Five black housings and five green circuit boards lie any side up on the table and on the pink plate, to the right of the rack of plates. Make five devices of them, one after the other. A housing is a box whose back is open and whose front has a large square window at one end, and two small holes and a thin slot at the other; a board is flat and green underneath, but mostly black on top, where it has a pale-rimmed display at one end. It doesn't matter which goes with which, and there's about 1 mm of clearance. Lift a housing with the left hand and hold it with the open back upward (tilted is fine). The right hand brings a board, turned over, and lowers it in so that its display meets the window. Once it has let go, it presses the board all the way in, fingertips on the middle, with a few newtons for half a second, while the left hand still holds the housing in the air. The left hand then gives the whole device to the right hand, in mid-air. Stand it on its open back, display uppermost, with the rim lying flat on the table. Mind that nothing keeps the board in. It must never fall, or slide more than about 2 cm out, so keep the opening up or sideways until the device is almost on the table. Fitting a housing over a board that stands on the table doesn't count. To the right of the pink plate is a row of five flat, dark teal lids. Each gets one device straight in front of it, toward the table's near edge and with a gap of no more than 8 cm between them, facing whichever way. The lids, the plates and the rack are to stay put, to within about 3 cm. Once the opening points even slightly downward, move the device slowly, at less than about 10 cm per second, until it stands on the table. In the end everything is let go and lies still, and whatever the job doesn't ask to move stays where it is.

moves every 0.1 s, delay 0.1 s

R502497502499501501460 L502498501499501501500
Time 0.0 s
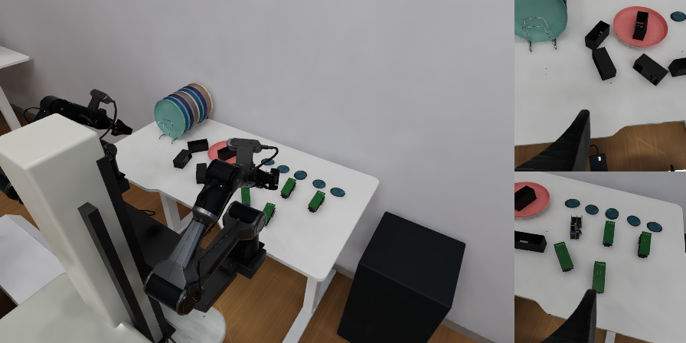C539 R499645425530561573594491468100 L380650500546566559580498440100

R504495505498501502460 L504495503498503503500
R509490512495502503470 L509490507496506506500
R515484518493503504490 L514484511494509508500
R524479528492505505500 L523480519492512510500
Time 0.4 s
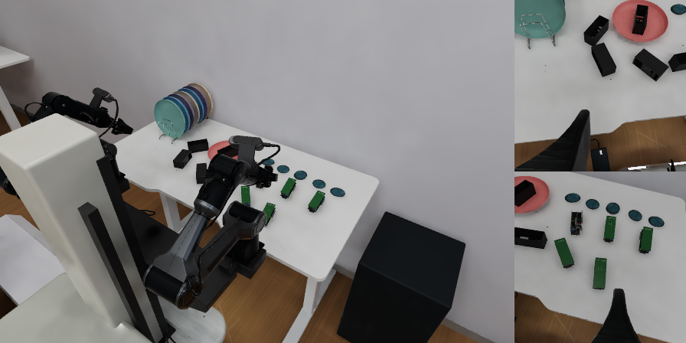C539 R501644427528567569595493468057 L381649501544571554577500437100

R531478536490506506500 L530479524491515512500
R538484544489507506500 L538483530490516513500
R542490548489507507500 L543488533490517513500
R546501552489507507500 L548497536490518513500
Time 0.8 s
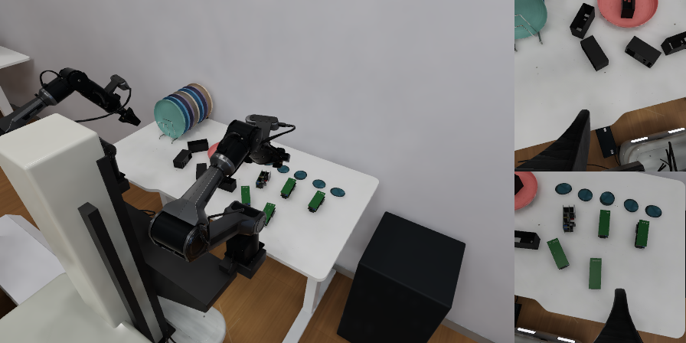C539 R511639439527578556592496462057 L390644509539584538566503425100

R548508553489506507500 L552504536490518513500
R549519554489506507500 L556515535489518512500
R551527553489506507500 L559523534489518512500
R551538550489506507500 L559535531489518512500
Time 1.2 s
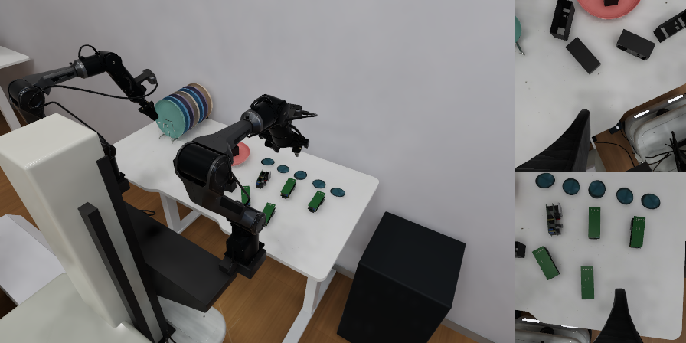C539 R526645456521588542590499457057 L406648521530594519550501413100

R551546547489506506500 L560543528489518511500
R549555541489506506500 L558554522489518511500
R547560537490506506500 L556559518489518511500
R543566530490506506500 L551566511489517510500
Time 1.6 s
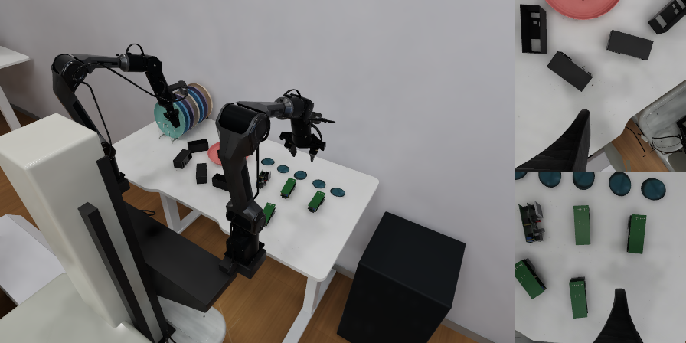C539 R540664470514595527588501452057 L423664529516599501532495405100

R540570526490506505500 L547570507489516510500
R535571520491505505500 L539572501490514509500
R531570515492504504500 L534572497491513508500
R524561510495504503500 L525563494493510505500
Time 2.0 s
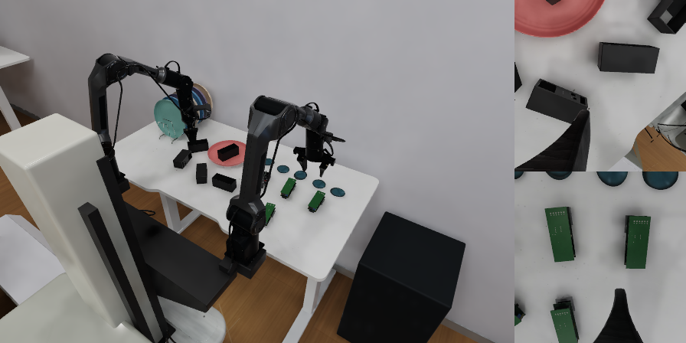C539 R550688477507599514585501448057 L435688531502599487518487402100

R519553507496503502500 L519554492494508504500
R513537505 L513539493496505501500
R510526504 L509528494498503500500
R508513503 L507515496
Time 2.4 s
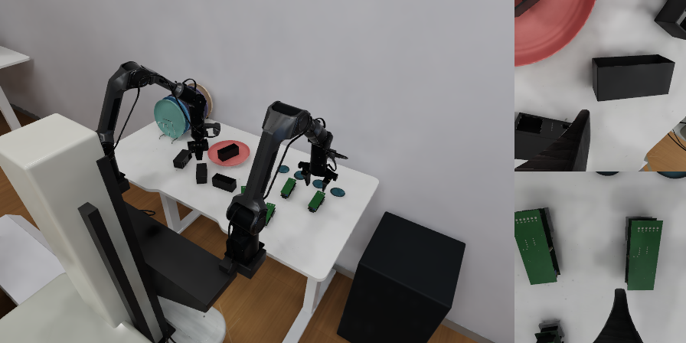C539 R553702478504599509584502446057 L439702529497598482512482402100

R507506503 L505508497
R507502502 L503505496
R506501501 L503504496
R506501501 L503504496
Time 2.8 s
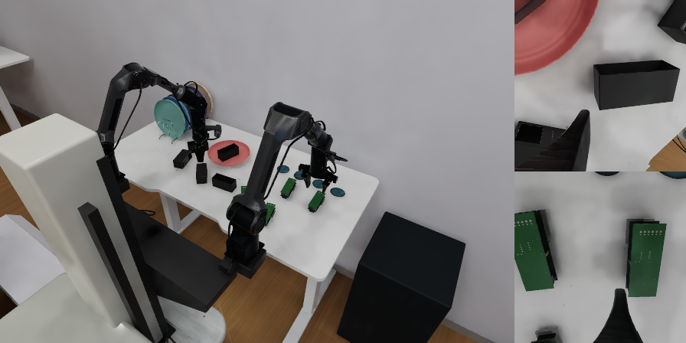C539 R554703478505599510584501446057 L439703529498598483512483402100

R506501501 L502504496
R505501501 L502503497
R503500501 L502502499
hold
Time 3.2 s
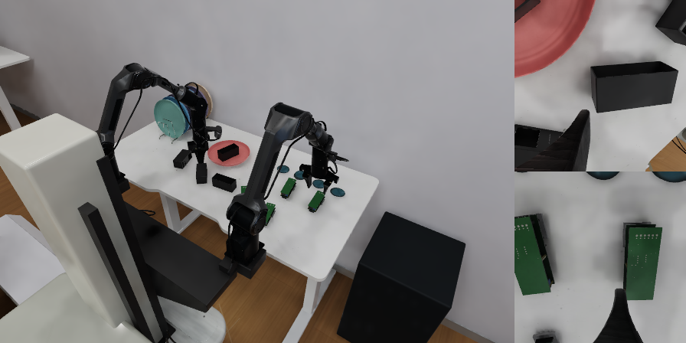C539 R555704478506599510584501446057 L440704528498598482511482402100

hold
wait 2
R500503500 L501503500
R500506500 L501507500
R500513500 L500515500
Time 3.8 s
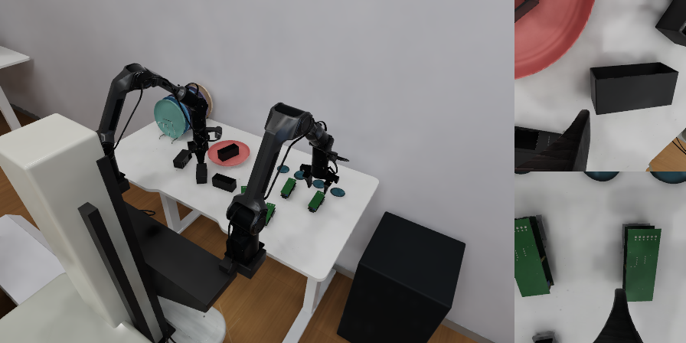C539 R555704479506599510584501446057 L440705528498598482511482402100

R501519501500501501500 L499521499
R501526501 L499526497
R501530502 L497528495
R501530503 L496526492
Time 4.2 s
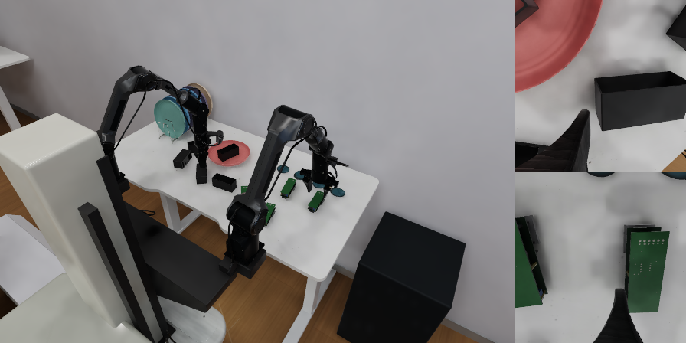C539 R556712479505599509584501445057 L441712528499598482511482402100

R501529504 L496523490
R501522504 L497519489502500501500
R501516504 L497516488505500501500
R500508504 L496515491510499502500
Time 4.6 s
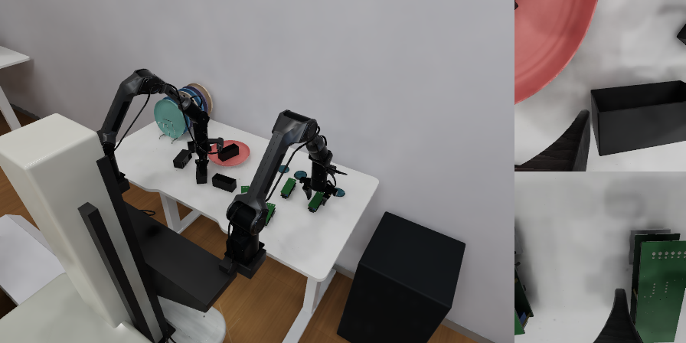C539 R556721479505599509584501445057 L441718525500599484511484402100

R499503503 L495516495514499503500
R499500502 L495513498513500503500
R498500502 L496511500511500502500
R498500502 L495507501507500502500
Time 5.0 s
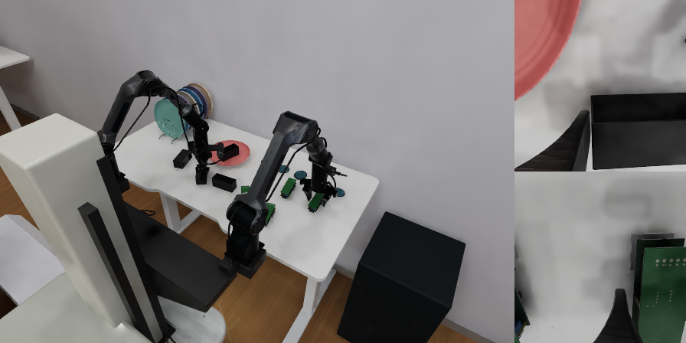C539 R557721479505599510583501445057 L441723524498600498510498401100

R498500502 L495504500504500502500
R498500501501500500460 L494502500
R499500501501500500460 L494502500
R499500500500500500475 L494502500
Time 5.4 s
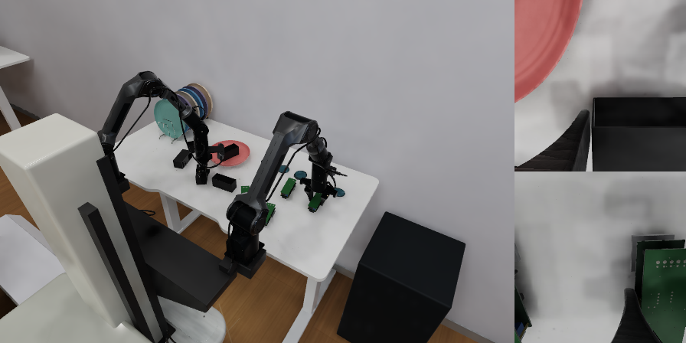C539 R557721480506599511583501444034 L442723524497600501510501401100

R498500499500499500484 L494502499
R498500499500499500483 L495502499
R498500499499499500483 L497501500
R499496499 L499500500500500500478
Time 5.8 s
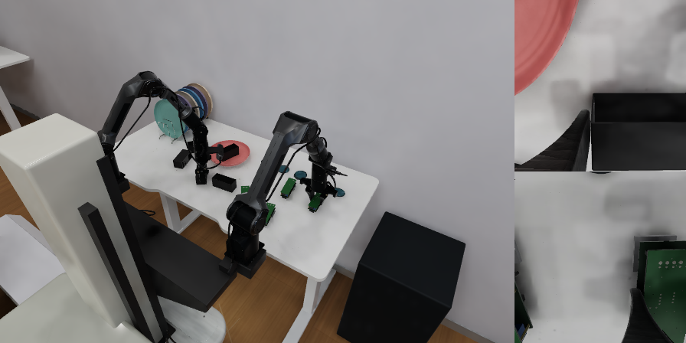C539 R557721480506599511583501445034 L440724524496600501510501401100

R499493499 L500500500500500500478
R496483499500501501490 L500497500500500500482
R492473500500501502490 L500493500500500500482
R481460504502502505490 L500485504502501499482
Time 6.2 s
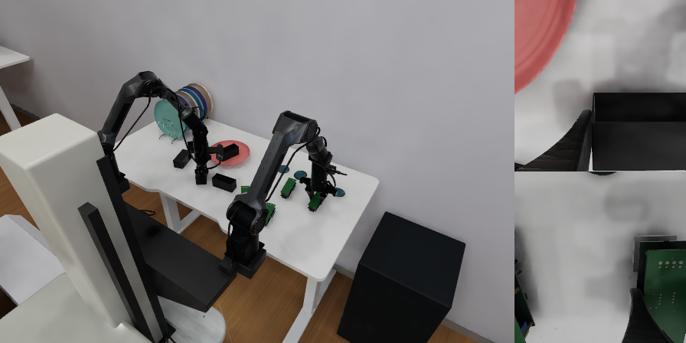C539 R556718480506599511583502445034 L440724524496600501510501401097

R471453506503504508490 L500478508504502497490
R455449509505504513490 L503470521510506493490
R444447511506504516490 L506467531516509489490
R434447512507502519490 L518465537520514480490
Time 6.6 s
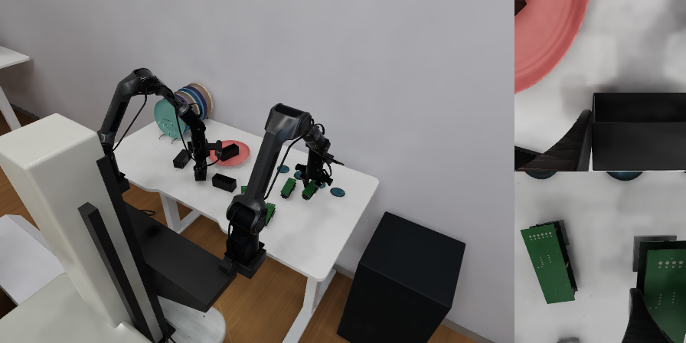C539 R545703483496599517580513441034 L440717528501600509505509401097

R429447512507501520490 L531463538523518472490
R426447510507499521490 L548461521517522465490
R425447508507498521490 L560458503511525460490
R425447505508496522490 L565455481502527459490
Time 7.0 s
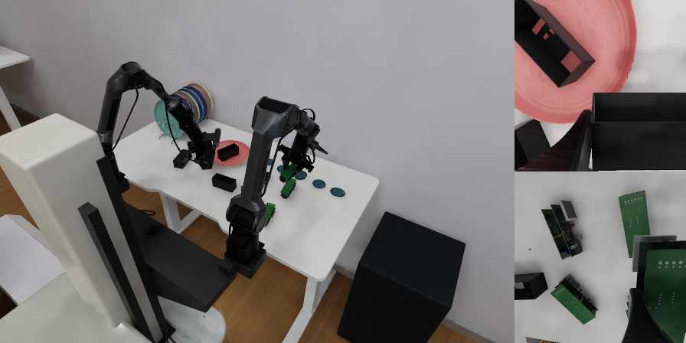C539 R523687488476594525574534443034 L451709536536590524490529405097

R425446502509495522490 L566452464494528460490
R429451499509494520490 L560451448486530464490
R434456498508493519490 L553450440481530467490
R447468498507494515490 L542452438478530473490
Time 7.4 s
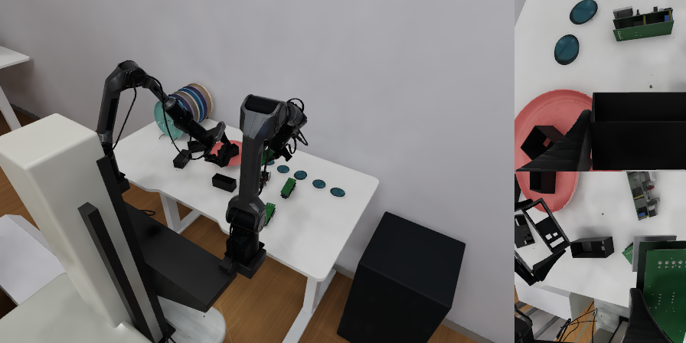C539 R501671489456584532567555450034 L470696521573569497471527408097

R457477499506494512490 L533455438477531477490
R471490499504496508490 L519464448479527484490
R482498500502497505490 L510470457482524489490
R490499500501498503490 L505479473488516493490
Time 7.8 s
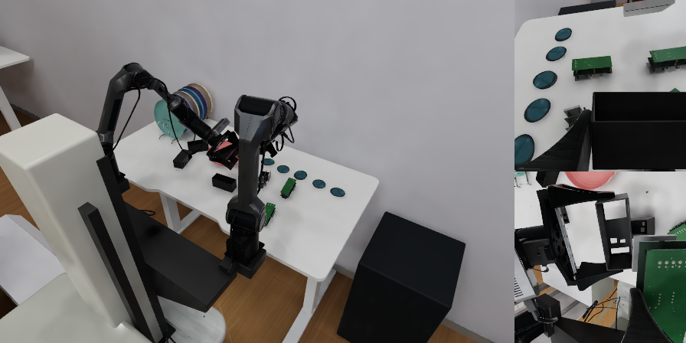C539 R490668489446577533564563456034 L478685503577548458447513416097

R495498500 L503485484493510495490
R497499500 L503490494496505497490
R498499500 L504492499498502497490
R498499500 L504493501
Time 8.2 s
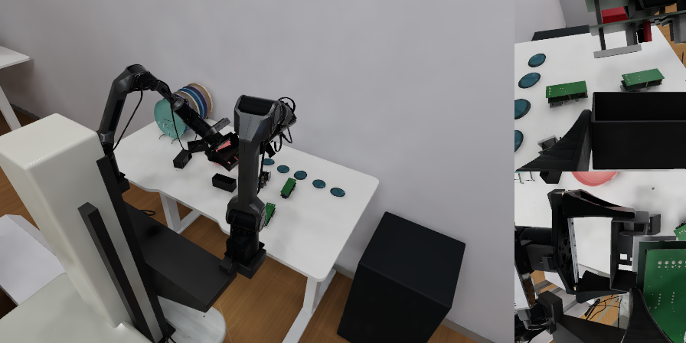C539 R489667489446577533564564457034 L478683498574543449440509421097

R498499499 L504494502
R498499499 L504494503
L504494503
L504495503
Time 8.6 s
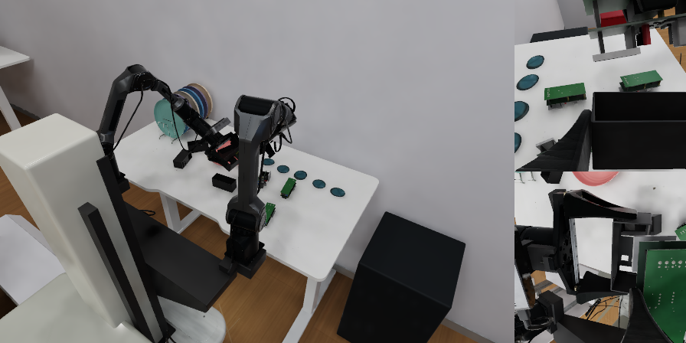C539 R489667490445577534563564457034 L478682498574542448439510421097

L503496503
L502498502
L501499502
hold
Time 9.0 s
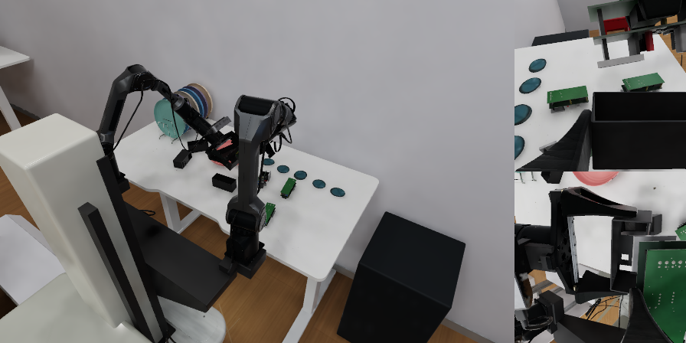C539 R489667490445577534563564457034 L479681498575541448440510421097

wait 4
R496500503
R491499506500501500490
R488499509
R488499512500503499490
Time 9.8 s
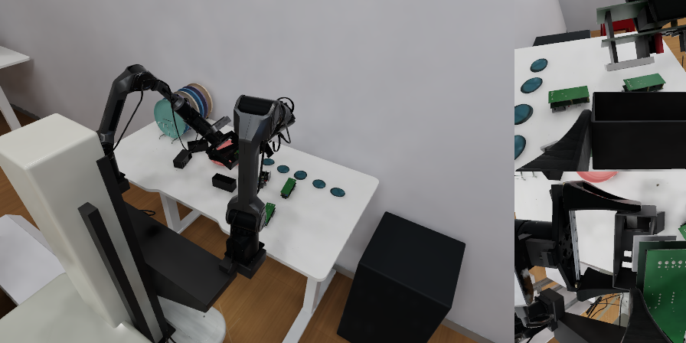C539 R486667490444576532563565457034 L479681499575541449440510421097

R490499514501504499490
R491499515502505499490
R494502515502504499490
R497506514501504499490
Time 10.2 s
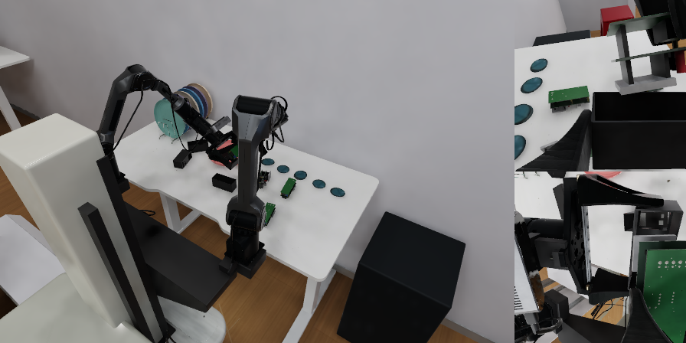C539 R482667492445576533563565457034 L479681499575541449440510421097

R501508511501503499490
R505508509501503499490
R508508506
R509508503
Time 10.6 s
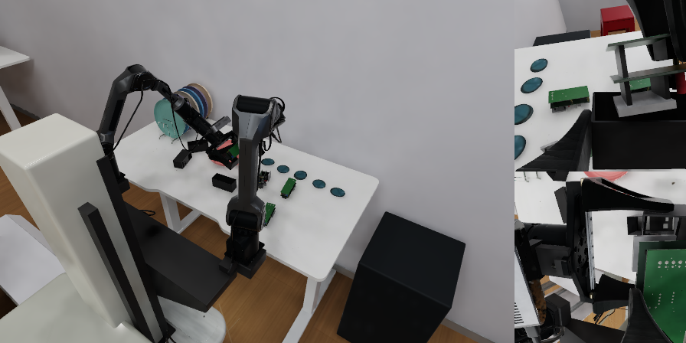C539 R481669494445576534563565457034 L479681499575541449440510421097

R511508501
R512509500
R511508501499502497490
R509507501498502496490
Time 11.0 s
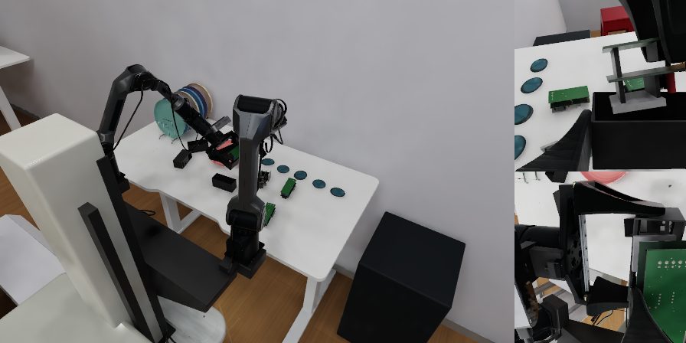C539 R482670493445576535563565457034 L479681499575541449440510421097

R507506503496503495490
R506505504495503493490
R506504505494503491490
R506504506494503491490
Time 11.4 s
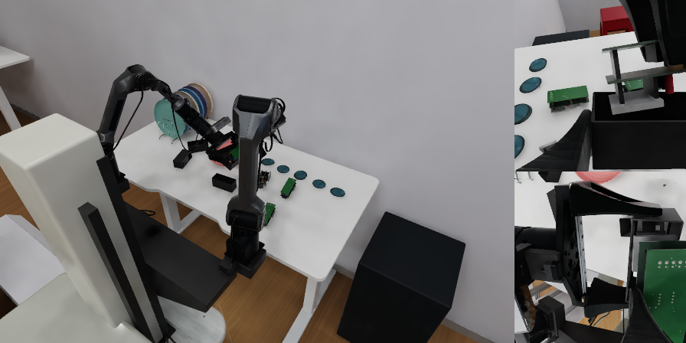C539 R482671493448580532565561454034 L479682498575541448440510421097

R506505507494503490490
R506505508494504491490
R506505510494504491490
R506505511494503491490
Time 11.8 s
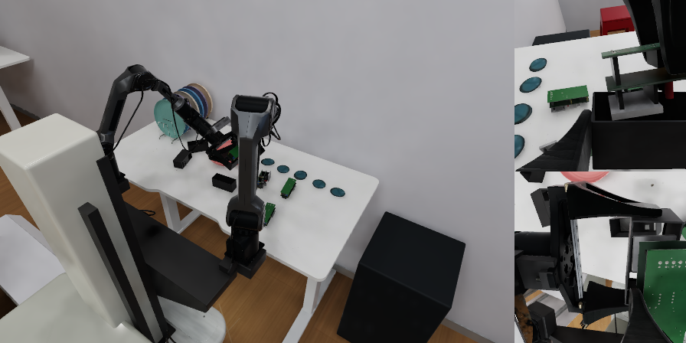C539 R481671494455585527569552450034 L479682499575541448440510421097

R507504512495502492490
R506503512496502493490
R506502511498502494490
R505501511499502494490
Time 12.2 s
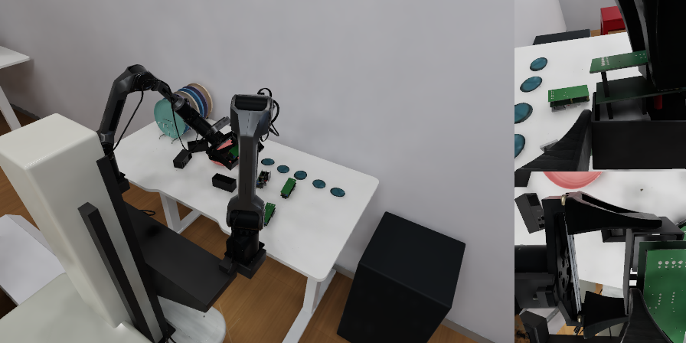C539 R482672497462590523572544447034 L479682499575541449440510420097

R503502509501501495490
R502502507503501495490
R502503505504501496490
R503503505505502496490
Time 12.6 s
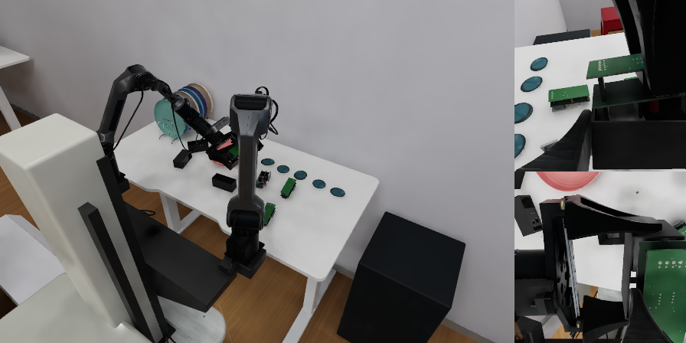C539 R481673497464591522574542447034 L479682499575541449440510420097

R503502504505503496490
R502501504504504496490
R502501505503505497490
R502501505503506498490
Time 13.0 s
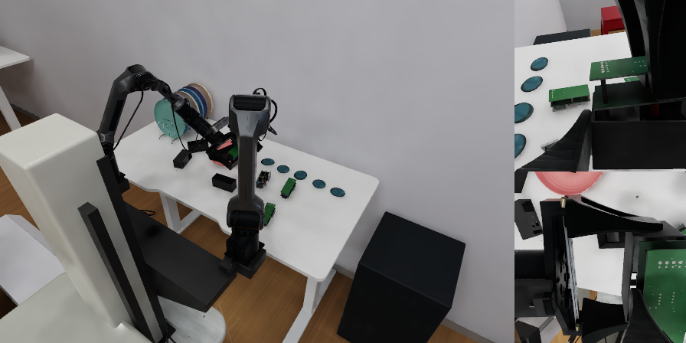C539 R481673497467591525574541447034 L479682499575542449440510421097

R502501505503506499490
R501502506503507499490
R501500506503506499490
R502498506504506499490
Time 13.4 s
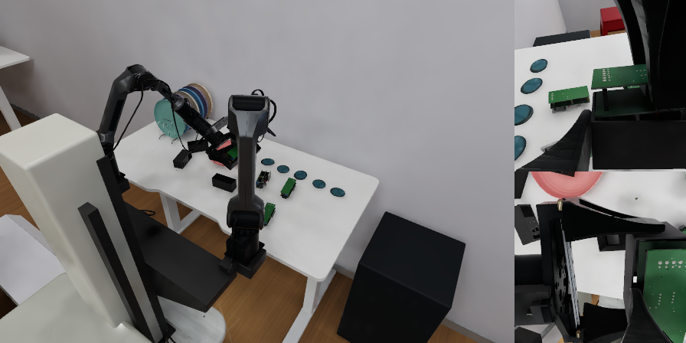C539 R480674497468591527572542445034 L479681499575541448440511421097

R503498505504504499490
R502498505505502499490
R501498503505501499490
R499499501505499499490
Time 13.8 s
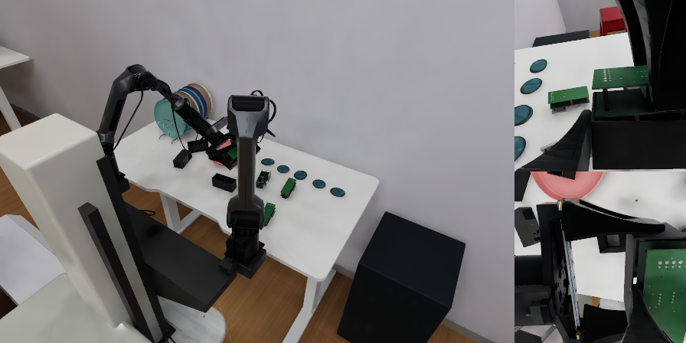C539 R480674497469590529572542445034 L479681498575541448440511421097

R498498499504499500490
R496498497503499500490
R495499497
R495500498501499501490
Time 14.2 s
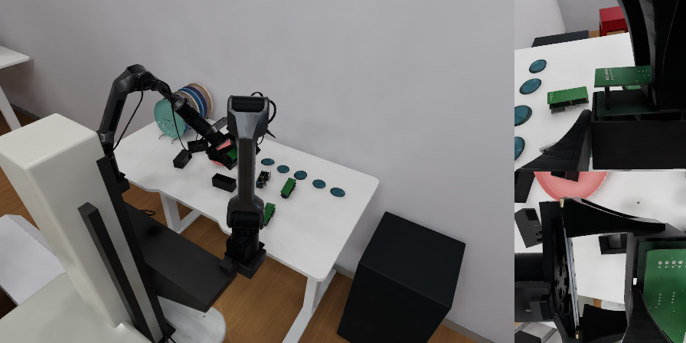C539 R480674496469590532572544447034 L479681498575541448439510421097

R495502500500498501490
R495503501499498502490
R495504501498498501490
R495506501
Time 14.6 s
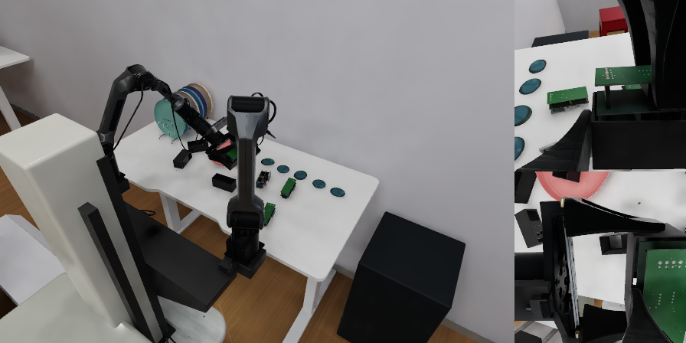C539 R480674496468589532572545447034 L478681498575541448440510421097

R496507501496500499490
R496507501495500497490
R497507501493501495490
R497507501493501494490
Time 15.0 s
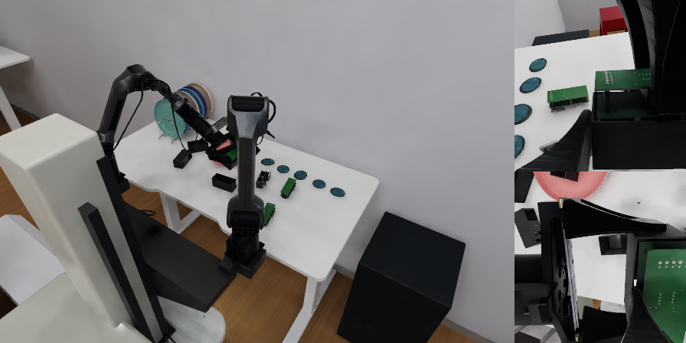C539 R480675497470591530573542446034 L478682498575541448440510421097

R499507502496501497490
R501506504499500500490
R501505503
R501504503
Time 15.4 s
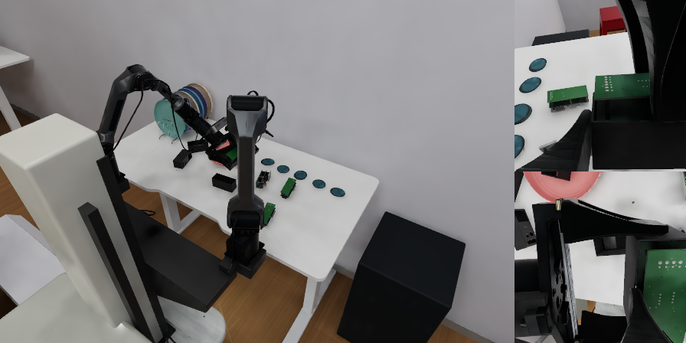C539 R479676497472592528574539445034 L478682498575541448440510421097

R500504502
R500503502
R500503502
R501503502
R501503502
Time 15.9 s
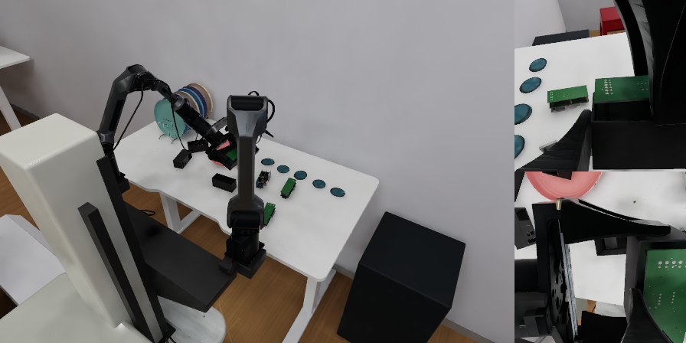C539 R479676498472592527574539445034 L478681498575541448440510421097

R501502502
hold
hold
hold
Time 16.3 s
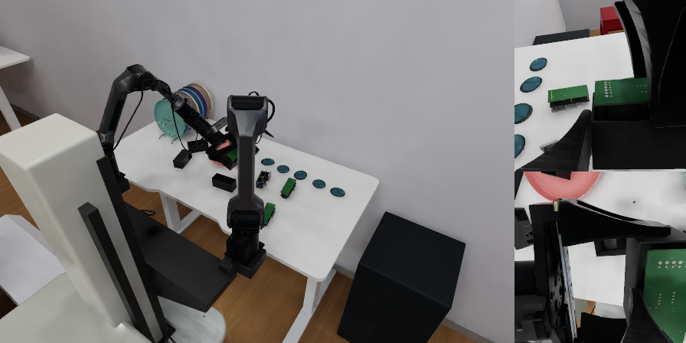C539 R480677498472592527574539445034 L478682499575542449440510421097

hold
R500498499500500500514
R501495498500500500513
R502488495502501499510
R504482493503502498500 L499501498
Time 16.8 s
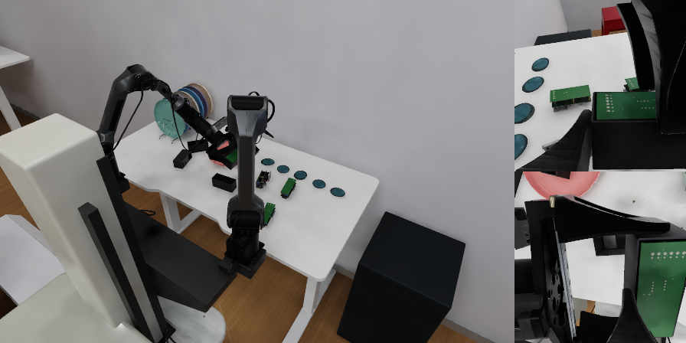C539 R479677497471592526574539445046 L479681499576541449441510420097

R503481493505502497500 L498501497
R503484493506503495500 L498501497
R502491496505502496500 L498501497
R502496500504501497500 L498501497
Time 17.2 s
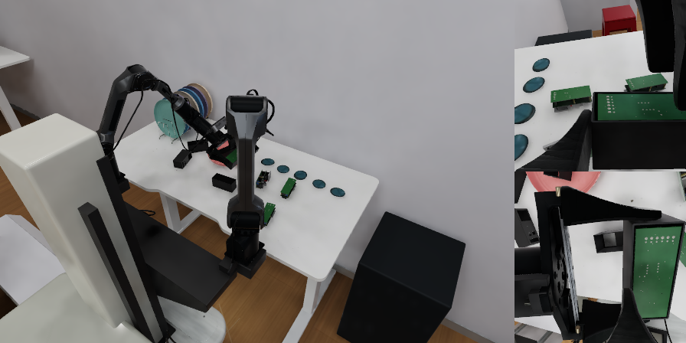C539 R479673495474592529573538444046 L479681499576541449441510420097

R501502504504501498460 L499501498
R500506505503500498460 L499501498
R500510506503500499469 L499501498
R499514506502500499489 L499501499
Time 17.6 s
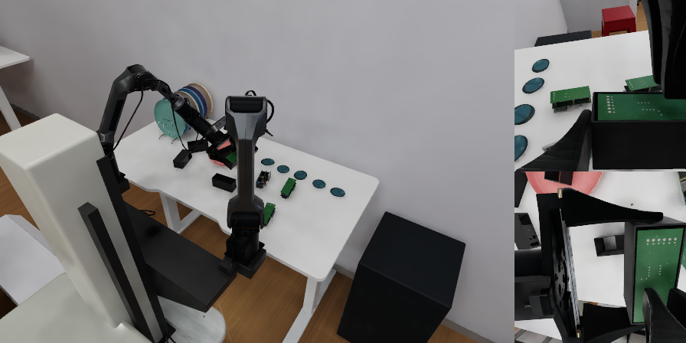C539 R479674496475592531573539444000 L479681499576541449440510420097

R498514506
R498512505 L499501499
R499508504
R500507503
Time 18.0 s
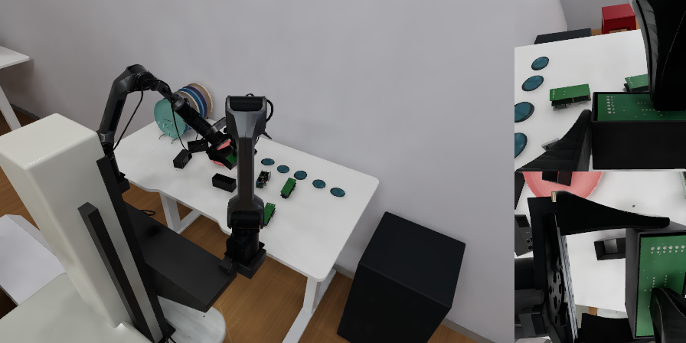C539 R478678497475592532573539444000 L479682499575542450441510420097

R500505502 L501497498
R500504501 L501497497
R501504501 L501497497
R501504501 L501497497
R501504501 L501497497
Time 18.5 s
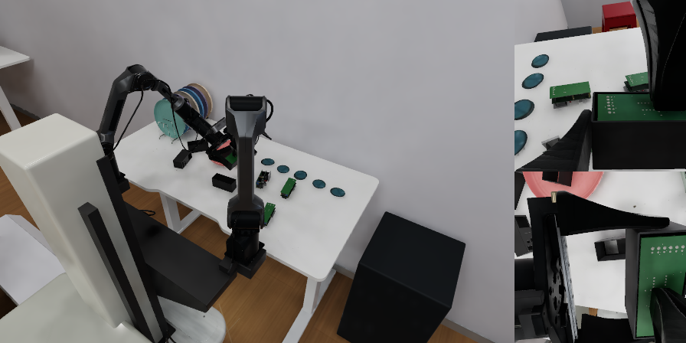C539 R478678498475592532573539444000 L478683500575543450441510420097

R501503501 L501497498
R501502501 L501496498
R501502501 L501496498
R501502501 L501496498
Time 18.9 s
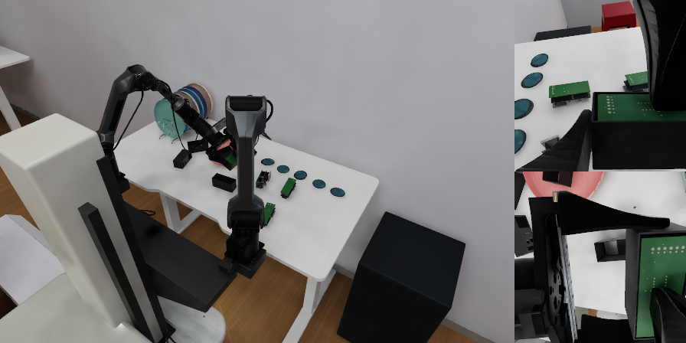C539 R478678498476591532573539445000 L478683499575543450441510420097

R501502501 L501496498
R502498500 L501496498
R503494498 L501496498
R509487497503497496500 L502496500500500499490
R514481495505494493500 L504496502501498499490
R526476495510485484540 L512494514503492499490
R536473495514479476540 L520494528505485500490
R546473498519468465540 L529490551506473501490
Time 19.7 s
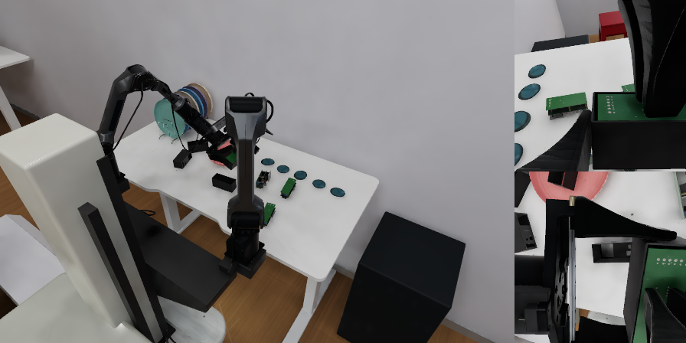C539 R483673496482591537584534458031 L481678497577538449441511420097

R550473502523461458531 L534489570506463502490
R547470505524455452517 L532486588503452505490
R542466506524453449506 L528483598500446506490
R532464504522452447500 L514480601492441510490
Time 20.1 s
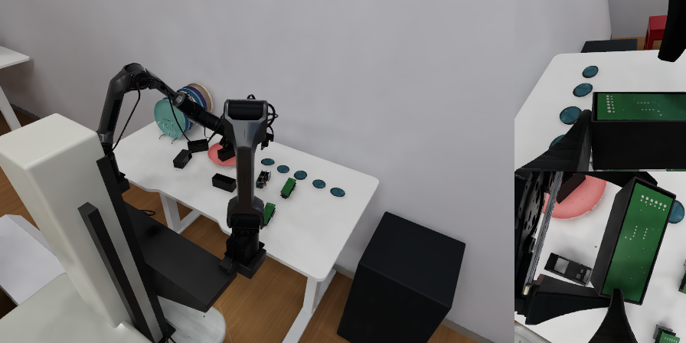C539 R497667497502584555600494506061 L494669515592536482476514404097

R525463503521452446500 L500480600485439512490
R514460502520452445500 L481490578472441517490
R505459500519452445500 L469500556460443519490
R494461496518452445500 L464509524456455519490
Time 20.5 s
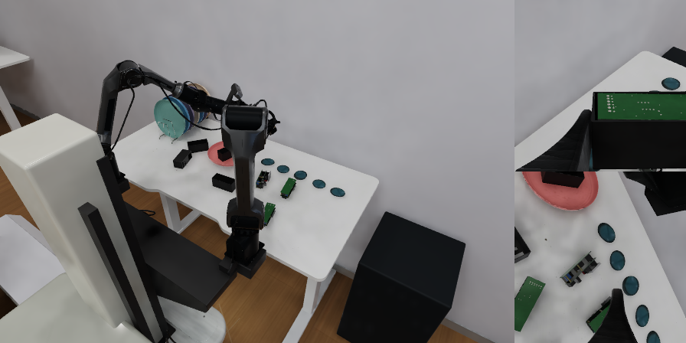C539 R503658497509567574563438548061 L497658538585544527534491406097

R494471496513468462500 L469514502461470517490
R489472493514468462500 L469515476455478517490
R482474488515465458500 L473509448450488517490
R474473483518458450500 L475501428446494516490
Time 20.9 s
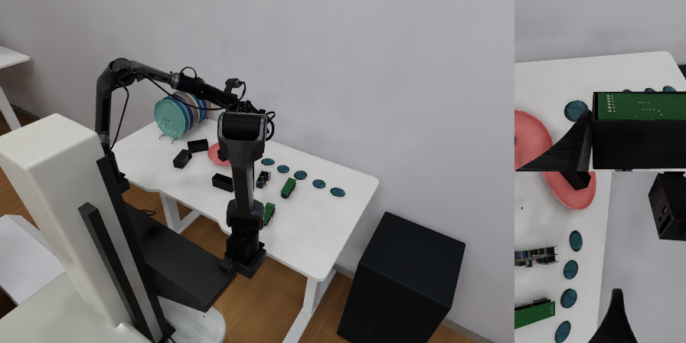C539 R499652495502553585507415553061 L491656533572565525561458433097

R468478483518459451500 L479494425452501513490
R467483484517463456500 L481491429459505511490
R473488489514472467500 L483494447470507510490
R479490492511479476500 L484497460478507509490
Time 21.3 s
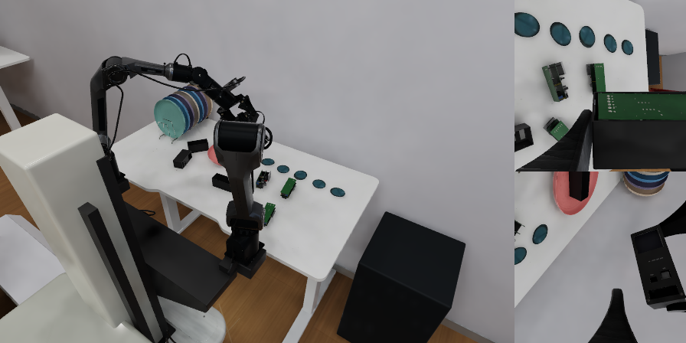C539 R489648490485542590446421528061 L489648511569572493563435457097

R487492497508488486500 L485503477487506508490
R494493500505494493500 L485508488492505508490
R498494501504498497500 L486511494495504508490
R500495501 L486511496497504508490
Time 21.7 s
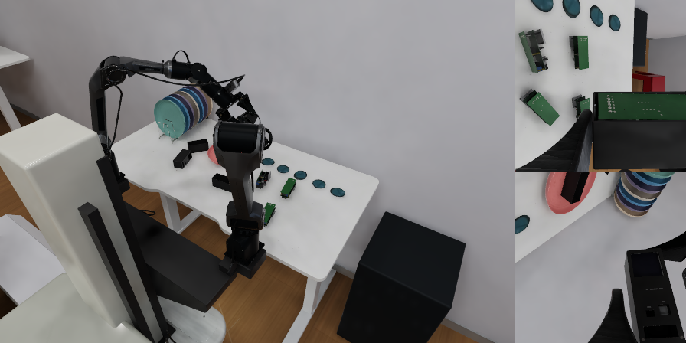C539 R486647490480539590434427517061 L489646506569571485563432462097

R500495500 L486511497497503508490
R501497500 L487511497497503508490
R501497500 L488510497497503507490
R501497499 L490508498498502505490
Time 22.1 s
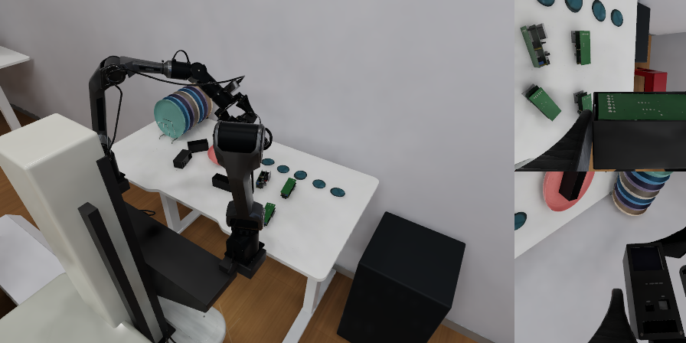C539 R486647490480538591434427516061 L487647505566573483564433462097

R500497499 L493507499499502504490
R500498500 L496505499
R500497500 L497504499
R500498500 L499503500
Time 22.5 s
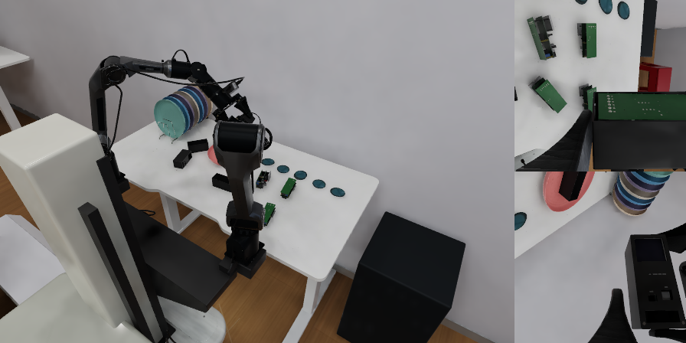C539 R486647490480538591434427516061 L486648505564575481565435462097

R500498500 L500502500
R500498500
R500498500
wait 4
R498500506
R496501511
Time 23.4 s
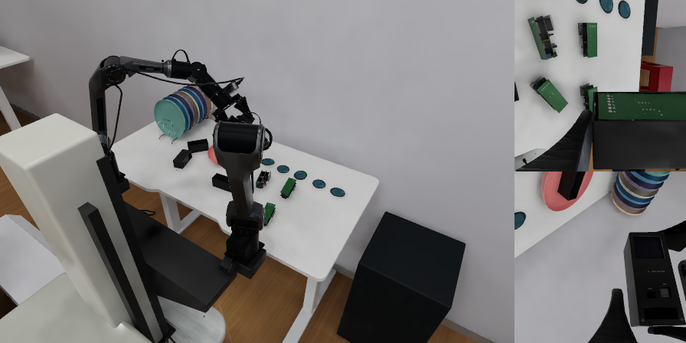C539 R486646490480537591435426516061 L486648505564575481565435461097

R495503520
R495506528499500499500
R496508529
R496509526
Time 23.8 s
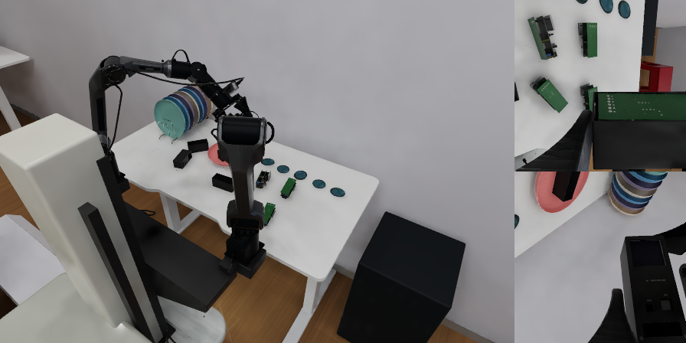C539 R484648497480537591436425516061 L486648505564575481565435461097

R498507519
R498505513
R499502509
R499501506
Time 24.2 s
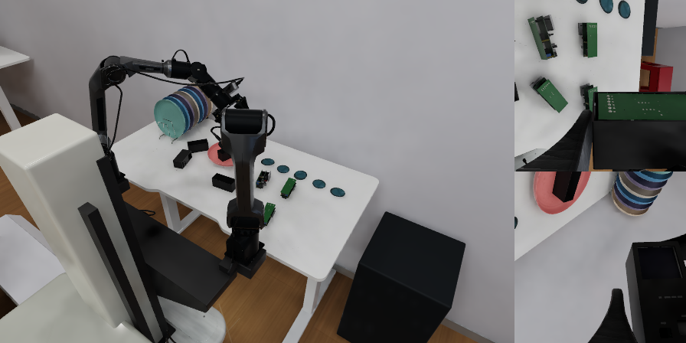C539 R483650501480538590436426517061 L486648505564575481565435461097

R500500505
R500500504
R500500504501500499461
R499501504501500499461
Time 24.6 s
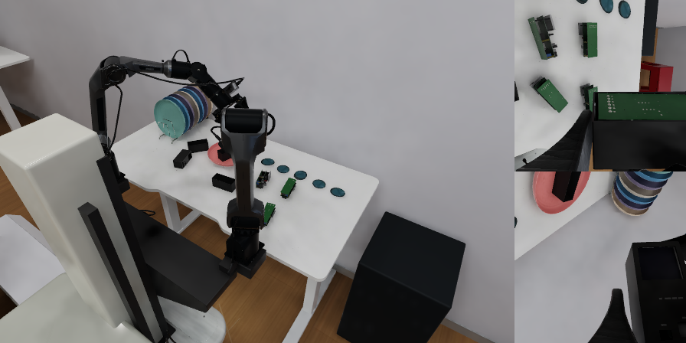C539 R483650501481538590436425517047 L486648505564575481565435461097

R499500503501500499475
R500501502500500499483
R500500501500500499483
R500500501500500499483
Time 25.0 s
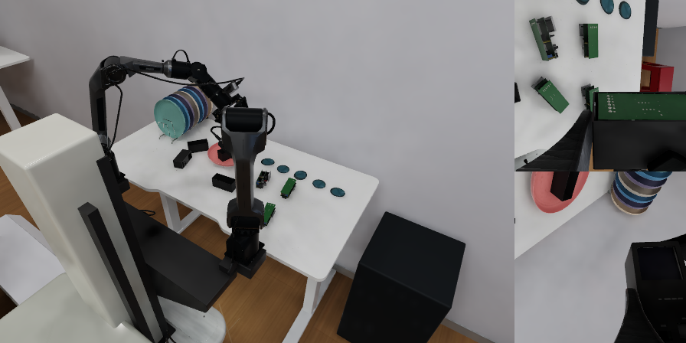C539 R483650502481537591436425517040 L486649506564575482565435461097

L500500498
hold
hold
L500500498
L500500498
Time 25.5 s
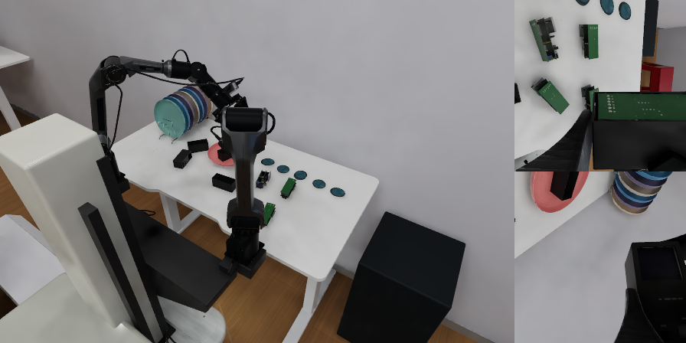C539 R483650502481537591436425517040 L486648506564575482565435461097

L500500498
L500500498
L500500498
L500500498
L500500498
L500500498
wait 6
L497497499499500500514
L495495500
R501501500 L489491504500501501500
L484486510502501500500
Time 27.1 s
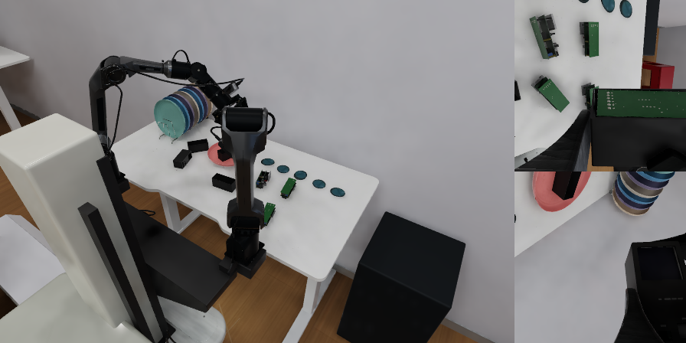C539 R483650502481538591433428516040 L485649504562576480566436461099

R510502505500501501490 L478490524507504501500
R517504510501501499490 L474496537512506501500
R533509517501502496490 L469514551519512504500
R547511522502503494490 L464529562524516507500
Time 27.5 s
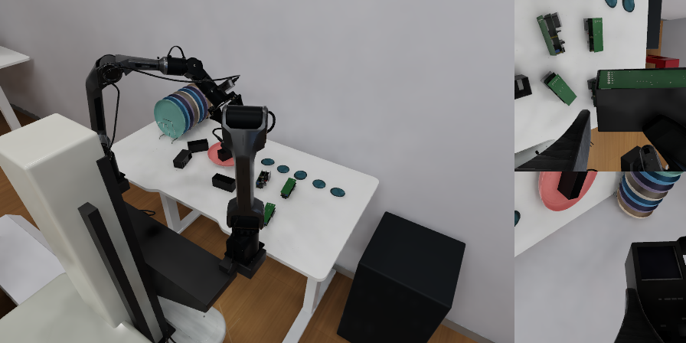C539 R487653504483540590431430517040 L479648510560578481564440453099

R561517522501503493490 L459542567526521510500
R568522520501502491490 L457550568526525512500
R572527513500501492490 L451555565523528514500
R573530507499500493490 L446556562521529514500
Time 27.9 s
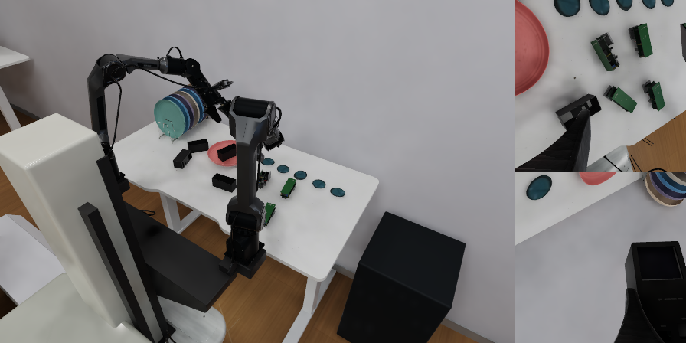C539 R509661511490543590425437521040 L467661528548587489554461425099

R573533497498499494490 L440554558518531514500
R571535491498498495490 L437552555516532514500
R568537481498498497490 L432550549512534514500
R565539475498498498490 L428549545510535514500
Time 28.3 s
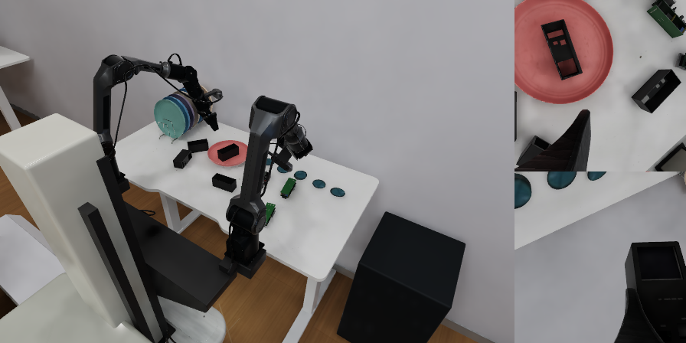C539 R534674510493547588421443524040 L449677544532594491529481406099

R561539467497498499490 L423548537506536513500
R557540461497498500490 L420546532503537511500
R552540454498498502490 L424543524500535509500
R547541449498498504490 L429541517498532507500
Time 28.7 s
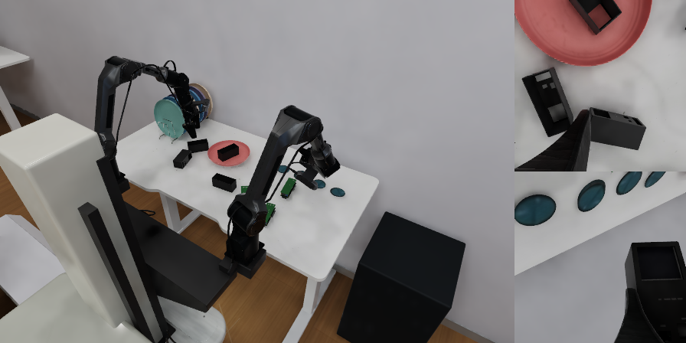C539 R554689498492551586420445526040 L427691554517598486493487401099

R539539448499498505490 L443536510497525505500
R531537448499498505490 L455532505497520504500
R521532457500498505490 L470524503498512503500
R514528466501498504490 L481519502500507502500
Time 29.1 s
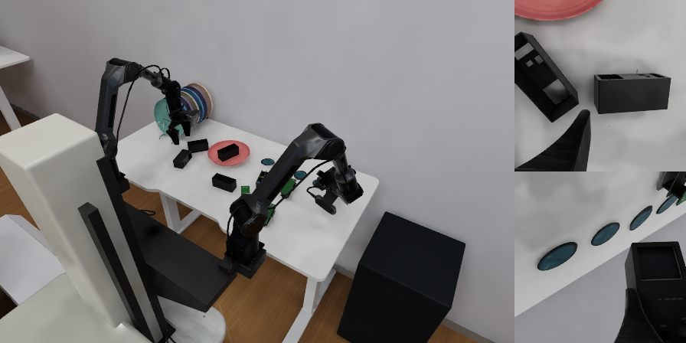C539 R566703481489553584423442526040 L413701555509597479470482406099

R506521479501499504490 L487512504501503501500
R501515489502500503490 L489508505
R499510496501503506490 L490506505
R498507499500507509490 L490505505
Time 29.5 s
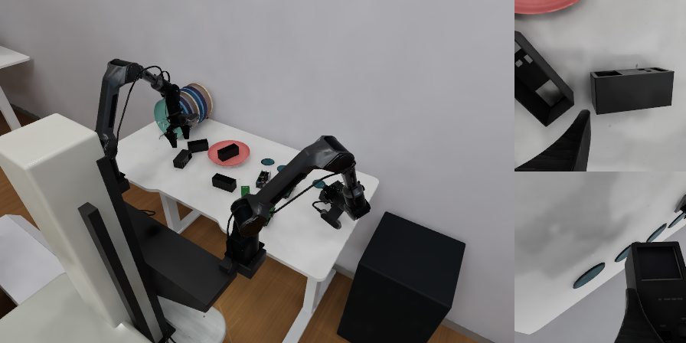C539 R568711476486554583424440526040 L413703555508597479469483407099

R499504500498514516490 L489505505
R499503501497520523490 L489505505
R497505501495526530490 L491504504
R496505500494529534490 L494502503
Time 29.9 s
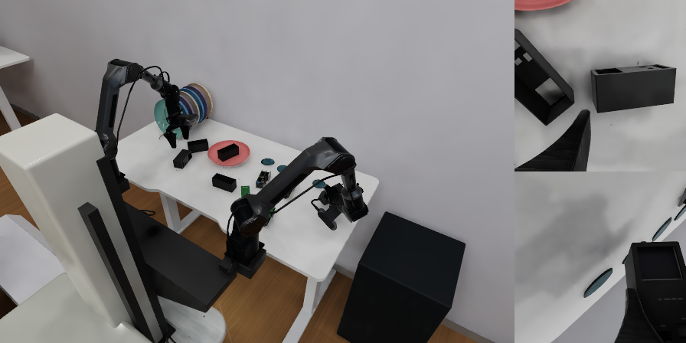C539 R568713477490554584441429539040 L411704555508598479468483407099

R496505500494532536490 L497501502
R498503501495532536490
R499502501496533535490
R500502501497533534490
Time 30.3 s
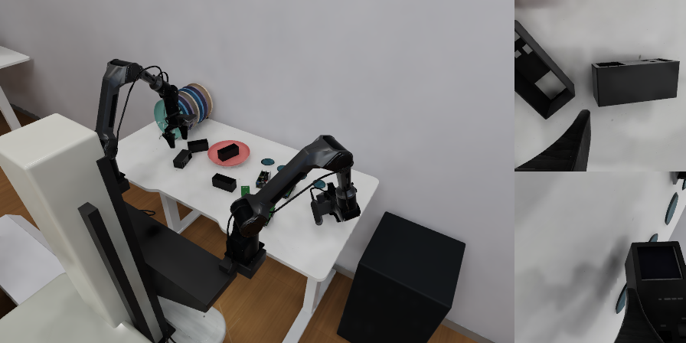C539 R567716477497558581487419557040 L410704556507598480468483407099

R500502501498533534490
R500503500499533534490
R499504499499533534490
R499505498499533533490
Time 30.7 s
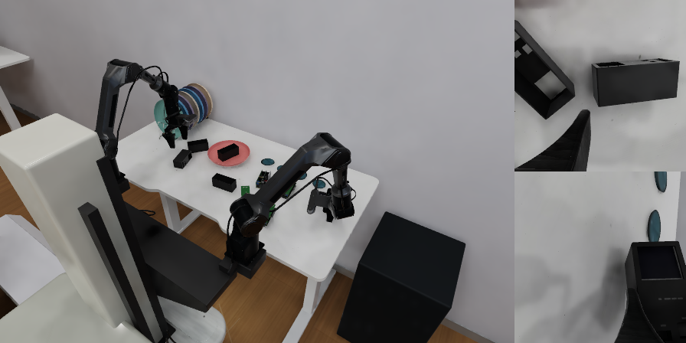C539 R568717478505559580535424554040 L410704556507598480468483407099

R498506497499533533490
R497506495499533533490
R496506494500532532490
R495507491500532532490
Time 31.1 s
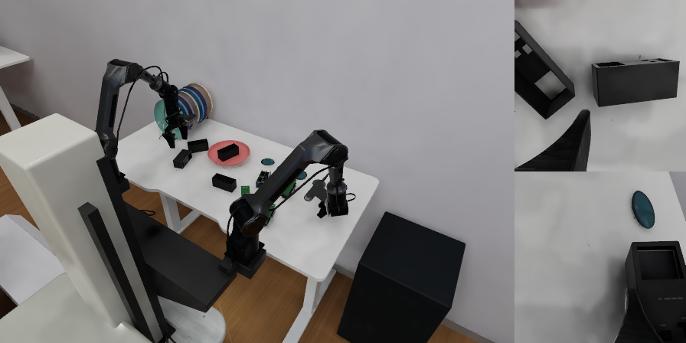C539 R568718478512562578573442535040 L410704556507598480468483407099

R494507490501532531490
R493508490501532531490
R492507490502532530490
R492506490502532529490
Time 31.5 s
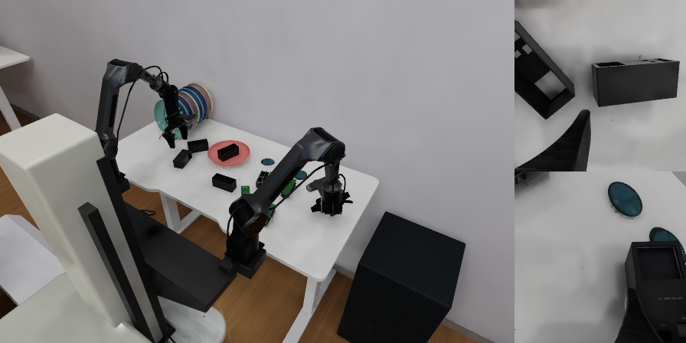C539 R568719478518564575594467505040 L410704556507598480468483407099

R491507490502530527490
R489508490502528526490
R488508491502522521490
R488508491501518518490
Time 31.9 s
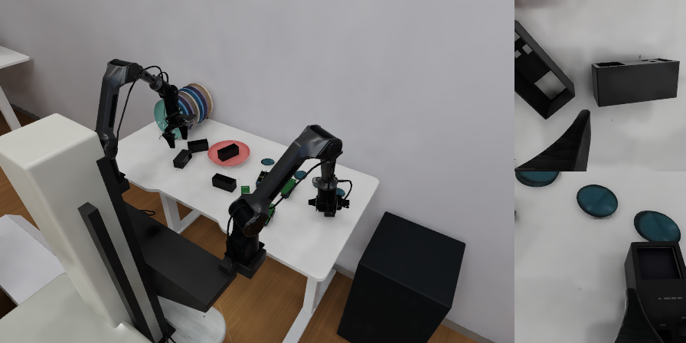C539 R568719477525565571596491475040 L410704556507598480468483407099

R489508492499512513490
R489507492499508510490
R490506493498504507490
R490506493498503505490
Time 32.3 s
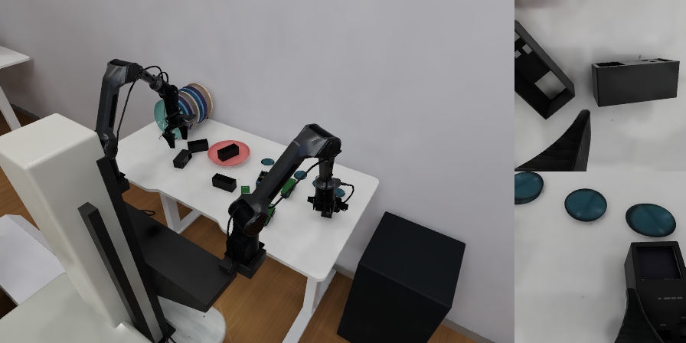C539 R567720476526566570594499466040 L410704556507598480468483407099

R490506493498502504490
R490505493498501504490
R490505494498501504490
R492505495498500503490
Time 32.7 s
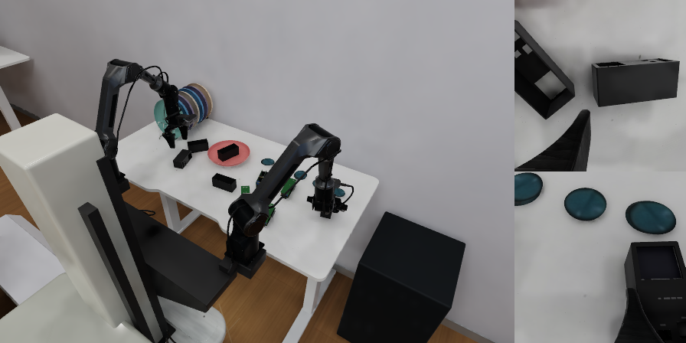C539 R567720476526567570593500464040 L410704556507598480468483407099

R494505495498500502490
R495504496
R496504497
R497503497
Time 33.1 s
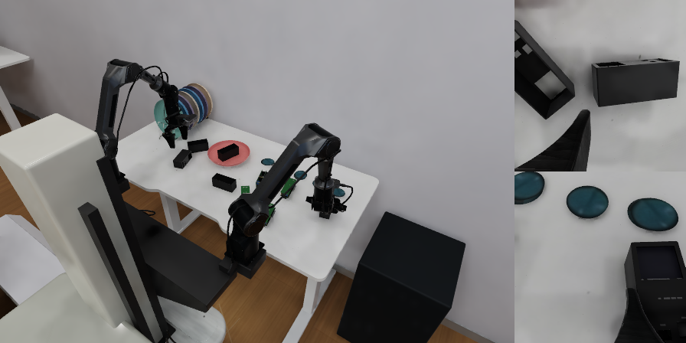C539 R566720475526567569593501464040 L410704556507598480468483407099

R497503498
R498503498
R498503498
R499502499
R500499498499500500533 L500503499
R501496498499500500533 L501507499
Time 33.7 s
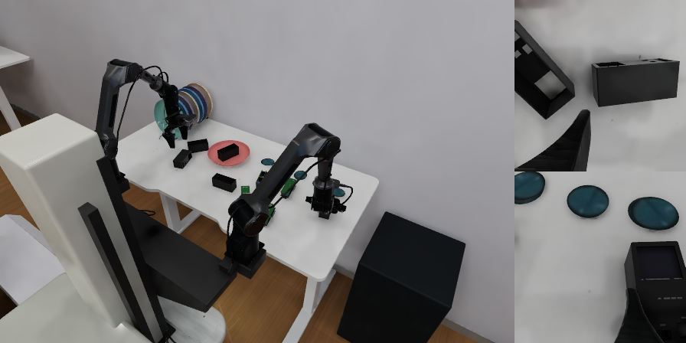C539 R565721475525568569593502464048 L410704556507598480468483407099

R502486499500500500524 L501515497
R509471505504500497505 L502521495
R515457507505501496500 L502526493
R516451507505502495500 L503529491
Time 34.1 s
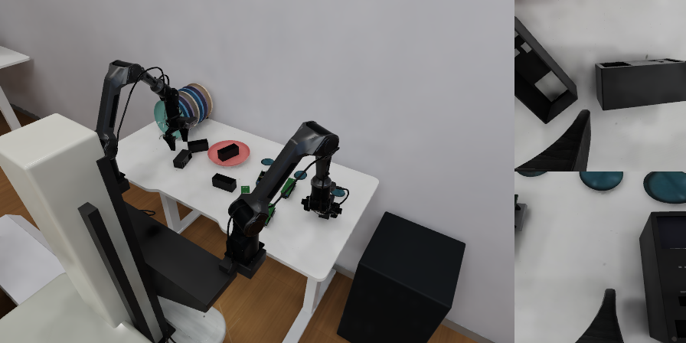C539 R560720472520574564594503466071 L410710556507598481469484406099

R522454510499504494500 L504526489
R527459514494506492500 L504523487
R526467526486510493485 L503518486501500499500
R524470539482513493485 L502515486503499498500
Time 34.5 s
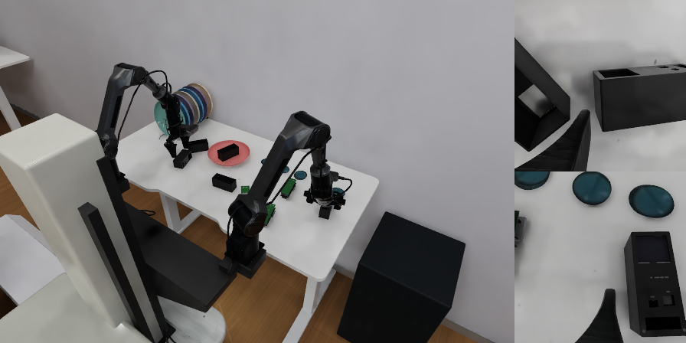C539 R563712472525581553593496463065 L410718553507598481469484406099

R502471549481514499491 L503515488508499497500
R481471553482514505500 L504515492512498495500
R455471551485510511500 L505511495513499495500
R439470549488507516500 L505506499512499496500
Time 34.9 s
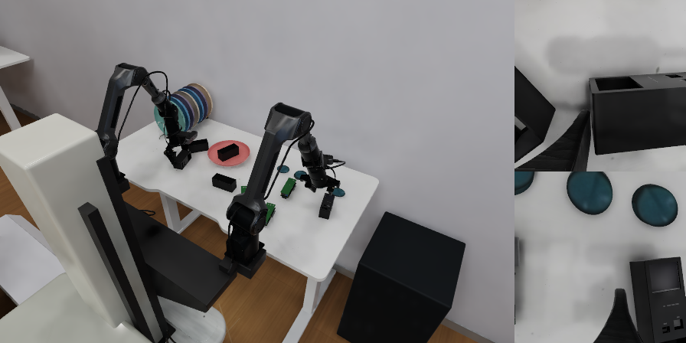C539 R556708485526593524588487454057 L410724550510599490470494405099

R436473542492504516500 L505501500508499497500
R439475537495501515500 L504498501504500498500
R453482531498500512500 L504496500
R465488527500499509500 L503495499
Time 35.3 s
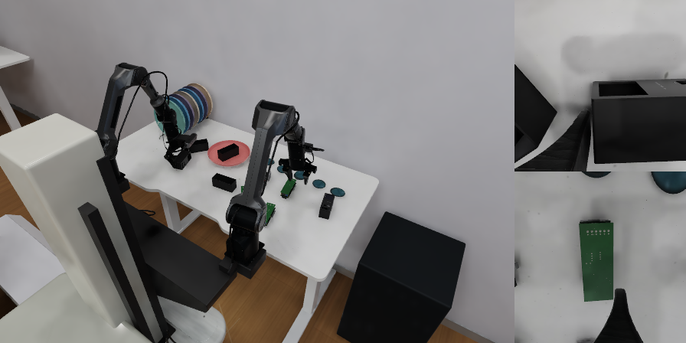C539 R534704492509599509589496454056 L410725551512599496470500405099

R483495523503500505500 L503495499501500499479
R496499521505501502500 L503495499501500499479
R504497520507501500500 L503494499501500499482
R507493521508501499500 L502492498500500499482
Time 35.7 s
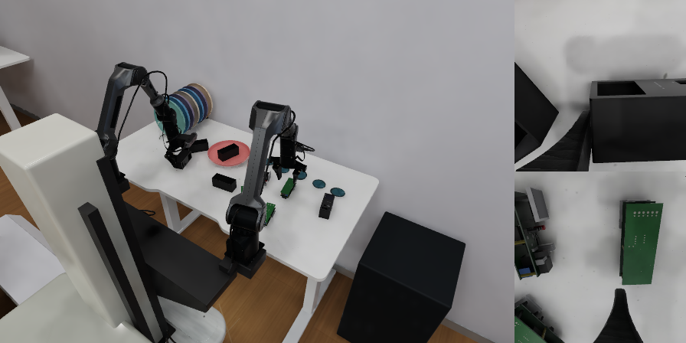C539 R528706493503600504589499455056 L411724550512599497470501405097

R508489521508501498500 L503487497499497499482
R509488522509501498500 L505482495498495499490
R509489521509501498500 L514477485492484498490
R508489521508501498500 L522475476487475497490
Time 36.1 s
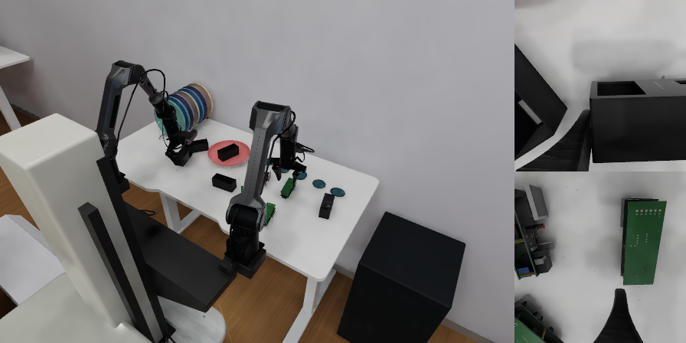C539 R528706494503600505589500455056 L413719550514599497475501403097

R508490518507501498500 L537475464478462495490
R506493512505501499500 L549476457472452494490
R504496506503501499500 L559474451466446495490
R502498502 L565471449462443496490
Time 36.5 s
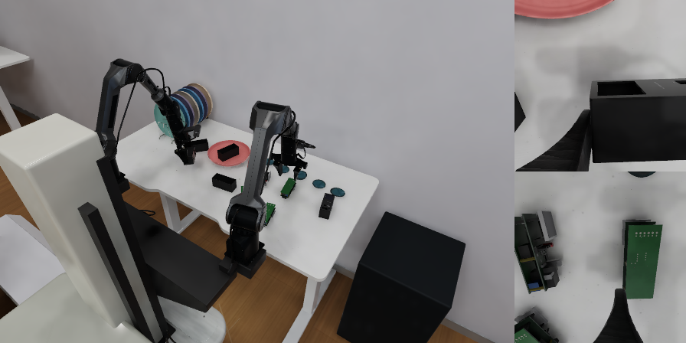C539 R529704498504599510589501454056 L426712537524595481520476405097

R501498501 L567466448459445499490
L567462448457448500490
L565457449454452502490
L563453450452455502490
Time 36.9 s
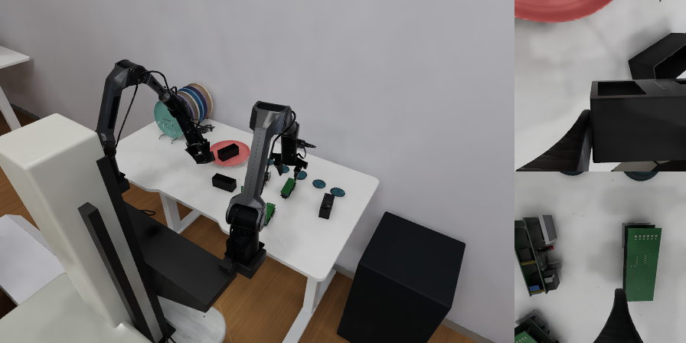C539 R529704498504599511589501454056 L448701521542582460566443451096

L560448452450459504490
L558444452448463505490
L554441456448469506490
L549440459449473506490
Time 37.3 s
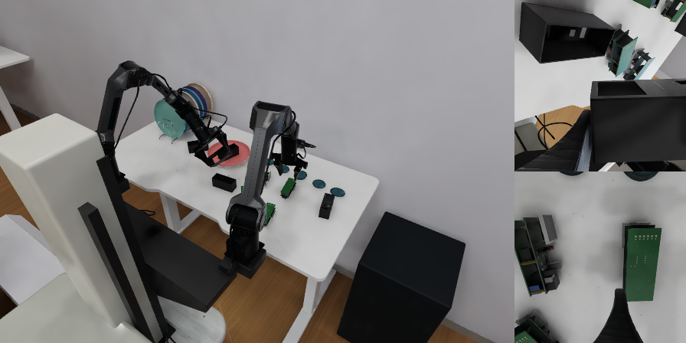C539 R529704498504599511589501454056 L466686506559559444577439518096

L539447468456480505490
L530455474463485504490
L520467484475491502490
L512477490484495500490
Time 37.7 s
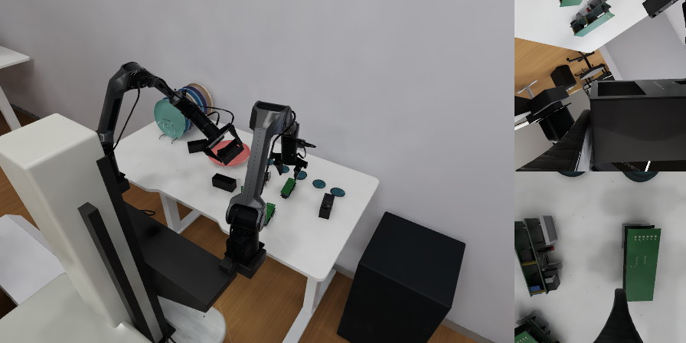C539 R529704498504599511589501454056 L477674497568538438573460555096

L506485495492499499490
L504489498496500498490
L502492498497501498490
L502492498
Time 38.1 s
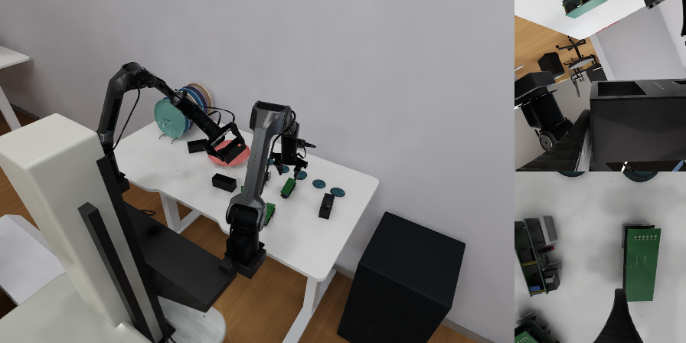C539 R529704498504599511589501454056 L478672497569535437572463559096

L502492498
L502493498
L502494499
L501497499
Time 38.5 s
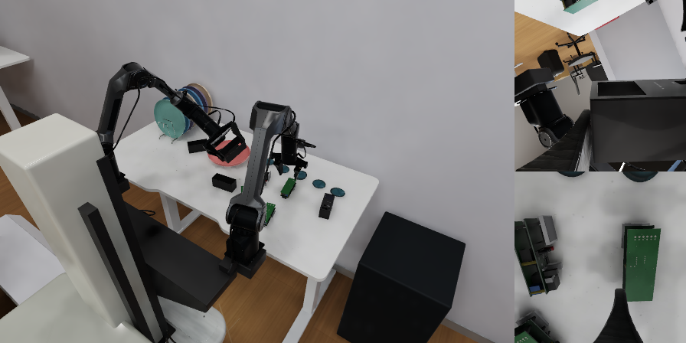C539 R529704498504599511589501454056 L479670496569533436572463559096

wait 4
R500503500
R500506500
R501513501
R501520502501500501500
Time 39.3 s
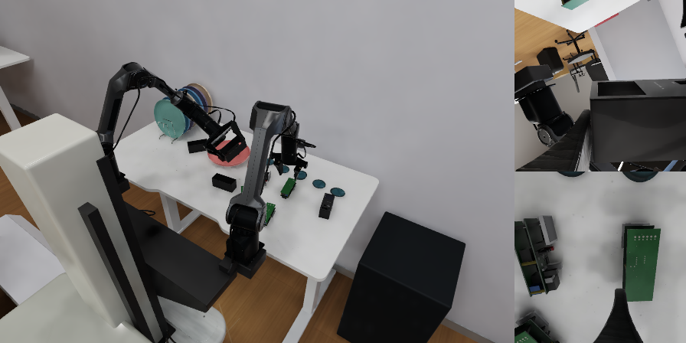C539 R529704498505599511589501454056 L479670496569533436572463559096

R501530502
R502536502
R502538501
R501537501
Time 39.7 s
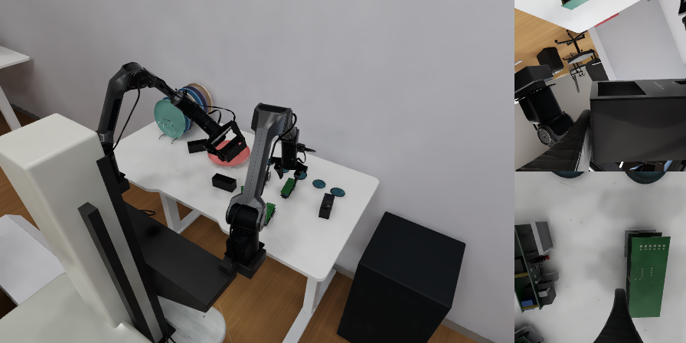C539 R530713499505599512589501454056 L479670496569533436572463559096

R501529502
R502522503
R502514503
R501509502
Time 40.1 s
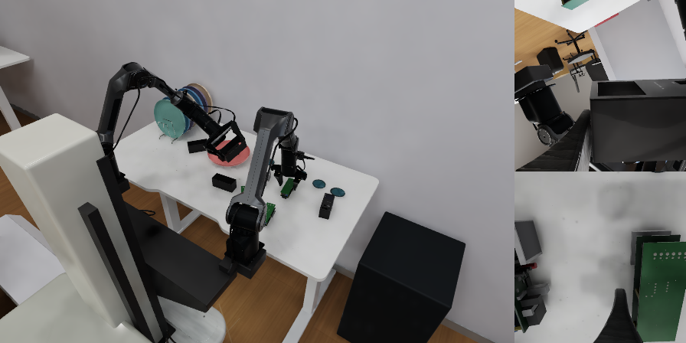C539 R530719499504599511589501454056 L479670496569533436572463559096

R501507501
R501506501
R501506500
R501506500
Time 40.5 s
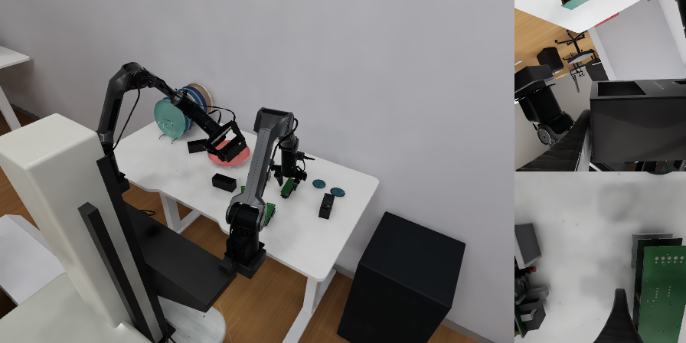C539 R530720500504599512589502454056 L479670496569533436572463559096

R500505500500501500460
R500503500500501500460
R500501500500500500475
R500500501500500500483
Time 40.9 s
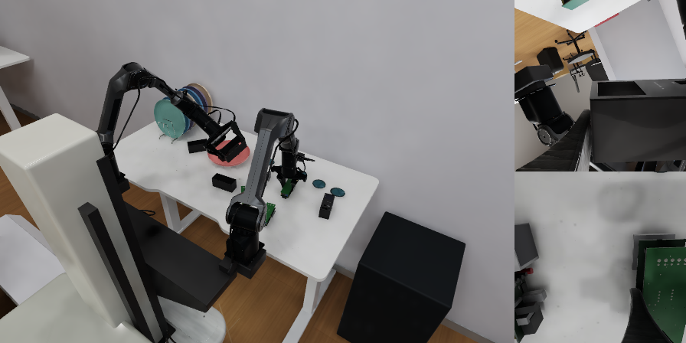C539 R530721500504599512589502454034 L479670496569533436572463559096

R500500501500500500483
R500500500500500500483
R500497500
R500493500
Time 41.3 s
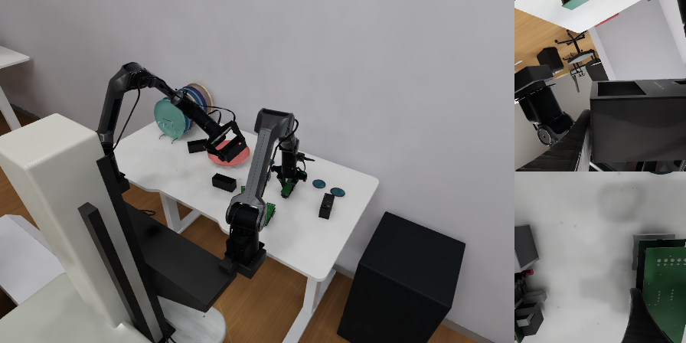C539 R530721500504599512589502454034 L479670496569533436572463559096

R499482497499497499490
R499472495499493498490
R497454489498481493490
R496443481496470489490
R493433472494455483490
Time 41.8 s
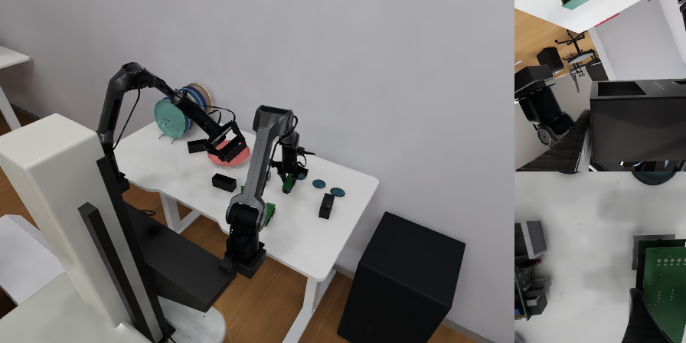C539 R531709499508599513594497466034 L479670496569533436572463559096

R490427468493445479490
R486423467493438475490
R483422469495436473490
R475423474497435471490
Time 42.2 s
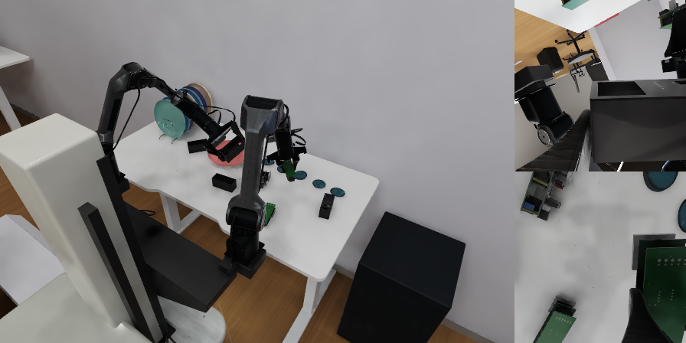C539 R527685490522596518592474529034 L479670496569533436572463559096

R469425477499434471490
R458432483501434470490
R451438487502434470490
R441449493503435471490
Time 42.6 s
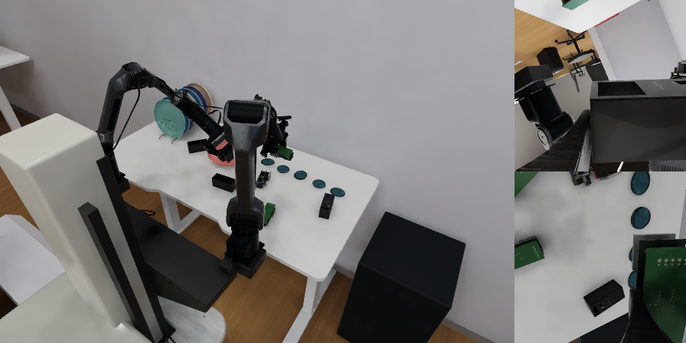C539 R515662485529587540538451579034 L479670496569533436572463559096

R434457498504436472490
R428470503504439475490
R425479505504443477490
R434492506504453481490
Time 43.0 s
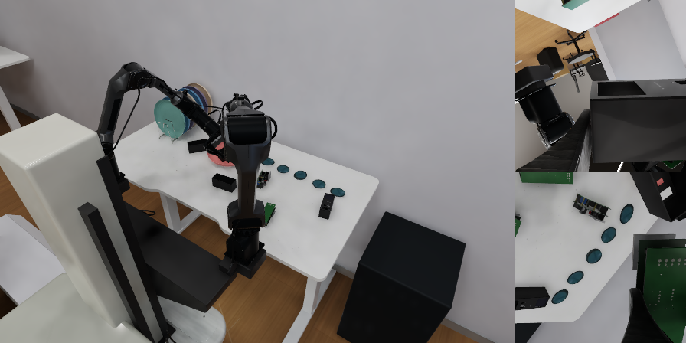C539 R492650486515579559466448578034 L479670496569533436572463559096

R443500505503461484490
R462507505503473489490
R475513504501482492490
R488513503500490495490
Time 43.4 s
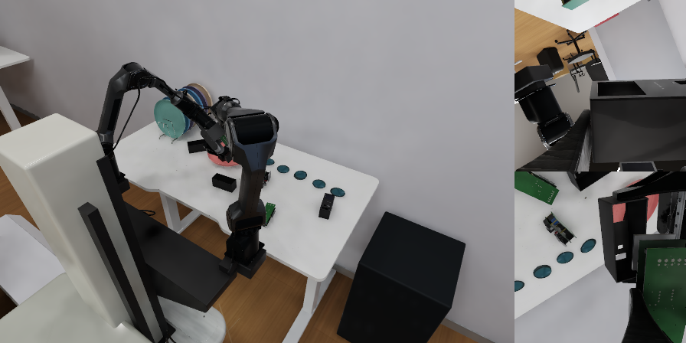C539 R477651489503575566435451559034 L479670496569533436572463559096

R494511501500495497490
R498507500500497498490
R499505499
R499503499
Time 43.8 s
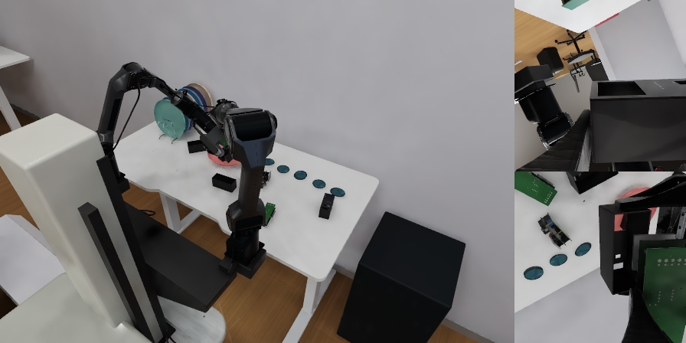C539 R476653490502575566432453556034 L479670496569533436572463559096

R499503498
R499503498
R499503498
hold
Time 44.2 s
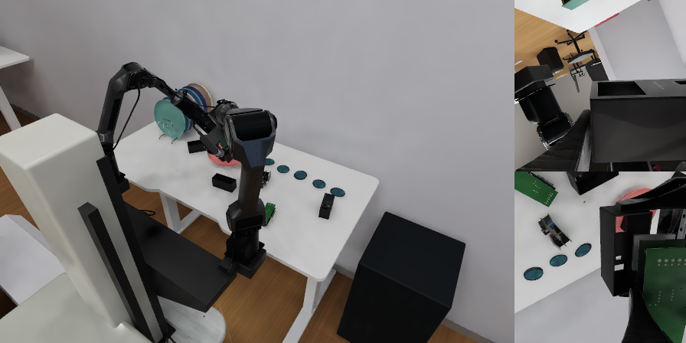C539 R476653489502576565432453556034 L479670496569533436572463559096

hold
hold
hold
R499504501500501499490
R498508502
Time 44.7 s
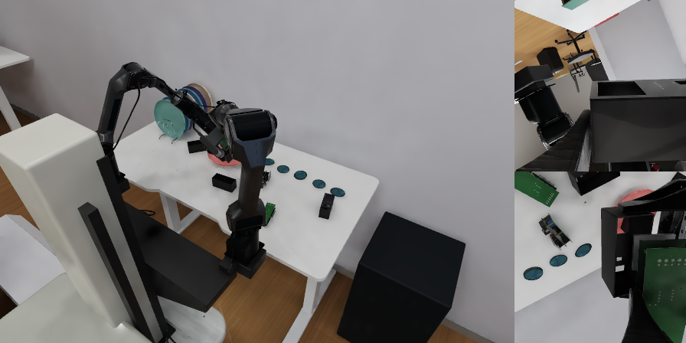C539 R476654489502575566431454556034 L479670496569533436572463559096

R498511504
R499511505
R501509503
R502508501
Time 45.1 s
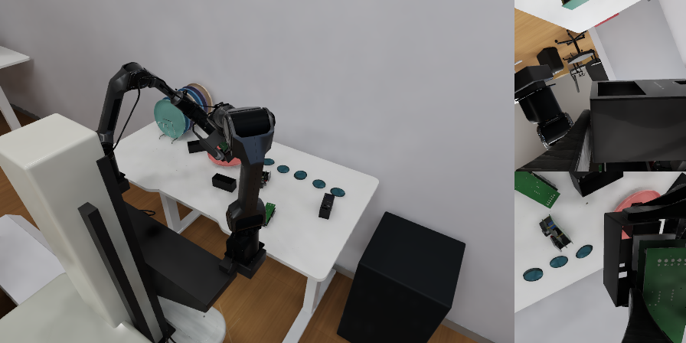C539 R475657490503575566430455556034 L479670496569533436572463559096

R504506498
R506505496
R508504495
R509503495
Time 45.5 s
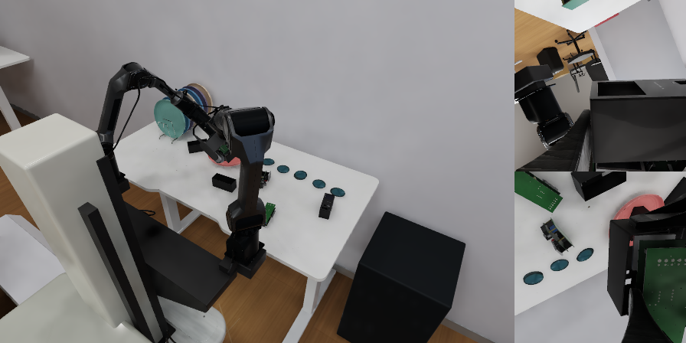C539 R476660489502576565430455555034 L479670496569533436572463559096

R508500496499502500490
R507500496498503498490
R506500496495504496490
R506500497494506495490
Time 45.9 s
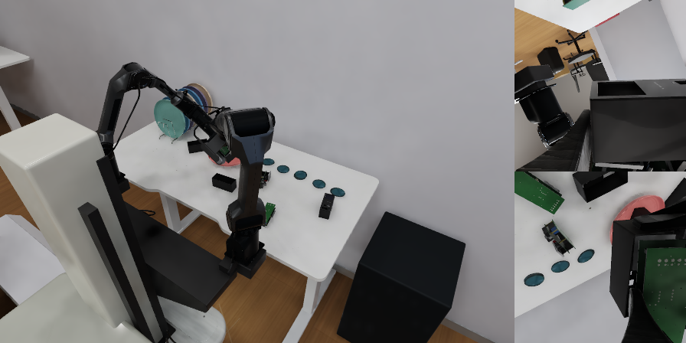C539 R476660489502576565430455555034 L479670496569533436572463559096

R506500499492506494490
R505502500492507493490
R503503500492506493490
R503504499492506493490
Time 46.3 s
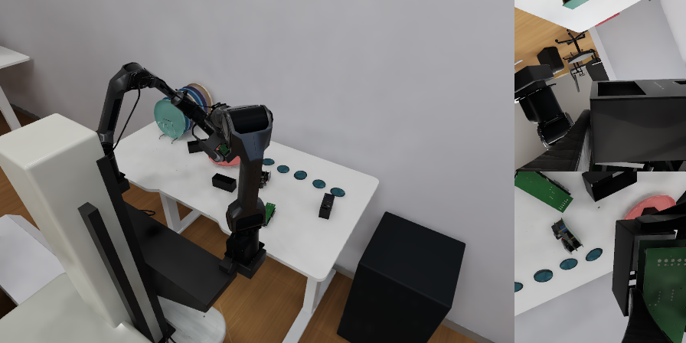C539 R475660489509580560430463561034 L479670496569533436572463559096

R502505499492506493490
R501505499492506494490
R499506498492506495490
R497506498493506495490
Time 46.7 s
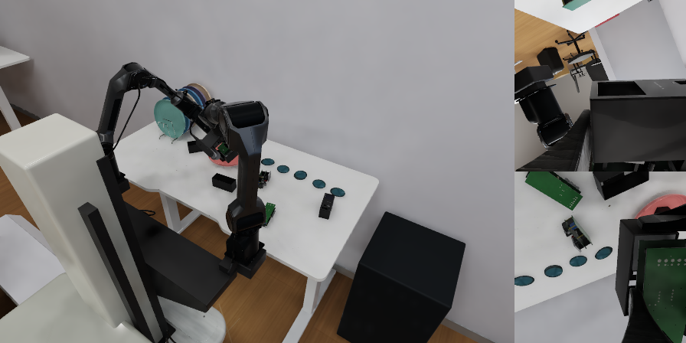C539 R475660490517582554430471565034 L479670496569533436572463559096

R496506498494505497490
R495506498495505498490 L501498500
R497506499495504500490 L501497500
R499505499495503502490 L501497500
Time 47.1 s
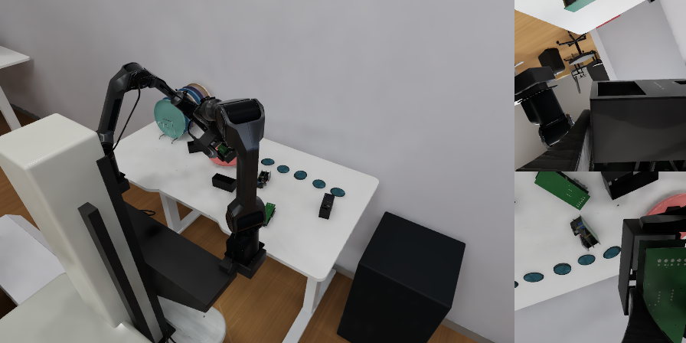C539 R474661491522584550432476569034 L478671496569534436572463558096

R500505500495502503490 L501497500
R501504500495502504490 L501497500
R500504501496501503490 L501497500
R500503501496500503490 L501497500
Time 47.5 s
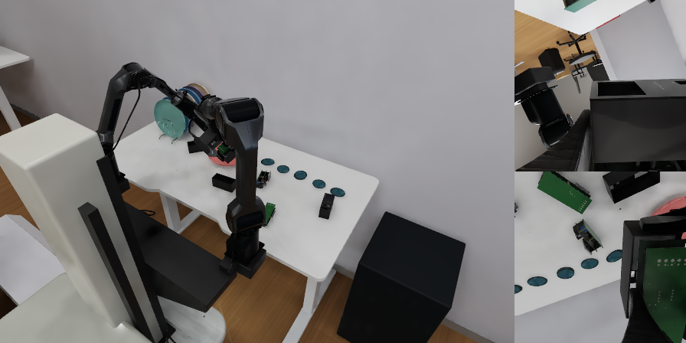C539 R474662491520586547433477571034 L478671496569534436572463558096

R499503501496498502490 L501497500
R498503501496497502490 L501498500
R498503501497496501490 L501498500
R498503501497496501490 L501498500
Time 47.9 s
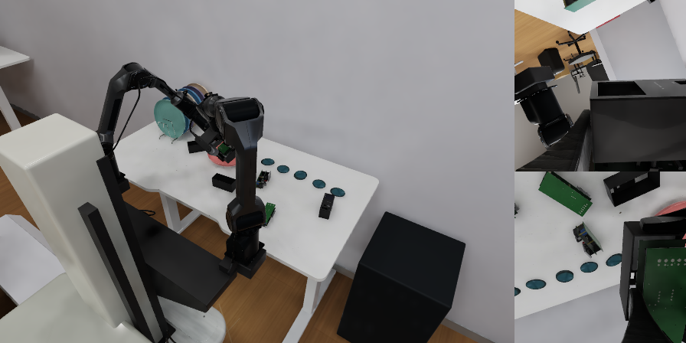C539 R475662492518587546431478569034 L478671496569533436572464559096

R498503501497497501490
R497503501497497502490
R498503501498500503490
R499503500498501504490
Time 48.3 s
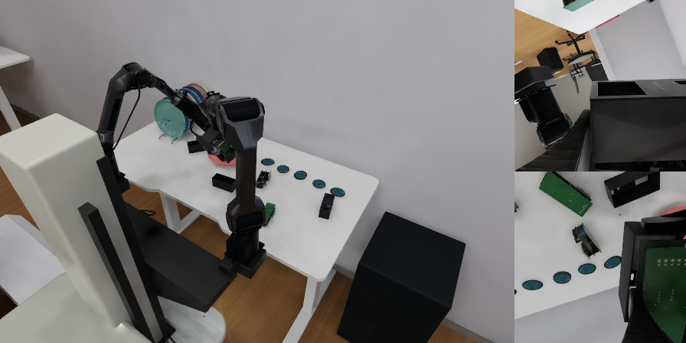C539 R475662492516588545430478568034 L479670497569533436572464559096

R500502502499502504490
R501501503500503504490
R502499504501503504490
R504498505501503504490 L500499498
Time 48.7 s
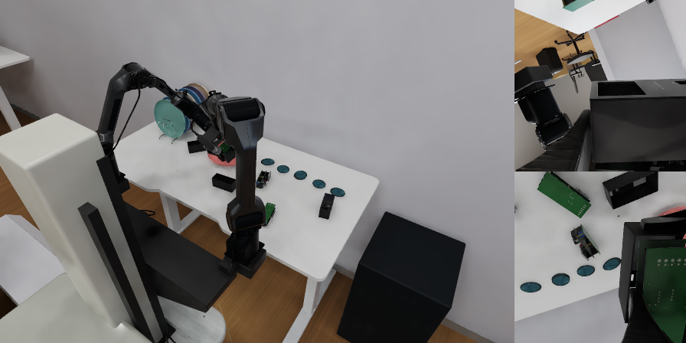C539 R475662493514588545430477567034 L479670497570533436572464560096

R504499505501503503490 L499500497
R504499505501503502490 L499500496
R503501505502504501490 L499499496
R503503505502504501490 L498499496
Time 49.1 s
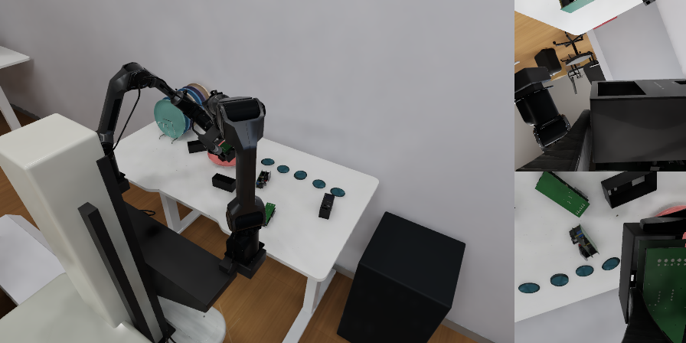C539 R476662493513588545430476567034 L479670498570533437571464560096

R503504505502504501490 L498500496
R503506504501503500490 L498500495
R503507504499504498490 L498500495
R502506503497504497490 L498502496
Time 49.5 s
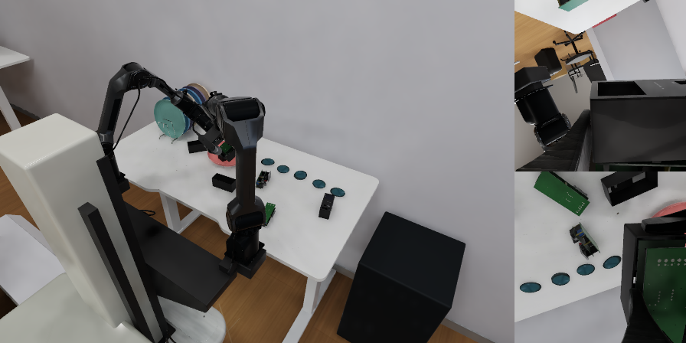C539 R476663494516588545432477569034 L479669497570532436571462559096

R501504503496503496490 L498504500
R502502502494504495490 L498505502
R501502501497502498490 L499505502
R499503500501501501490 L499504502
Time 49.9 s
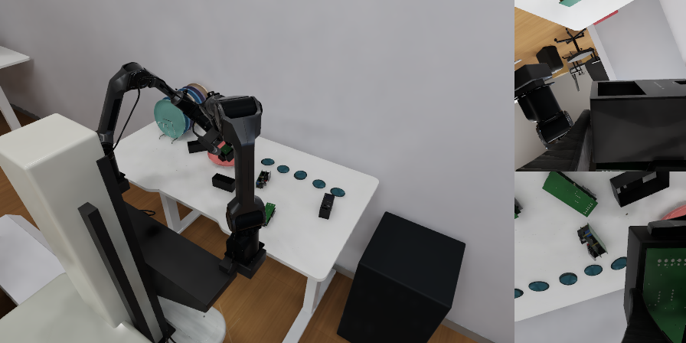C539 R476665494520589541433482572034 L479669496570532436572462559096

R499502500 L499504502
R499502500 L499504502
hold
hold
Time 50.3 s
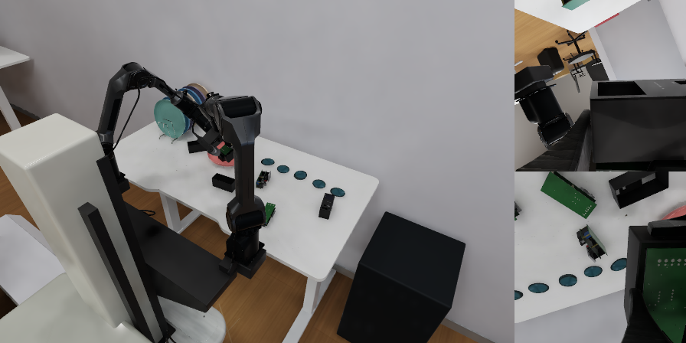C539 R476666494519589542433481571034 L479670496569533436572463559096

hold
R501497498500500501514
R500494497500500501513
R500488495499500502510
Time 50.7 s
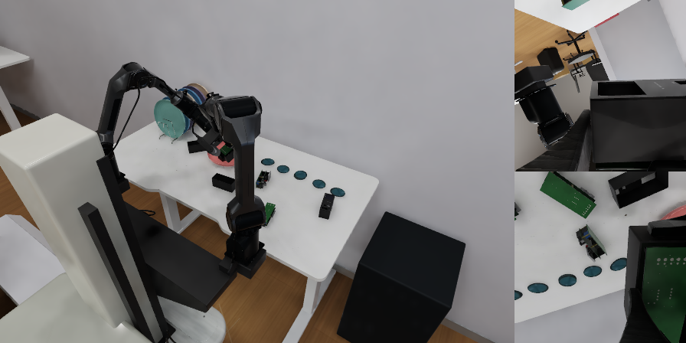C539 R476665494519589542433481571046 L479670496569533436572463559096

R499482493497500503500
R500482493496499504500 L501501502
R502484495495500505500 L501501502
R503491498496500504500 L501501502
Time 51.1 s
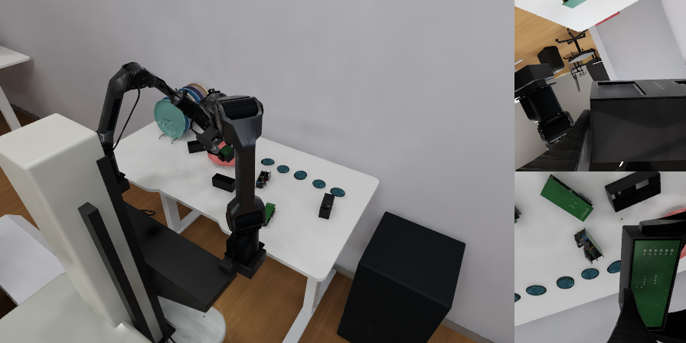C539 R475662493514591540432480571046 L479669496569532435572463559096

R503495499498500502500 L501501502
R503501502499501501460 L501501502
R503506504499501500460
R503510506500501500469
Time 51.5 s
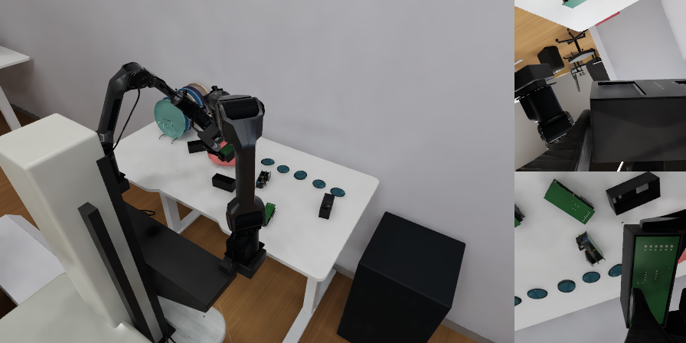C539 R476662493513591539432480571012 L479669496569532435572463559096

R503514507499501500489
R504515506
R505515505
R504511503
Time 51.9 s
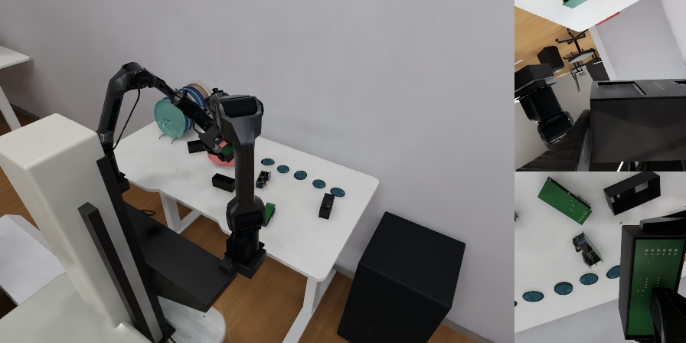C539 R476665496512591539432479570000 L479670496569533436572463559096

R504508501
R503506500 L500497499
R503505499 L500497499
R503505498 L500497499
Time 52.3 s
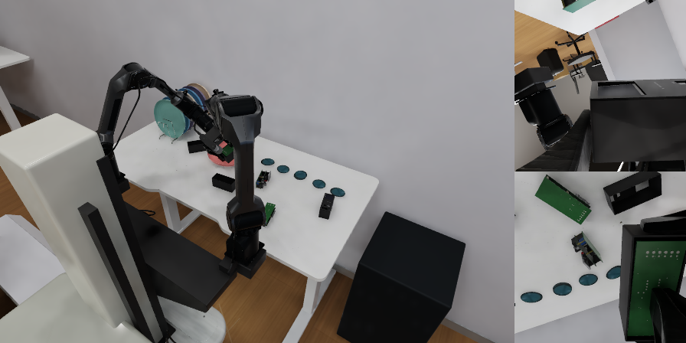C539 R476666496512591539432479570000 L479671497569534436572463559096

R503505498 L500497499
R503505498 L500497499
R503505498 L500497499
R502504498 L500497498
R502503498 L500497498
R502503498 L500497498
R502503498 L500497498
R502503498 L500497498
R502502499 L500497498
R501498497 L500497498
R501494495 L500497498
R503488490499505502500 L498499497501502500490
R506482485499509503500 L497501496502503500490
R512478477498522508540 L489510490507508502490
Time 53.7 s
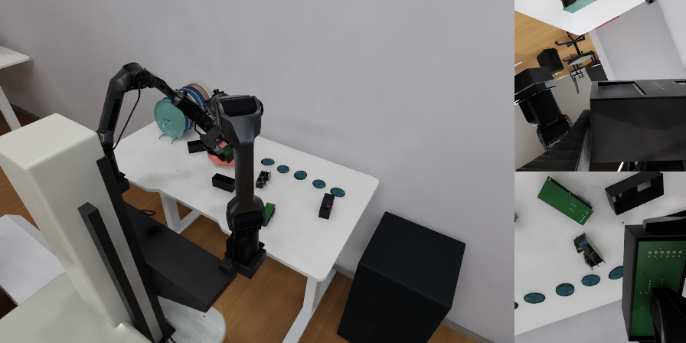C539 R477666494514592537435480574000 L479670496569533435572463559096

R516476472499532512540 L482522486514513505490
R519481468500547517540 L468540483524522507490
R520486466500556520531 L456553482532528509490
R516492468501564523517 L445561490540536507490
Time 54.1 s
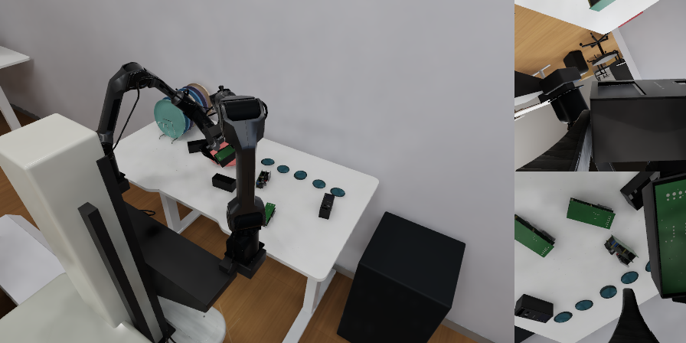C539 R484663484516595526478478595055 L471675488552545428584458535096

R511495471501567524506 L438563499544541506490
R503496476501568525500 L434559513547546504490
R497496480501569526500 L434553525548550502490
R491494486501569526500 L440541540548554498490
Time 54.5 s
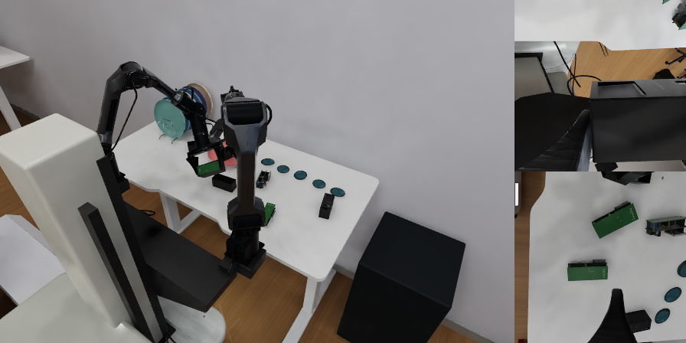C539 R488665475508599514555484582061 L451690486515577438587460470096

R486493491501569526500 L447532550547556496490
R482491496499568526500 L459517559546559495490
R479489500498568527500 L469506564546560494490
R476486506496567528500 L484489565545562493490
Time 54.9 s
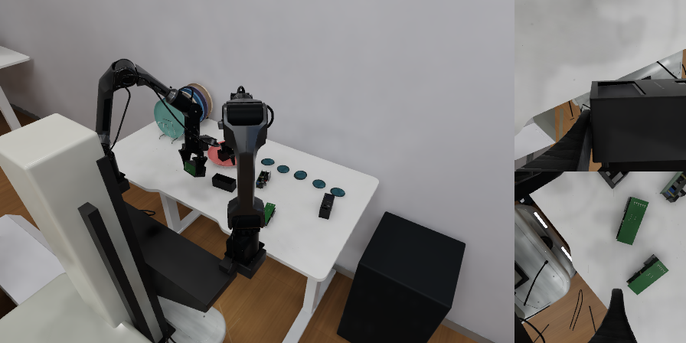C539 R485666472492599511598506518061 L434695500489597480546487412096

R473484510495567529500 L495478564544563493490
R471480515493566530500 L509463558544562493490
R470476520492565531500 L518454551543562493490
R470471525490564534500 L527442537543559493490
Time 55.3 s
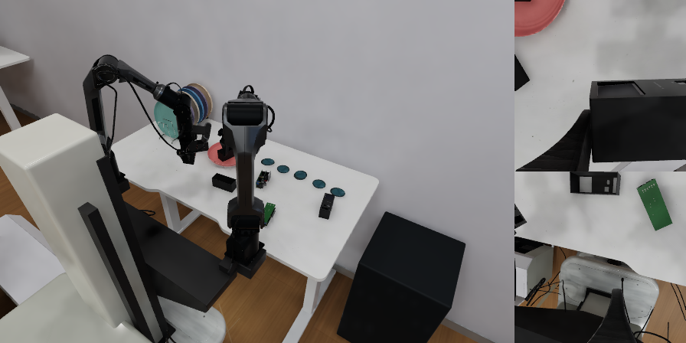C539 R477664474472595514577531444061 L431684518497595531482530406096

R470466530489563535500 L532434526542557492490
R471459535487561538500 L534427510541553490490
R471454539486559540500 L534424498540550489490
R472445542485556543500 L530424484537545487490
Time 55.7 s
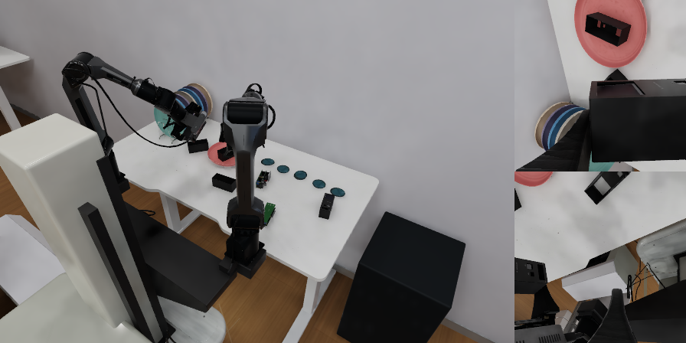C539 R469656483451583525507532406061 L438660525530571564445568451096

R473439542484554545500 L526426475535542486490
R475434542483548546500 L520438471528535486490
R477432540484542546500 L516449471523529488490
R480438535487532540500 L512467475515521491490
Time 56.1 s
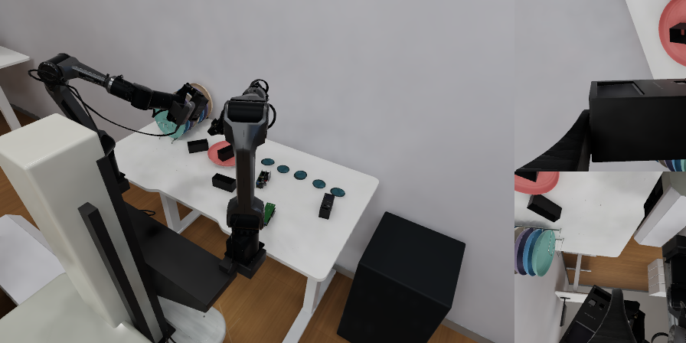C539 R461641495435564541445498416061 L442637520562541567448585497096

R482445529490525534500 L511480479510516494490
R486460521495515523500 L509493485505512497490
R487471515499509514500 L508501488503509500490
R490479509503504507500 L508505490501508501490
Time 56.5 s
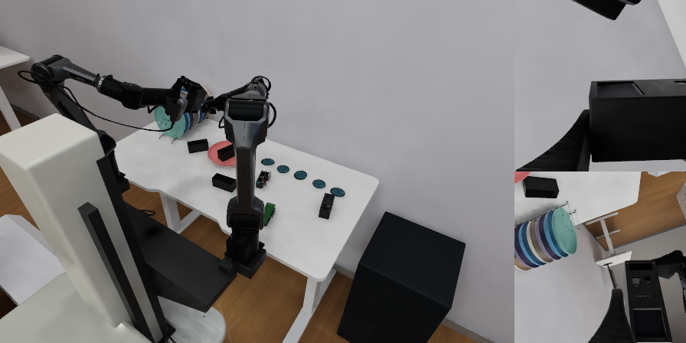C539 R458632502430550551431471434061 L443631518570531564453588508096

R492482505504501503500 L509506490501507501490
R494482503505500502500 L509506490501507501490
R494483502504500501500 L509506490501507501490
R494483502505500501500 L508506491500506501490
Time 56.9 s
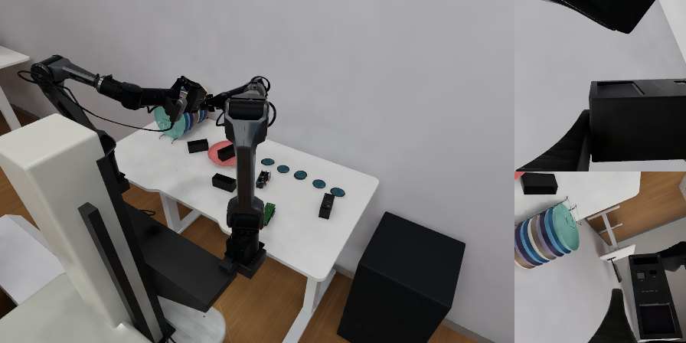C539 R458632503430549552431469435061 L443631517571531563453588510096

R495483502505500501500 L506505493500505501490
R496486501504499501500 L503504496
R498488500503499500500 L502503499
R498492499
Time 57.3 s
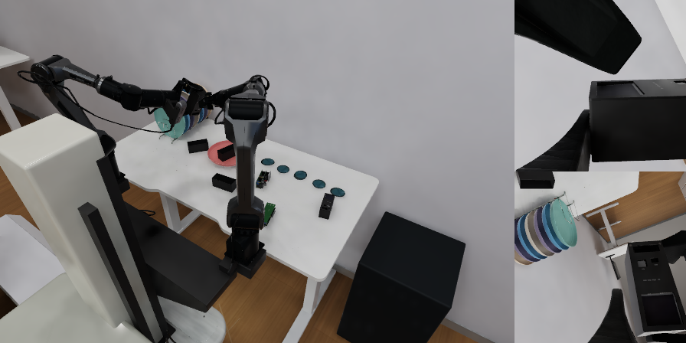C539 R457629504429547553431470434061 L445632515574531559453588512096

R499495499
R500498499
hold
hold
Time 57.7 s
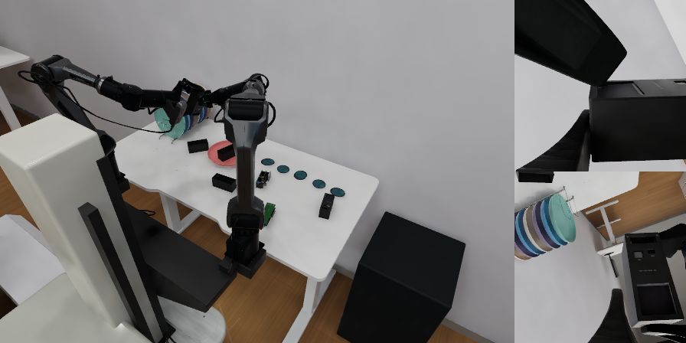C539 R456628504429546553431471433061 L445632515574532560453587512096

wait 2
R494503502
R488505505501499500500
R482509511
R478513516
R479516518
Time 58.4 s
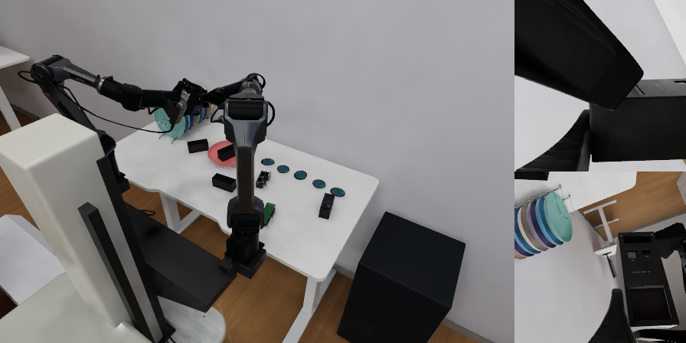C539 R451628505428546552432471432061 L445632515574532560453587512096

R481516517
R488513513
R492510509
R496507506
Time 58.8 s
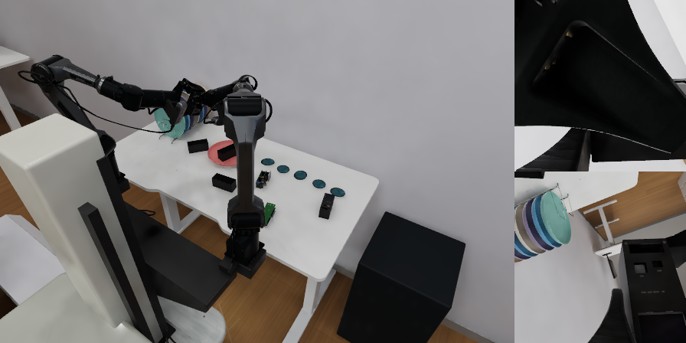C539 R446631509428546553432471432061 L445632515574532560453587512096

R498506505
R499506504
R499506503
R499506503500500499461
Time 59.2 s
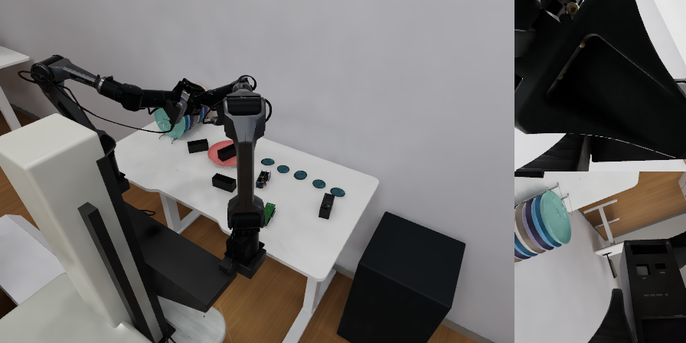C539 R446632509428546553432471432061 L445632515574532560453587512096

R499506503499500499461
R499505502499500500475
R498503499499499500482
R498503499499499500482
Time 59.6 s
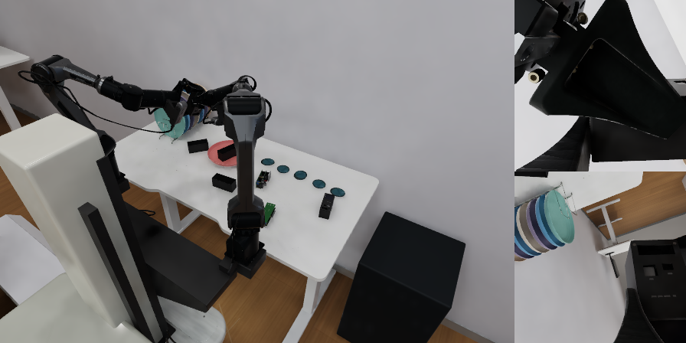C539 R446632511429546554431472433040 L445632516573532560453587512096

R498503499499499500483
R498503499
R498502499
R499502499
R499502499
R499502499
R499501499
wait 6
L498497496500500500514
L495496494
R500501500 L488495492499500501500
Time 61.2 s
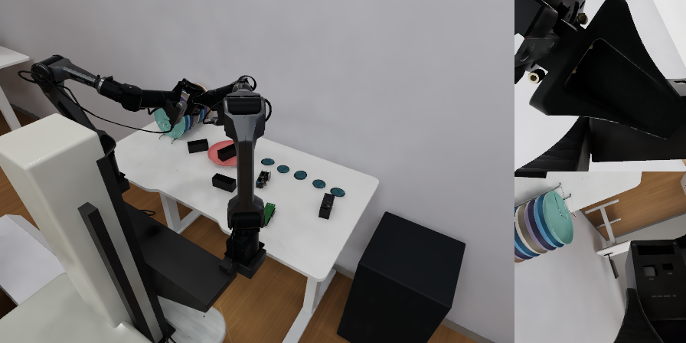C539 R446633510428546552432472432040 L444633515573532560452587512099

R503501502 L481493491498499501500
R512506508501506498490 L468499497495499506500
R522512515501511497490 L457506503492498511500
R540524523500519494490 L450514507488501515500
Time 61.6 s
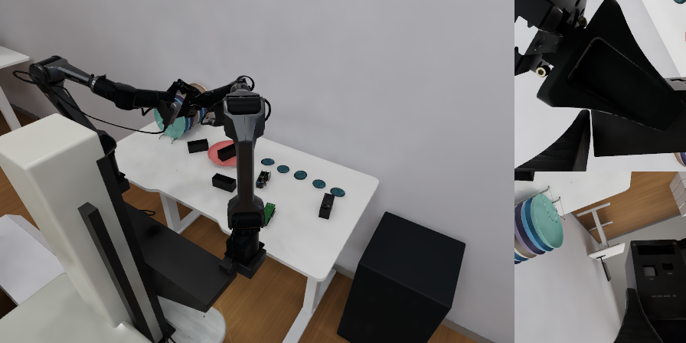C539 R444634509428547551433471432040 L437632512572538558448585509100

R551531527499523492490 L446522508483503517500
R564536527499528490490 L453511502484508509500
R573539527499531488490 L464495491486513498500
R580542522498532486490 L475470489495513485500
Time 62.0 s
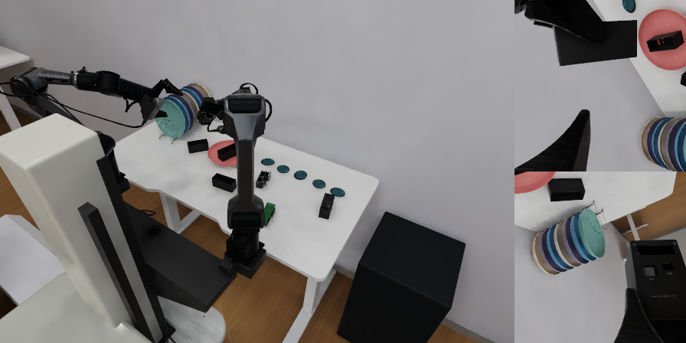C539 R459648517447556564416476452040 L422635514569555546438578500100

R583543518498533485490 L481452490503512477500
R585542511497532484490 L484446494510507475500
R586541506497532483490 L485446498513503476500
R587539499497532483490 L488462501510500483500
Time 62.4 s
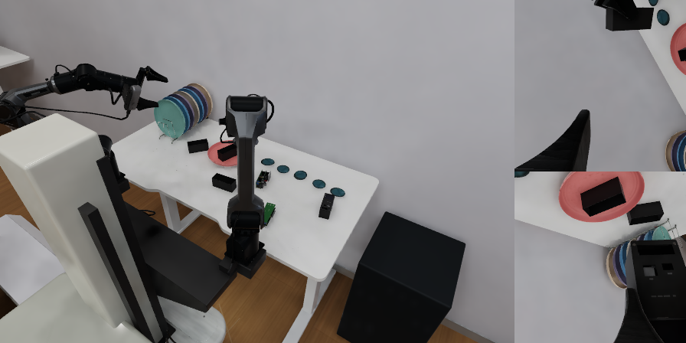C539 R483664520480566573402490482040 L416619511585533541460591511100

R588538494497533482490 L490475502507498488500
R589537488496533481490 L494487502503498494500
R589535484496533479490 L496494501502498496500
R588534478495533477490 L497498501
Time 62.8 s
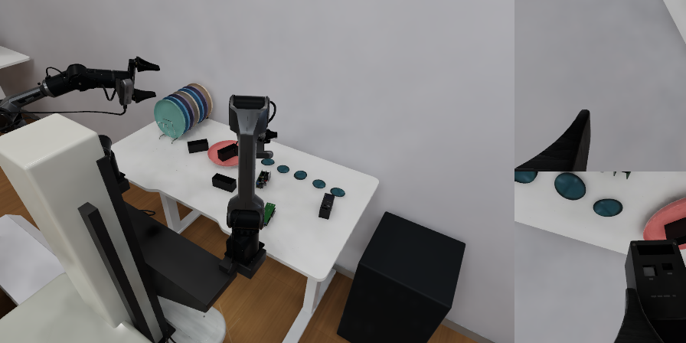C539 R507680518517571568401510513040 L414613512587523543467593517100

R587533473494532476490 L498499501
R584533466492532474490 L498501500
R582533461491532472490 L498502499
R571531459489529471490 L499503499
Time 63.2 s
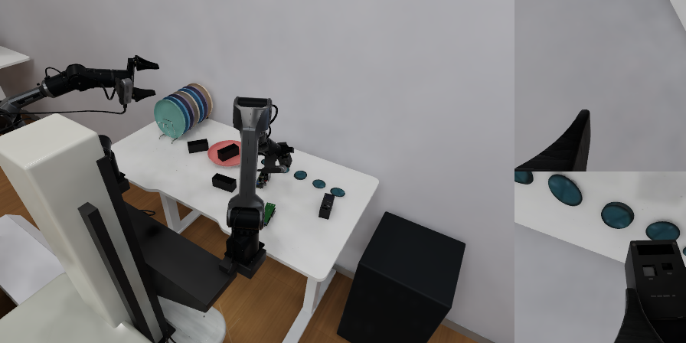C539 R530695509554568549416538539040 L414612512587520544469593518100

R562527459489526472490 L500503499
R548520467491521476490 L500502500
R537515473493516480490
R526509484496510486490
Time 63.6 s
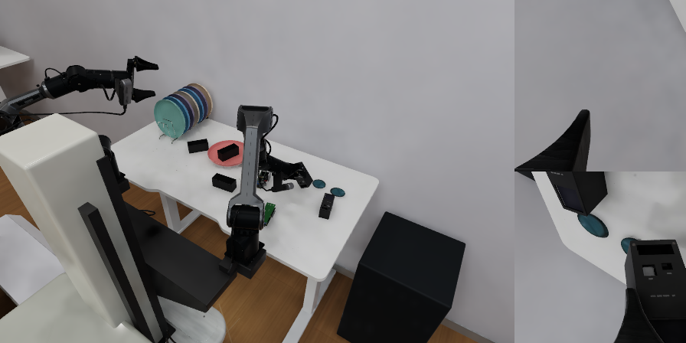C539 R544708497578558526438562547040 L414613512587521544469594517100

R518505492499506490490
R514500497497500493490
R513497499495495493490
R513494501488487491490
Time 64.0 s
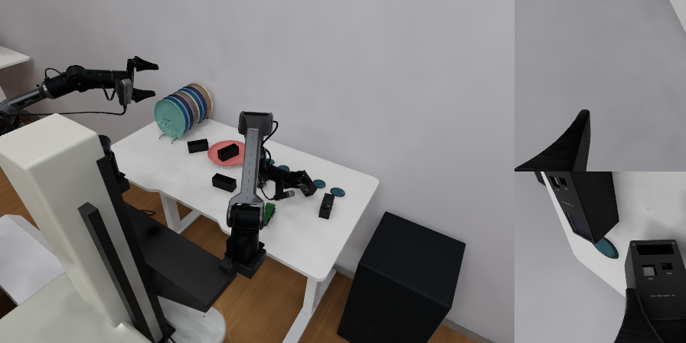C539 R545714495580555523441568544040 L414613512587521544469594517100

R513493500481481490490
R513494497475475487490
R512496496471471486490
R511497497470469485490
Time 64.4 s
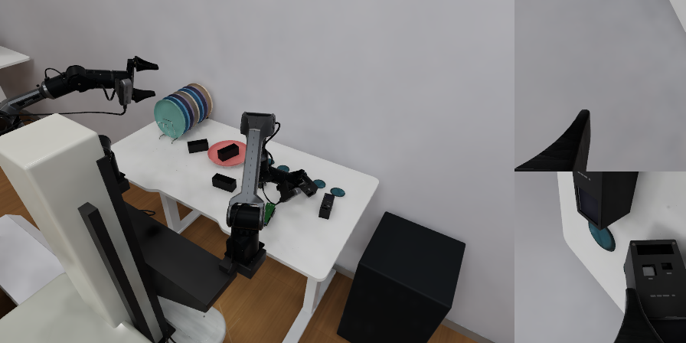C539 R547715496578554531441580510040 L414613512587521544469594517100

R510497499470468485490
R510498500471468484490
R510500499472468484490
R510501498472468483490
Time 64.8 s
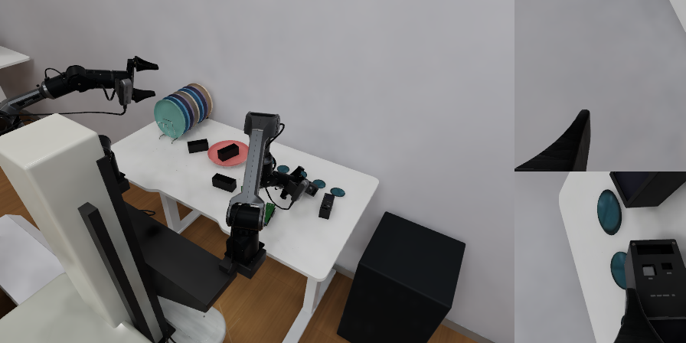C539 R547716497573554542457584466040 L414613512587521544469594517100

R500500500500500500490
R500500500500500500490
R502499497507509504490
R503499496502503502490
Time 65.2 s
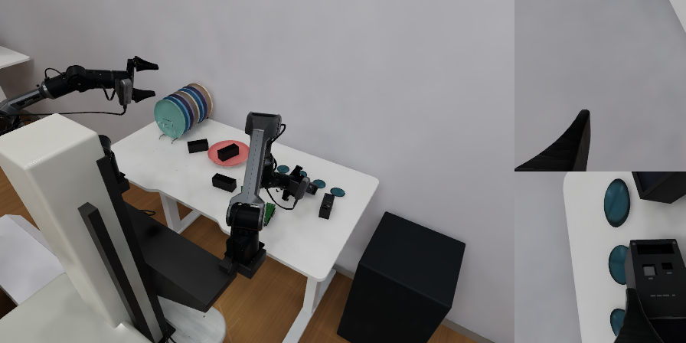C539 R547716497572554543460584463040 L414613512587521544469594517100

R503499497
R503499497
R502499497
R502499497
R502500497
R501500498
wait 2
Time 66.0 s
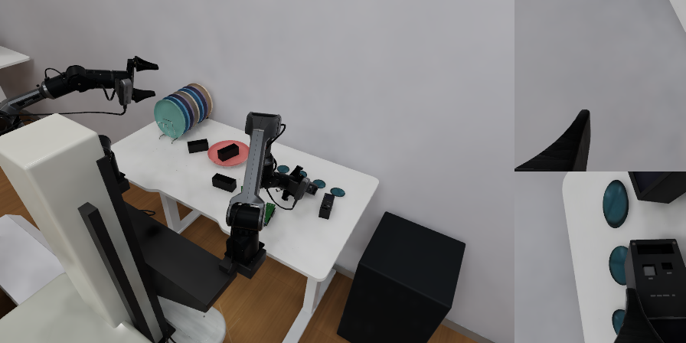C539 R547716497572554543459584463040 L414613512587521544469594517100

R502499499
R502499499499500499490
R504498498498499498490
R506497498497498497490
R508497497494495496490
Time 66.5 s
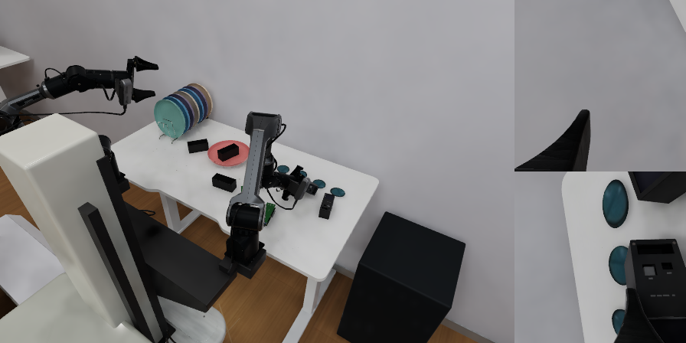C539 R547716497572554544460583462040 L414613512587521544469594517100

R509497496491493494490
R510498497487488491490
R511499497485485489490
R510501496482481487490
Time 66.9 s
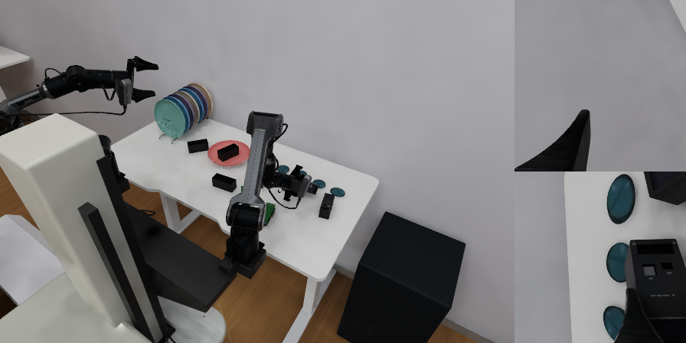C539 R547716497569556547470580448040 L414613512587521544469594517100

R509502496481478485490
R508503495480476484490
R508503495480476483490
R507504494480476482490
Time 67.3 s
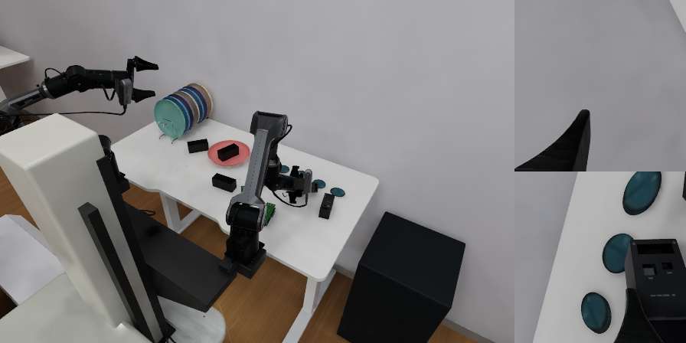C539 R547717497562557554499569428040 L414613512587521544469594517100

R507504494481477482490
R507504493482477482490
R506504493483477482490
R506504492483477482490
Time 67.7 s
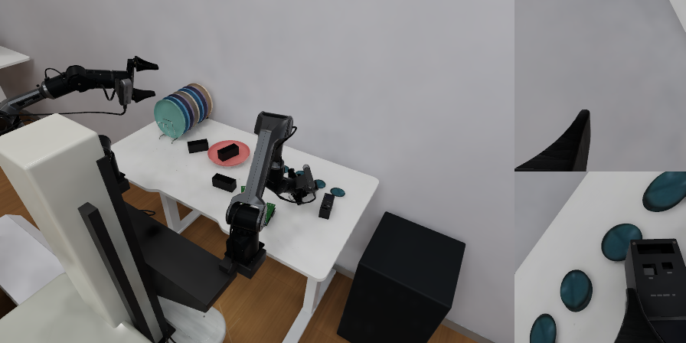C539 R547718495556558559531552420040 L414613512587521544469594517100

R506504493484478482490
R506504493485478482490
R506504493486478482490
R506504493487478482490
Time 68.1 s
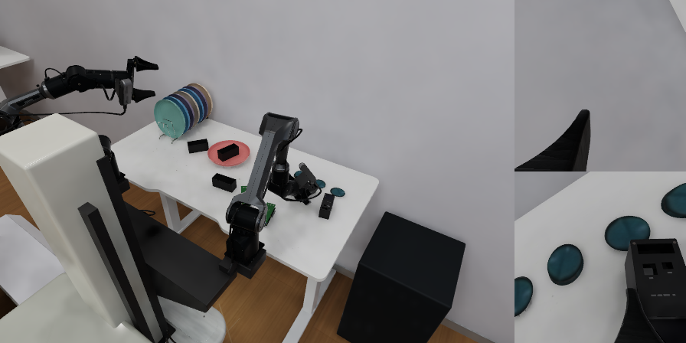C539 R547719494550560563559531425040 L414613512587521544469594517100

R505504493487478482490
R505504493489480484490
R505505493490482485490
R505505494493487488490
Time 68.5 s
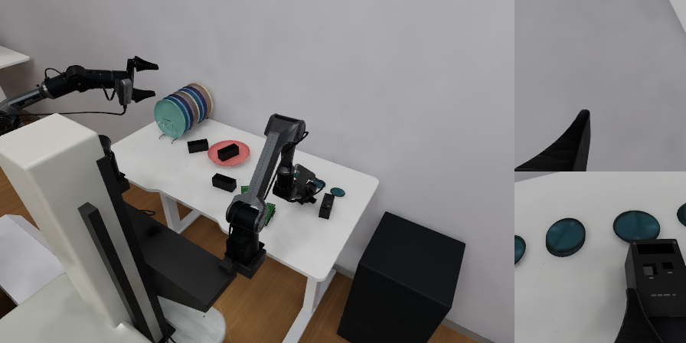C539 R548720493543560567578512439040 L414613512587521544469594517100

R504504494495490490490
R504503495497495494490
R504503495498498496490
R504503496499500497490
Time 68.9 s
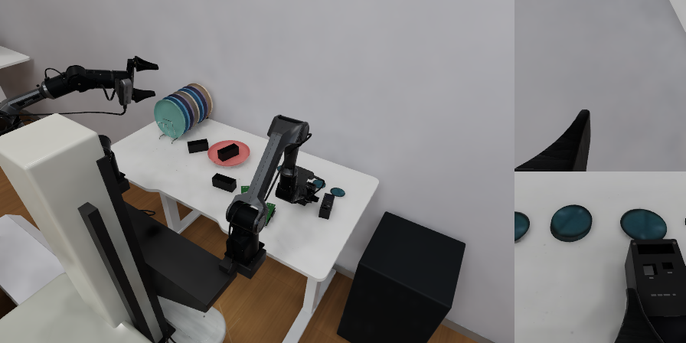C539 R548721492541560569584505446040 L414613512587521544469594517100

R504503496
R504503496
R504503496
R504502496
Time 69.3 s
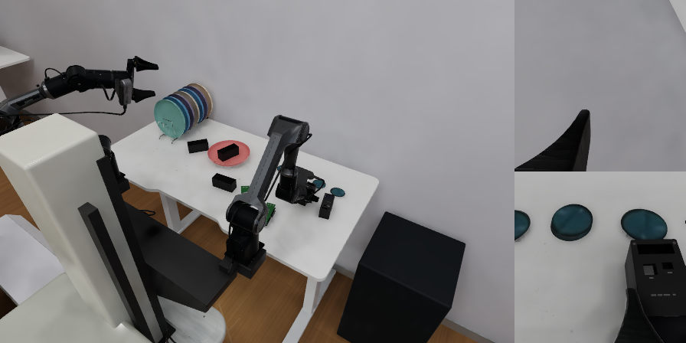C539 R548721492541560569584504446040 L414613512587521544469594517100

R504503496
R504502497
R504502497
R504503497
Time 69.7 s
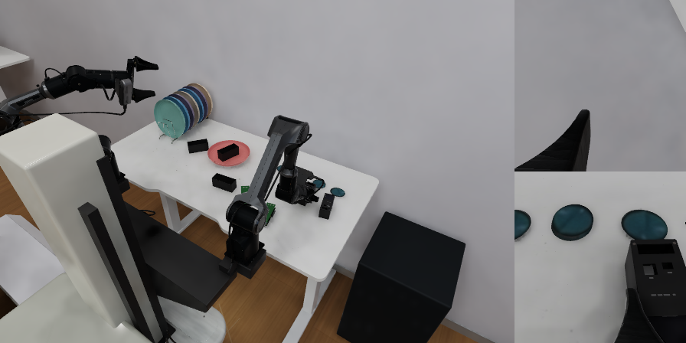C539 R548721492541559569585503447040 L414613512587521544469594517100

R501501499
R498499500
R498498500499501500533
R499497499499501500533
R498489500500500500524
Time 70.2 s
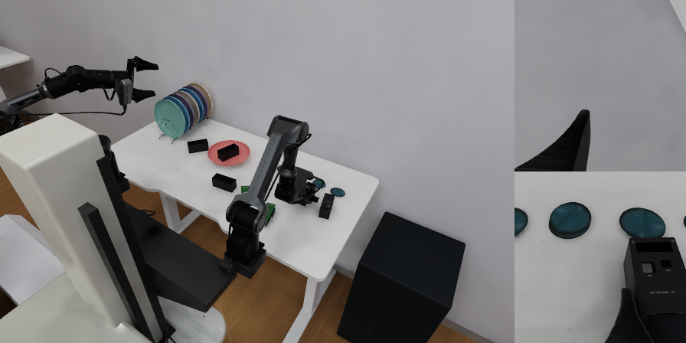C539 R547722491542561567584502446067 L414613512587521544469594517100

R498478503502500499505
R499462504503500499500
R499450505505500498500
R500438507506500497500
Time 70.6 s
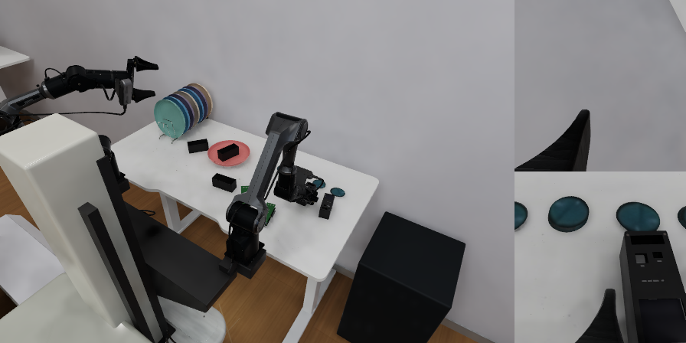C539 R546715489542563566584502446071 L414613512587521544469594517100

R500430509508499496500
R501421511510499494500
R502415513512499493500
R501417512513499493500
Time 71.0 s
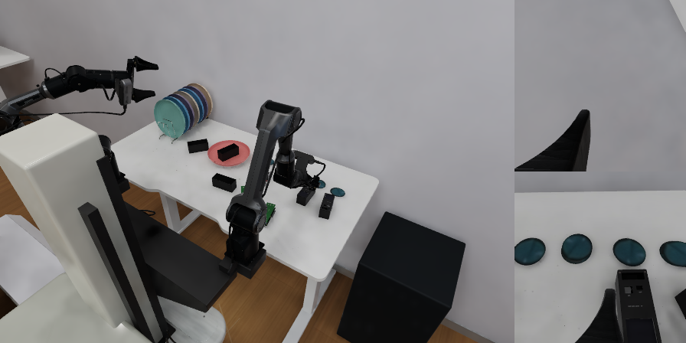C539 R547694490544557570584501446071 L414613512587521544469594517100

R499421510513499493500
R497436507511498494500
R496447505509498495500
R496465505506498497500
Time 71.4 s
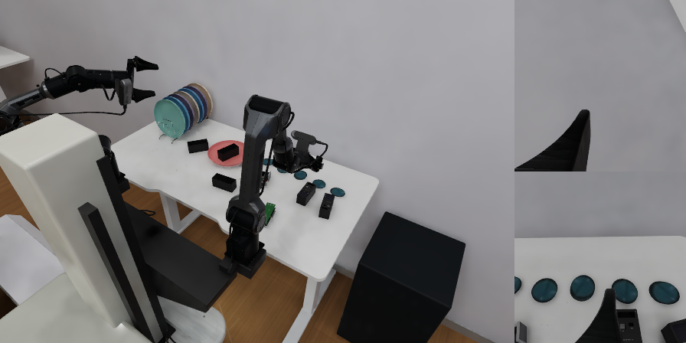C539 R548675491547547575584502446071 L414613512587521544469594517100

R497477505505499498500
R498485505504499498500
R498486505504499498500
R498486505504499498500
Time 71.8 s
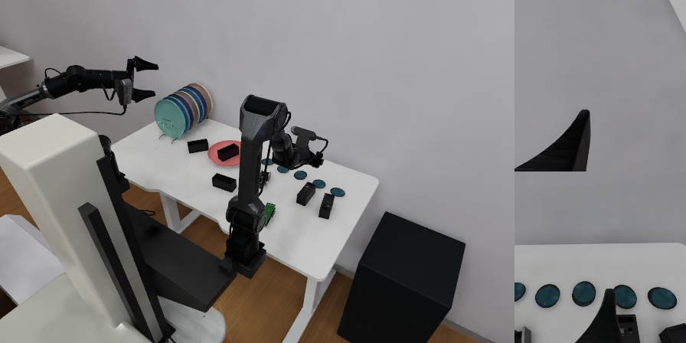C539 R547673491547547575584502446071 L414613512587521544469594517100

R498486506504499498500
R498487505504499499500
R499491504503499499500
R500494503
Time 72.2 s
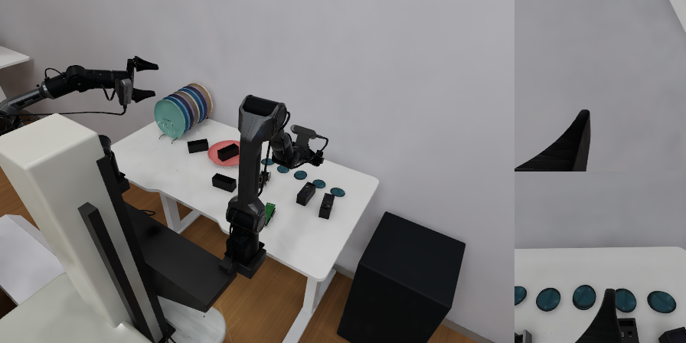C539 R547671491547545576584502446071 L414613512587521544469594517100

R499496503
R500496503
R500497502
R501498502
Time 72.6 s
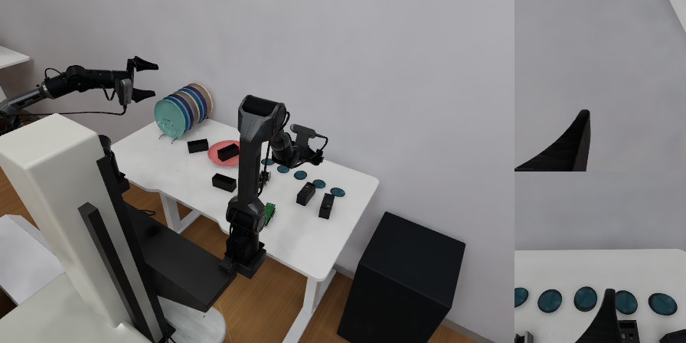C539 R547670492547544577585502447071 L414613512587521544469594517100

R501498501
hold
hold
hold
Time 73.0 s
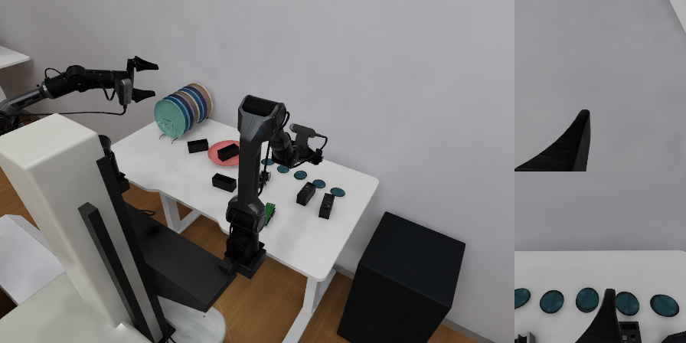C539 R547670492546544577585502448071 L414613512587521544469594517100

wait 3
L505500501497500501500
L511499503494500501500
L525500506488499503500
L537501509482499505500
L553507512474497506500
L564514514469496508500
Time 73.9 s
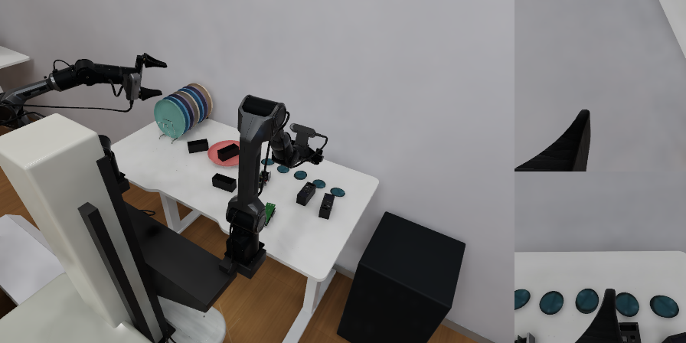C539 R547670492547544577585502447071 L424612514586531541465594502100

L571525515466494509500
L573532515466494510500
L571541513467493510500
L569546512468492511500
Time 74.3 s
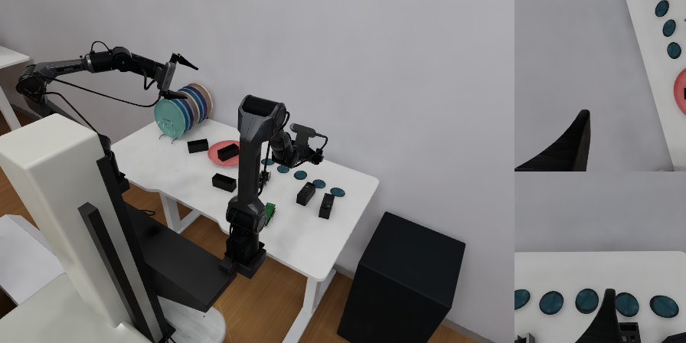C539 R547670492547543577585502447071 L448621519579553531456584468100

L565553510470491511500
L562557508471490511500
L557564506473489511500
L553567504473489511500
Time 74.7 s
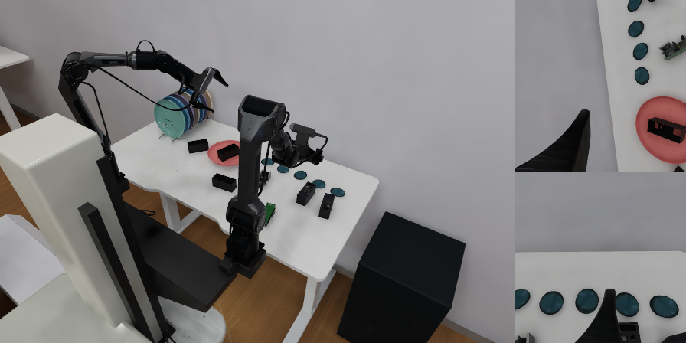C539 R547670492547543577585502447071 L469639523569570520452564440100

L547571501475489511500
L543573498475489511500
L537576496476488512500
L533578494477488512500
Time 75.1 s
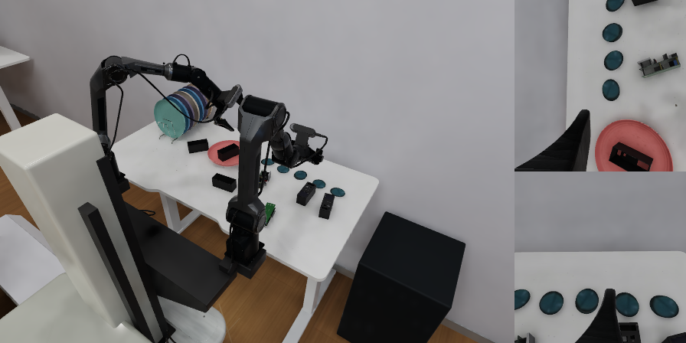C539 R547670492547543577585502447071 L485663524558581508455540420100

L528580492478488512500
L524581490479488512500
L519577488482490511500
L515572488484491510500
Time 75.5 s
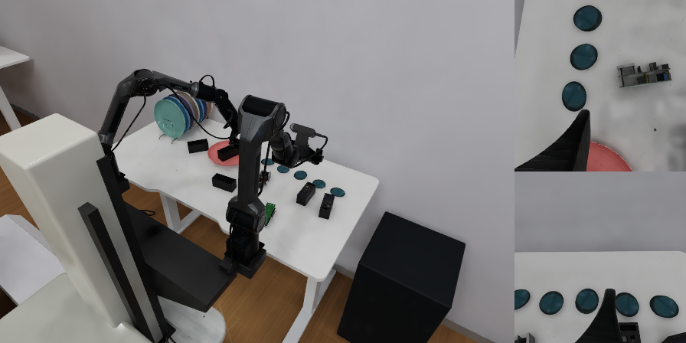C539 R547670492547543577585502447071 L493689522547588497463516408100

L511558488487493508500
L509547488490494507500
L507531490494497504500
L506519491496499503500
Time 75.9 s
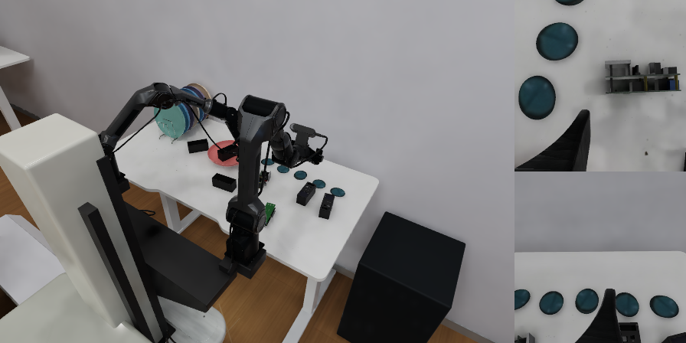C539 R547670492547543577585502447071 L496706520542590491470504405100

L503509492
L502504493
L500502493
L500502493
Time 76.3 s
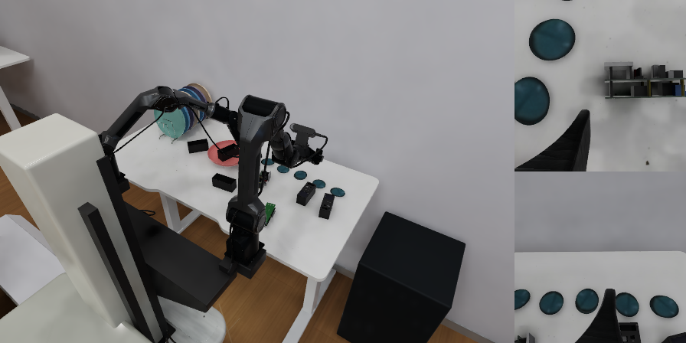C539 R547670492547543577585502447071 L497708520542590491470504405100

L499502493
L499503493
L499502493
L500502496
hold
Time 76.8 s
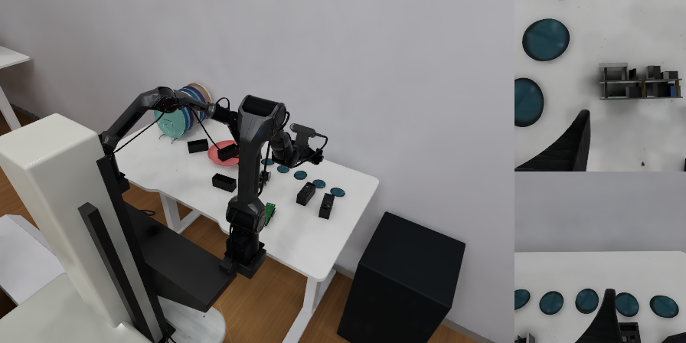C539 R547670492547543577585502447071 L497709518540591489470502405100

hold
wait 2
L501503500
L502506500
L505514499
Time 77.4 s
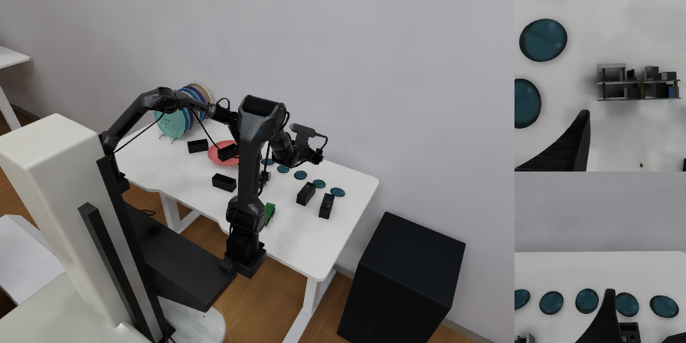C539 R547670492547543577585502447071 L497709518540591489470501405100

L507519498500500499500
L511525498
L514527498
L516527498
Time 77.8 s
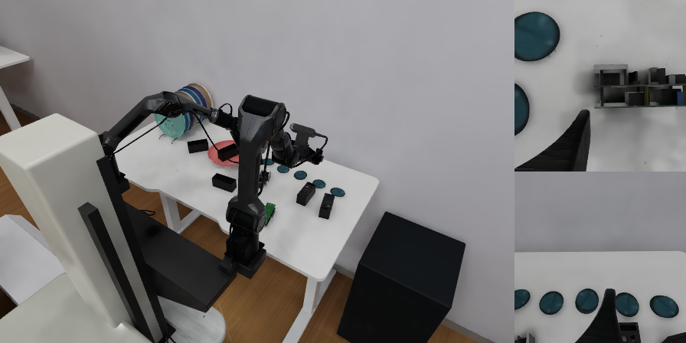C539 R547670492547543577585502447071 L499717517539591487470500405100

L516525498502500498500
R498496497502503500500 L513519499502500498500
R497491494505505500500 L510514500
R492482486512512503485 L506506502
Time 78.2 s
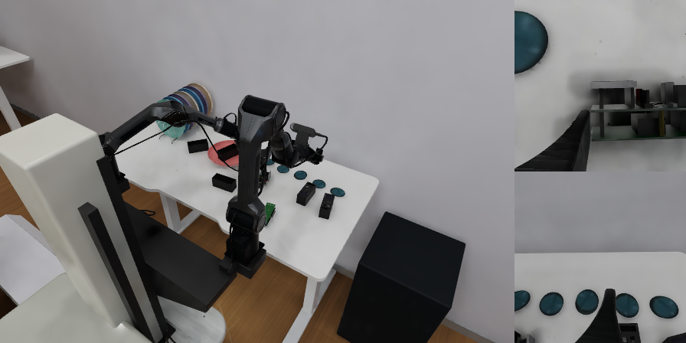C539 R547668492549541577584503445071 L503725515539591487470500405100

R488477478518518506485 L505502503
R484477470525527513491 L504499504502500498500
R483479465530533519500 L503499504
R476491473532533525500 L503499504
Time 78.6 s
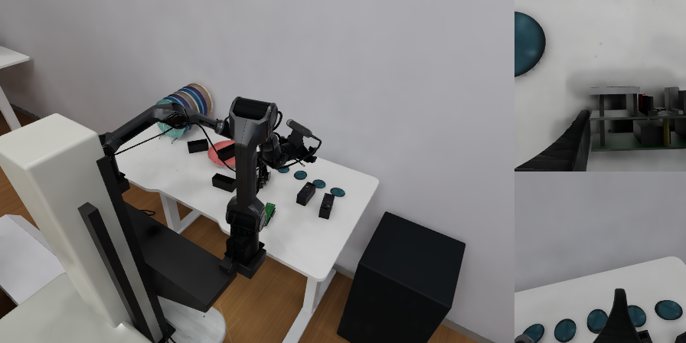C539 R542659486563528573567527431056 L503726515540591487470500405100

R469502481531531529500 L502499503
R455515499524522529500 L502500503502500499472
R445525513518515528500 L501500502502500499472
R436531525509507524500 L500496501501500500483
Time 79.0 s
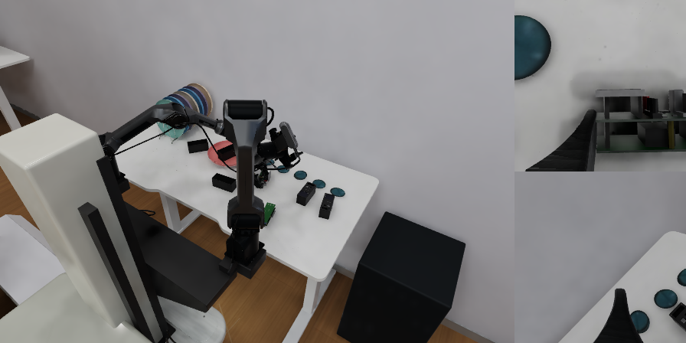C539 R528660485573529563532566432056 L504725516541590488470501405090

R431534530503501520500 L499493501501500500483
R429536529496496515500 L498485502498497500483
R427538527493492513500 L498478504496494501490
R434538523491490510500 L498468509488483500490
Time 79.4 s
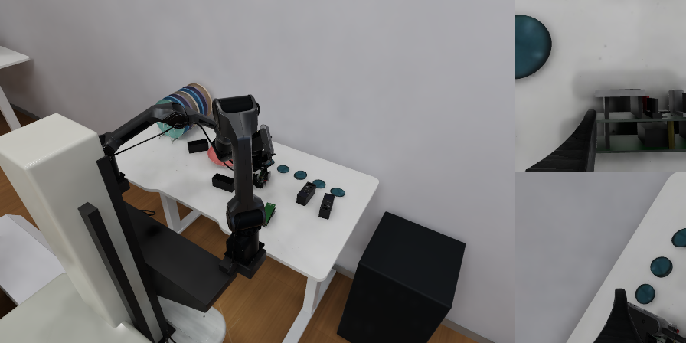C539 R506668496565540565519574435056 L504724516541591489472501404090

R442537519490489507500 L498460514482474501490
R458531515491491504500 L499454518471461500490
R470527511492493502500 L500452518463452500490
R484520506494495501500 L501445511457447502490
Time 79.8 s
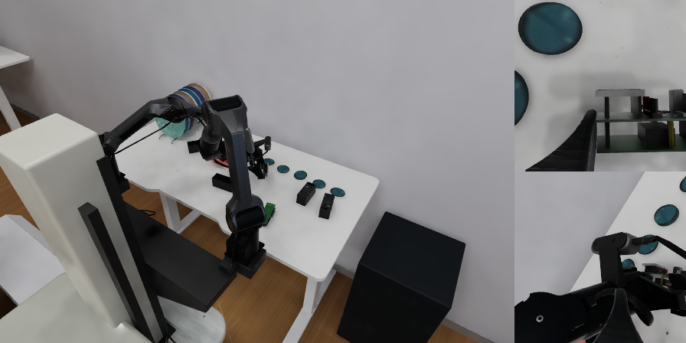C539 R490676502556548568521571433056 L504713521545587483508477403090

R492515503495497500500 L501440503453446504490
R496512500496498500500 L494440485454450509490
R497510500496498499500 L487443473456455513490
R497509499496498499500 L479456466464465517490
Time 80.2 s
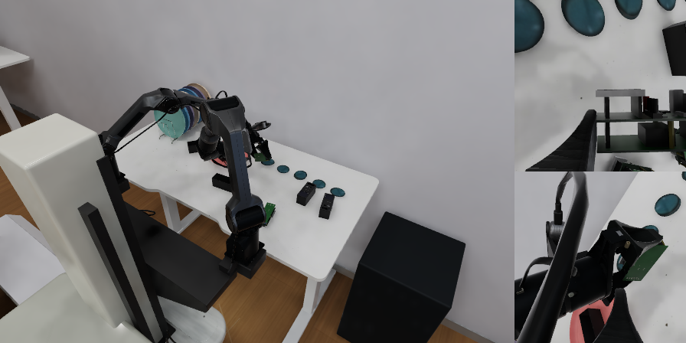C539 R489678504554549568521570432056 L504696521552581473559443443090

R497509498497498499500 L475466464471474519490
R497509498497498499500 L477479470481484516490
R497509498497498500500 L480487477489491512490
R497508498497498500500 L486493487495497507490
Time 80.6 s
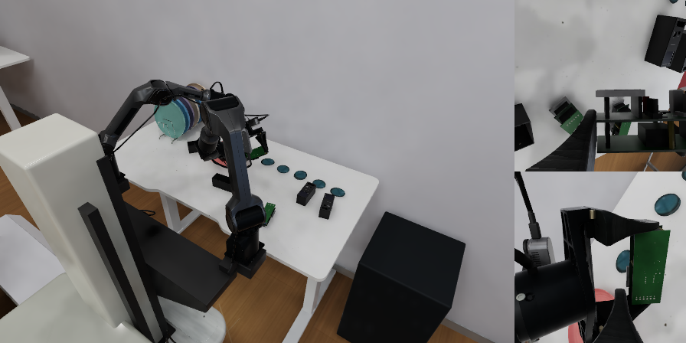C539 R489679504554550568521570431056 L498688512545582465580445475090

R498505498 L492494494498499503490
R499503498 L495493497
R500502499 L496493497
L497493497
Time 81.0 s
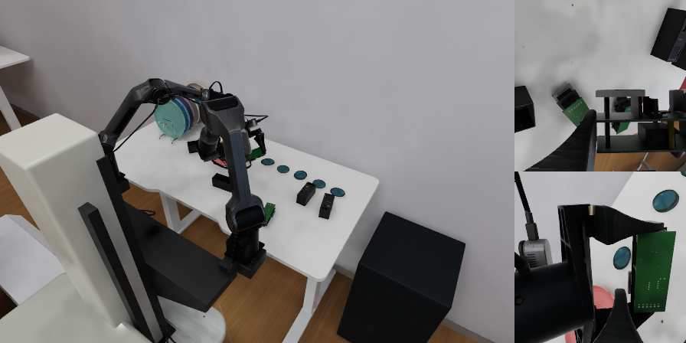C539 R488680503553551567522569431056 L497688511544583465581447476090

L497493497
L498494498
L498496498
L499499499
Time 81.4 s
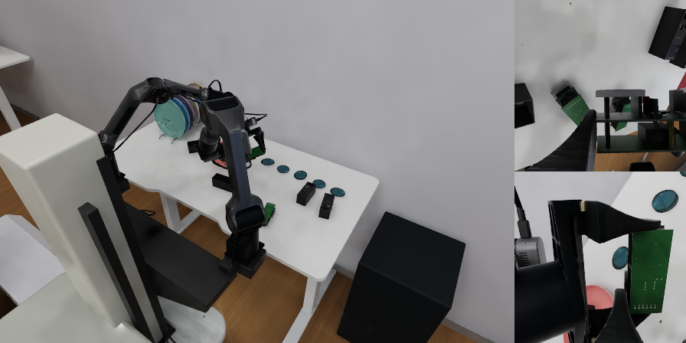C539 R488680503553551567522568430056 L497687511544583465581446476090

hold
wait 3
R503500502
R505501503500501499500
R510505509
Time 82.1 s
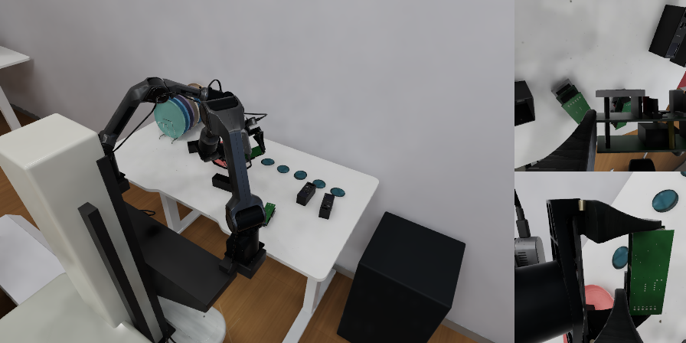C539 R489680503553551567523568430056 L496686511544583464581447476090

R514508514
R515509518
R513507519
R509504516
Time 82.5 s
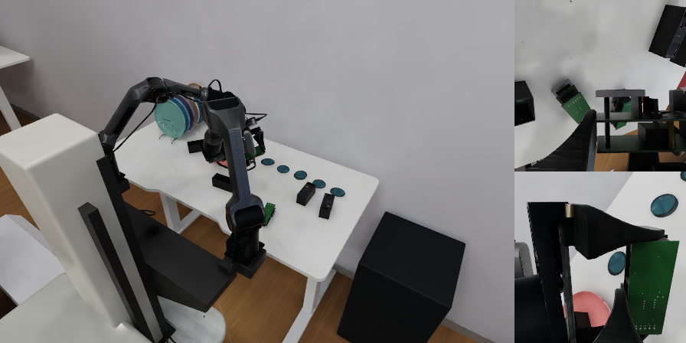C539 R493684507554552566524566429056 L496686511544583464581447476090

R506501512
R503499509502501502500
R501497506502501502500
R500497505502501501500
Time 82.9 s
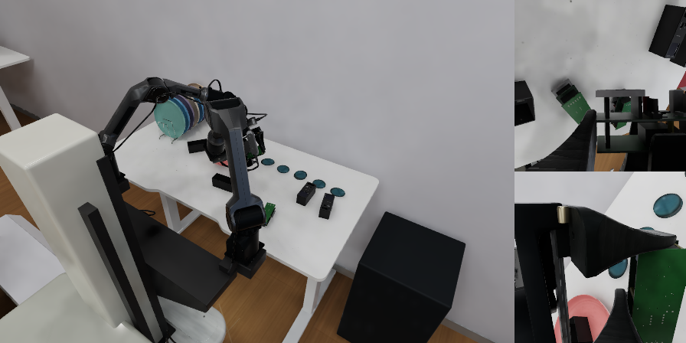C539 R495686509554552566524566429056 L496687511544583464581447476090

R500496505502501501500
R500496505502502501460
R501497504502501501460
R501498502501501500475
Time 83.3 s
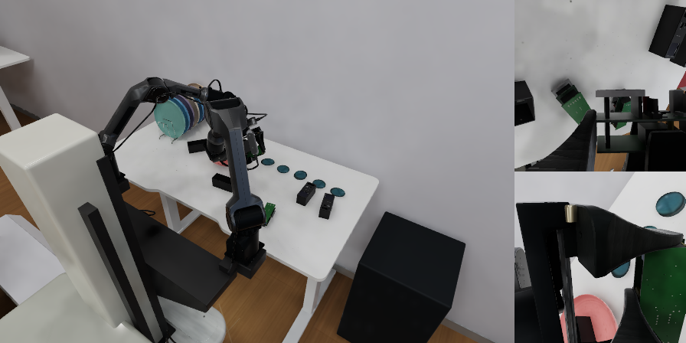C539 R494685510554551567524567430034 L496686511544583464581447476090

R502499500501501500483
R502499500501501500483
R502499500501501500483
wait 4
L498497501500500501514
L496494502500500500511
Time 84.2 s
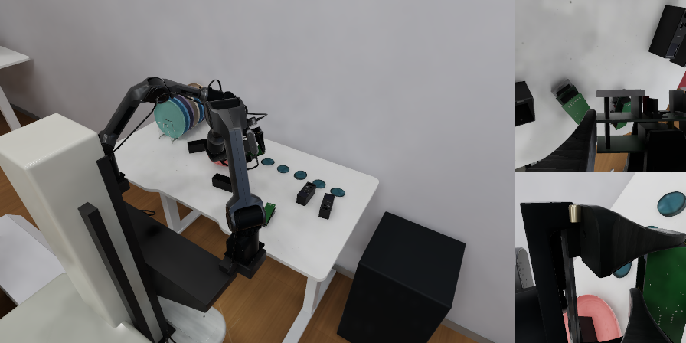C539 R494685510554551567524567430034 L496686511544583465581447476091

L493489508501500500509
L490484514503500499500
R497499502500499501490 L486486530511499498500
R496499503501498503490 L484490544519499497500
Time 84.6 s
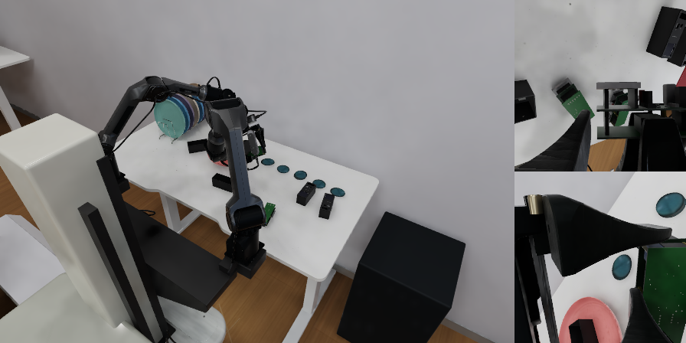C539 R495685510554551567522568430034 L495683513544583466581447475099

R490498509503494511490 L483501563531500496500
R484498515504490519490 L484508578541501494500
R475492517504485531490 L480511589551505493500
R468486514502482538490 L477510594557510494500
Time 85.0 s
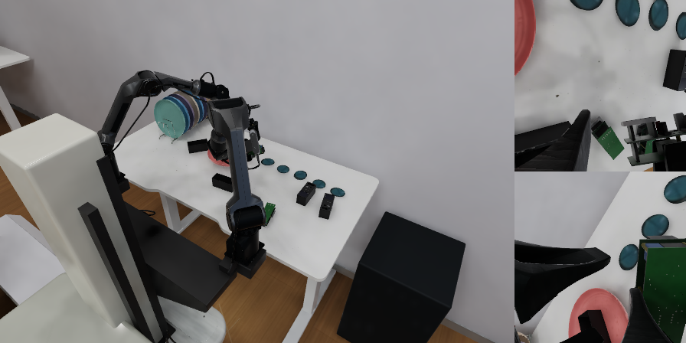C539 R492685514541556572515574434034 L489685534548588498578456455099

R466475500496480540490 L473509585560520494500
R467467487491479540490 L470508575560528496500
R477464476489480530490 L471510548550532497500
R490472471487487518490 L480508520534529497500
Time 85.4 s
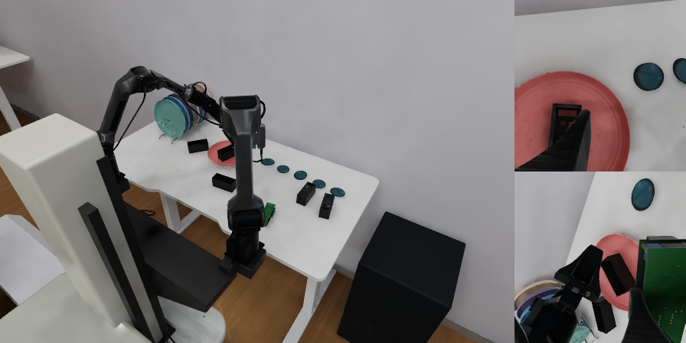C539 R485675513499569573495572431034 L479692558556575536561493421099

R501467461484489512490 L480513498528536498500
R520462450480495504490 L474522472520543497500
R537455441478498497490 L464532454514549497500
R546457443482503491490 L455535440504547498500
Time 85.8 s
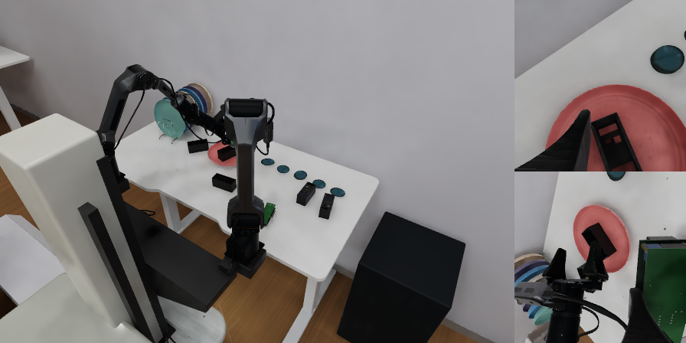C539 R489664500488580559497559419034 L470699554571565527522515404099

R548462446484506489490 L450536431497545499500
R540471455488507489490 L448531428492540498500
R533476464490507490490 L446526430489537498500
R520484476494505494490 L455518438488530497500
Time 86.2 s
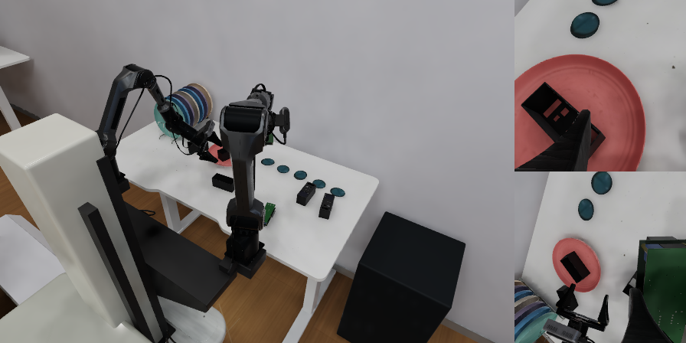C539 R504654487502588547497547412034 L453709535576565490478511403099

R511489485496503496490 L463514446488524497500
R504493491 L478510458490516497500
R501495494 L488508469493511497500
R499495496 L495506479495506498500
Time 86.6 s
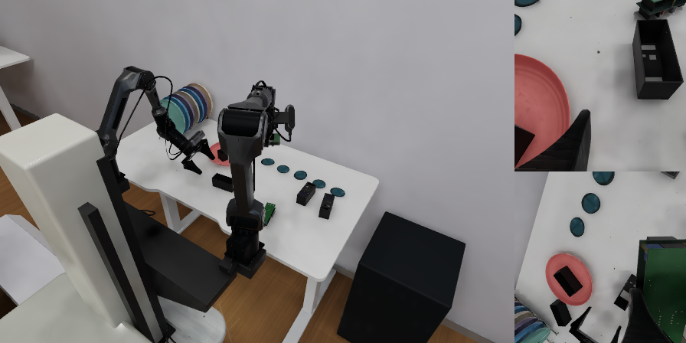C539 R507652484507589544496545411034 L445713522573561469458504409099

R499495496 L498504485496503498500
R499495496 L499502488497502499500
R499495496 L499500490497501499500
R499496497 L499499491497501499500
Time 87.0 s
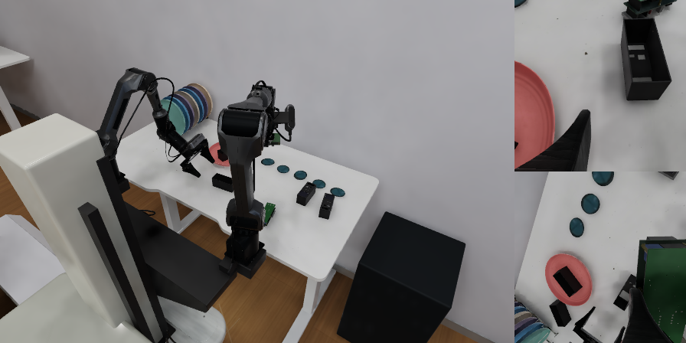C539 R507651483507590544496544410034 L445714521572561467456503410099

R499497498 L498499492497500499500
L498499492497500499500
L498500493
L499500496
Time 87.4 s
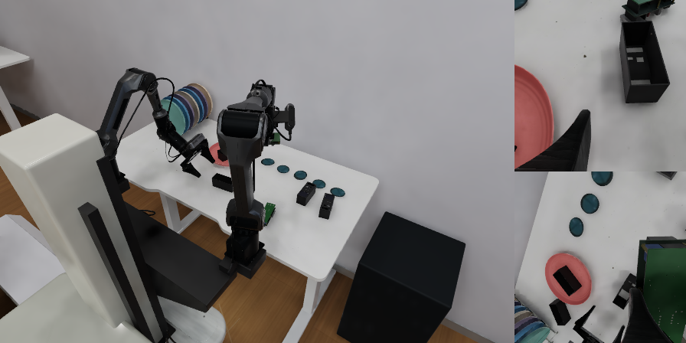C539 R507651483507590544496544410034 L445714520573560466455503411099

L499500498
hold
hold
hold
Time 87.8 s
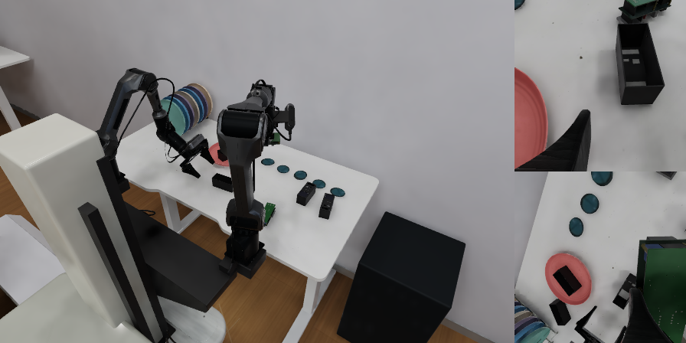C539 R507651483507590544496544410034 L445714519573559465455502411099

hold
R495503505 L502502499500500500461
R490505510 L503503498500500500461
R480510519 L506505496500500500474
R471516528500500501490 L509507495500501500493
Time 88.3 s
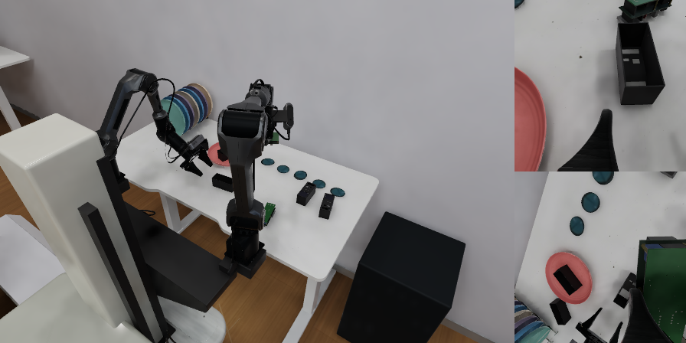C539 R504651484507590544496544410034 L445714518573559465456502410061

R463523533 L513510493
R458527534 L516513492
R464527527 L522515493
R472526521 L525517493
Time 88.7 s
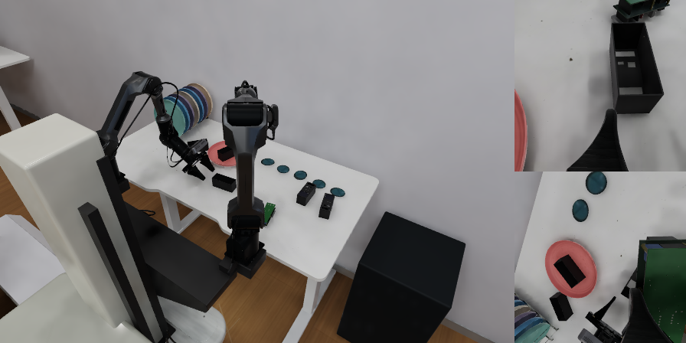C539 R491658494506590543496544410034 L449718514572559463455499411061

R484520513 L523516494
R492516509 L521515496
R497511505 L515510500
R499509503 L510506502
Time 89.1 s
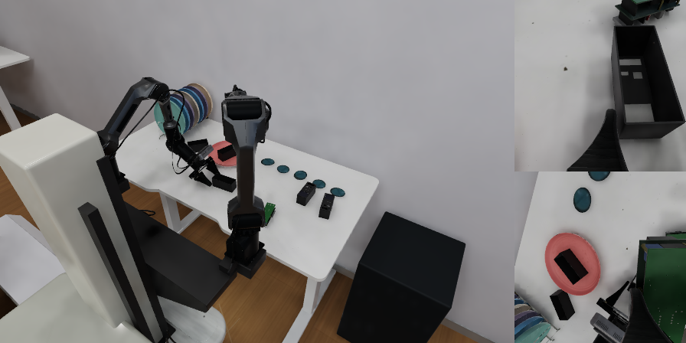C539 R487662497507589545495545411034 L455723511572558463455499411061

R499508501 L505504503
R499508500 L503503504
R499508500 L503502504
R500508500 L503502504
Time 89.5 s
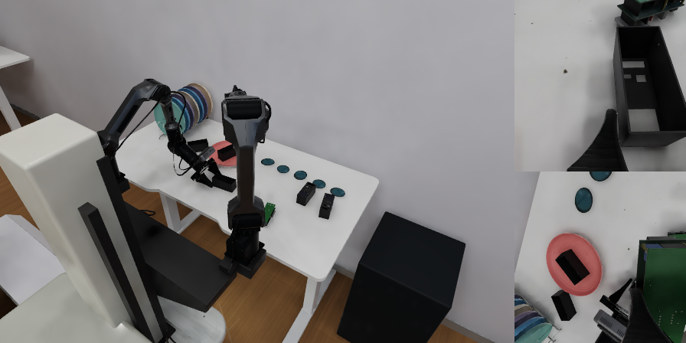C539 R487662497507589545495545411034 L456724511573558463455500411061

R500507499 L503502504503500500461
R500505499 L502501503502500500461
R500503499 L501501502502500500475
L500501501501500500482
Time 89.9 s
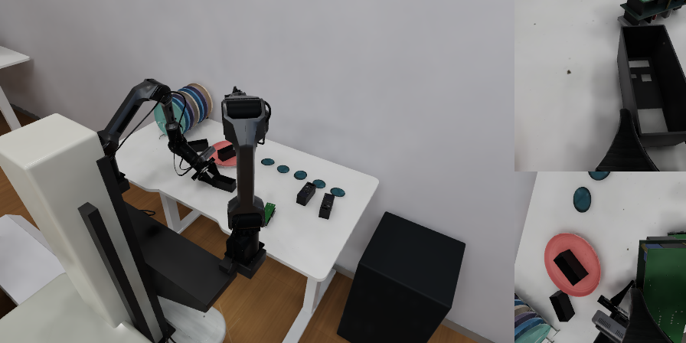C539 R487664498507589544495544411034 L457724512573559464455501411040

L500501501501500500482
L500501501501500500482
L500499501
L500498501
L501492501
L501485501
L509471504502495499490
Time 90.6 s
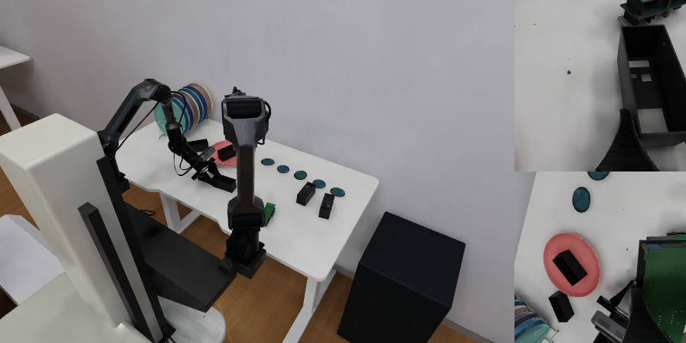C539 R487664497507590544495544410034 L457723512572560465455503411040

L516459504503491498490
L527445505507485496490
L535438507511480496490
L538432504512475497490
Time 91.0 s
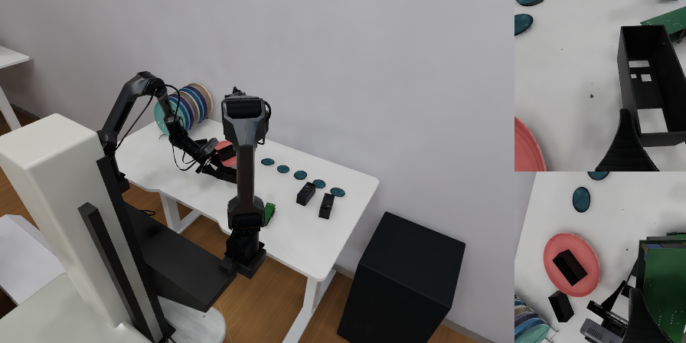C539 R487664497507590544496544410034 L465709514577560480466512407040

L538430500512472499490
L527439489505474501490
L517448480499478503490
L509463481495485503490
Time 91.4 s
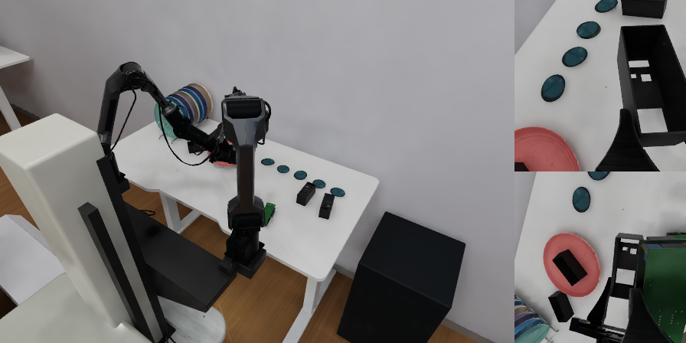C539 R487664497507590544496544410034 L476690511578563507492521403040

L507473484494489502490
L504482493496494500490
L503487498498497499490
L502489501
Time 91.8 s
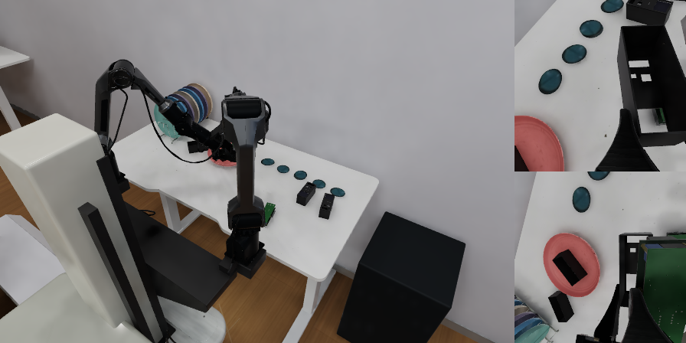C539 R487664497507590544496544410034 L477686506574567511500517401040

L503489501
L503488501500500497490
L504488501500500496490
L503490501500500497490
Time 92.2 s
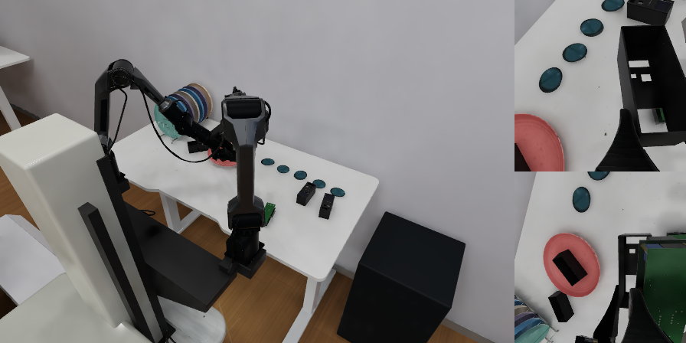C539 R487664497507590544496544410034 L477685507574566511500516401040

L502494501
L502496501
L501498501
hold
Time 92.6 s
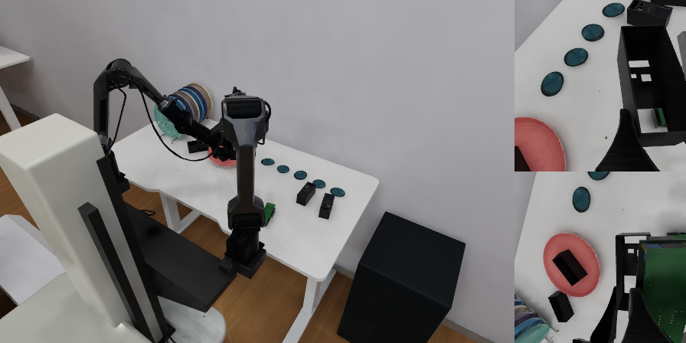C539 R487664497507590544496544410034 L477684506575565511500516401040

hold
hold
hold
hold
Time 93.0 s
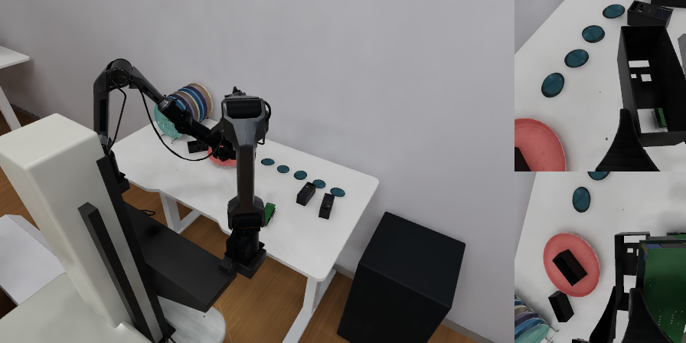C539 R487664497507590544496544410034 L478683507575565511500516401040

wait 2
R499502506500499501490
R499504513500497501490
R498505519500497501490
R499502523501497502490
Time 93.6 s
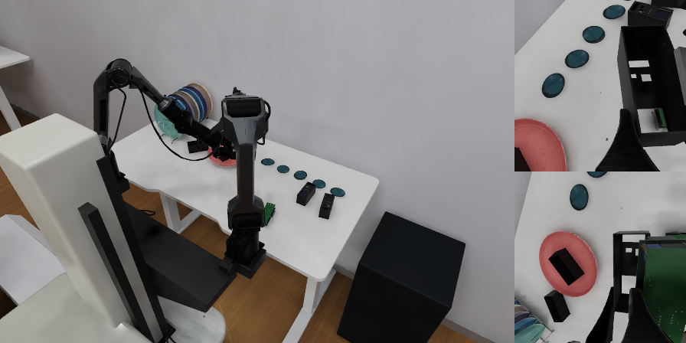C539 R487666499505590542499542409034 L478683507575565511500516401040

R500503519
R500505514
R499505507
R499504504
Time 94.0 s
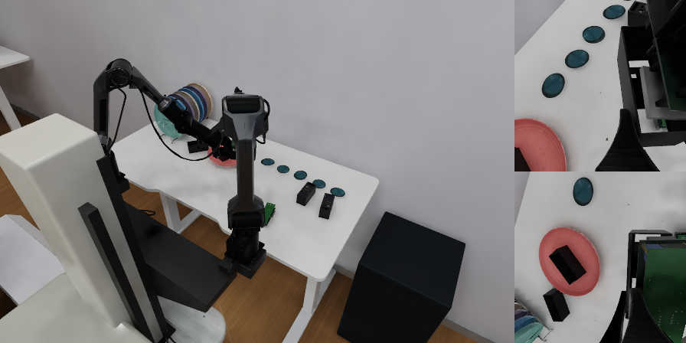C539 R486669503504591542500542409034 L478683507575565511500516401040

R500502500
R500504495
R500504493
R500502491
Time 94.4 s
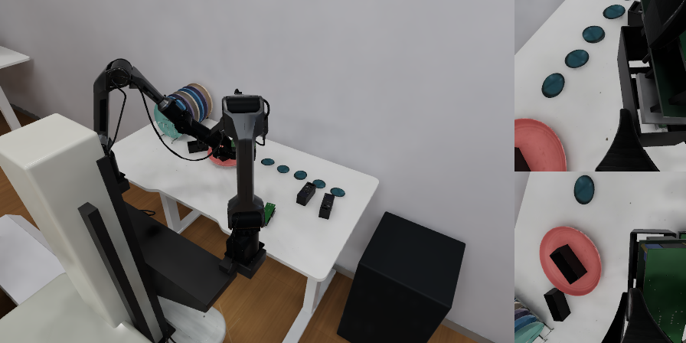C539 R486670503503590544500544410034 L477683507575565511500516401040

R500501491498501500490
R500502491496501500490
R501502492493500499490
R501501494491500499490
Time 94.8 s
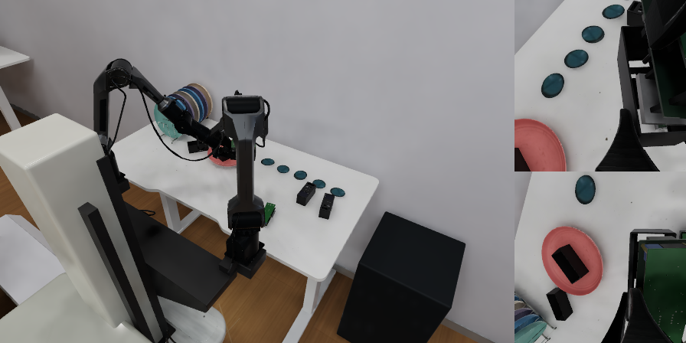C539 R486670503503590544499544410034 L478683506575565511500517401040

R500502495488500499490
R500503497488499499490
R499504497487499499490
R497505497487499500490
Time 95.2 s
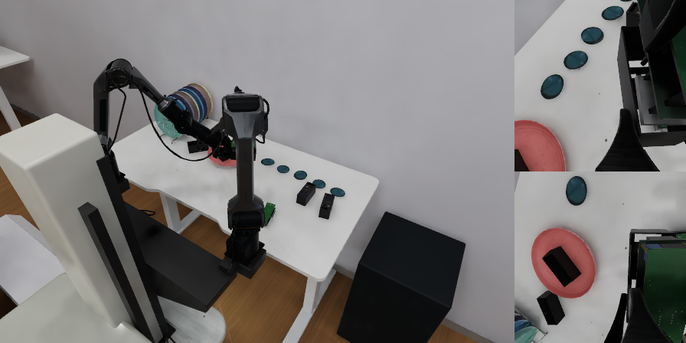C539 R486670503504593536500536407034 L478683506576565511500517401040

R496505498488500500490
R495505498489500500490
R493504499489500500490
R492503500489500500490
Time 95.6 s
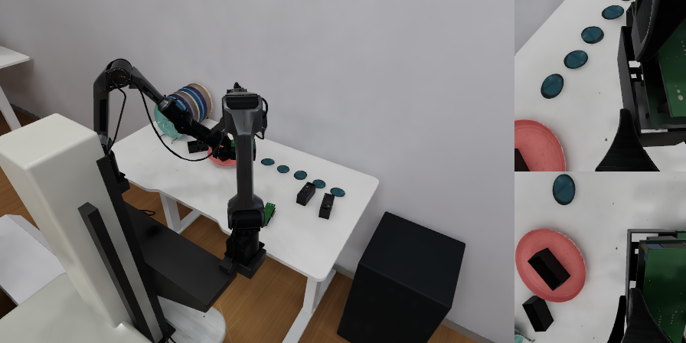C539 R485671504504596526500526403034 L478683506575565511500517401040

R493502501491500501490
R493501501493501501490
R495501500495501503490
R496502499497501504490
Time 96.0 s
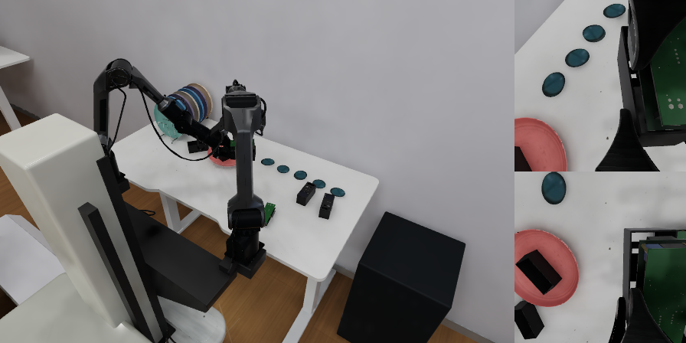C539 R485672506505598519501519402034 L477684507575565511500517401040

R497502499498502505490 L501499499
R498502499498502506490 L501499499
R499502500499501506490 L502499499
R498502500499499505490 L502499499
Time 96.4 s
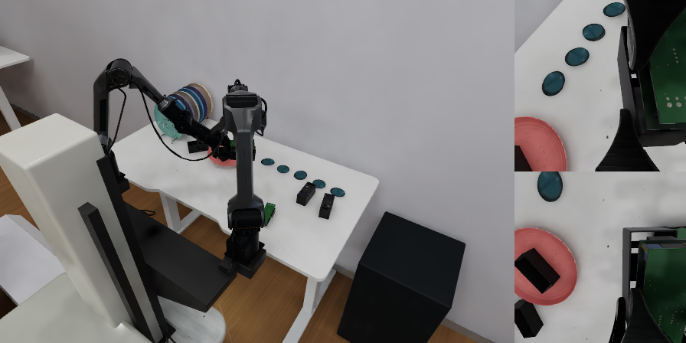C539 R485672506501598518500518402034 L477684507575566511500517401040

R497502500499498504490 L502498499
R497502500499497504490 L502498499
R497502500499496503490 L502498499
R498503501500496503490 L502498499
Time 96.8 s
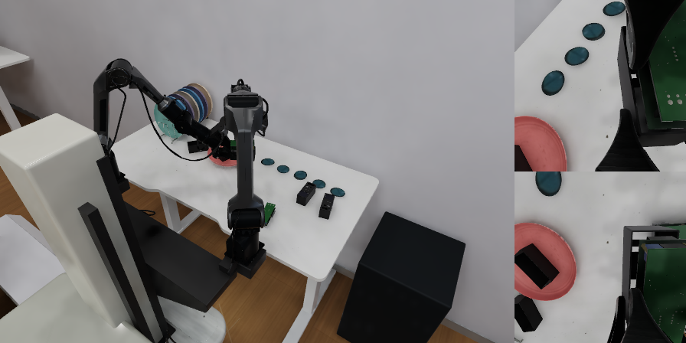C539 R485672506498598518502518402034 L477684507575566511500517401040

R498503501500496503490 L502498500
R498502502500497503490 L501499500
R498502501500499503490
R498502500500501503490
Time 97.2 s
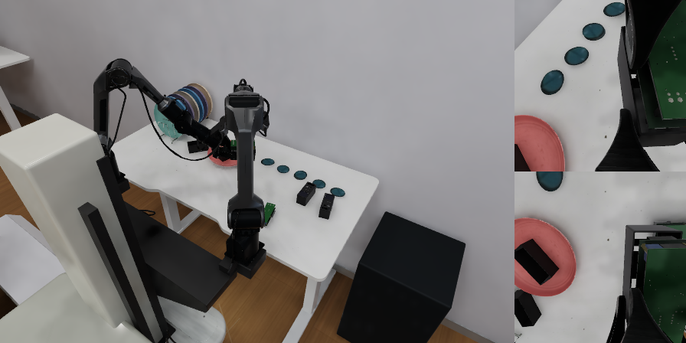C539 R485673506495598518503518402034 L477684507575566511501515401040

R501503500501502503490
R503503501502503503490
R506502501502503502490
R508500501
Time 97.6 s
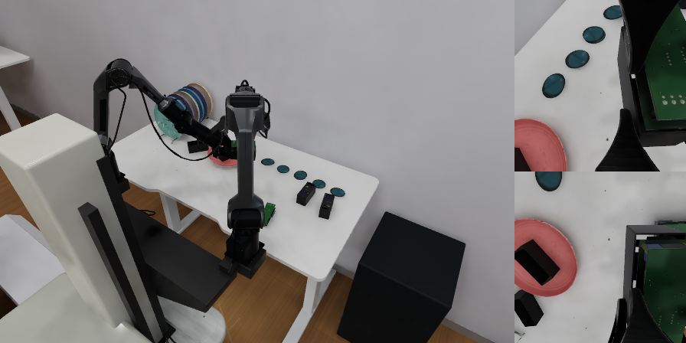C539 R486674506494598519501519402034 L478683507576564511500517401040

R507500501501502500490 L498502500
R507500501502502499490 L498502500
R506502501501502498490 L499502499
R505502501501502497490 L498502500
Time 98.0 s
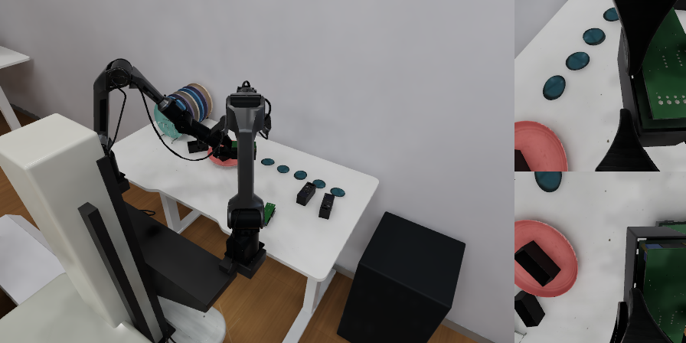C539 R486674506493598519500520402034 L478683507576564511500517401040

R504503501 L498502500
R503504500500501498490 L498503500
R503505500497500498490 L498503500
R503505499494500498490 L498502500
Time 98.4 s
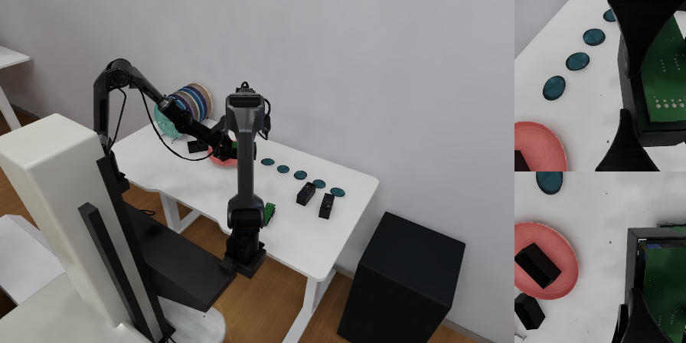C539 R486675506495598520501520402034 L478683507576564511500517401040

R502505499492500498490 L498502500
R503503499491500499490 L499502500
R501502499496501499490 L499501500
R499502499500501500490
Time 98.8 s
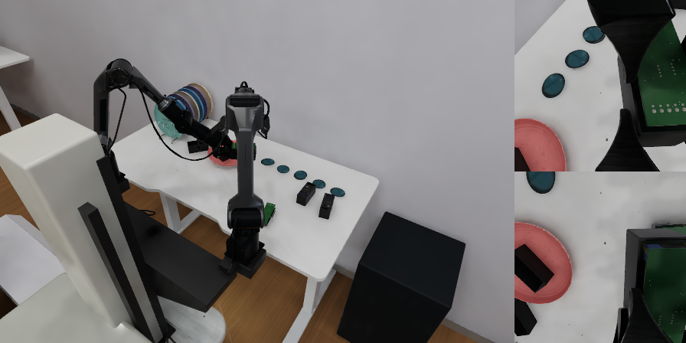C539 R486676507496599513502513401034 L478683507575565511501516401040

R500502498
R500502498
R501501498
R501500498
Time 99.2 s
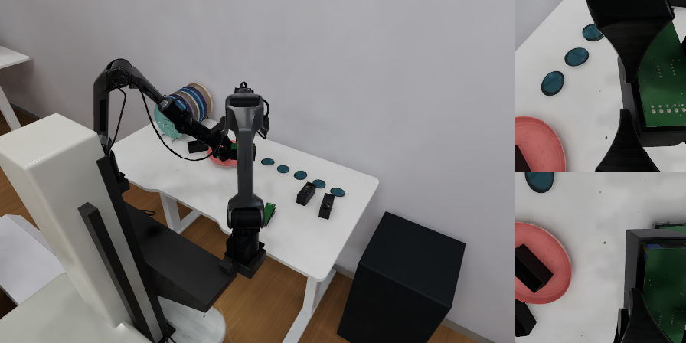C539 R485677507496599514501514401034 L477684507575565511501516401040

R501500498
R501500498
R501500498
R501500498
R501500498
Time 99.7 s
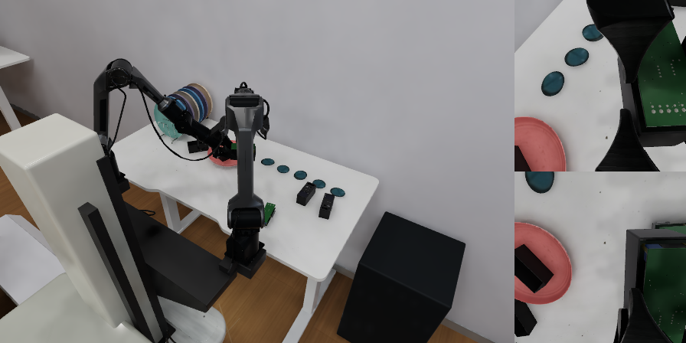C539 R485677506496599514501514401034 L477684507575565511500516401040

R501500498
hold
hold
R501498499500500500514
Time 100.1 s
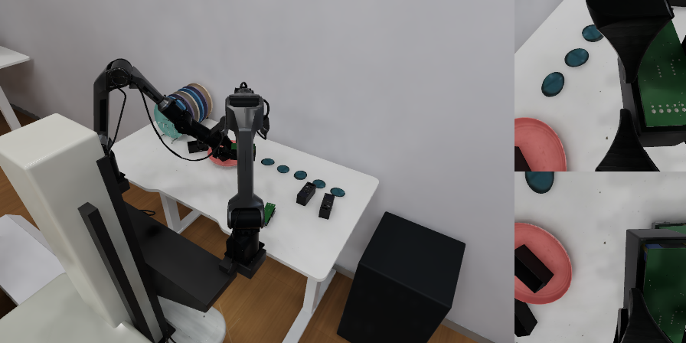C539 R485677506496599514501514401034 L477684507575565511500516401040

R501495499500500500513
R503488498500500501510
R504481498501500503500
R505480499502499504500
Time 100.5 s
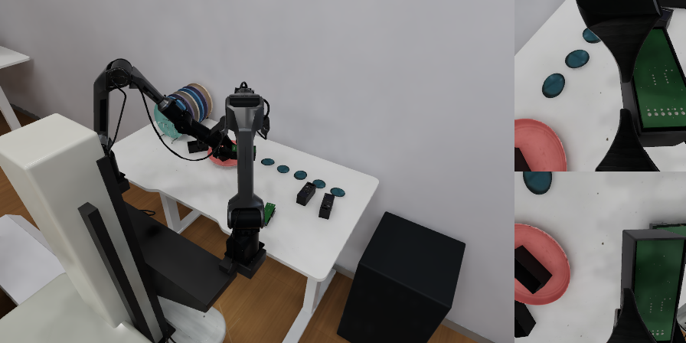C539 R486676505496599513501513401046 L478683507576564511500517401040

R504482501503499506500
R501488503503499505500
R499494504502500504500
R497501504501500502460
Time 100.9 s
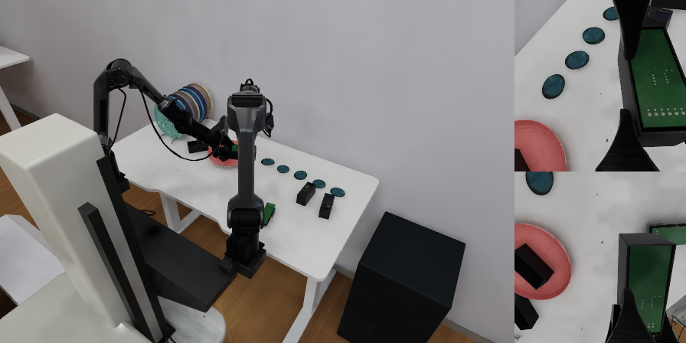C539 R488673505492599514501514401046 L478683507576564511500517401040

R496506505501500502460
R496511506501500502469
R495516506501499501489
R495516506
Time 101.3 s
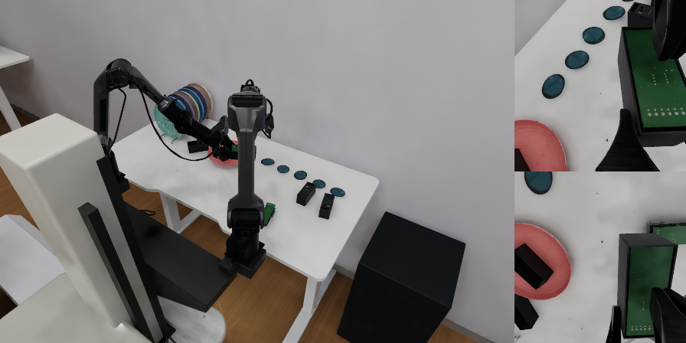C539 R488675505492599514500514401000 L478683507576565511500517401040

R495514506
R495509505
R496505505
R496504504
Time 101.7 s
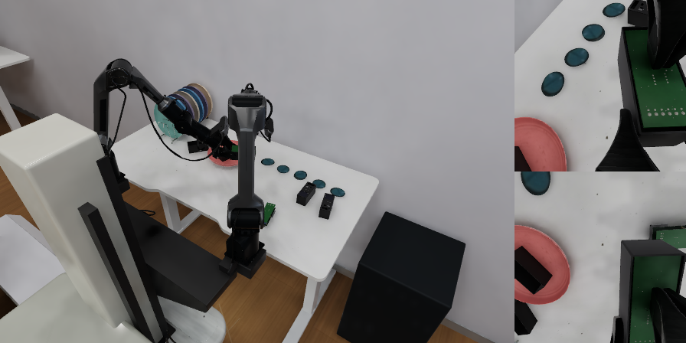C539 R488678505492599515500515401000 L477684507575566511500517401040

R496504504 L501498500
R496504504 L501498500
R496504504
R496503503 L501498500
R497502503 L502498499
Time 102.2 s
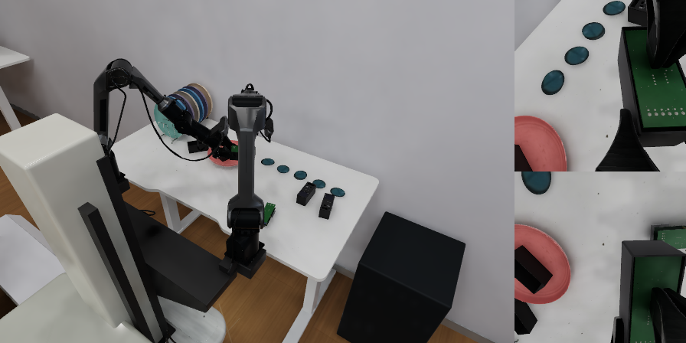C539 R488678506491599515501515401000 L477684507574566511500516401040

R498502502 L503497499
R499501502 L503497499
R499500502 L503496499
L503496499
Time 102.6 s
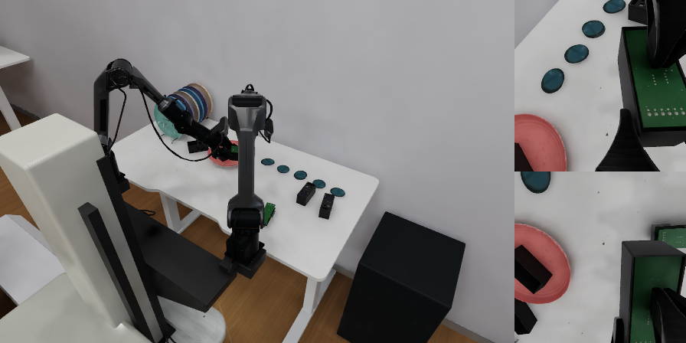C539 R488679506491598515501515401000 L477685507574566511500516401040

L503496499
R500496501 L503496499
R500491500 L503497499
R499486500503502502500 L502496501500499498490
R497482499505504503500 L500496503499497499490
R490479503513508506540 L493492515495489500490
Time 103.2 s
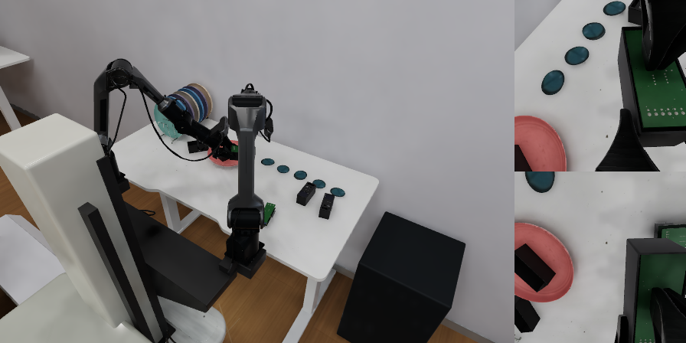C539 R487677507490598517500517401000 L477684507575565511501516401040

R485478506519512509540 L485490526491482502490
R481481509528519512540 L470488540481470505490
R478486508533524515531 L459487550473460506490
R479488498534527516518 L454487549459451505490
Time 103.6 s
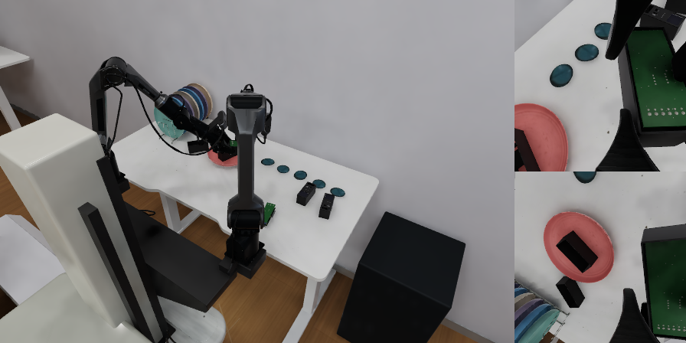C539 R483668516487583554481551416054 L473679512571568517518505402040

R482491486531527517507 L453487545450445502490
R493482483534528514500 L469486514441452497490
R503463490541529510500 L483490486436461494490
R511460488538526507500 L504483468435469488490
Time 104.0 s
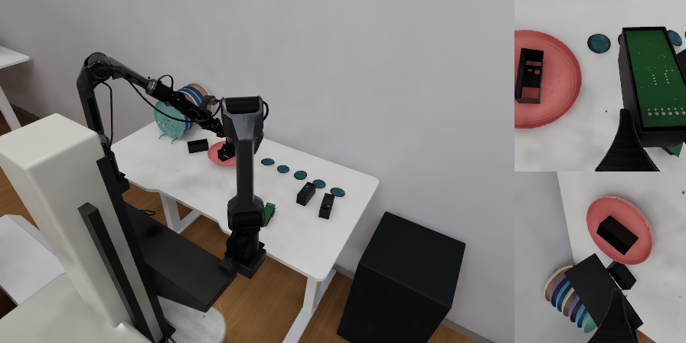C539 R476669509495560580451568446061 L464669524565574518567455441040

R516463485533522505500 L518474462436473483490
R514470488525515504500 L524471465445479482490
R512475492519511503500 L525470470452483483490
R507483497512506502500 L518478478466490488490
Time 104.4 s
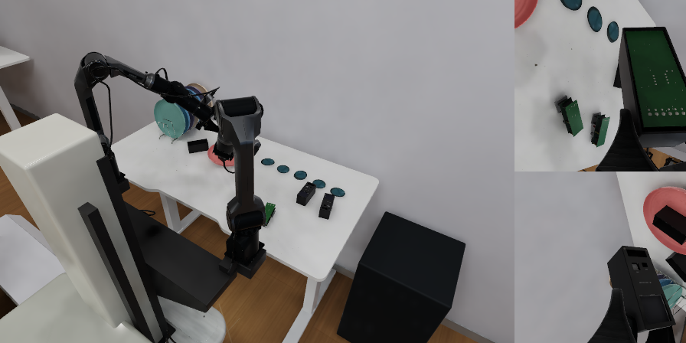C539 R480661505511534594442578479061 L472659517577563499563423498040

R505490500506503501500 L512486483476496492490
R502496500 L505496485485501496490
R501498499 L502501486490503498490
R501498499 L500504487493504500490
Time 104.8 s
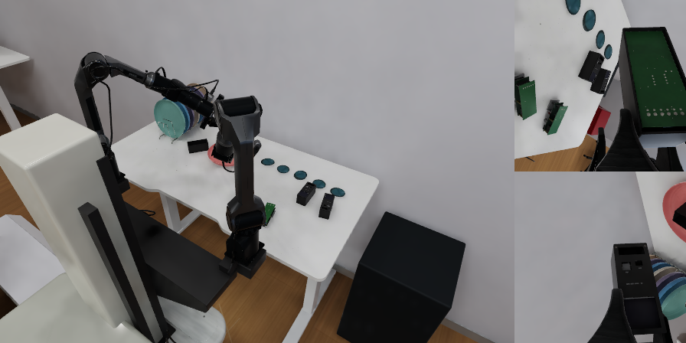C539 R481660506513529595441579484061 L475654517582557497557419515040

R502497499 L499505487494505500490
R501496499 L499505487495506500490
R501497499 L499505487495506500490
R500497499 L499506489495505501490
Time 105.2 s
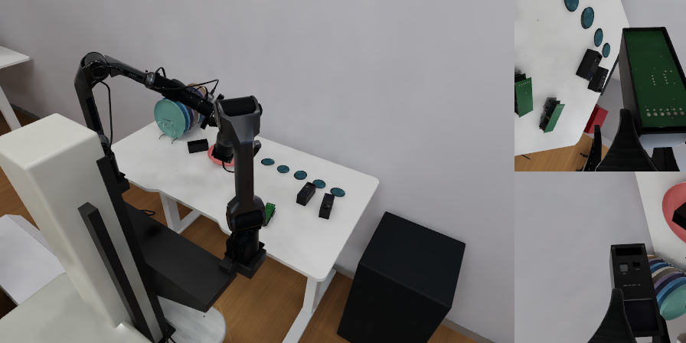C539 R481660506513529595441579484061 L475654515583556495556419515040

R501497499 L498506492496503501490
R500497499 L498506495497502501490
R500498499 L498504498
L499503499
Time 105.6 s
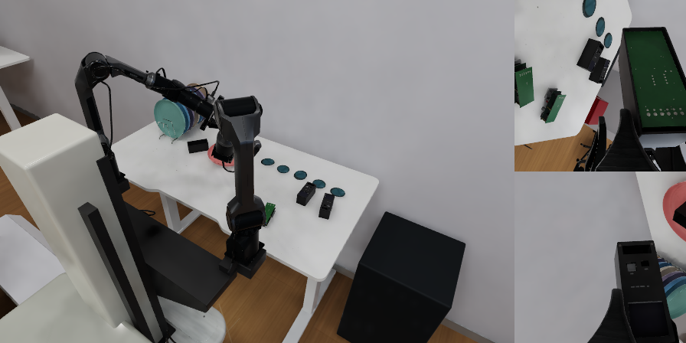C539 R481659505513529595440579484061 L475655513582556491557419516040

hold
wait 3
R501501506499501500500
R503502511499502499500
R504504520499502498500
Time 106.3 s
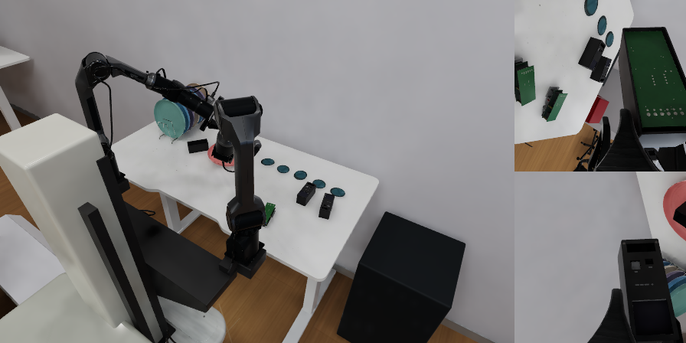C539 R481659506513528595440579484061 L475655513582556490557420516040

R506508527498503498500
R506511528498502498500
R505511526
R504509519
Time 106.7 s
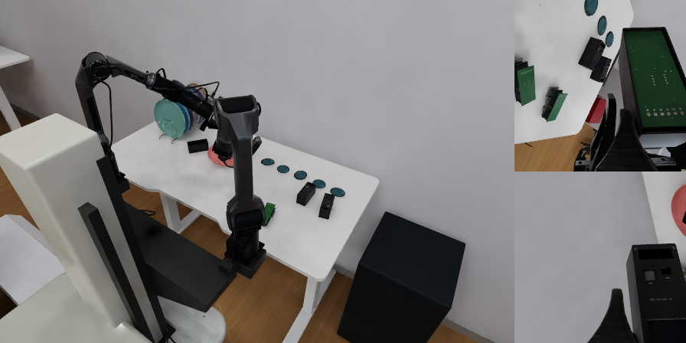C539 R482660514516529595441579486061 L475655513582556490557420516040

R502507513
R501506508
R500505505
R500504504
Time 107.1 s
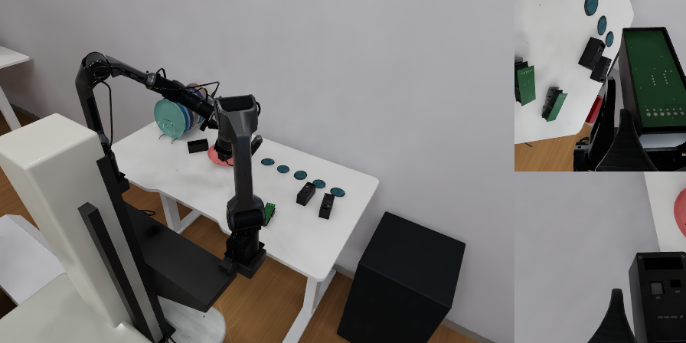C539 R483661516516529595442580485061 L475655513582556490557420516040

R501504504
R500504504499501501460
R500503503499501501460
R500502502499500500475
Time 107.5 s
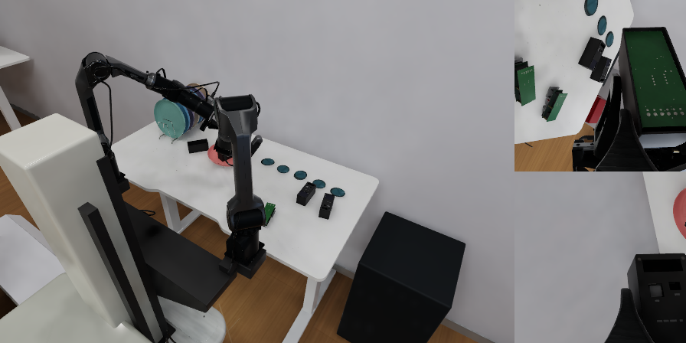C539 R482662517515530594442580484040 L475655513582556490557420517040

R501500501500501500482
R501500501500501500482
R502500501500501500482
hold
hold
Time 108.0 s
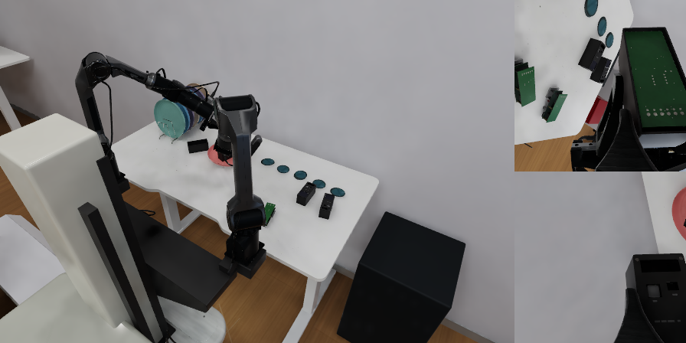C539 R482662517515530594442580484040 L475655514582556491557420517040

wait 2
L497497499500500500516
L494495500500500500516
L487491504501499500513
R500498500 L481488509503498501500
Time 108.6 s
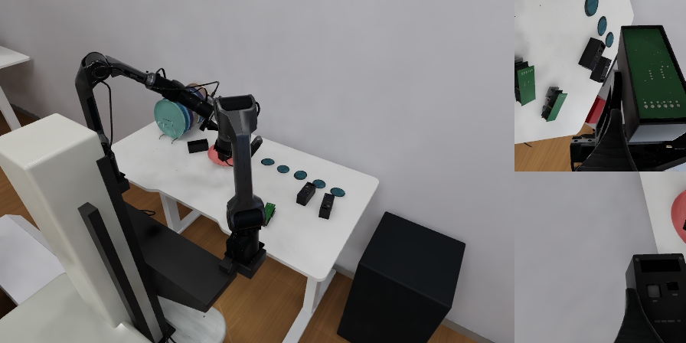C539 R483663517517531594441579485040 L474655513582556490557420517055

R507503502500504502490 L476489524509493502500
R515509503499508503490 L474492537514489504500
R531521504498516506490 L474501558523483506505
R544529503497523508490 L475506575531479508505
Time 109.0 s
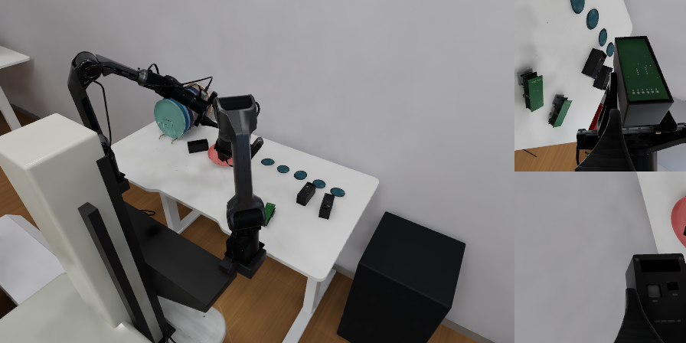C539 R487667518522533592438577487040 L467652521580559503559420511057

R559537500497532510490 L476517583538480512500
R568541496498537511490 L475524584542482516500
R572545491499541511490 L476541573544491522500
R572547486500542511490 L476553563543498527500
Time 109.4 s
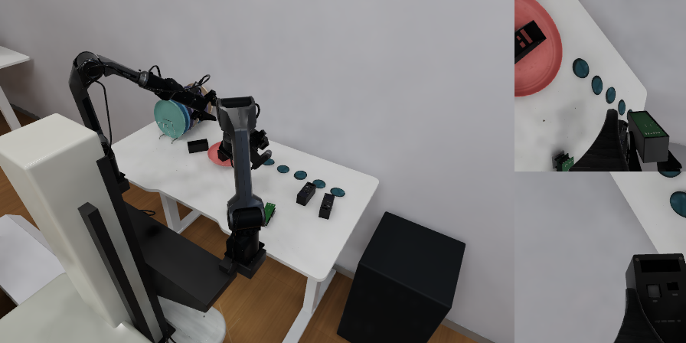C539 R507681518550542576429570508040 L461660544567561542570429491059

R566548482501542511490 L478563544540509530500
R560548480502540510490 L479568532536515531500
R547544481503534507490 L479571514531524531500
R537541482503528505490 L480572502527529529500
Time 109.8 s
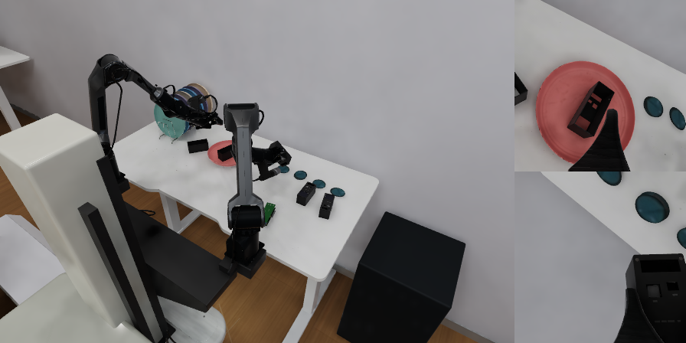C539 R527698512573549547432562540040 L454685554553563557585467458059

R523533487503519503490 L484565493521530524500
R514527492502511502490 L489557488516529518500
R507520496502506500490 L495542490510523511500
R503516499502503499490 L499532493507518507500
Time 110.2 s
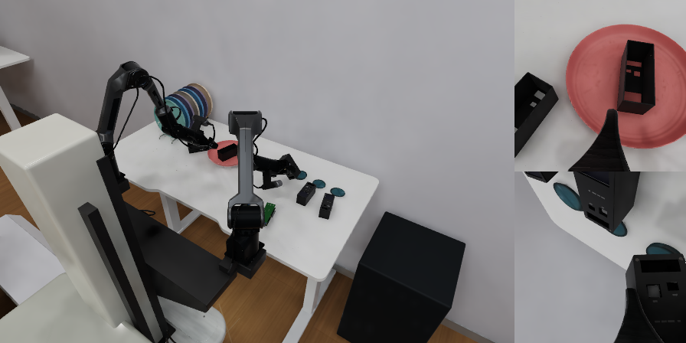C539 R533709509578551536438560551040 L449706550554567551571497429059

R502511499501501499490 L502518499504510503500
R502507499 L504510504503505500500
R502503500497496497490 L504502506502502498500
R502502501493493495490 L504498507503501497500
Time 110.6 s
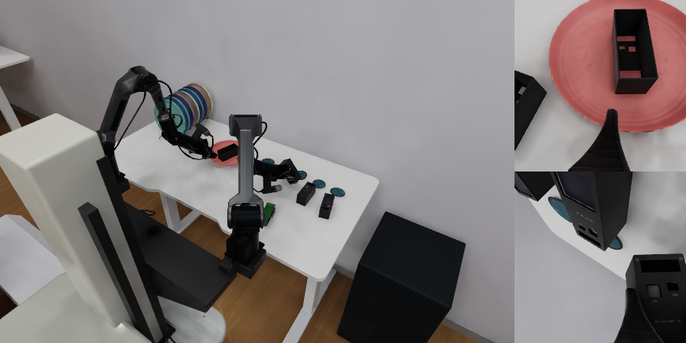C539 R533713508578551535438560551040 L449713548555569547564501423059

R503501501485487493490 L503496507502500497500
R503502499479483491490 L503496507502500497500
R503504499474478489490 L503496506
R502505497471476489490 L503496506
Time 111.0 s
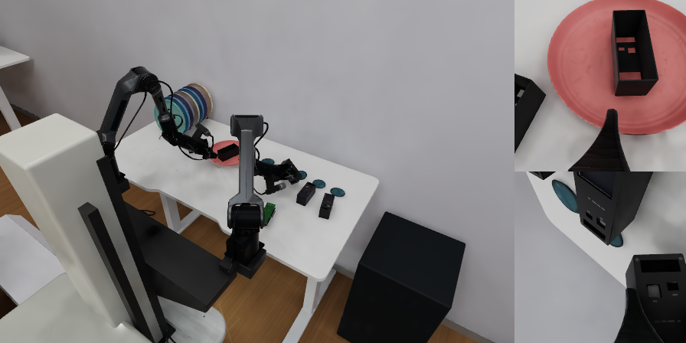C539 R534714509577551537438573529040 L449712548556568547563501423059

R502504498469474488490 L502496505
R501503499469473488490 L501498503
R501502500471473487490 L501499502
R501501501472473487490
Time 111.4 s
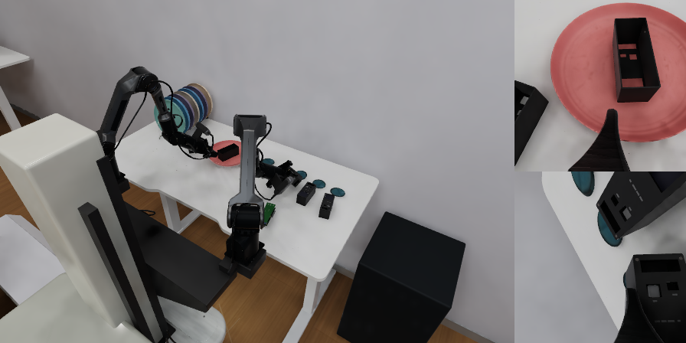C539 R535716509573555541445583486040 L449712549557567548563501423059

R501501501473473487490
R501502502473473487490
R500501502473473486490
R499501502473472486490
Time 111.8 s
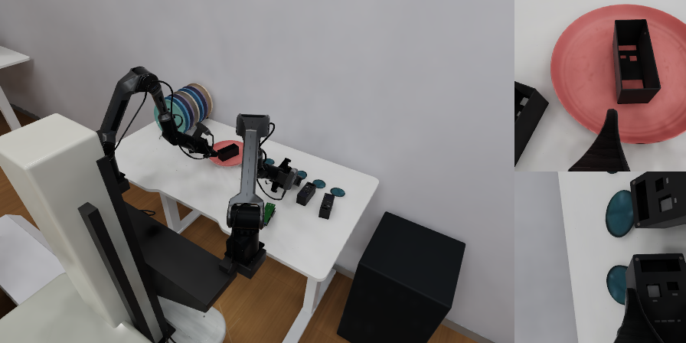C539 R536717510568558545467579449040 L450711550557567548563501423059

R497502501473472486490
R497503500473472486490
R496503498474472486490
R495504497474472486490
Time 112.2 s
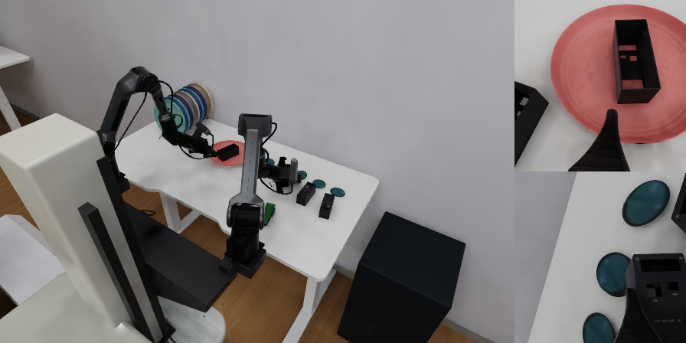C539 R536718511564560548498564423040 L450711550557567548563501423059

R494504496475472486490
R493505496475472486490
R493505494475472486490
R494505494476472486490
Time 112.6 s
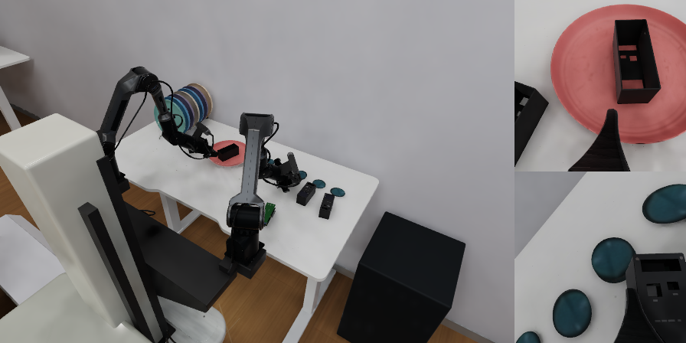C539 R535719512559563551531540414040 L450711550557567548563501423059

R494506493477473487490
R494508491477473487490
R495508490480477489490
R496509489482480491490
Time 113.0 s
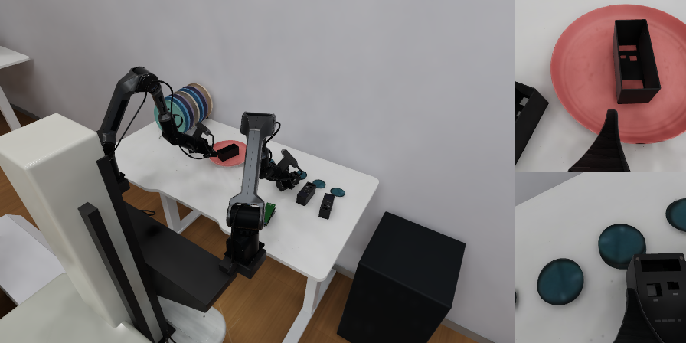C539 R534719512554565553559516421040 L450711550557567548563501423059

R496508489486486494490
R497507490490490496490
R497506490493494498490
R498506491495497500490
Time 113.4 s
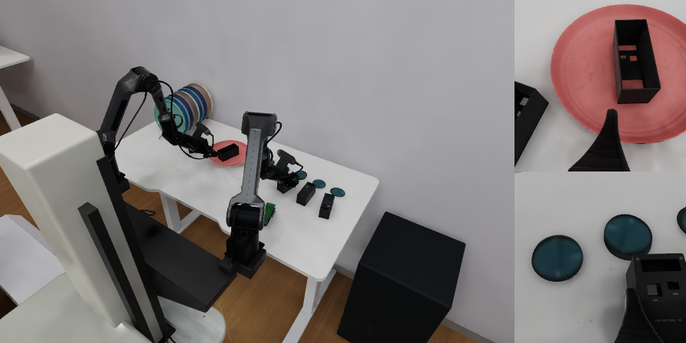C539 R533720512552567554569504428040 L450711550557567548563501423059

R498505491496498500490
R498505491497499501490
R498505491497499501490
R498505492497500501490
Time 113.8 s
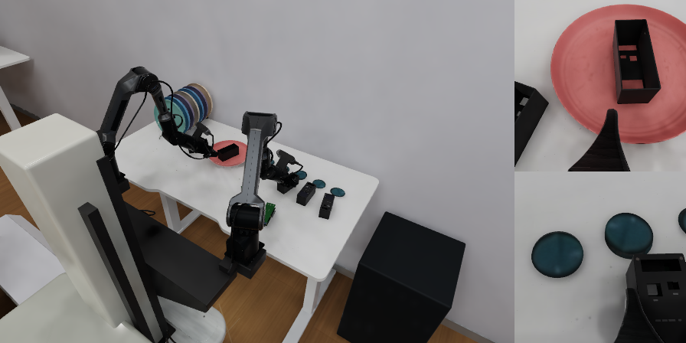C539 R533720511551567554570503429040 L450711550557567548563501423059

R498504494
R499503496
R499503497
R499502497
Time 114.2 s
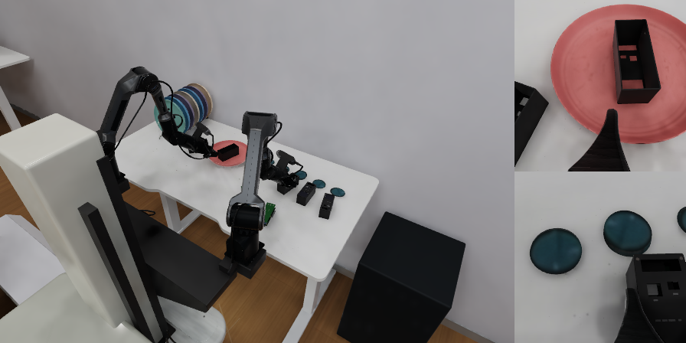C539 R533720511551567553571502429040 L450711550557567548563501423059

R499502498
R499502498
R499502499
R499502499
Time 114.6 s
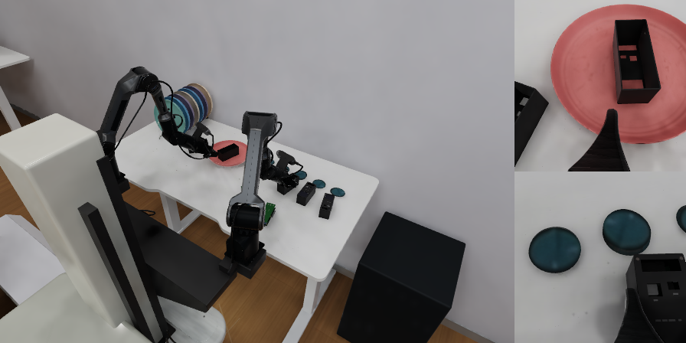C539 R533721510551568553571502429040 L450711550557567548563501423059

R499502499
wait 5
R499499499500500501533 L501502501
R500496499500500500533 L502504503
R500487499501500500524 L506508507
R502474506503499497505 L509511510
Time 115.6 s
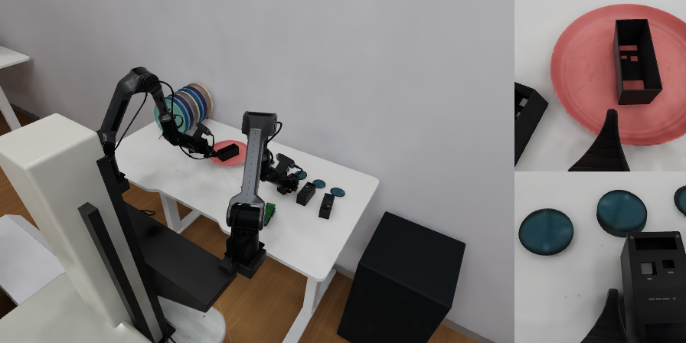C539 R532724506549573549569501428071 L450713551557566548564501423059

R501459507504498496500 L513516512
R498450507504496495500 L515519513
R489449500503490493500 L516520513
R481452493502484491500 L516520513
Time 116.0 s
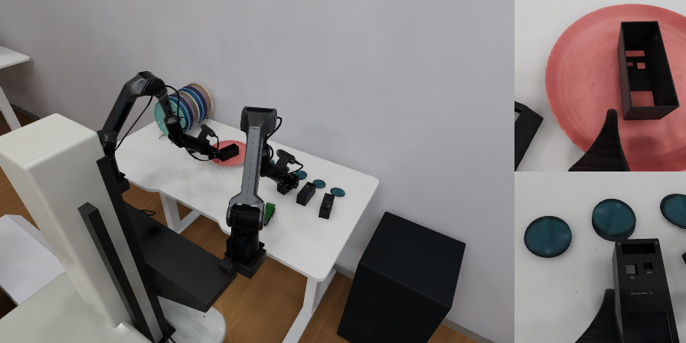C539 R531714503549572549570501429072 L455718555557566548564501423059

R465462485501474489484 L513516510
R455469480501466489484 L509512507
R443476475503461492492 L505507503
R434480473505459496500 L502503501
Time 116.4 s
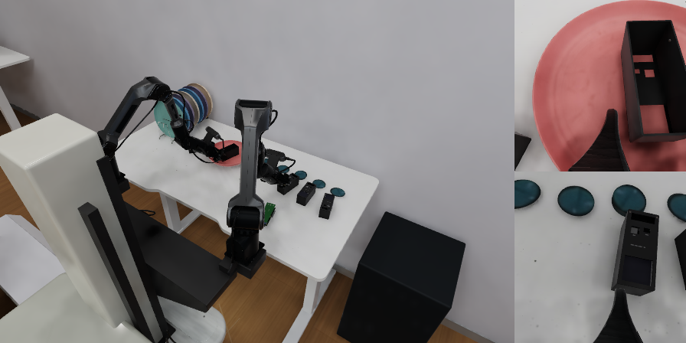C539 R517708491536574557589491455056 L459723558557566548564501423059

R432483473506461502500
R432485473506463506500
R442488481506471507500
R451490489507477507500
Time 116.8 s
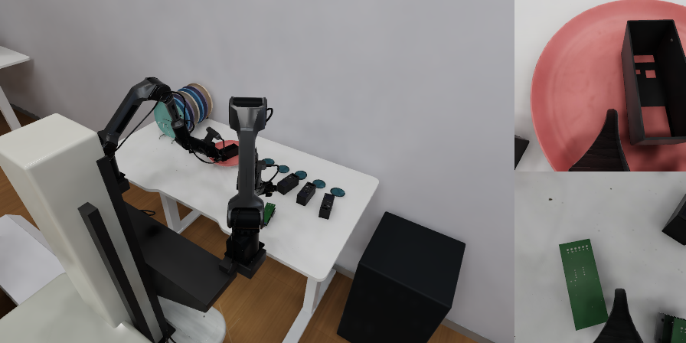C539 R497708476508578562600496493056 L459723558557566548564501423059

R466492503508485506500 L500501500499500501462
R477493511508490505500 L500500500499500501462
R486495515507493503500 L500496500500500500475
R491495515507495502500 L500492500500500500482
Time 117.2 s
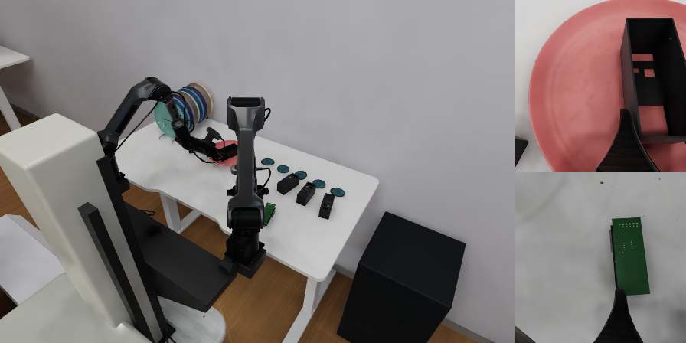C539 R489708474497577563600501504056 L459723558557567548564501423040

R493493516507497501500 L502482497501502500482
R495491515507498501500 L505472495502505499482
R495490515507498501500 L512458486506513497490
R496490515507498501500 L517450477509521496490
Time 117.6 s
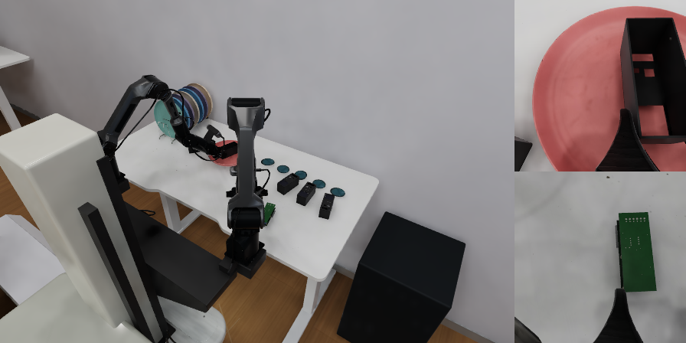C539 R489709473496578563600501505056 L460717557559566546560502420040

R496491515507498501500 L521445460512531494490
R496491514507498501500 L524444447514538493490
R497493511505499501500 L521446433514544492490
R498496507503499500500 L517448424514546491490
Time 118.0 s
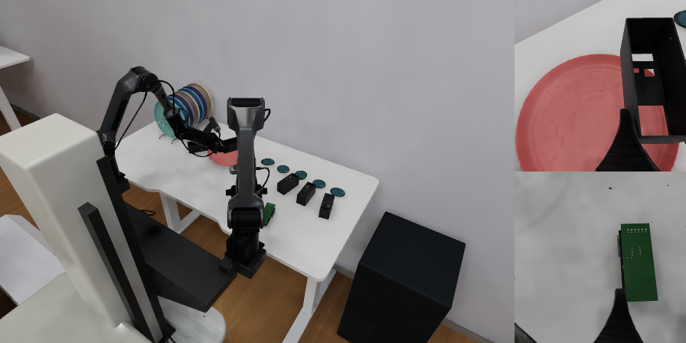C539 R488707476494574567600502507056 L466701544576558528527511404040

R499499503 L507455420512545491490
L499461421510542492490
L493470433507534494490
L491477444504528495490
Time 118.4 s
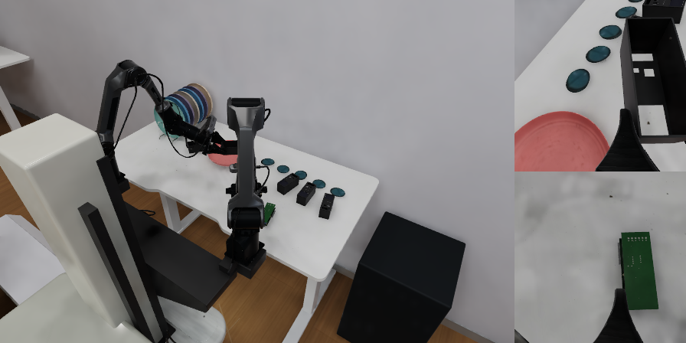C539 R488707477494573568600502507056 L466690521586551496482522404040

L493484462502518496490
L495488475501511497490
L498491486500505497490
L500492491499503497490
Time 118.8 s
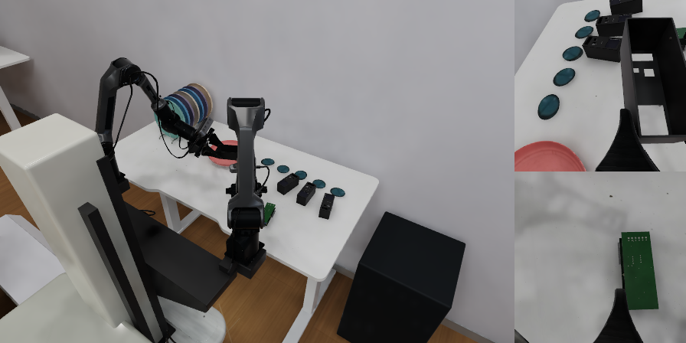C539 R488707477494574568600502507056 L464688513585551484468525409040

L501492493499502497490
L501492494
L501493495
L501493495
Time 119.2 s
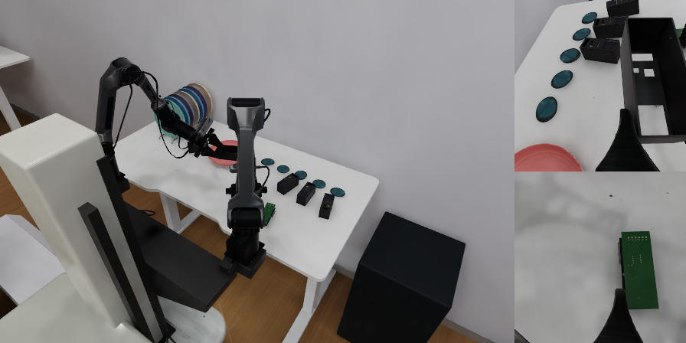C539 R488707477494574567600502507056 L464687512585550483467525409040

L500494495
L500496496
L500498498
hold
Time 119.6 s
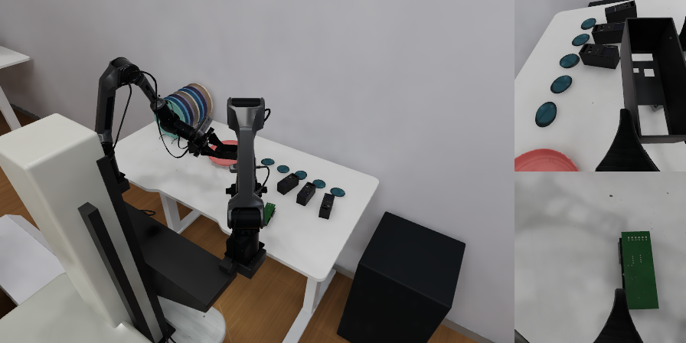C539 R488707477494574567600502507056 L464686511586548482467525409040

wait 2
R500502502
R499503504
R499508509
R498511512500500501500
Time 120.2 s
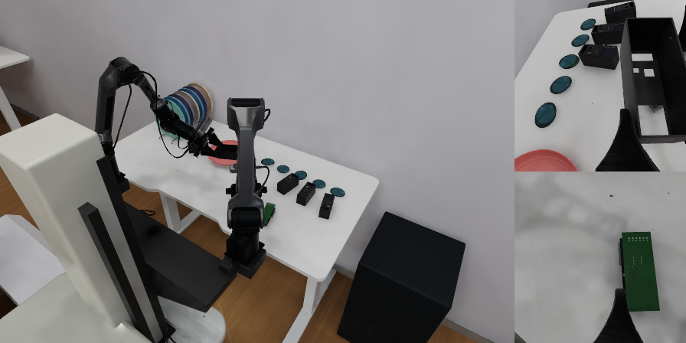C539 R488708478494574567600502507056 L464686511586548482467525409040

R498516517
R498519519
R497521520
R497521520
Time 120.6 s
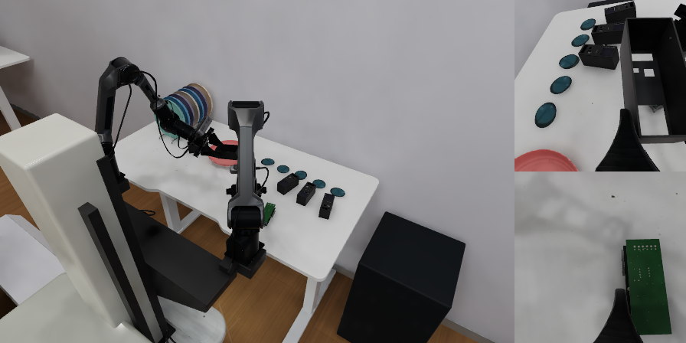C539 R487714484494574567600502507056 L464686511586548482467525409040

R498516515
R499512511
R499506506
R499503503
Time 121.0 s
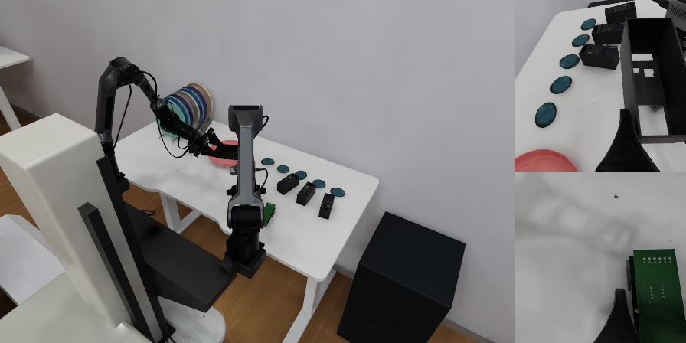C539 R487719488494574567600502507056 L464686511586548482467525409040

hold
hold
hold
hold
R500500499500501501460
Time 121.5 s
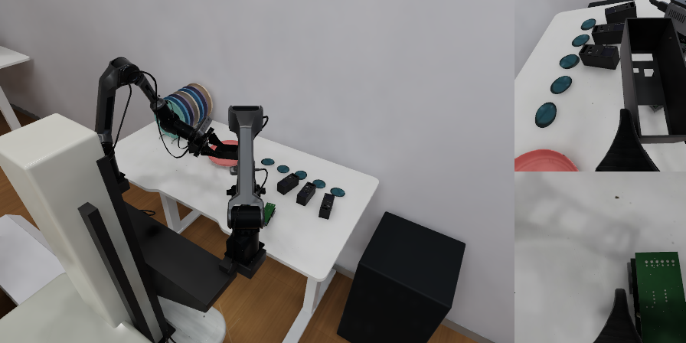C539 R487719489494573568600502507056 L464686511586548482467525409040

R500500499500501501460
R500500499500501500474
R500500499500500500483
R500500499500500500483
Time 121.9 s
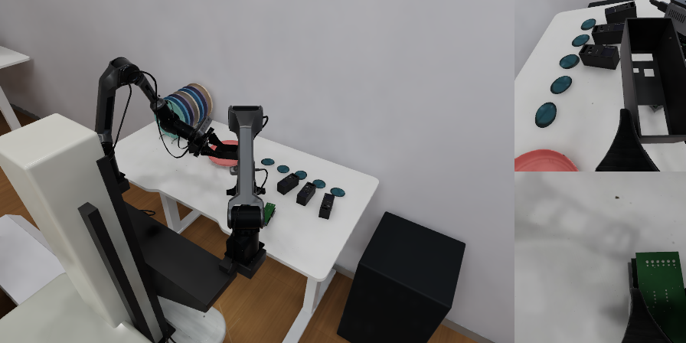C539 R487719489494573568600502507034 L464686511586548482467525409040

R500500499500500500483
R501496499
R501493500
R496485498499497499490
R491477497498494498490
R478471489496483494490
R466468481494473490490
R455465472493458482490
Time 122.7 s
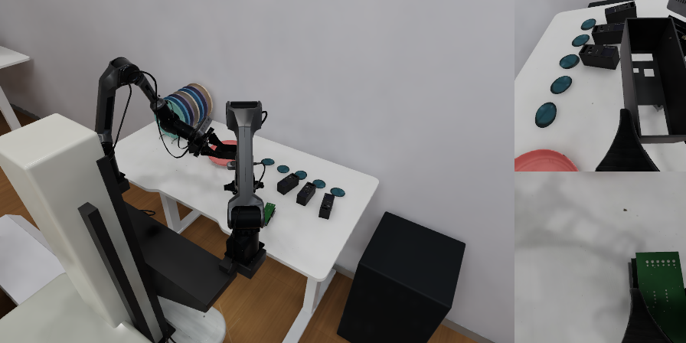C539 R481710488488575565598499519034 L464686511586548482467525409040

R451462466494449476490
R459454469497446470490
R470446474501448467490
R484436489506458468490
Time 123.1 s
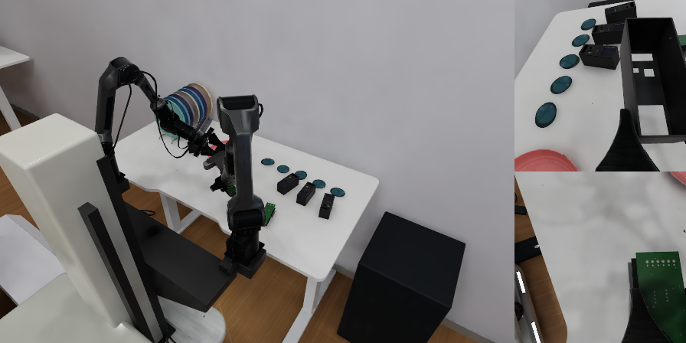C539 R467696478477583551569477568034 L464686511586548482467525409040

R494426505510468471490
R499422521510479477490
R501422530509486483490
R500433540505492488490
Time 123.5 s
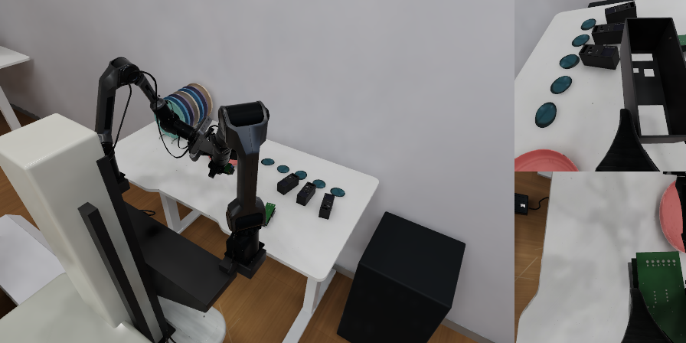C539 R464673483484583554536454581034 L464686511586548482467525409040

R499443546503494491490
R499465547500496493490
R501486546498496494490
R503504535497497495490
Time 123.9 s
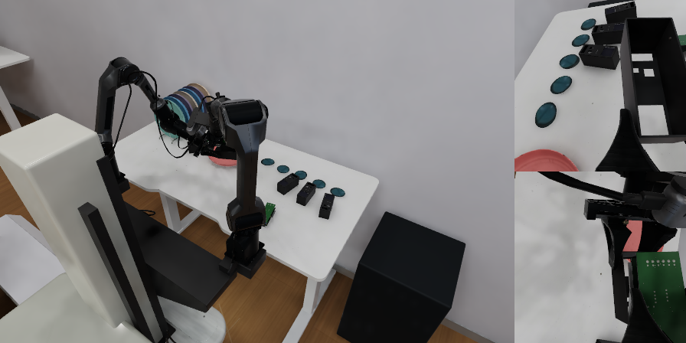C539 R463659500487582556529450581034 L464686511586548482467525409040

R505511526497498496490
R505510514498499498490
R505506507
R504501503
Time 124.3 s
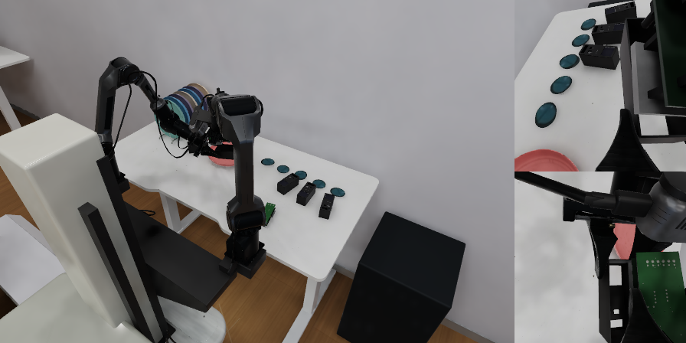C539 R464663505488584552526452584034 L464686511586548482467525409040

R503497503
R503497503
R503496503
R503496503
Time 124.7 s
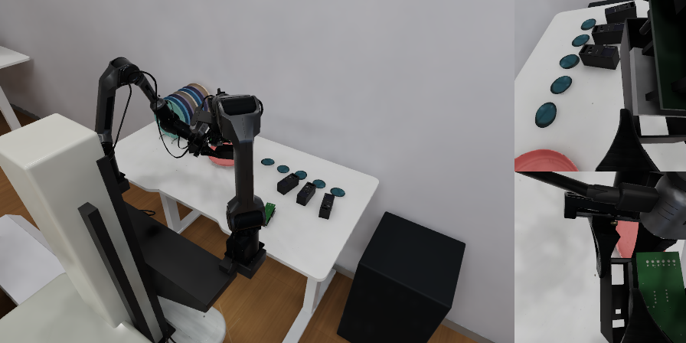C539 R464664505488585552526452584034 L464686511586548482467525409040

R502496503
R501496503
R501496502
R500497501
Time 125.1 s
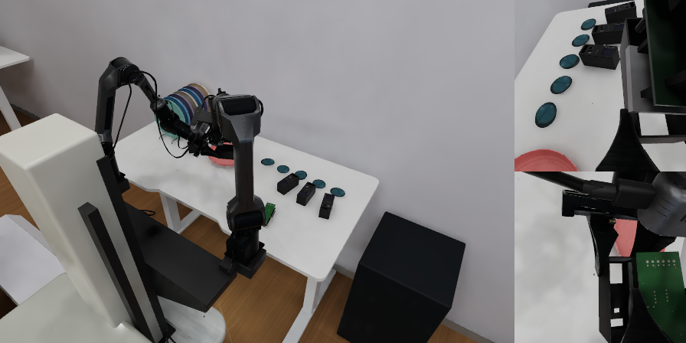C539 R464663506488584552525452584034 L464686511586548482467525409040

R500498501
hold
hold
hold
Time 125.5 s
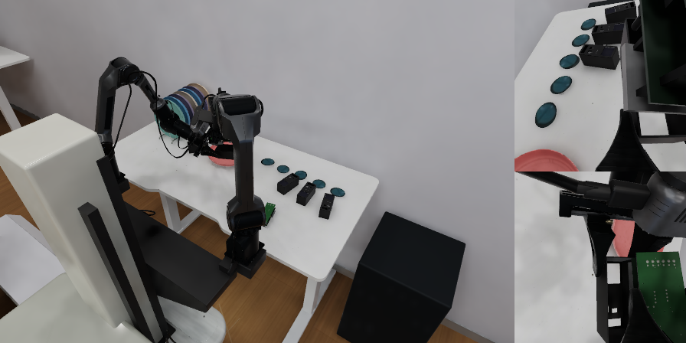C539 R464663506488584553526451584034 L464686511586548482467525409040

hold
R500504498500500498490
R499507497500501497490
R499511496500501496490
R498515494499501495490
R500518495498500496490
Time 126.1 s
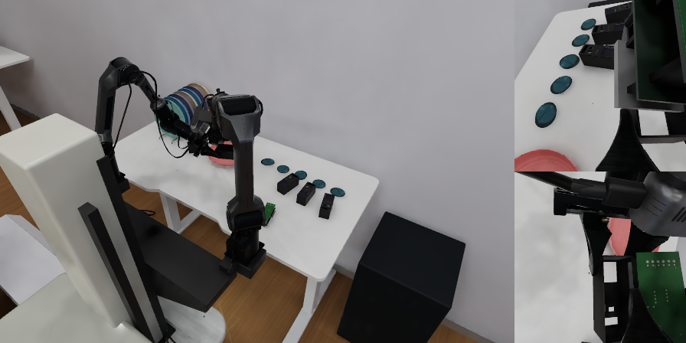C539 R465663506491583554525449582034 L464686511586548482467525409040

R502519497498500498490
R502517496
R500516495
R500514492
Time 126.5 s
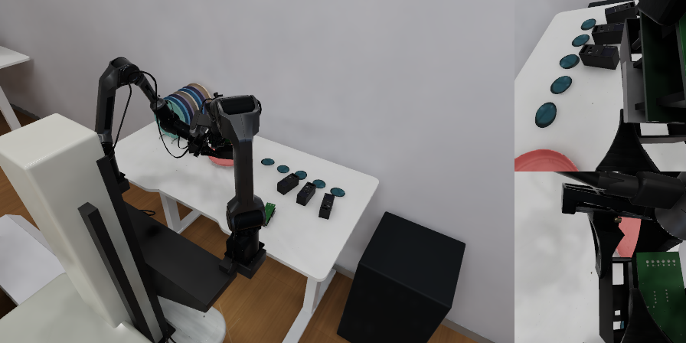C539 R464667506492584554524449582034 L464686511586548482467525409040

R499513490
R498513489
R498511489
R497508490497500500490
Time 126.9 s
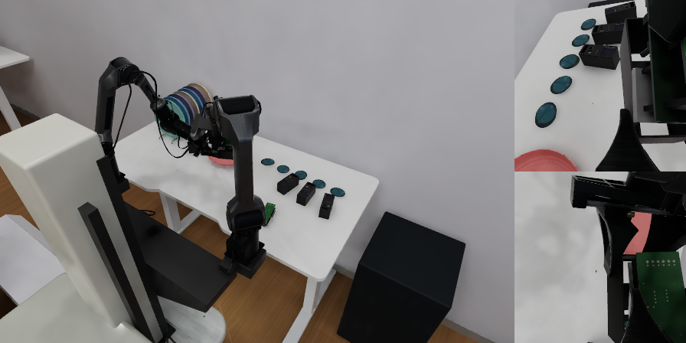C539 R464670504493584554525449583034 L464686511586548482467525409040

R497507492496501500490
R498505494494501501490
R499505496492501502490
R500505497490501502490
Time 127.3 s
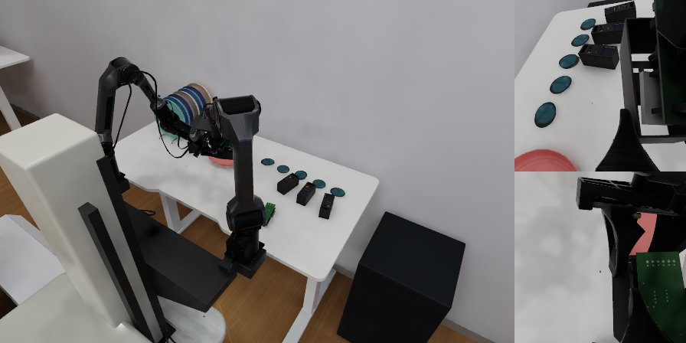C539 R463670504492585552526452584034 L464686511586548482467525409040

R500507498489501503490
R502508498488502503490
R501509499488502503490
R500509499489502502490
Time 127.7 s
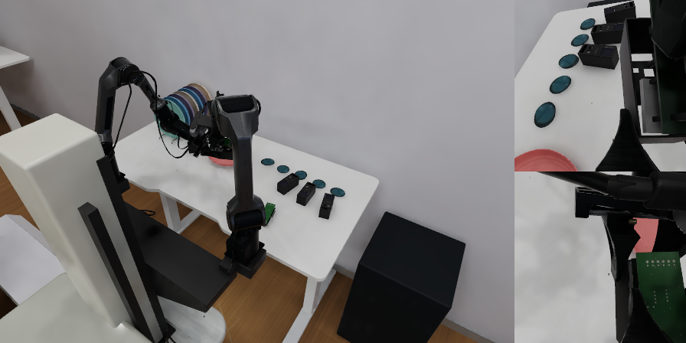C539 R463670505489589544530461587034 L464686511586548482467525409040

R499510500490502502490
R499510502490502502490
R498509503490502503490
R498509503492502503490 L502498499
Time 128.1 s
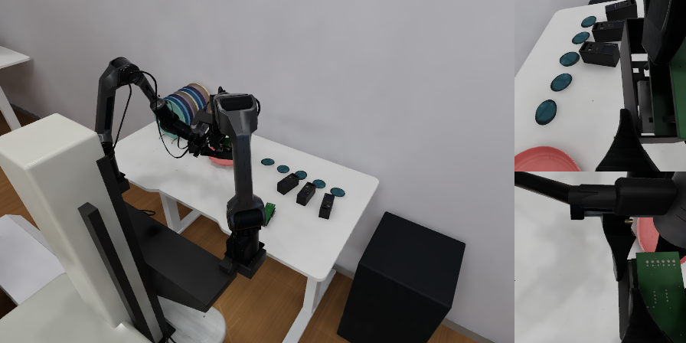C539 R463671507487592536533470589034 L464686512585549483467525409040

R498508503494502502490 L502497498
R499508502496501503490 L502497497
R500508501498501503490 L502497497
R501508500500501504490 L502497497
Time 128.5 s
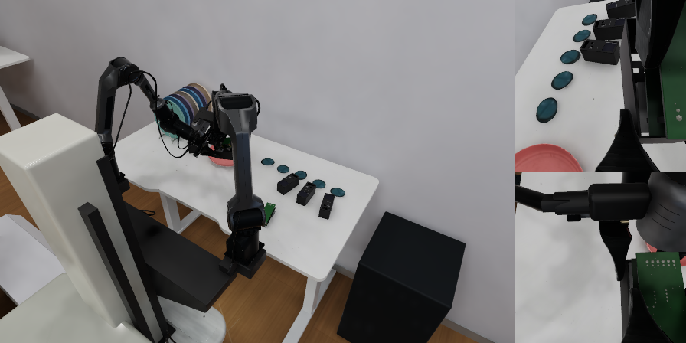C539 R464671508485593532535474590034 L464687512585550483467525409040

R501508499501501504490 L502497497
R502508499501500504490 L502497497
R502507499501498503490 L502497497
R502507500500497502490 L502497497
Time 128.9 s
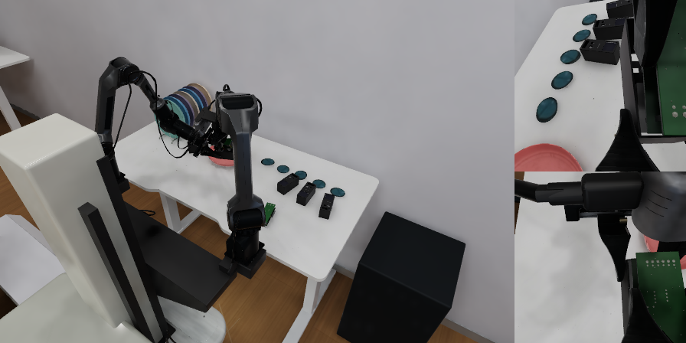C539 R464672508481592533536475590034 L464687512585550483467525409040

R501507500500496502490 L502497497
R501507500500496501490 L502498498
R501507500500496501490 L501498498
R501507500500497501490 L501499498
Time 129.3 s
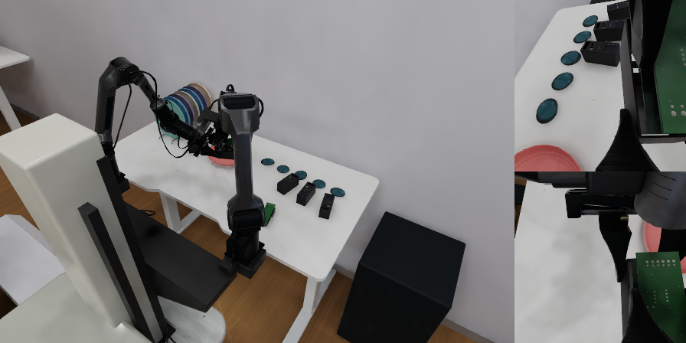C539 R465672508478592533533475591034 L464686512586549483468524408040

R500507500500497501490 L500499498
R500507500501499501490 L500500498
R500507499502501501490 L500500498
R502506498502502501490 L500500498
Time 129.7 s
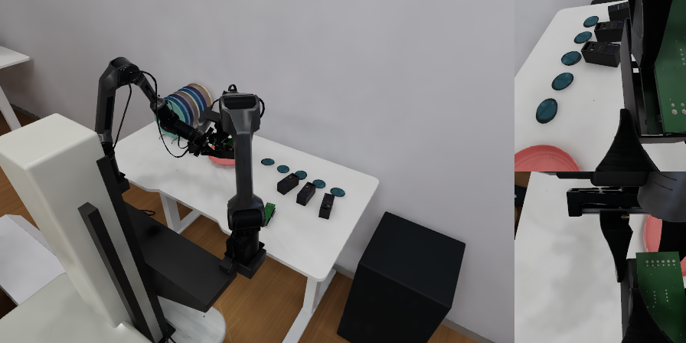C539 R465672508477591533532475591034 L464686512586549483468524408040

R505505498503503500490
R507504497503502500490
R509503497502502499490
R509504498
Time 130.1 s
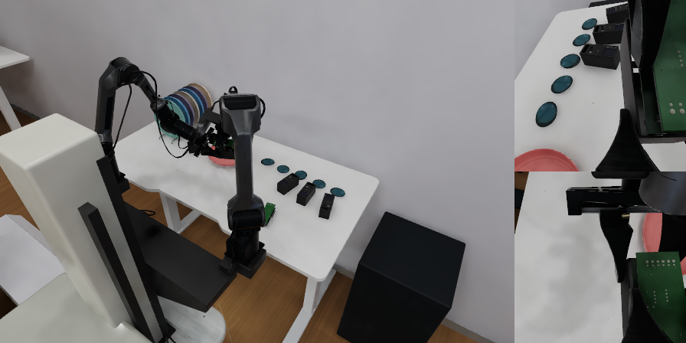C539 R466672507477590536533473590034 L465685511586547482467525409040

R508504499501502498490 L498502502
R507506500500502497490 L497504503
R506507501500502497490 L497504503500498503490
R506508501499501497490 L497504503500498503490
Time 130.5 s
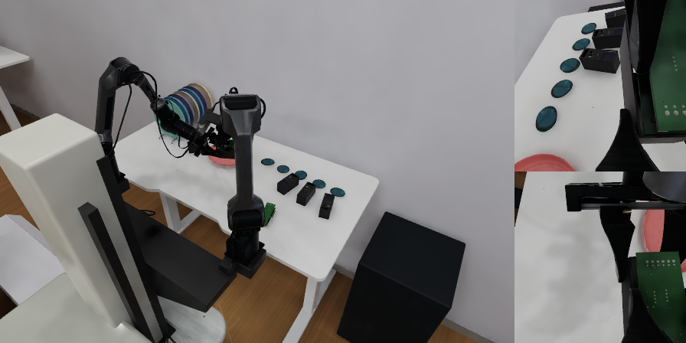C539 R467672506478591536534473590034 L465685511586547481467525409040

R506509501 L497504503
R506510501496501499490 L497503503
R507511500494501500490 L498503503
R507512500492502501490 L498502502
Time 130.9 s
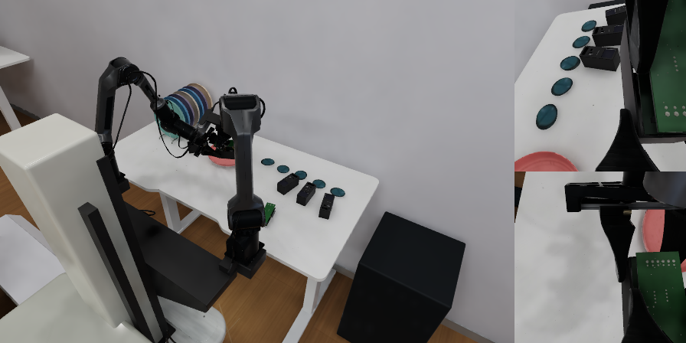C539 R466673507478591535534474590034 L465685511586548482467525409040

R507512499490502502490 L499501501
R505512499494501500490
R503513499499501498490
R502511499
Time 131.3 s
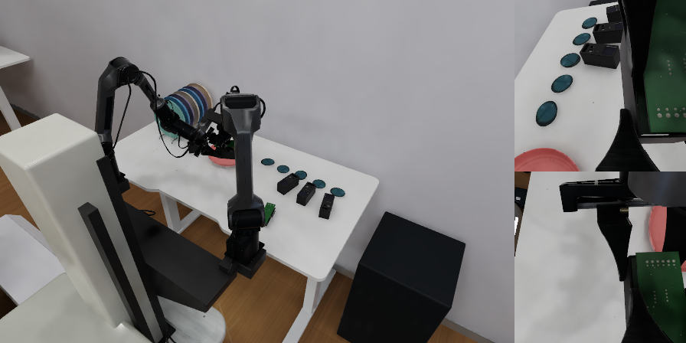C539 R467674507477592531536479591034 L465685511586549483467525409040

R502509498
R502507498
R501507498
R502507497
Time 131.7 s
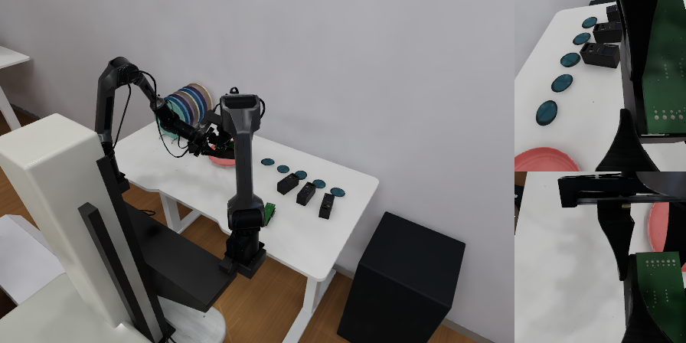C539 R467675508477592532535478591034 L464685511585549483467525409040

R502506498
R502506498
R502505498
R502504498
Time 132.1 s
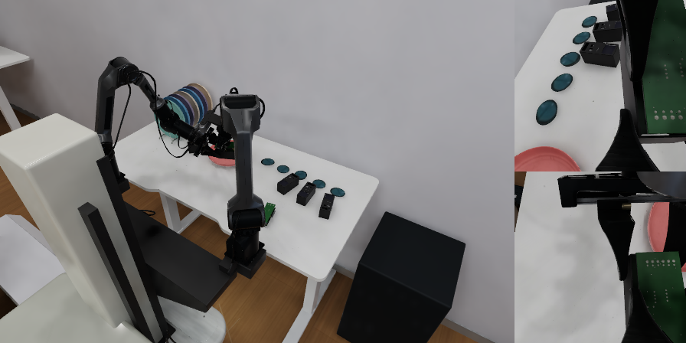C539 R467675508478592532535477591034 L464686511585549483467525409040

R502504498
R502503498
R502503498
R502502498
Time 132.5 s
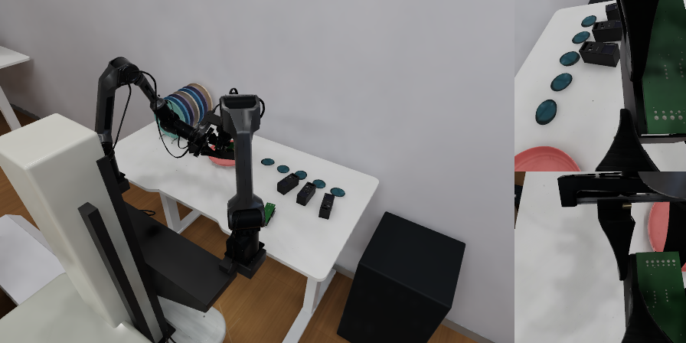C539 R467676507478592532535477591034 L464686511585550483467525409040

R501502499
R501502499
R501502499
R501501499
R500496499501500498490
R499491498502500496490
R500488498503500496490
R502486498505500496490
R503491499504499498490 L499501502
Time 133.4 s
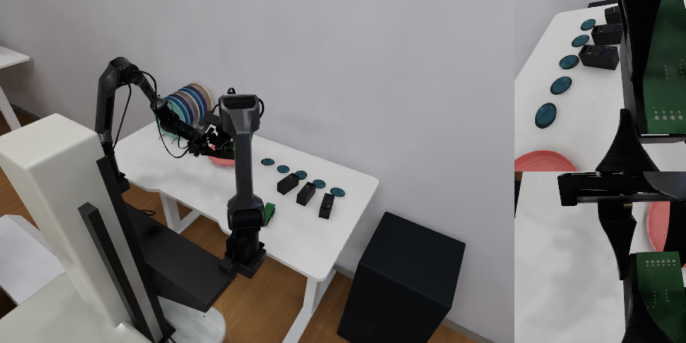C539 R467675506482593533536475590034 L465685510586548481466525409040

R504495501504498499490 L498502504
R504497502502498501490 L498503505
R504499502499498502490 L498503504
R504499501496499503490 L498502504
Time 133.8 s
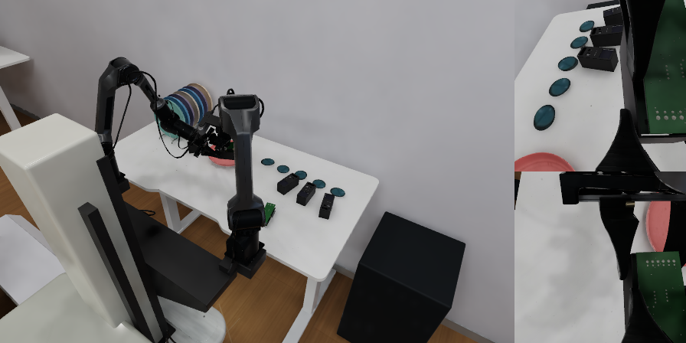C539 R467675506481592534535474590034 L465685510586548481466525409040

R503499501493500503490 L498502503
R503500500493501503490 L499501502
R503501500493502503490
R503500500499501502490
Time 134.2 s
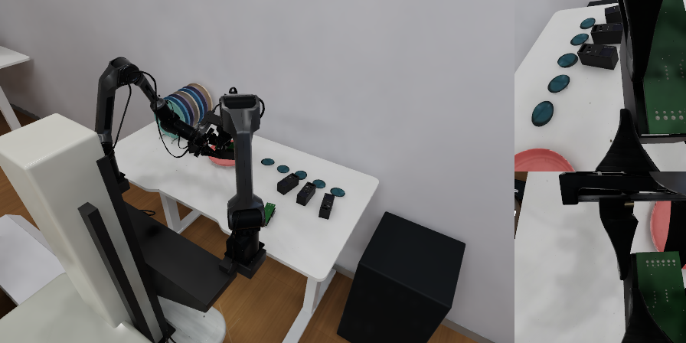C539 R467675507479593530534479592034 L465686511585549482468522408040

R504499500503501500490
R504499500506500499490
R503498500509500498490
R502499500504500499490 L501498499
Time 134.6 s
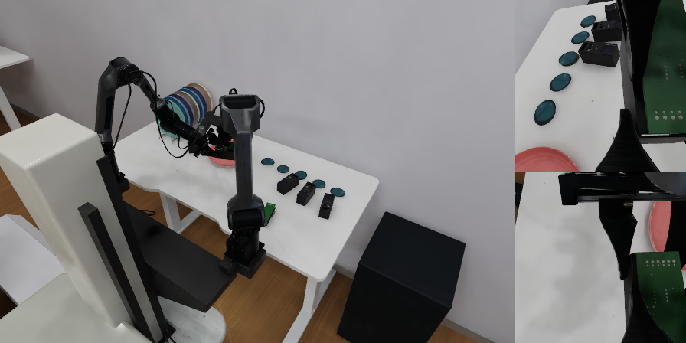C539 R467676507479592534535475590034 L464686511585550483466526409040

R500500501498499501490 L501498499
R501499501496499501490 L501498499
R501499500497499501490 L501498499
L501498498
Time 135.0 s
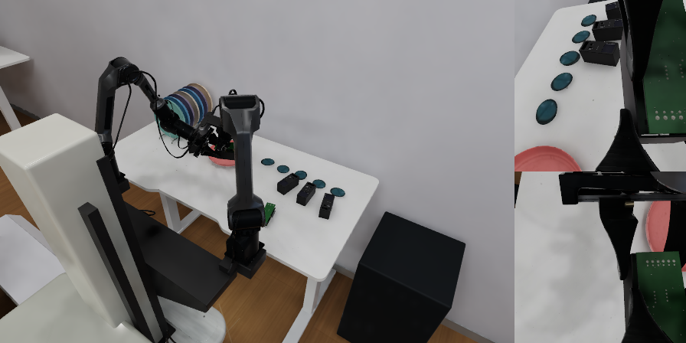C539 R467676508479592534535475590034 L464686511585550483467525409040

L501498499
L501498499
L501499499
L501499499
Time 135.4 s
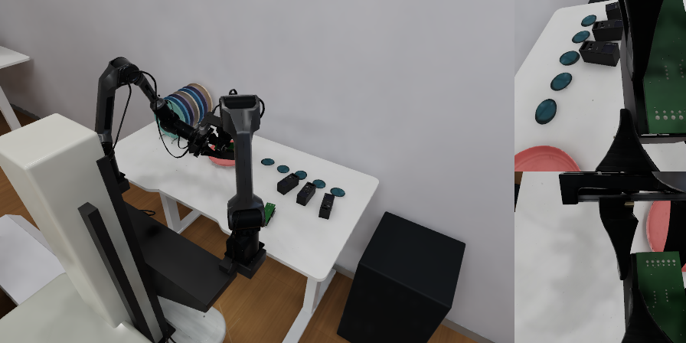C539 R467676507478592533534475591034 L464686511585550483467524409040

hold
hold
R500498499499500500514
R499495499500500500513
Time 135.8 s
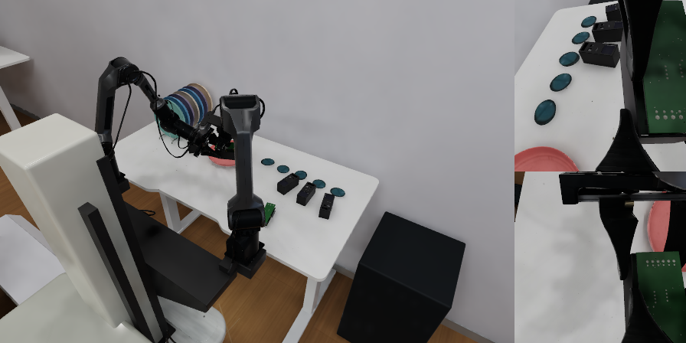C539 R467676507478592532535476591036 L464686511585549482467524409040

R497488498499501499510
R491478498501499498500 L499503502
R490476498501499496500 L498504502
R491477499502499496500 L498504502
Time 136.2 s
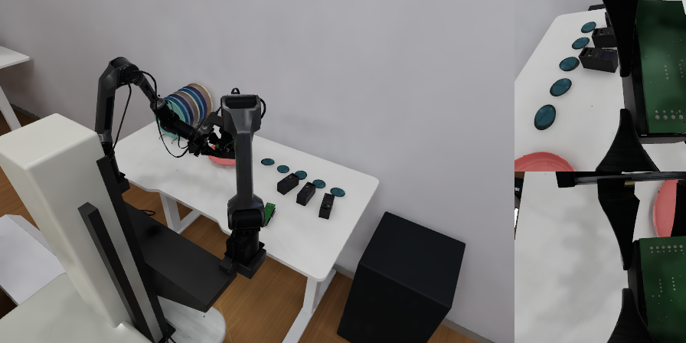C539 R470676506482594528537481591046 L465685511586547481467524409040

R490481501503498497500 L498504502
R490485502504498499500 L499503502
R491492504505497500460 L499502501
R492497505505497501460
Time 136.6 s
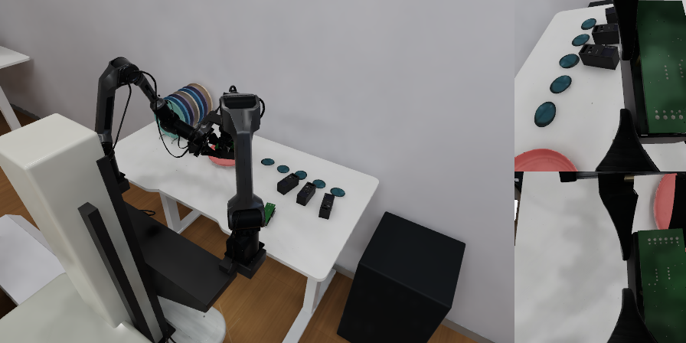C539 R471675505485595527538480591035 L464686511585549482467524409040

R492501505505497501466
R492506505504496501466
R493507505504497500466
R495509505503497500490 L501498499
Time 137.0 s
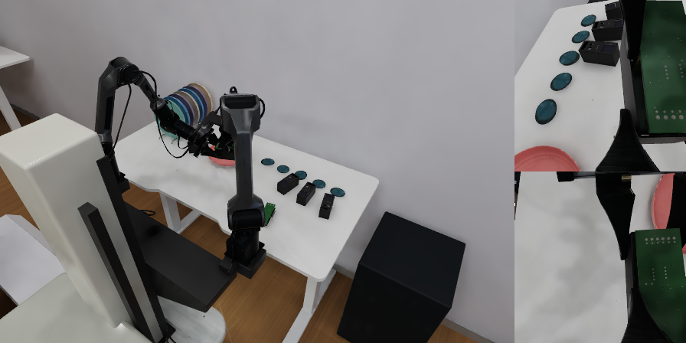C539 R471676506484595528537479590034 L464687512585550483467525409040

R495507504503497500490 L502497497
R495506503503497499490 L502496497
R495505502502498499490 L503495496498501497490
R495505502502498499490 L503495496498501497490
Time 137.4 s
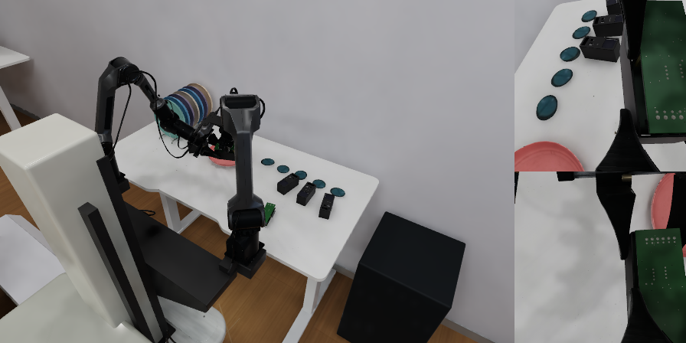C539 R470677506483594529537479590034 L464687512584551484467525409040

R495504502502497499490 L503495496498501497490
R495504502502498499490 L502495496498501497490
R495504502502498499490 L502495497
R495504502502498499490 L502495497
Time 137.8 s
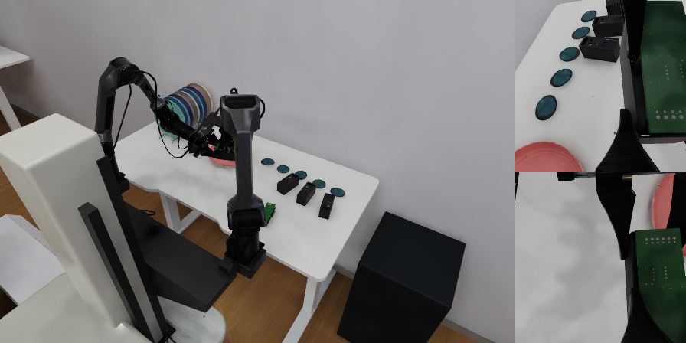C539 R470677506483594529537479591034 L464687512584551483467525409040

R495504502502498499490 L502495497
R495504503503498499490 L502495497
R495504503503498499490 L502495498
R495504503503498499490 L502495498
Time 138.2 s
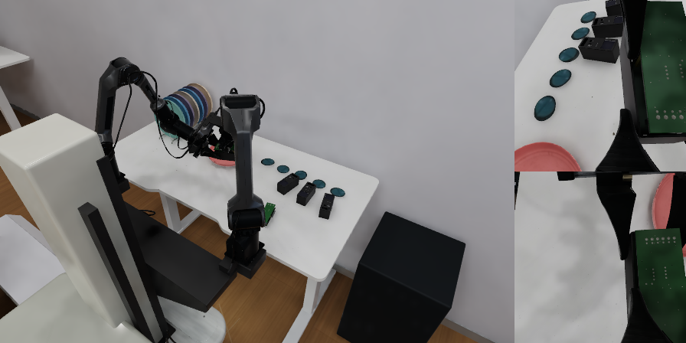C539 R470677506483594528537479591034 L463687512585551483467524409040

R495503503503498499490 L502495498
R495500502 L502496498
R495497502502499499490 L502496499
R494495501502500498490 L502496499
R493493501501500497490 L502497499
R492494502501500497490
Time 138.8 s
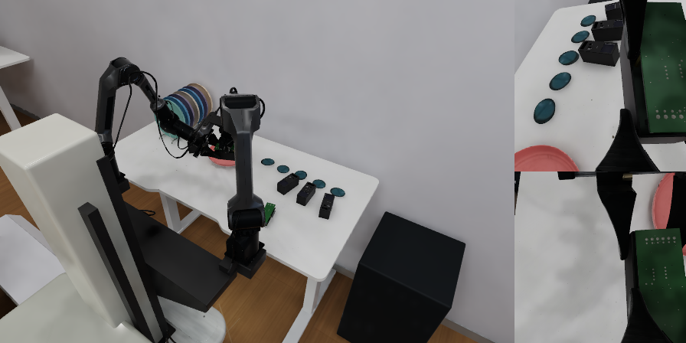C539 R471676506485595528537479591034 L464686511586548482467524409040

R491495503
R491496504503500499490 L499502502
R491497505504500499490 L499503502
R491499506504500500490 L499503503
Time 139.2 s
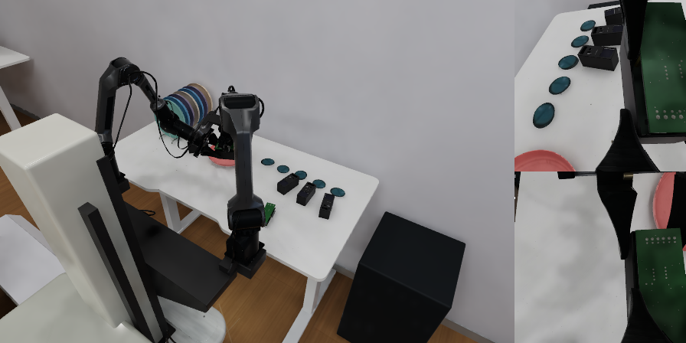C539 R471675505487596527537479591034 L464686511586547481467524409040

R492501506504499501490 L499503503
R493502505503499502490 L499503502
R494504504502498502490 L499503502
R496504504503498502490 L499503502
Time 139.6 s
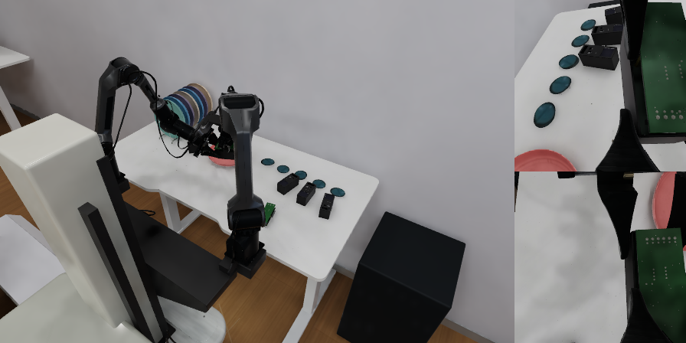C539 R471675505487595527537479591034 L464685511586548482467524409040

R498504504504498502490 L499503502
R498504503504498502490 L499503502
R499503502504499502490 L499502501
R498502502503499501490
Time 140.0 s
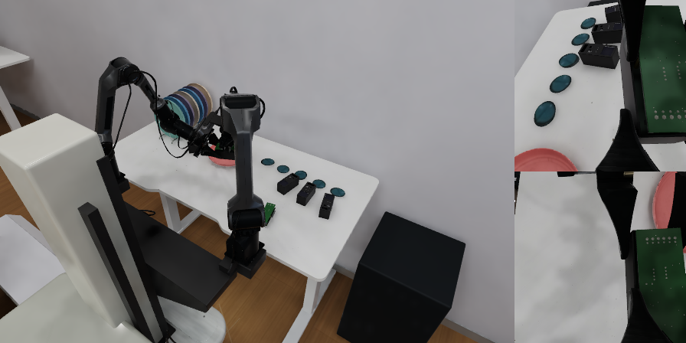C539 R472676505484595528537480591034 L464686511586549482467524409040

R497500502503499500490 L499502501
R497500502 L499501501
R497500502
R497500502
R497500502
R497500502
R497500502
R496497501503499500514
R495494501503499500513
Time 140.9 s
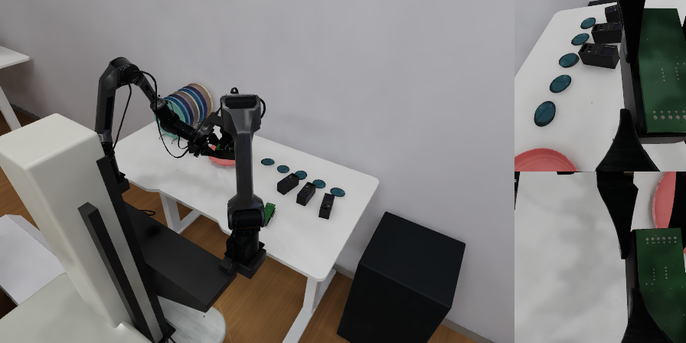C539 R472676506484595528536479591035 L464686511585549482467524409040

R492488500503499500511
R490480500503499500500 L499502498
R487480501503498500500 L499502498
R484480502503497500500 L498504499
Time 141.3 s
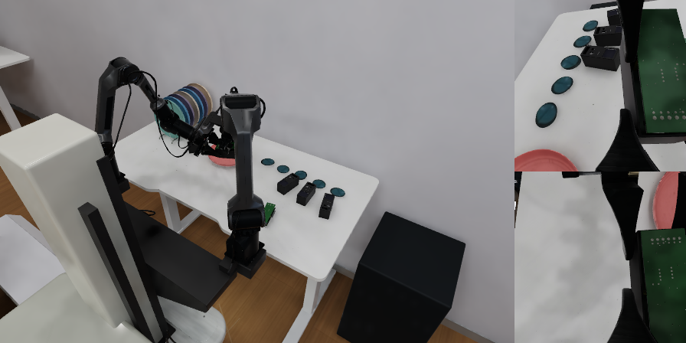C539 R471675505485595527538480591046 L465685511587546482468524408040

R484484504504497500500 L498505500501500503490
R486487505504497500500 L497506501501500503490
R489494505504497501460 L497507502501499504490
R491500505504497501460 L497507504501498503490
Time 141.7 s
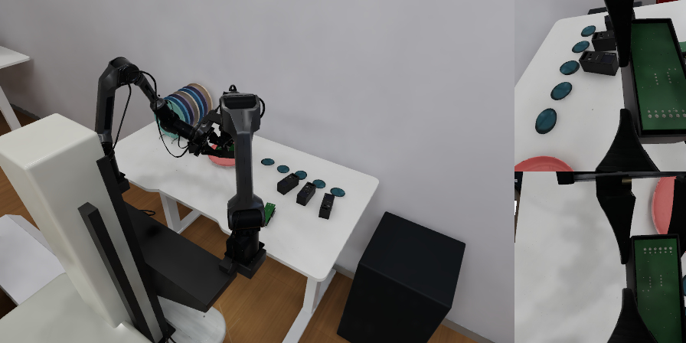C539 R471674505485595527538480590032 L465684510587546481466525409040

R492505505504497501469 L497506504501498503490
R493507506504497501489 L498504503
R493507505504497501500 L499503502
R494506504504497500500
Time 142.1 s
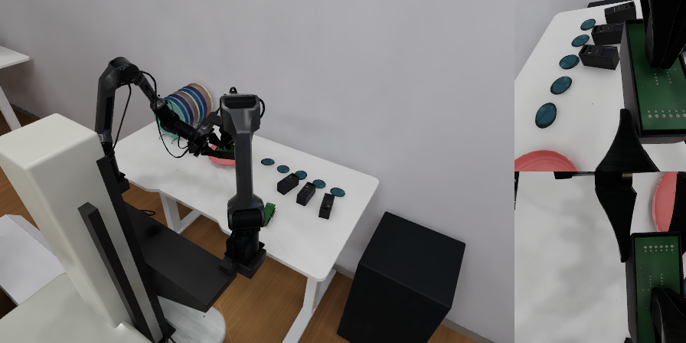C539 R471677506485595528537479590000 L464686511585549482466525409040

R494504503503497500500
R494503502503497500500 L501498499
R494502501502497500500 L501497498
R494501501502497500500 L501497498
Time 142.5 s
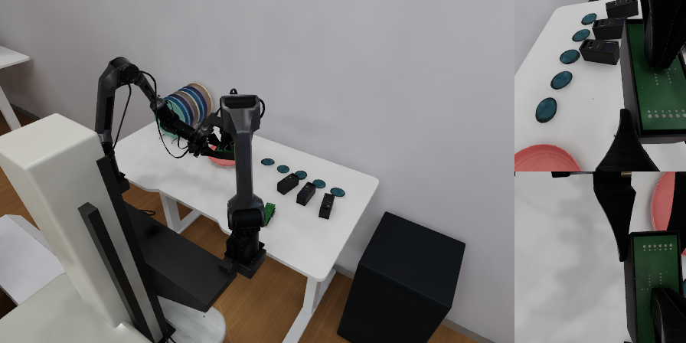C539 R471678507484594529537478590000 L464687512585550483467525409040

R494501501 L502497498
R494501501 L502497498
R494501500 L502497498
R495501500 L502497498
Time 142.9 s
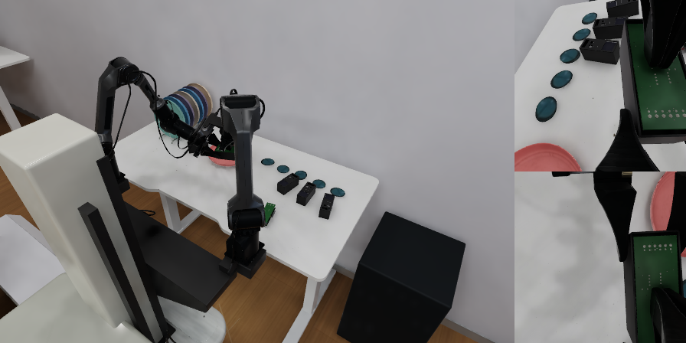C539 R471678507484594530536477591000 L464687512585550484468525409040

R495500500 L502497498
R496500500 L502496498
R497500500 L502496498
L502496499
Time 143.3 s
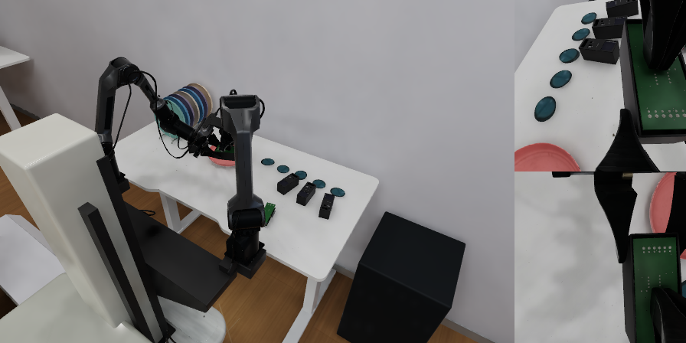C539 R470678507484594531535476591000 L464687511585550483468524409040

L502497499
L501497499
L501497499
R498496498 L501497499
R497492498 L501497499
R492485497500505503500 L502497502500499499490
R489480497501509505500 L501499505
R483477497502520512540 L501502519501491503490
R479475498503529518540 L500506535502483506490
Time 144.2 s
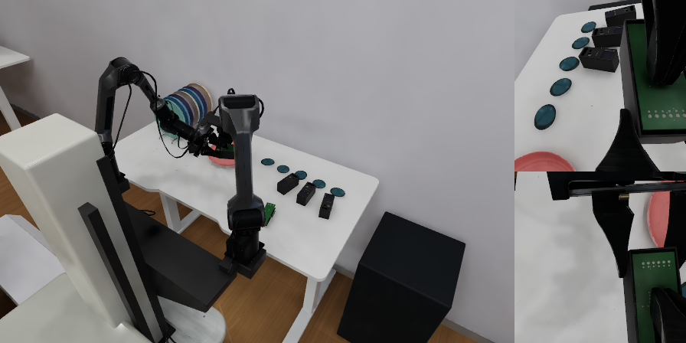C539 R467675507482593532543478587010 L465684510587545482468525409040

R476478501505542527540 L494512559501470511490
R474480506506551535531 L486520578500460516490
R475481509507557542517 L469528588494450521490
R477481511507559545506 L454532591488443524490
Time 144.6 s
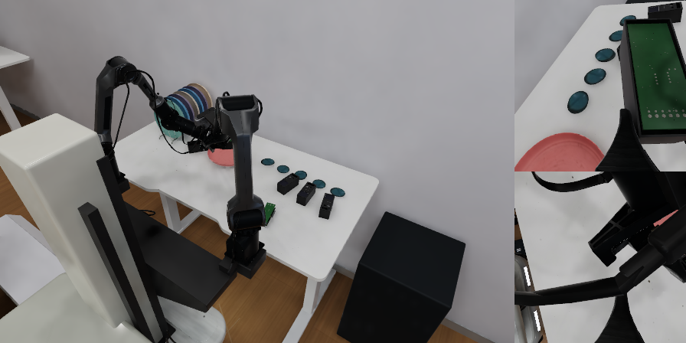C539 R459674506475585546584496554061 L466682528587549510498524403040

R481479511506559548500 L438537574477440526490
R485478511506557551500 L428541556467439525490
R491478510506555553500 L430541519454443521490
R495478509506554554500 L437539488444448515490
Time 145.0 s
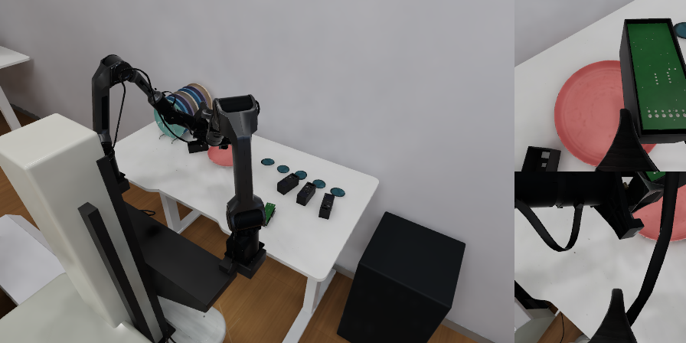C539 R454673508473570566591541493061 L451689550557570543556505417040

R501478508507553556500 L458528461441458507490
R502479507507535539500 L477519457452472502490
R506481506507535540500 L494508443449477495490
R510485504508537544500 L514489436446481486490
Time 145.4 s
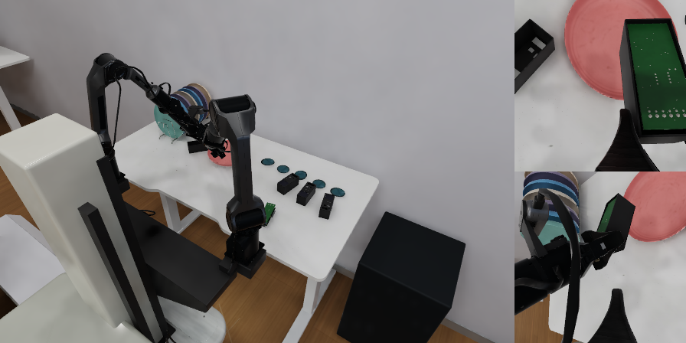C539 R454671509480555581550577460061 L443692542544587525583472452040

R516488502509544553500 L529472427441482479490
R523492501511545555500 L540455433445488473490
R527493501513543554500 L544444441451492470490
R527493502514536545500 L537445455461497472490
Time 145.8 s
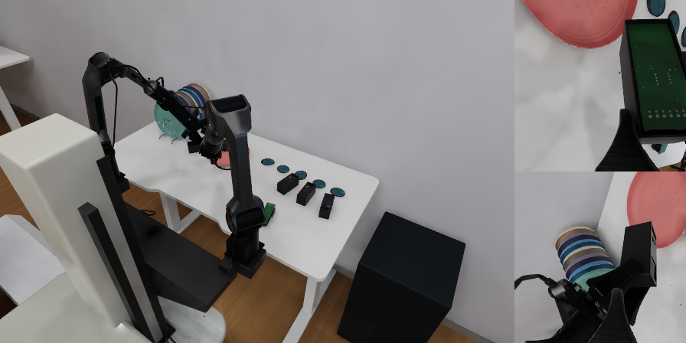C539 R461670509498540592480590460061 L454681527563577494577436495040

R525493503514530538500 L531448465469499475490
R518494506511520526500 L520462473478502482490
R511494508508513517500 L513472478484504487490
R505494507505506509500 L507482480488506491490
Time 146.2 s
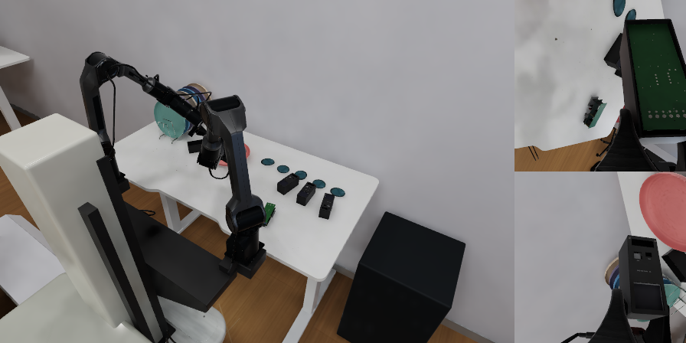C539 R468671509513532594444580480061 L461670523577562486564424514040

R501492506504503505500 L504487481491507493490
R498490506504501504500 L503489482492507494490
R497489506504500503500 L502489482492507494490
R497489506503500503500 L502490482492507494490
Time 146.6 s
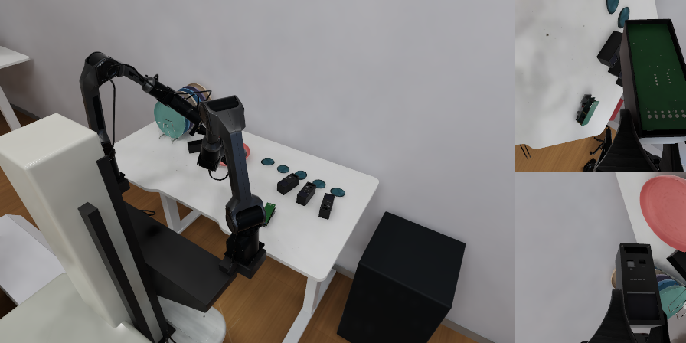C539 R469672509514532594442579482061 L462669523578561486563424515040

R497489506503500502500 L502490482492507494490
R497491505503500502500 L501491482492507495490
R498493503 L501493484493507496490
R499495502 L501495486494506497490
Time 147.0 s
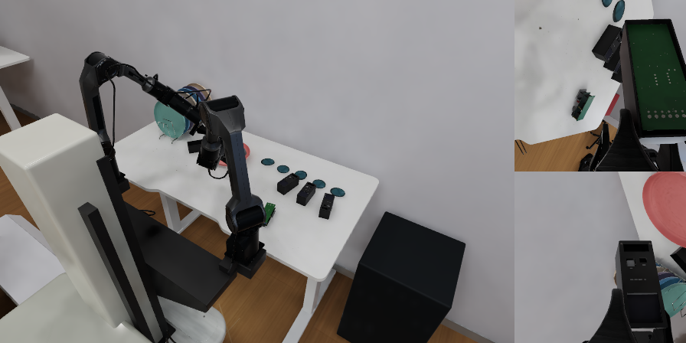C539 R468671510514530594440579484061 L462667521580558482560422516040

R499496501 L500497490496504498490
R499496501 L500500494498502499490
R500497501 L500501497
R500497500 L500502498
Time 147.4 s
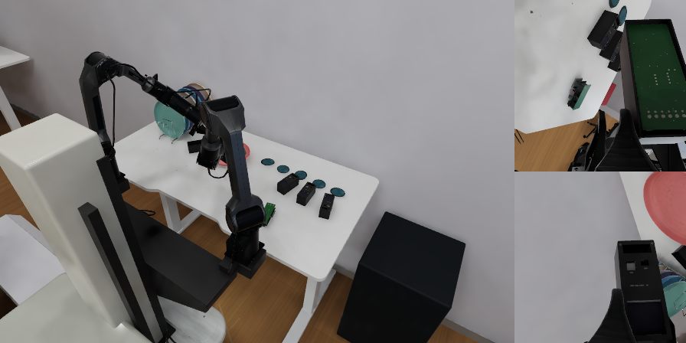C539 R468670511514530595440578484061 L462666519580555478559421516040

L500502499
L500502499
L500502499
L500502499
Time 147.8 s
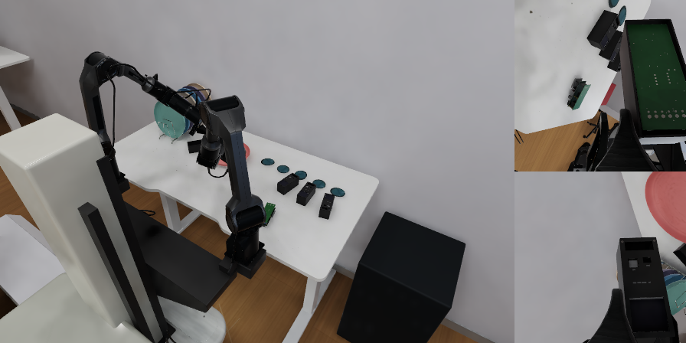C539 R468670511513529595440578484061 L462666519580555477559421516040

L499502499
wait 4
R502502506499501500500
R503503511498502499500
R505506520497503499500
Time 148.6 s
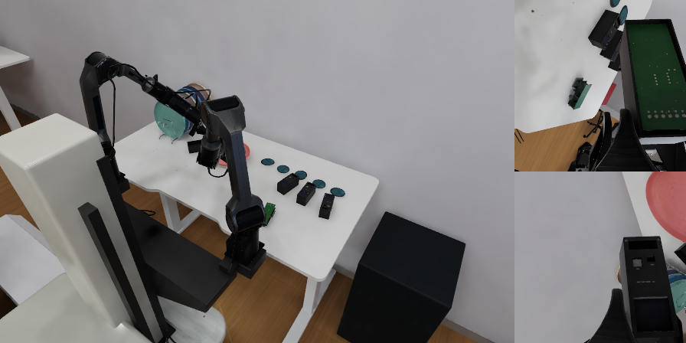C539 R468668512514528595439578486061 L462666519580556477559421516040

R506512525496503499500
R506517525495502499500
R505518522496501499500
R504515516496500499500
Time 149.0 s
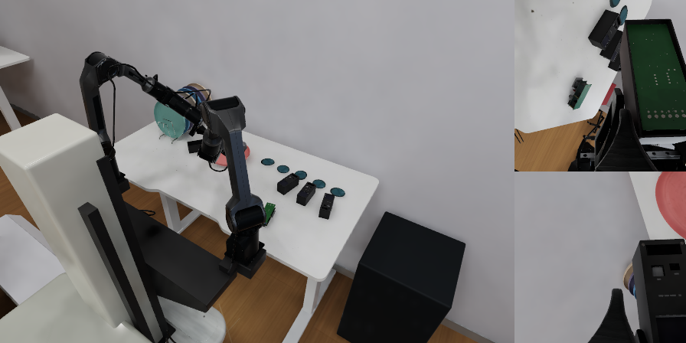C539 R470670520517529594439578487061 L462666519580555477559421516040

R502513510497499499500
R500511505497499499500
R499510502497499499500
R498509501497499499500
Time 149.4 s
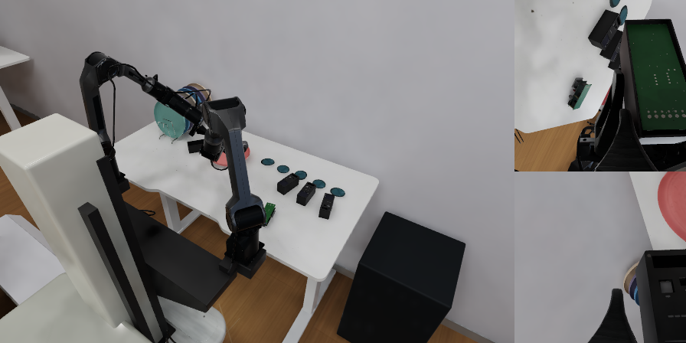C539 R471671522517529594439578487061 L462666519580555477559421516040

R499509501497499499500
R499509501497499499461
R499507500498500499461
R500504500499500499475
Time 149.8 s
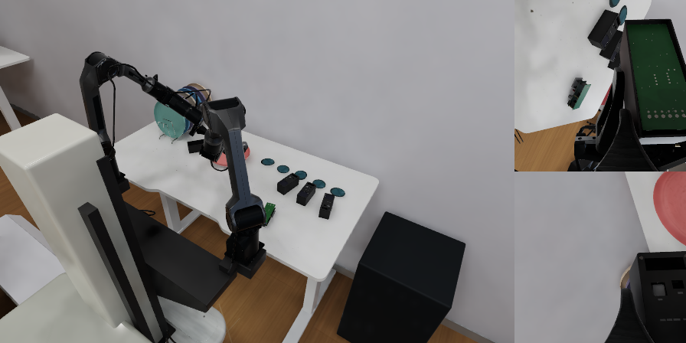C539 R470673522516532594440578484040 L462666519580555477559421517040

R502500501500501499482
R502500501500501499483
R502500500500501499483
R502500500
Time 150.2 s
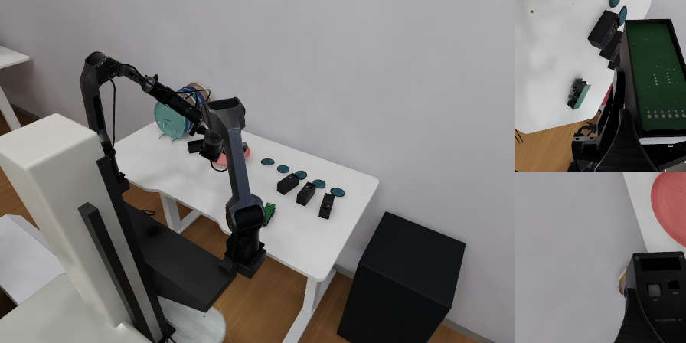C539 R470673523516531594440578484040 L462666519580555478559421517040

R502500500
hold
hold
L497498500499500501516
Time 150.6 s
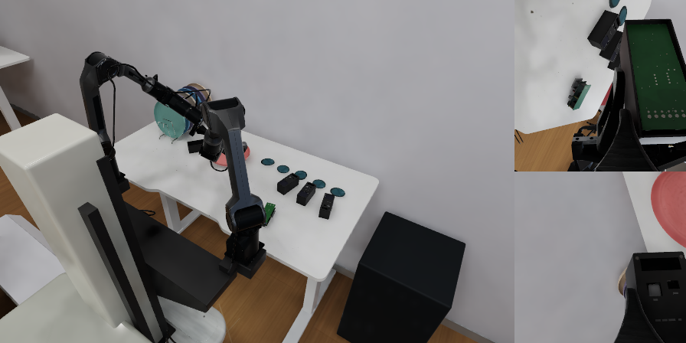C539 R470673523516532593440578484040 L462666519580555478559421516040

L494496501499500501516
R502500500 L486491505501500501513
R499497500 L478485510503500501500
R506502498500504503490 L464485517509498504500
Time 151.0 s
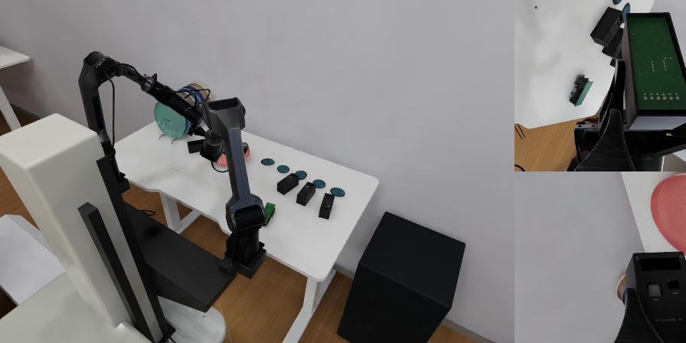C539 R471674523518533593441579484040 L459664519579556477560422516055

R514508496499509504490 L452487521514496507500
R531519493498518505490 L441494530521493513505
R544529491497526505490 L434500538527490517505
R559536490497535507490 L429504550533487520500
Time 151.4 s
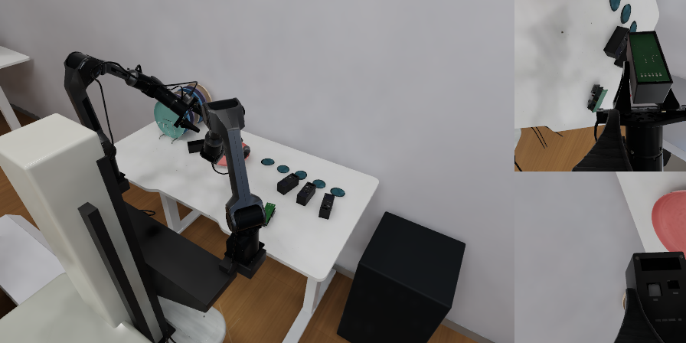C539 R479679521531536588437577491040 L443661526573568491568427504059

R568539490498540509490 L426506557536486522500
R571541493500543512490 L426503563537486523500
R570542495502544514490 L426499565538486523500
R559541497504538515490 L428492568539488524500
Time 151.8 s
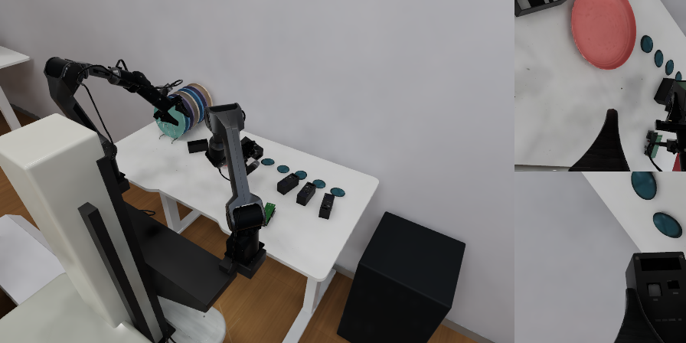C539 R501693519563542565432571520040 L420664543553580528585448489059

R549539498504532514490 L429487569540490524500
R533534499504522511490 L434480572543495526500
R520531500503514509490 L439475574545500528500
R507526500502507506490 L455476573544510529500
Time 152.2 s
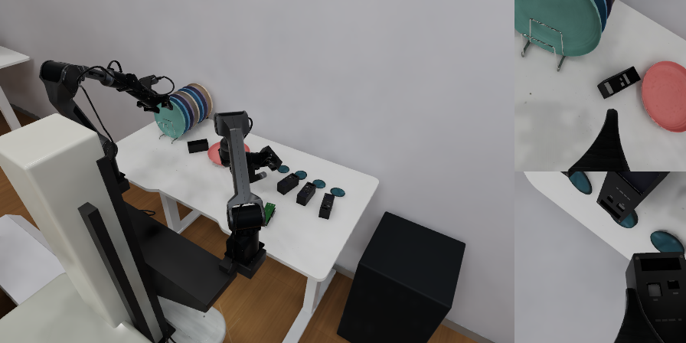C539 R515705518576548545435563543040 L398661564528571564596481479059

R500523501502503505490 L470483571541519530500
R497518502501500503490 L493506558533531527500
R496515503501499503490 L513524546525540522500
R497511503498497501490 L527546525513545512500
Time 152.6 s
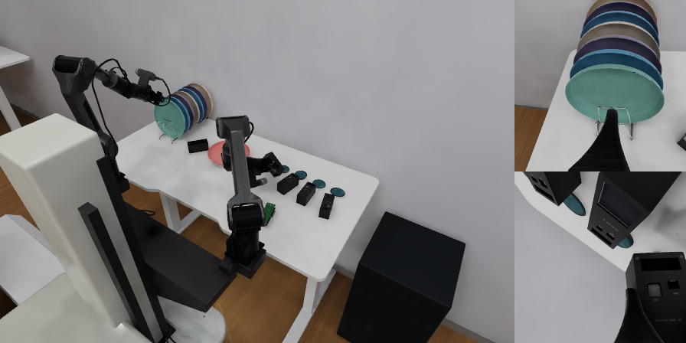C539 R516711517576549543435562545040 L390664584527554580586524454059

R497508504496495500490 L531559510505545505500
R498506504489490496490 L528568493497541497500
R498505503484486494490 L523572482493537493500
R499506503477481490490 L518570473490531489500
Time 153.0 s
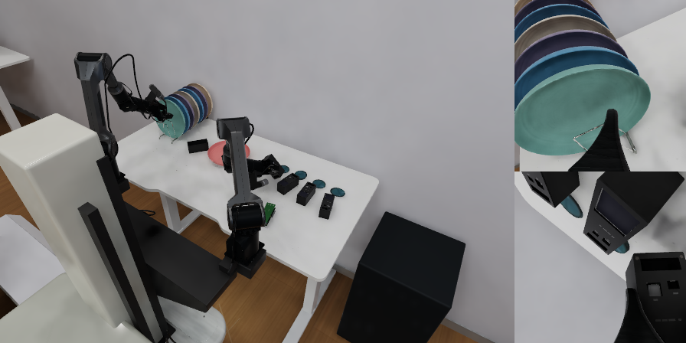C539 R517713518575550543435568534040 L398688583558557558556524420059

R499507502473478489490 L514566468489527487500
R499507501470476487490 L513554470491521486500
R499507500470475487490 L513545474492516487500
R499506501471475487490 L513530484496510489500
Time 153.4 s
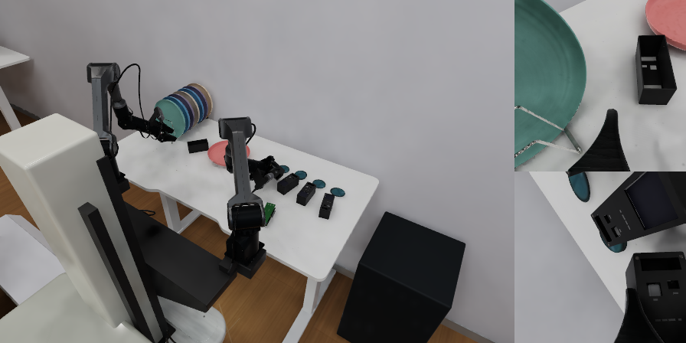C539 R517715518572553545442582496040 L402710573576556533536506407059

R499505501472475487490 L512519491498506491500
R499504503472475487490 L510507498500503494500
R498504503473475487490 L509501501501502495500
R497504504473475487490 L507497503502501496500
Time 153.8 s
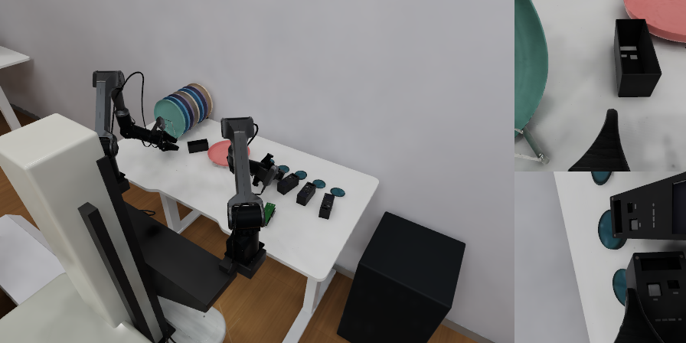C539 R518717518569557546461582457040 L405716570580553527531501405059

R496503504473474487490 L504496503502501496500
R495503504473473486490 L503495503502500497500
R496504504473473487490 L502495503502500497500
R495504504474473487490 L502495502502500497500
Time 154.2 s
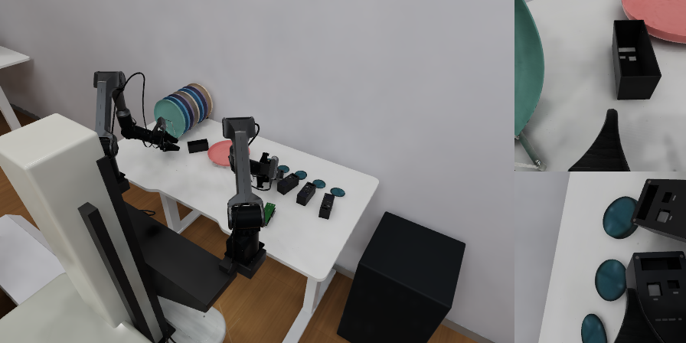C539 R518718519565559547490568428040 L405716570581553527531501405059

R494504503474473487490 L502495502502500497500
R494505502475473487490 L502496502501500497500
R493506501474473487490 L501497502
R492507499474472488490 L500499502
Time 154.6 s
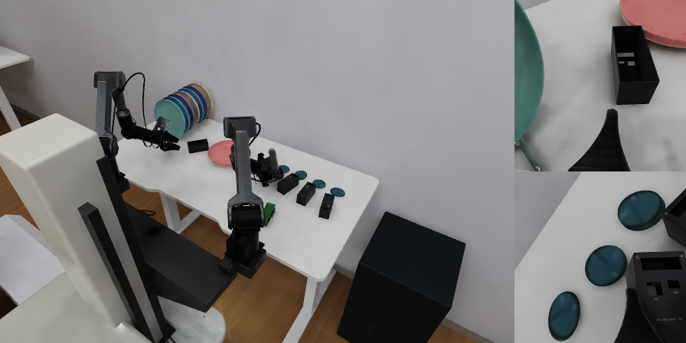C539 R517719520562562548522545414040 L406715570582551527530502405059

R492507498475472488490
R492508497476473488490
R493509495477475489490
R494510493480479491490
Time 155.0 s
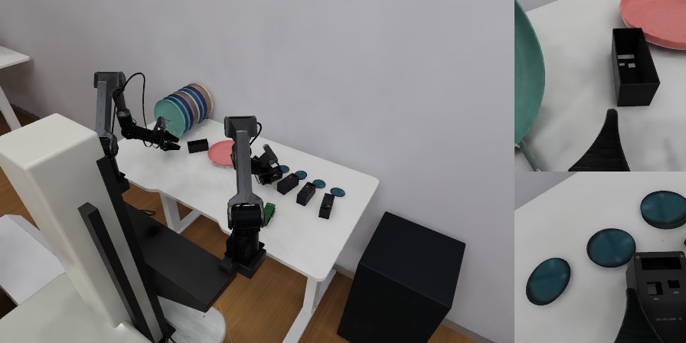C539 R516720521558564550552518416040 L406715570582550527530502405059

R495510493484482494490
R495509493489488497490
R496508493492492499490
R497507493494496500490
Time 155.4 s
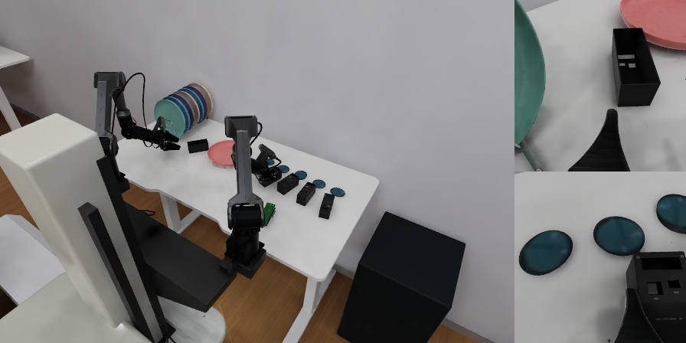C539 R515720521556566550564504423040 L406715570582550527530502405059

R497507493496497501490
R497507493497498502490
R497506494498499503490
R497506494498499503490
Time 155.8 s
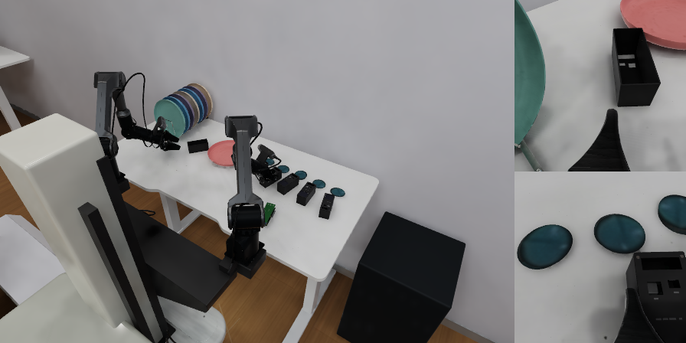C539 R515721520555567550566502425040 L406715570582550527530502405059

R497506495
R497505495
R497505496
R497504497
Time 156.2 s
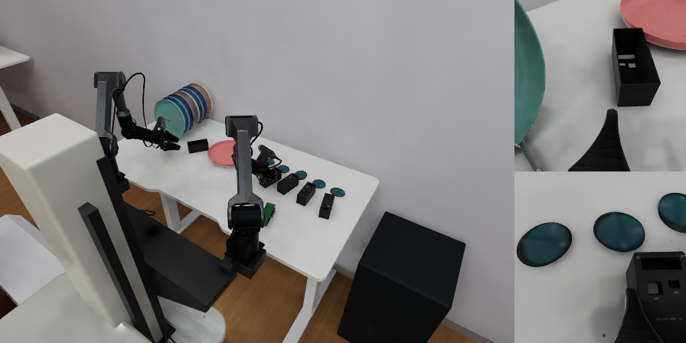C539 R515721520554567550566502425040 L406715570582550527530502405059

R497503498
R498503499
R498500498499500500523 L501501501
R499496498499500500523 L503502502
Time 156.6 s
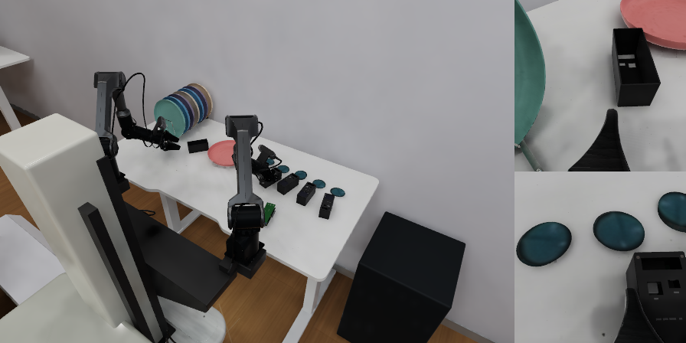C539 R515721519554568550566503425045 L406715570582550527530502405059

R499487498500500500517 L508504505499499501500
R500474504502501498500 L513507507
R500460505503500497500 L520511508
R500451503503500497500 L523516508
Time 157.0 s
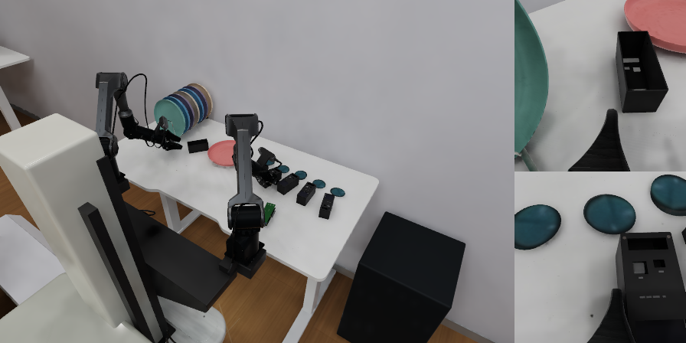C539 R514720516552571546565501424062 L410717573582550528531502405059

R501448492503497497500 L524517507
R502449483502495497500 L524517507
R504457466501492497494 L518514506
R504464455500488498494 L513511505
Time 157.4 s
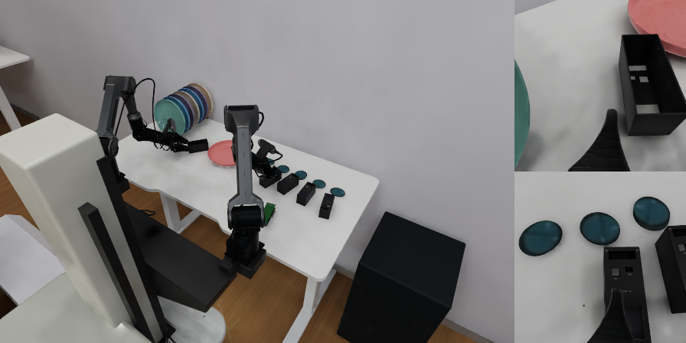C539 R513707508550572548569500427060 L418721575582550527531501405059

R499473443498485500500 L507507502
R496480436497484502500 L503505501
R490486432497483504500 L501504500
R485489431496483505500 L500503500
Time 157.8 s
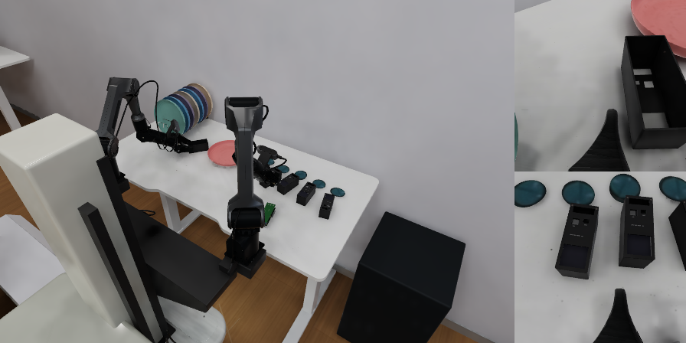C539 R512702483539578549580497440057 L419722576582550528531501405059

R483493437497484505500 L500503499
R483496443497485505500 L500503499
R487500459499488504500 L500502499499500501462
R489502472500491503500 L500501499499500500462
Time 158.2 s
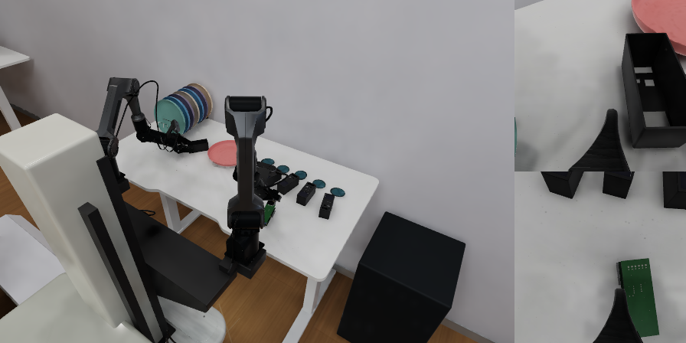C539 R506703458524586545589499455057 L419723576582551527531501405047

R494503491503494502500 L500497500500500500475
R499501506505496500500 L500493500500500500482
R502499515506498499500 L502482498500500500482
R503498516506498499500 L504472495501501500482
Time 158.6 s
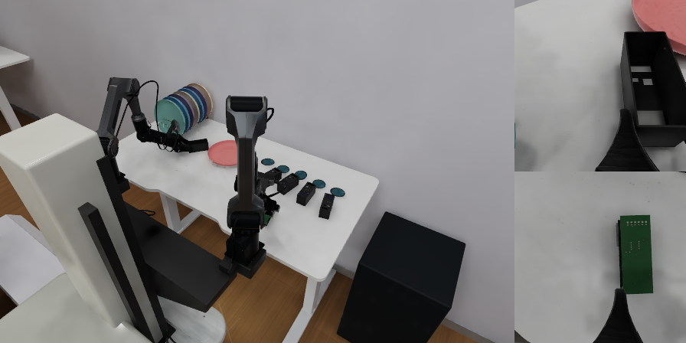C539 R504706452519588544591501459057 L419722576581551527532500405040

R503496515506499499500 L511459486501504500490
R503495515506500498500 L518451477501507500490
R503494515506500498500 L530451463501511501490
R504494515506500498500 L538453452501514502490
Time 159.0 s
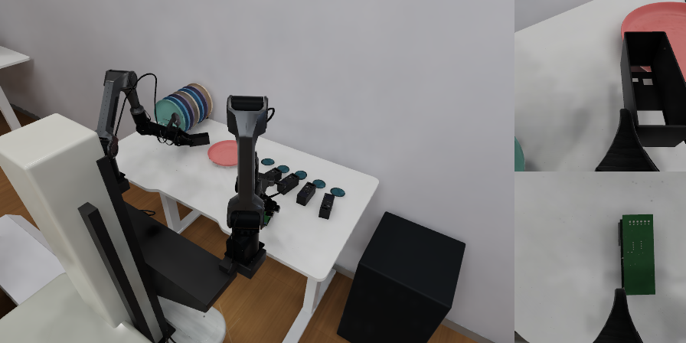C539 R504706452519588544591501459057 L424709571582551524528501404040

R503494515506499498500 L546462443500516504490
R502495513505499498500 L550468439500517506490
R501496510504499499500 L552474437501518506490
R500498508 L552477435502518506490
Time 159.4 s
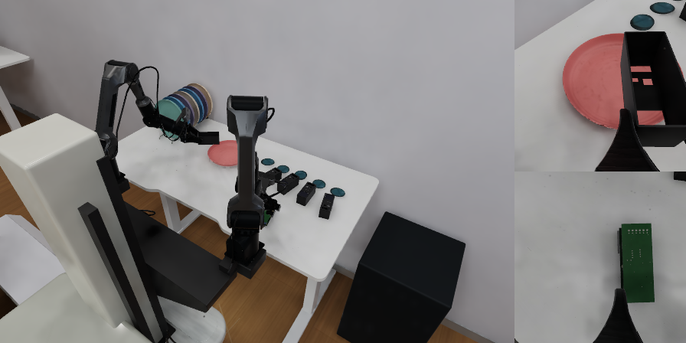C539 R505705455520586548591501459057 L441698553582556509509503400040

R500499504 L551479434503519504490
R500500502 L549479433504520502490
L546478432506521500490
L544477431507521498490
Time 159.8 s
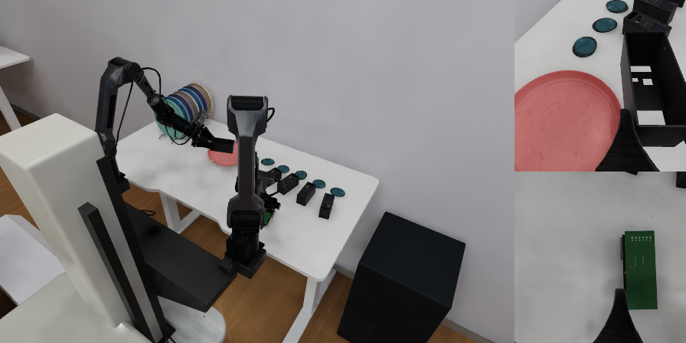C539 R504705456520585549592502460057 L457692531580559493487506401040

L540476435507520495490
L536475440507519494490
L527476452506515494490
L521478461505513494490
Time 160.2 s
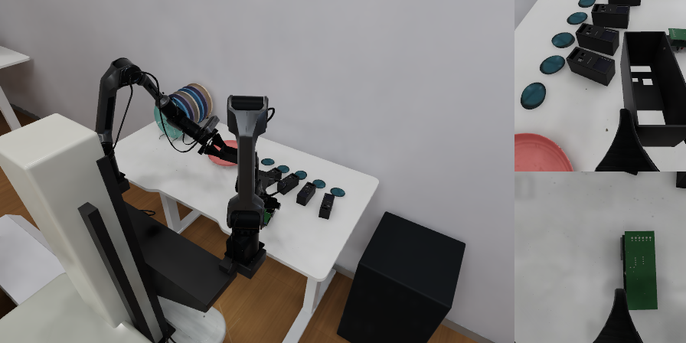C539 R504705456520585549592502460057 L469687509579557478465512407040

L513484478504508495490
L507489491503504496490
L503491499502501497490
L502491501502501497490
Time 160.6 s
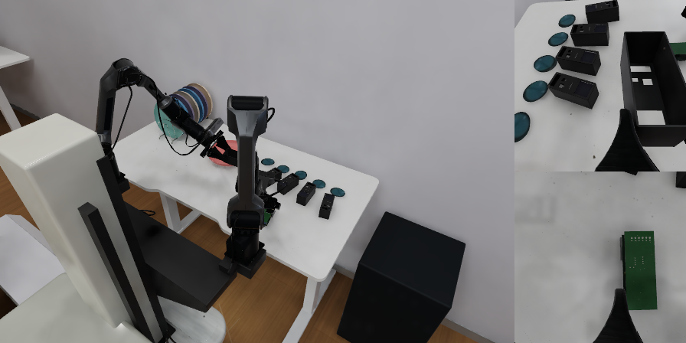C539 R504705456520585549592502460057 L471685504579556474460514410040

L502492501502501497490
L502492501502501497490
L502493501
L502494501
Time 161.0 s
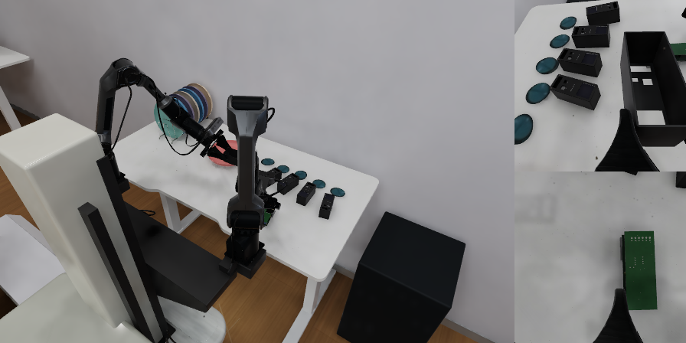C539 R504705456520585549592502460057 L472684504579555474459516410040

L501496500
L501497500
hold
hold
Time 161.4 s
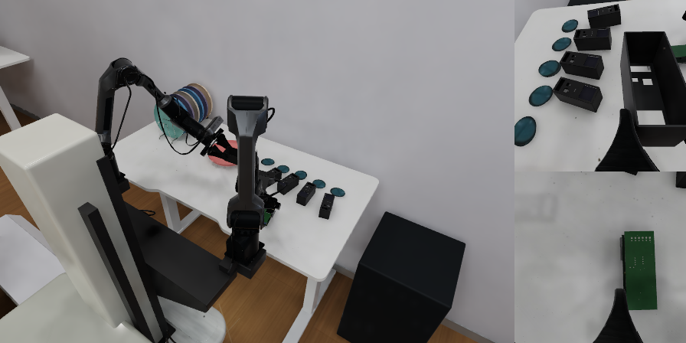C539 R504705456520585549592502460057 L472683504580555474459517410040

hold
hold
hold
R500502501
R501504503
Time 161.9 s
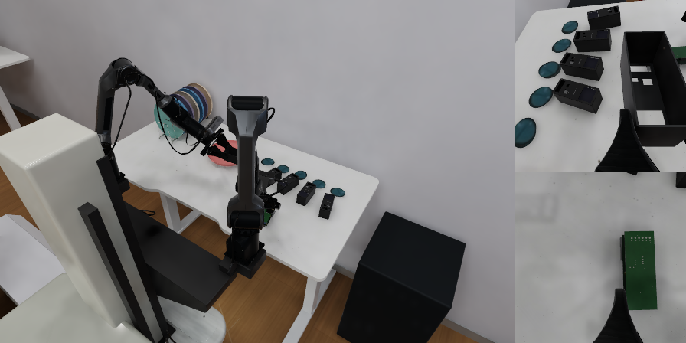C539 R504705456520585549592502460057 L472683504580554474459517410040

R503510507
R504514510501501500500
R505519513
R506522516
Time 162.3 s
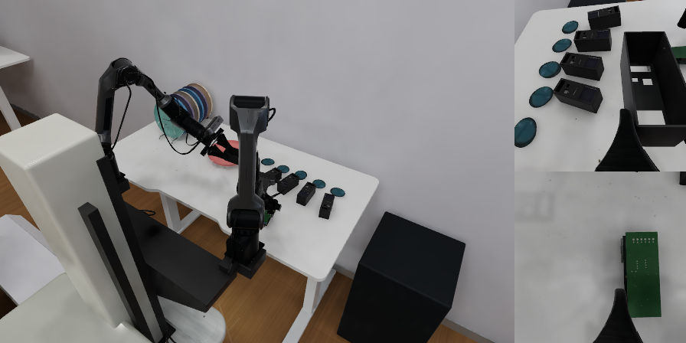C539 R506710458520585548591501459057 L472683504580554474459517410040

R506523516
R506523516
R504518512
R503514509
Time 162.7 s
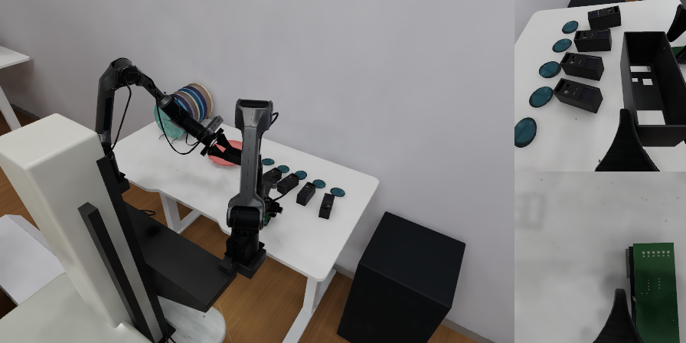C539 R508718463520585549591502459057 L472683504580554474459517410040

R502507505
R501503502
hold
hold
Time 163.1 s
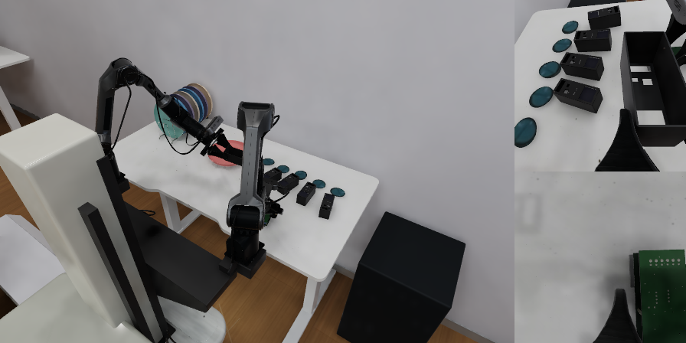C539 R508720464520585549591502459057 L472683504580554474459517410040

hold
hold
R500500500500500500460
R500500500500500500460
R500500500500500500475
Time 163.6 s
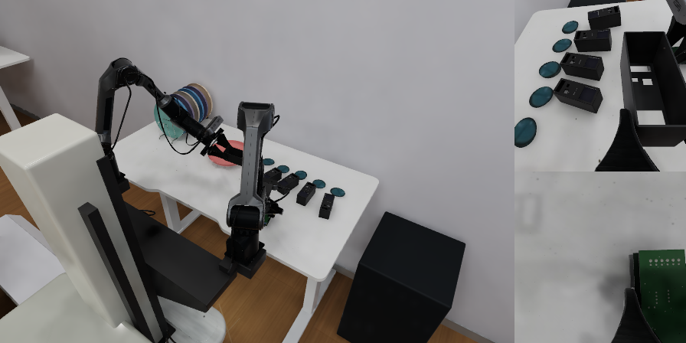C539 R508720464520585549591502459034 L472683504580554474459517410040

R500500500500500500483
R500500500500500500483
R500500500500500500483
R500496500
R500492500
R501482504501499500490
R501473508502497499490
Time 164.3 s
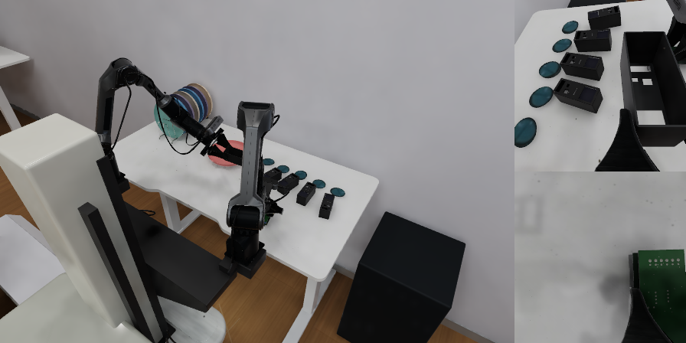C539 R508718465520584550591503459034 L472683504580554474459517410040

R501459514504493496490
R501450519506488494490
R501438525509483489490
R501432529510479486490
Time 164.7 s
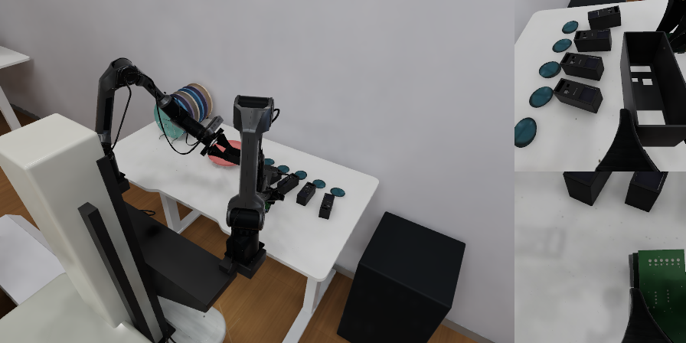C539 R508703471519579558595501468034 L472683504580554474459517410040

R499425533510473481490
R498421533509470477490
R490422532504465473490
R484425530500462470490
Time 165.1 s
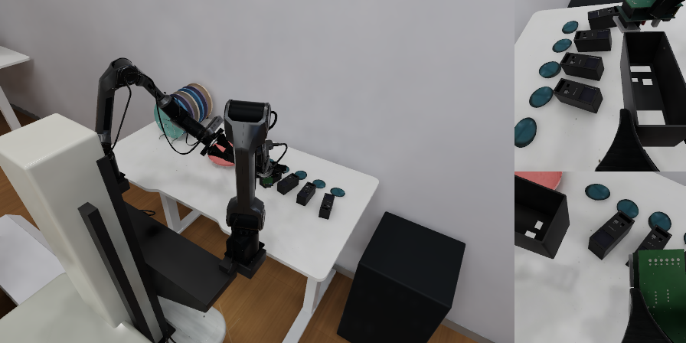C539 R508678483515568572598481498034 L472683504580554474459517410040

R470435529493457470490
R458444528488454470490
R445462525485452474490
R438476521483452478490
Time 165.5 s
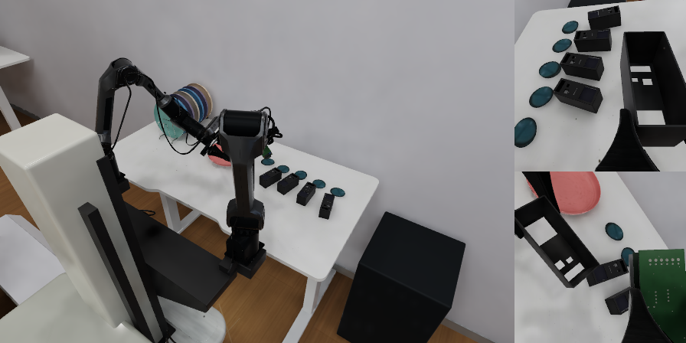C539 R497659494502572570577455545034 L472683504580554474459517410040

R441495515484459485490
R447508509485466490490
R463513504489478495490
R476513502493486497490
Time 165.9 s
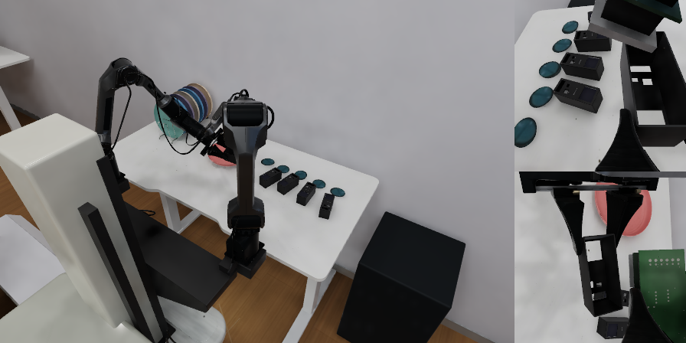C539 R481659499487583555545456578034 L472683504580554474459517410040

R487508501497493499490
R492504500499496500490
R495500500
R496499500
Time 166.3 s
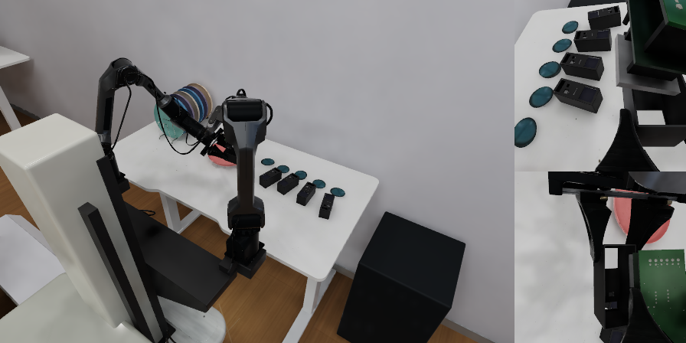C539 R479662499485585551540458581034 L472683504580554474459517410040

R496498500
R496498500
R497498500
R497498500
R497498500
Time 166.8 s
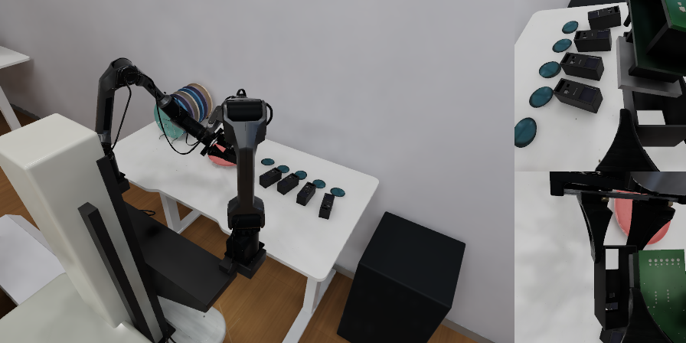C539 R479662499485585551540458581034 L472683504580554474459517410040

R498498500
hold
hold
hold
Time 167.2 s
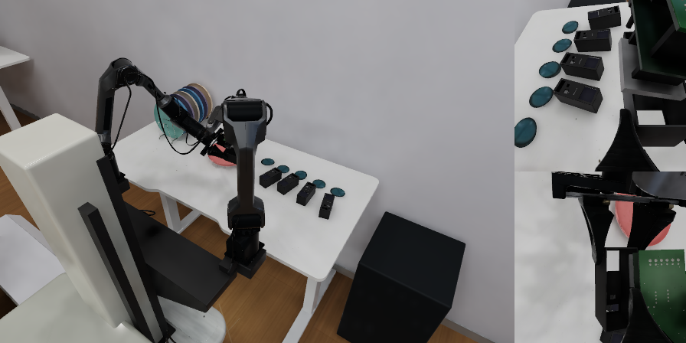C539 R478662499484585551540458581034 L472683504580554474459517410040

R499505498500501499490
R498512496499502498490
R499515497499502499490
R502517498
R501516498
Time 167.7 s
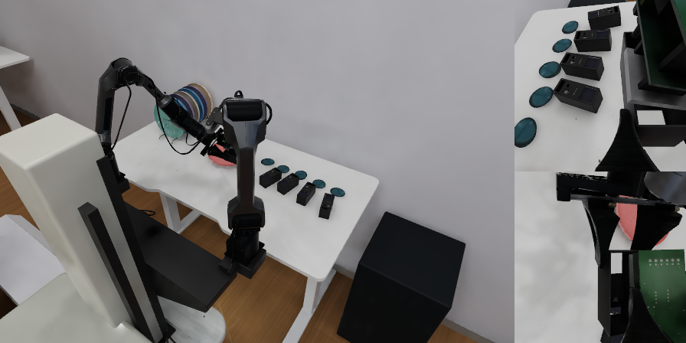C539 R477664498486585551540457581034 L472683504580554474459517410040

R500514497
R499512494
R498510492
R496509491
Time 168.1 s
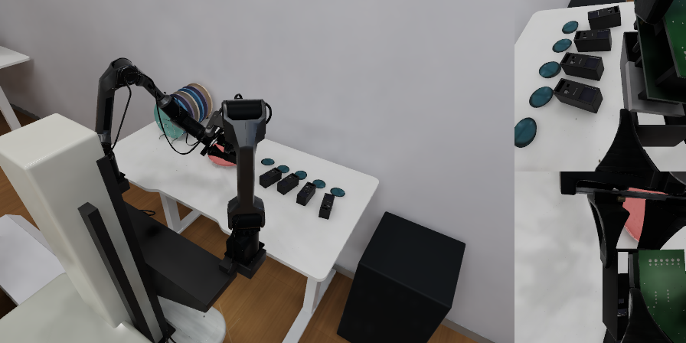C539 R477667498486585551540457581034 L472683504580554474459517410040

R496507491
R498505492498501500490
R499504493497501501490
R500504495494500502490
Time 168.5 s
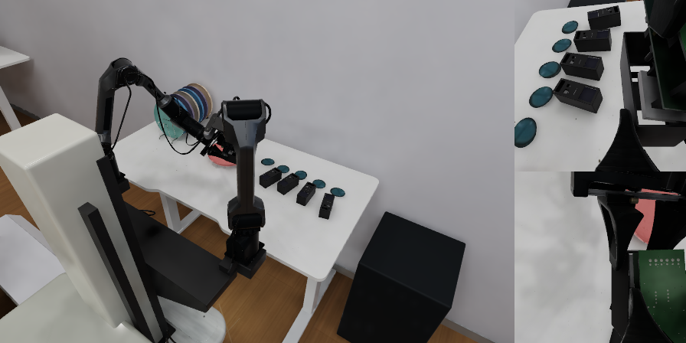C539 R476668497486585551541458581034 L472683504580554474459517410040

R500504495492500502490
R500504497490499503490
R500506497489499503490
R499507498488499504490
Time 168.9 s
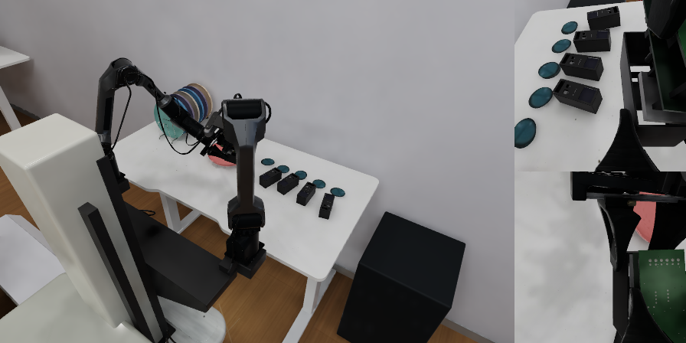C539 R475668497483587546542464584034 L472683504580554474459517410040

R499508499488499504490
R498508500489499504490
R497509500489500504490
R497508501490500504490
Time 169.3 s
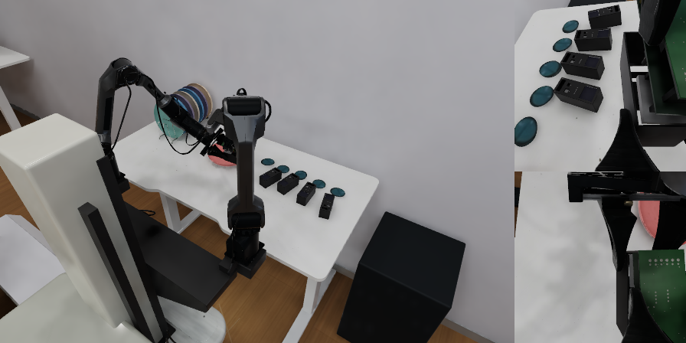C539 R476669499480591537543474587034 L472683505580555475460517410040

R497507503490500504490 L500500498
R496507503492500504490 L501499497
R496506504493501504490 L501499497
R497506502496501504490 L501498496
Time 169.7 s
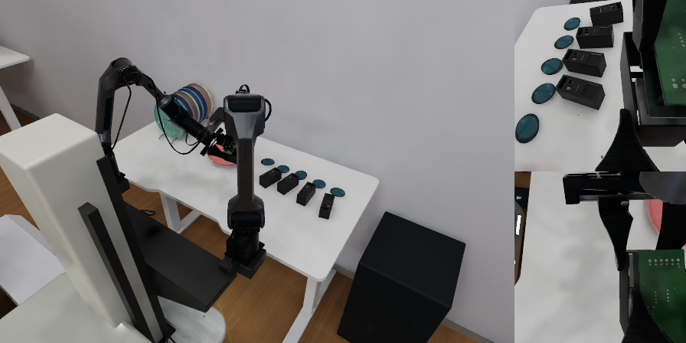C539 R476669500477593530543482588034 L472684505580555476460518410040

R498507500498502504490 L501498495
R499507499500502505490 L501498495
R500507499501502505490 L501498495
R500507499501501505490 L501498496
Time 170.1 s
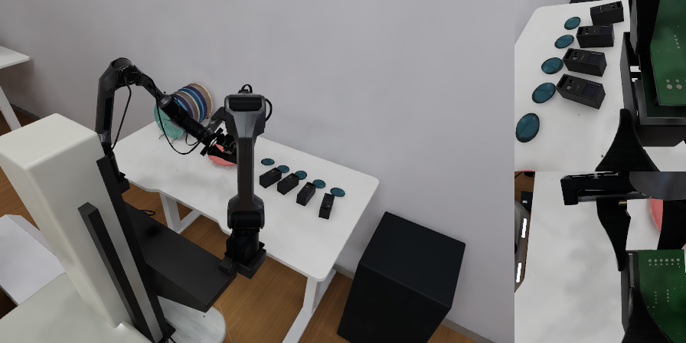C539 R476670500474592529545485588034 L472684505580555475460518410040

R500506500501500504490 L501498497
R499504500501498503490 L501498497
R499504500501497502490 L501499498
R499505500501497502490 L501499498
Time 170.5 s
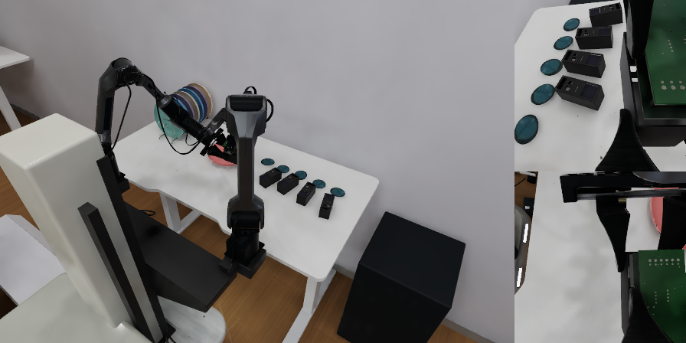C539 R477671500470591530543484589034 L472683505580555475460517410040

R499505500501497502490 L500500498
R499505501501497502490 L500500498
R499505501501497502490 L500500498
R499505500501499502490 L500500498
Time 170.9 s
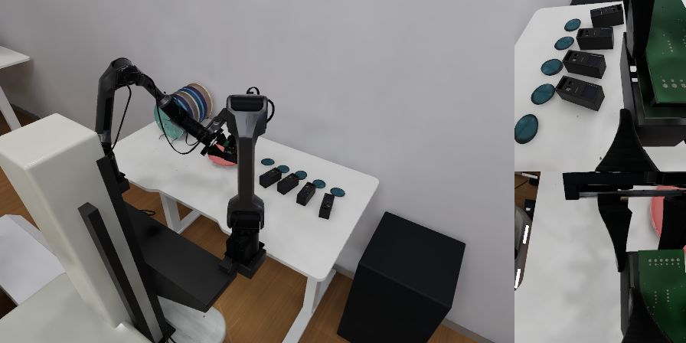C539 R477671500468590530541484590034 L472683505580554475461516409040

R499505500502502502490 L500500498
R501505499502504501490
R504504499502505501490
R507503498502504500490
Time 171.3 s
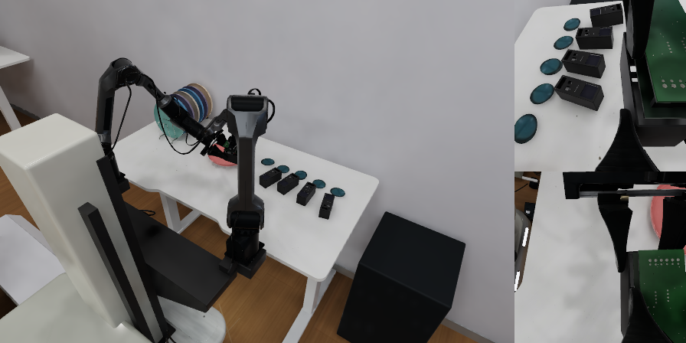C539 R477671500467589532542483589034 L472683505580555475460516410040

R509503497502503499490
R508504498501503499490
R508505499500503498490
R508506500500503498490
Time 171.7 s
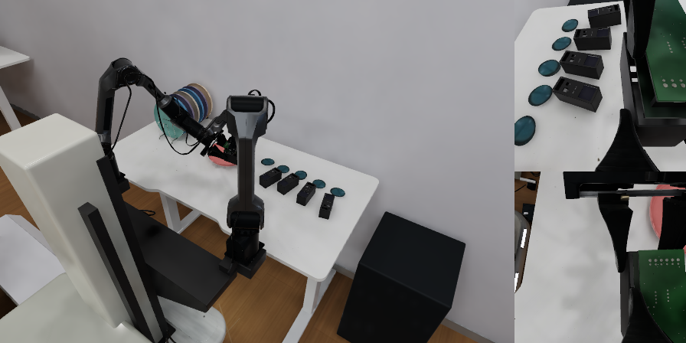C539 R477671499467588533542483589034 L472683504580555474460516410040

R507508500500503497490
R507509501499502497490
R506511500498502498490
R505511500496501499490
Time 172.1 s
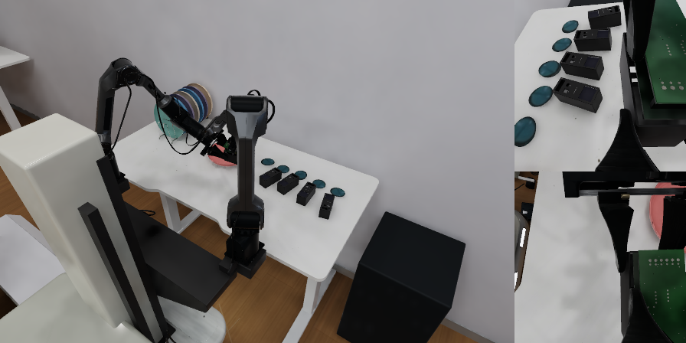C539 R478672499468589533543483589034 L472683504580553473459516410040

R504510500494501500490 L498503503
R503509500493500502490 L498503503
R502507499492500503490 L499503503
R500506500496500501490 L499503503
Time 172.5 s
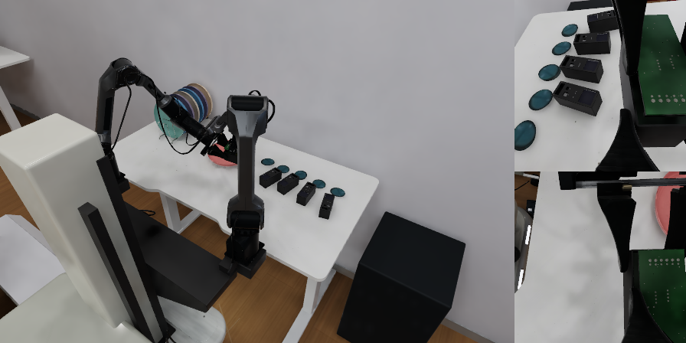C539 R478674500467590528543488590034 L472682504580553473459517410040

R498505501500501500490 L499503503
R498504501 L499503502
R500504501 L499503502
R500504500 L499502502
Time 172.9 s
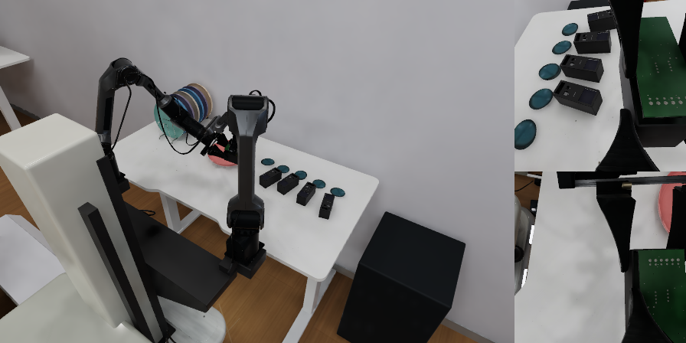C539 R478675500467590528543488590034 L472683504580554474459517410040

R501503500 L499502501
R501503499 L499502501
R501503499
R501503499
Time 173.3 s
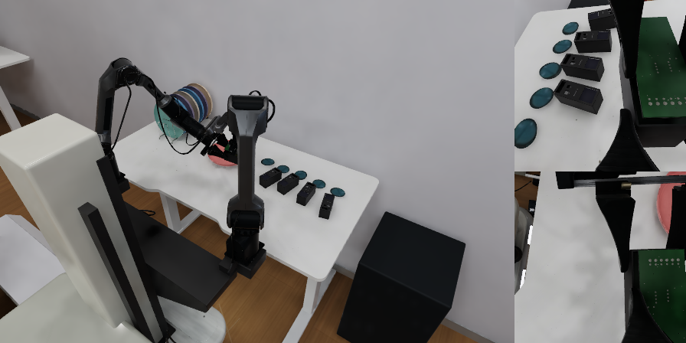C539 R478675500468590528543487589034 L472683504580554474459517410040

R500502499
hold
hold
R500498499499500500514
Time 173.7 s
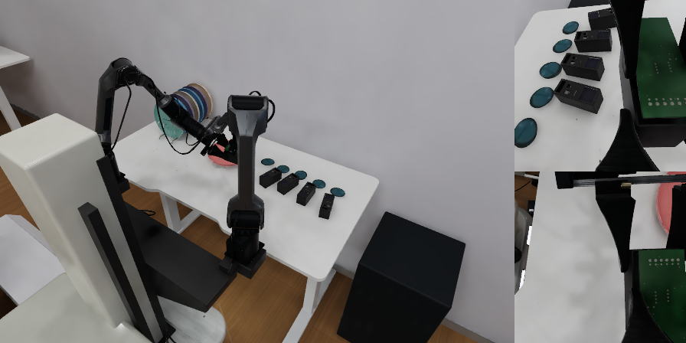C539 R478675500468590529544487589034 L472683504580554474459517410040

R500496498499500500513
R501489496499500499510
R501482495
R502481494499499498500
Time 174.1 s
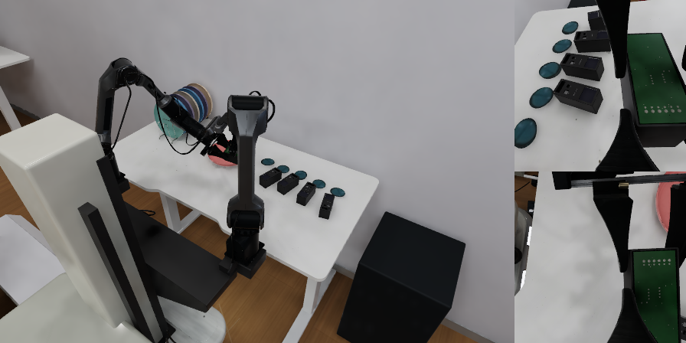C539 R478674500469590529545487588046 L472683504580554474459517410040

R502482495499499497500
R502489496
R501494497
R500501499500499499460
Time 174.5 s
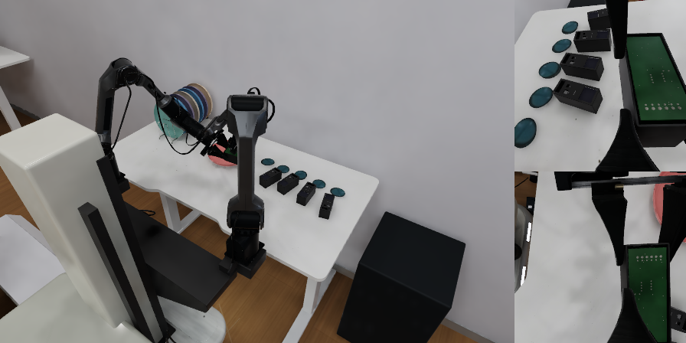C539 R479672499471591528545487588046 L472683504580554474459517410040

R499506500500499500460
R499510500500498500469
R499515500499499500489
R499516500
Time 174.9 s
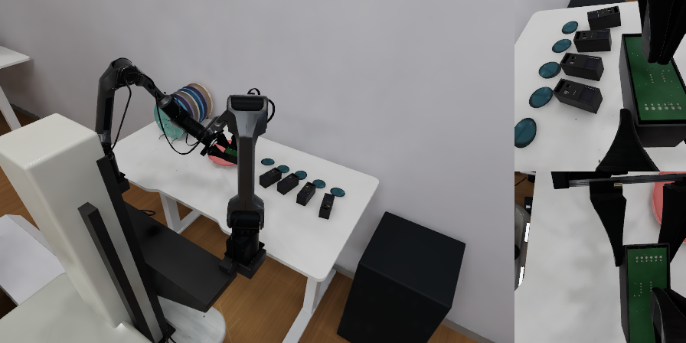C539 R479674500471591529545486588000 L472683504580554474459517410040

R500514499
R500509499
R499505498
R499504498
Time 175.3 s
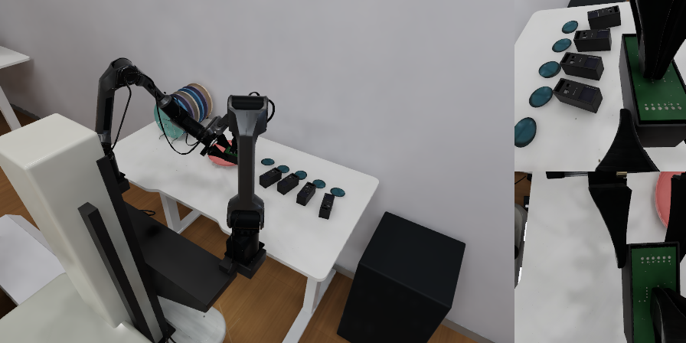C539 R479677500471591529545486588000 L472683504580554474459517410040

R499504497
R499504497
R499504497
R499503497
R500503497
R500503497
R500503497
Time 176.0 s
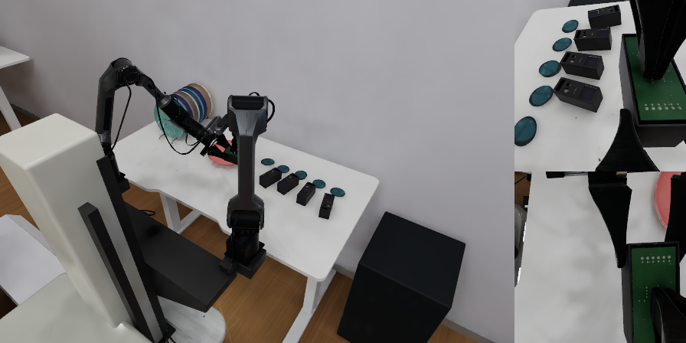C539 R479677501471591529545486588000 L472683504580554474460517410040

R499502497
R499502497
R500502498
R500502498
R500501498
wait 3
R500502499
R500503500
R500503500
R500504501
R500503501
R500503500
R500503500 L501498500
R500503500 L501498500
R500502500 L501498500
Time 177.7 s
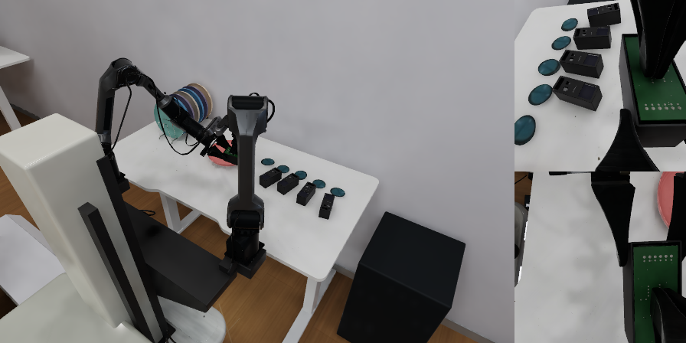C539 R479678500470591528544487589000 L472684504579555474459517410040

L501498500
L501498499
L501498500
L501498500
L501498500
L501498500
L501498500
R500497499 L501498500
R500492499 L501498500
R496481498501504502500 L502497502499498500490
R493469499502508504500 L502496504499497499490
R484453500504519512540 L506492516497488499490
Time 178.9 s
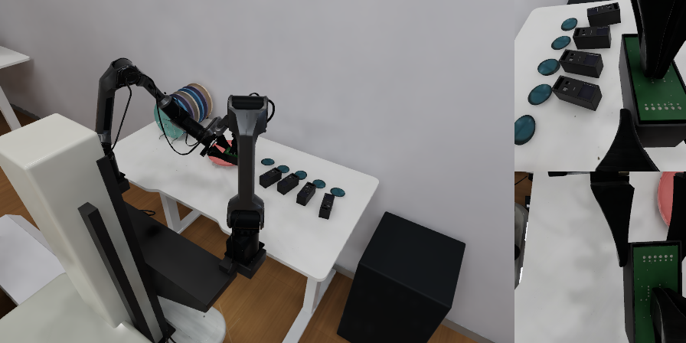C539 R478677500470591528547488587000 L472683504580554474460516410040

R476440503506528518540 L508490529495480499490
R470434506507542527540 L505488550491466501490
R467431509508551535531 L501489566487456502490
R472436512507558541517 L488491578479445504490
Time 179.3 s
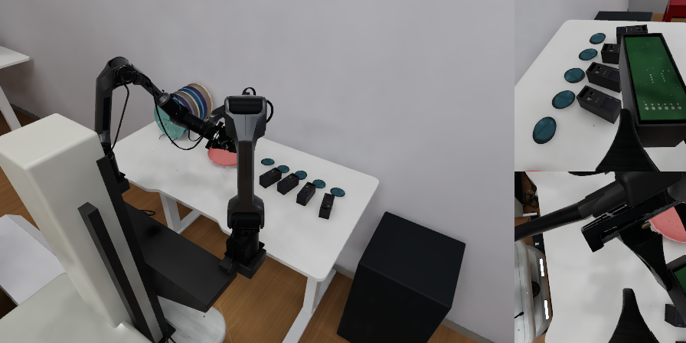C539 R469663498464584541577502563055 L477674515589546493487510401040

R478441514506560544506 L475493583473439505490
R486450515505560547500 L461500570464438506490
R492457515504559549500 L451507555456440505490
R497464514504557552500 L450513524447447503490
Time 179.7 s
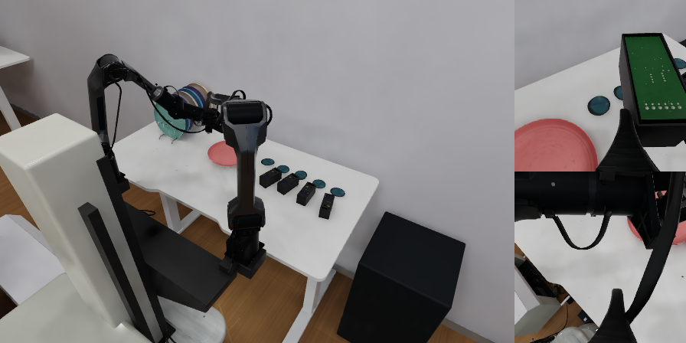C539 R462654501466568565591542504061 L471666539580549535550478416040

R499469514505555555500 L453517499441453501490
R502475512506549551500 L466513468436463498490
R503477510507536540500 L480513466455479499490
R504481509507535543500 L488507452453484496490
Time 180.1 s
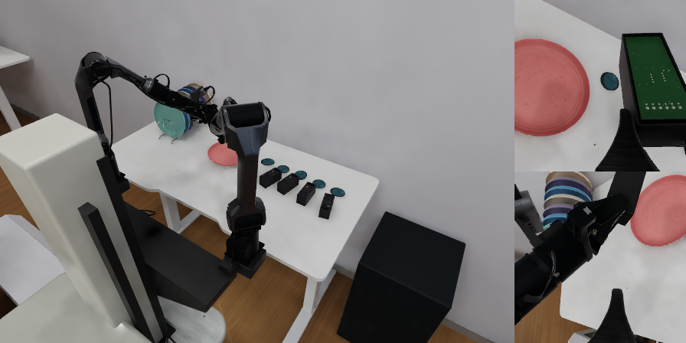C539 R461653503477553581547579461061 L461665538567566535574439474040

R503489507507538549500 L495499445454490494490
R505497506507542557500 L501491434450493491490
R509503504507541555500 L505489438458498492490
R512505504507540553500 L505490447467502494490
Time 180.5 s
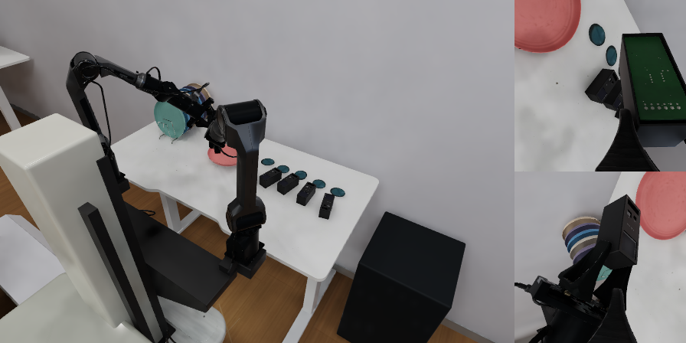C539 R462657503490544589482588455061 L461660524572568515566427515040

R512502506508532542500 L502497463480504498490
R512500507508526533500 L500503475488505501490
R508494509507516521500 L498507482493506503490
R505490510507509513500 L497508484494506503490
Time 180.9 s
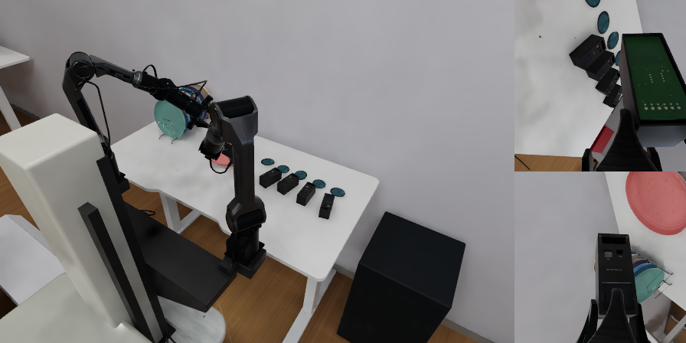C539 R466663503504541591440574470061 L462657519575566507562426526040

R502486509506504507500 L497509484495506503490
R500484508506502504500 L496509485495506503490
R499482508506501502500 L497508487496505503490
R499481508506501502500 L497507491497504503490
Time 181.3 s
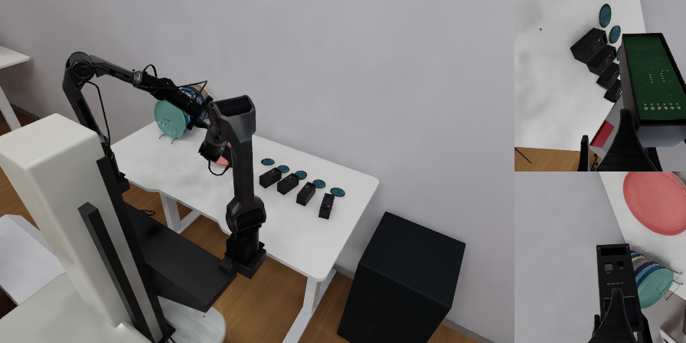C539 R466665504505541591436572471061 L462657516575566503563427526040

R499481507506501502500 L497506495498502502490
R498481507506501502500 L498505498
R498482507506501502500 L498505500
R499485506505500502500 L499504501
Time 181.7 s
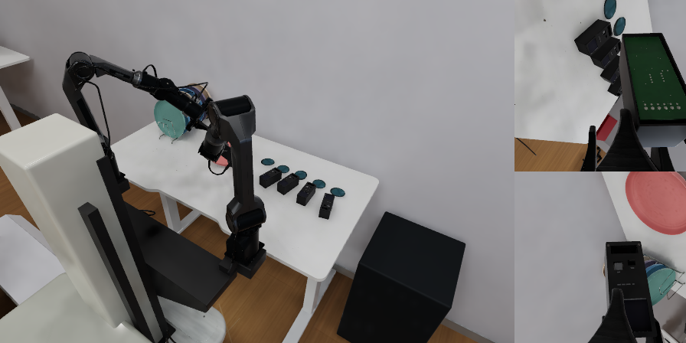C539 R466663505505539592436572473061 L462658515574567500565428526040

R500489503503500502500 L499503501
R499494501 L500502501
R500497500
hold
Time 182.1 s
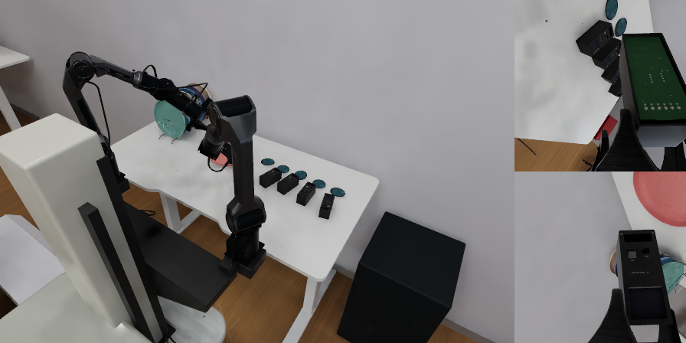C539 R466661505505536593435572475061 L462658515574567500565429526040

hold
hold
hold
hold
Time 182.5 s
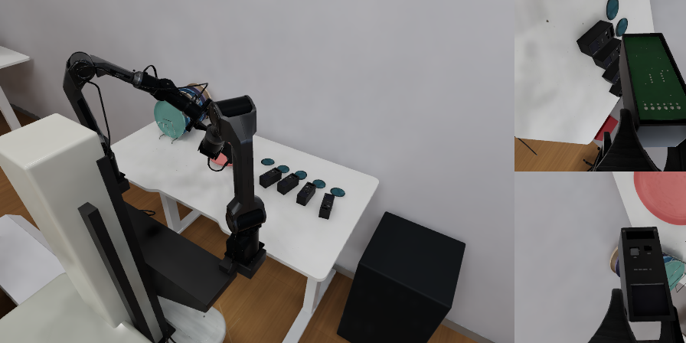C539 R466660505505536593435572476061 L462658515574567500565429526040

R501503505499501499500
R502504511498502499500
R503508520497502498500
R503514525496501498500
R503517524496501498500
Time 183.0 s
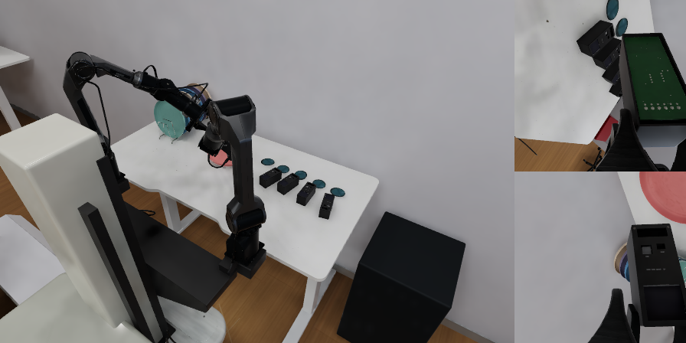C539 R467660511507536593434572477061 L462658515574567500565429526040

R502517522497500498500
R500514515
R499511510
R498509505
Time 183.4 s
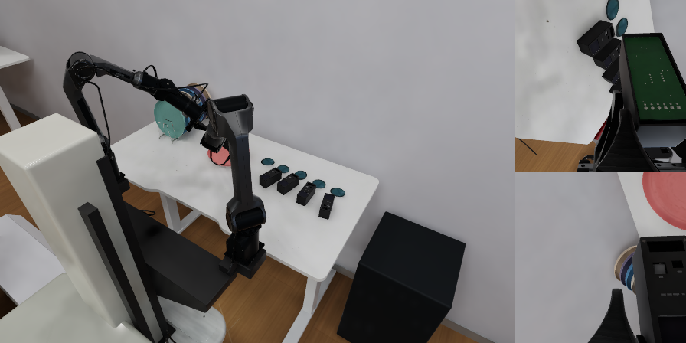C539 R468662517507537593435572477061 L462658515574567500565429526040

R498508502
R499508501
R499507500
R499507500498499500461
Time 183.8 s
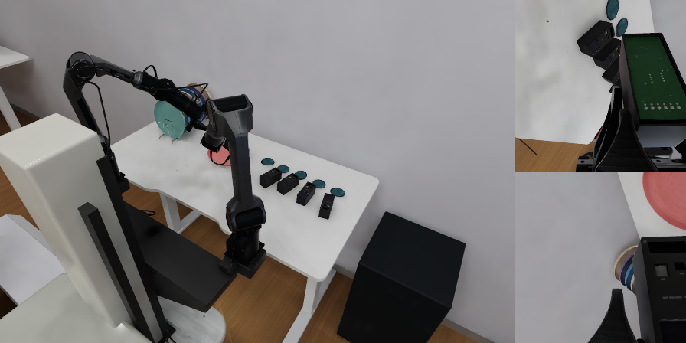C539 R468663517507537593435572477061 L462658515574567500565429526040

R499507500498499500461
R500505500499500500475
R503502501500501500482
R502501501500501500482
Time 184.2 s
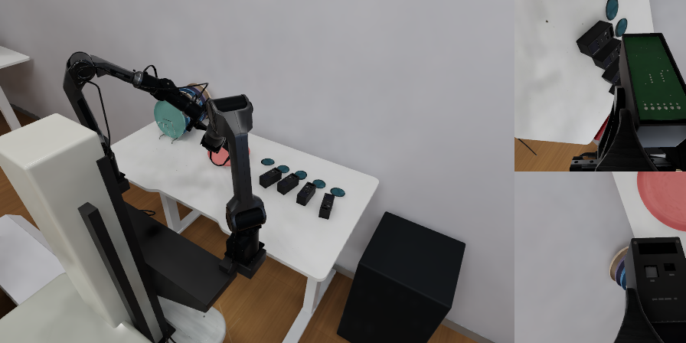C539 R467664517506538592435572474040 L462658515574567500565429526040

R502501501500501500482
R502501500
R502501500
R502501500
R502501500
R502501500
R502501500
R502501500
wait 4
L497497499500500500516
L494495499500500500516
L486489500500500500513
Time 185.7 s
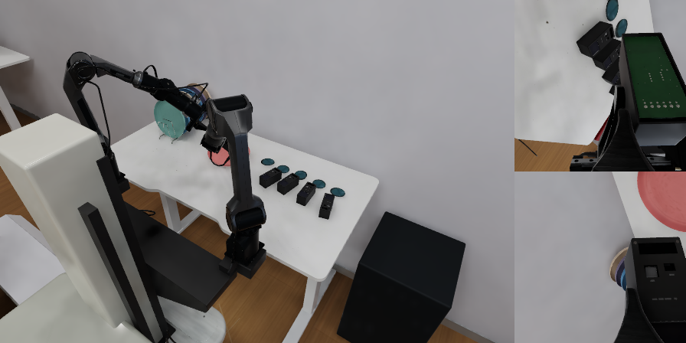C539 R469666517508539592435572475040 L461658515574567501565429526054

R496496500 L479483502
R499499507502502500490 L467481506
R504505514502506500490 L458480510
R515516525502514500490 L457484509
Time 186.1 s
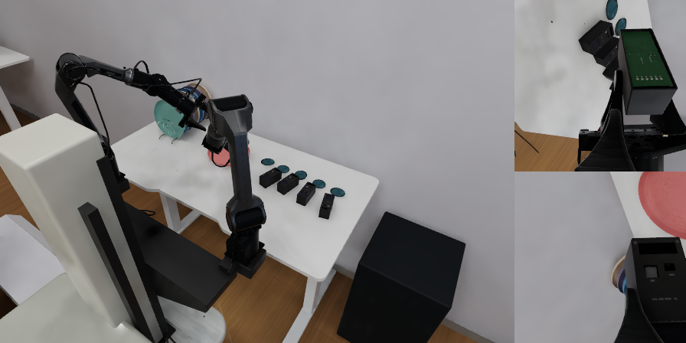C539 R470667519511539591434572477040 L452652516574567500565428526055

R524524532502519500490 L460488507
R536538534501525499490 L472493504
R545547532500530498490 L481496503
R548554522499530497490 L490497502
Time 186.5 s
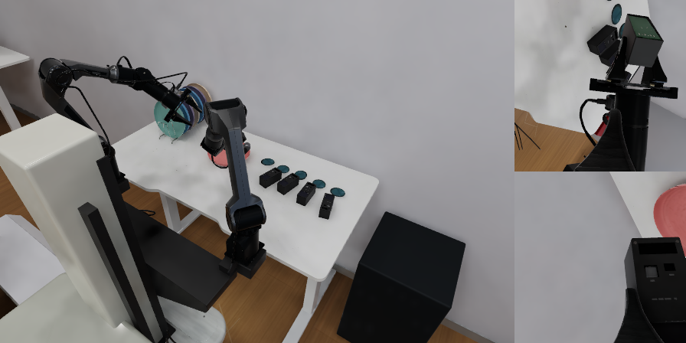C539 R480680529534539586431572495040 L442649517574567500565429527055

R547557513498530497490 L495498502
R538552505498524497490 L498498502
R530546501498520497490 L498499503
R518535500499512498490 L498499503
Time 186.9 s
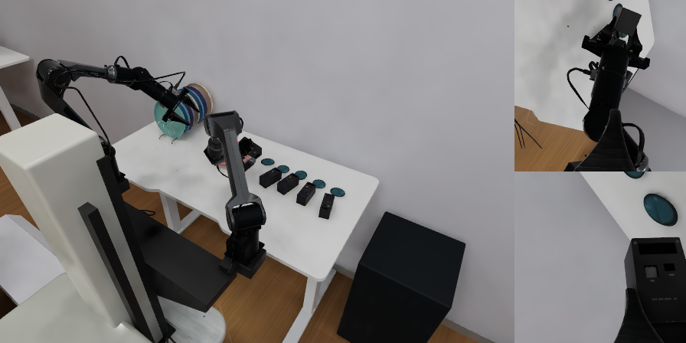C539 R494700532560539570435575513040 L441649517574567499565429526055

R510527501499507498490 L498499503
R504519502 L499498502
R500515503
R498510504
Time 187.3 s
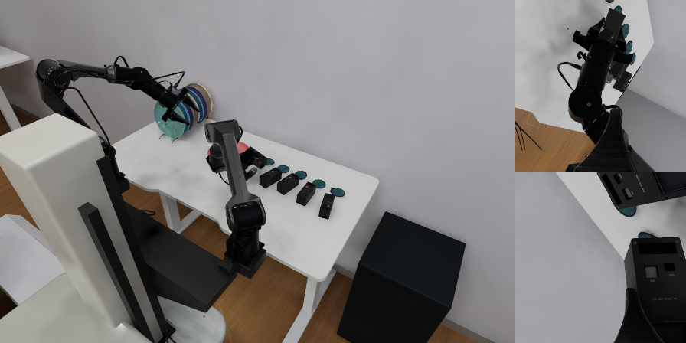C539 R497709531565540565437576516040 L441649518574567501565428526055

R498507504
R498503505498497498490
R498501505495495495490
R497501506488491490490
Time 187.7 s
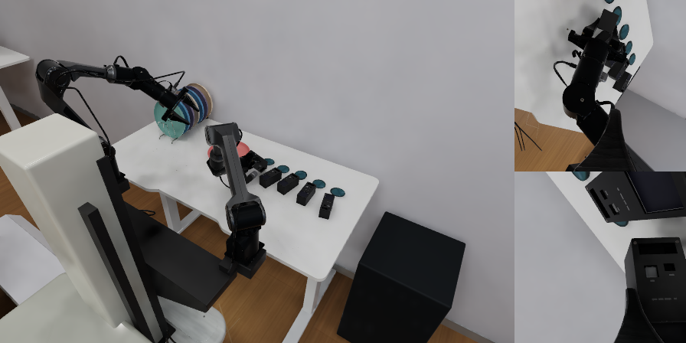C539 R498712530565540564439578514040 L441649518574567501565428526055

R497503506483488487490
R496505506477485484490
R496507505474484482490
R496507504473482481490
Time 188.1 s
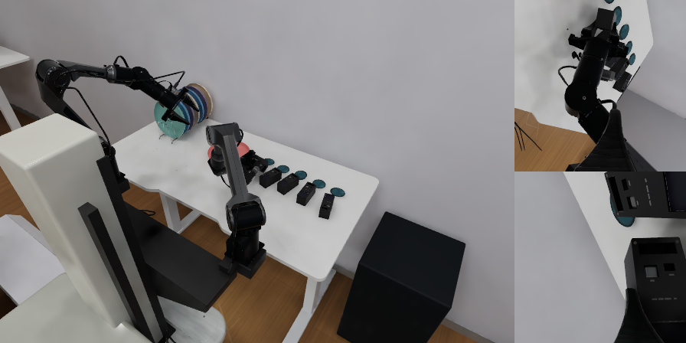C539 R498713531564543564453587489040 L441649518574567501565428526055

R496508504472482481490
R496508504472481482490
R496508505472481482490
R496508505473480482490
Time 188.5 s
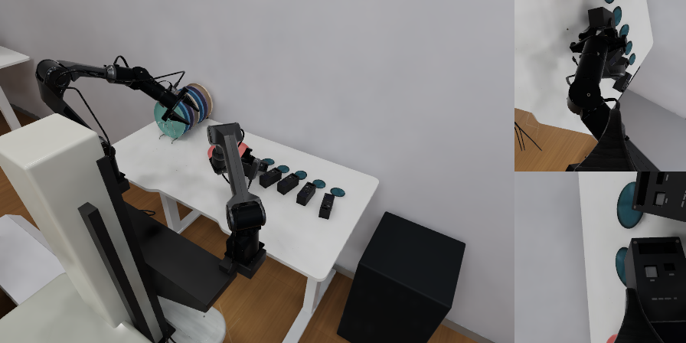C539 R498716531562549561477586455040 L441649518574567501565428526055

R495507505473478482490
R494507505472477482490
R494506505471476481490
R493504505470474481490
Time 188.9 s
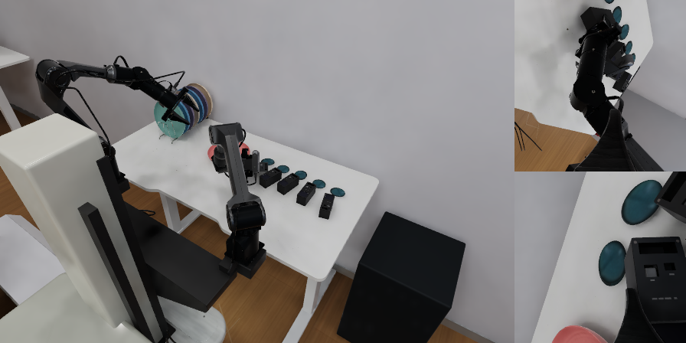C539 R498719531559554559508570429040 L441649518574567501565428526055

R492504503470473481490
R492504502470473482490
R492504501470472483490
R493507499471472484490
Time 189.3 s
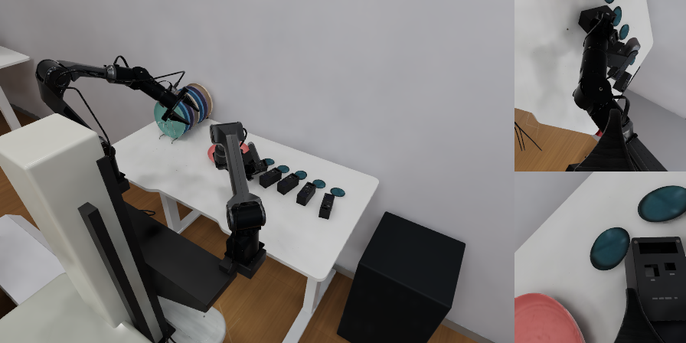C539 R497719532556560557542539418040 L441649518574567501565428526055

R493508497473473485490
R494509497477477488490
R495509496481480490490
R496508496486486494490
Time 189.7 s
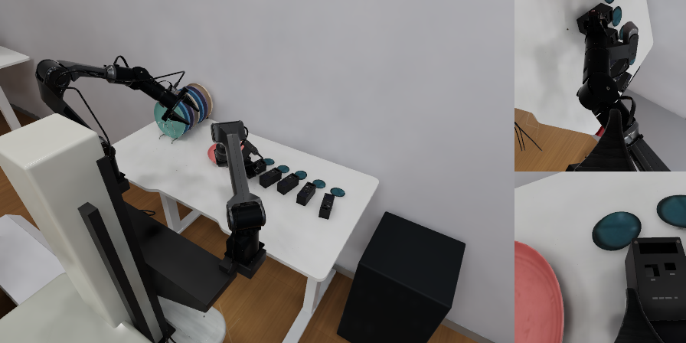C539 R496720531552565555566510425040 L441649518574567501565428526055

R496507497490490497490
R497506497494494500490
R497505498496496501490
R497505498497497502490
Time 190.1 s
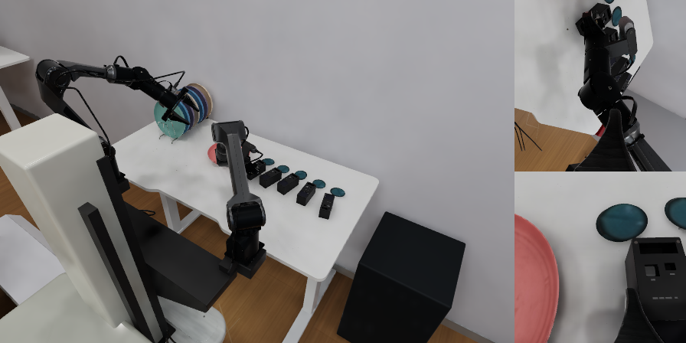C539 R496721531551567554571502430040 L441649518574567501565428526055

R497505498498498502490
R497505498498498502490
R497505498
R497504498
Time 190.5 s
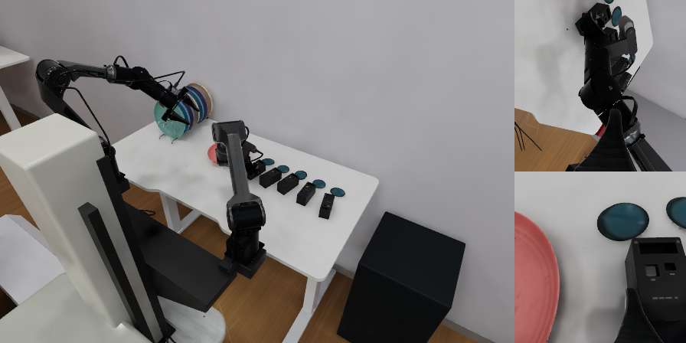C539 R496721531550567554572502431040 L441649518574567501565428526055

R497504498
R497504498
R498503498
R498503498
R499502498
R499502498
R499502498
R499502498
R499502499
hold
R499499499500500500523
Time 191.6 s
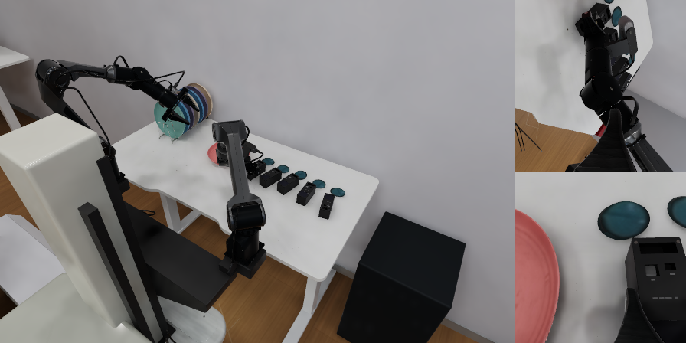C539 R496721531550568554572502431040 L441649518574567501565428526055

R499497499500500500523
R499488499500500500517
R500474504503501499500
R499457505504501498500
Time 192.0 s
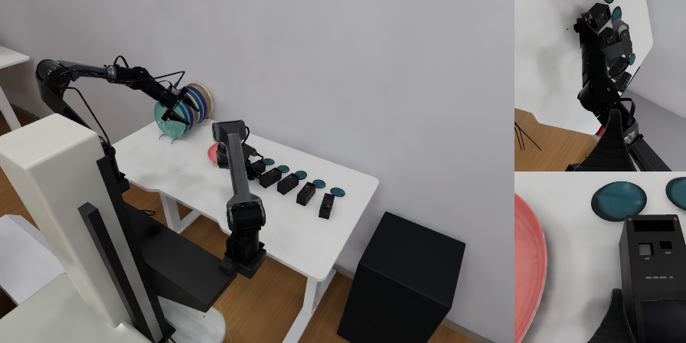C539 R495724527548572551572501431061 L441649518574567501565428526055

R497445507505500498500
R494434504506499497500
R492429500507499496500
R493433497507499495500
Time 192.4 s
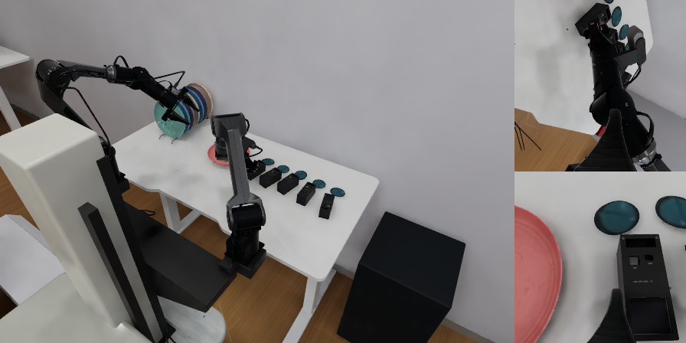C539 R493709526546571553573503432061 L441649518574567501565428526055

R494438496508499494500
R497451497507500494500
R499461499506501495500
R502471503505501496500
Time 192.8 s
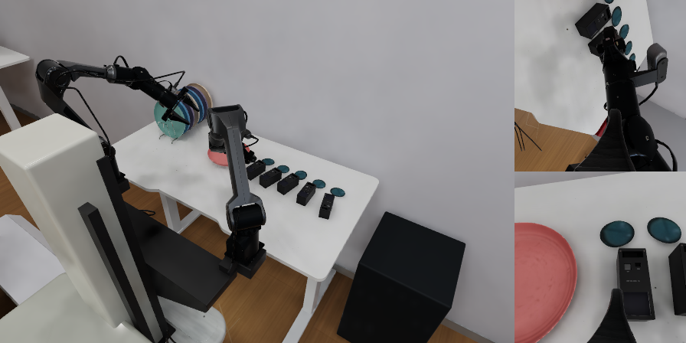C539 R489697523547568557575504433061 L441649518574567501565428526055

R504477505504501496500
R504480506504501497500
R504481506504501497500
R504481506504502497500
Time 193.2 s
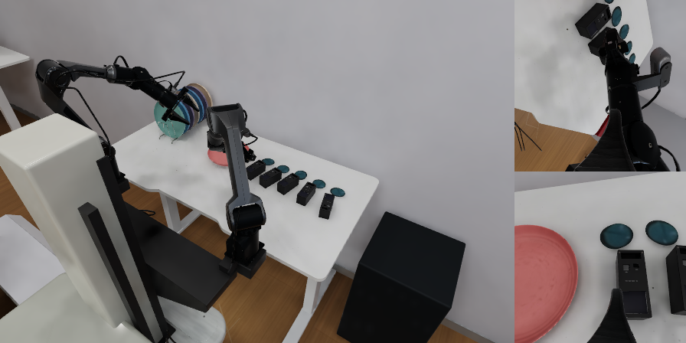C539 R489696523547567557575504434061 L441649518574567501565428526055

R504481507504502497500
R503484507504501497500
R501488506503500498500
R500492505
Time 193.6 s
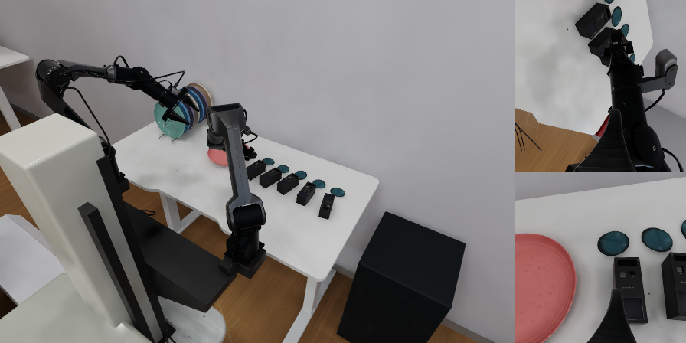C539 R491693523550565557574503432061 L441649518574567501565428526055

R500495504
R500498503
R500499501
hold
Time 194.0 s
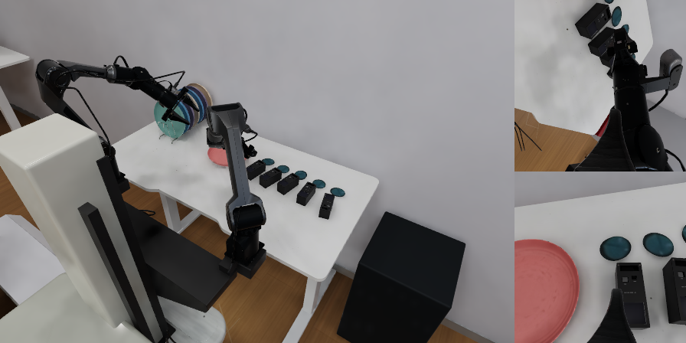C539 R490692524550564558574504433061 L441649518574567501565428526055

hold
hold
hold
hold
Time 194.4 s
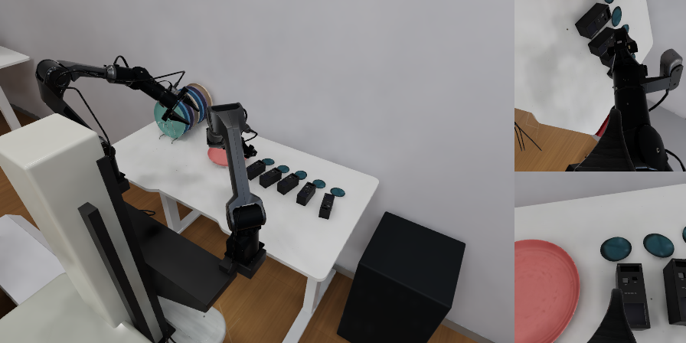C539 R490692524550564559574504433061 L441649518574567501565428526055

hold
hold
hold
hold
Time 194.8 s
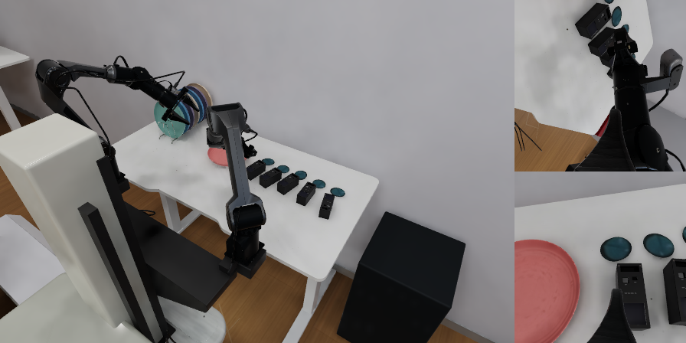C539 R490692524550564559574504433061 L441649518574567501565428526055

hold
hold
hold
hold
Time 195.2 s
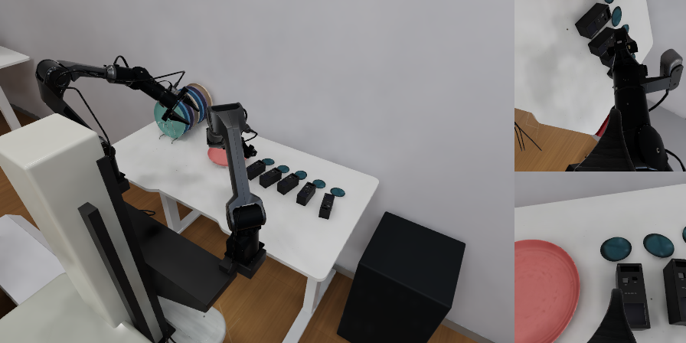C539 R490692524550564559574504433061 L441649518574567501565428526055

done
